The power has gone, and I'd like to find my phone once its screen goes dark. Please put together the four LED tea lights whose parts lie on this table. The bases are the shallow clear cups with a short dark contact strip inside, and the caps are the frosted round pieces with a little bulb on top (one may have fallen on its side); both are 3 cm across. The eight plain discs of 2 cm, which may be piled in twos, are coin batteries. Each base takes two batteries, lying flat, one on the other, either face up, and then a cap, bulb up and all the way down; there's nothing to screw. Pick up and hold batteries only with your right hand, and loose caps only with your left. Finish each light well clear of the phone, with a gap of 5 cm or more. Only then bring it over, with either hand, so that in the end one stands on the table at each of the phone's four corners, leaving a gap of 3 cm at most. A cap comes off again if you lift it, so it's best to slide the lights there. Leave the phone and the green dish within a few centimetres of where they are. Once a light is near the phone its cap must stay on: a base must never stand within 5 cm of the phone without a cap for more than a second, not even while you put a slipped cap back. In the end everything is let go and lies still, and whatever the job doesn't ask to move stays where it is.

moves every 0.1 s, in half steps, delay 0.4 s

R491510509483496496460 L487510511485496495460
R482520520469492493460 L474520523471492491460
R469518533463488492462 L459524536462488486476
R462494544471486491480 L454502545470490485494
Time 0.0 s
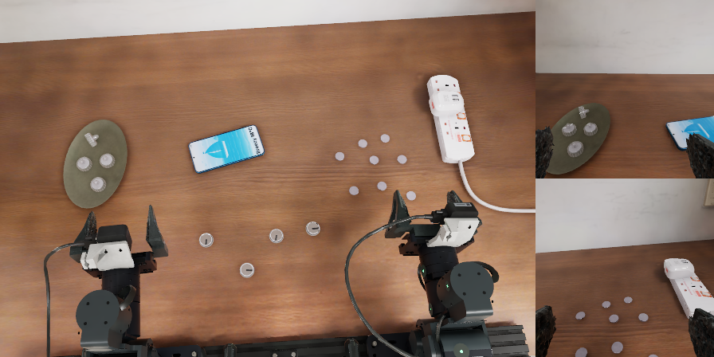C570 R565681308498512599600506502091 L438679300487507599599507513091

R471482535483490494491 L467486537487494487500
R474486539483494492500 L468492541485496487500
R468490545479492492500 L463494550483494488500
R476482543487496493500 L468486547487496489500
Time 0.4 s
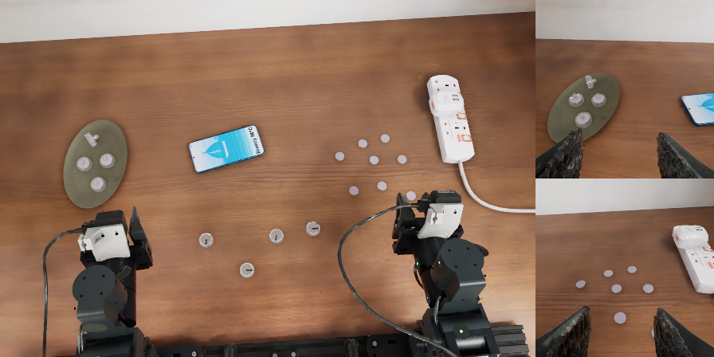C570 R562691311493535593600504506037 L433689303481530594598507518048

R474488545485494493500 L465490550485496489500
R469492549479494492500 L455494555483492490500
R472484547485494493500 L461486550489494493500
R470494547483494494500 L460500546483494492500
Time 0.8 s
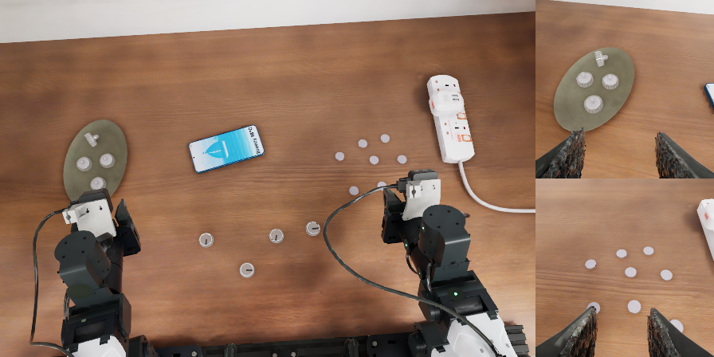C570 R557696315489553584599501512033 L426695308479548585597504522047

R467496551479492492500 L453502553479492490500
R471492549485492493500 L457492552485494491500
R469500551483492494500 L455498553485492493500
R463510552477490494500 L449506555479490492500
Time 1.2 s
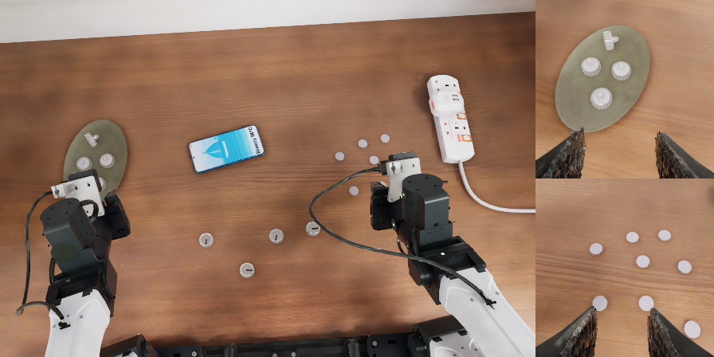C570 R552701320488568573599499516033 L420699313478562576596501527047

R464506548482490496500 L455504551483492494500
R464504546486490497500 L452502549487490495500
R464500544488490497500 L454500545487490495500
R462504544486490499500 L454504545487490495500
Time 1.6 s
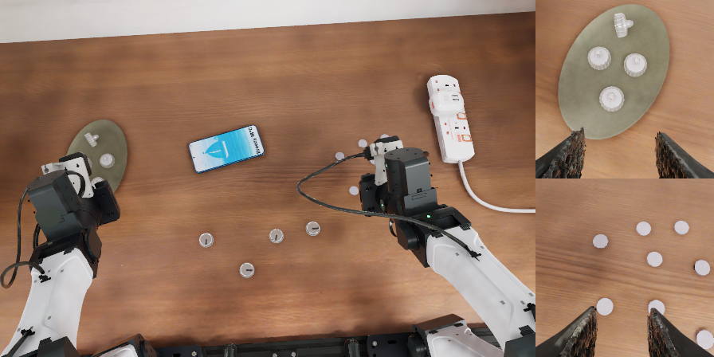C570 R549705325490580559598498520033 L414704319480575563595500530047

R466502540488492499500 L458502540490490497500
R473492533496494502500 L467492531496492500500
R473488531496494502500 L467488529494490501500
R475488529492492501500 L466488527492490499500
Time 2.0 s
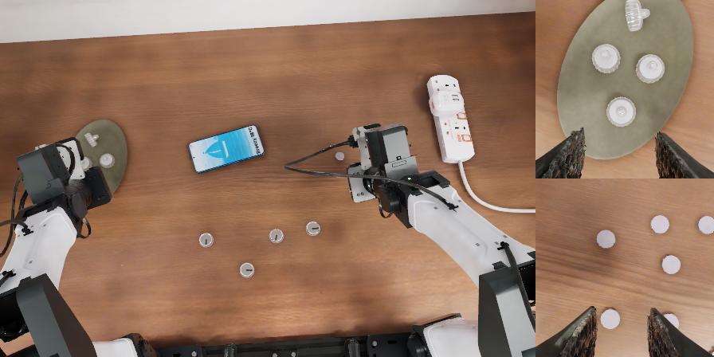C570 R545711329491588546597497524033 L410708324483584552594499533047

R473490531490492501500 L465490530492490499500
R473490531492492501500 L466490527492490501500
R475490529492492501500 L468492527492488501500
R476490526496492502500 L470490525496490502500
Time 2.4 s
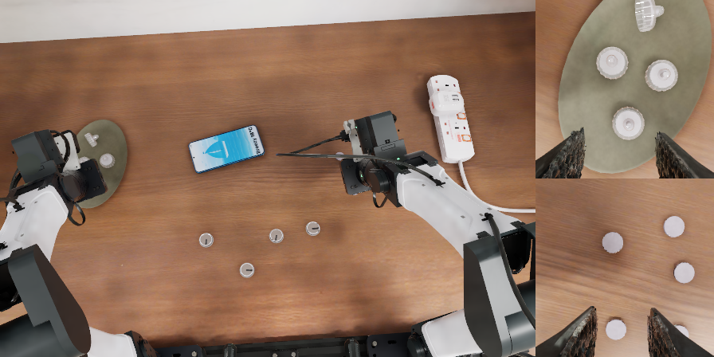C570 R543713332492592538596497526033 L407711327485588544594499535047

R478490526500494502500 L472488525500492502500
R478492524504496504500 L474488523502494504500
R480490522504496504500 L476488520504494504500
R482488520504498504500 L477488516504494504500
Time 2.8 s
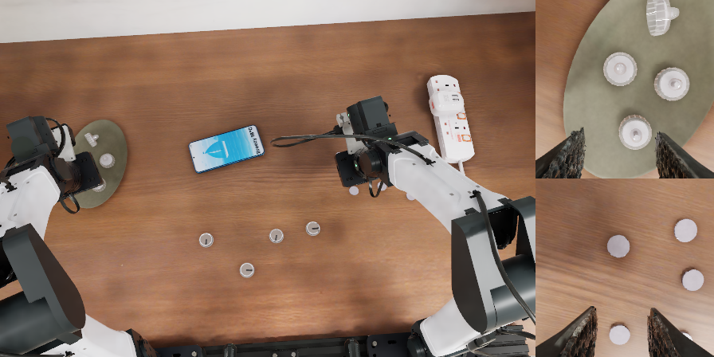C570 R542714333493595529596498529033 L405712329486592537593500537047

R482486522506498503500 L479488516504494504500
R482484520506498503500 L481488516504494504500
R484484520506498503500 L481488516504494504500
R484484520506498503500 L481486516504494504500
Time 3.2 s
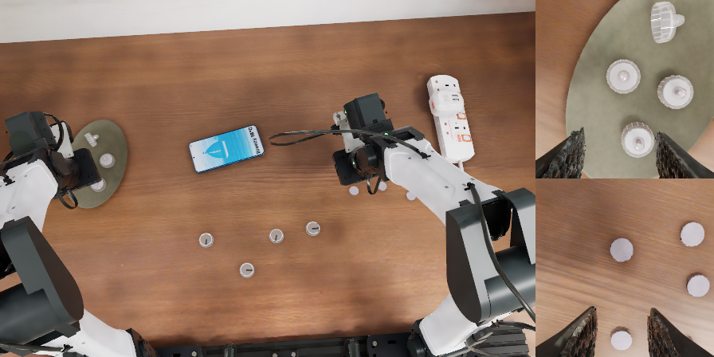C570 R541715334493596528595498530033 L404712330485592535593500538047

R488488517504498504500 L483488512504496504500
R491494511 L489494507
R496498504 L494498505
L498498504
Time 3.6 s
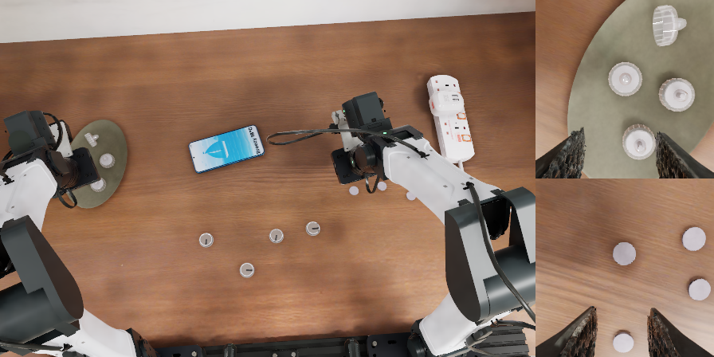C570 R540715335493596528595498531033 L403711331485592536592500539047

L498498504
hold
hold
hold
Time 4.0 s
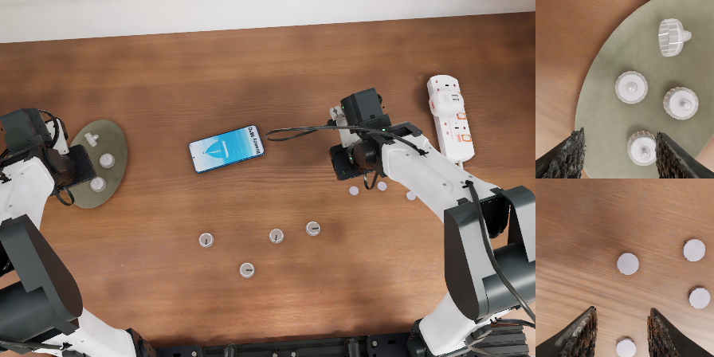C570 R539714336491595529595499531033 L401711331483592536592501540047

hold
R496510522 L496510520
R492518537 L492518539
R492526543 L492524545
R499520526 L497520528
R500520518 L500518520
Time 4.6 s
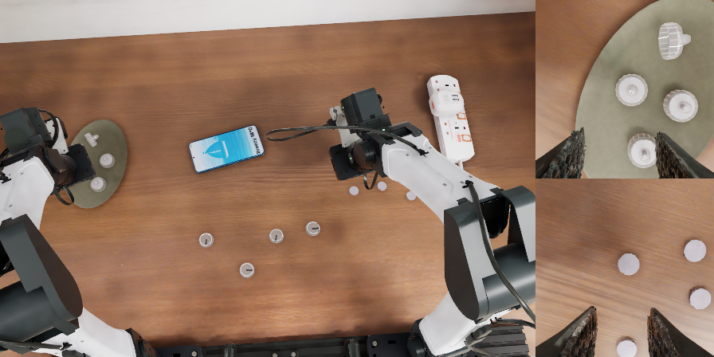C570 R539714337491595530595499531033 L401710332483591537592501540047

R501522514 L504520516
R503526512 L505524514
R505520506 L507520507
R506514503 L511516505
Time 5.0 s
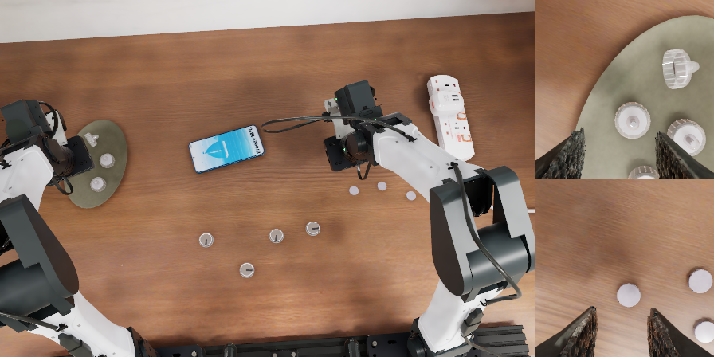C570 R537717343491595530595499532033 L398714338483591537591501541047

R508512503 L513514507
R508514503 L515516505
R510518499 L516522500
R510518495 L516522498
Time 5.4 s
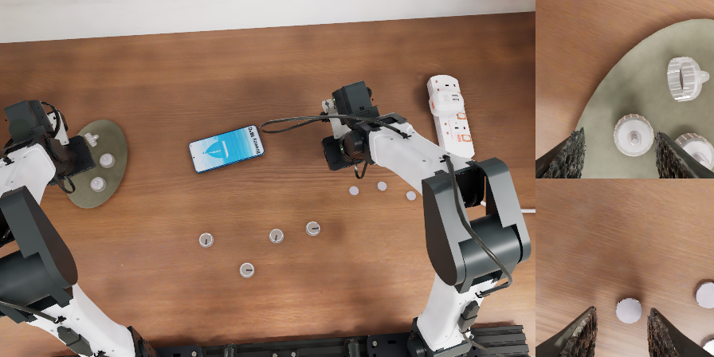C570 R536721344491595530595499532033 L397717339482591537591501541047

R512516495 L518522494494502497500
R511514493 L517520492494502497500
R511514491 L517516492
R511514491 L516512494
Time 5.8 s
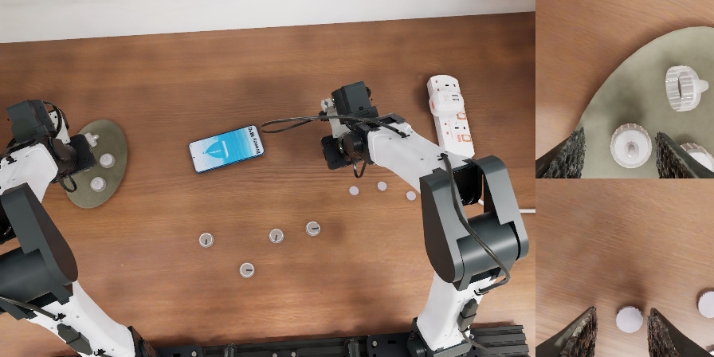C570 R536721345490595531595499532033 L397718341482591538591501542047

R511514491 L516510494
R511512491 L516510494
R509510491 L516510494
R507510491 L513510493
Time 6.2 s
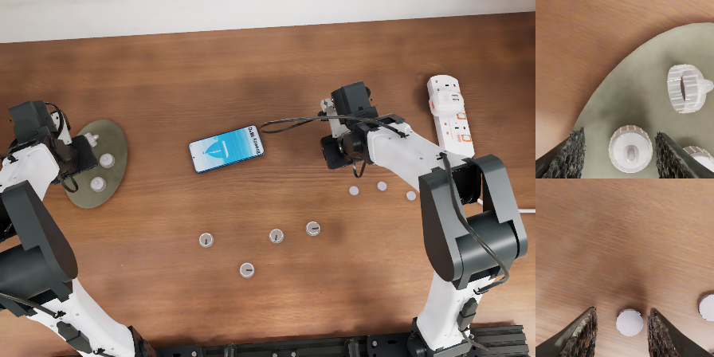C570 R536722346490595531595499532033 L397720341482591537591501542047

R505508491 L509510491
R503506494 L507510491
L505510491
L505508491
L503506492
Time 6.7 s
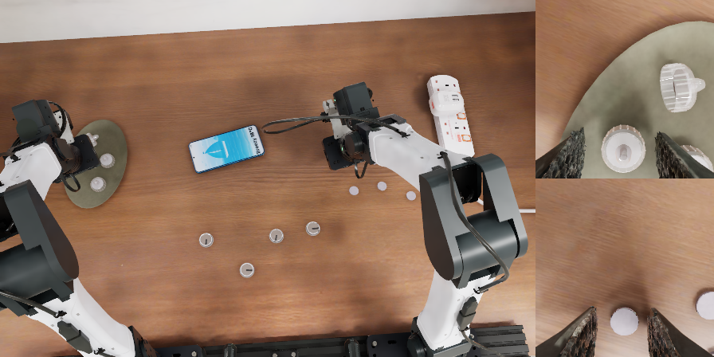C570 R537723345491595530595499532033 L398720342482591538591501541047

L501504494
hold
hold
hold
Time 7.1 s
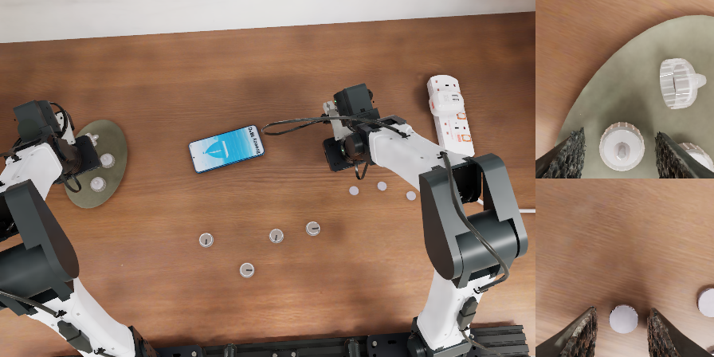C570 R537723345491595530595499532033 L399720341483591537591501541047

hold
R500500500502500500482 L500498500500500500473
R500500500502500500482 L500498500500500500473
R502500498500500498491 L500498500500500500487
R504500498 L500498502502500500492
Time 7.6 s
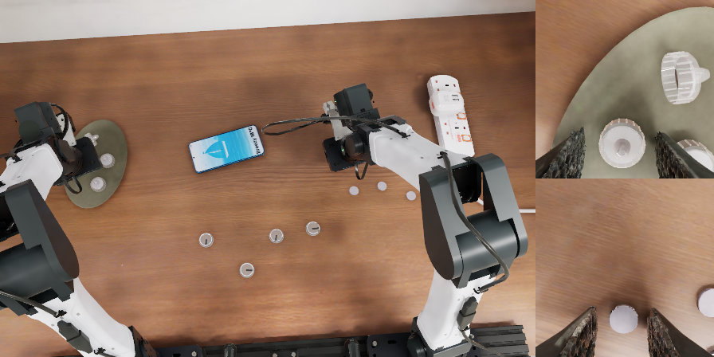C570 R537723345491595530595499532033 L399721340483592536591501541047

R504500498 L500498502502500500492
R504500498 L500498502500500500492
R501462508510502501506 L497460508511500505490
R498422518520502504500 L492422517519500508490
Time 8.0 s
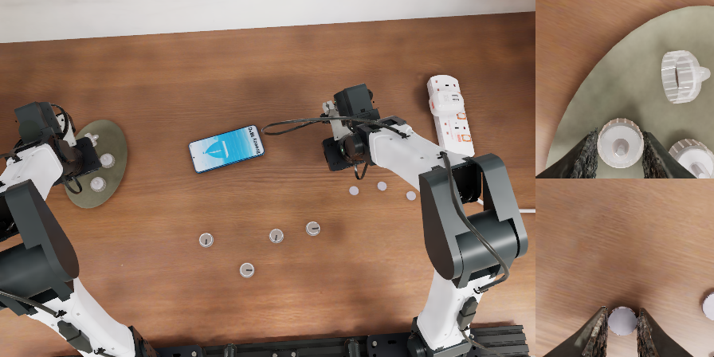C570 R536723345489595530595501532018 L399721340483592536591501541028

R490396519527502505500 L496404517523500510490
R478376524533500509500 L500394518527500511490
R458404500525490508500 L522426496515508509490
R437442476512480503500 L544460478504518504490
R411470450504472502500 L565480462496526502490
R397476438502470500500 L580484450494530503490
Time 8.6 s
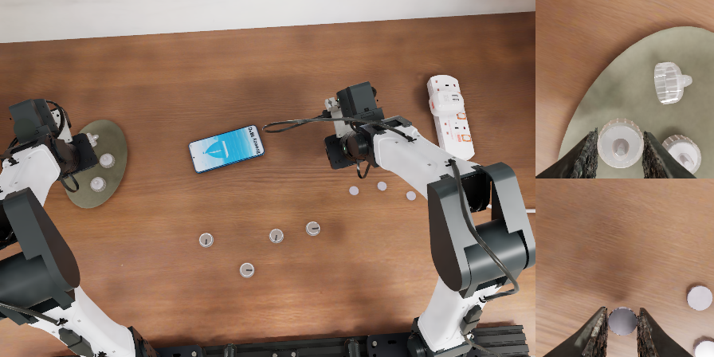C570 R537716346489593536595499532018 L399714341481589541591501541028

R391470434502470500500 L588482449494532505490
R390464438504472502500 L588480451496534502490
R392464440504474504500 L574482459496534502490
R392462440504474504500 L561484464496532502490
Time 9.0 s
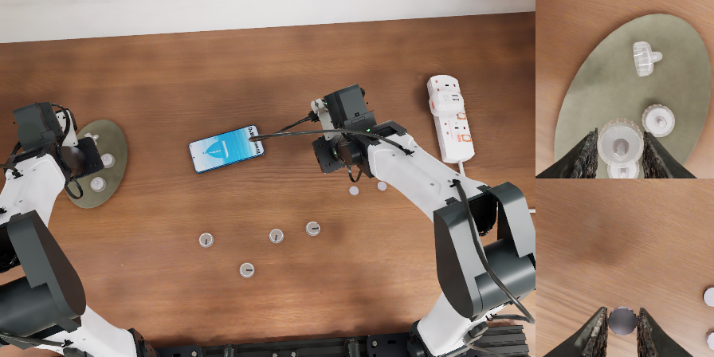C570 R528711340485592537591498541018 L406710336483589542594502535028

R390460440505476506500 L544482480500524500490
R384458445505476508500 L531482491502516500490
R381456449505476508500 L518482500506510499490
R379460449505476508500 L512484503506508499490
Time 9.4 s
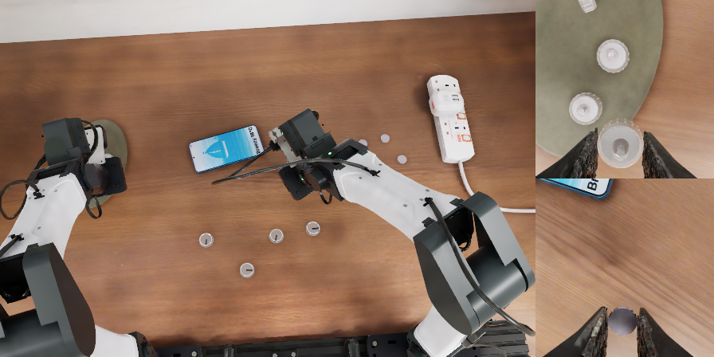C570 R511712327482594530581497558018 L419710326488592538598504520028

R378474446503476506500 L508484503506506499490
R380482441498476504500 L507482505506506499490
R388490447498476504500 L507482507506506499490
R395496452498476504500 L507482507506506499490
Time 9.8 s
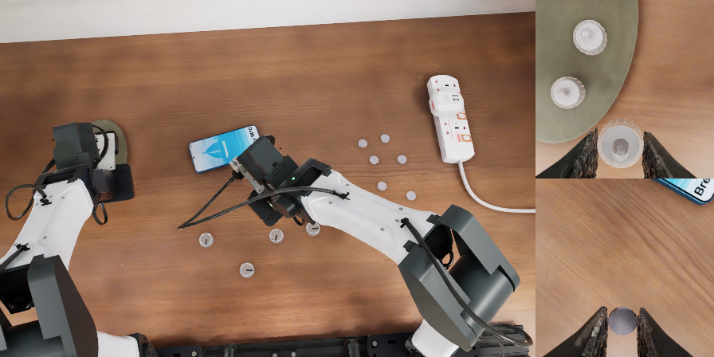C570 R495710315478594526570497572018 L423710323491593536599505514028

R414500464496476504500 L507484505506506499490
R429502471496474504500 L505488506504504500490
R446496483499480506500 L502494504
R455492488499486508500
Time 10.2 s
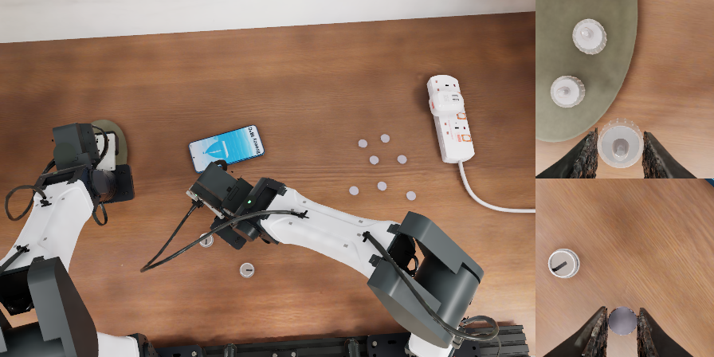C570 R479711304476595520557497582018 L423710323491592537599505513028

R461486492499490510500
R463482496499494510500
R463480496499494510500
R464480498499496510500
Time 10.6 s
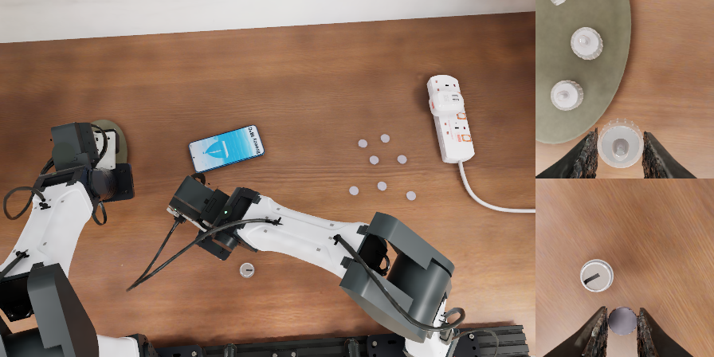C570 R473715300477596517549496587018 L424708324492592539599504511028

R464480498499496510500
R465478495499496510500
R473484495499496508500
R483490496
R492496499
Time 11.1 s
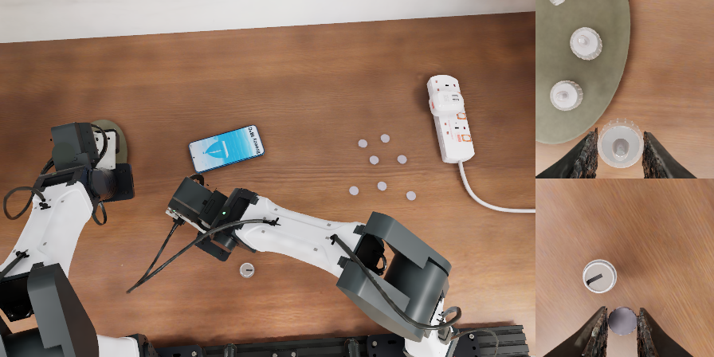C570 R472715300477596516548496588018 L424708324492592539599504511028

R496498500
hold
hold
hold
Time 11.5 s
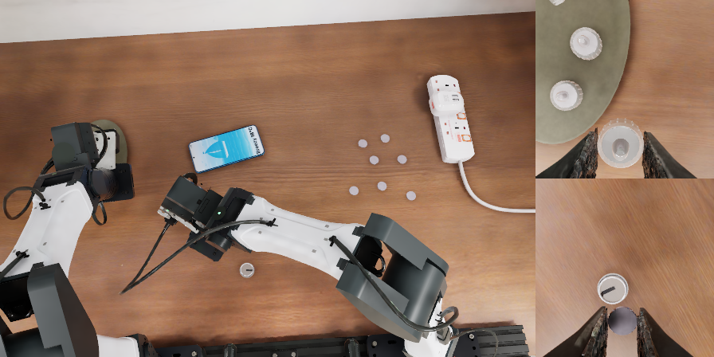C570 R469713299473595515546499589018 L424708324492592539599504511028

R494512501
R490524501
R488530501
R490526501
R492518503
R494510503
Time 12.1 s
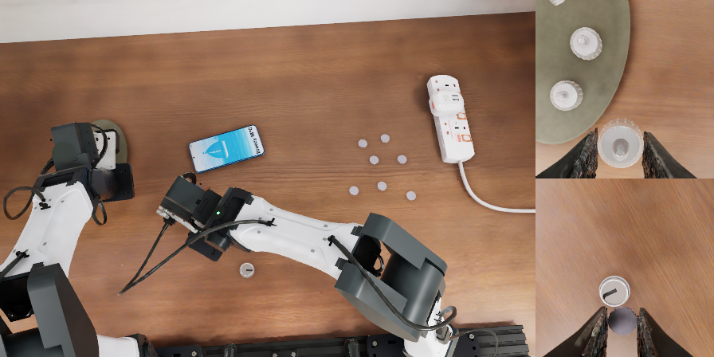C570 R468714299473595515546499589018 L424708324492592539599504511028

R494510501
R494512499
R498512498
R502514498
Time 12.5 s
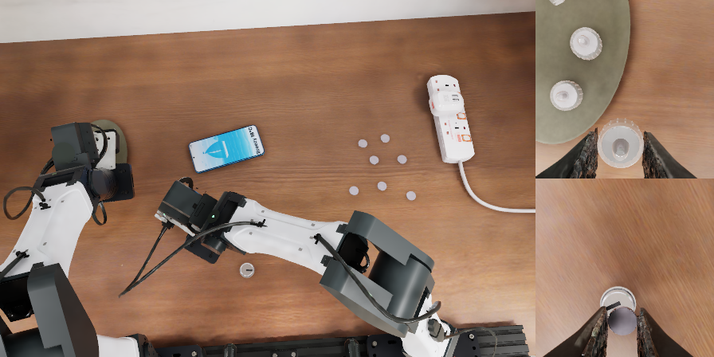C570 R466718299474595514545499589018 L424708324492592539599504511028

R504514500
R506514497
R510512497
R510510499
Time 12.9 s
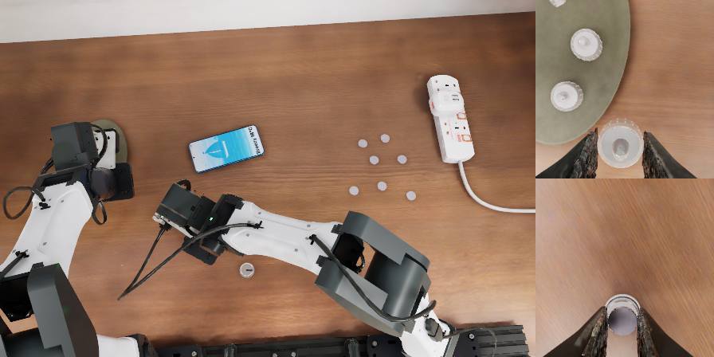C570 R465719298472595515545499590018 L424708324492592539599504511028

R510510499
R510510499
R510510499
R512510497
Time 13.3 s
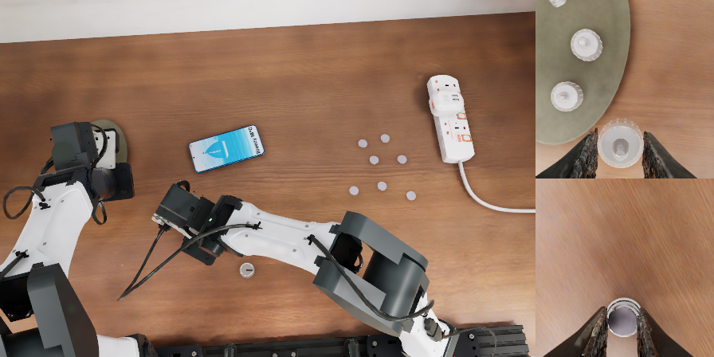C570 R464720298472595515544499590018 L424708324492592539599504511028

R510508497
R506506499
hold
hold
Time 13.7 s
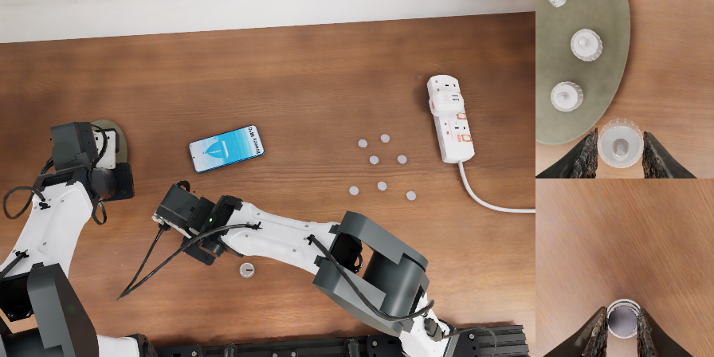C570 R464720298472595515545499589018 L424708324492592539599504511028

hold
R500500502502500500514
R500500502502500500510
R502500500500500500505
hold
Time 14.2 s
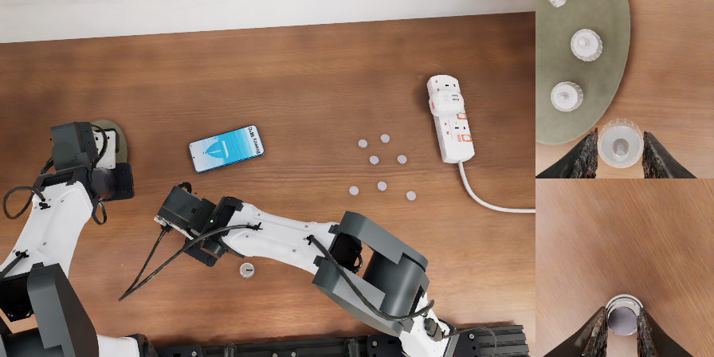C570 R465721298473595515546500589018 L424708324492592539599504511028

hold
hold
R492462505505500510500
R485424510510500517500
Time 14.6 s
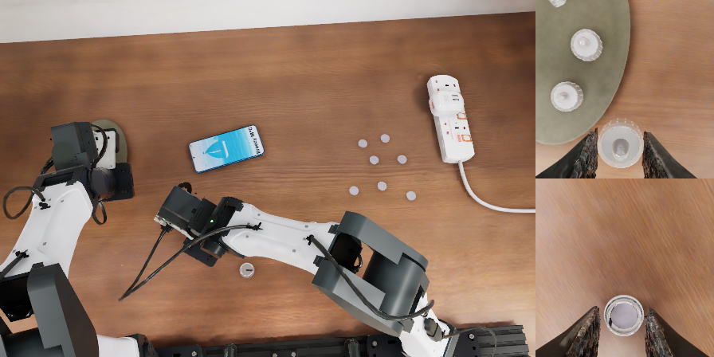C570 R465721298473595515546500589029 L424708324492592539599504511028

R489404513512500521500
R494388517514500525500
R526414522510512517500
R559448526505522510500
R596472537500532504500
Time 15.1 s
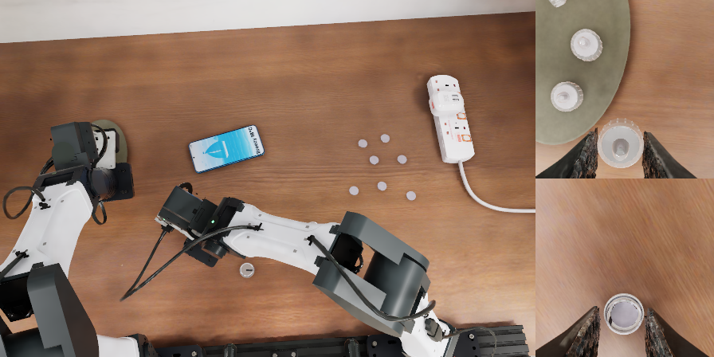C570 R465720298471595515546500589029 L424708324492592539599504511028

R615476547500536502500
R619470549502538504500
R617468549503538506500
R619472547502536504500
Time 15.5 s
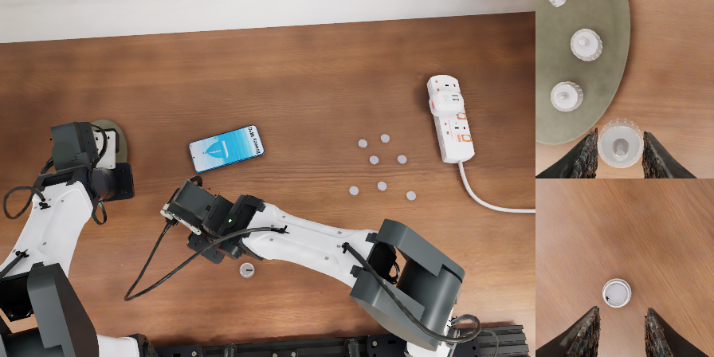C570 R470711299467592519550500586029 L424708324492592539599504511028

R621476547502536504500
R621478545502536504500
R621480543502534502500
R620480541502534502500
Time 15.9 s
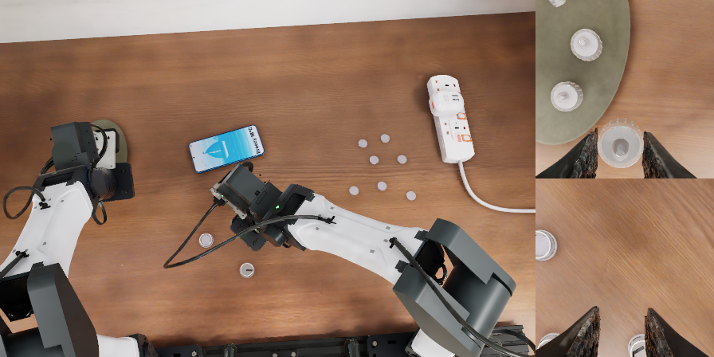C570 R491712306474594523567500574029 L424708324492592539599504511028

R620482539500532502500
R622490534500530500500
R620498533500528500500
R603506526500526500500
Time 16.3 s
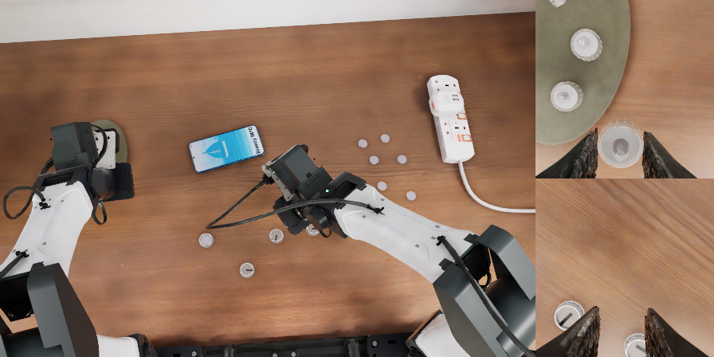C570 R512712313480594527581500558029 L424708324492592539599504511028

R585510524500526500500
R552508519502514502500
R531512513502506502500
R515510505
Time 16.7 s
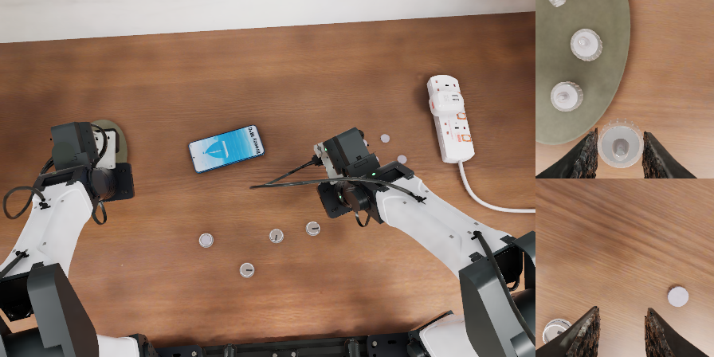C570 R534714319489595529592499539029 L424708324492592539599504511028

R506506499
hold
hold
hold
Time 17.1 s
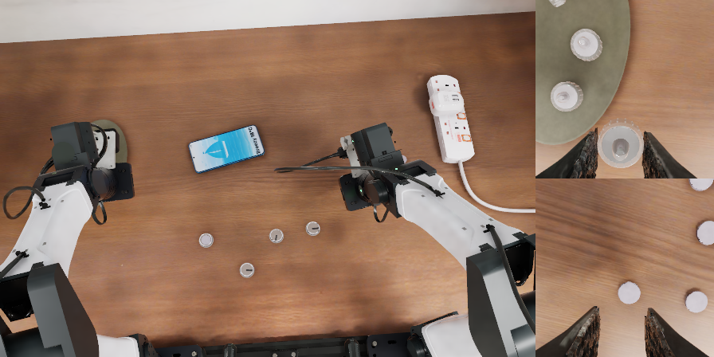C570 R543716322492595531596498529029 L424708324492592539599504511028

R501512506
R499520510
R497528508
R497524506
R497520506
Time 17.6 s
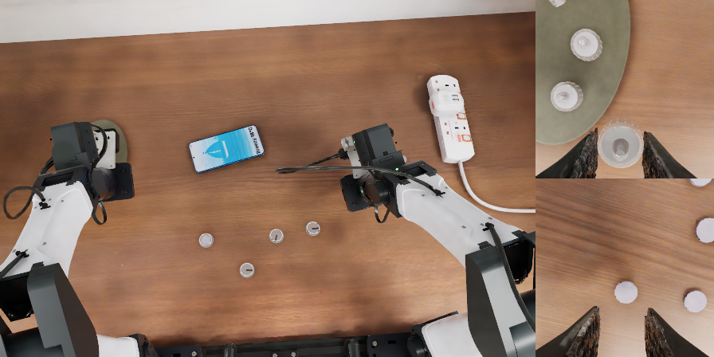C570 R544716322492595531595498530029 L424708324492592539599504511028

R498512504
R498512502
R500514500
R500516498
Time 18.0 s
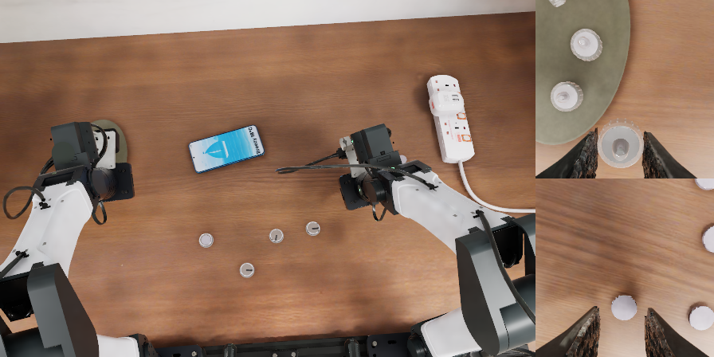C570 R543720324492595531595498530029 L424708324492592539599504511028

R500514496
R500510498
R500504498
R500504496
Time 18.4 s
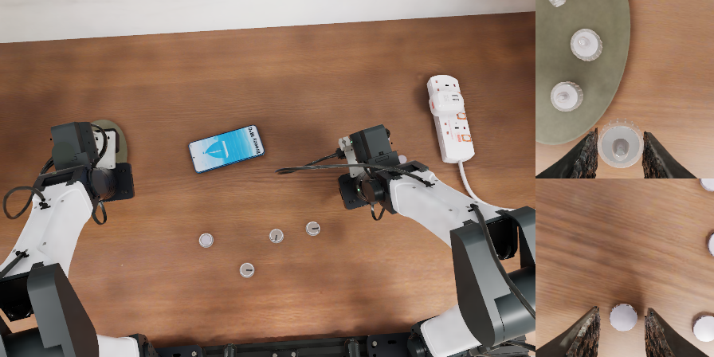C570 R543722325492595531595498530029 L424708324492592539599504511028

R500504496
R500504496
R500504496
R500504496
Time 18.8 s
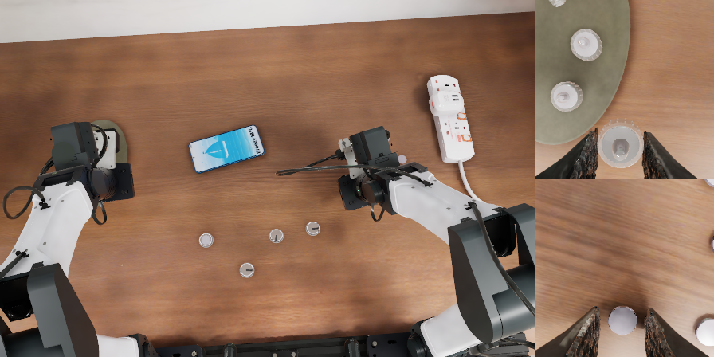C570 R543723325492595531595498530029 L424708324492592539599504511028

R500504496
R500504496
R500504496
R500504498
R500504498
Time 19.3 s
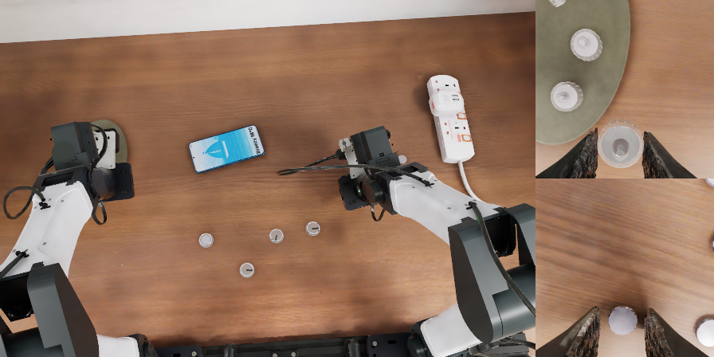C570 R543723325491595531595499530029 L424708324492592539599504511028

R500504498
R500504498
R500504498498498500486
R500504498498498500486
R504504498500500498493
R506502499
R506504499
R506504499
R503470510512502501506
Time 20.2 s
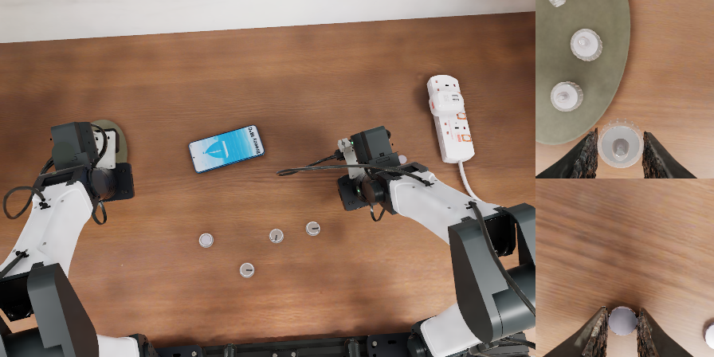C570 R542723325489595530595501532018 L424708324492592539599504511028

R500436522522502504500
R490408525531502507500
R479380534539502508500
R453400517531490505500
R431434495518480500500
R401456477508474499500
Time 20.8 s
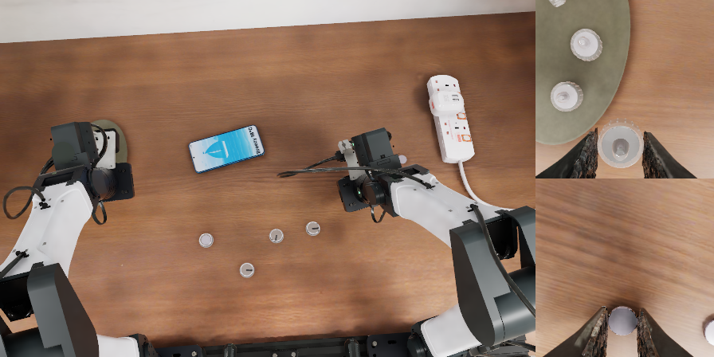C570 R542722324488594532595501532018 L424708324492592539599504511028

R383456475508472499500
R371452476510472501500
R368452481510474501500
R367458479508476501500
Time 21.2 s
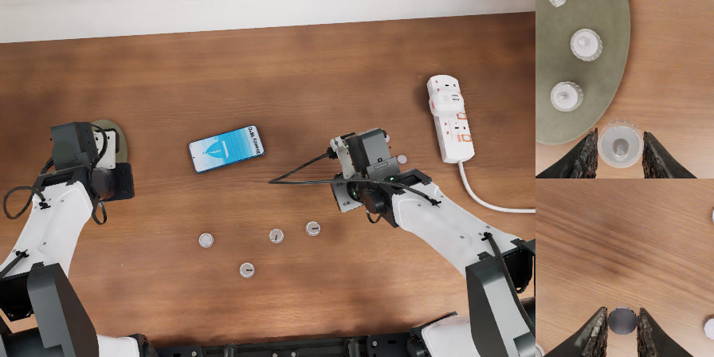C570 R535714323484591538592500540018 L424708324492592539599504511028

R365460479506476501500
R365458477506476501500
R363458475506476503500
R361458473506474503500
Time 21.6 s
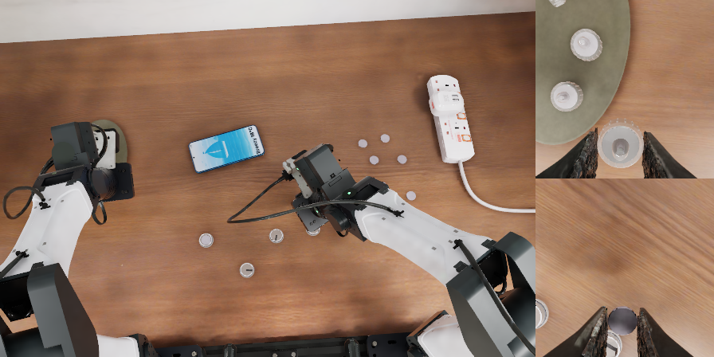C570 R515713314479593531581499559018 L424708324492592539599504511028

R359458472504474504500
R367468473505474506500
R375476474505472508500
R402482479503472506500
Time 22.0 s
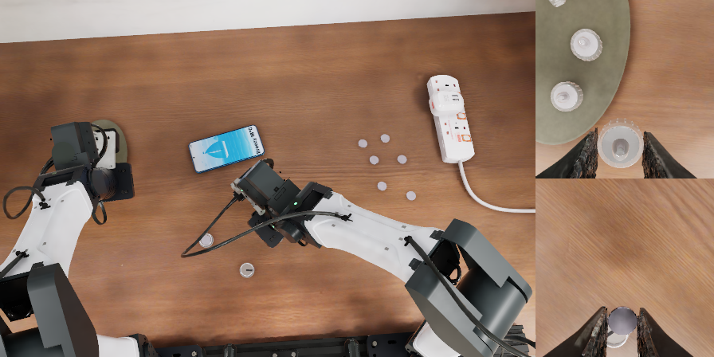C570 R495714306477595524568498573018 L424708324492592539599504511028

R420482486500468504500
R439478494503476508500
R450474499503484510500
R460468500505492512500
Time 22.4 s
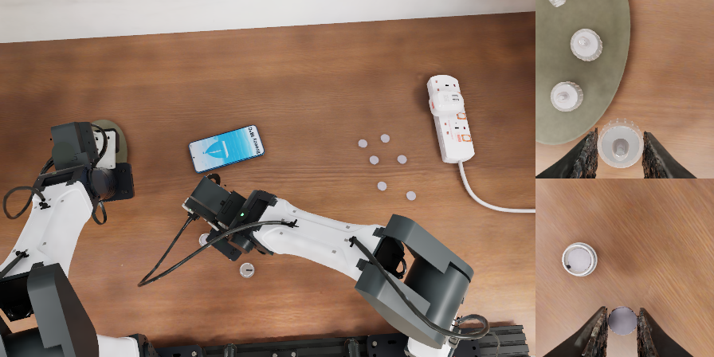C570 R477716300477596518556498583018 L424708324492592539599504511028

R462462504505494512500
R464460503505496514500
R464458505507496513500
R466460505507498511500
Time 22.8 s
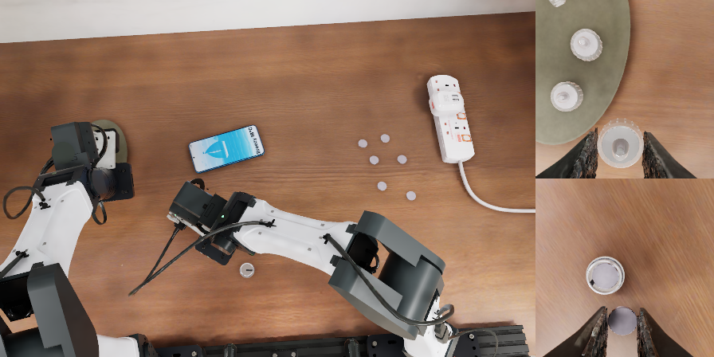C570 R473719298478597513547499588018 L424708324492592539599504511028

R466460505507498511500
R470464505505498512500
R482474506505500508500
R490480505
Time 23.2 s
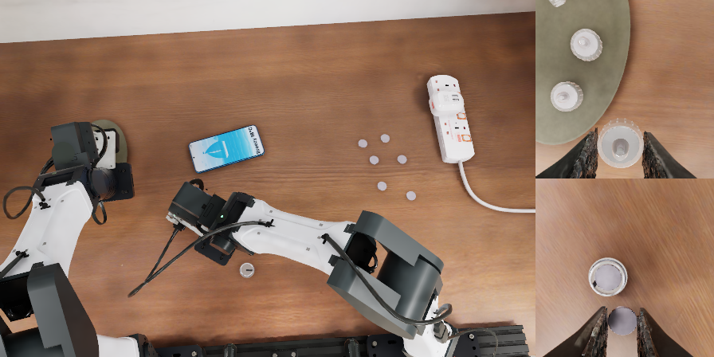C570 R472719297478597513546499589018 L424708324492592539599504511028

R492482503
R494484503
R496486502
R498488502
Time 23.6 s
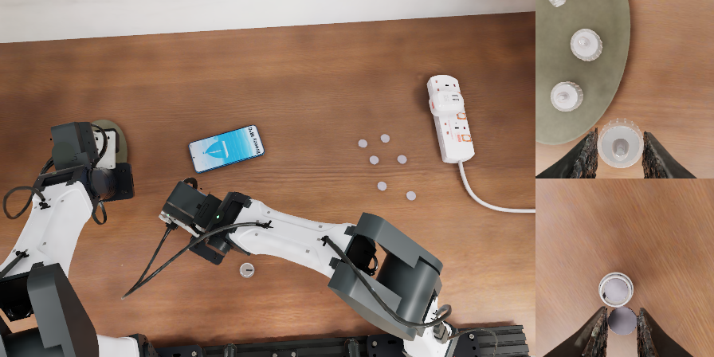C570 R469717298475596514545499589018 L424708324492592539599504511028

R498488502
R498490502
R500494500
hold
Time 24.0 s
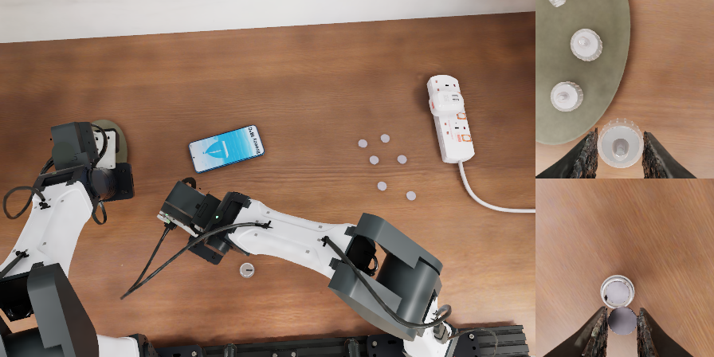C570 R468716298474595515545499589018 L424708324492592539599504511028

hold
hold
hold
R494510501
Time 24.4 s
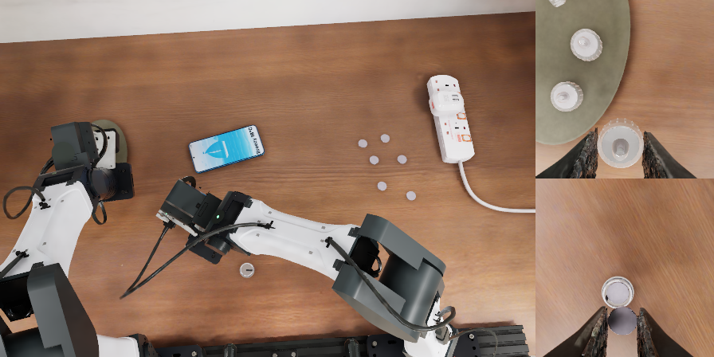C570 R468715298473595515545499589018 L424708324492592539599504511028

R490518503
R488524503
R490530503
R496536500495500494500
R500544498495500492500
R502554496495500492500
R505556493495500490500
R509558491493500489500
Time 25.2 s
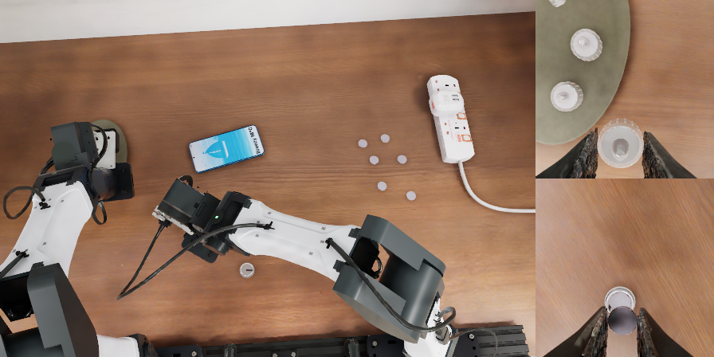C570 R465713299469594517545499589018 L424708324492592539599504511028

R513558491493502489500
R513556493493502489500
R515552492493502489500
R515554492493500489500
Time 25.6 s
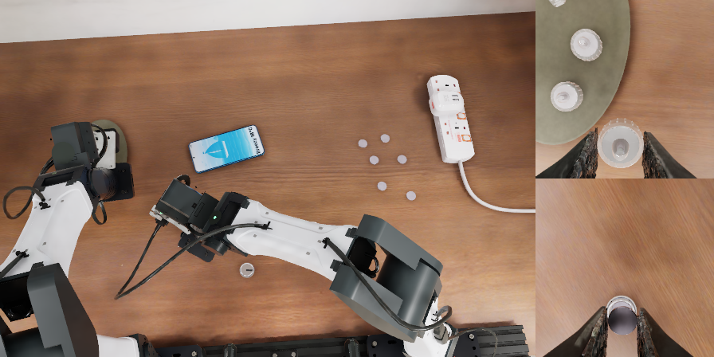C570 R463713299468593517545499589018 L424708324492592539599504511028

R515554492493500489500
R517554492493500489500
R517544492495500488500
R514528495497500492500
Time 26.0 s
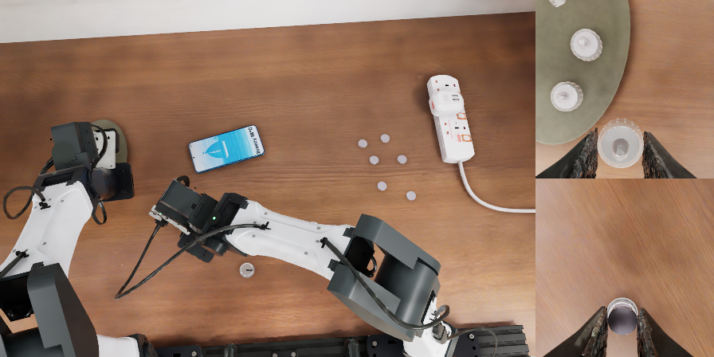C570 R463714299468593518545499589018 L424708324492592539599504511028

R510514495
R508510497
R506506497
R502504498
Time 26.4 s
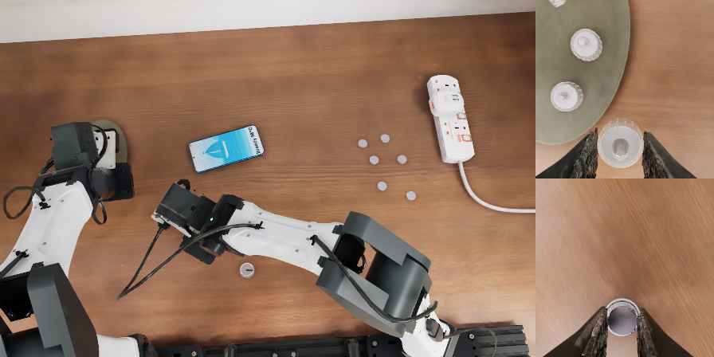C570 R464719299471594516545499589018 L424708324492592539599504511028

hold
hold
hold
hold
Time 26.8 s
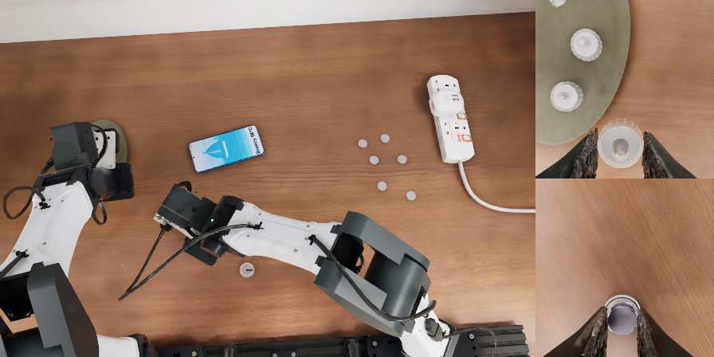C570 R465720298472595515545499589018 L424708324492592539599504511028

R500500500500500500514
R500500500500500500510
R500500500500500500505
hold
hold
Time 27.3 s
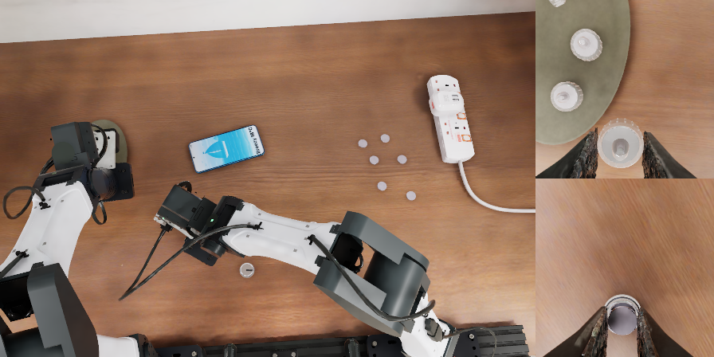C570 R465721298472595515545499589021 L424708324492592539599504511028

hold
R492462503503500508500
R487426507508500517500
R489408513510500521500
R494392517512500525500
R521410532510510519500 L521500484496510500490
R548440544505522512500 L541498470492518499490
R580462561503530506500 L571496449490526499490
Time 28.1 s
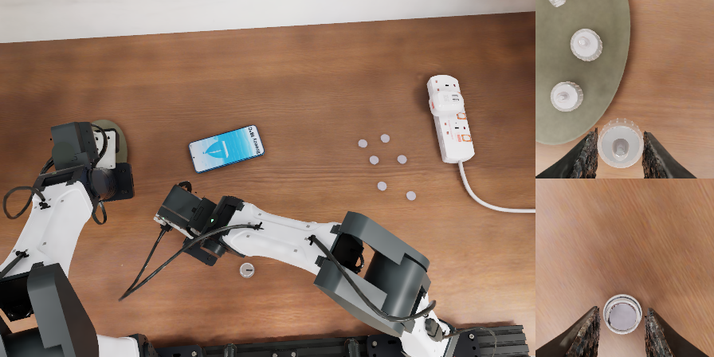C570 R465719298472595515545499589029 L424708324492592539599504511028

R599468571501536506500 L590492435492530501490
R606464574503536508500 L599496424492530499490
R604460574505536508500 L599502420490528499490
R601462573505534508500 L595506418488526499490
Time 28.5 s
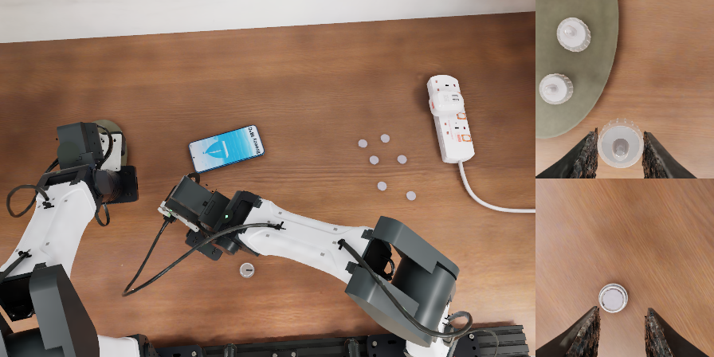C570 R469711301468593519549499587029 L428708322494593536600504506028

R601466573505534506500 L593508419488522499490
R605468572503534506500 L583512426488520499490
R605468572505532506500 L574518431488518501490
R607470568504532504500 L551522445488518501490
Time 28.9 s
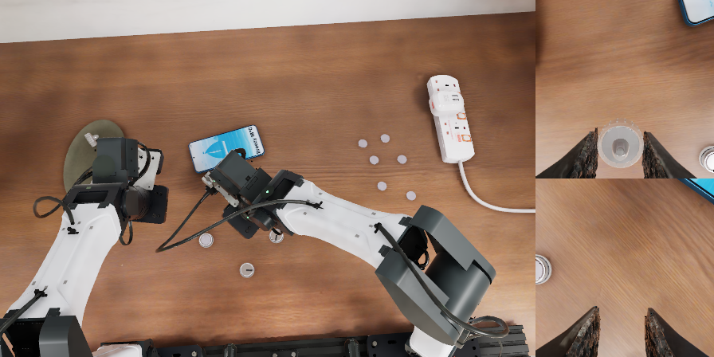C570 R487712311473594523565500576029 L445707311501595531599503486028

R609470566502530502500 L536522454488518501490
R609472564502530502500 L517520468490510501490
R607470566504528504500 L509520473492506501490
R605470568504528504500 L500520476494502503490
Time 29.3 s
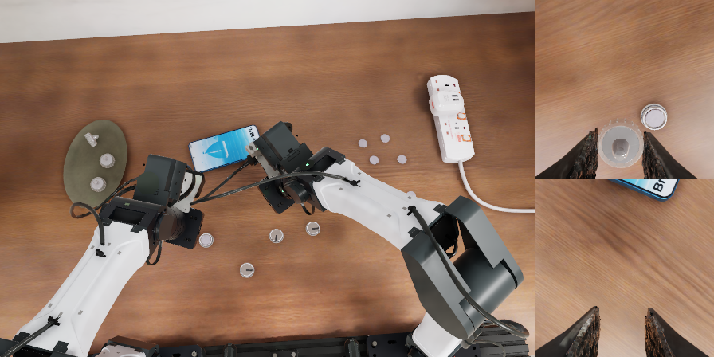C570 R505712323479594527579500561029 L461708300506597524595501470028

R605470568504526502500 L498520478494500503490
R602478575504526502500 L496516482
R600490581504526502500 L496514484
R589508568502528500500 L496514484
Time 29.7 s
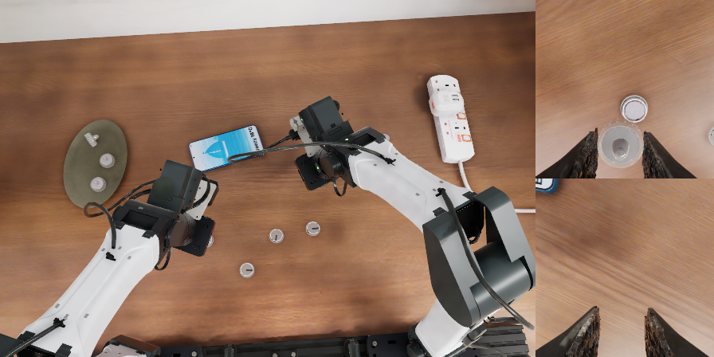C570 R524712333486595528590500544029 L464708298507597522593501464028

R576514557502528498500 L496514484
R549510546504518500500 L497510490
R534504541508512501500 L500504496
R521492534508506501500
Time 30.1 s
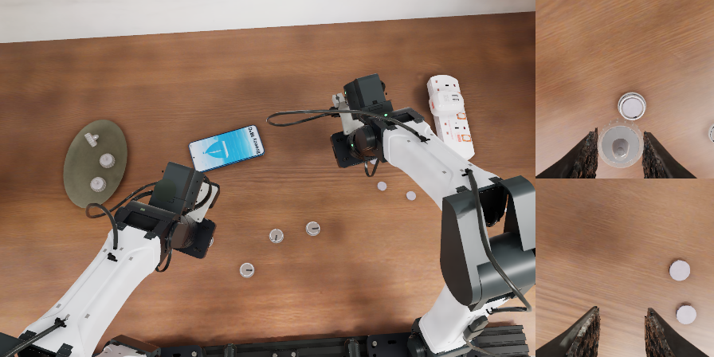C570 R542713343492595529596500528029 L464709297507598521593501463028

R513486527508504501500
R508482523508502501500
R508480523508502501500
R508480523508502499500
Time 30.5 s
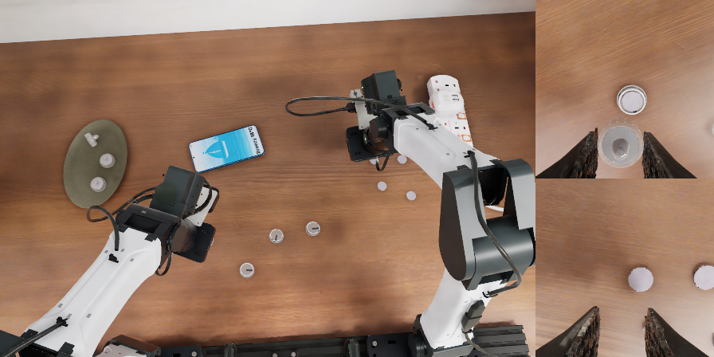C570 R549718346494596527598500520029 L464711295507598519593501464028

R508480523508502499500
R508482519506502499500
R505488514
R505492508
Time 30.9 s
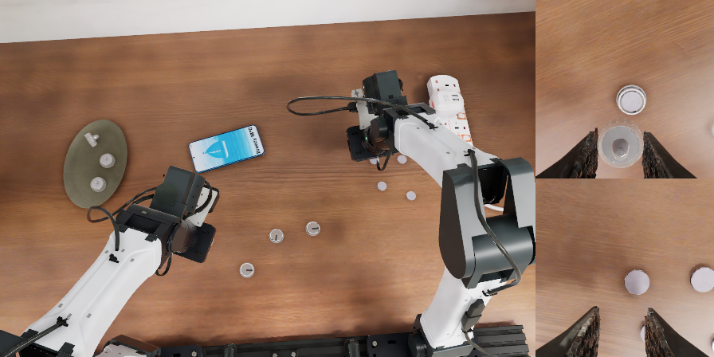C570 R549718347495596528598500519029 L464711295507598519593501464028

R502498502
hold
hold
R503516508 L507506513
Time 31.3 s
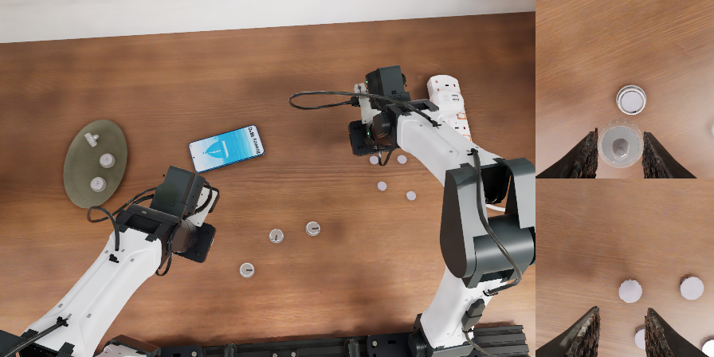C570 R550716349494595530598500518029 L464711295507598519593501464028

R502528516 L514512525
R502536518 L515518529
R503534510 L512520525
R504524504 L511514527
R502518502 L508508525
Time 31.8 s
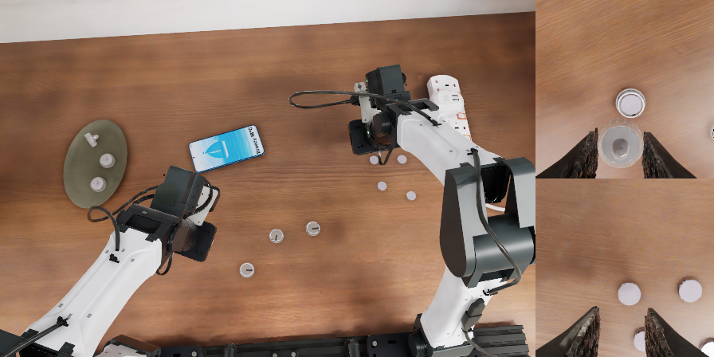C570 R550717351495595531598500518029 L465711296507598520593501464028

R502514498 L508508517
R501516494 L507510513
R501516494 L507512509
R501514494 L503512506
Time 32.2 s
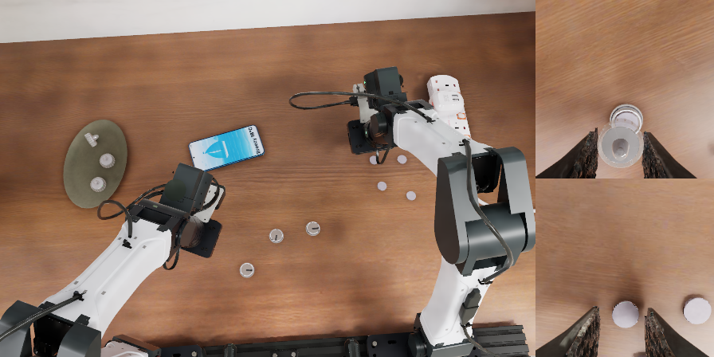C570 R550721353495595531598500518029 L466715298507598519593500464028

R501514492 L500514500
R501512492 L498516498
R501512492 L498514498
R503512490 L496514496494500503490
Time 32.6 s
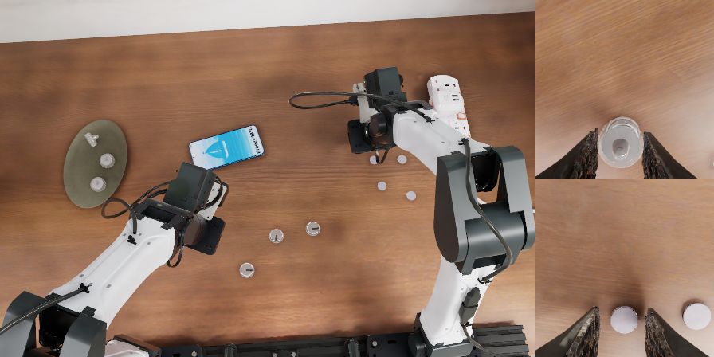C570 R550722353495595532598500518029 L468716300508598521593500463028

R501512490 L496512496
R501510490 L496510498
R501508492 L496508498
R501506494 L496508498
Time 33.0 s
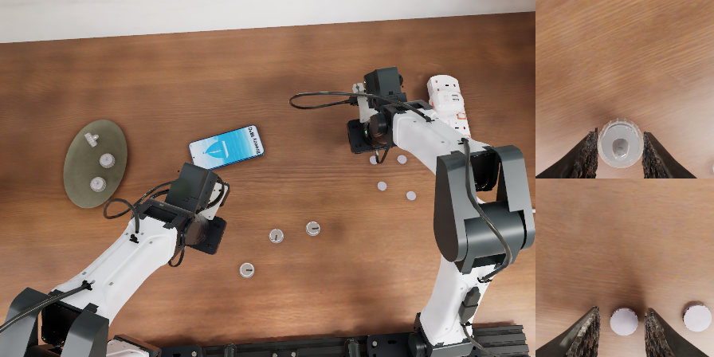C570 R550722353495595532598499518029 L468717300508597521593500464028

R500502496 L496506498
hold
hold
hold
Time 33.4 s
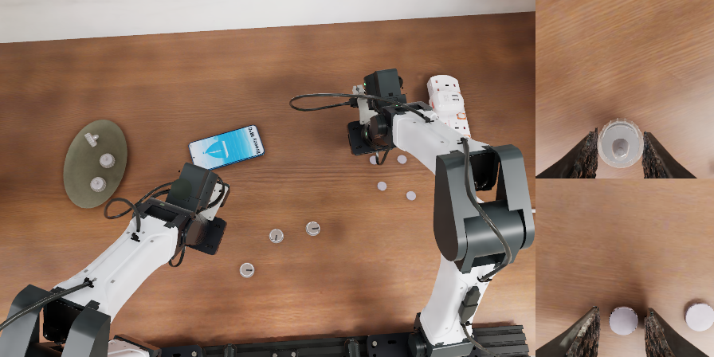C570 R550723353495595531598499518029 L468718300508598520593500464028

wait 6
R500502498500500500486
R500502498500500500486
R502502498500500500492
R504502498
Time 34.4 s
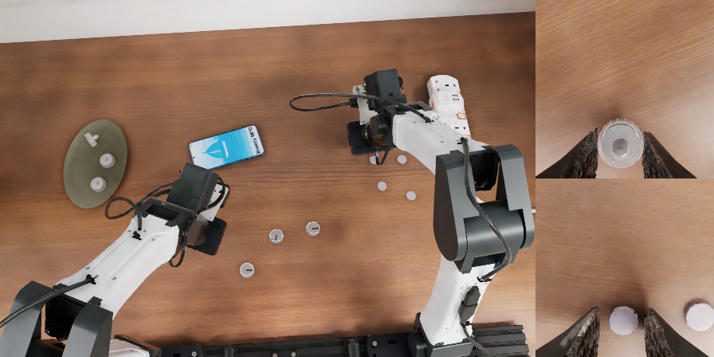C570 R550723353495595531598499518029 L468718299507598519593500463028

R504502498
R504502498
R503472506508500499506 L500502496
R501442512514500501500 L497506490498500500490
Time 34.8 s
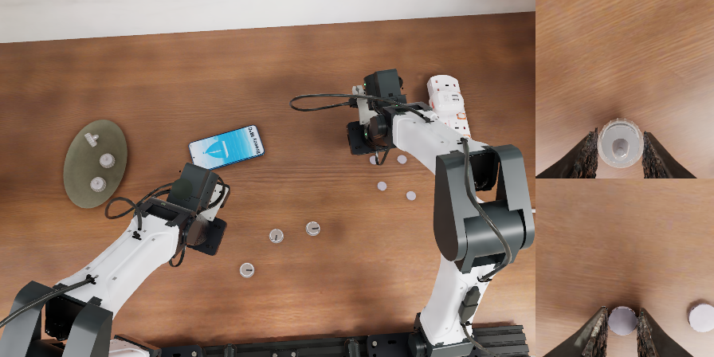C570 R550723353494595531598500518018 L468718299507598519593500463028

R500424518518500502500 L497508486496500502490
R494398523526500503500 L494514480494500503490
R486380521533500505500 L489518473492498503490
R467402495526488503500 L487520469490498503490
R451432471516476502500 L489520471490498503490
R451458475510478501500 L492514479492500503490
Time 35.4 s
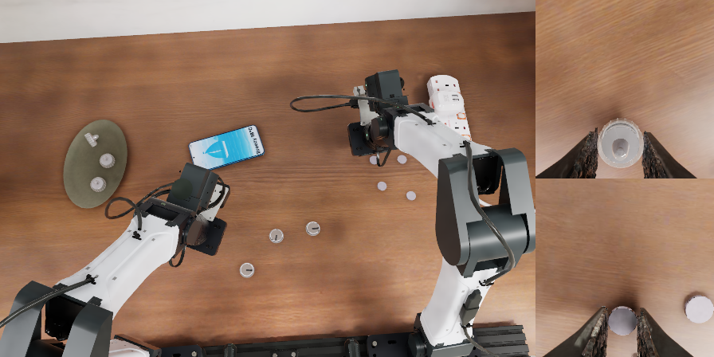C570 R550721352494594533598500518018 L468719299507598519593500463028

R443464469508476501500 L494514482494500503507
R440464462508474503500 L495514486
R429460451510472503500 L495516488
R443458469511478505500 L495514490
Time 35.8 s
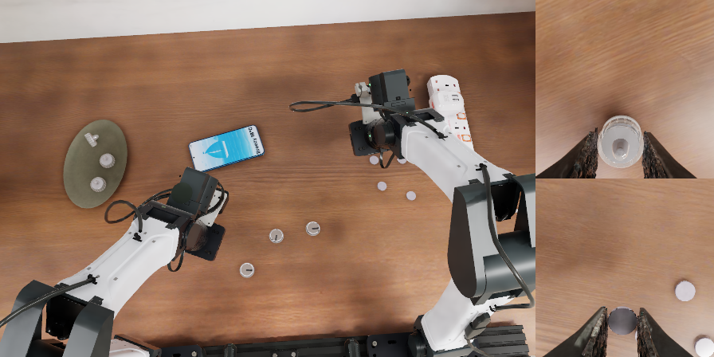C570 R548712349492592539597499523018 L467720296506599515593500463028

R443460469511478505500 L497516488498498500508
R440464464509478505500 L497518488
R427466449508472503500 L495520488
R443464467509478505500 L495520486
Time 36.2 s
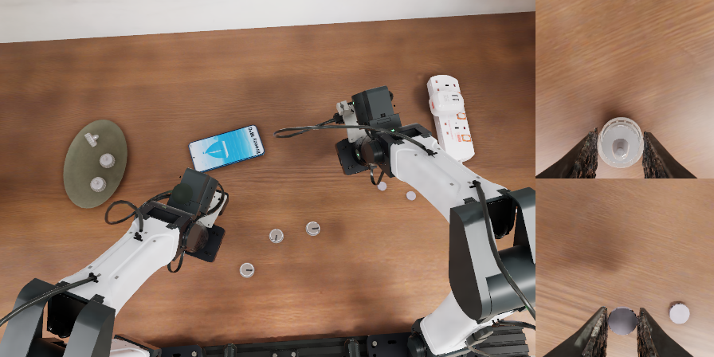C570 R541713340489593536594497534018 L467721296506599514593500463029

R444464465509480505500 L494516484500500500505
R442468457507478505500 L494514482506500497500
R428468445505474506500 L494512482510500497500
R444468463507480505500 L494510482506500497500
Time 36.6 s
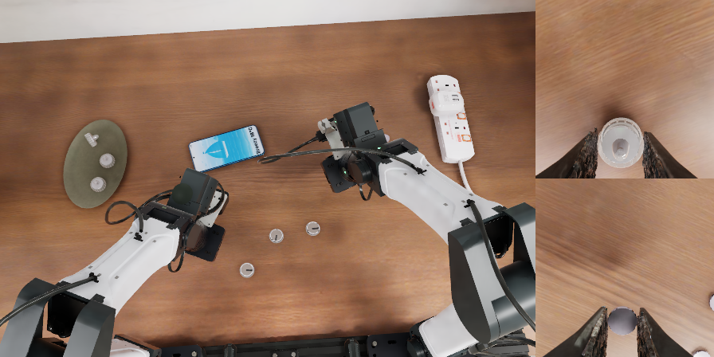C570 R533713331486593534589497545018 L467721296506599516593500463029

R444468463507482505500 L492510483508498497507
R439470456505480506500 L492510483510498495500
R430470444505476506500 L494510482514500495500
R448470463507484507500 L494510482508500497500
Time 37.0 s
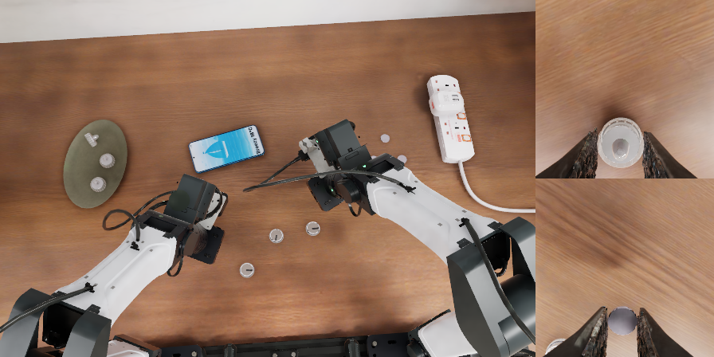C570 R525712323483594531583497555018 L467721297508597521593500463029

R448470463505484508500 L494508482504500498500
R446472459505484506500 L495508486502500498500
R439472454505482506500 L497508486502500498500
R448472459505486508500 L497508486
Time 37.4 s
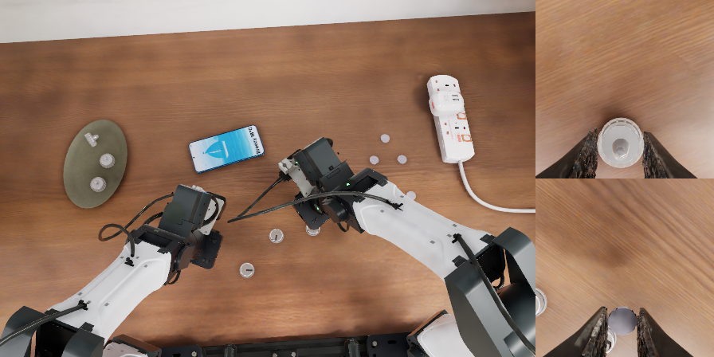C570 R517713314480594527575497566018 L467722296511595529593500463029

R457472468505488508500 L497508486
R461470476503488508500 L497508488
R464470481503488506500 L497508490
R466470485505488508500 L497508490
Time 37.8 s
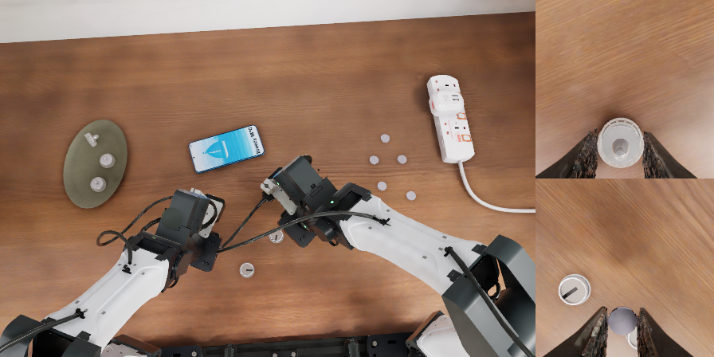C570 R510713306478595524568497574018 L467722296512594531593500463029

R463468490505488510500 L497506492
R463468492505488510500 L495506492
R467468495505490510500 L495506492
R465468495505492510500 L497506492
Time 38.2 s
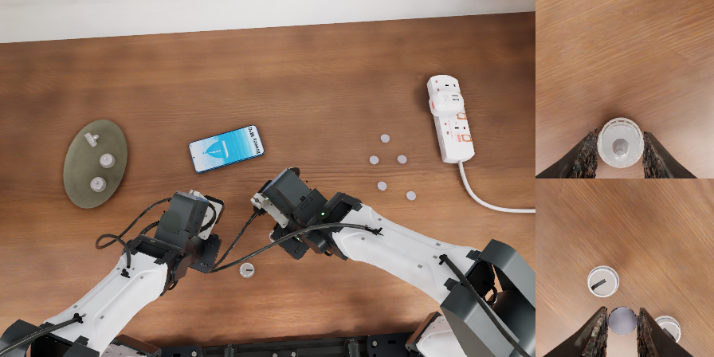C570 R507714300478595521563498578018 L467722296513594533593500463029

R465468493505494510500 L497506494
R465468495505496510500 L497506494
R470468499505498510500 L497506494
R474468505505500510500 L497506494
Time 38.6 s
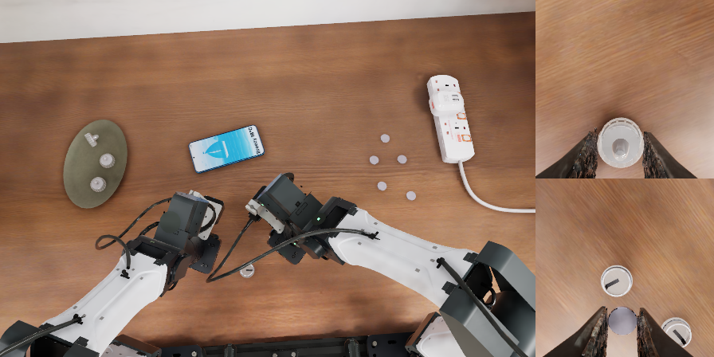C570 R506714298477595520560497580018 L467722295513594533593500463029

R476468506505500510500 L497506494
R476468506505500510500 L498506496
R476468506505500510500 L498504496
R477468508505500510500 L498504496
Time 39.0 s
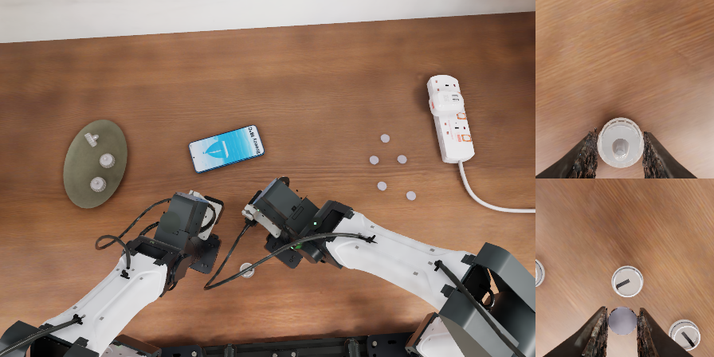C570 R504714296477595519558498582018 L467722295513594533593500463029

R481470510505500510500 L498504496
R487478507503500508500 L498504496
R492490503 L498504496
R496498500 L498504496
L498504496
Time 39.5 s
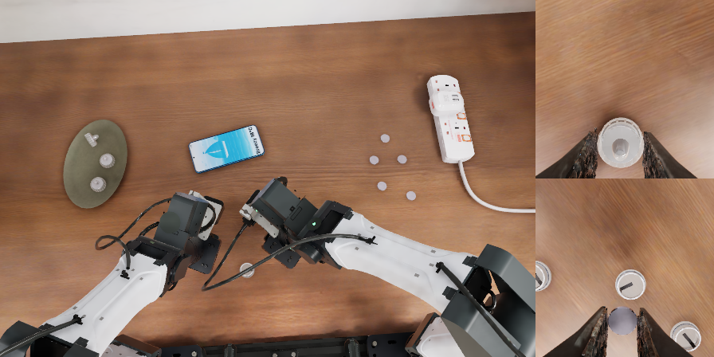C570 R503712297475595520558498582018 L467722295513594533593500463029

L498504496
L498504496
L498504496500500500490
L498504496
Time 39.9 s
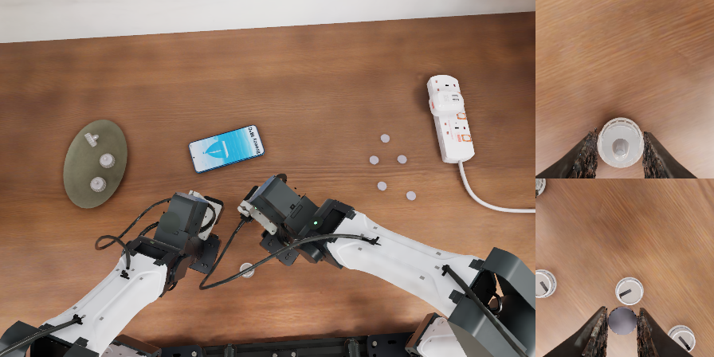C570 R501710298473594522558498581018 L467722295513594533593500463029

L498504496
L498504496
L498504496
L495502509498496502490
L492500519498492502490
R484502479500494498500 L482500542498482502490
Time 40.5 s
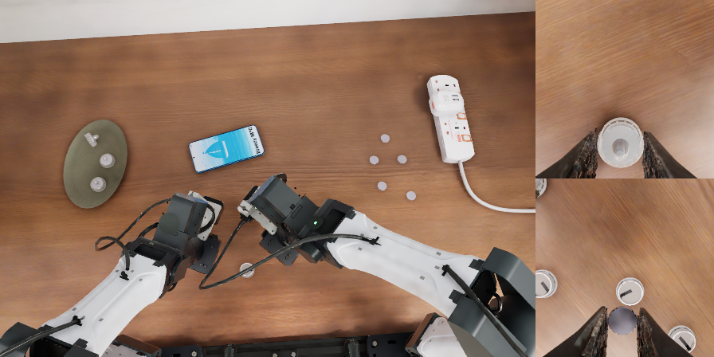C570 R501710298473594522558498581018 L467722295513593533593500463029

R468504459498486498500 L475494569502476502490
R452512442498482496500 L464496580502468502490
R450522437498482496500 L456494583504466504490
R463526451497488494500 L462496566502470504490
R472530463497488494500 L454500565503468506490
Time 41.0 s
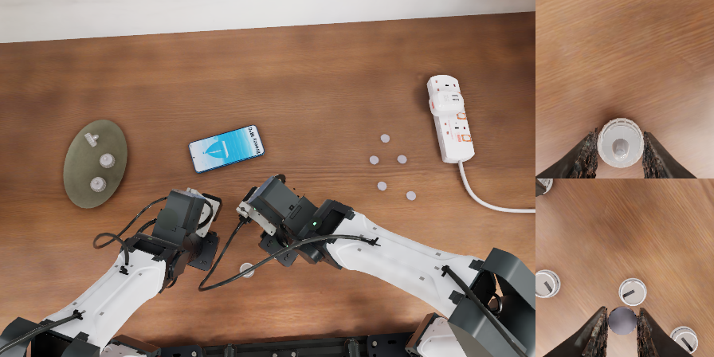C570 R500709296472594521556498583018 L466722298513594532594499466028

R475526472497486494500 L445502572503466506490
R482522482498488496500 L451502559503472508490
R489520487500492496500 L446502562503470508490
R491520491 L440502568501468508490
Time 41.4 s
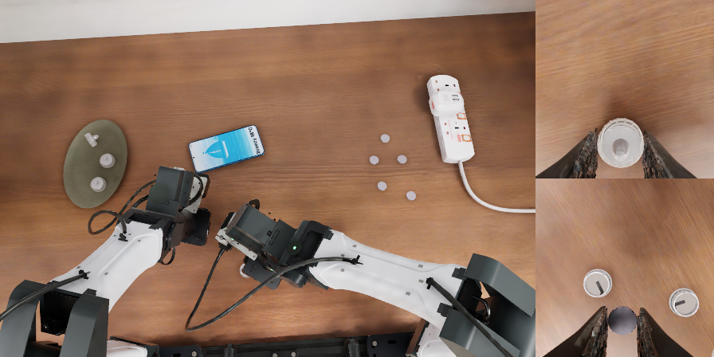C570 R492711286471594516547499589018 L462722308510594532598497479028

R493520493 L447502559501472508490
R498520496 L448500561501472510490
R500516498 L444500570501472510490
R500516498 L450502561503476510490
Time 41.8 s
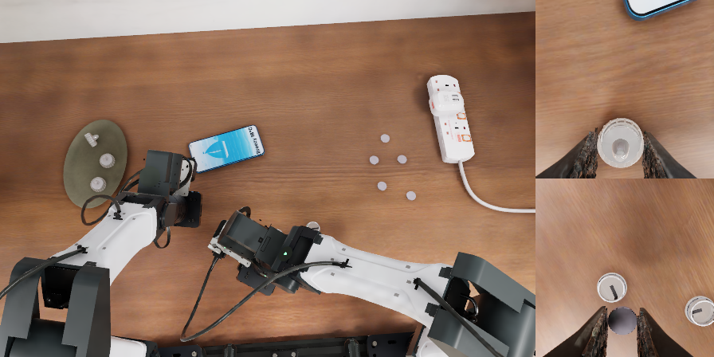C570 R490712284471595514543500590018 L456722316507594533599496491028

R500516496 L452502567503476508490
R500516496 L455500577501476508490
R502514496 L462500568503480508490
R502508500 L471500573503482508490
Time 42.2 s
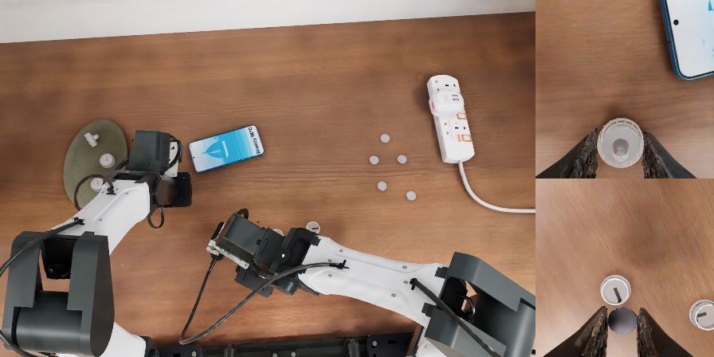C570 R489712283471595514543500590018 L450722325503594533600497501028

R502506500 L480500580503484506490
R502504500 L481500574505486506490
L495502569504490504490
L504502564502492502490
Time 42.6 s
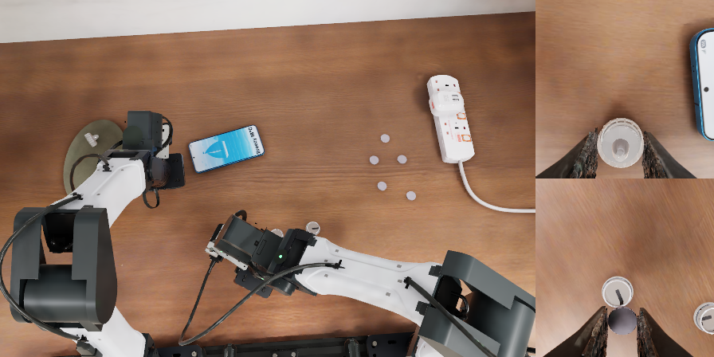C570 R489714283471595513542500591018 L446721333499595532600498509028

L511500569504494502490
L511502553504496502490
L513502547504496502490
L516502545
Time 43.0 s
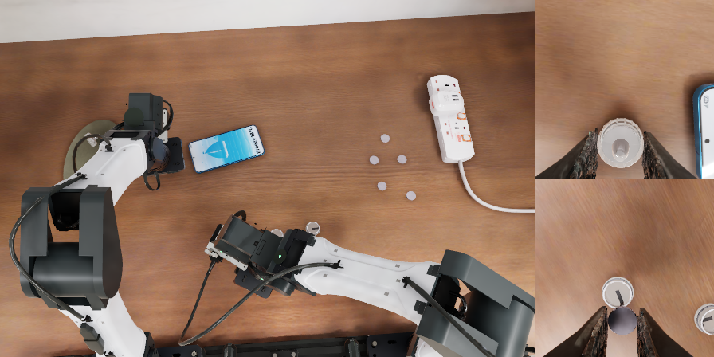C570 R489714283471595513542500591018 L444721342496595532599500513028

L519502546
L520502542
L522502540
L524502538
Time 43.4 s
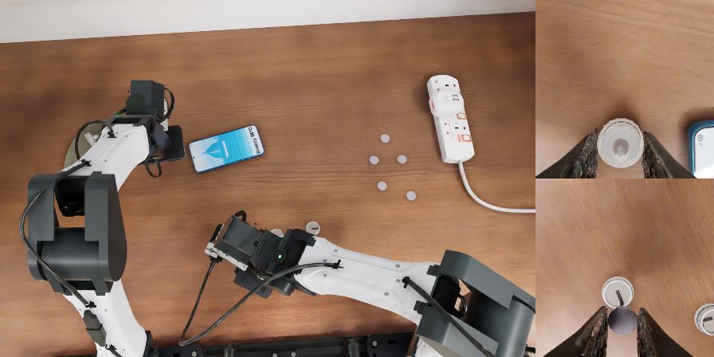C570 R489714283471595513541500591018 L444721347495595531599500515028

L526500538
L526500538
L525500534
L523500530
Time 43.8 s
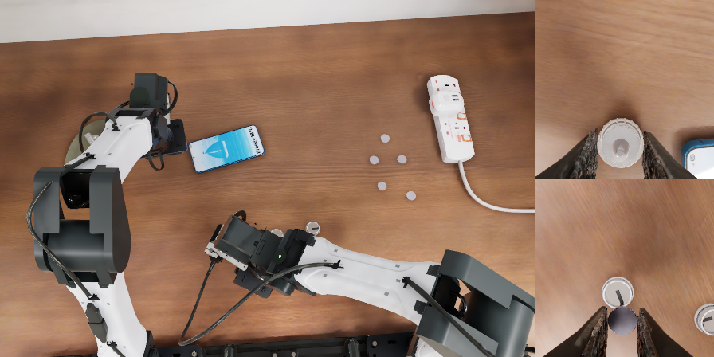C570 R489714283471595513541500591018 L445722351493595531599501516028

L521500526
L520500524
L520500524506502497490
L520500524506502497490
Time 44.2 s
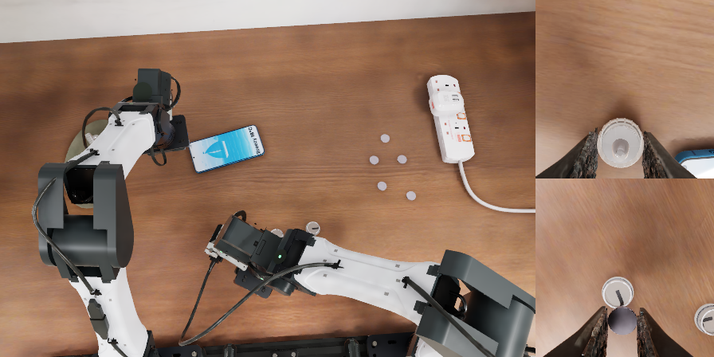C570 R489714283471595513541500591018 L445721353493595531599502517028

L518500520
L516500521
L516500521
L516500519
L516500519
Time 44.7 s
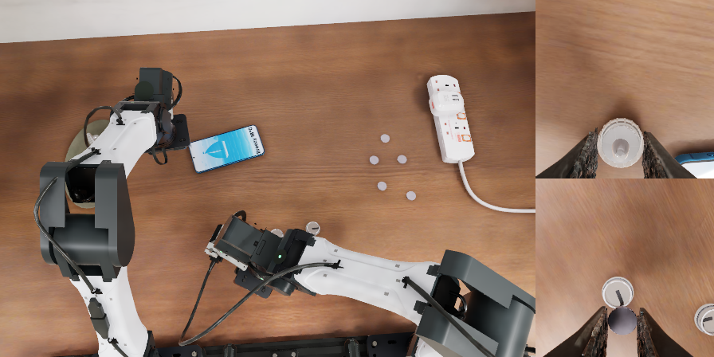C570 R489714283471595513541500591018 L446722353492595531599502517028

L516500519
L513500515
L511500513
L509500509
L509500507
L509500507
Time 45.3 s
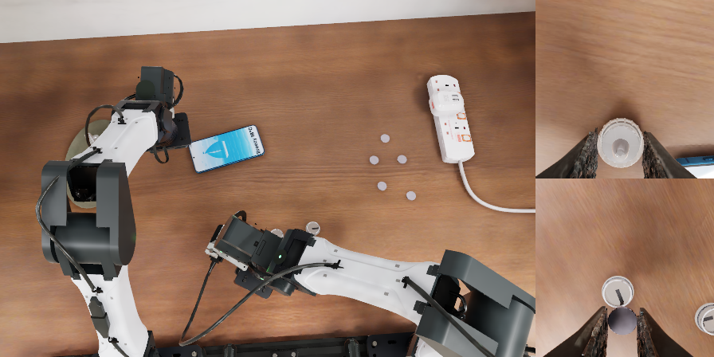C570 R489714283472595513541500591018 L446722354493594532599502516028

L509500507
L509500505
L506500503
L504500502
L504500502
L504500502
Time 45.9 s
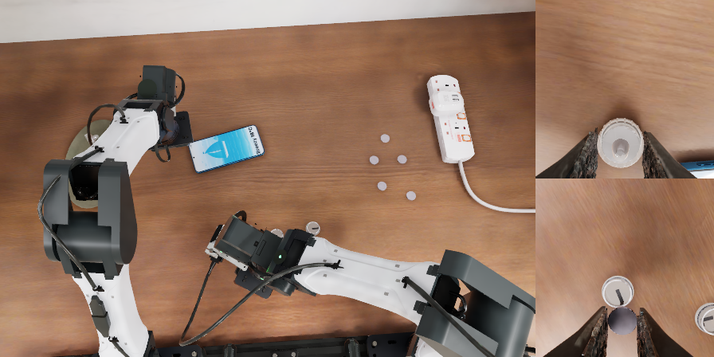C570 R489714283472595513541500591018 L447722355493594533599502516028

L504500502
L504500502
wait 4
R494510501
R490518501
R488522501
R492518501
R492512503
R494510503
R496512500
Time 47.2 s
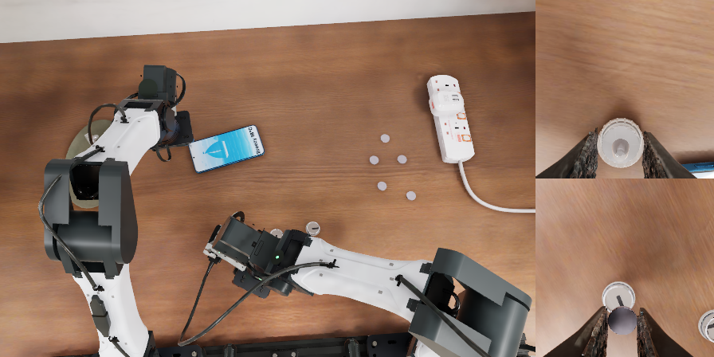C570 R488716283471595513541500591018 L447722356493594533599502516028

R498510498
R500510498
R500510498
R500506500
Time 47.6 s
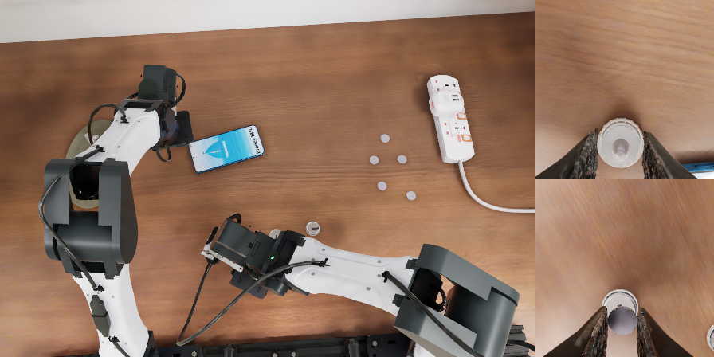C570 R487719283471595513541500591018 L447722356493594533599502516028

hold
hold
hold
R500500502500504500514 L502500500500500500514
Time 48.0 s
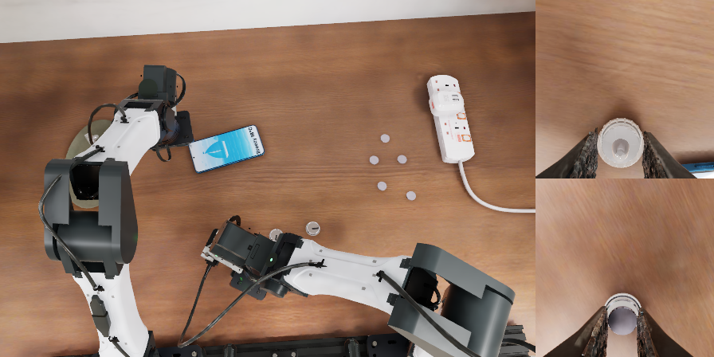C570 R486720282471595513540500592018 L447722356493594533599502516028

R500500502500504500510 L502500500500500500511
R500500502500504500505 L502498500500500500506
L498490502
L496490502
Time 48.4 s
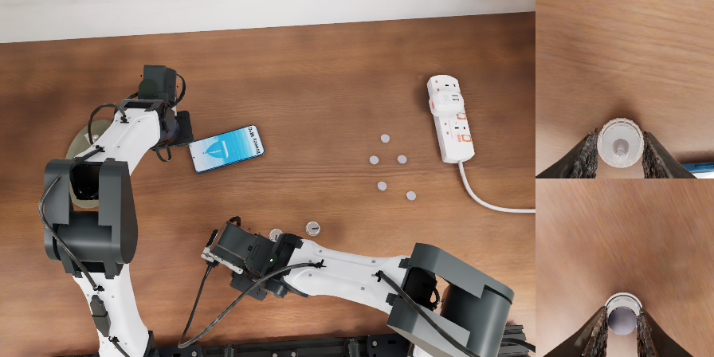C570 R486721282472595513540500592021 L447722356493594533599502516030

L496490502
R490468505505500510500 L497450512512500501500
R481434508510500519500 L498408520522500500500
R483418514512498525500 L492388519528500499500
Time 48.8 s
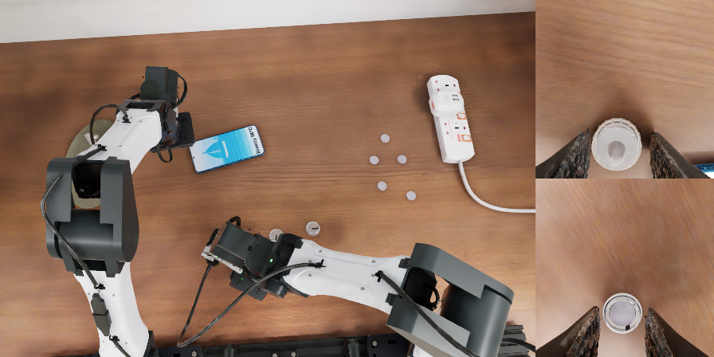C570 R487721283472595513542500591029 L448723355494594532599501516039

R490408519513498527500 L483372516532498501500
R521438534508512517500 L459402488522494502500
R547466546503524508500 L434442462512488503500
R578482563498534502500 L407472437505486506507
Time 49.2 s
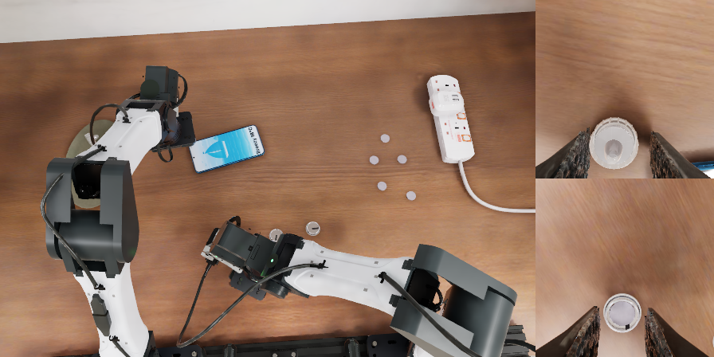C570 R486718283469594515542500591029 L449721356494594534599500516039

R594484573498538500500 L386478425503484506507
R602482579498540502500 L380472419505484506500
R600482579498538502500 L382466421507486507500
R602484575498536502500 L386472421507488507500
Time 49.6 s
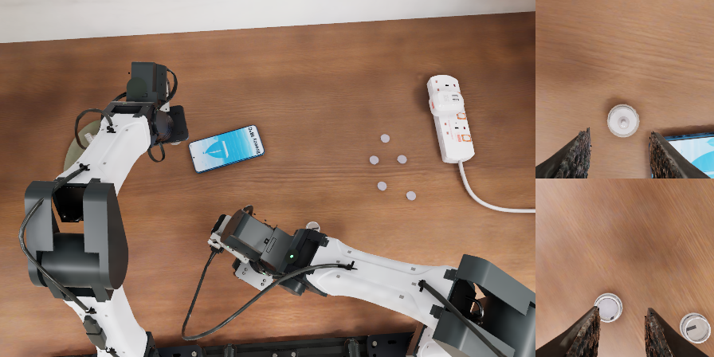C570 R489711288464591520548500588029 L445711353495591540598498518040

R599484573498536502500 L388480418507490507500
R599484571498534500500 L403486429505492508500
R597484571498532500500 L418488440503492508500
R594482575498530502500 L444486463505498508500
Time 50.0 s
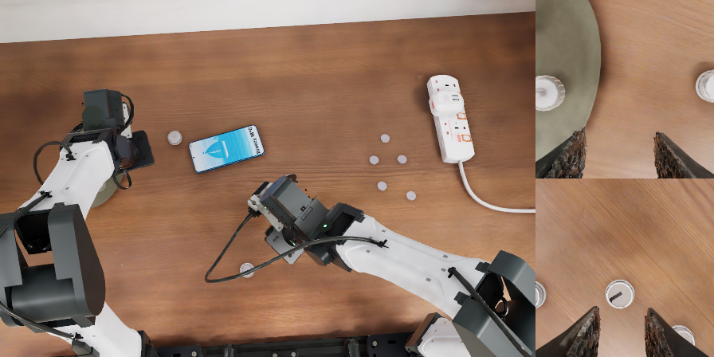C570 R505711302472592527568500573029 L428713338490593536596499529045

R590480580500530502500 L459484476507500507500
R587480584500530502500 L475478488509502507500
R587482584498530502500 L481474494509502507500
R591490586498530502500 L482472498509502507500
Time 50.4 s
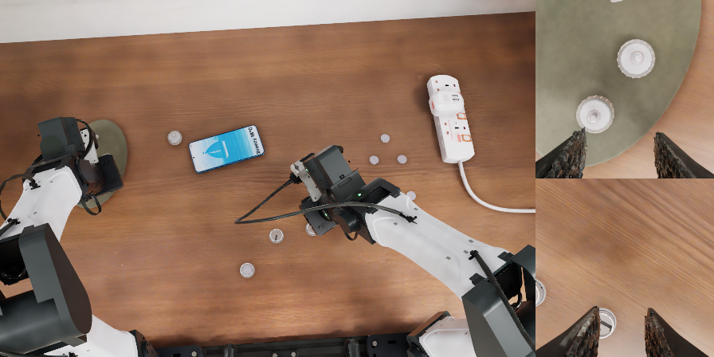C570 R524712313482594530584499554029 L414715327488593534593499536045

R591496588500532502500 L482472500509500507500
R578504575500532502500 L482472498509500507500
R564510564500532500500 L482472498509498507500
R543510548502522502500 L484476500507498507500
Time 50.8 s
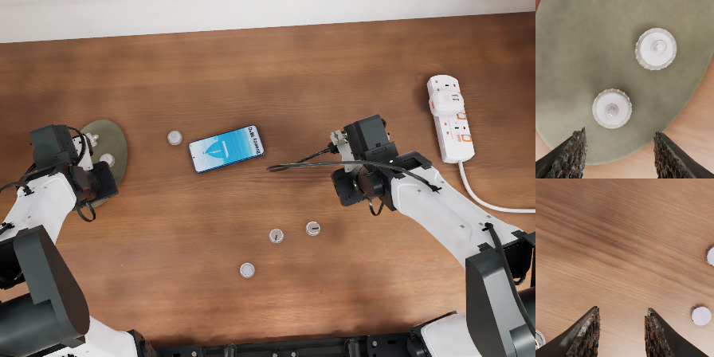C570 R541712326490595531594499535029 L412716325488593533594499535045

R530506541504514502500 L490488499
R519496530506506501500 L494498497
R513486527506504501500 L496500496
R508482523508502501500
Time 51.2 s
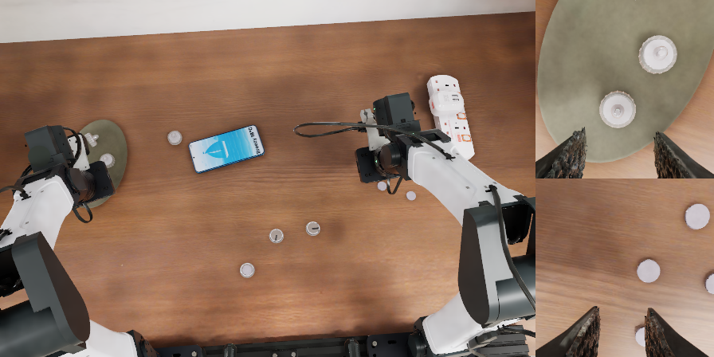C570 R553716335495596529598499518029 L411714325487592537594500535045

R508482523508502501500
R508482521506502501500
R508482519
R506484516
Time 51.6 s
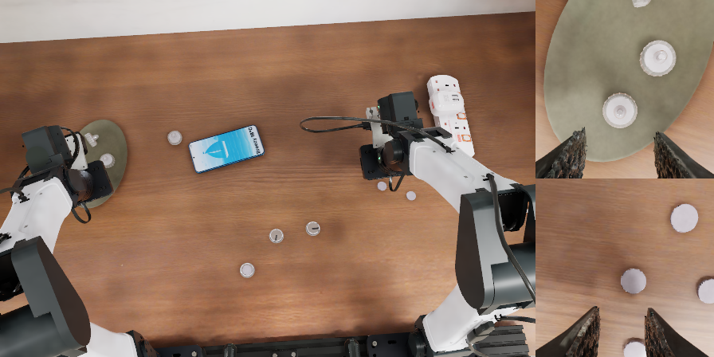C570 R555719337496596528599499515029 L410713325486592537594500535045

R503492508
hold
hold
hold
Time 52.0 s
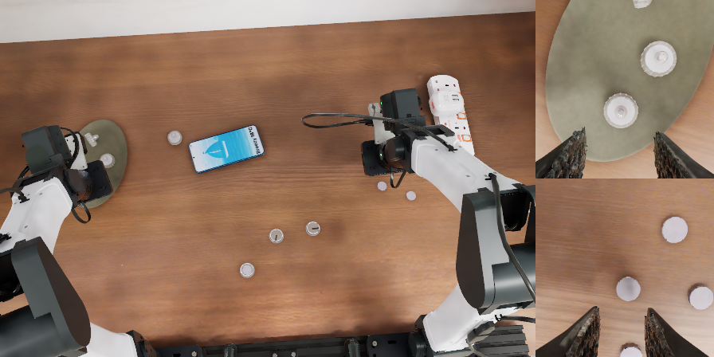C570 R556717339496595531599499514029 L410713325486592537594500535045

hold
hold
R499510506 L497512510
R499520510 L494522517
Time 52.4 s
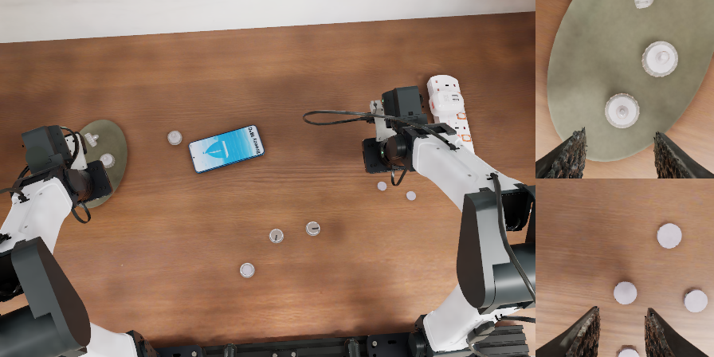C570 R556716340497595531599499513029 L410713325485592537594501535045

R499526512 L494530519
R499526512 L495540515494500497500
R499518512 L495534515
R499514510 L495526515
R501512508 L494520517
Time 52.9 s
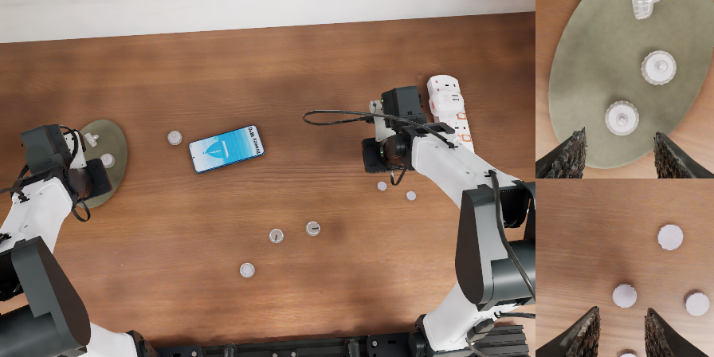C570 R556718340497595530599499513029 L409713326484591539594501535045

R501512506 L495520515
R500514504 L497524510
R500514500 L499526506
R500514498 L500528504
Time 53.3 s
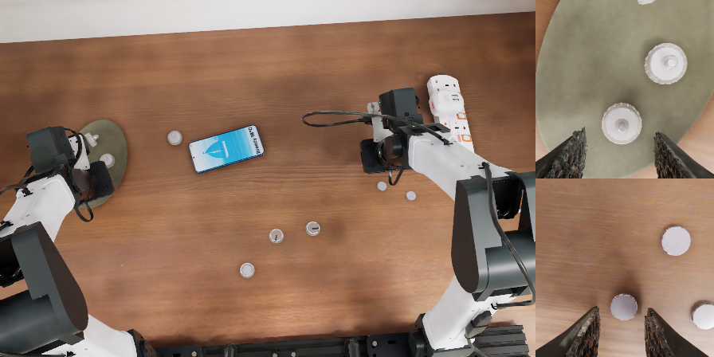C570 R556721341497595530599499513029 L409717327485592537594501535045

R502512496 L500526502
R502512496 L502524500
R502512496 L502520500
R499512494 L502520500
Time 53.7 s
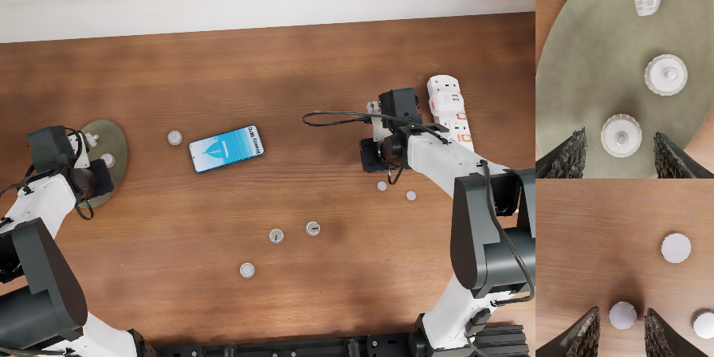C570 R556722342497595531599499513029 L408718328485591539593501536045

R499510494 L502520500
R501510492 L502520500
R501510490 L502516500
R501510490 L500506502
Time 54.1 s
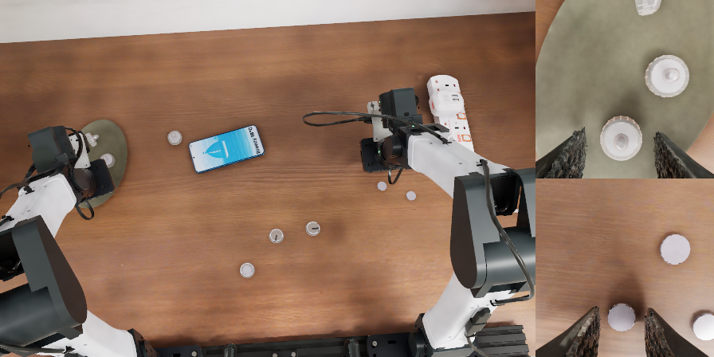C570 R556722343497595531599499513029 L408718328485591539593501536045

R499508492
R500504496
L498498504
L498498504
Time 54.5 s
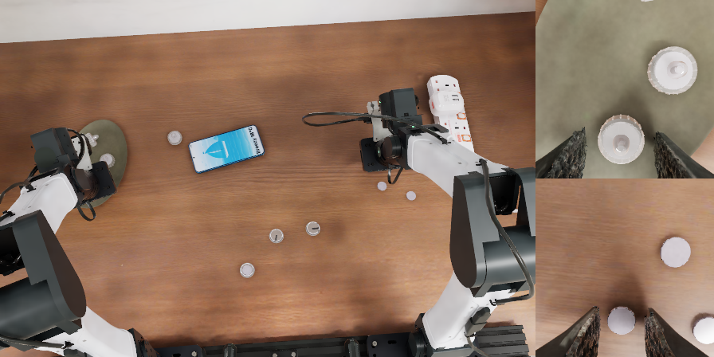C570 R556723343497595532599499514029 L409721328485592537593501536045

L498496504
L498496504
L498496504
L498496504
L500496504
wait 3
R500502498500500500486 L500498502502500500475
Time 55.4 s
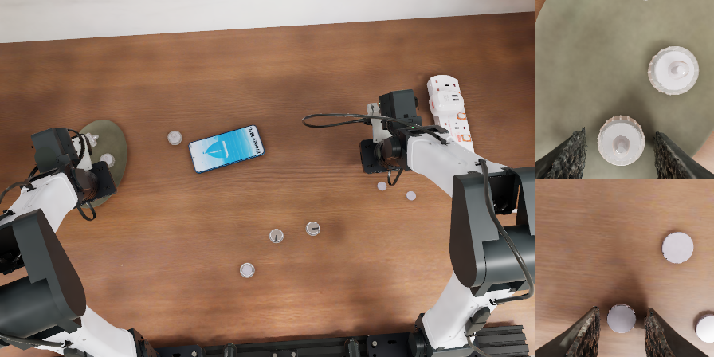C570 R556723342497595531599499514029 L409721328486592536593501536045

R500502498500500500486 L500498502502500502475
R502502498500500500492 L500500500500500500487
R504502498 L502502496500500500492
R504502496 L502502496500502500492
R502502498 L502502496498500500492
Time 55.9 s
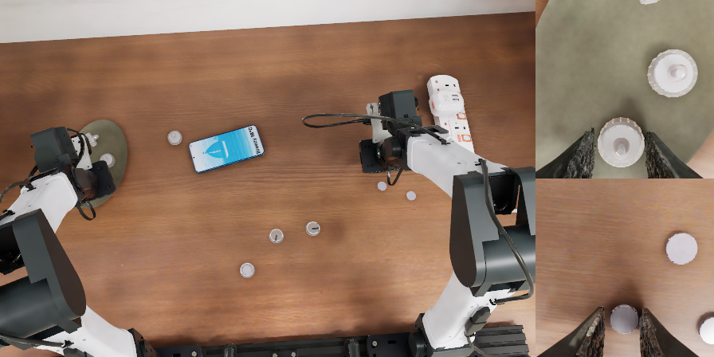C570 R556723342495595531599500514020 L408721328485592537593501536031

R501464508510500499506 L499466506508500503490
R500428518520500500500 L493430515519500508490
R494402519528500501500 L499412514523500510490
R488380523534500503500 L505410510525500510490
R468406497526488501500 L533448485511514507490
R445442469514476501500 L557484462496526504490
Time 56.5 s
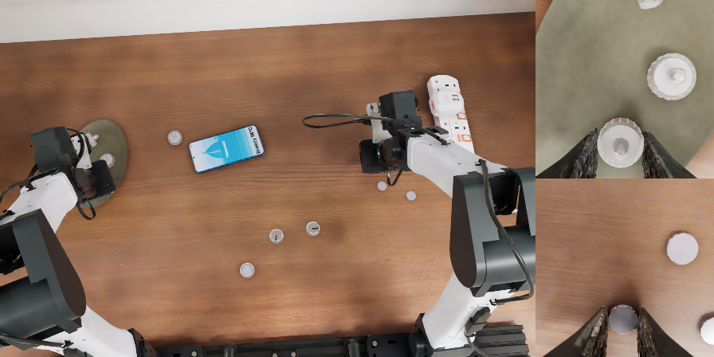C570 R556723342495595532599500514018 L408720329485591538593501536028

R418470440506464497500 L587506441488538501490
R402474425504460498500 L604510432484544502490
R396470420504458500500 L614508431486546503490
R396468422504460500500 L614506433488546503490
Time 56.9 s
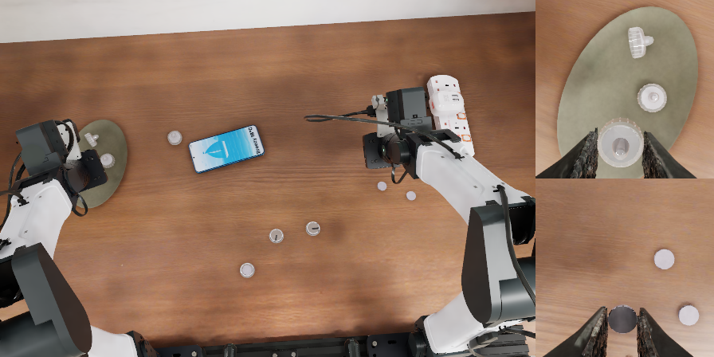C570 R554712342494591542599499516018 L408707331481585549594501534028

R398470421504462500500 L612508429488546501490
R398474419504462500500 L609510427488544501490
R400476419504464500500 L596510436488544501490
R400476419504466502500 L581510444486544501490
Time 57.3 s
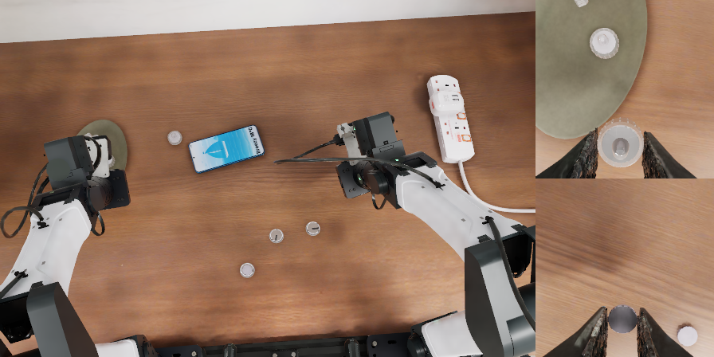C570 R539712328487592537593498537018 L424708321489589545599505514028

R400476419502468502500 L554510459490530501490
R402476417502468502500 L539510468494518501490
R400476419502470502500 L524508476496510498490
R396476422502470504500 L514510479496506498490
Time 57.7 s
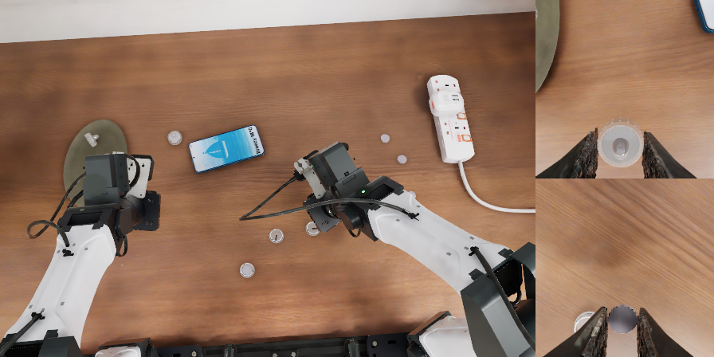C570 R521712312480593530580498560018 L440708311498591541599506490028

R399482433500470504500 L508510479
R402488441500470504500 L508510481
R420490458498468504500 L508508481
R433488468498466504500 L508508483
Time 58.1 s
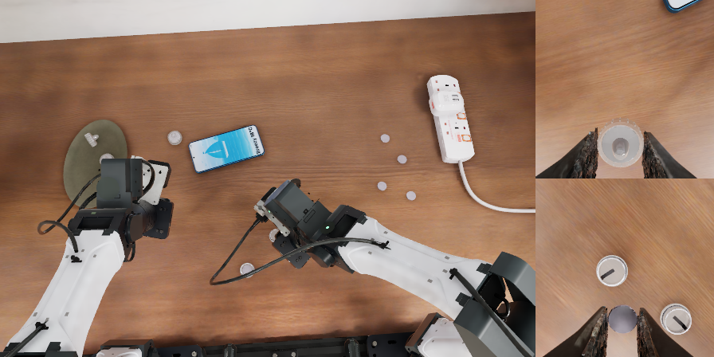C570 R506713295477595522564498576018 L445708308501592539598507481028

R446484485501476508500 L507506485
R455482490501484510500 L505506491
R461478496501490510500 L504502496
R464476499501494510500 L504502498
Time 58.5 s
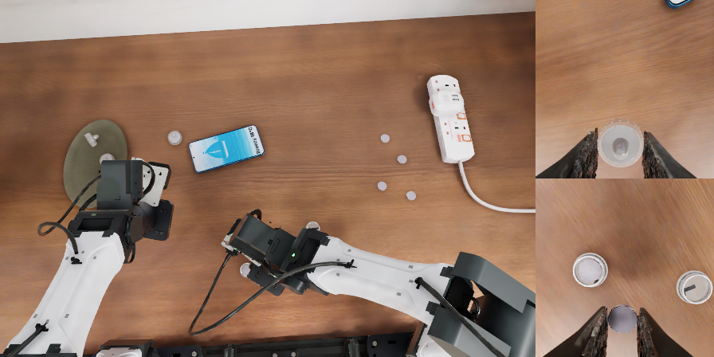C570 R496716284477596516550498587018 L445708307501592539598507481028

R466474501501494510500
R466474503501496510500
R464472503501496512500
R464472503501496512500
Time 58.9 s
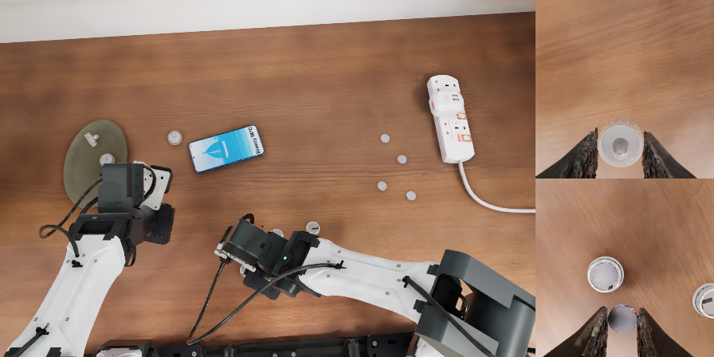C570 R494718283477596514544498590018 L446709306502593538598506479028

R472478501501496510500
R484486500501498506500
R492492501
R494494501
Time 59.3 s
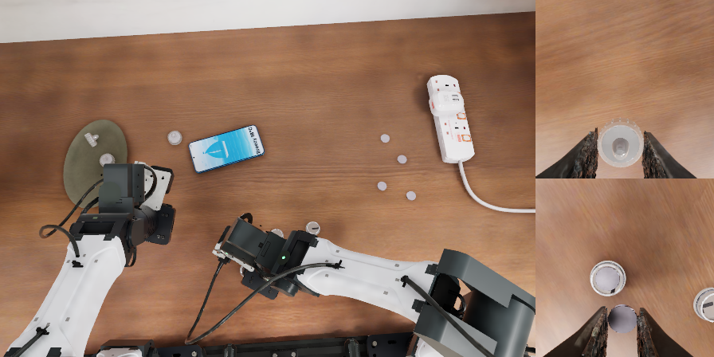C570 R492717283475596514543498590018 L446709306502593537598506479028

R496494500
R498496500
hold
hold
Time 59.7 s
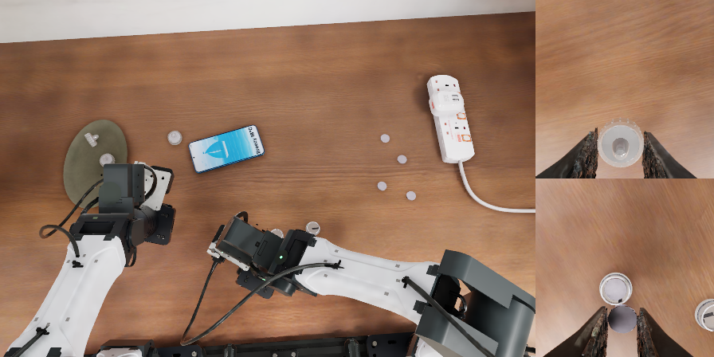C570 R490715283473595513542499591018 L446709306502593537598506479028

hold
R494506503
R488514503
R488520503
R492528501
R498526498
R500524498
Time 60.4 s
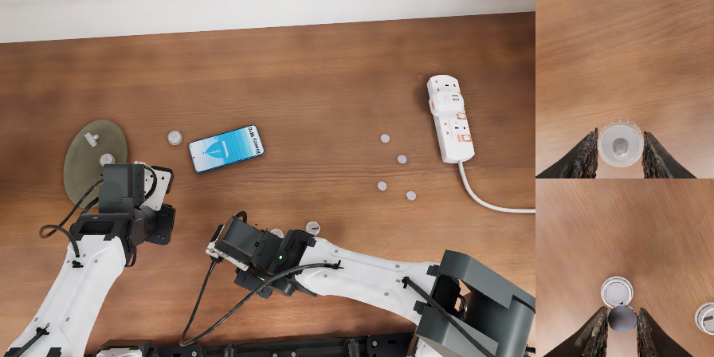C570 R488714283471595514542499591018 L446709306502593537598506479028

R502524496
R504526496
R510526495499502494500
R512528495497504492500
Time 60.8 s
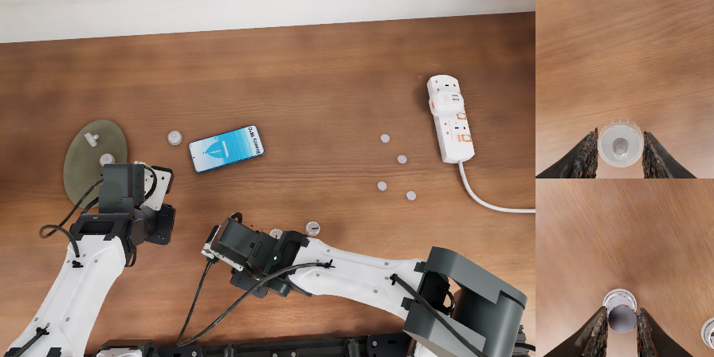C570 R486717283470594514541499591018 L446709306502593537598506479028

R516526494497504492500
R518526494497504492500
R516522496497504494500
R518524494497504492500
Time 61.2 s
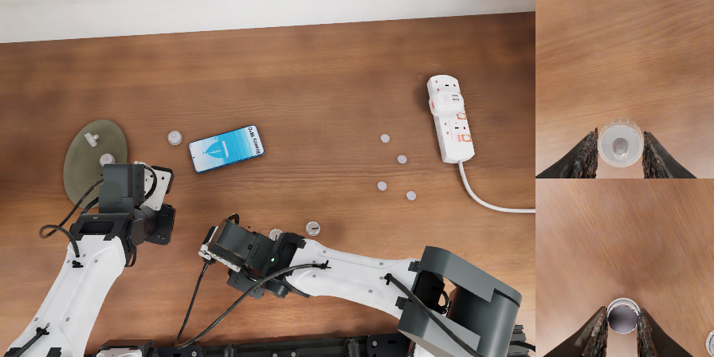C570 R485717283468594515540499591018 L446709306502593537598506479028

R520524494497504492500
R520524494497504492500
R520522494497502492500
R516518494497502494500
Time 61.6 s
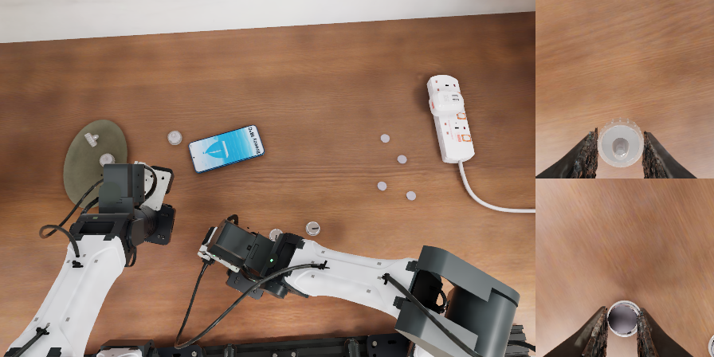C570 R484718283468594515540499591018 L446709306502593537598506479028

R510510499
R506506499
hold
hold
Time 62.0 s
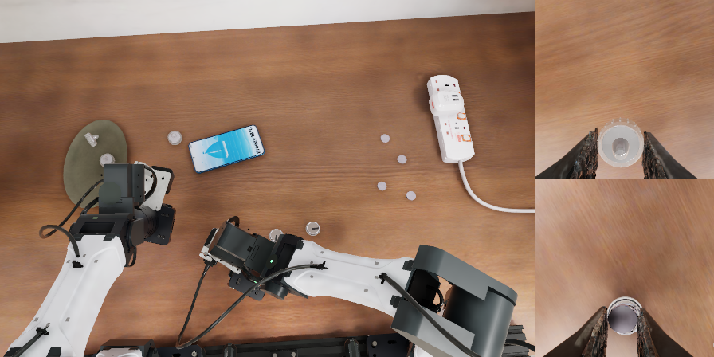C570 R486719282470594514541500591018 L446709306502593537598506479028

hold
hold
R500500502502500500514
R500500502500500498510
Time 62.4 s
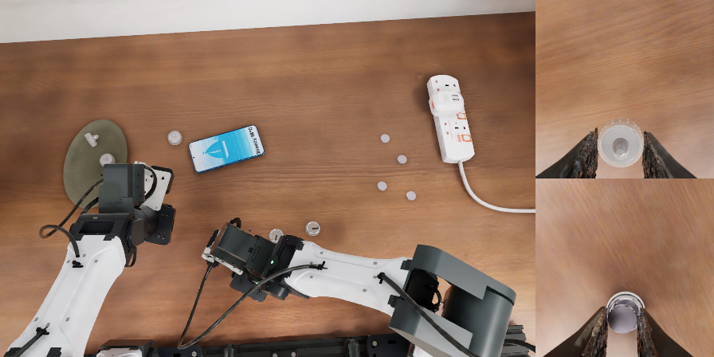C570 R486720282471595513542500591018 L446709306502593537598506479028

R500500502500500498505
hold
R498496502
R498496502
R489462507505500510500
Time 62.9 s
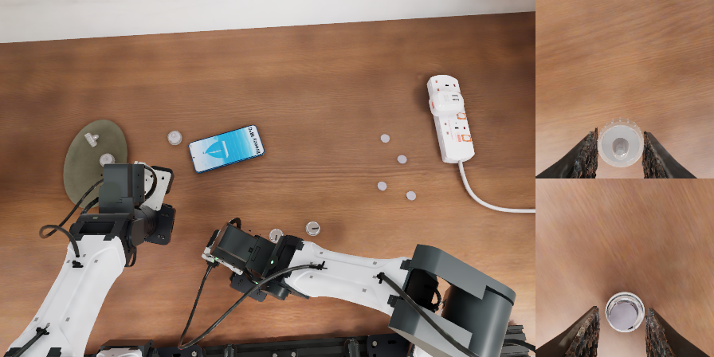C570 R487721282471595513542500591029 L446709306502593537598506479028

R479430510510500521500
R481414516513500527500
R488406519513500529500
R523438530508514517500 L519494488496510500490
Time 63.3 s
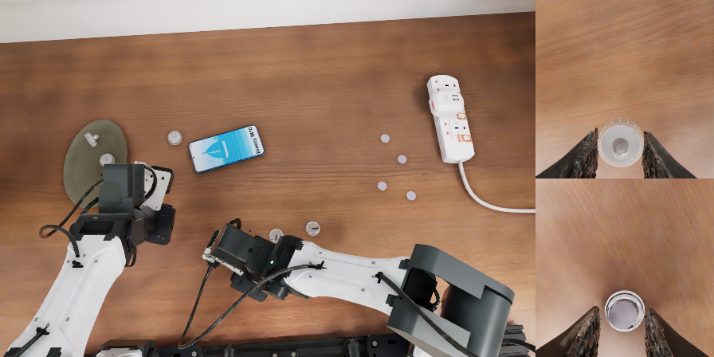C570 R487721282472595513542500591029 L446709306502593537598506479028

R556470539503528508500 L540490474494522503490
R593490549498538500500 L566488459492530503490
R612494557496544498500 L582488454492532503490
R619492565498546500500 L589494447492530503490
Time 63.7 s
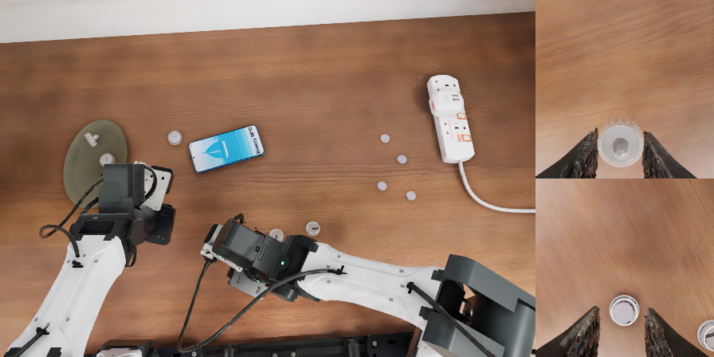C570 R485711284463591518542499591029 L446709305503593537597506479028

R617492565498546502500 L589498445492526503490
R618494561498544500500 L587500443490524503490
R618494559496544500500 L583504442488522503490
R616494557496542500500 L576508450490520503490
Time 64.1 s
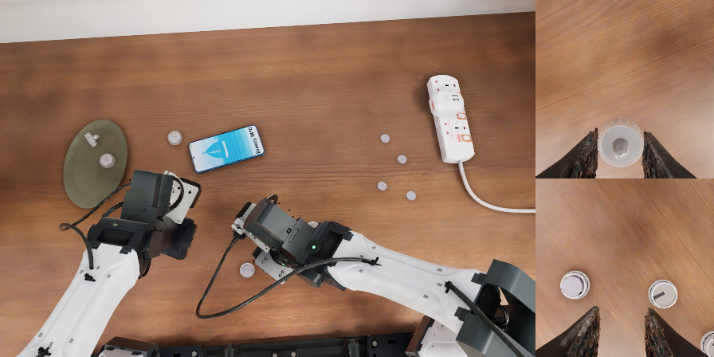C570 R499710292468592524560500580029 L459707298509595531591505460028

R614496555498540502500 L570510459490520503490
R612496553498538500500 L554512473490520505490
R611496551498536500500 L543508484492522505490
R610500556498534500500 L532500499496514500490
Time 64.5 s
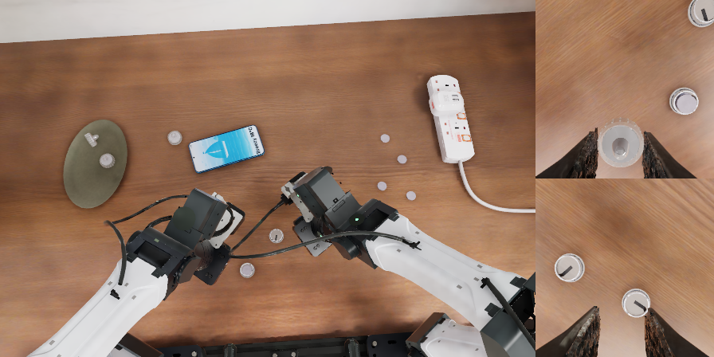C570 R520710304478593529580500560029 L475708287514596523581503441028

R608506562498534500500 L525496506500506500490
R588512558496534500500 L517494510
R571512553500534502500 L515492513
R544510544504522502500 L514490517
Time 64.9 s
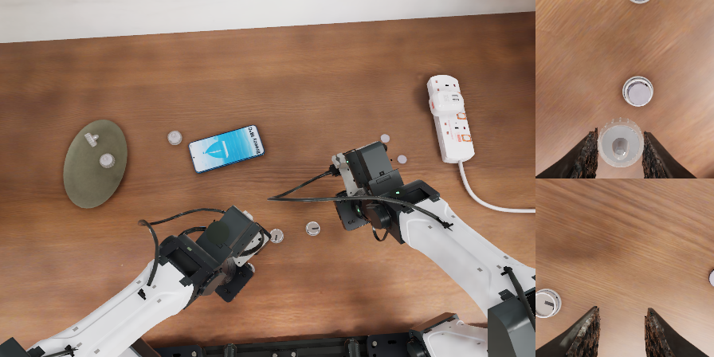C570 R541711314489594532593499536029 L482711280513598515572501431028

R527508534504512504500 L514490517
R512500525506506503500 L514490517
R504492522506502503500 L511490513
R500488520506500503500 L507494507
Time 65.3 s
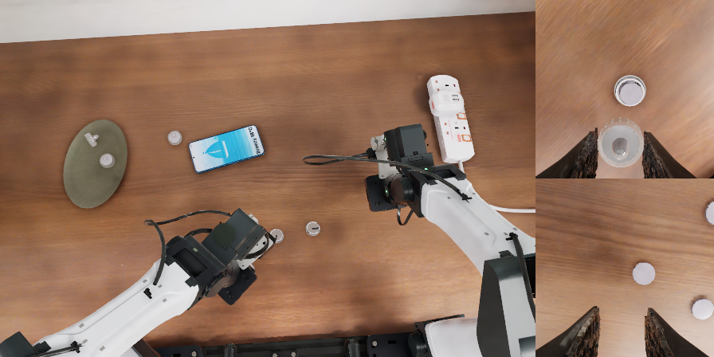C570 R556716321497596529599498517029 L483712279513598514570501429028

R500488518506500503500 L502498504
R500488518506500503500
R500488518506500503500
R497488514
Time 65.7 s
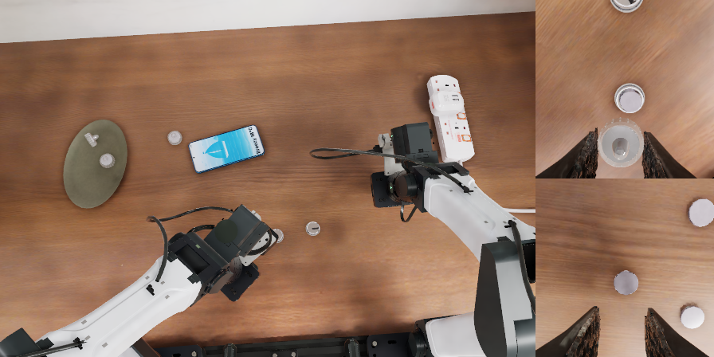C570 R559718322498596529599499513029 L485711280514598515570501429028

R499492508
R498496504
R498496502
R498498502
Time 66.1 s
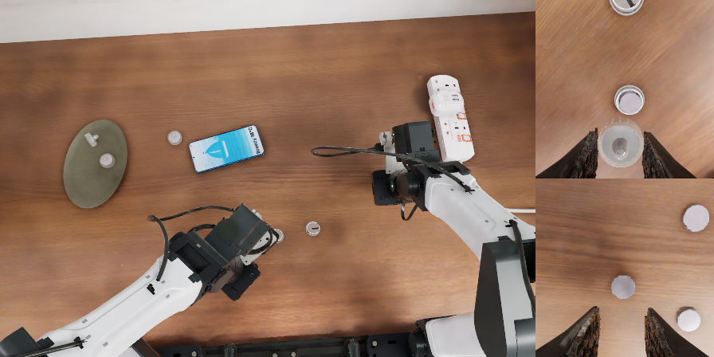C570 R559717324498595530599499512029 L485711281514598515570501429028

hold
hold
hold
hold
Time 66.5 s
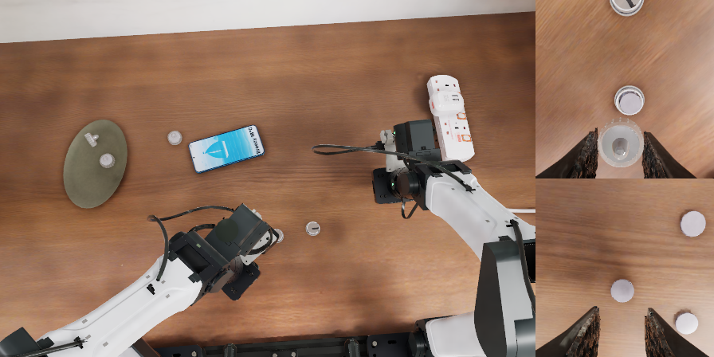C570 R559717324497595531599499512029 L485711281514598515570501429028

R499508506 L511510507
R499516512 L517520514
R499524510 L519524514
R498528504 L517520508
R498522504 L515514507
R500518502 L511510505
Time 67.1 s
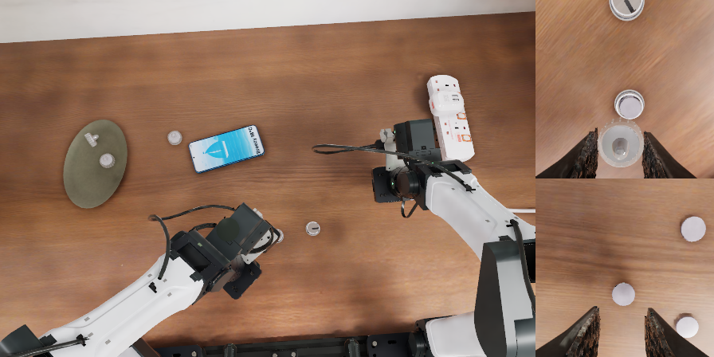C570 R559717326497595533599499512029 L486712282514598516571501429028

R500518500 L506512499
R500518498 L504514496
R499522494 L503518494
R501520490 L497518490
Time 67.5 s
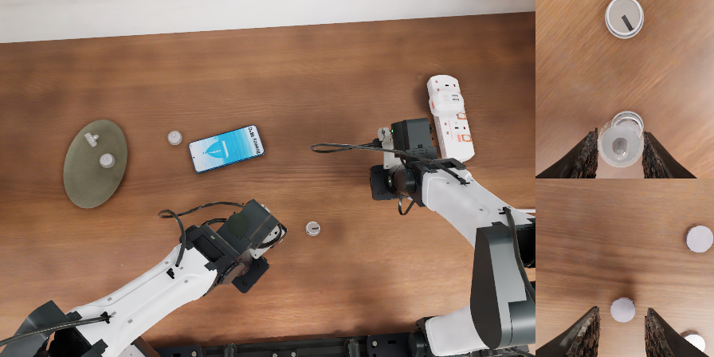C570 R559720327497595532599499512029 L489715284514598515571501429028

R501522486494500499500 L493520487
R501522486494500499500 L490520485
R500522484494500499500 L489520485494502505490
R500520482494500499500 L486518483494502505490
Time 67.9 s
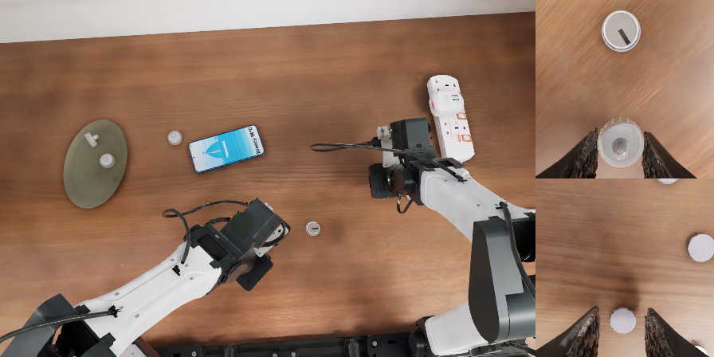C570 R559720329497594534599499512029 L491716285516597517571501429028

R502518482492500499500 L486518481494502505490
R502520480492500499500 L486516483494502505490
R502520480492500499500 L484516483494502505490
R502516482494500499500 L487514485496502504490
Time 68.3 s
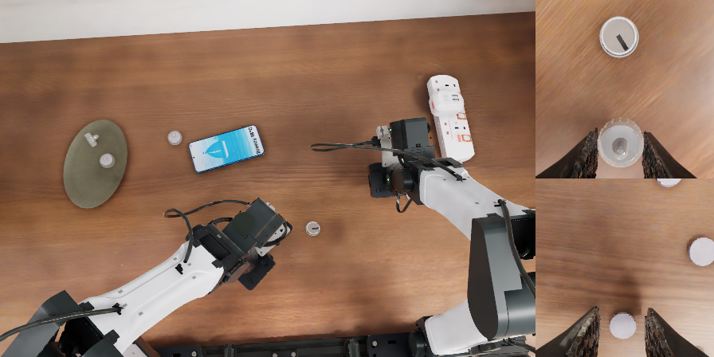C570 R559721330496594534599499512029 L492716286516597517571501429028

R502514484 L489510489
R501510488 L493506495
R501506492
R500502496
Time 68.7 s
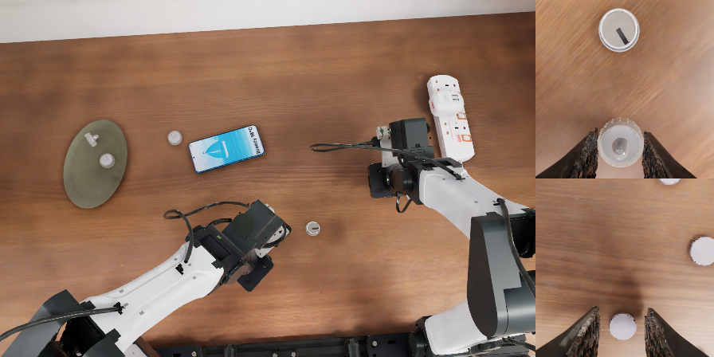C570 R559722329497594534599499512029 L491717285515598516571501429028

hold
hold
hold
R500500500500500500486
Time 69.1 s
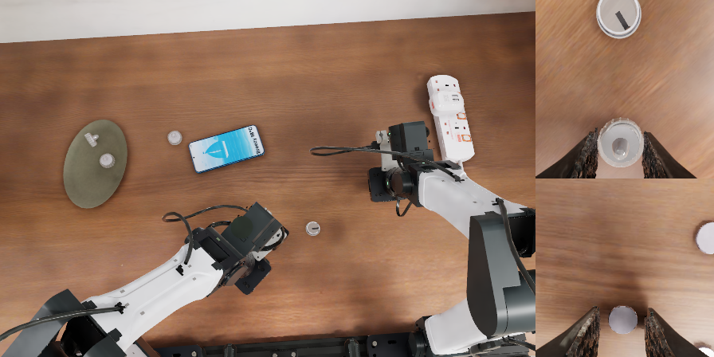C570 R559723327497595532599499512029 L490719284514598515571500429028

R500500500500500500486
R500500500500500500493
hold
hold
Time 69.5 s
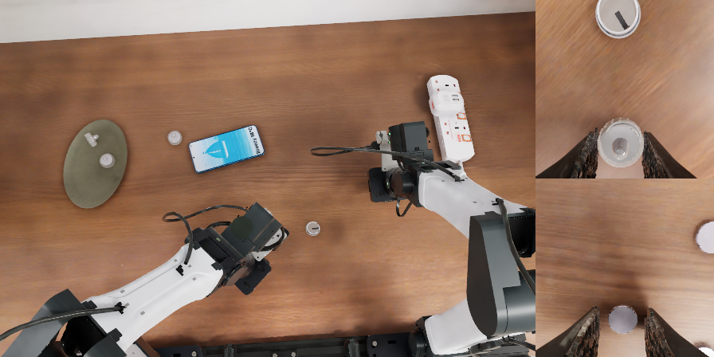C570 R559723327497595532599499512025 L490719284514598515570501429028

hold
R499472510510500501506 L497502494498500500490
R498442520520500502500 L493506489496500502490
R498436522522500502500 L493508489
R492416525528500503500 L489508485494500505490
R486410521530500503500 L486510483494500505490
R466430501520488502500 L484512481494500505490
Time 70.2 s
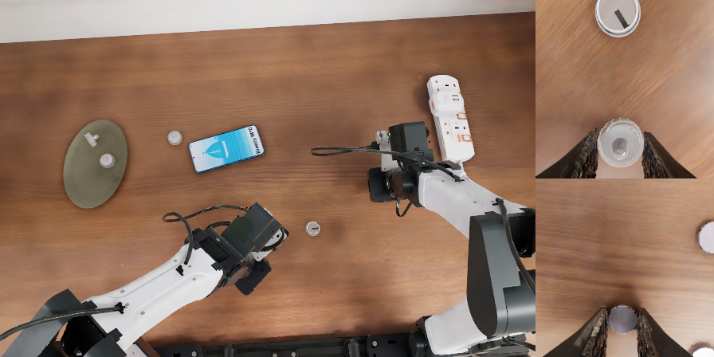C570 R559723327496595532599500512018 L489719283514598514570501429028

R446458481510478499500 L482516478493500507490
R430484465500472498500 L482518480493500507507
R426490459498470496500 L484522481493500507500
R434484466502474498500 L484522481493500507500
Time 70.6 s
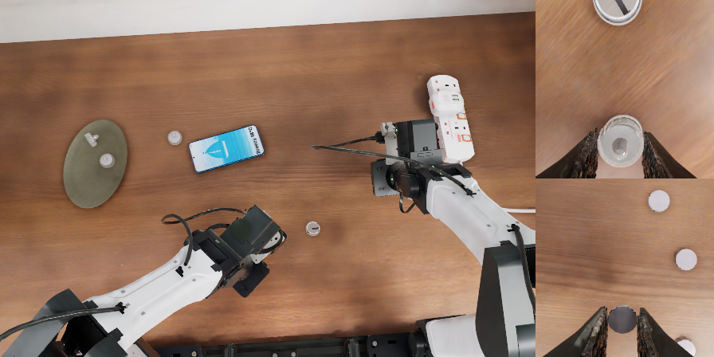C570 R557712330495590544599499513018 L488720282513598514570501429028

R435482468502474498500 L484524481493500507508
R432482464502474498500 L487524485493500507500
R437484468502476498500 L493518489494500505500
R439482470504478498500 L491516489498500500505
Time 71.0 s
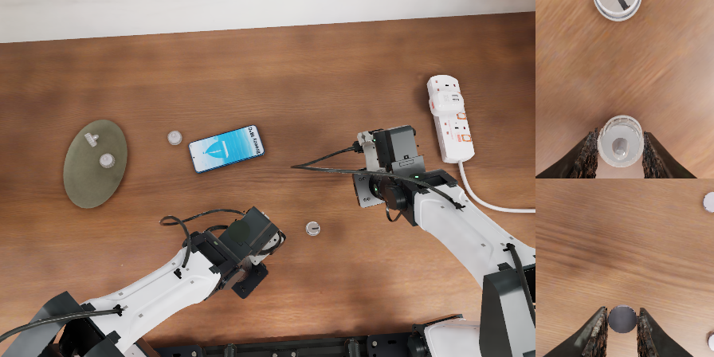C570 R546711324489591541596499528018 L488720282513598514570501429029

R443484471502480498500 L491514489502500498500
R447482475502482498500 L489512485502500496500
R458480484504488500500 L489510485502500498500
R463478494504488502500 L489510487502500496507
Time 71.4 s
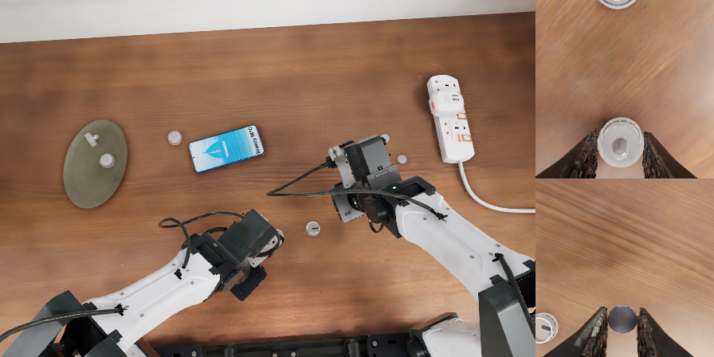C570 R535712318484592536591499542018 L487721281513598513570501429029

R466478497504490502500 L489510487502500496500
R468476501504490502500 L491510487502500496500
R468476505504488504500 L491508487502500498500
R469476509506490503500 L491508487500500498500
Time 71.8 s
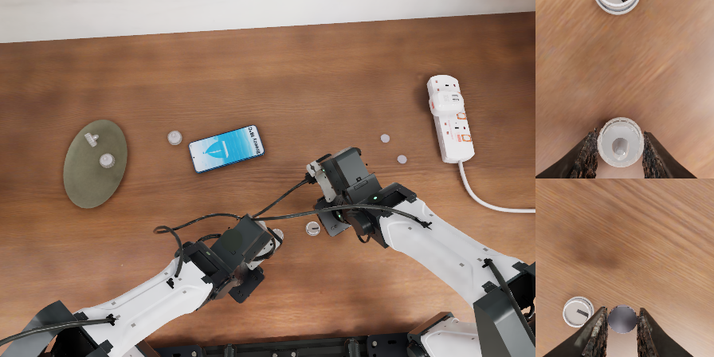C570 R528713312482593531585498553018 L487721281517597518570501429029

R469478507504488504500 L491508489500500498500
R468478505504490504500 L493508491502500496500
R468478505504494504500 L493508491502500496500
R473478509504496504500 L493508491
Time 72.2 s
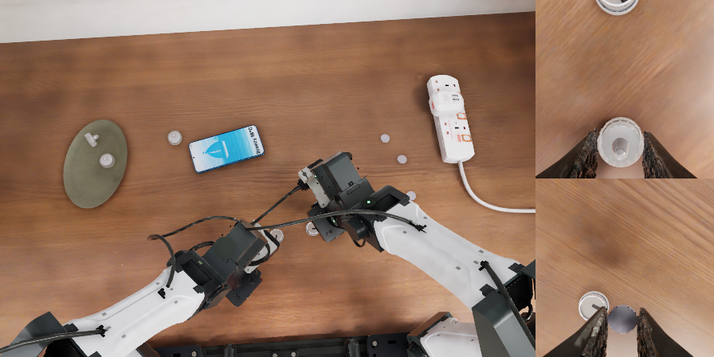C570 R525713309482594529582498557018 L487722281521595522570501429029

R479478512504498504500 L493508491
R483478514504500504500 L495508490
R483478514504500504500 L495508490
R483478514505500506500 L495508490
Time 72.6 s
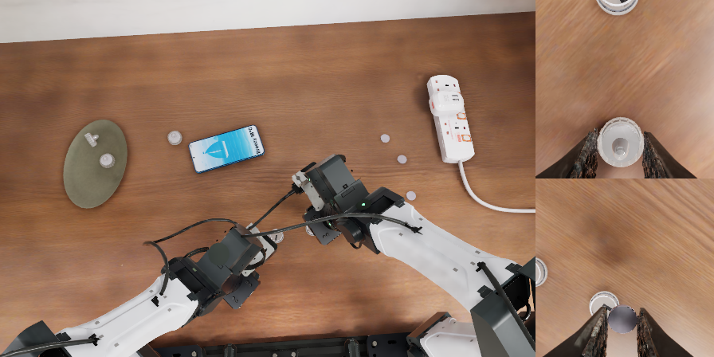C570 R523712308481594529580498560018 L487722280524594525570501429029

R483478516507500505500 L495506492
R487484511 L495506492
R491490507 L495506492
R495492507 L497506492
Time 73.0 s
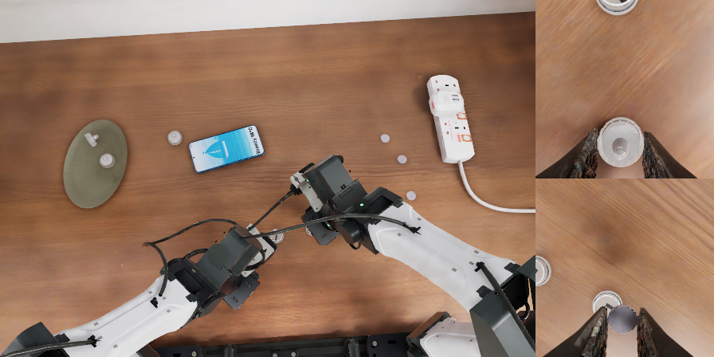C570 R522712308481594528579498561018 L487722280524594525570501429029

R496494504 L497506492
R496496502 L497506492
L497506492
L497506494
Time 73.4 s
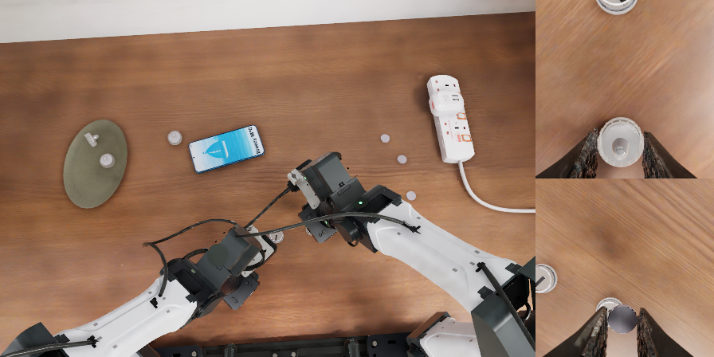C570 R521710309480593530579498561018 L487722280524594525570501429029

L497504494
L497504494
L497504494
L498504496
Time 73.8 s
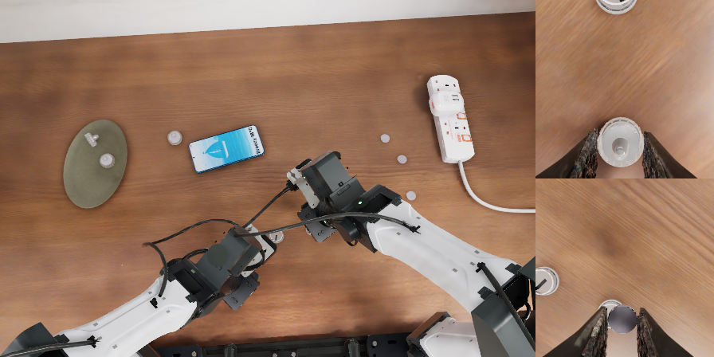C570 R520710309479593530579498561018 L487722280524594525570501429029

L498504496
L497504494
L500504496
L500504496
L498504496
L498504496
L498504496498500500490
L498504496
L498504496
L498504496
L498504496
L491502507498494500490
L484502518498488500490
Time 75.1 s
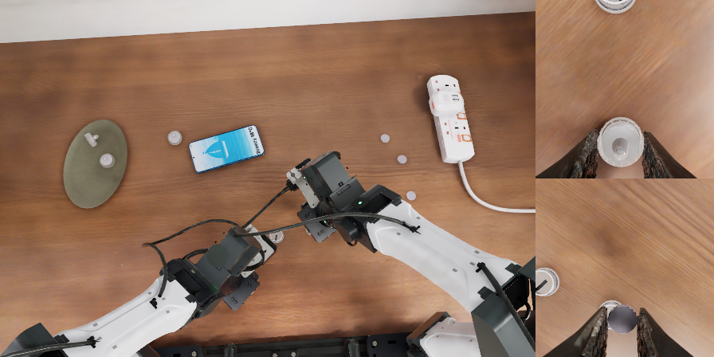C570 R520710309479593530579498561018 L487722280525594525570501429028

L473502537500480502490
L463502554502472504490
R479502488498492498500 L451500573505464508490
R457502474496482496500 L444498588507462509490
R436508464494478497500 L442498590507462511490
R432520458491478495500 L442498588507464511490
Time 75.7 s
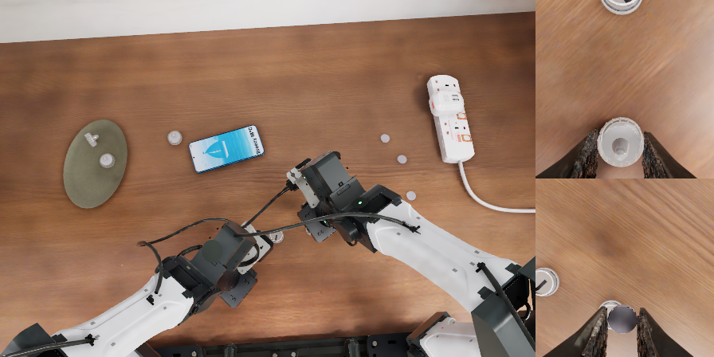C570 R520710309479593530579498561018 L486722281527593523573495432028

R452530464489484493500 L450500569507472513490
R467532473489486493500 L444502570507470513490
R472528481489482493500 L437502576506468516490
R478526484491486495500 L428502589506464516490
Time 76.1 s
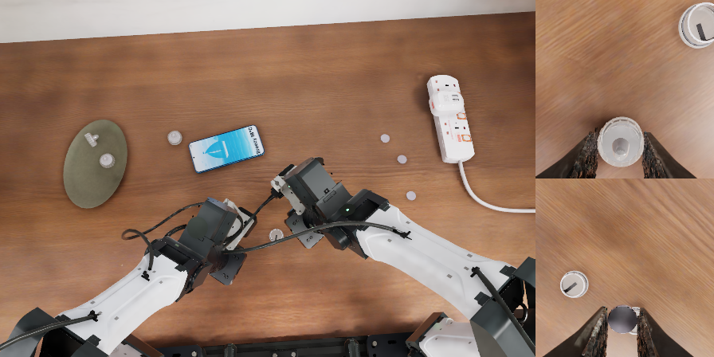C570 R512709305475593529573498569018 L480722291525594525583493445028

R500500500500500500500 L500500500500500500490
R500500500500500500500 L500500500500500500490
L503502486
hold
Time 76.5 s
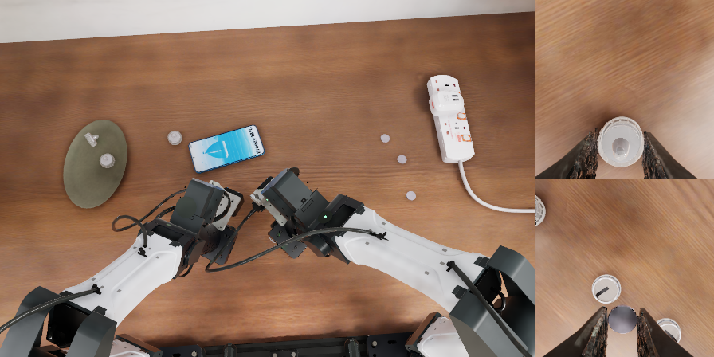C570 R506711301475594524567498574018 L476721299523594527589491455028

hold
R497512492494496499500 L491502509503494508490
R495520488489492495500 L484502520505488514490
R495524486491492495500 L471502537506480520490
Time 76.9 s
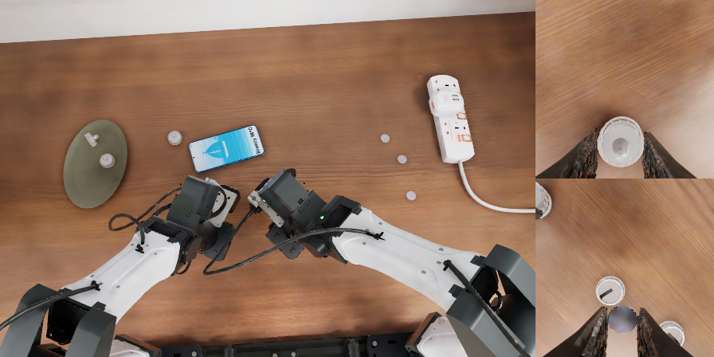C570 R505711301475594524566498575018 L475721300523593528590491457028

R495528488491494495500 L459502554508472521490
R497526488492494497500 L445502572508468521490
R499522490494496497500 L435502579508468519490
R500500500500500500500 L500500500500500500490
L500500500500500500490
L508502475
L503502492
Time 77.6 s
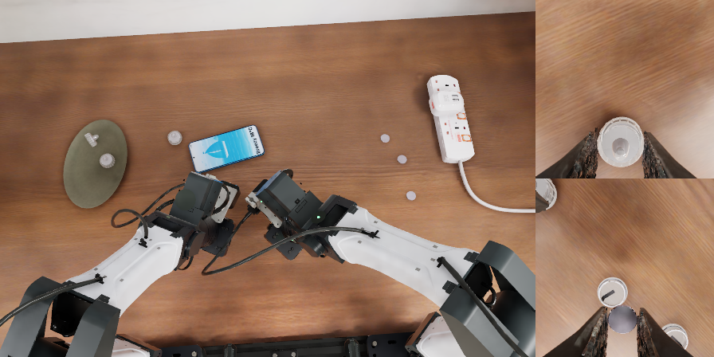C570 R504712301476594523565498576018 L475722302520594528591493460028

L503502494
hold
hold
R499506494496496498500 L496500502501494506490
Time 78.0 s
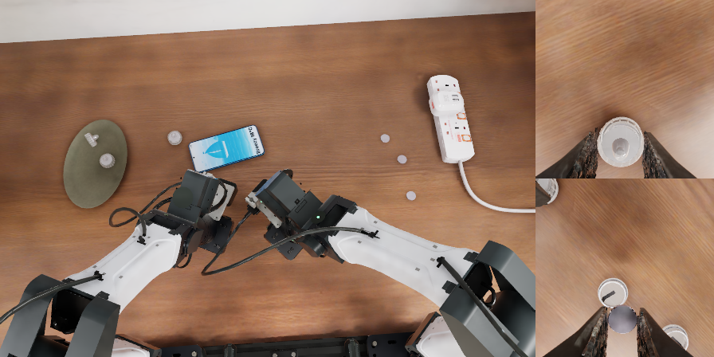C570 R504712301476594523565498576018 L474722303520594528592493461028

R499512490494494497500 L493498509503490512490
R499514492494496497500 L482498522506484516490
R499518492494496497500 L473498535506478518490
R499518492494496497500 L461498552506476516490
R499518492494496497500 L446496569505472514490
R501516492496496496500 L437498576505472514490
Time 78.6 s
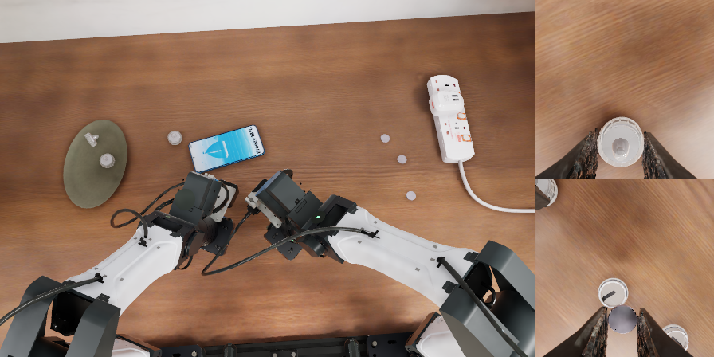C570 R504712301476594523565498576018 L474722303518594529592494461028

R501516494496496496500 L431498579505472514490
R501516494496498496500 L435498577505476514490
R501516494496498496500 L438498568505480514490
R501514494 L444498560505484514490
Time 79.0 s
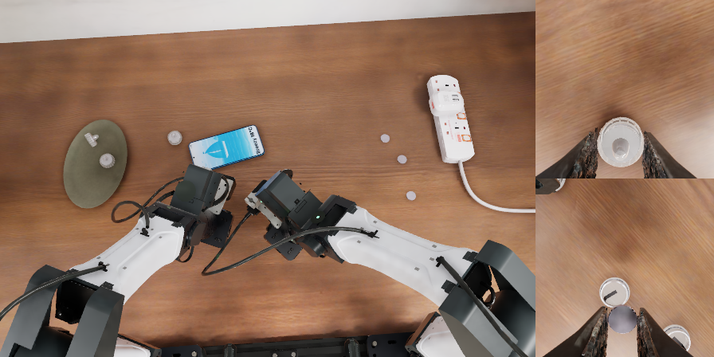C570 R504713300475594522565499576018 L472722307515595529594495467028

R500508496 L449500551505486514490
R500504496 L454500547505488514490
L458500542503488514490
L460500540503488514490
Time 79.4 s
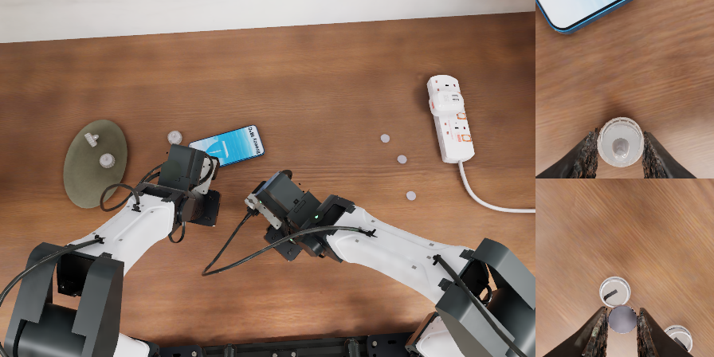C570 R504714300476595521564499577018 L466722316512595530597495477028

L459500538503490514490
L459502536503490514490
L459502536503490512490
L461502534503490512490
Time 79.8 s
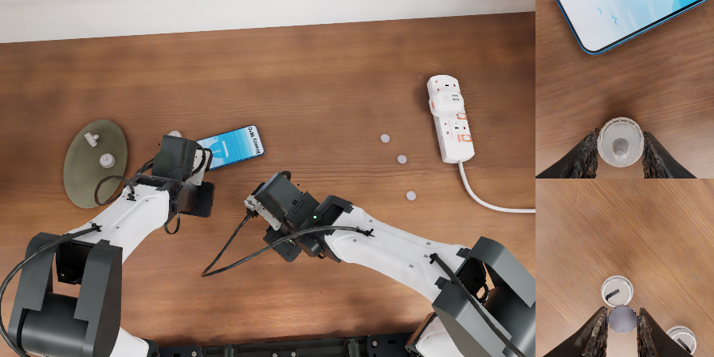C570 R504714300476595521564499577018 L463722320511595530598495480028

L465502530503490512490
L468502525503492512490
L470502523503492512490
L470502523503492512490
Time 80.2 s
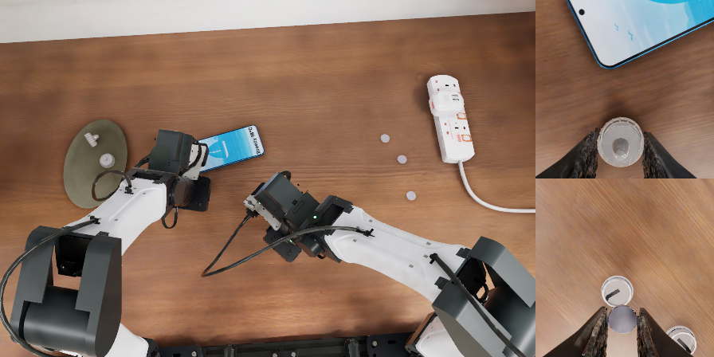C570 R504714300476595521564499577018 L461722322510595531598496481028

L470502523503492512490
L472502523503492512490
L472502521503492512490
L472502521503492512490
L472502521503492512490
L472502521503492512490
L472502521503492512490
L472502521503492512490
L472502521503492512490
R496510502 L472502521503492512490
R490518505 L472500521503492512490
R489522507 L472500521503492512490
R489518507 L472498523503492512490
R492510505 L472498521503492512490
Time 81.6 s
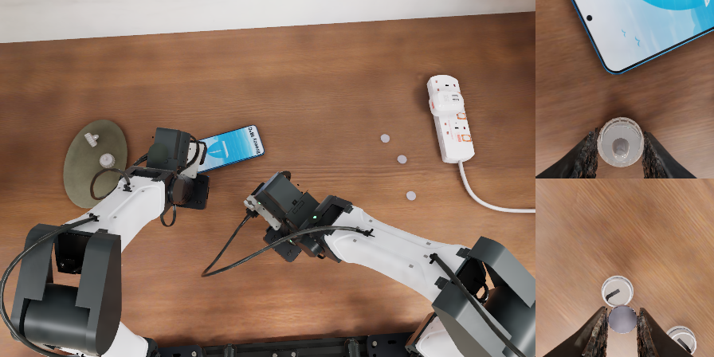C570 R504715300477595520564499577018 L461722323510595531598496482028

R494510503 L472498523505492512490
R494510503 L472498525505492512490
R498512500 L472500521503492512490
R502514498 L472500521503492512490
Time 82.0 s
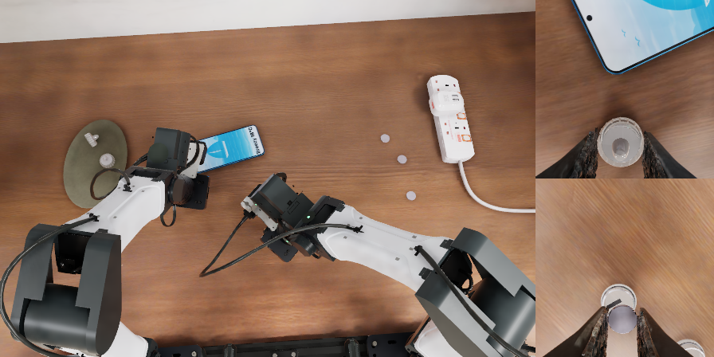C570 R503718300477595520563499577018 L461722323510595531598496482028

R504514496 L472502521503492512490
R506512495 L472502523503492512490
R508510495 L472502521503492512490
R506508497 L472502521503492512490
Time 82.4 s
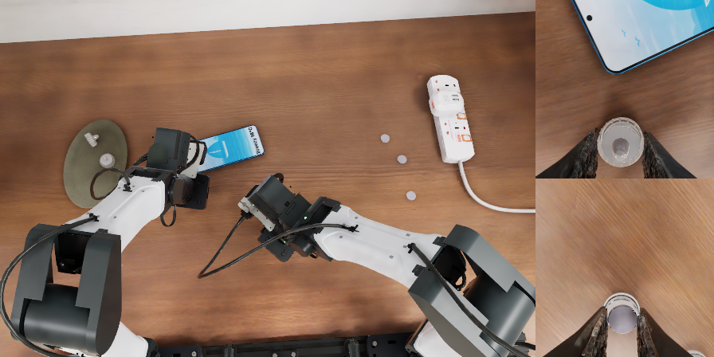C570 R501719301476595520563499578018 L461722323510595531598496482028

R506508497 L472502521503492512490
R506508497 L472502521503492512490
R506506497 L472502521503492512490
R504504500 L472502521503492512490
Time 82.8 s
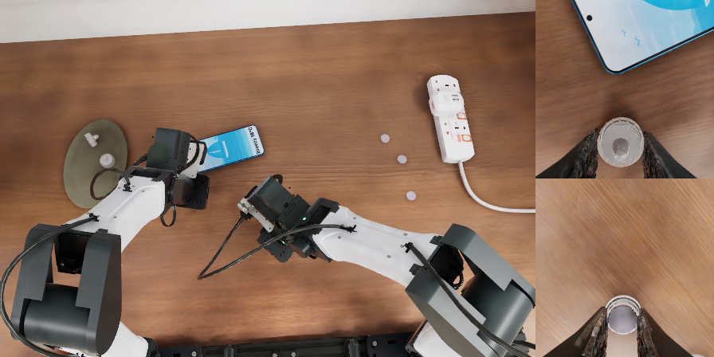C570 R501720300476595520563499578018 L461722323510595531598496482028

L470502521503492512490
L472502521503492512490
L472502521503492512490
L472502521503492512490
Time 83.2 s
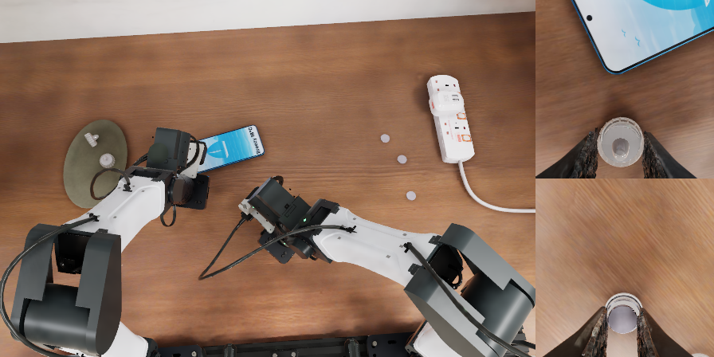C570 R501721300476595520563500577018 L461722323510595531598496482028

L472502521503492512490
L472502521503492512490
L480500526507494511490
L489498531509496511490
L489498529509496511490
L487496533511496511490
L486494538513496511490
L487494535511496509490
L487494529509496509490
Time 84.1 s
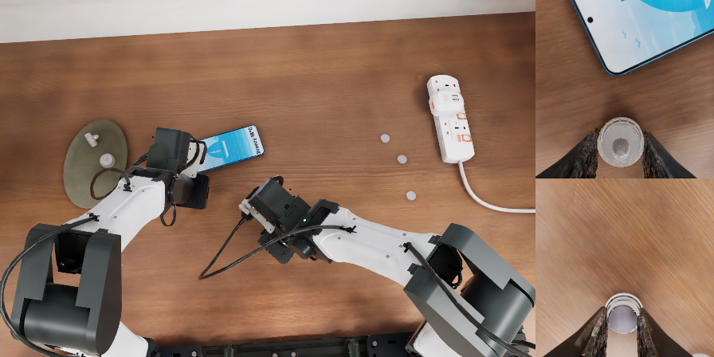C570 R501721300476595520564500577018 L461722323510595531598496482028

L486496523507496509490
L486498517505496510490
L485502511505496510490
L484504506503496510490
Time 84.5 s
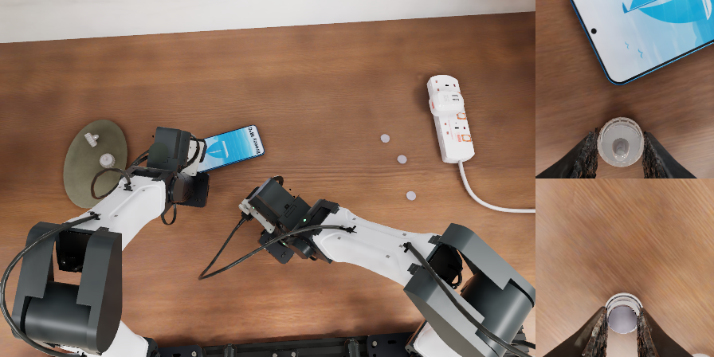C570 R501721300476595520564500577018 L461722325509594533598497482028

L484504506503496510490
L484504506503496510490
L484504506503496510490
L484504506503496510490
L484504506503496510490
L484504506503496510490
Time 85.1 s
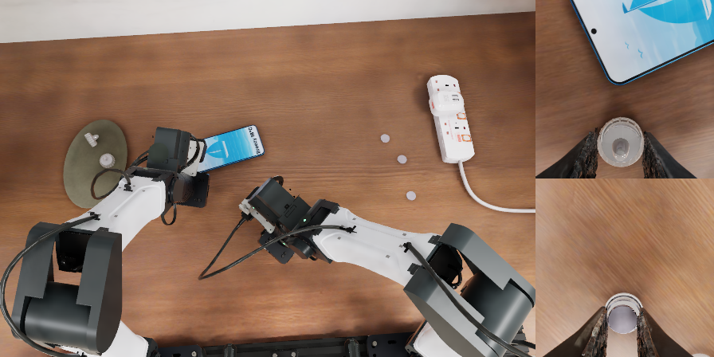C570 R501721300476595520564500577018 L461722325509594533598497482028

L484504506503496510490
L484504506501496510490
L484504506501496510490
L485504508501496510490
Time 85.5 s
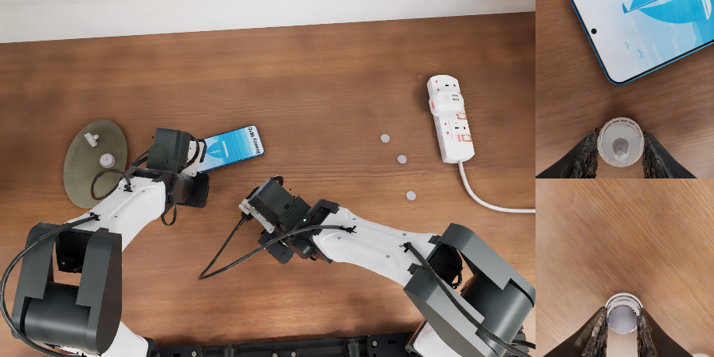C570 R501721300476595520564500577018 L461722325509594534598497482028

L485504508501496510490
L485504508501496510490
L485504508501496510490
L485504508501496510490
R500500500500500500514 L485504508501496510514
R500500500500500500510 L485504508501496510511
R500500500500500500505 L485500510503496510506
L500500500500500500500
L500500500500500500500
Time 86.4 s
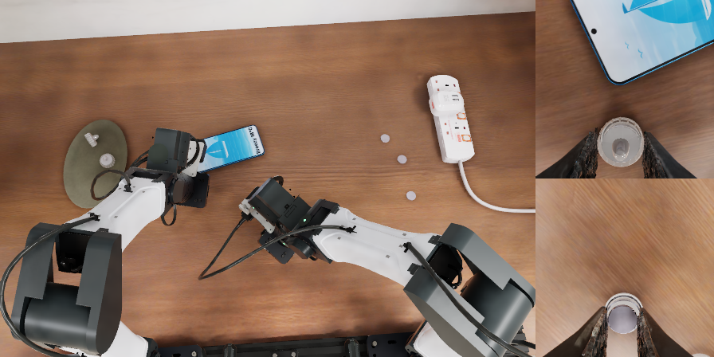C570 R501721300476595520564500577021 L461722325509594534598497482030

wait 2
R493468507507500509500 L501466512512500499507
R485434513514500517500 L502430524524500498507
R488418519518500520500 L497406532532500495500
R490410525520500522500 L491382551540500494500
R520438536511512513500 L463404554532488497500
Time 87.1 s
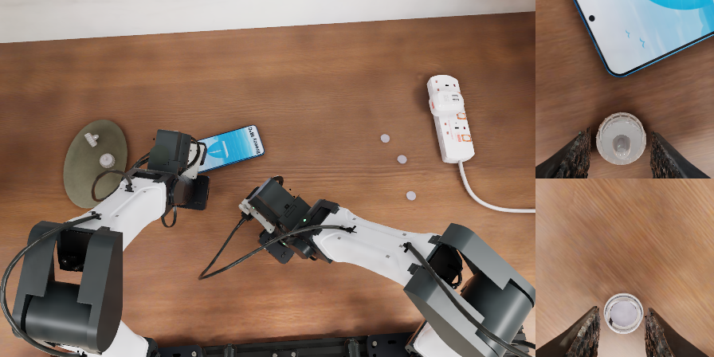C570 R501721300476595520564500577029 L460723323509594532598497482040

R549464548505524506500 L434434549520478500500
R576478563500532502500 L403452554512468501500
R590478574498534502500 L384450564514466503500
R596476579498534502500 L373450575515464505500
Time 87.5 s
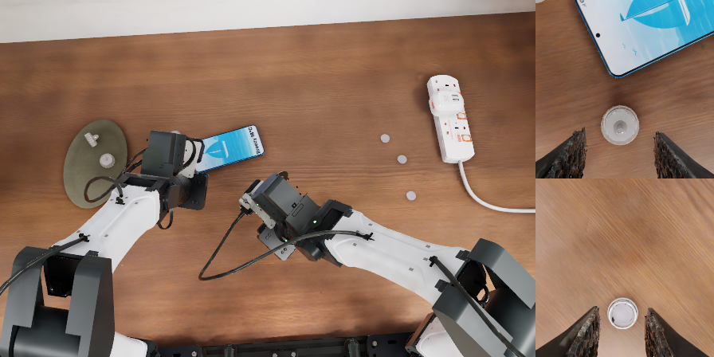C570 R500712302469591527564499577029 L460715324510592539598497481045

R592474579500532502500 L368454571513466507500
R585470584502530504500 L368460569511468507500
R583470588502530504500 L364462569511468509500
R587478588500530502500 L378468566511468511500
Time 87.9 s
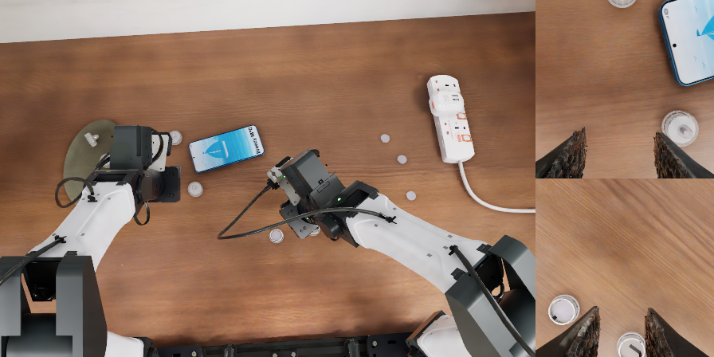C570 R514712313476592530578500563029 L445714326504592538600497498045

R587482586498530500500 L391470559511468511500
R587482588498530500500 L420472550511476511500
R589480590500530500500 L438470546513484511500
R591486592500530500500 L458464542515490509500
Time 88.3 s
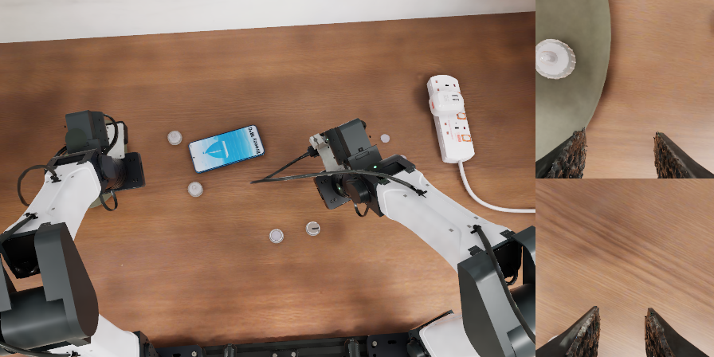C570 R531711325483593533589500545029 L425715331497594535599497517045

R593494589500532500500 L466458541517492508500
R582506578498532498500 L468454543517494510500
R571514565498534498500 L470454543517494510500
R545514548500524498500 L470454543517494510500
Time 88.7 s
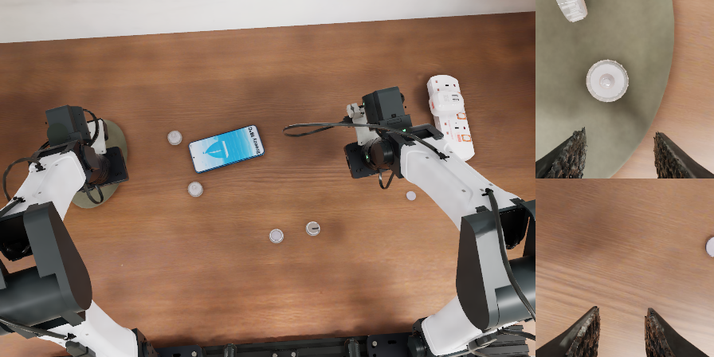C570 R547711338491594532596500527029 L417718333492594532597499525045

R532512535504516500500 L470454543517494510500
R519498526506508499500 L473462535515494509500
R512488523506506499500 L484476520509494505500
R510486519504506500500 L493486509
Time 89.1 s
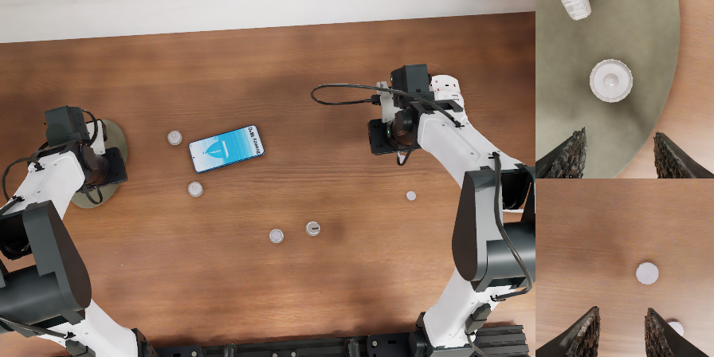C570 R560715349496596529599500511029 L416717333492594532597499526045

R508486519504504500500 L497490506
R508484519506504499500 L498492504
R508484519506504499500 L500494502
R505486514504504500500 L500494502
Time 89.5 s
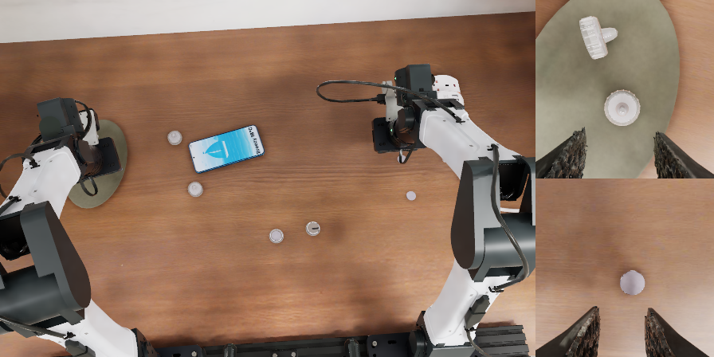C570 R562718350497596529600500508029 L413714338488592537596501528045

R505490510 L500496502
R502496504 L500494502
L502496500
hold
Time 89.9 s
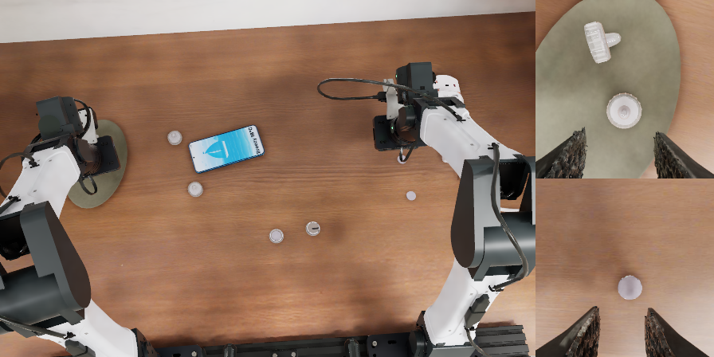C570 R563717352497595530600500507029 L412713338487592538596502529045

hold
hold
hold
hold
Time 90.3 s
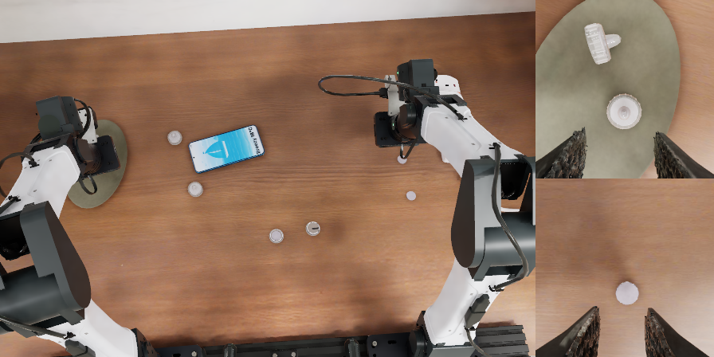C570 R563716353498595531600500506029 L412713338487592538596502529045

hold
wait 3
R501512506 L501514508
R501522510 L500524516500502498500
R501528514 L498532520
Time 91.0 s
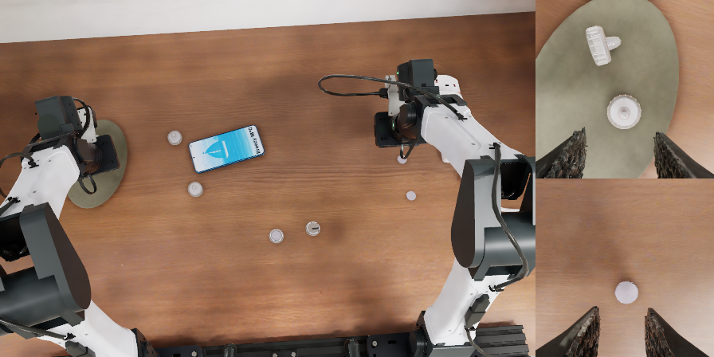C570 R563716353498595531600500506029 L412712339487591538596502529045

R502522516 L500540518496504496500
R501512514 L501540512494504497500
R503506512 L503538508494504497500
R503506510 L503536508
R503510508 L505540506
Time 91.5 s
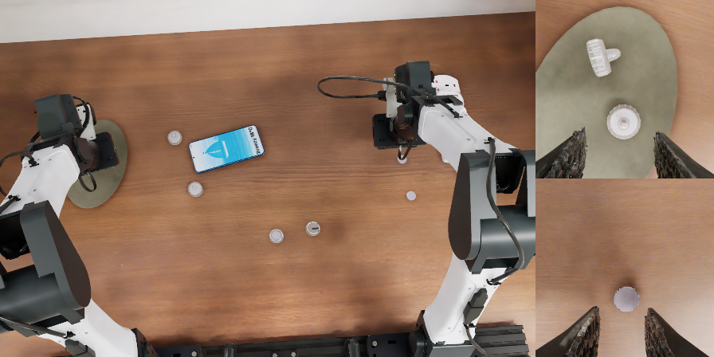C570 R563720353498596529600500506029 L412713341486590541596502529045

R502512504 L506540503
R502510502 L506540499494502497500
R502510500 L508542495494502497500
R502510498 L508540495494502497500
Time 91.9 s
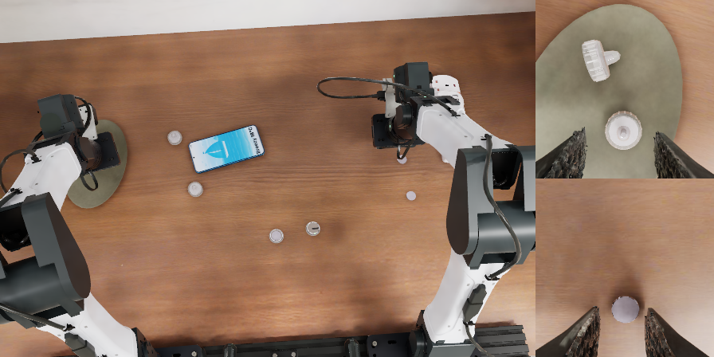C570 R563722355498595530600500506029 L411715342486591540596502529045

R502510496 L507540491492502497500
R502508498 L507542487489502495500
R502506496 L507542485489502495500
R501508494 L509540487489502495500
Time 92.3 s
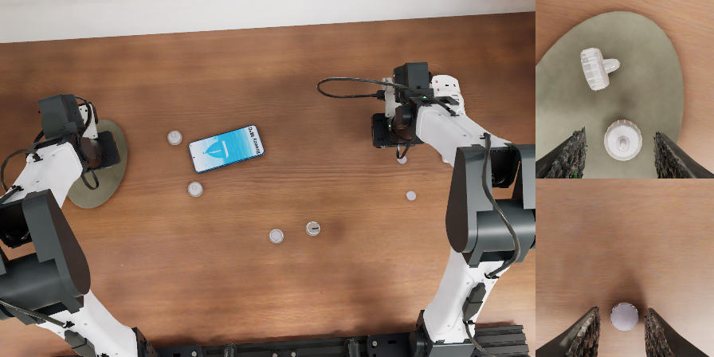C570 R563723355498595531600500506029 L411716344486590542596501529045

R501508492 L509538487490502497500
R499508490 L507532489492502497500
R499506492 L505520491
R500504496 L505510493
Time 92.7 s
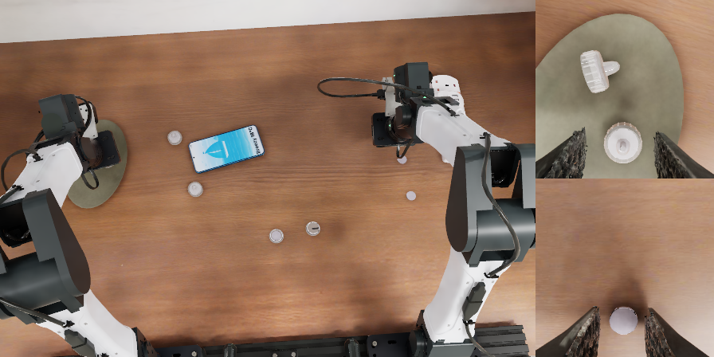C570 R563722356498595532600500505029 L411716344486590542596501529045

R500502496 L503508494
R500502496 L504506496
R500502496 L504504496
R500502496
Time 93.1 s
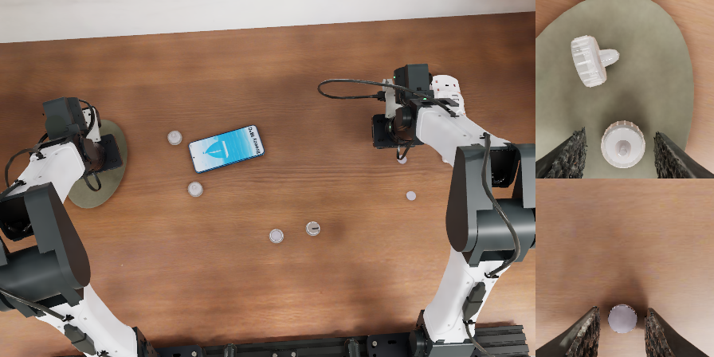C570 R564723355498595531600500505029 L411720343487591539596501529045

R500502496
hold
R500502496
R500502496
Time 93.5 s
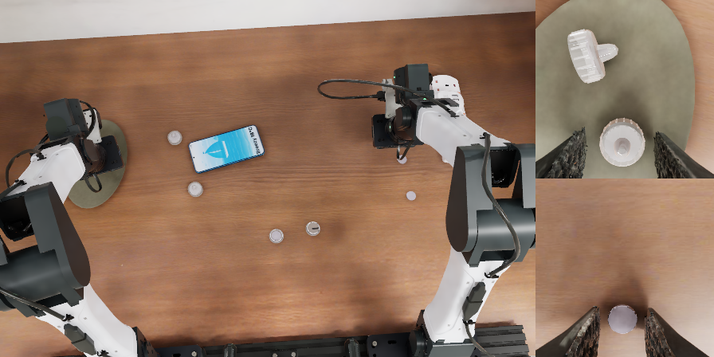C570 R564723356498595531600500506029 L411720342487592538596501529045

hold
R500502498500500498486 L500500500500500500475
R500502496500500498485 L500500500500500500475
R502502496498500498492 L500500502500500500487
R502502496 L500500500500500500492
R502502496 L500498502500500500492
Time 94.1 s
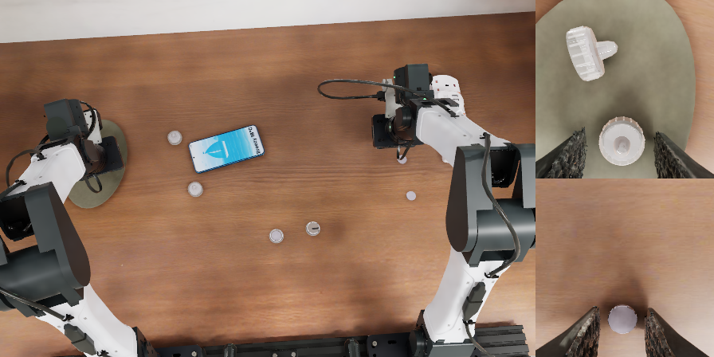C570 R563723356498595532600500506025 L412721342488592538596501529039

R502502496 L500500502500500500492
R501462506510502497506 L497462510510500503490
R502422516520502498500 L494424517521500506490
R496398517526502499500 L500406516525500508490
R486374525534500503500 L506394516527500507490
R466396503526488503500 L534422499517512506490
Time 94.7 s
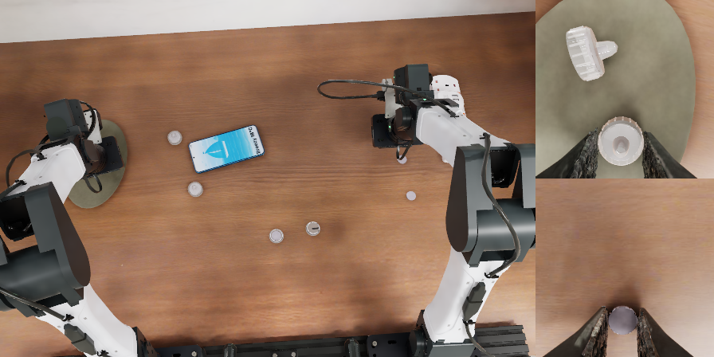C570 R563723356498595532600500506018 L412721342488592538596501529028

R444432479516478502500 L560456478505524506490
R417462454508470501500 L590480459496534504490
R404470439506464501500 L605484448492538505490
R397466436508464503500 L613480447494540505490
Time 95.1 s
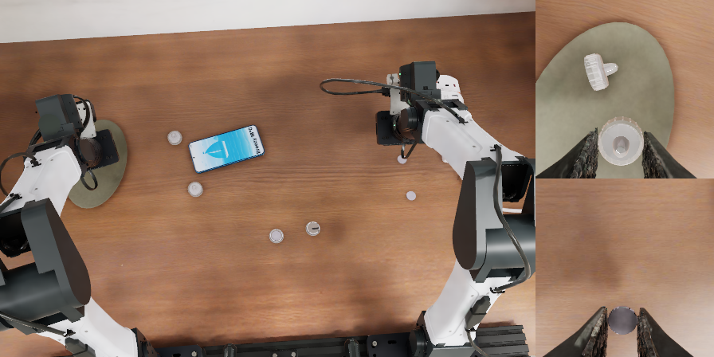C570 R564714355500592538600498505018 L412711343485588546596501528028

R397460436509464505500 L613478447496538504490
R397462436509466505500 L613480447496538504490
R397466434507466505500 L611484445494536505490
R397470432505466506500 L594484453494536505490
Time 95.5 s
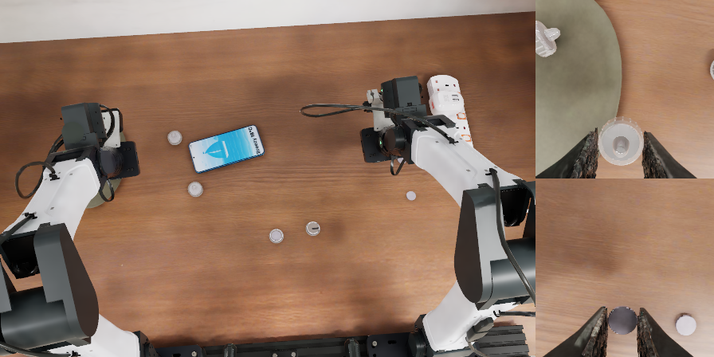C570 R553713344496593536598497520018 L427710336492590543599503511028

R399472429505468506500 L575484461496534504490
R401472429505468506500 L546484475500522504490
R401472427505470508500 L531484485502512504490
R401474429503472508500 L513484493504504502490
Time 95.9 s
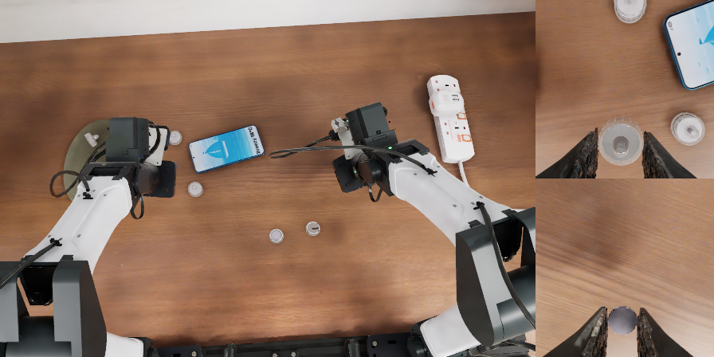C570 R538713330490594533592496539018 L447710326501592538599504488028

R401478427503474508500 L504482496
R407484433501474508500 L498482498
R416488438501476508500 L498482500
R431490454501476508500 L498484500
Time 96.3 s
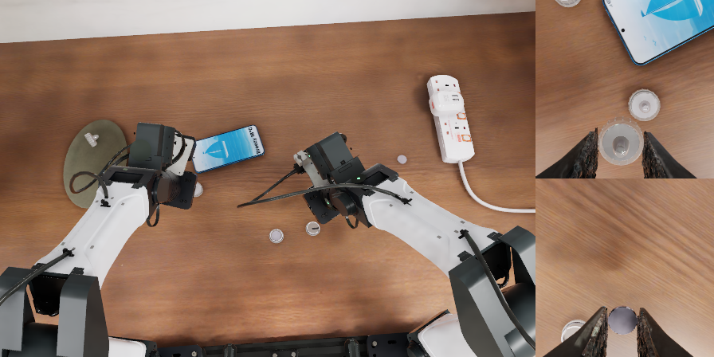C570 R523714315485595528582496558018 L455710322504594535597504476028

R444494465499474506500 L498484500
R460496482499482506500 L498486500
R467498489499488508500 L498492500
R471494495499494508500
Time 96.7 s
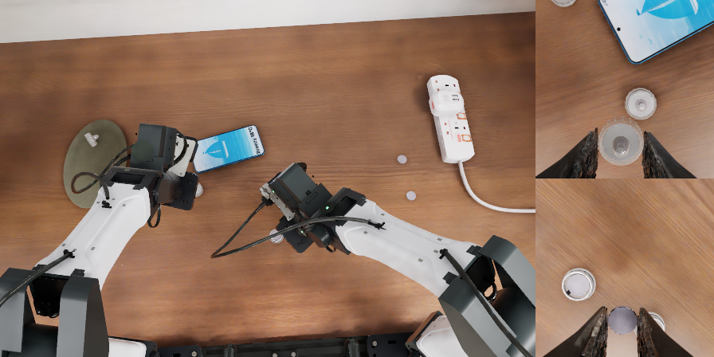C570 R510715303481595523570497571018 L456710321505593535597504476028

R474490499499496510500
R474490499499496508500
R476488500501496510500
R474488501501496510500
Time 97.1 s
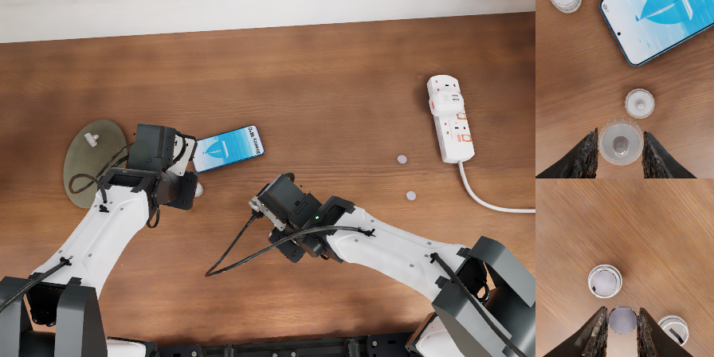C570 R507716300481596521565496576018 L456708321505593537597505476028

R476488500501496510500
R478488498499496508500
R482490500499498506500
R486490503
R488490505
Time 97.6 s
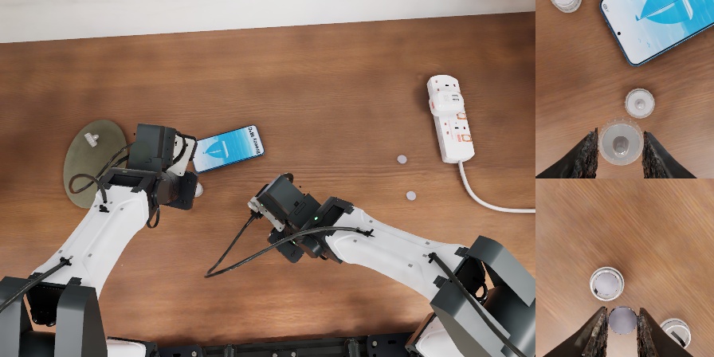C570 R507716300480596521565496576018 L456708321505593537597505476028

R491490507
R493492507
R496496504
hold
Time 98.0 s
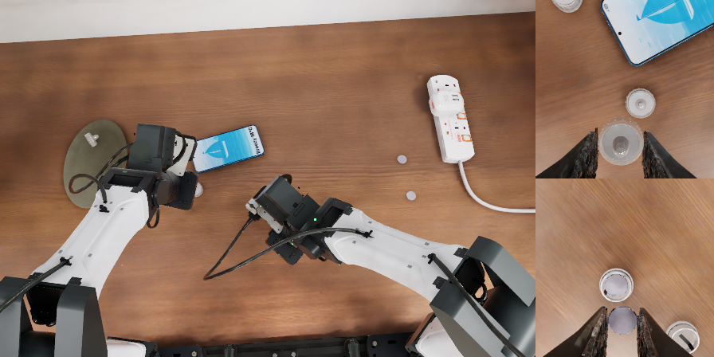C570 R505716299478596520564499577018 L456708321504593537597505476028

hold
hold
R494510505
R490516505
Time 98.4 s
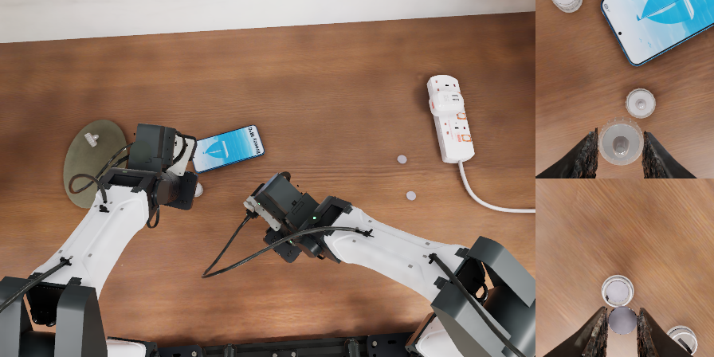C570 R504715299477595520564499577018 L456708321504593537597505476028

R488520505
R490518505
R492512505
R496510502
R496512500
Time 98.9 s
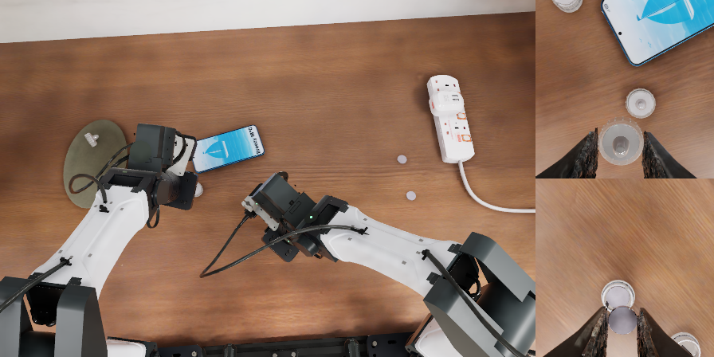C570 R503716300477595520563499577018 L456708321504593537597505476028

R498512500
R502514498
R506514495
R506512495
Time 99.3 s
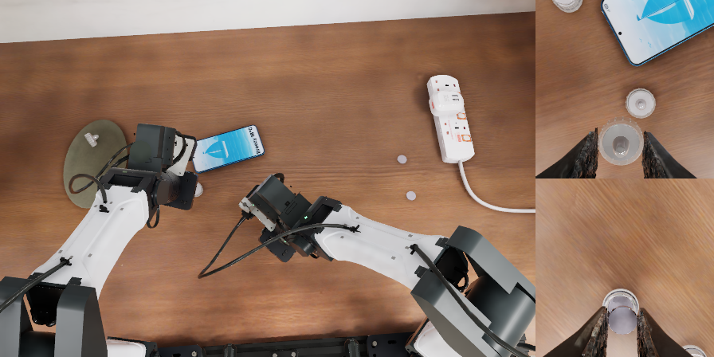C570 R502719300477595520563499578018 L456708321504593537597505476028

R510512495
R512512495
R512512495
R512512495
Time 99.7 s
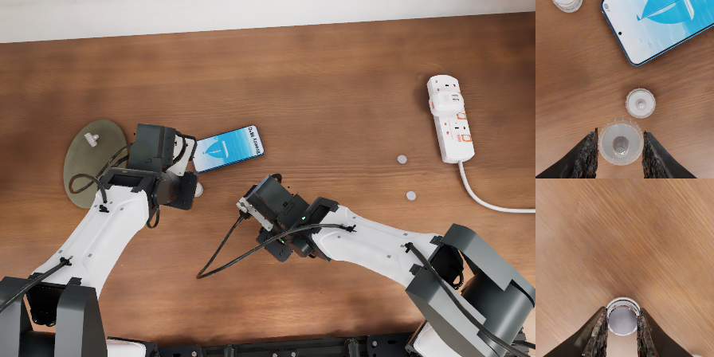C570 R500719301476595521563499578018 L456708321504593537597505476028

R512512495
R511512493
R511512493
R510508495
R504504498
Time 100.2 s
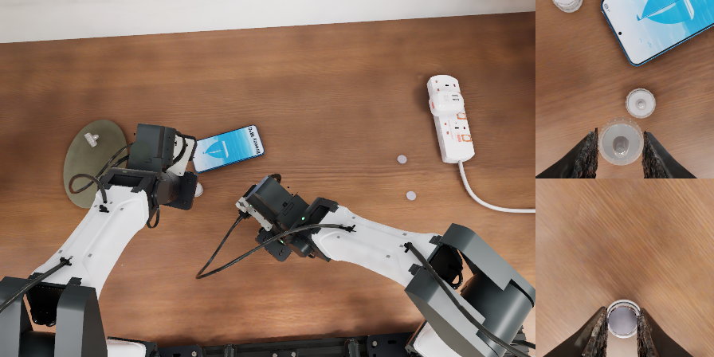C570 R500719301475595521563499578018 L456708321504593537597505476028

hold
hold
R502500500502500500514
R502500500502500500510
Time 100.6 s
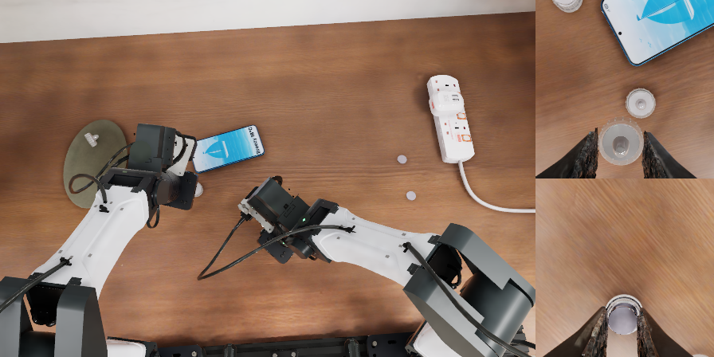C570 R501721300476595520563500577018 L456708321504593537597505476028

R502500500500500500505
hold
R498496502
R498496502
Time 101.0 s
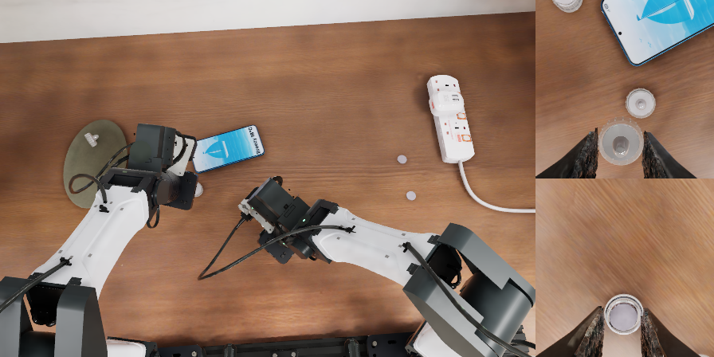C570 R501721300476595520563500577026 L456708321504593537597505476028

R491464509509500509500
R483432514516500517500
R488418519518500520500
R496416522518500522500
R529448529511512513500 L523496488496510500490
R558474537503524506500 L546492475494520501490
R587488548498534500500 L579488464494528503490
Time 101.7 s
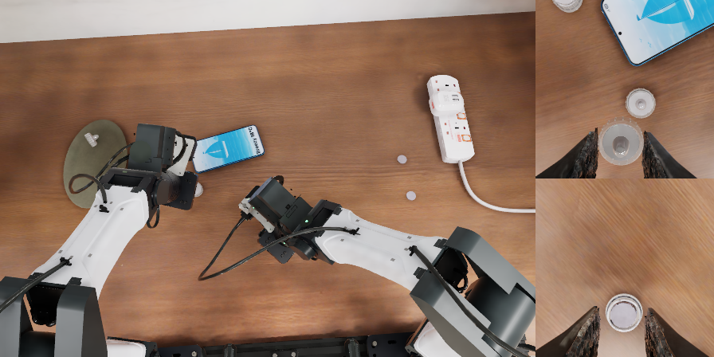C570 R500717301473594523564499577029 L456708321504593537597505476028

R606490554496538500500 L599486460494532501490
R614488557496540500500 L608490455494532501490
R614488557496538500500 L609490459496526500490
R612490553496536500500 L609488461496524500490
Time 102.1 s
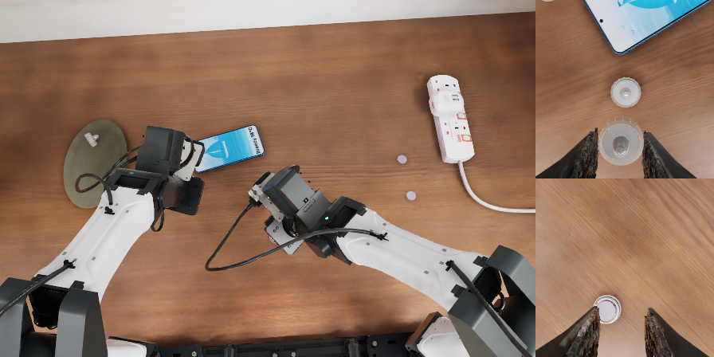C570 R505710306470591530569499572029 L460708317506594533595505470028

R610488554498534500500 L609490461494522501490
R608488556498532500500 L599502464492522503490
R604486560498532502500 L589516465490522503490
R603486566498532502500 L568520473490524503490
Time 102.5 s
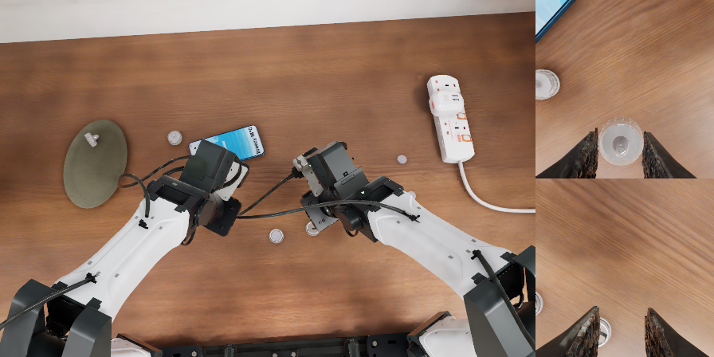C570 R524711316480592533585499552029 L478708307511596526587504450028

R603486568498532502500 L553520483490524503490
R603494566498532500500 L533516493492518503490
R605500568498532500500 L524516498494512501490
R592510559496532500500 L516512498496508500490
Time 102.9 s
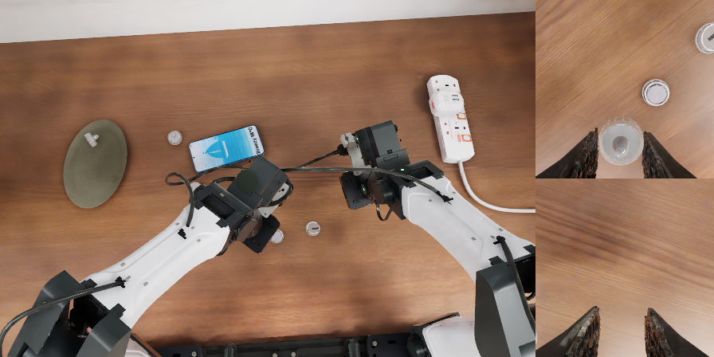C570 R544711324490594534595499531029 L494707300514597520578502437028

R579516553496534498500 L514508501496506498490
R552518537498522500500 L512506503498506498490
R537516529502514500500 L512508503498506498490
R524504522504508500500 L512508503496506498490
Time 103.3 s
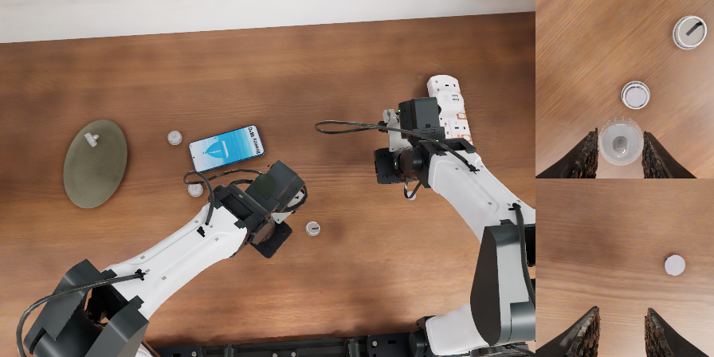C570 R562712334497594533599499510029 L498709298512598517573503432028

R516494519 L512508503496506498490
R511492515 L510504503
R511492515 L506500503
R511490515 L504500504
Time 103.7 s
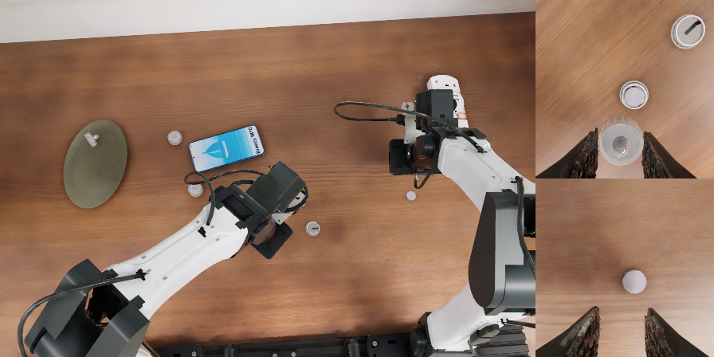C570 R569717338500595530600500500029 L499709298512598517573503432028

R511490515
R509492513
R505494508
R502498504
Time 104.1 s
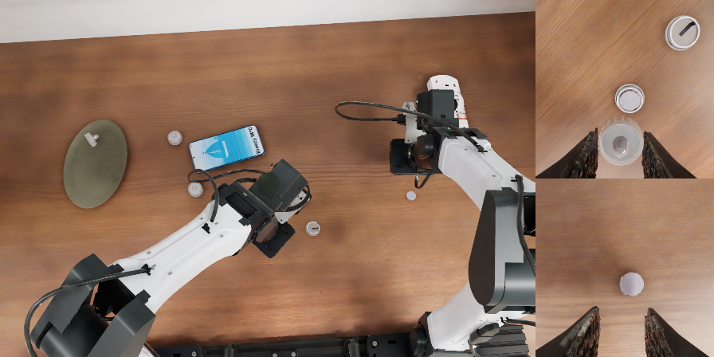C570 R570717338501595530600500499029 L500710298513598515571501430028

hold
hold
hold
hold
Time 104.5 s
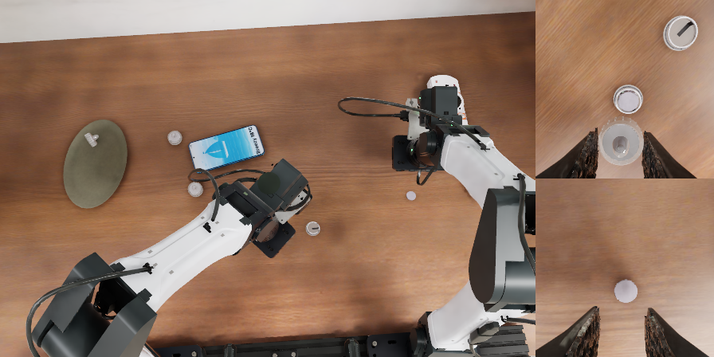C570 R571716340501595531600500498029 L500710298514598515571501430028

R500512504 L509510507
R501520510 L517520512
R501524512 L517526514
R501518512 L513522509
R501512512 L513516507
R499506512 L511510505
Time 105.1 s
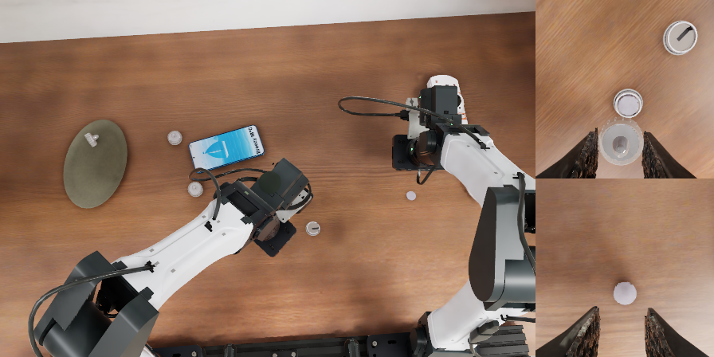C570 R571717340501595531600499498029 L501711299514598515571501430028

R501508508 L508510499
R501510506 L506514495
R500514504 L503516494
R500512500 L499516490
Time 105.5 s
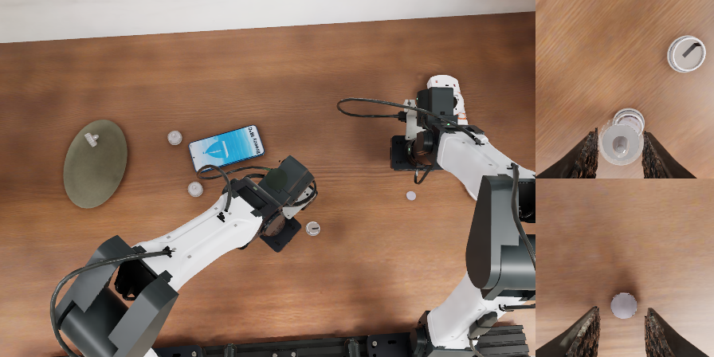C570 R571721342501595530600500498029 L503715301514598515571501430028

R500512496 L497516488
R499510494 L495518486
R499510494 L493518487498496504490
R499510492 L490516485496496504490
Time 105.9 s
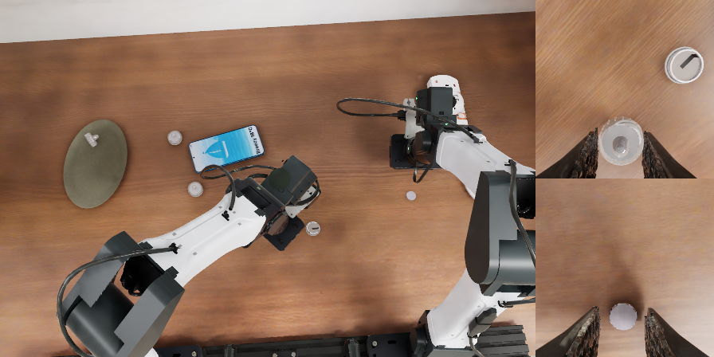C570 R572722343501595531600499497029 L505716302515598516571501429028

R499510492 L488516483496496504490
R499510492 L486516483497496506490
R499510492 L486516483497496506490
R499508490 L486516483497496506490
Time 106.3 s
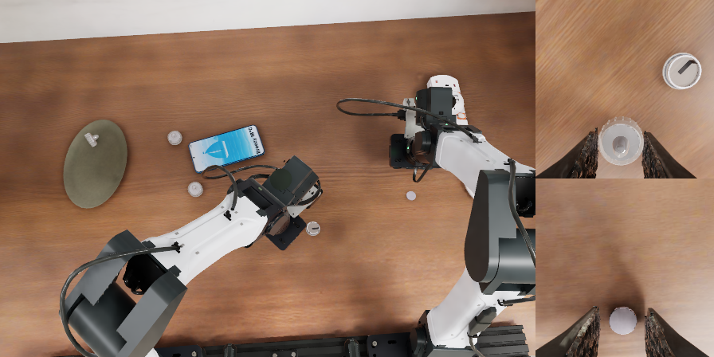C570 R572722343501595532600499497029 L506716303516597517570501429028

R499510488 L487516485496498504490
R499508490 L489510491
R499504494 L494504497
hold
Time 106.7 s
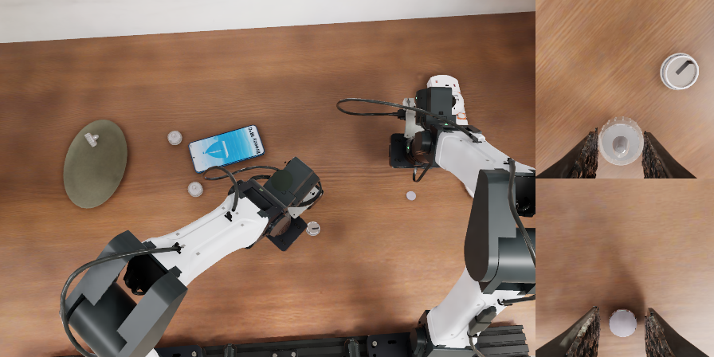C570 R572722344501595533600499497029 L506716302516597516571500429028

hold
hold
L494504499500500502490
L489508495498498504490
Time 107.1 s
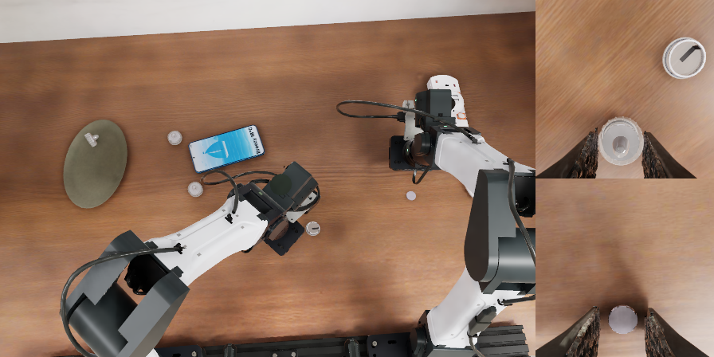C570 R572723343501595532600500497029 L505718300514598515571500430028

L485512489497498506490
L483514486497500506490
L482514484495500507490
L485512485495500507490
L489508491
L491510491496500504507
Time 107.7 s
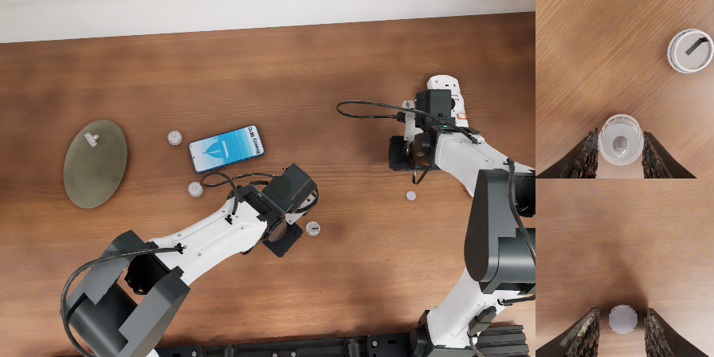C570 R572723343501595532600500497029 L503719299513598514572501430028

L491514491
L491516493496500504508
L491520491
L491514491504500498505
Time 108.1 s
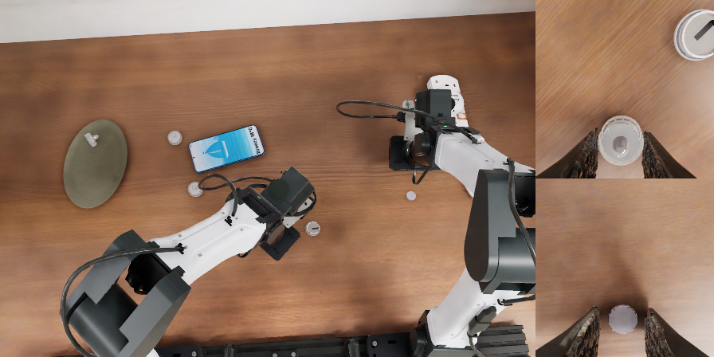C570 R572723343501595532600500497029 L502721298511599513572501430028

L491510491511500491500
L491510491515500487507
L489510489515500487500
L487510489511500491500
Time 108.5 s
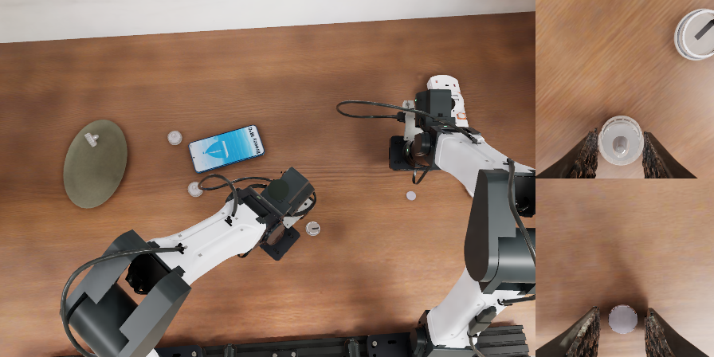C570 R572723343501595532600500497029 L502721298512598514572501430029

L489508489506500495500
L489508489
L489508489
L489508489
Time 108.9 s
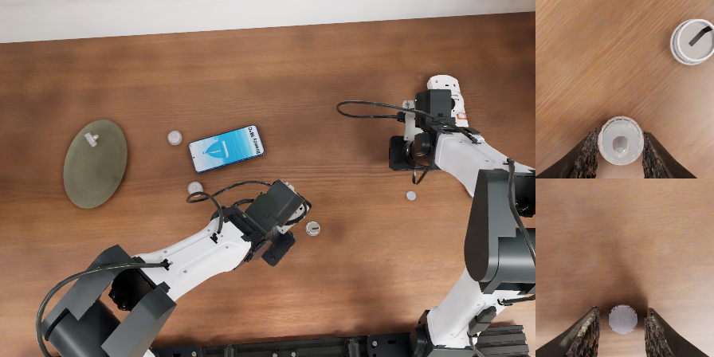C570 R572723343501595532600500497029 L502721298521595524572501431029

L489508489
L489508489
L489506491
L491506493
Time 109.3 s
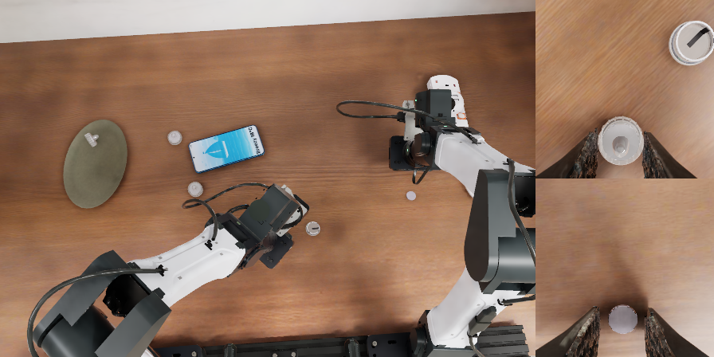C570 R572723343501595532600500497029 L502721298524593527572502431029

L493506493
L493506495
L495506494
L496506496
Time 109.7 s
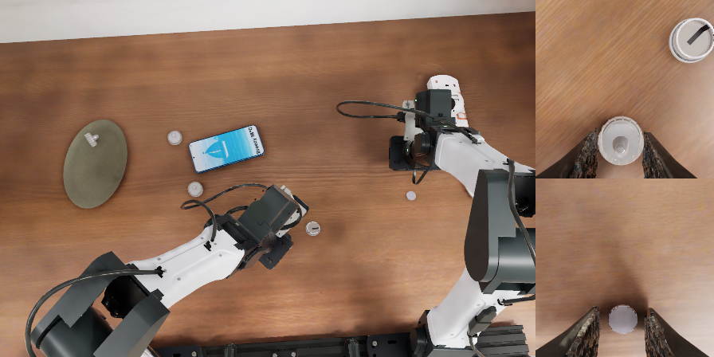C570 R572723343501595532600500497029 L502721298524593527572502431029

L496506496
L496504496
L496504496
L496504496
L496504496
L498504496
L498504496
L498504498
L498504498
L498504498
L498504498
R500502498500498500486 L498504498500502500490
R500500500500498500486 L498504498
R504500500500500498492 L498504498
R506500499 L498504498
R506500499 L498504498
R506500499 L498504498
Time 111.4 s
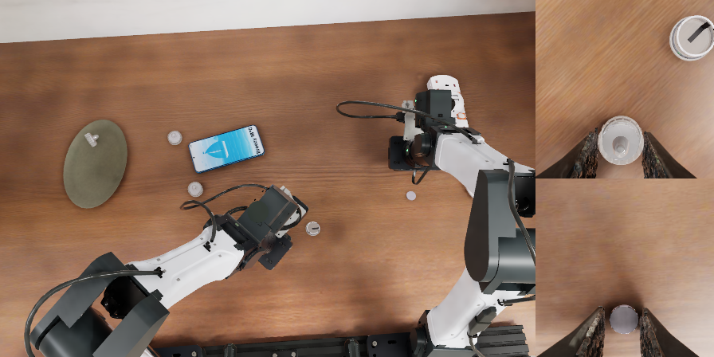C570 R571723343500595532600501498020 L502721298524593527572502431028

R507472507508502497506 L499500506
R506442516516502496500 L499496512
R506428522520502496500 L501494514
R495404529530500499500 L505494530500508500490
R485390530534498501500 L509494547500510498490
R460412506526486501500 L511494571502514498490
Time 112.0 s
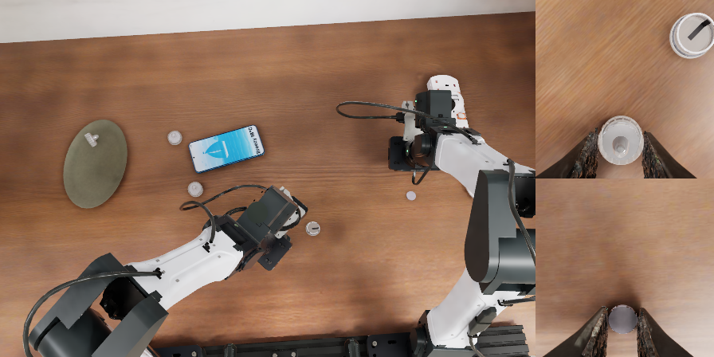C570 R571723342500595532600500498018 L501721297524593527572502431028

R440440486516476502500 L513496591506516497490
R422466467508470501500 L513496593508518497490
R416472462504468502500 L510496585508518499490
R416470464506470503500 L510496579508518499490
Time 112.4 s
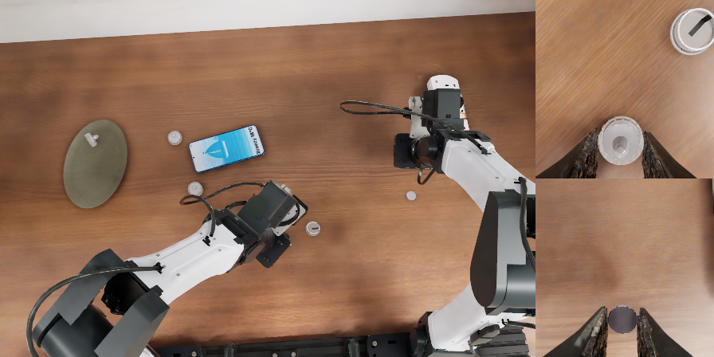C570 R572714342503592539600498497018 L501721298523595522570500428028

R416468466509472505500 L510496581508516497490
R416470464507472505500 L510496583510516497490
R416472462505472506500 L510496581510516497490
R418472462505472506500 L510496581510516497490
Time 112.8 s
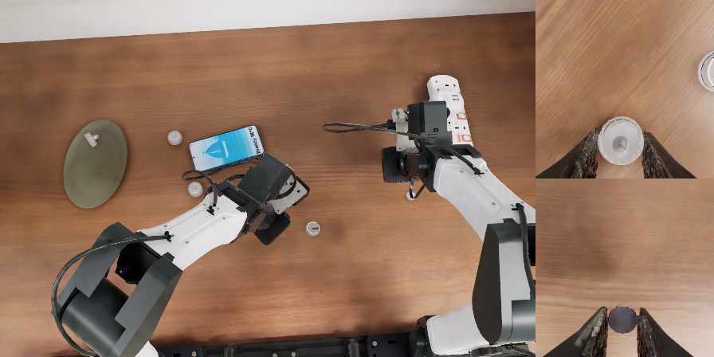C570 R563713334499592538599496510018 L502721308525595519564499423028

R416472460507474505500 L510496583510516497490
R418472462507474505500 L510496585510516497490
R418474460505476506500 L510496585510518497490
R420476460505478508500 L510496587510518497490
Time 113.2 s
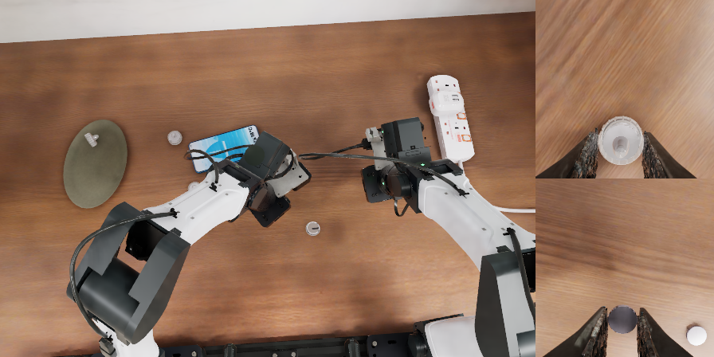C570 R552713325495593535597496525018 L503721316527595517558498418028

R420478460503480508500 L508496588512518497490
R442476478505488510500 L507498572512512497490
R446480483505490510500 L506498564512510495490
R448482481505488510500 L506498562510510497490
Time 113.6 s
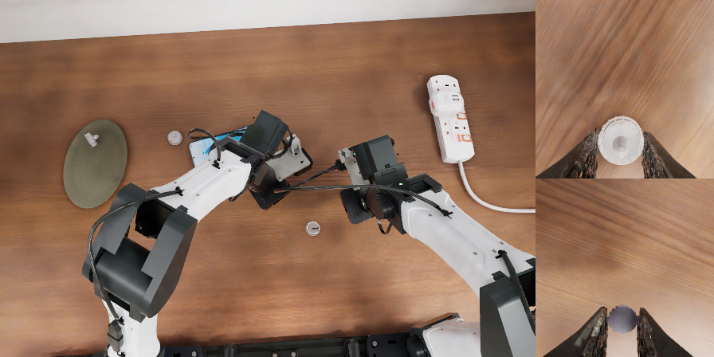C570 R541713316491594532592496540018 L503721324528595513551497414028

R444482479505486510500 L506498566512510497490
R448480485505488510500 L506498564512508497490
R455478494505492510500 L505498556512506497490
R459478496505490510500 L505498552510504495490
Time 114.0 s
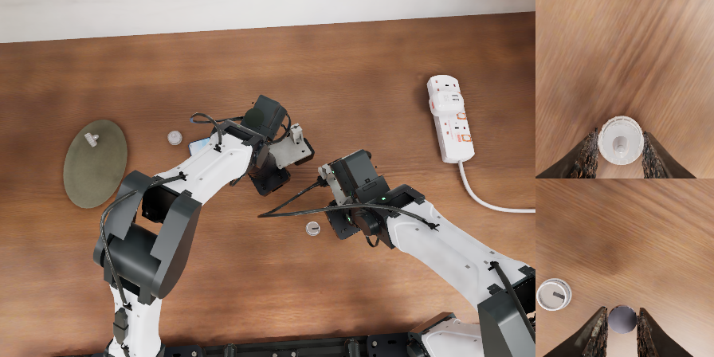C570 R534714309489595529587496549018 L504721330529595512545497411028

R461480496503488510500 L505498550510504495490
R463482496503486510500 L505498550510504495490
R463484494501484510500 L505498550512504497490
R461486492499482510500 L505500550512502497490
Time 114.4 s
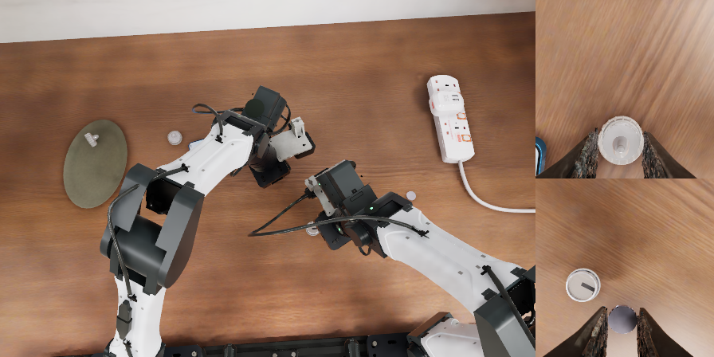C570 R529715305487596526584496555018 L504721334530595511542497409028

R461488494501486510500 L504500546510502497490
R463492494501488510500 L502500544510500497490
R467492495499492510500 L502500542510500497490
R468490499501494510500 L502500540512500497490
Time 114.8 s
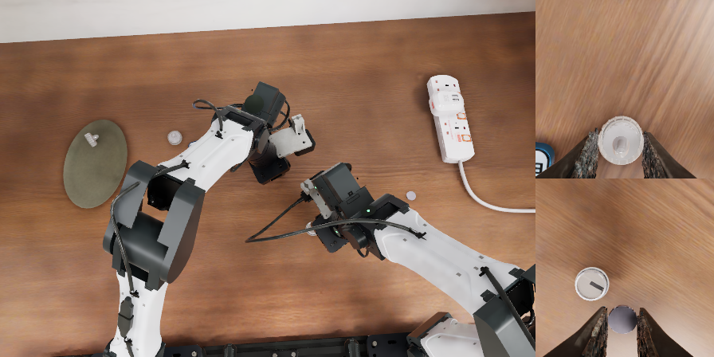C570 R528715304486596526581496558018 L505721335531595510540497408028

R468488501501494510500 L502500540510498497490
R468486503501494510500 L502500540510498497490
R470486503501494510500 L501500534510498497490
R470486503501494510500 L500500522506500499490
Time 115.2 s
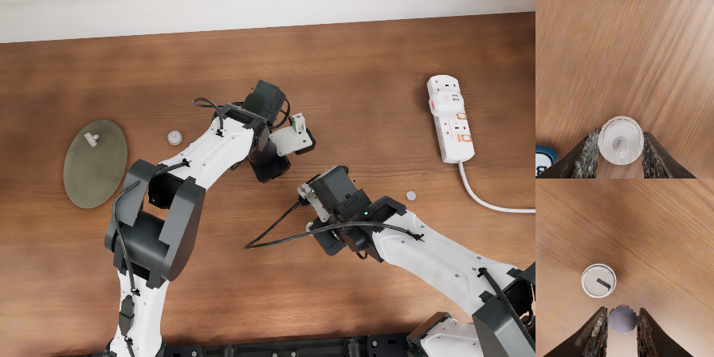C570 R527716303486596525579495561018 L505721336531595509539497408028

R472486505501496510500 L499500510
R479486508503498510500 L499498508
R483486510503498508500 L499498506
R489488509 L499500506
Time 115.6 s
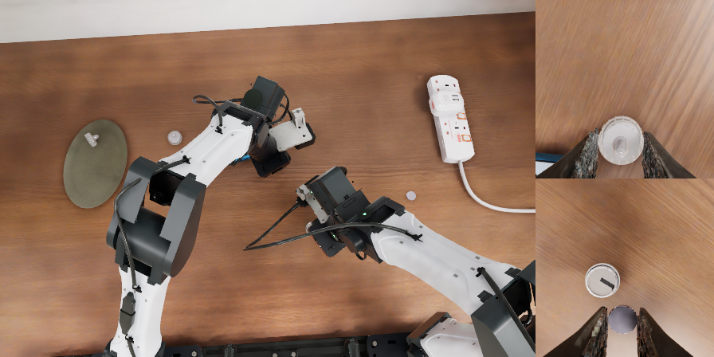C570 R526716302486596525579496562018 L505721340532594513539499408028

R493490507 L498498504
R498494504 L498498504
R500496504 L498498504
L498498504
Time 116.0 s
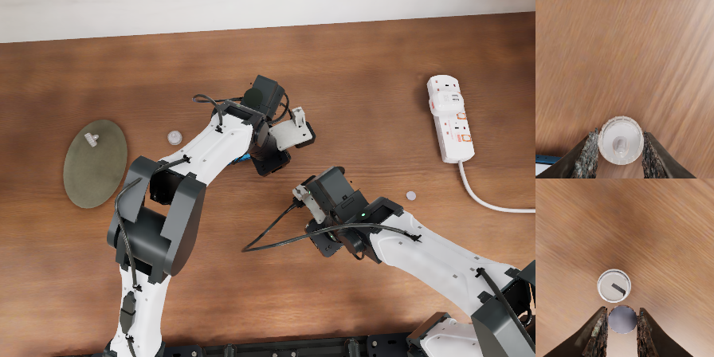C570 R524716302482595524578499563018 L505721340532594513539499408028

L498498504
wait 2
R494508505
R491516509
R491522507
R494526501
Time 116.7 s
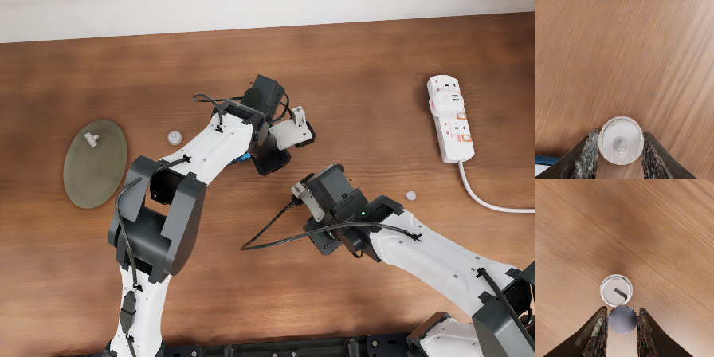C570 R523715303481595525578499563018 L505721340532594513539500408028

R494520501
R496520496
R497522494
R499520492
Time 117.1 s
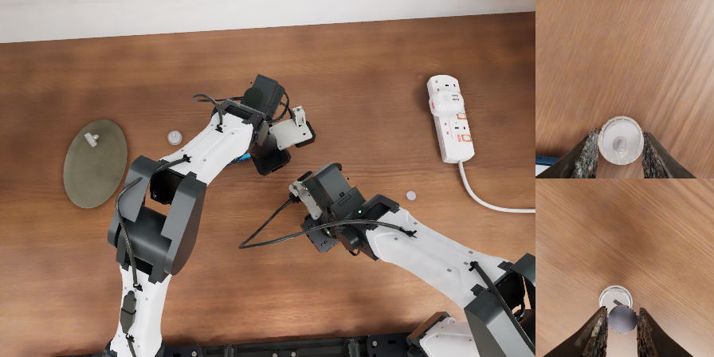C570 R522716305480594526578499563018 L505721341532594513539500408028

R503522488495504494500
R505524487495504494500
R507522487495504494500
R509520489496504496500
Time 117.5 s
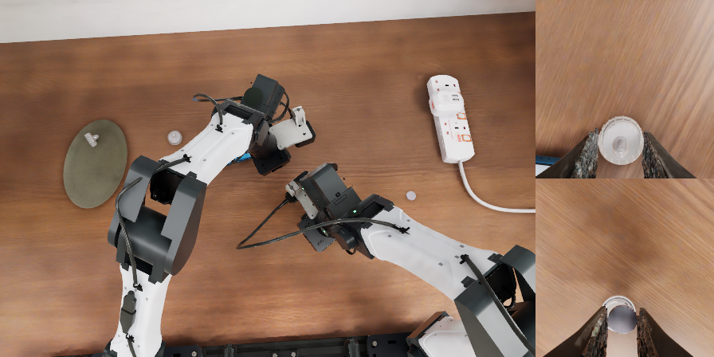C570 R520718306479594527577499564018 L505721341532594513539500408028

R509518489496504496500
R511518487495504494500
R511520487495504494500
R511520487495502494500
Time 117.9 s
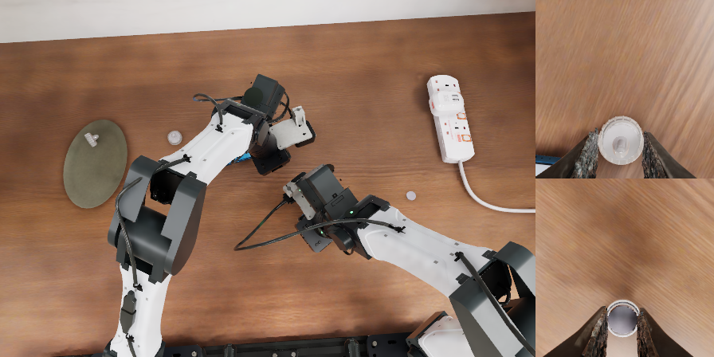C570 R519718305479594526577500564018 L505721341532594513539500408028

R513518487495502494500
R511514489
R509510493
R506504497
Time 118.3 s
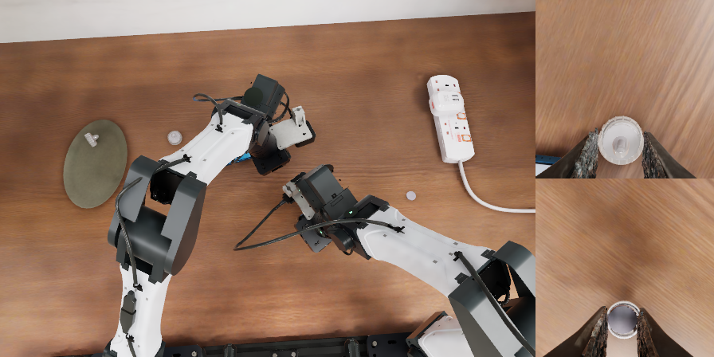C570 R519719305479594526577500564018 L505721341532594514539500408028

R504502498
hold
hold
hold
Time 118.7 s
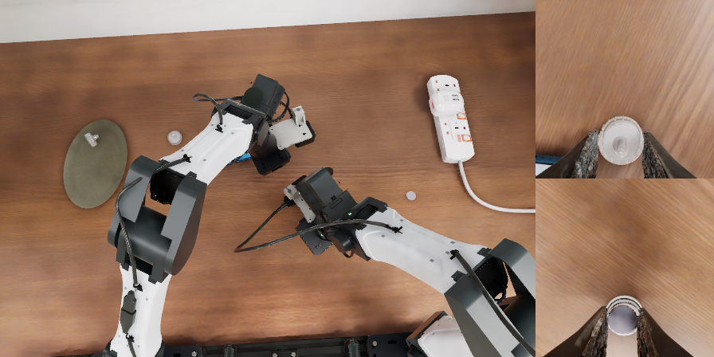C570 R520720304480595525578500563018 L505721341532594514539500408028

hold
R500500500500500500514 L500500500500500498514
R500500500500500500510 L500500500500500498511
R500500500500500500505 L502498498500500498507
L514490495
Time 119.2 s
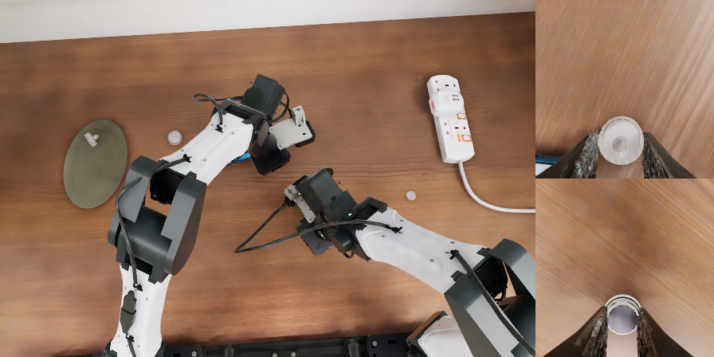C570 R520721304481595525578499563018 L505721341532594514539500408028

L517488492501504494500
L515488492501502494500
R495470509509500507500 L518448502509502489500
R487440515517500514500 L519406512519502484500
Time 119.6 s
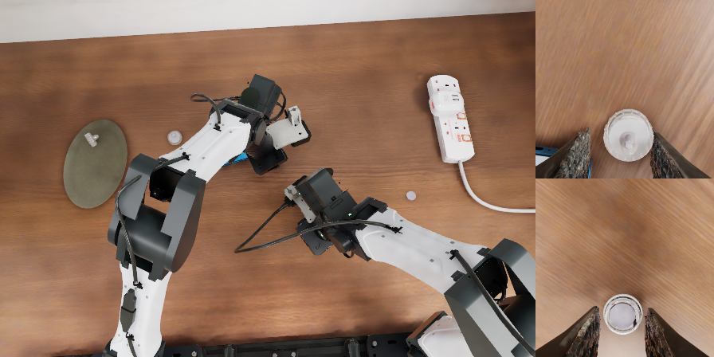C570 R520721304481595525578499563029 L502723342529595514541501409039

R492424521524500518500 L514386517523502484500
R498422524524500520500 L506380520524502482500
R530452521513514511500 L473416515515500489500
R558476520502528504500 L442456508504498496500
R589488524496538500500 L400480508498496502508
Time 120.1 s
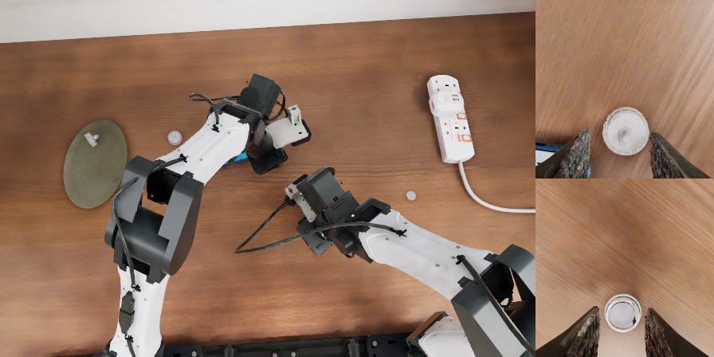C570 R520717305478593529578499563029 L503719342531594517541503409039

R607490530496542502500 L382484507496496502508
R616488533498544502500 L377476512500498502505
R616488531498542502500 L379470514502500502500
R613490529498540502500 L381470512502504502500
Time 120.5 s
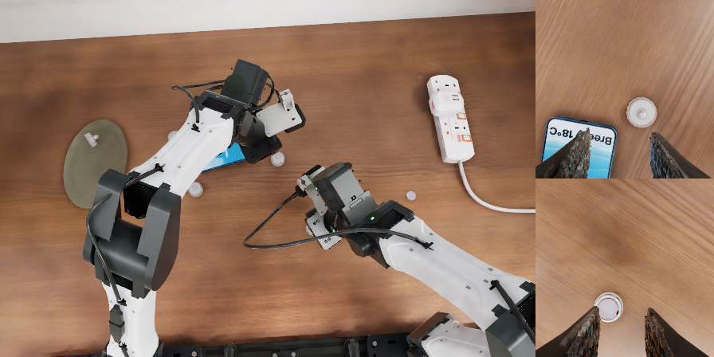C570 R525711307477591535583499556029 L498709344534591522542506410041

R613490529498538500500 L381472512502504502500
R611496529496536500500 L381468520506504501500
R610500532496536500500 L382466530508504501500
R594504535498536500500 L382470531508504503500
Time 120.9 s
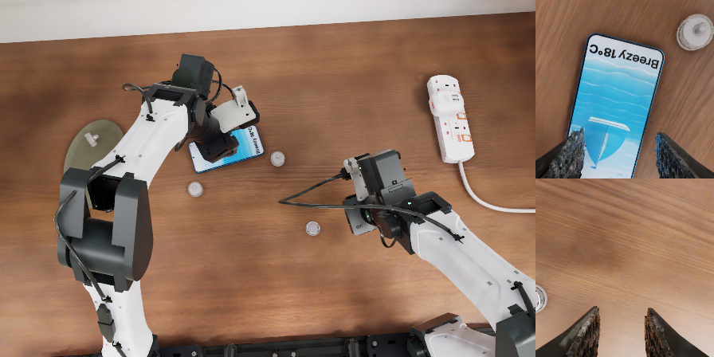C570 R545712312489593535595499531029 L475710345529594518548502412047

R578502537500536500500 L381480532504504504500
R552500535504522500500 L378494526500504504500
R536498537508514501500 L376500526501502506500
R523490532508506501500 L374498526501502506500
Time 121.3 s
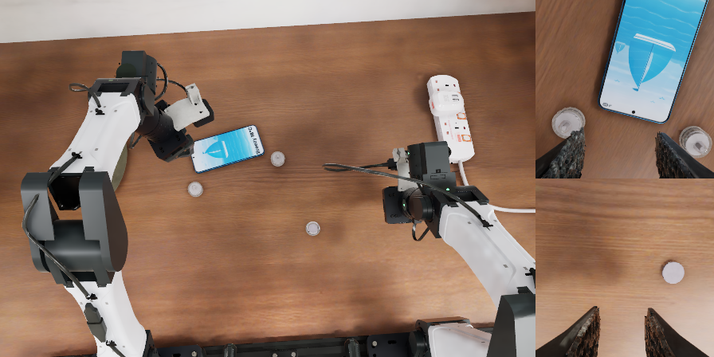C570 R565715314499595531600499506029 L453708345526595515550500413047

R515486527508504501500 L372496524501502508500
R509482527508502501500 L366498525501502510500
R507480527510500501500 L364502523499502510500
R507480527510500501500 L382508522499502510500
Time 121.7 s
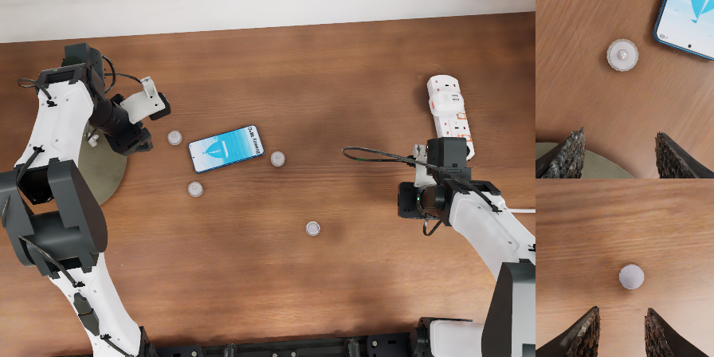C570 R572718316503596528600499495029 L432708347524596513553498415047

R507480527510500501500 L399512520499502512500
R504484522508500499500 L433512515499502510500
R501490514 L457508512501504508500
R501494506 L477504508
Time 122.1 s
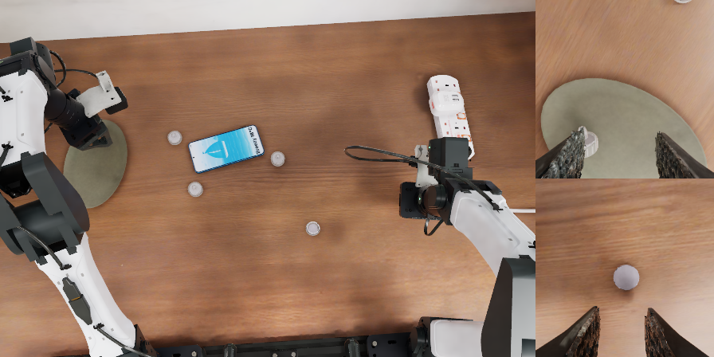C570 R573719316503596528600499494029 L411708350522597511555497417047

R500496504 L485500508
L488500505
L490500505
L490502503
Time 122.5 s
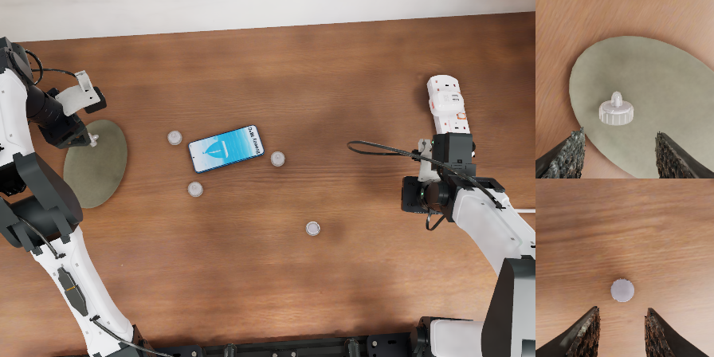C570 R574717319503595531600499493029 L401710352519598509555498416047

L490502503
L490502503
L494500503
hold
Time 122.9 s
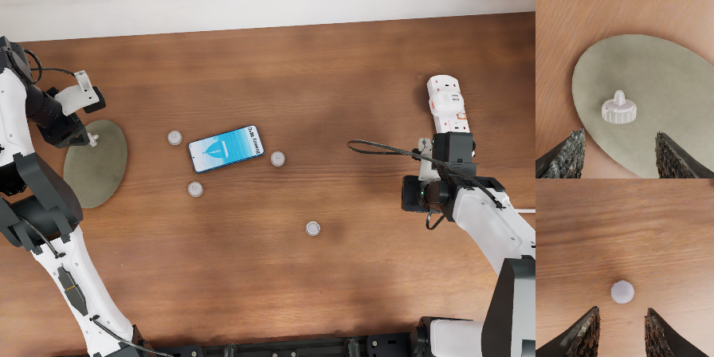C570 R574716319503595531600499493029 L401710352518598510554498416047

hold
hold
hold
hold
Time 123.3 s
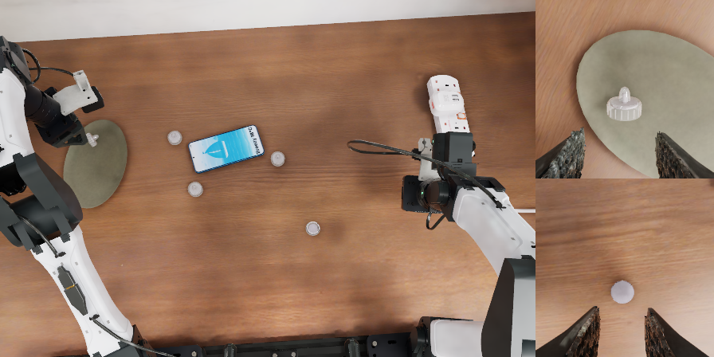C570 R574716319503595531600499493029 L399710352517598510554499416047

R501516510 L506512501493500511500
R500530518 L508520503486500519500
R501536512 L506522501486498519500
R500536498494500503500 L515524505484498524500
R498528496 L515522505483496528500
R499524490 L510516503488496523500
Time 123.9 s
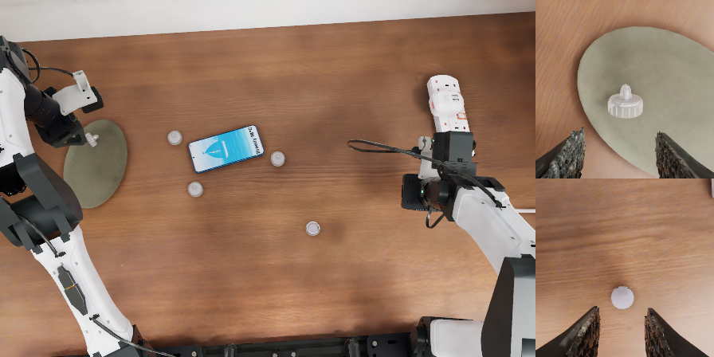C570 R574717321503594533600499493029 L399710352515599509554499416047

R498524484492500501500 L506518503493494515500
R498522482492500501500 L500518498495494509500
R498522482492500501500 L500522496496494504500
R498520482494500501500 L504528496
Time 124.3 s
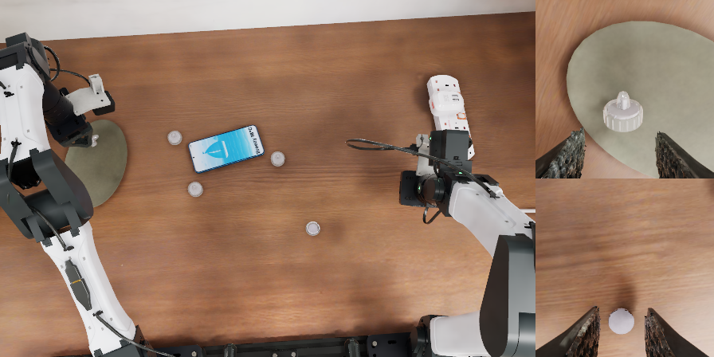C570 R574720324504594534600499493029 L400714353504600500553498415047

R498520482494500501500 L507528491496496500500
R498520480492500501500 L507524491
R498522478492500501500 L507520493
R498520480492500501500 L506512495
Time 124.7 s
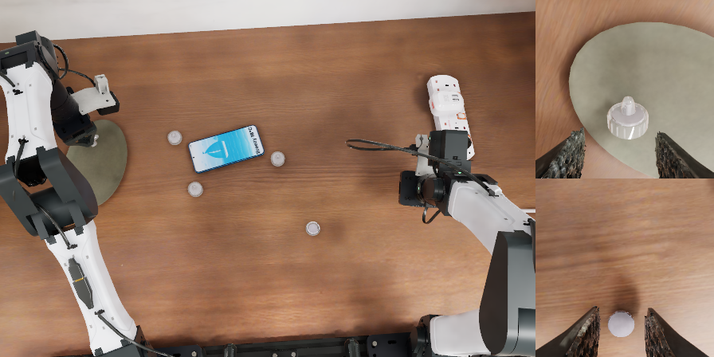C570 R574721324504594534600499493029 L400715353499600499553500415047

R498514484494500501500 L506508495
R499508490 L508504495
R499504494 L508502495
R500502496 L506502495
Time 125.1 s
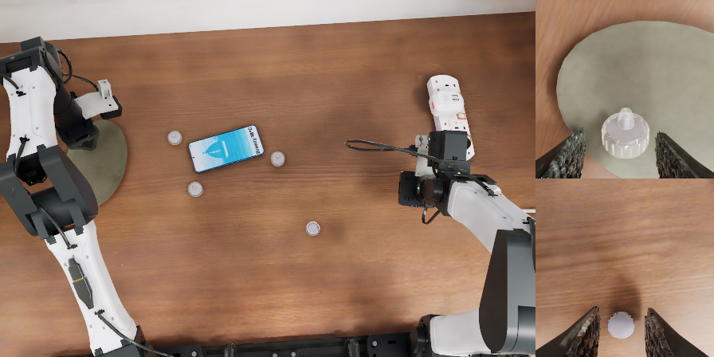C570 R574722323504594533600499493029 L400719353499600498553499415047

L506504495
L506498497
L504494500
L504490504
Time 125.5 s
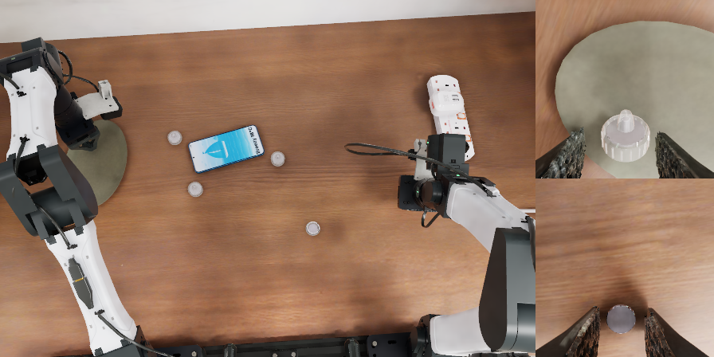C570 R574723322503595532600499493029 L400719353499600498554499416047

L503488506
L503486506
L500488504
L498486504
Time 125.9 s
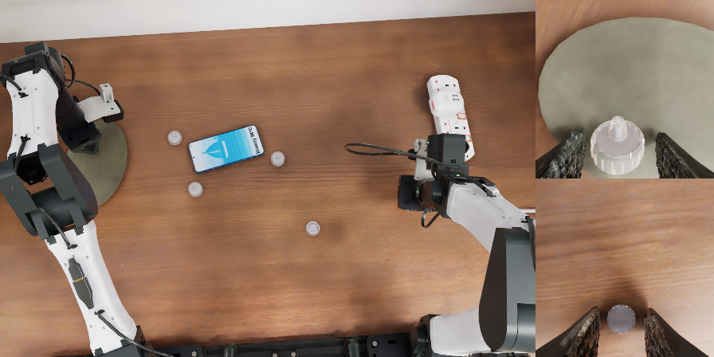C570 R574723322503595532600499493029 L401721352499600496555497417047

L498488502
L498490502
L500494502
hold
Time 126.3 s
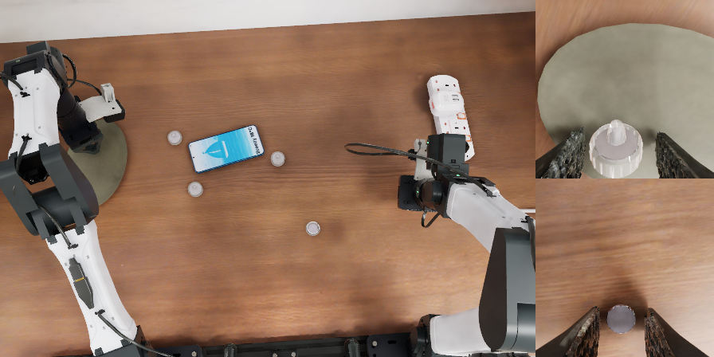C570 R574723322503595532600499493029 L401721352499600496555497416047

hold
hold
L502504500498500500493
L504506502498500500493
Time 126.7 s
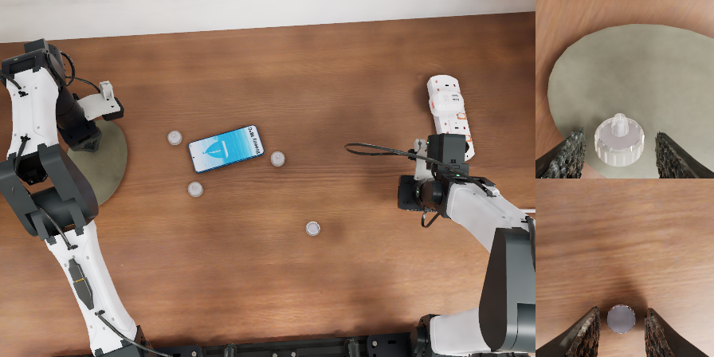C570 R574723322503595532600499493029 L401720352499600498555499416047

R500500500500500500486 L502504502500500500482
R500500500500500500486 L502504502500500500486
R502500500500500500492 L500504500498500498493
L500504500
L498504502
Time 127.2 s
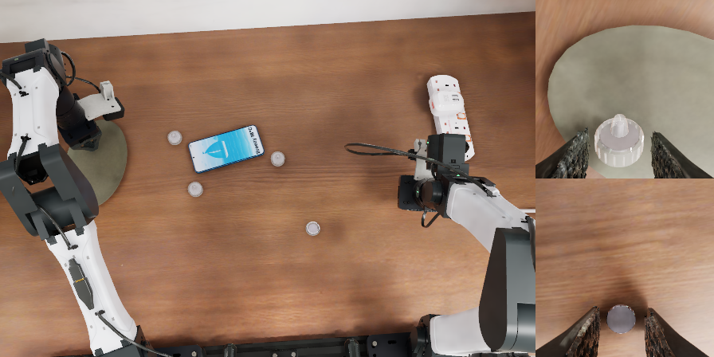C570 R574723322503595532600499493025 L401720352499600498555499416037

L500508502
R503468512512500497506 L496482502504500502500
R504436524524500498500 L495454507510500503500
R497410530534500497500 L496456500520492494500
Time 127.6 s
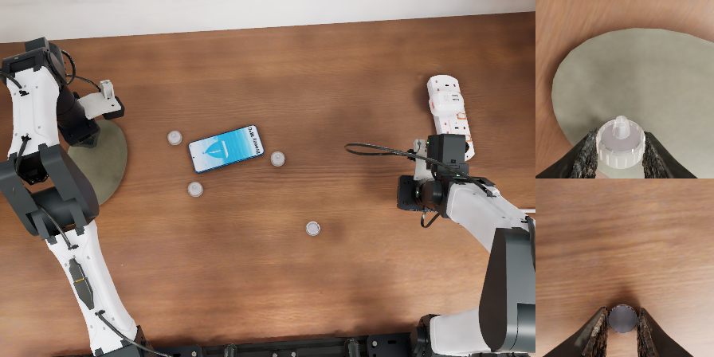C570 R574723322502595532600500494018 L401719353498600498555499416029

R489396533538500496500 L500460496529486485500
R461430510522486498500 L507470487534480475500
R435464488506474497500 L508484479531476467500
R442486486500476498500 L510494479519482472500
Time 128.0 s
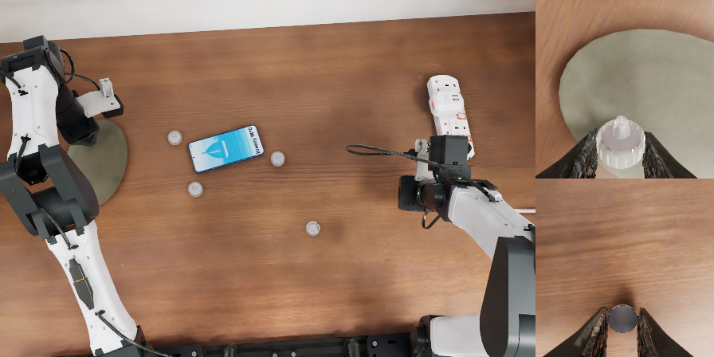C570 R574719322502593536600500494018 L401718354498600500555502416029

R440488486502476498500 L514494483517486472500
R432484482502476498500 L517492490520486474500
R417484476500472498500 L515488489524486474500
R443482487504480500500 L509484489518488478500
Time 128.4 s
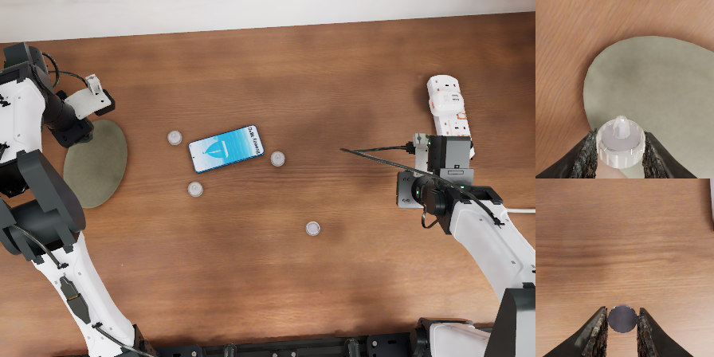C570 R569711322501590544600499501018 L400714353504598518562512423029

R445482487504482500500 L509486487516488478500
R434484482502480500500 L511488491520486478500
R417486476500474500500 L513490487522486474500
R442486486502484500500 L511488487516488478500
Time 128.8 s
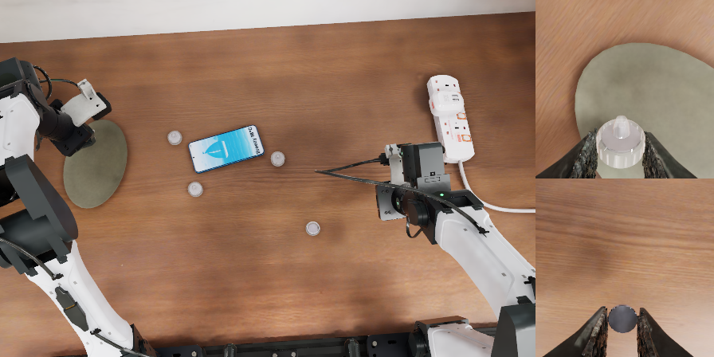C570 R558712318495591541599498516018 L402715352512595528568512428029

R442484486502486500500 L511486487518488478500
R434484482502484500500 L511486489520488478500
R417484478500478502500 L513486485522486474500
R441482492502488504500 L509488487516490478500
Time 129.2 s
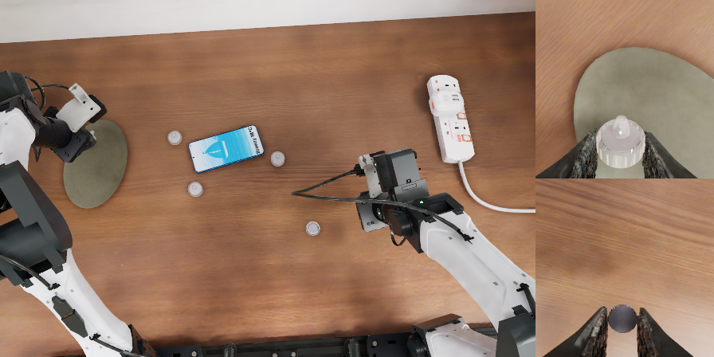C570 R548712313491592537595497530018 L402716352517591537574513434029

R437486494500484502500 L513488485518488474500
R427490491498478502500 L513488487524486474500
R427490493500478502500 L513486485522486474500
R434488498500474504500 L514486481523484470500
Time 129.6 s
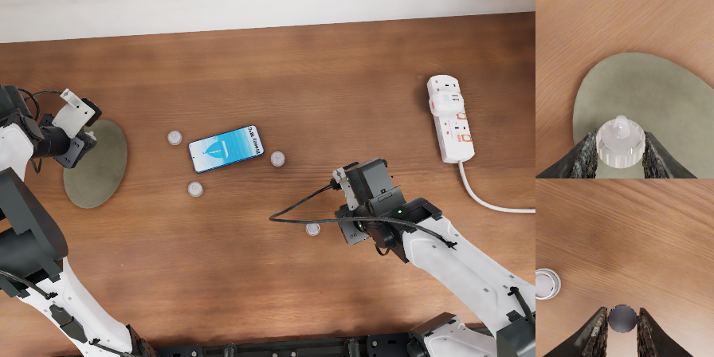C570 R538713307488594533591497542018 L402715351521586547579514440029

R438488502498468504500 L514486483529482465500
R446488505499472506500 L516488476532480461500
R452488507501480506500 L518492474530480457500
R461484510503488508500 L521492472530480455500
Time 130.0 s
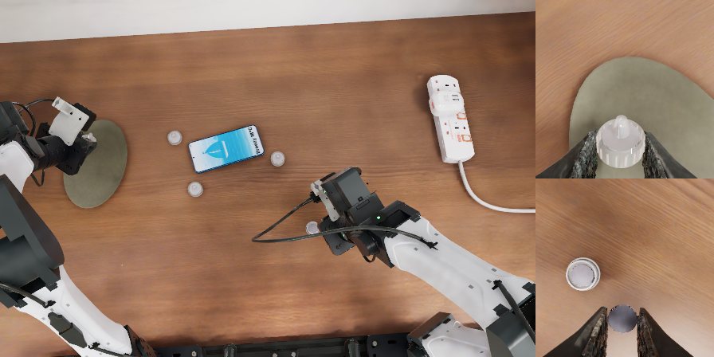C570 R531715303486595528585497552018 L403716350523578559584514448029

R465480513505492508500 L524492474530480455500
R468476517505496510500 L522504474516488462500
R468476517505496510500 L520516476503494470500
R468476517505496510500 L514522483498500482500
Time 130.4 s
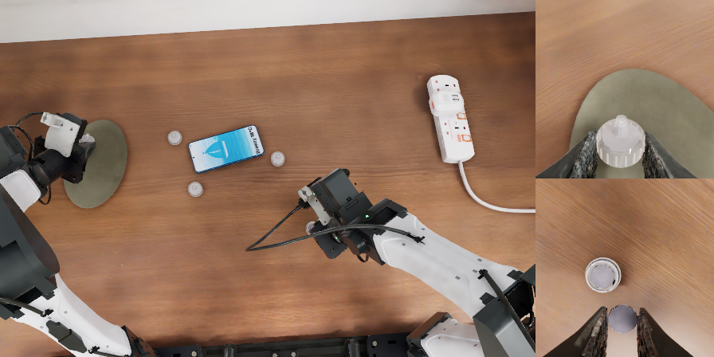C570 R527717301485596524579497561018 L402715350524561576591513461029

R468476517505496510500 L511528485499500486500
R475482512505496508500 L510536483497502490500
R484490506 L510544481495502488500
R492496503 L510546481495502490500
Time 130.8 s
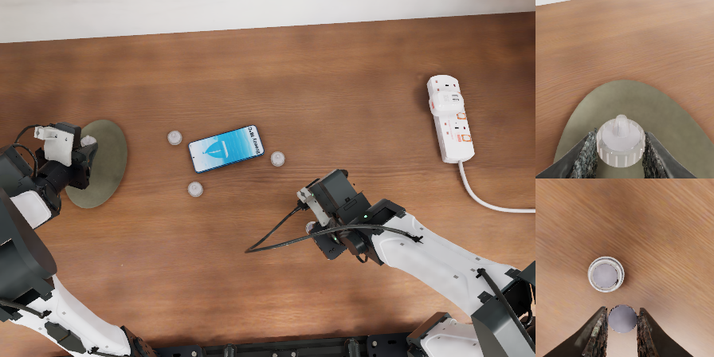C570 R527717301485596523579497562018 L404714349525549584595505469029

R496496502 L508538481495502490500
L510534481495502490500
L508530481495502492500
L508530481495502492500
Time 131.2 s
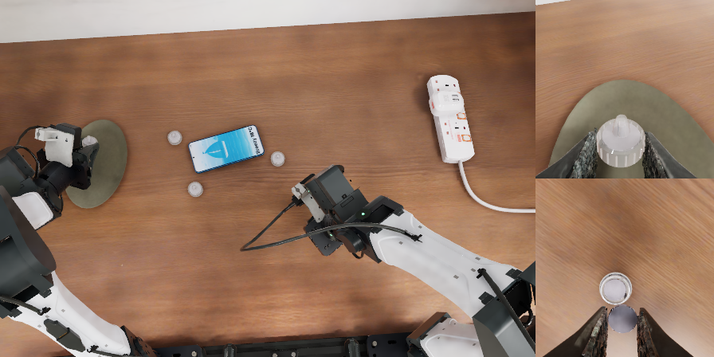C570 R523715303481595525578499563018 L404716349526547584595504469029

L508528481495502492500
L508526481495502492500
L508526483497502492500
L508526483497502492500
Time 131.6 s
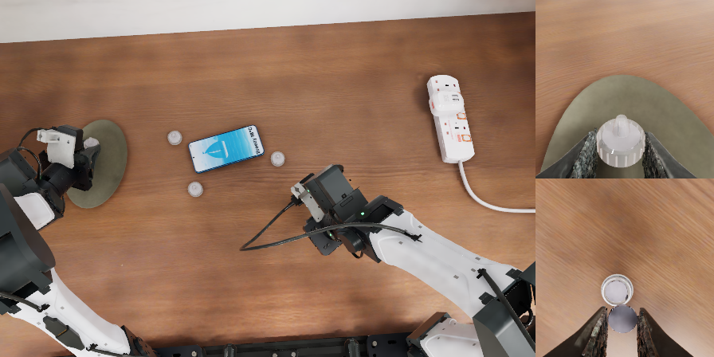C570 R523714303481595525578499563018 L404718349526548584595503469029

L508526481495502492500
L506520483495500494500
L503510492
L504504496
hold
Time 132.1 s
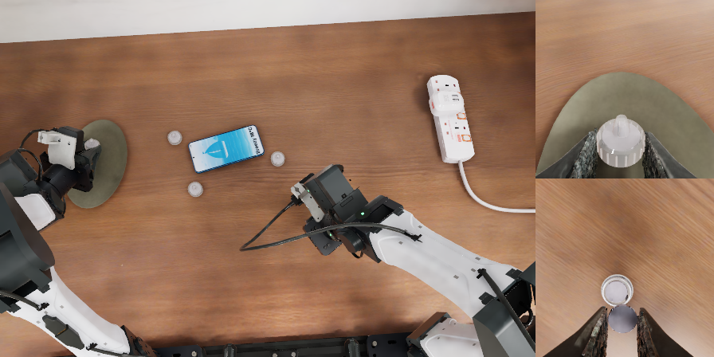C570 R523714303481595525578499563018 L404719348527548584595502469029

hold
hold
hold
L498500500500500500517
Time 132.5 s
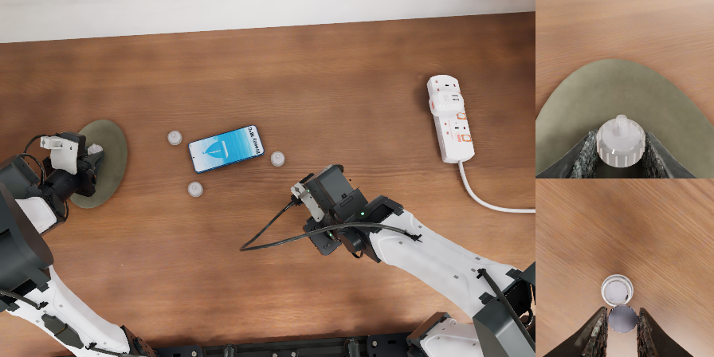C570 R523714303481595525578499563018 L405721347528549583595500469029

L498500500500500500517
L498500500500500500509
hold
hold
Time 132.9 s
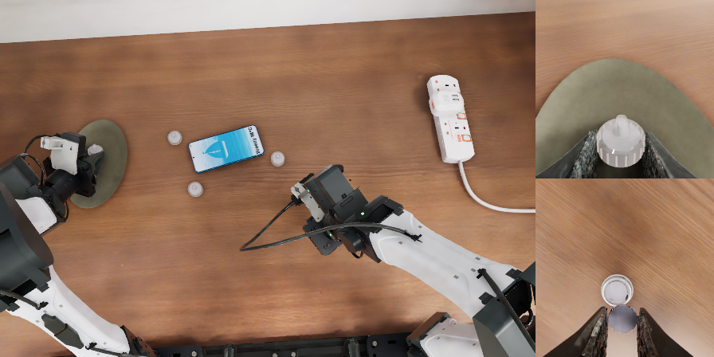C570 R523714303481595525578499563018 L405721347528548583595500469032

hold
R494512505 L497470508508500501500
R489522509 L495440513515500505500
R489532507 L494422517519500506500
R496536496493500495500 L494406517521500508500
R497532492496502496500 L495400515523500510500
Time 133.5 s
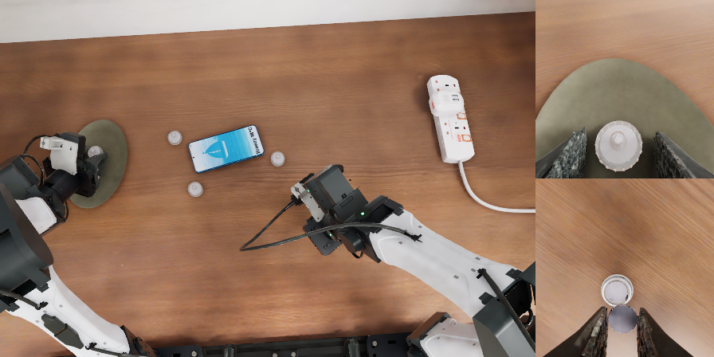C570 R523714303480595526578499563018 L405721347528548583595500469045

R499524492 L497424510517500508500
R505524489494504497500 L500452502498490502500
R511528485491504495500 L502474496480478500500
R511526487493504495500 L499478494470468501500
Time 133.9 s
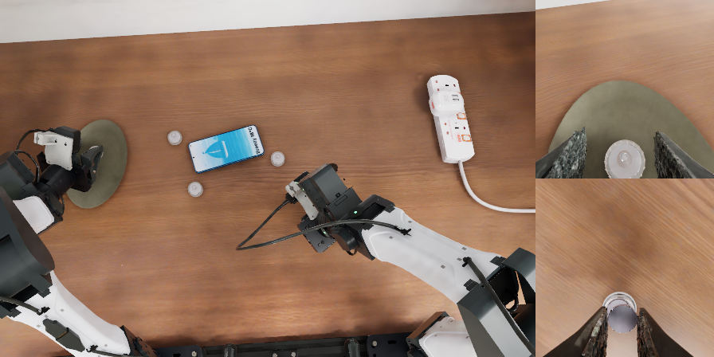C570 R520717305479594526577499564018 L404714349527543586595504469045

R511522487493504495500 L496478498468464505500
R513522485493504495500 L492480499469462507500
R513522485493504495500 L484482500467458507500
R513522487493504495500 L478474504469458509500
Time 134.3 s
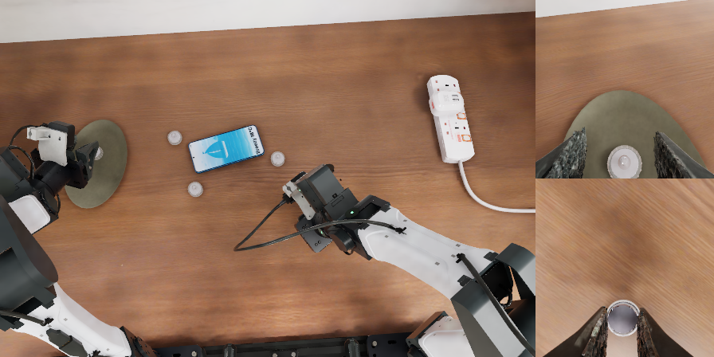C570 R519718306478594527577499564018 L404710347524547585596500473045

R513520487493502495500 L475464512471458513500
R511516489 L473460513473458513500
R509508493 L475460512473456513500
R506504495 L475462510473456513500
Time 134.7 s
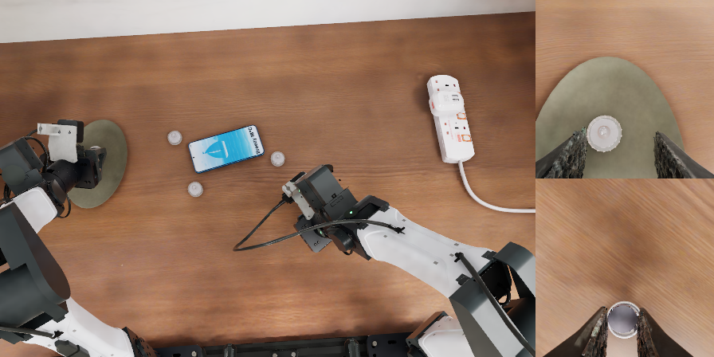C570 R519718305479594527577500564018 L408713343514567573599492489045

R504502498 L477464510473456513500
R504502498 L475466512485468513500
L477478512483468512500
L482494506475466508500
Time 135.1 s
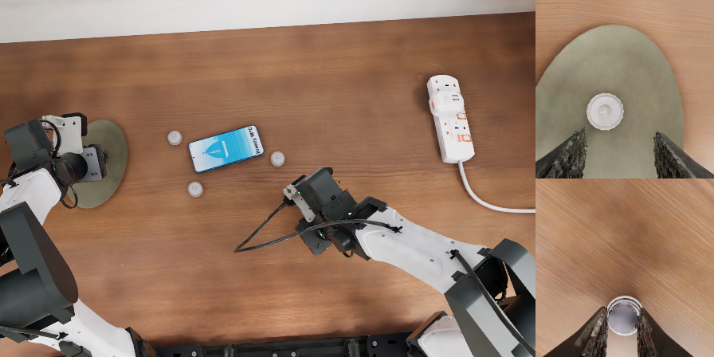C570 R520720304480595525577500563018 L408715341503582557599491508045

L485496510481474510500
L485494513495482511500
L483488512501488512500
L487486511501494510500
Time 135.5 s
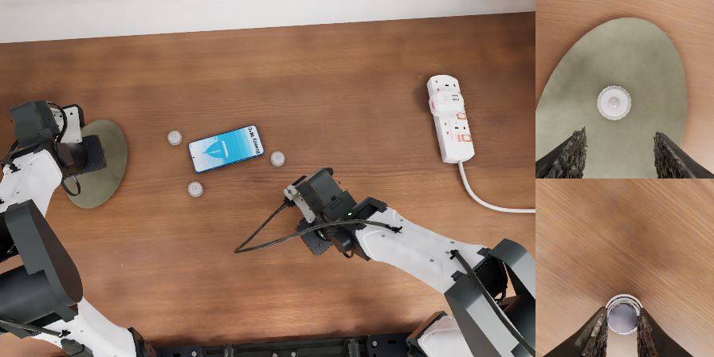C570 R520721304481595525578500563018 L407713341494590544597495524045

L489486513501496510500
L491486513503498510500
L491484513503498510500
L491484513503498510500
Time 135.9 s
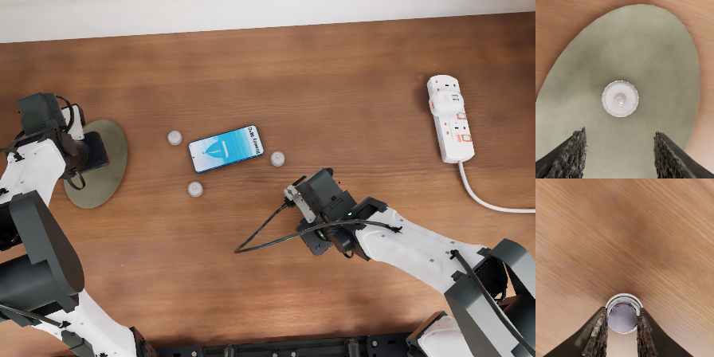C570 R520721304481595524578500563018 L407714341491592537595497532045

L493484513503498508500
L495486511
L497492506
L498496502
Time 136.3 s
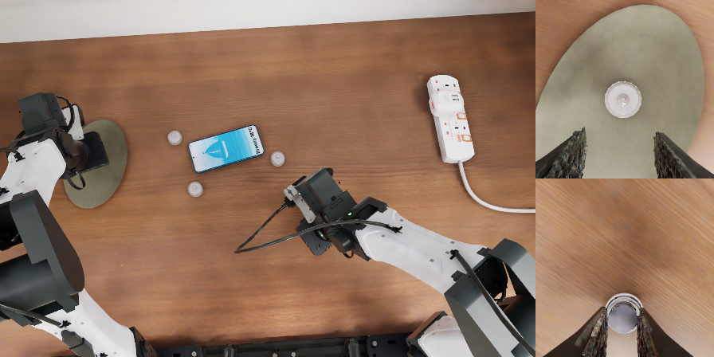C570 R520721304481595524578500563018 L406714341489592537595498532045

L498496502
L500496502
L500496502
hold
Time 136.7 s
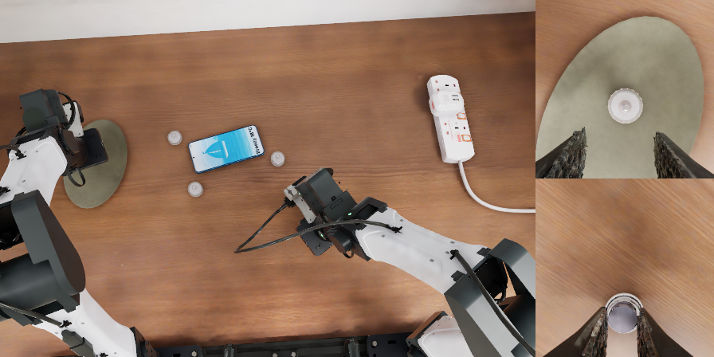C570 R520721304481595524578500563018 L406713342486592537594501533045

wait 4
L497510512
L496518520
L494528525
L500538516494500497500
L501534510494500497500
L502530504
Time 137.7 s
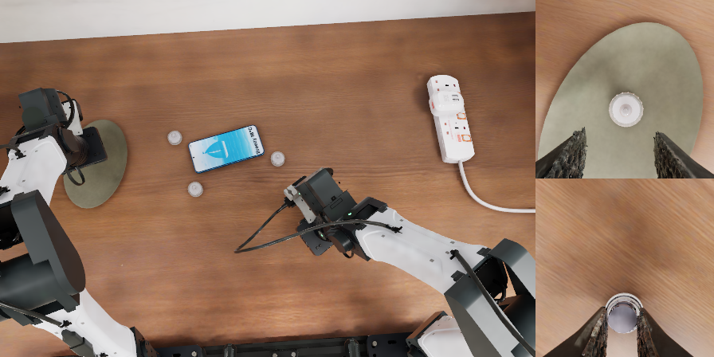C570 R520721304481595524578500563018 L405712343485591539594501533045

L504528500
L504532498
L505536493
L507536489494500499500
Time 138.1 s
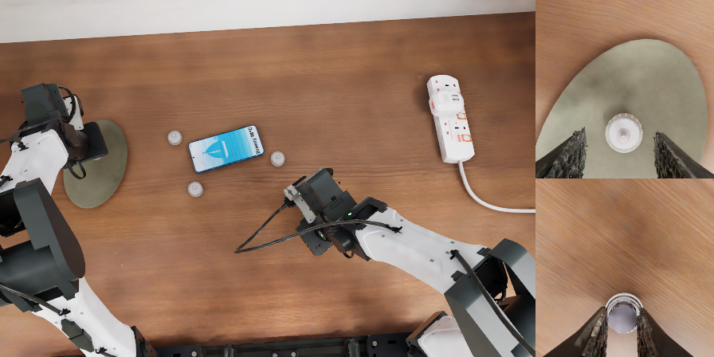C570 R520721304481595524578500563018 L404715347486591539594501533045

L509536487494500497500
L508534483492500497500
L508536479490500497500
L508536479490500497500
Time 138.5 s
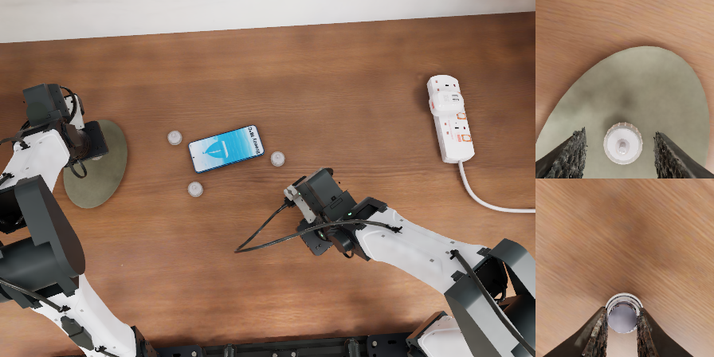C570 R520721304481595524578500563018 L404716349485590541594501533045

L508534479490500497500
L508534479490500497500
L508530481492500497500
L506522483494500499500
L503512490
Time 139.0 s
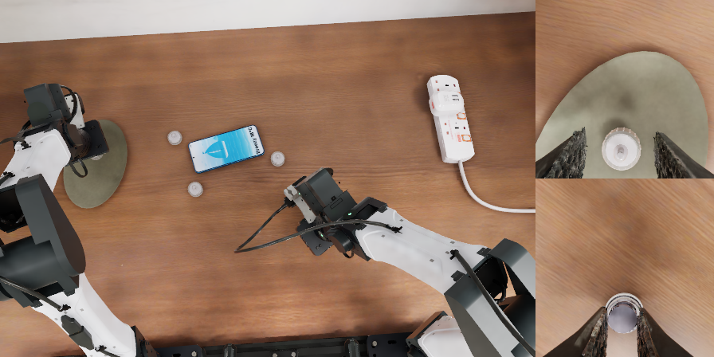C570 R520721304481595524578500563018 L404717349485590541594501533045

L500504498
L498500500
hold
hold
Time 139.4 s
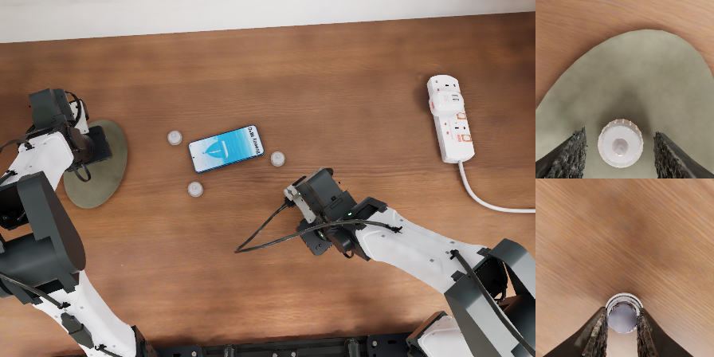C570 R520721304481595524578500563018 L405720347486591538594501533045

hold
R500500500500500500514 L500498500500500500475
R500500500500500500510 L500498500500500500475
R500500500502500500505 L500498500500500500487
L500498500500500500491
L500498500500500500491
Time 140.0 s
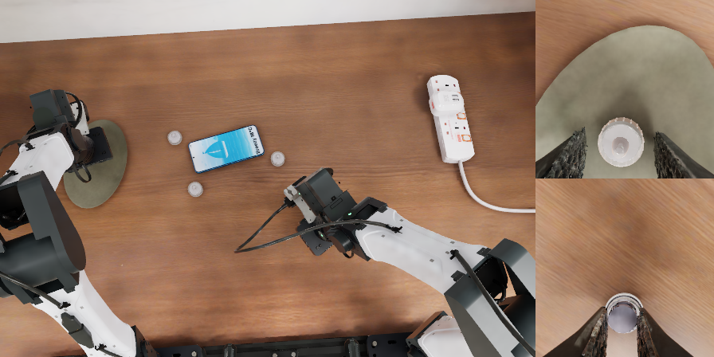C570 R520721304481595524578500563021 L405721347486592538594501533039

R496496504 L500500500500500500492
R489466513511500509500 L497460508510500503490
R484434522520500516500 L494422517519500506490
R488414525524500520500 L500404516523500508490
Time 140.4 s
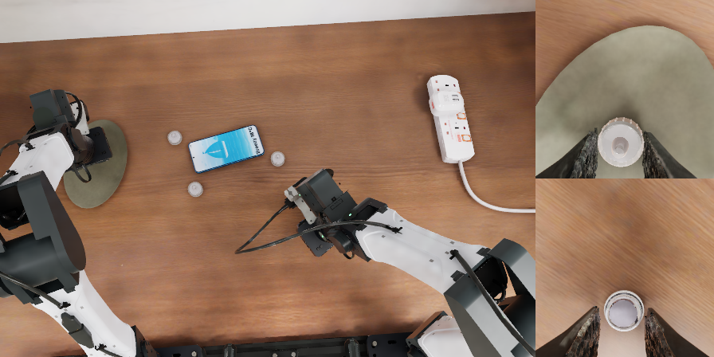C570 R521721303481595524578499563029 L405721347486592538594501533029

R498412522522500518500 L507390513525500508490
R534422519509514509500 L538418496517512506490
R563426524500530504500 L565452482507524505490
R586440538500542504540 L595474465498532504490
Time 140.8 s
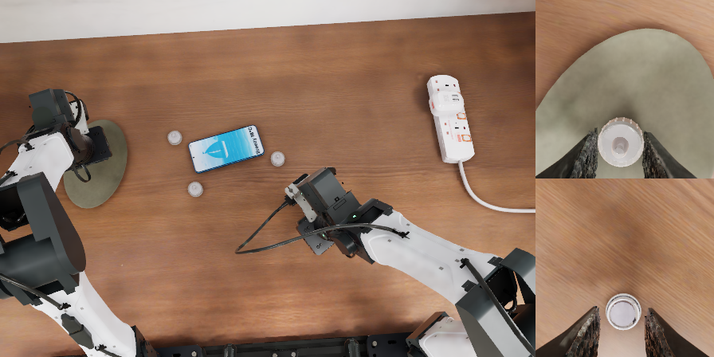C570 R519716305477593529578499563029 L405718347485591540594501533029

R599450551505548506540 L613478459496538504490
R615468549500550504521 L622474454496540504490
R621476545498548502500 L624472454496540504490
R619476545500546502500 L622474454496538504490
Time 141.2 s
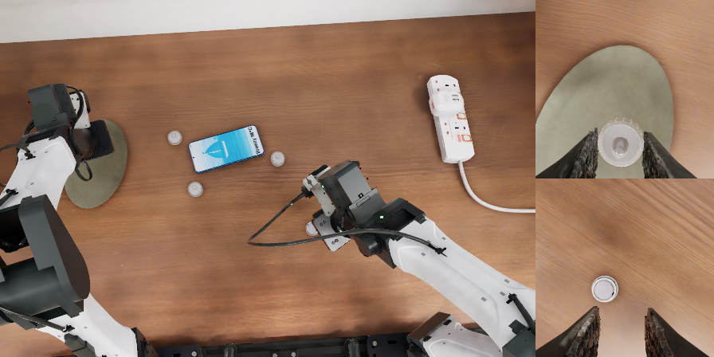C570 R528706306479592533583499556039 L411709346486588545596501528029

R617474545500544502500 L620478452496538504490
R601476542500542502500 L616480453496536504490
R584482536498542500500 L616480451496536504490
R553488527498526502500 L616480453496536504490
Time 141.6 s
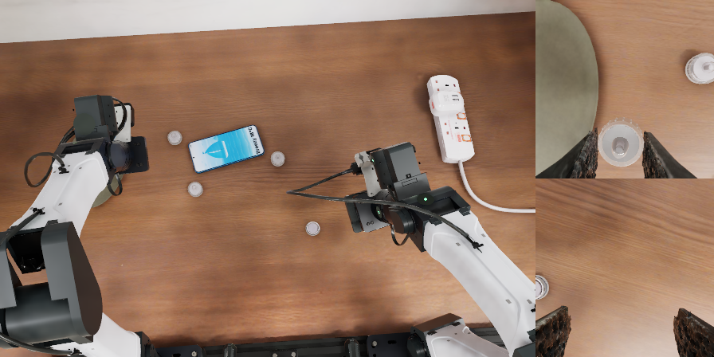C570 R549705312491593535596499529070 L432709338494590542600503507029

R534488523500516502500 L616482451496534504490
R518486520502508502500 L616482453498532502490
R510486517 L614484451496530502490
R506488516 L614482451496528502490
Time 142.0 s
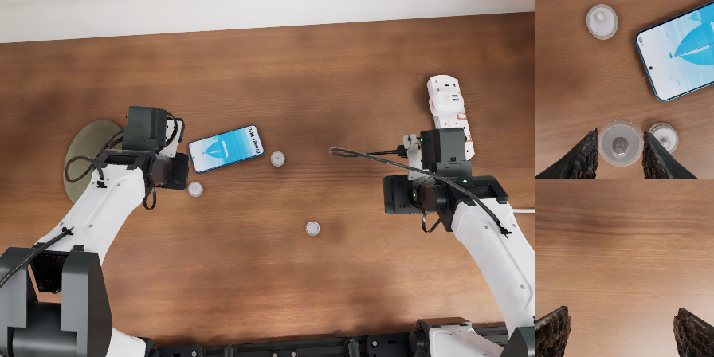C570 R565703316499594534600499505070 L454708329502593538599505484029

R504488516 L616480457496528500490
R502488516 L619476466498528498490
R502488516 L624478472500528498490
R501490512 L623484468496528498490
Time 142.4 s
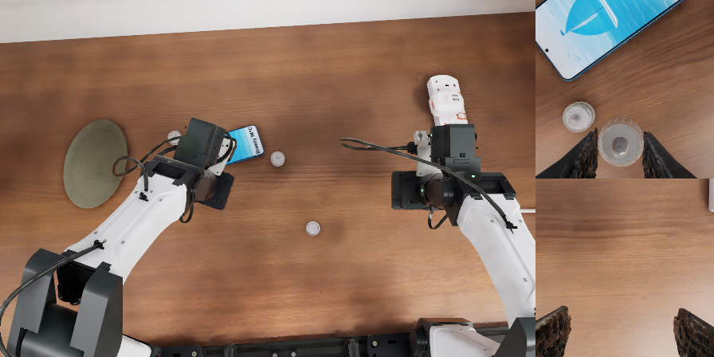C570 R568703317501594534600499501070 L474709319507595531593506463029

R501494506 L625484466496530498490
L618488470496528498490
L612494471494530497490
L586498480492530497490
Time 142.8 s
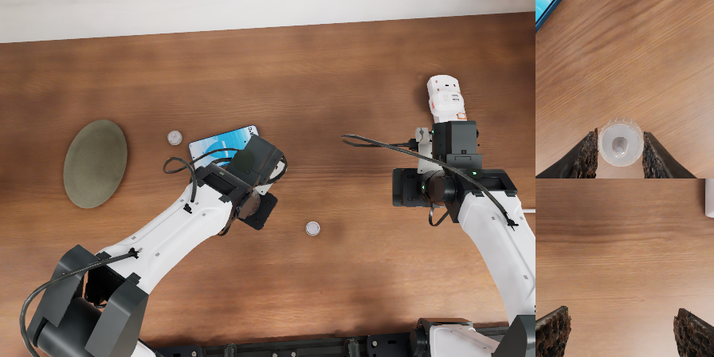C570 R569702318501594535600499500070 L494708310510596525583505445029

L567500485492532497490
L546496494493524495490
L536494497497518494490
L526490499499512494490
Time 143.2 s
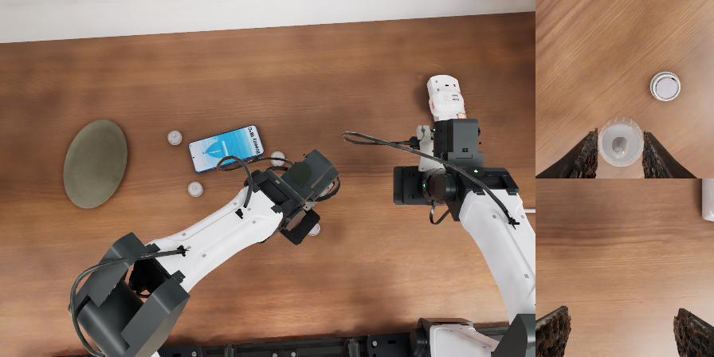C570 R569701319501594535600499500070 L512710304511598519573505431029

L522486500499508494490
L520484504499506492490
L518484504499506492490
L518484504499506492490
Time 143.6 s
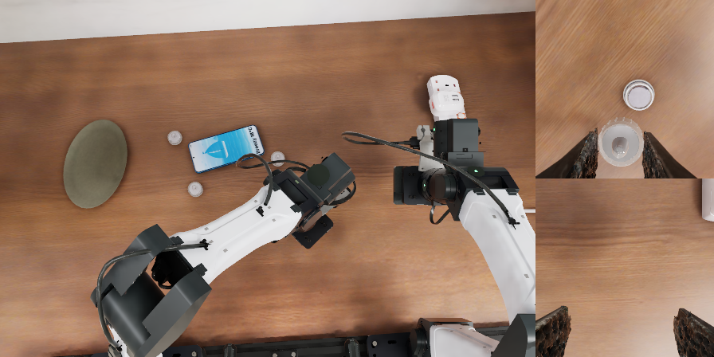C570 R569701319501594535600499500070 L516712302512598515566504425029

L518484504499506494490
L514486503499504494490
L506494501
hold
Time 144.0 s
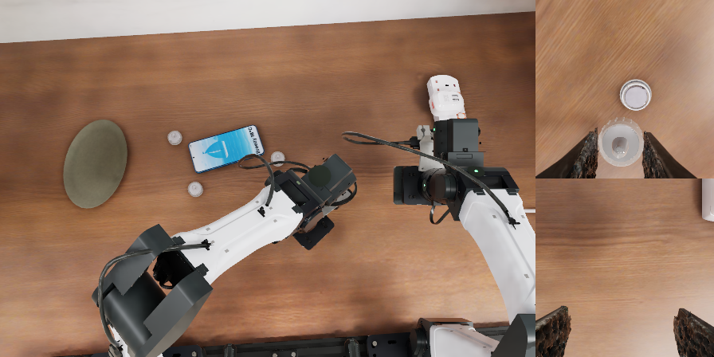C570 R569701319501594535600499500070 L517712302512598514565503424029

hold
hold
hold
hold
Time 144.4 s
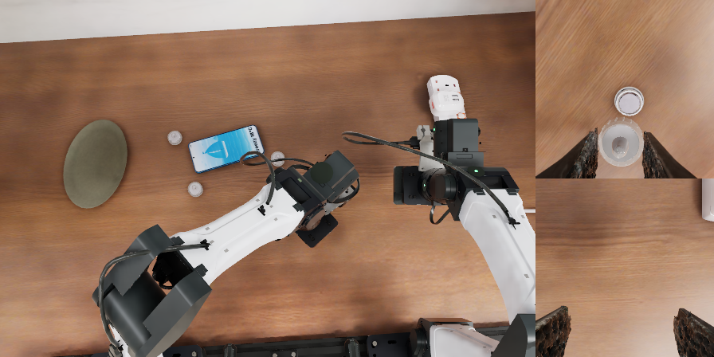C570 R569701319501594535600499500070 L519710302515598514564501423029

L509510507
L517520512
L522524516
L519522514
L519514512
L515508511
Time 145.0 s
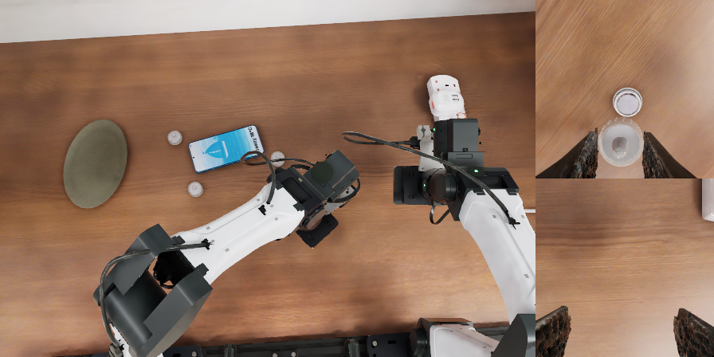C570 R569701319501594535600499500070 L520711302515598513563501423028

L513510505
L510512501
L508518499
L506516495
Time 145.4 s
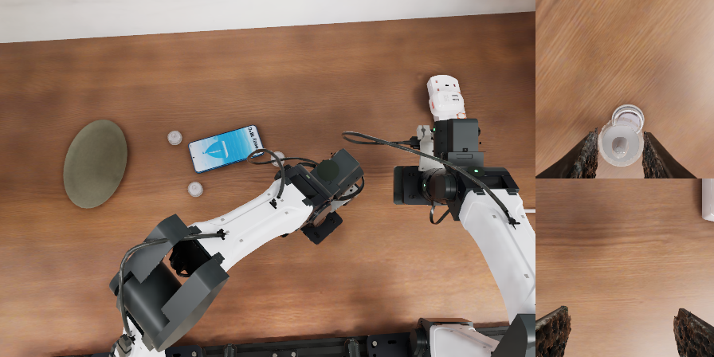C570 R569701319501594535600499500070 L522715304514598513563501423028

L501516494
L499518492
L499516492
L497516490
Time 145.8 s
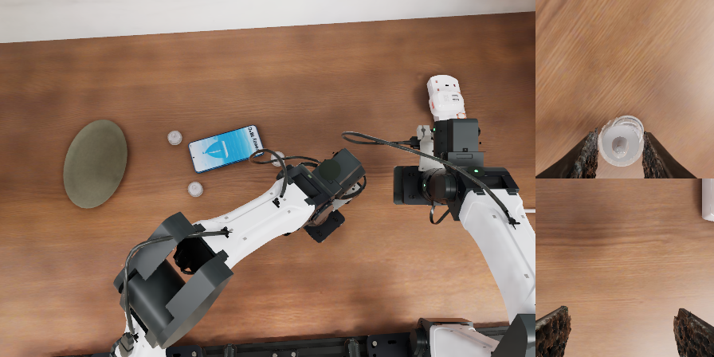C570 R569701319501594535600499500070 L523716305516598514563501423028

L495516490
L495514490
L495514490
L493514491
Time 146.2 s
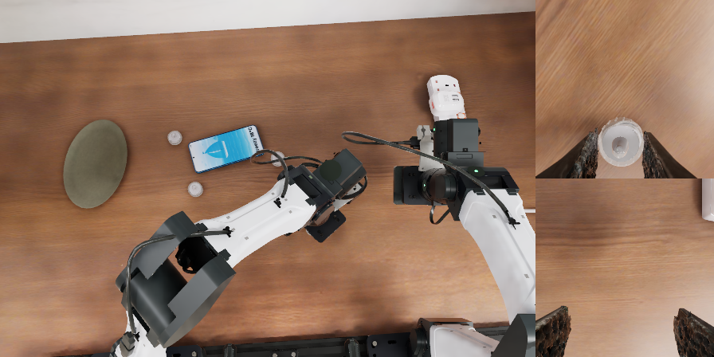C570 R569701319501594535600499500070 L524716306516598514563501423028

L493512493
L494508497
L496504498
hold
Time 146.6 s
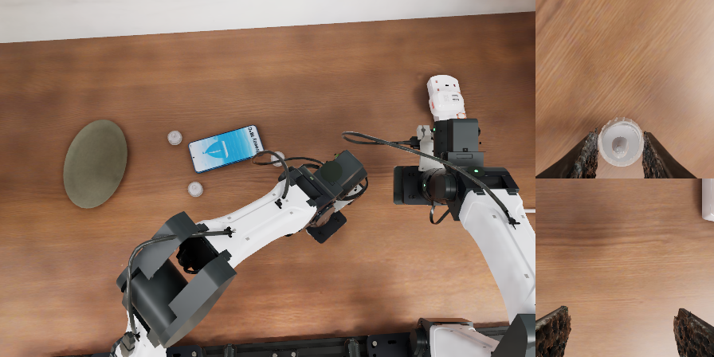C570 R569701319501594535600499500070 L524717305516598514563501422028

hold
hold
hold
L496504496500500502490
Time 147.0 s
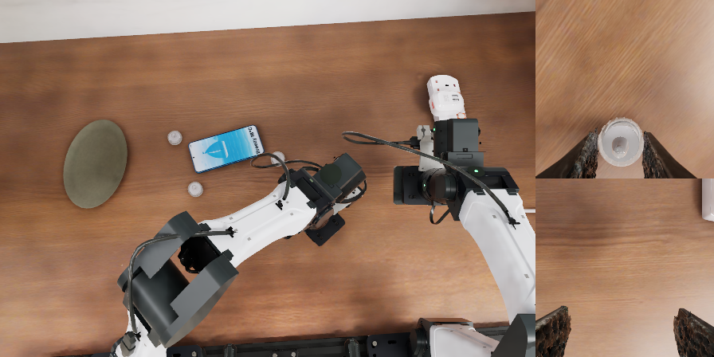C570 R569701319501594535600499500070 L524718304515598513564500423028

L491508491498500504490
L487512487496500504490
L485512487497500506490
L483512488495500507490
L485510489496500504490
L487508491
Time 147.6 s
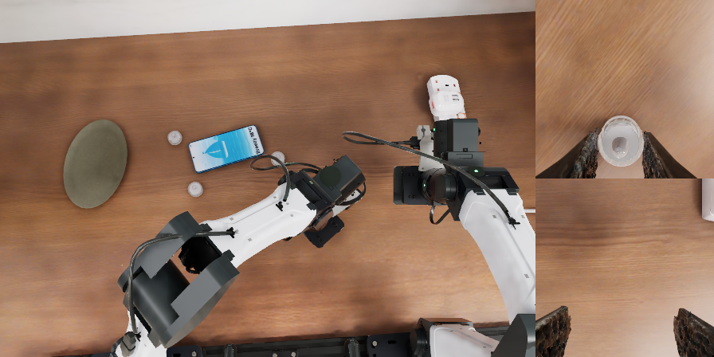C570 R569701319501594535600499500070 L523719303514598512563500423028

L489510493496500504507
L489514493
L489516495496500504508
L489518493
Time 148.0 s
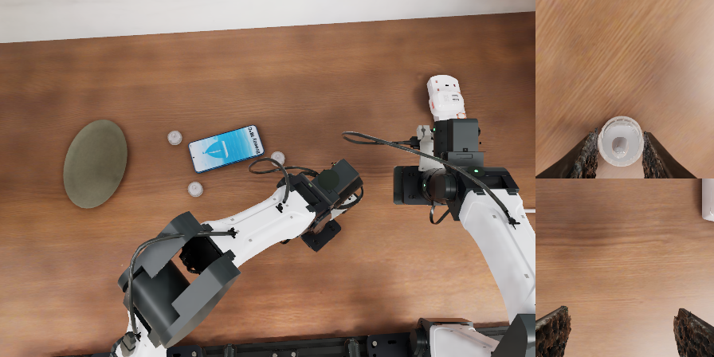C570 R569701319501594535600499500070 L521721302513599511563500423028

L489514493504500498505
L489510493509500489500
L485510491513500487507
L483510490513500485500
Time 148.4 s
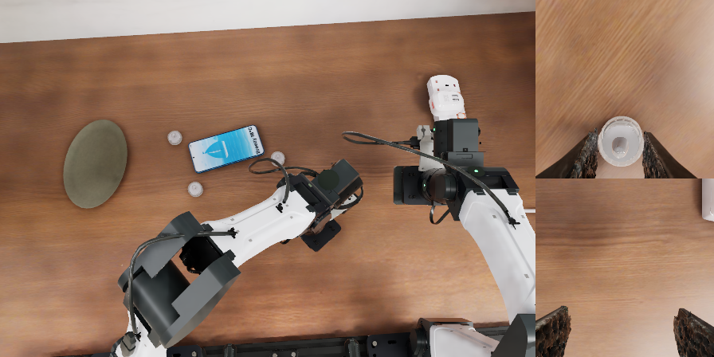C570 R569701319501594535600499500070 L521721302513599511563500423029

L483510490509500489500
L483508490506500495500
L483508490
L483508490
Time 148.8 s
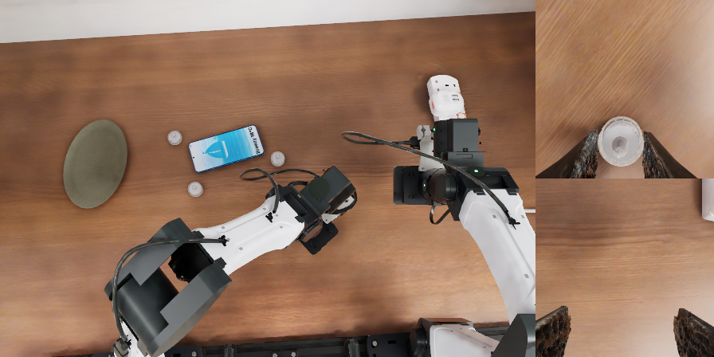C570 R569701319501594535600499500070 L522721302522596519564500423029

L483508490
L483508490
L483508490496500504500
L485508491
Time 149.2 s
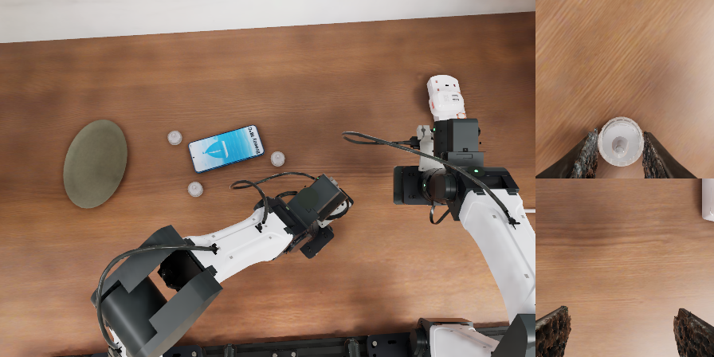C570 R569701319501594535600499500070 L522721302528593524564501423029

L487506495
L490506497
L494506497
L494506497
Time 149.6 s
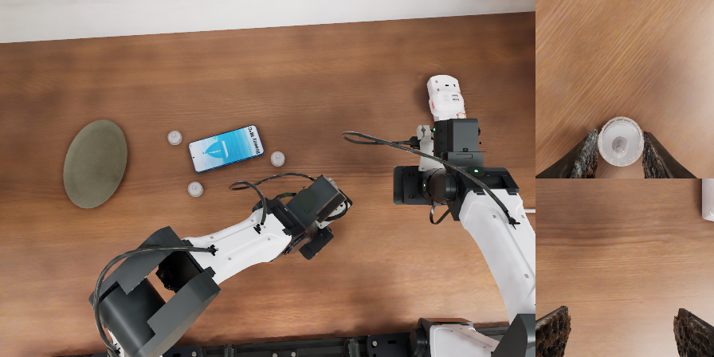C570 R569701319501594535600499500070 L521721302528593524564501423029

L494506497
L496504496
L496504496
L498504496
L498504498
L498504498
L498504498
L498504498
L498504498
L498504498
L498504498
L500504498
L500504498498502502490
L498504498
L500504498
L500504498
hold
L501498510500498500490
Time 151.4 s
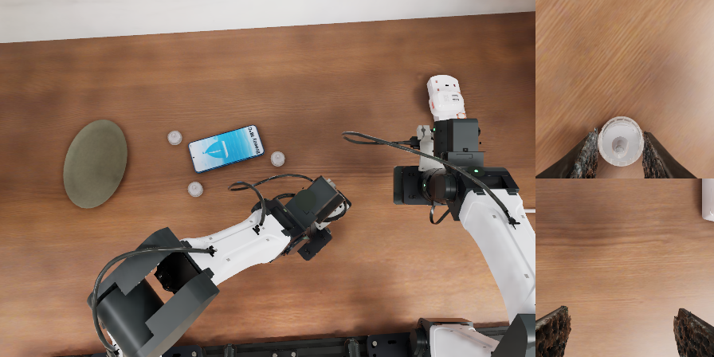C570 R569701319501594535600499500070 L521721301527593523564501423029

L500494518500496500490
L503494534500494500490
L509494553500490500490
L516494579502488498490
L518494599506484497490
L518494607508482495490
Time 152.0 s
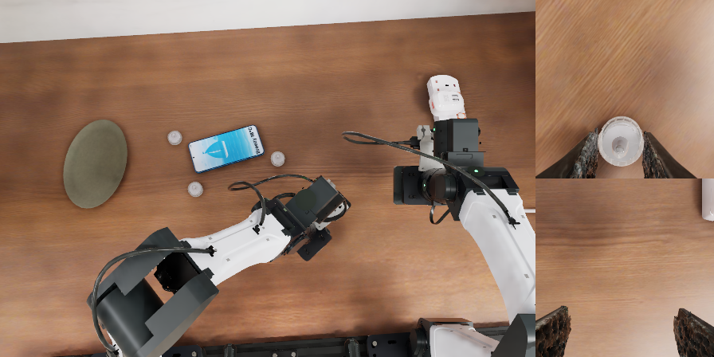C570 R569701319501594535600499500070 L520721301526594522563501423028

L516494607508484495490
L515494609508484497490
L513494609508484497490
L509494612510484497490
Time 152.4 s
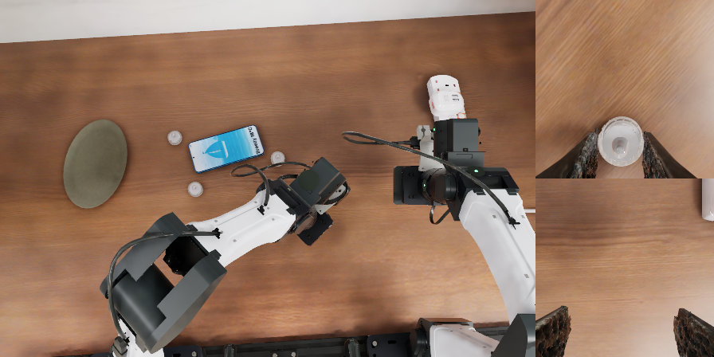C570 R569701319501594535600499500070 L521721308524595520567499426028

L505494610510484497490
L499494611510484497490
L497494611510482497490
L489494612510482497490
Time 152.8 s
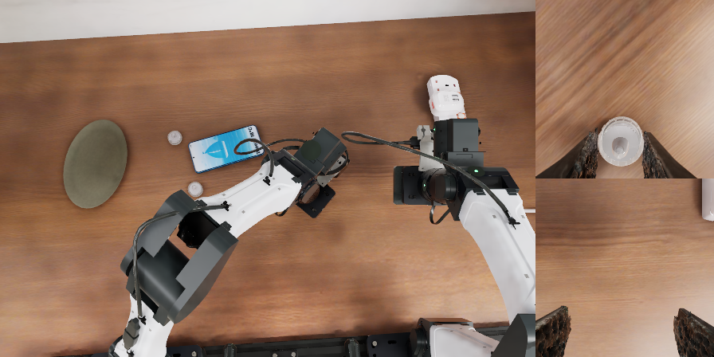C570 R569701319501594535600499500070 L522721321522595521573499431028

L485494610510482497490
L476494609510482497490
L472494607510482499490
L464494604510482499490
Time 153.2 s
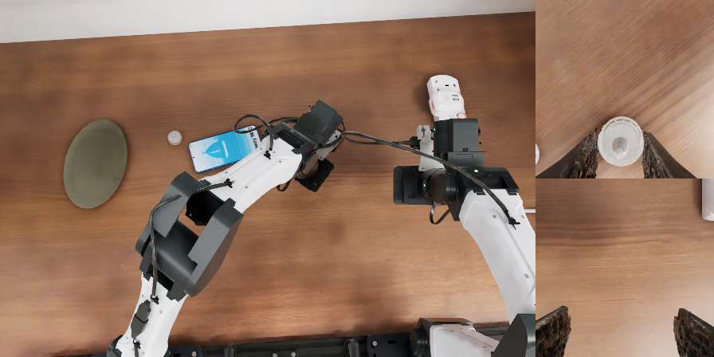C570 R569701319501594535600499500070 L521721334520595523577499437028

L458494601512480499490
L449496595512480499490
L445496592510480499490
L442496584510480499490
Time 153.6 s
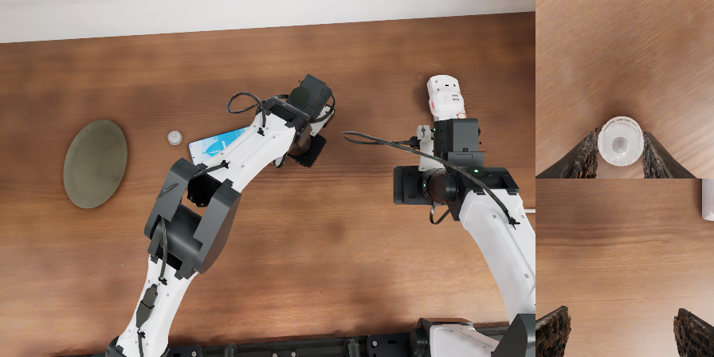C570 R569701319501594535600499500070 L518721347518595524582498443028

L445496576510482499490
L452496565510484499490
L459496556510486499490
L465496550510488501490
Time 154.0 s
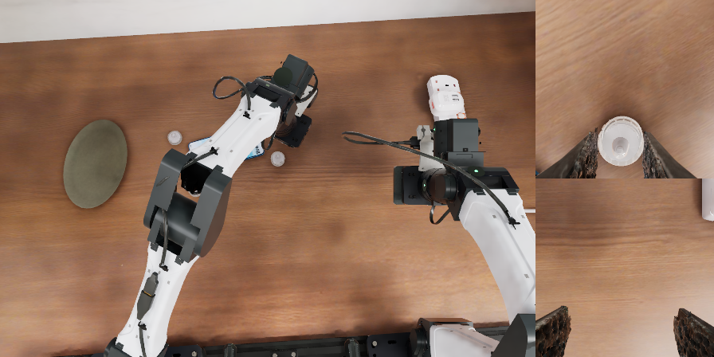C570 R569701319501594535600499500070 L510721357516595526587499450028

L468496547508490501490
L472496545508490501490
L474496545510490499490
L474498543510490499490
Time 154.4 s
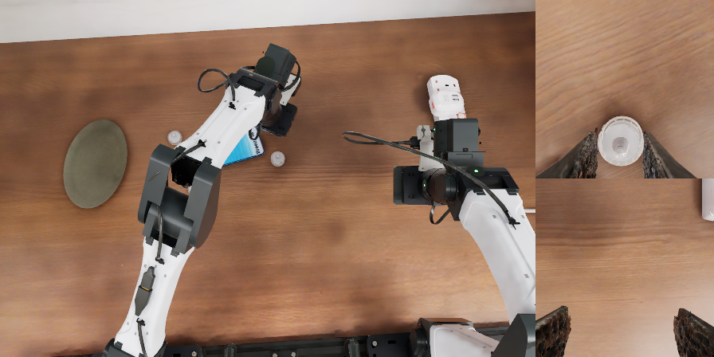C570 R569701319501594535600499500070 L504721363515595527590499456028

L472498543510490499490
L472498543510490499490
L478498540510492501490
L484498538510492501490
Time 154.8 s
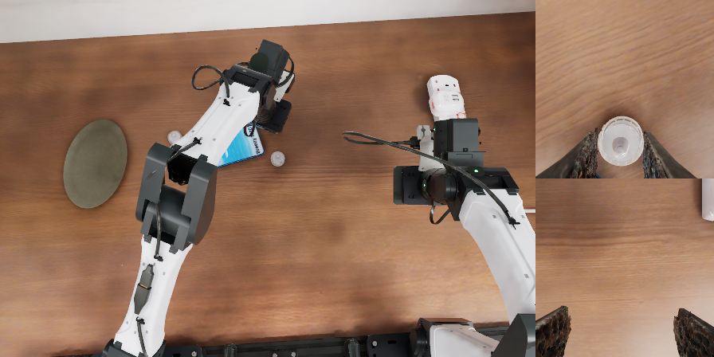C570 R569701319501594535600499500070 L501721364514595527591499458028

L488498537510494501490
L487498535510494499490
L487498535510494499490
L489498535510494501490
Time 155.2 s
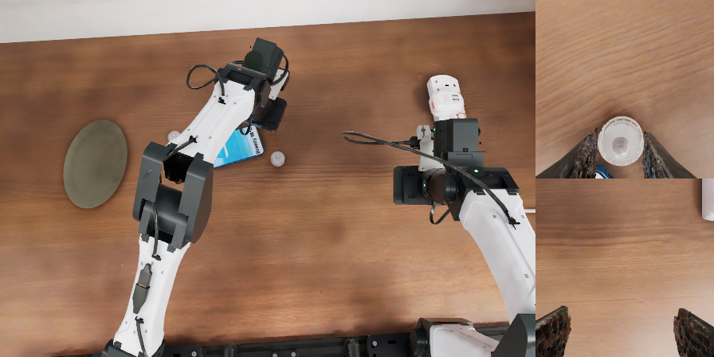C570 R569701319501594535600499500070 L498721365514595527591499459028

L491498531508494501490
L494498521506496501490
L497498510
L500498504
hold
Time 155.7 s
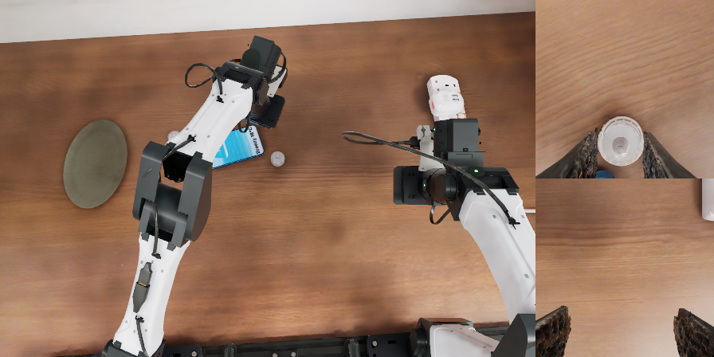C570 R569701319501594535600499500070 L497721368513595529592499461028

hold
hold
L502498500500500498514
L502498502500500498511
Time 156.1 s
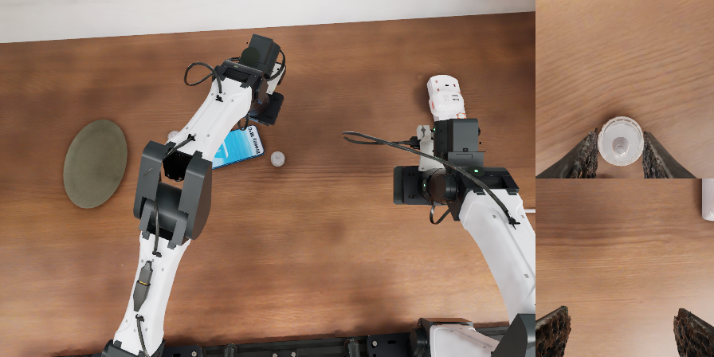C570 R569701319501594535600499500070 L497721370512594531592501462028

L502498502502500498506
L506484501
L506486499
L506488495
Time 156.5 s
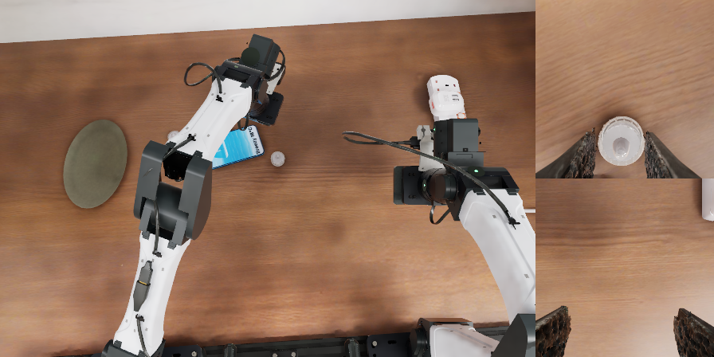C570 R569701319501594535600499500070 L496722370512594531593501462035

L508442503510502495500
L511398511517502492500
L505374508521502490500
L501356506525502490500
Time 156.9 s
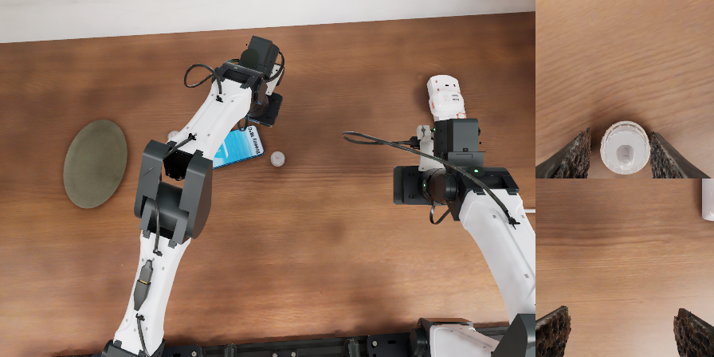C570 R569701319501594535600499500070 L496723370512594531593501463039

L478376482519494492500
L456408460512488495500
L427444433504482498531
L410460420502478498531
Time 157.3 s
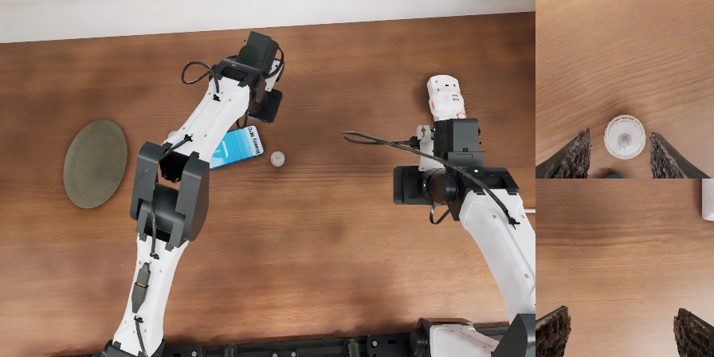C570 R569701319501594535600499500070 L496716370513593535593501463039

L401462413502476498515
L403458413506476497500
L405458415506476497500
L405464413504476500500
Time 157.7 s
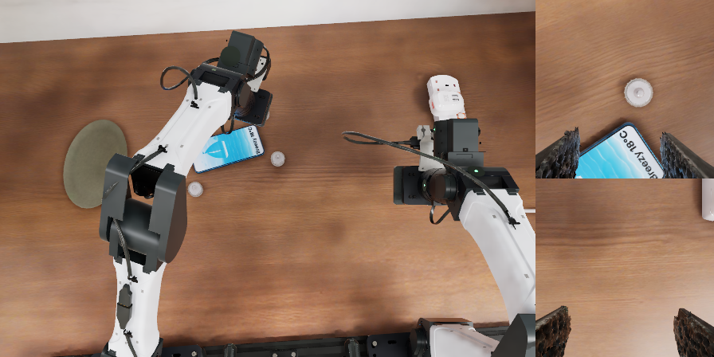C570 R569701319501594535600499500070 L488707362512592538595500468061

L405470415504478500500
L405472415504478500500
L405472415504478500500
L407474415506478499500
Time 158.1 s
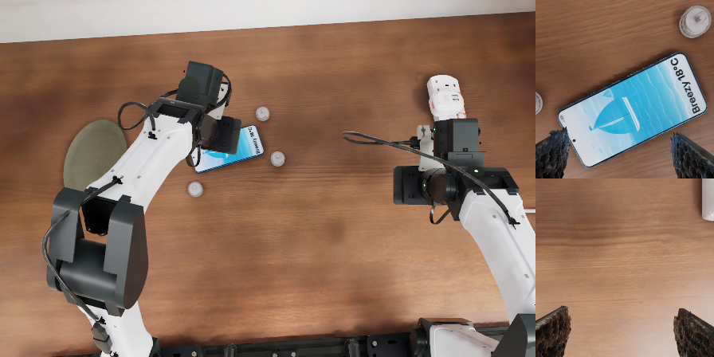C570 R569701319501594535600499500070 L471705345507593537598500481069

L407478413504480502500
L409482410502482502500
L422484423502484502500
L437486434500486500500
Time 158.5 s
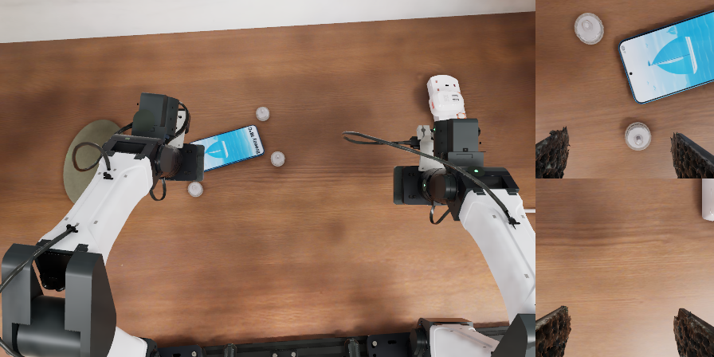C570 R569701319501594535600499500070 L454704330501593535600500496069

L464488457
L479488474
L495488488504506500500
L503490494504508500500
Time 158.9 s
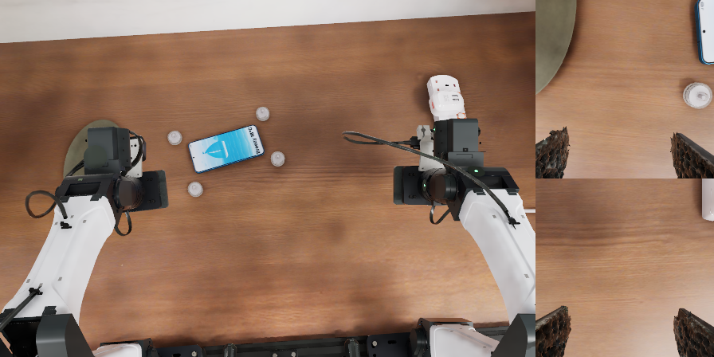C570 R569701319501594535600499500070 L438702315495594535599501512069

L508490497504508500500
L508490497504508498500
L508488499504506498500
L508488499504506498500
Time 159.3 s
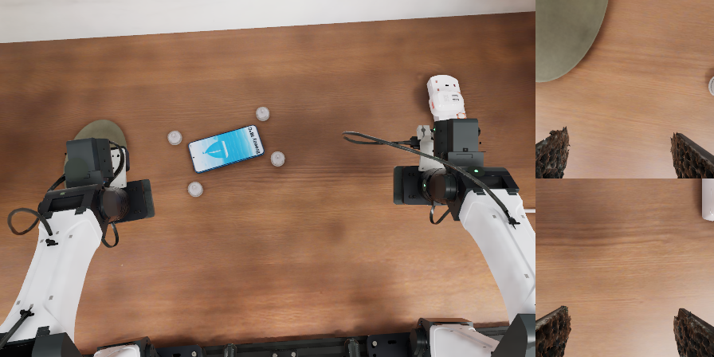C570 R569701319501594535600499500070 L433702311493594534599502516069

L506492499502506498500
L506496499
hold
hold
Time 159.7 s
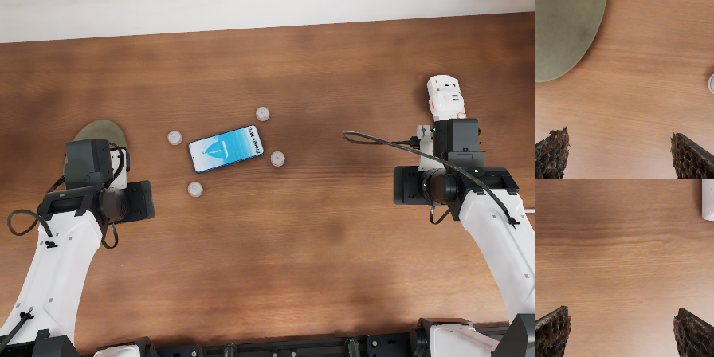C570 R569701319501594535600499500070 L433702311493594534599502514069

hold
hold
hold
hold
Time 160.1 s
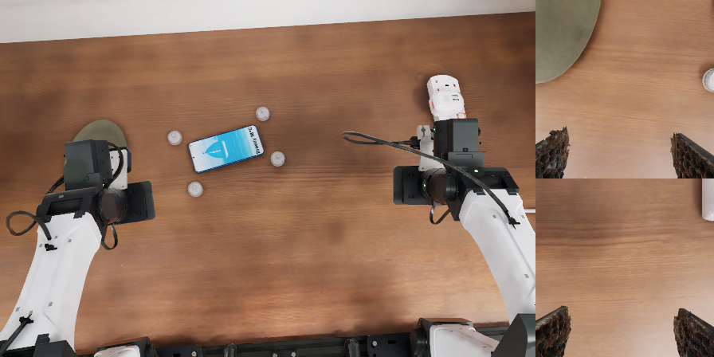C570 R569701319501594535600499500070 L434701310495594535599501512069

hold
hold
hold
hold
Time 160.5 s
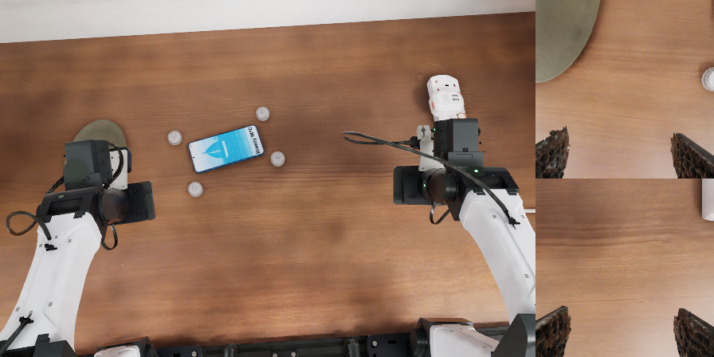C570 R569701319501594535600499500070 L434701310495594535599501512069

hold
hold
hold
hold
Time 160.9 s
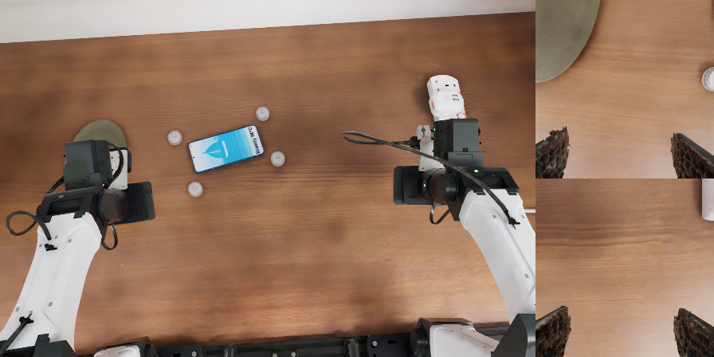C570 R569701319501594535600499500070 L434701310495594535599501512069

hold
hold
hold
hold
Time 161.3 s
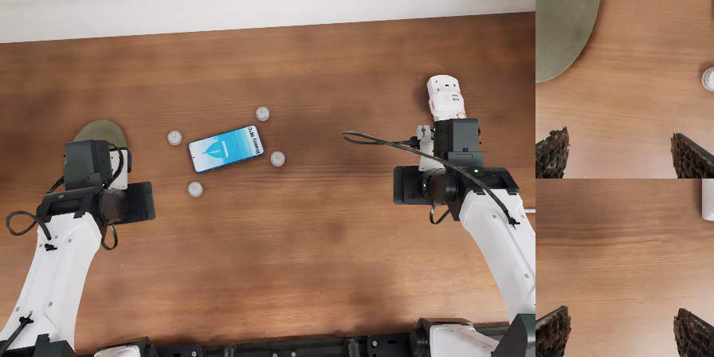C570 R569701319501594535600499500070 L434701310495594535599501512069

done
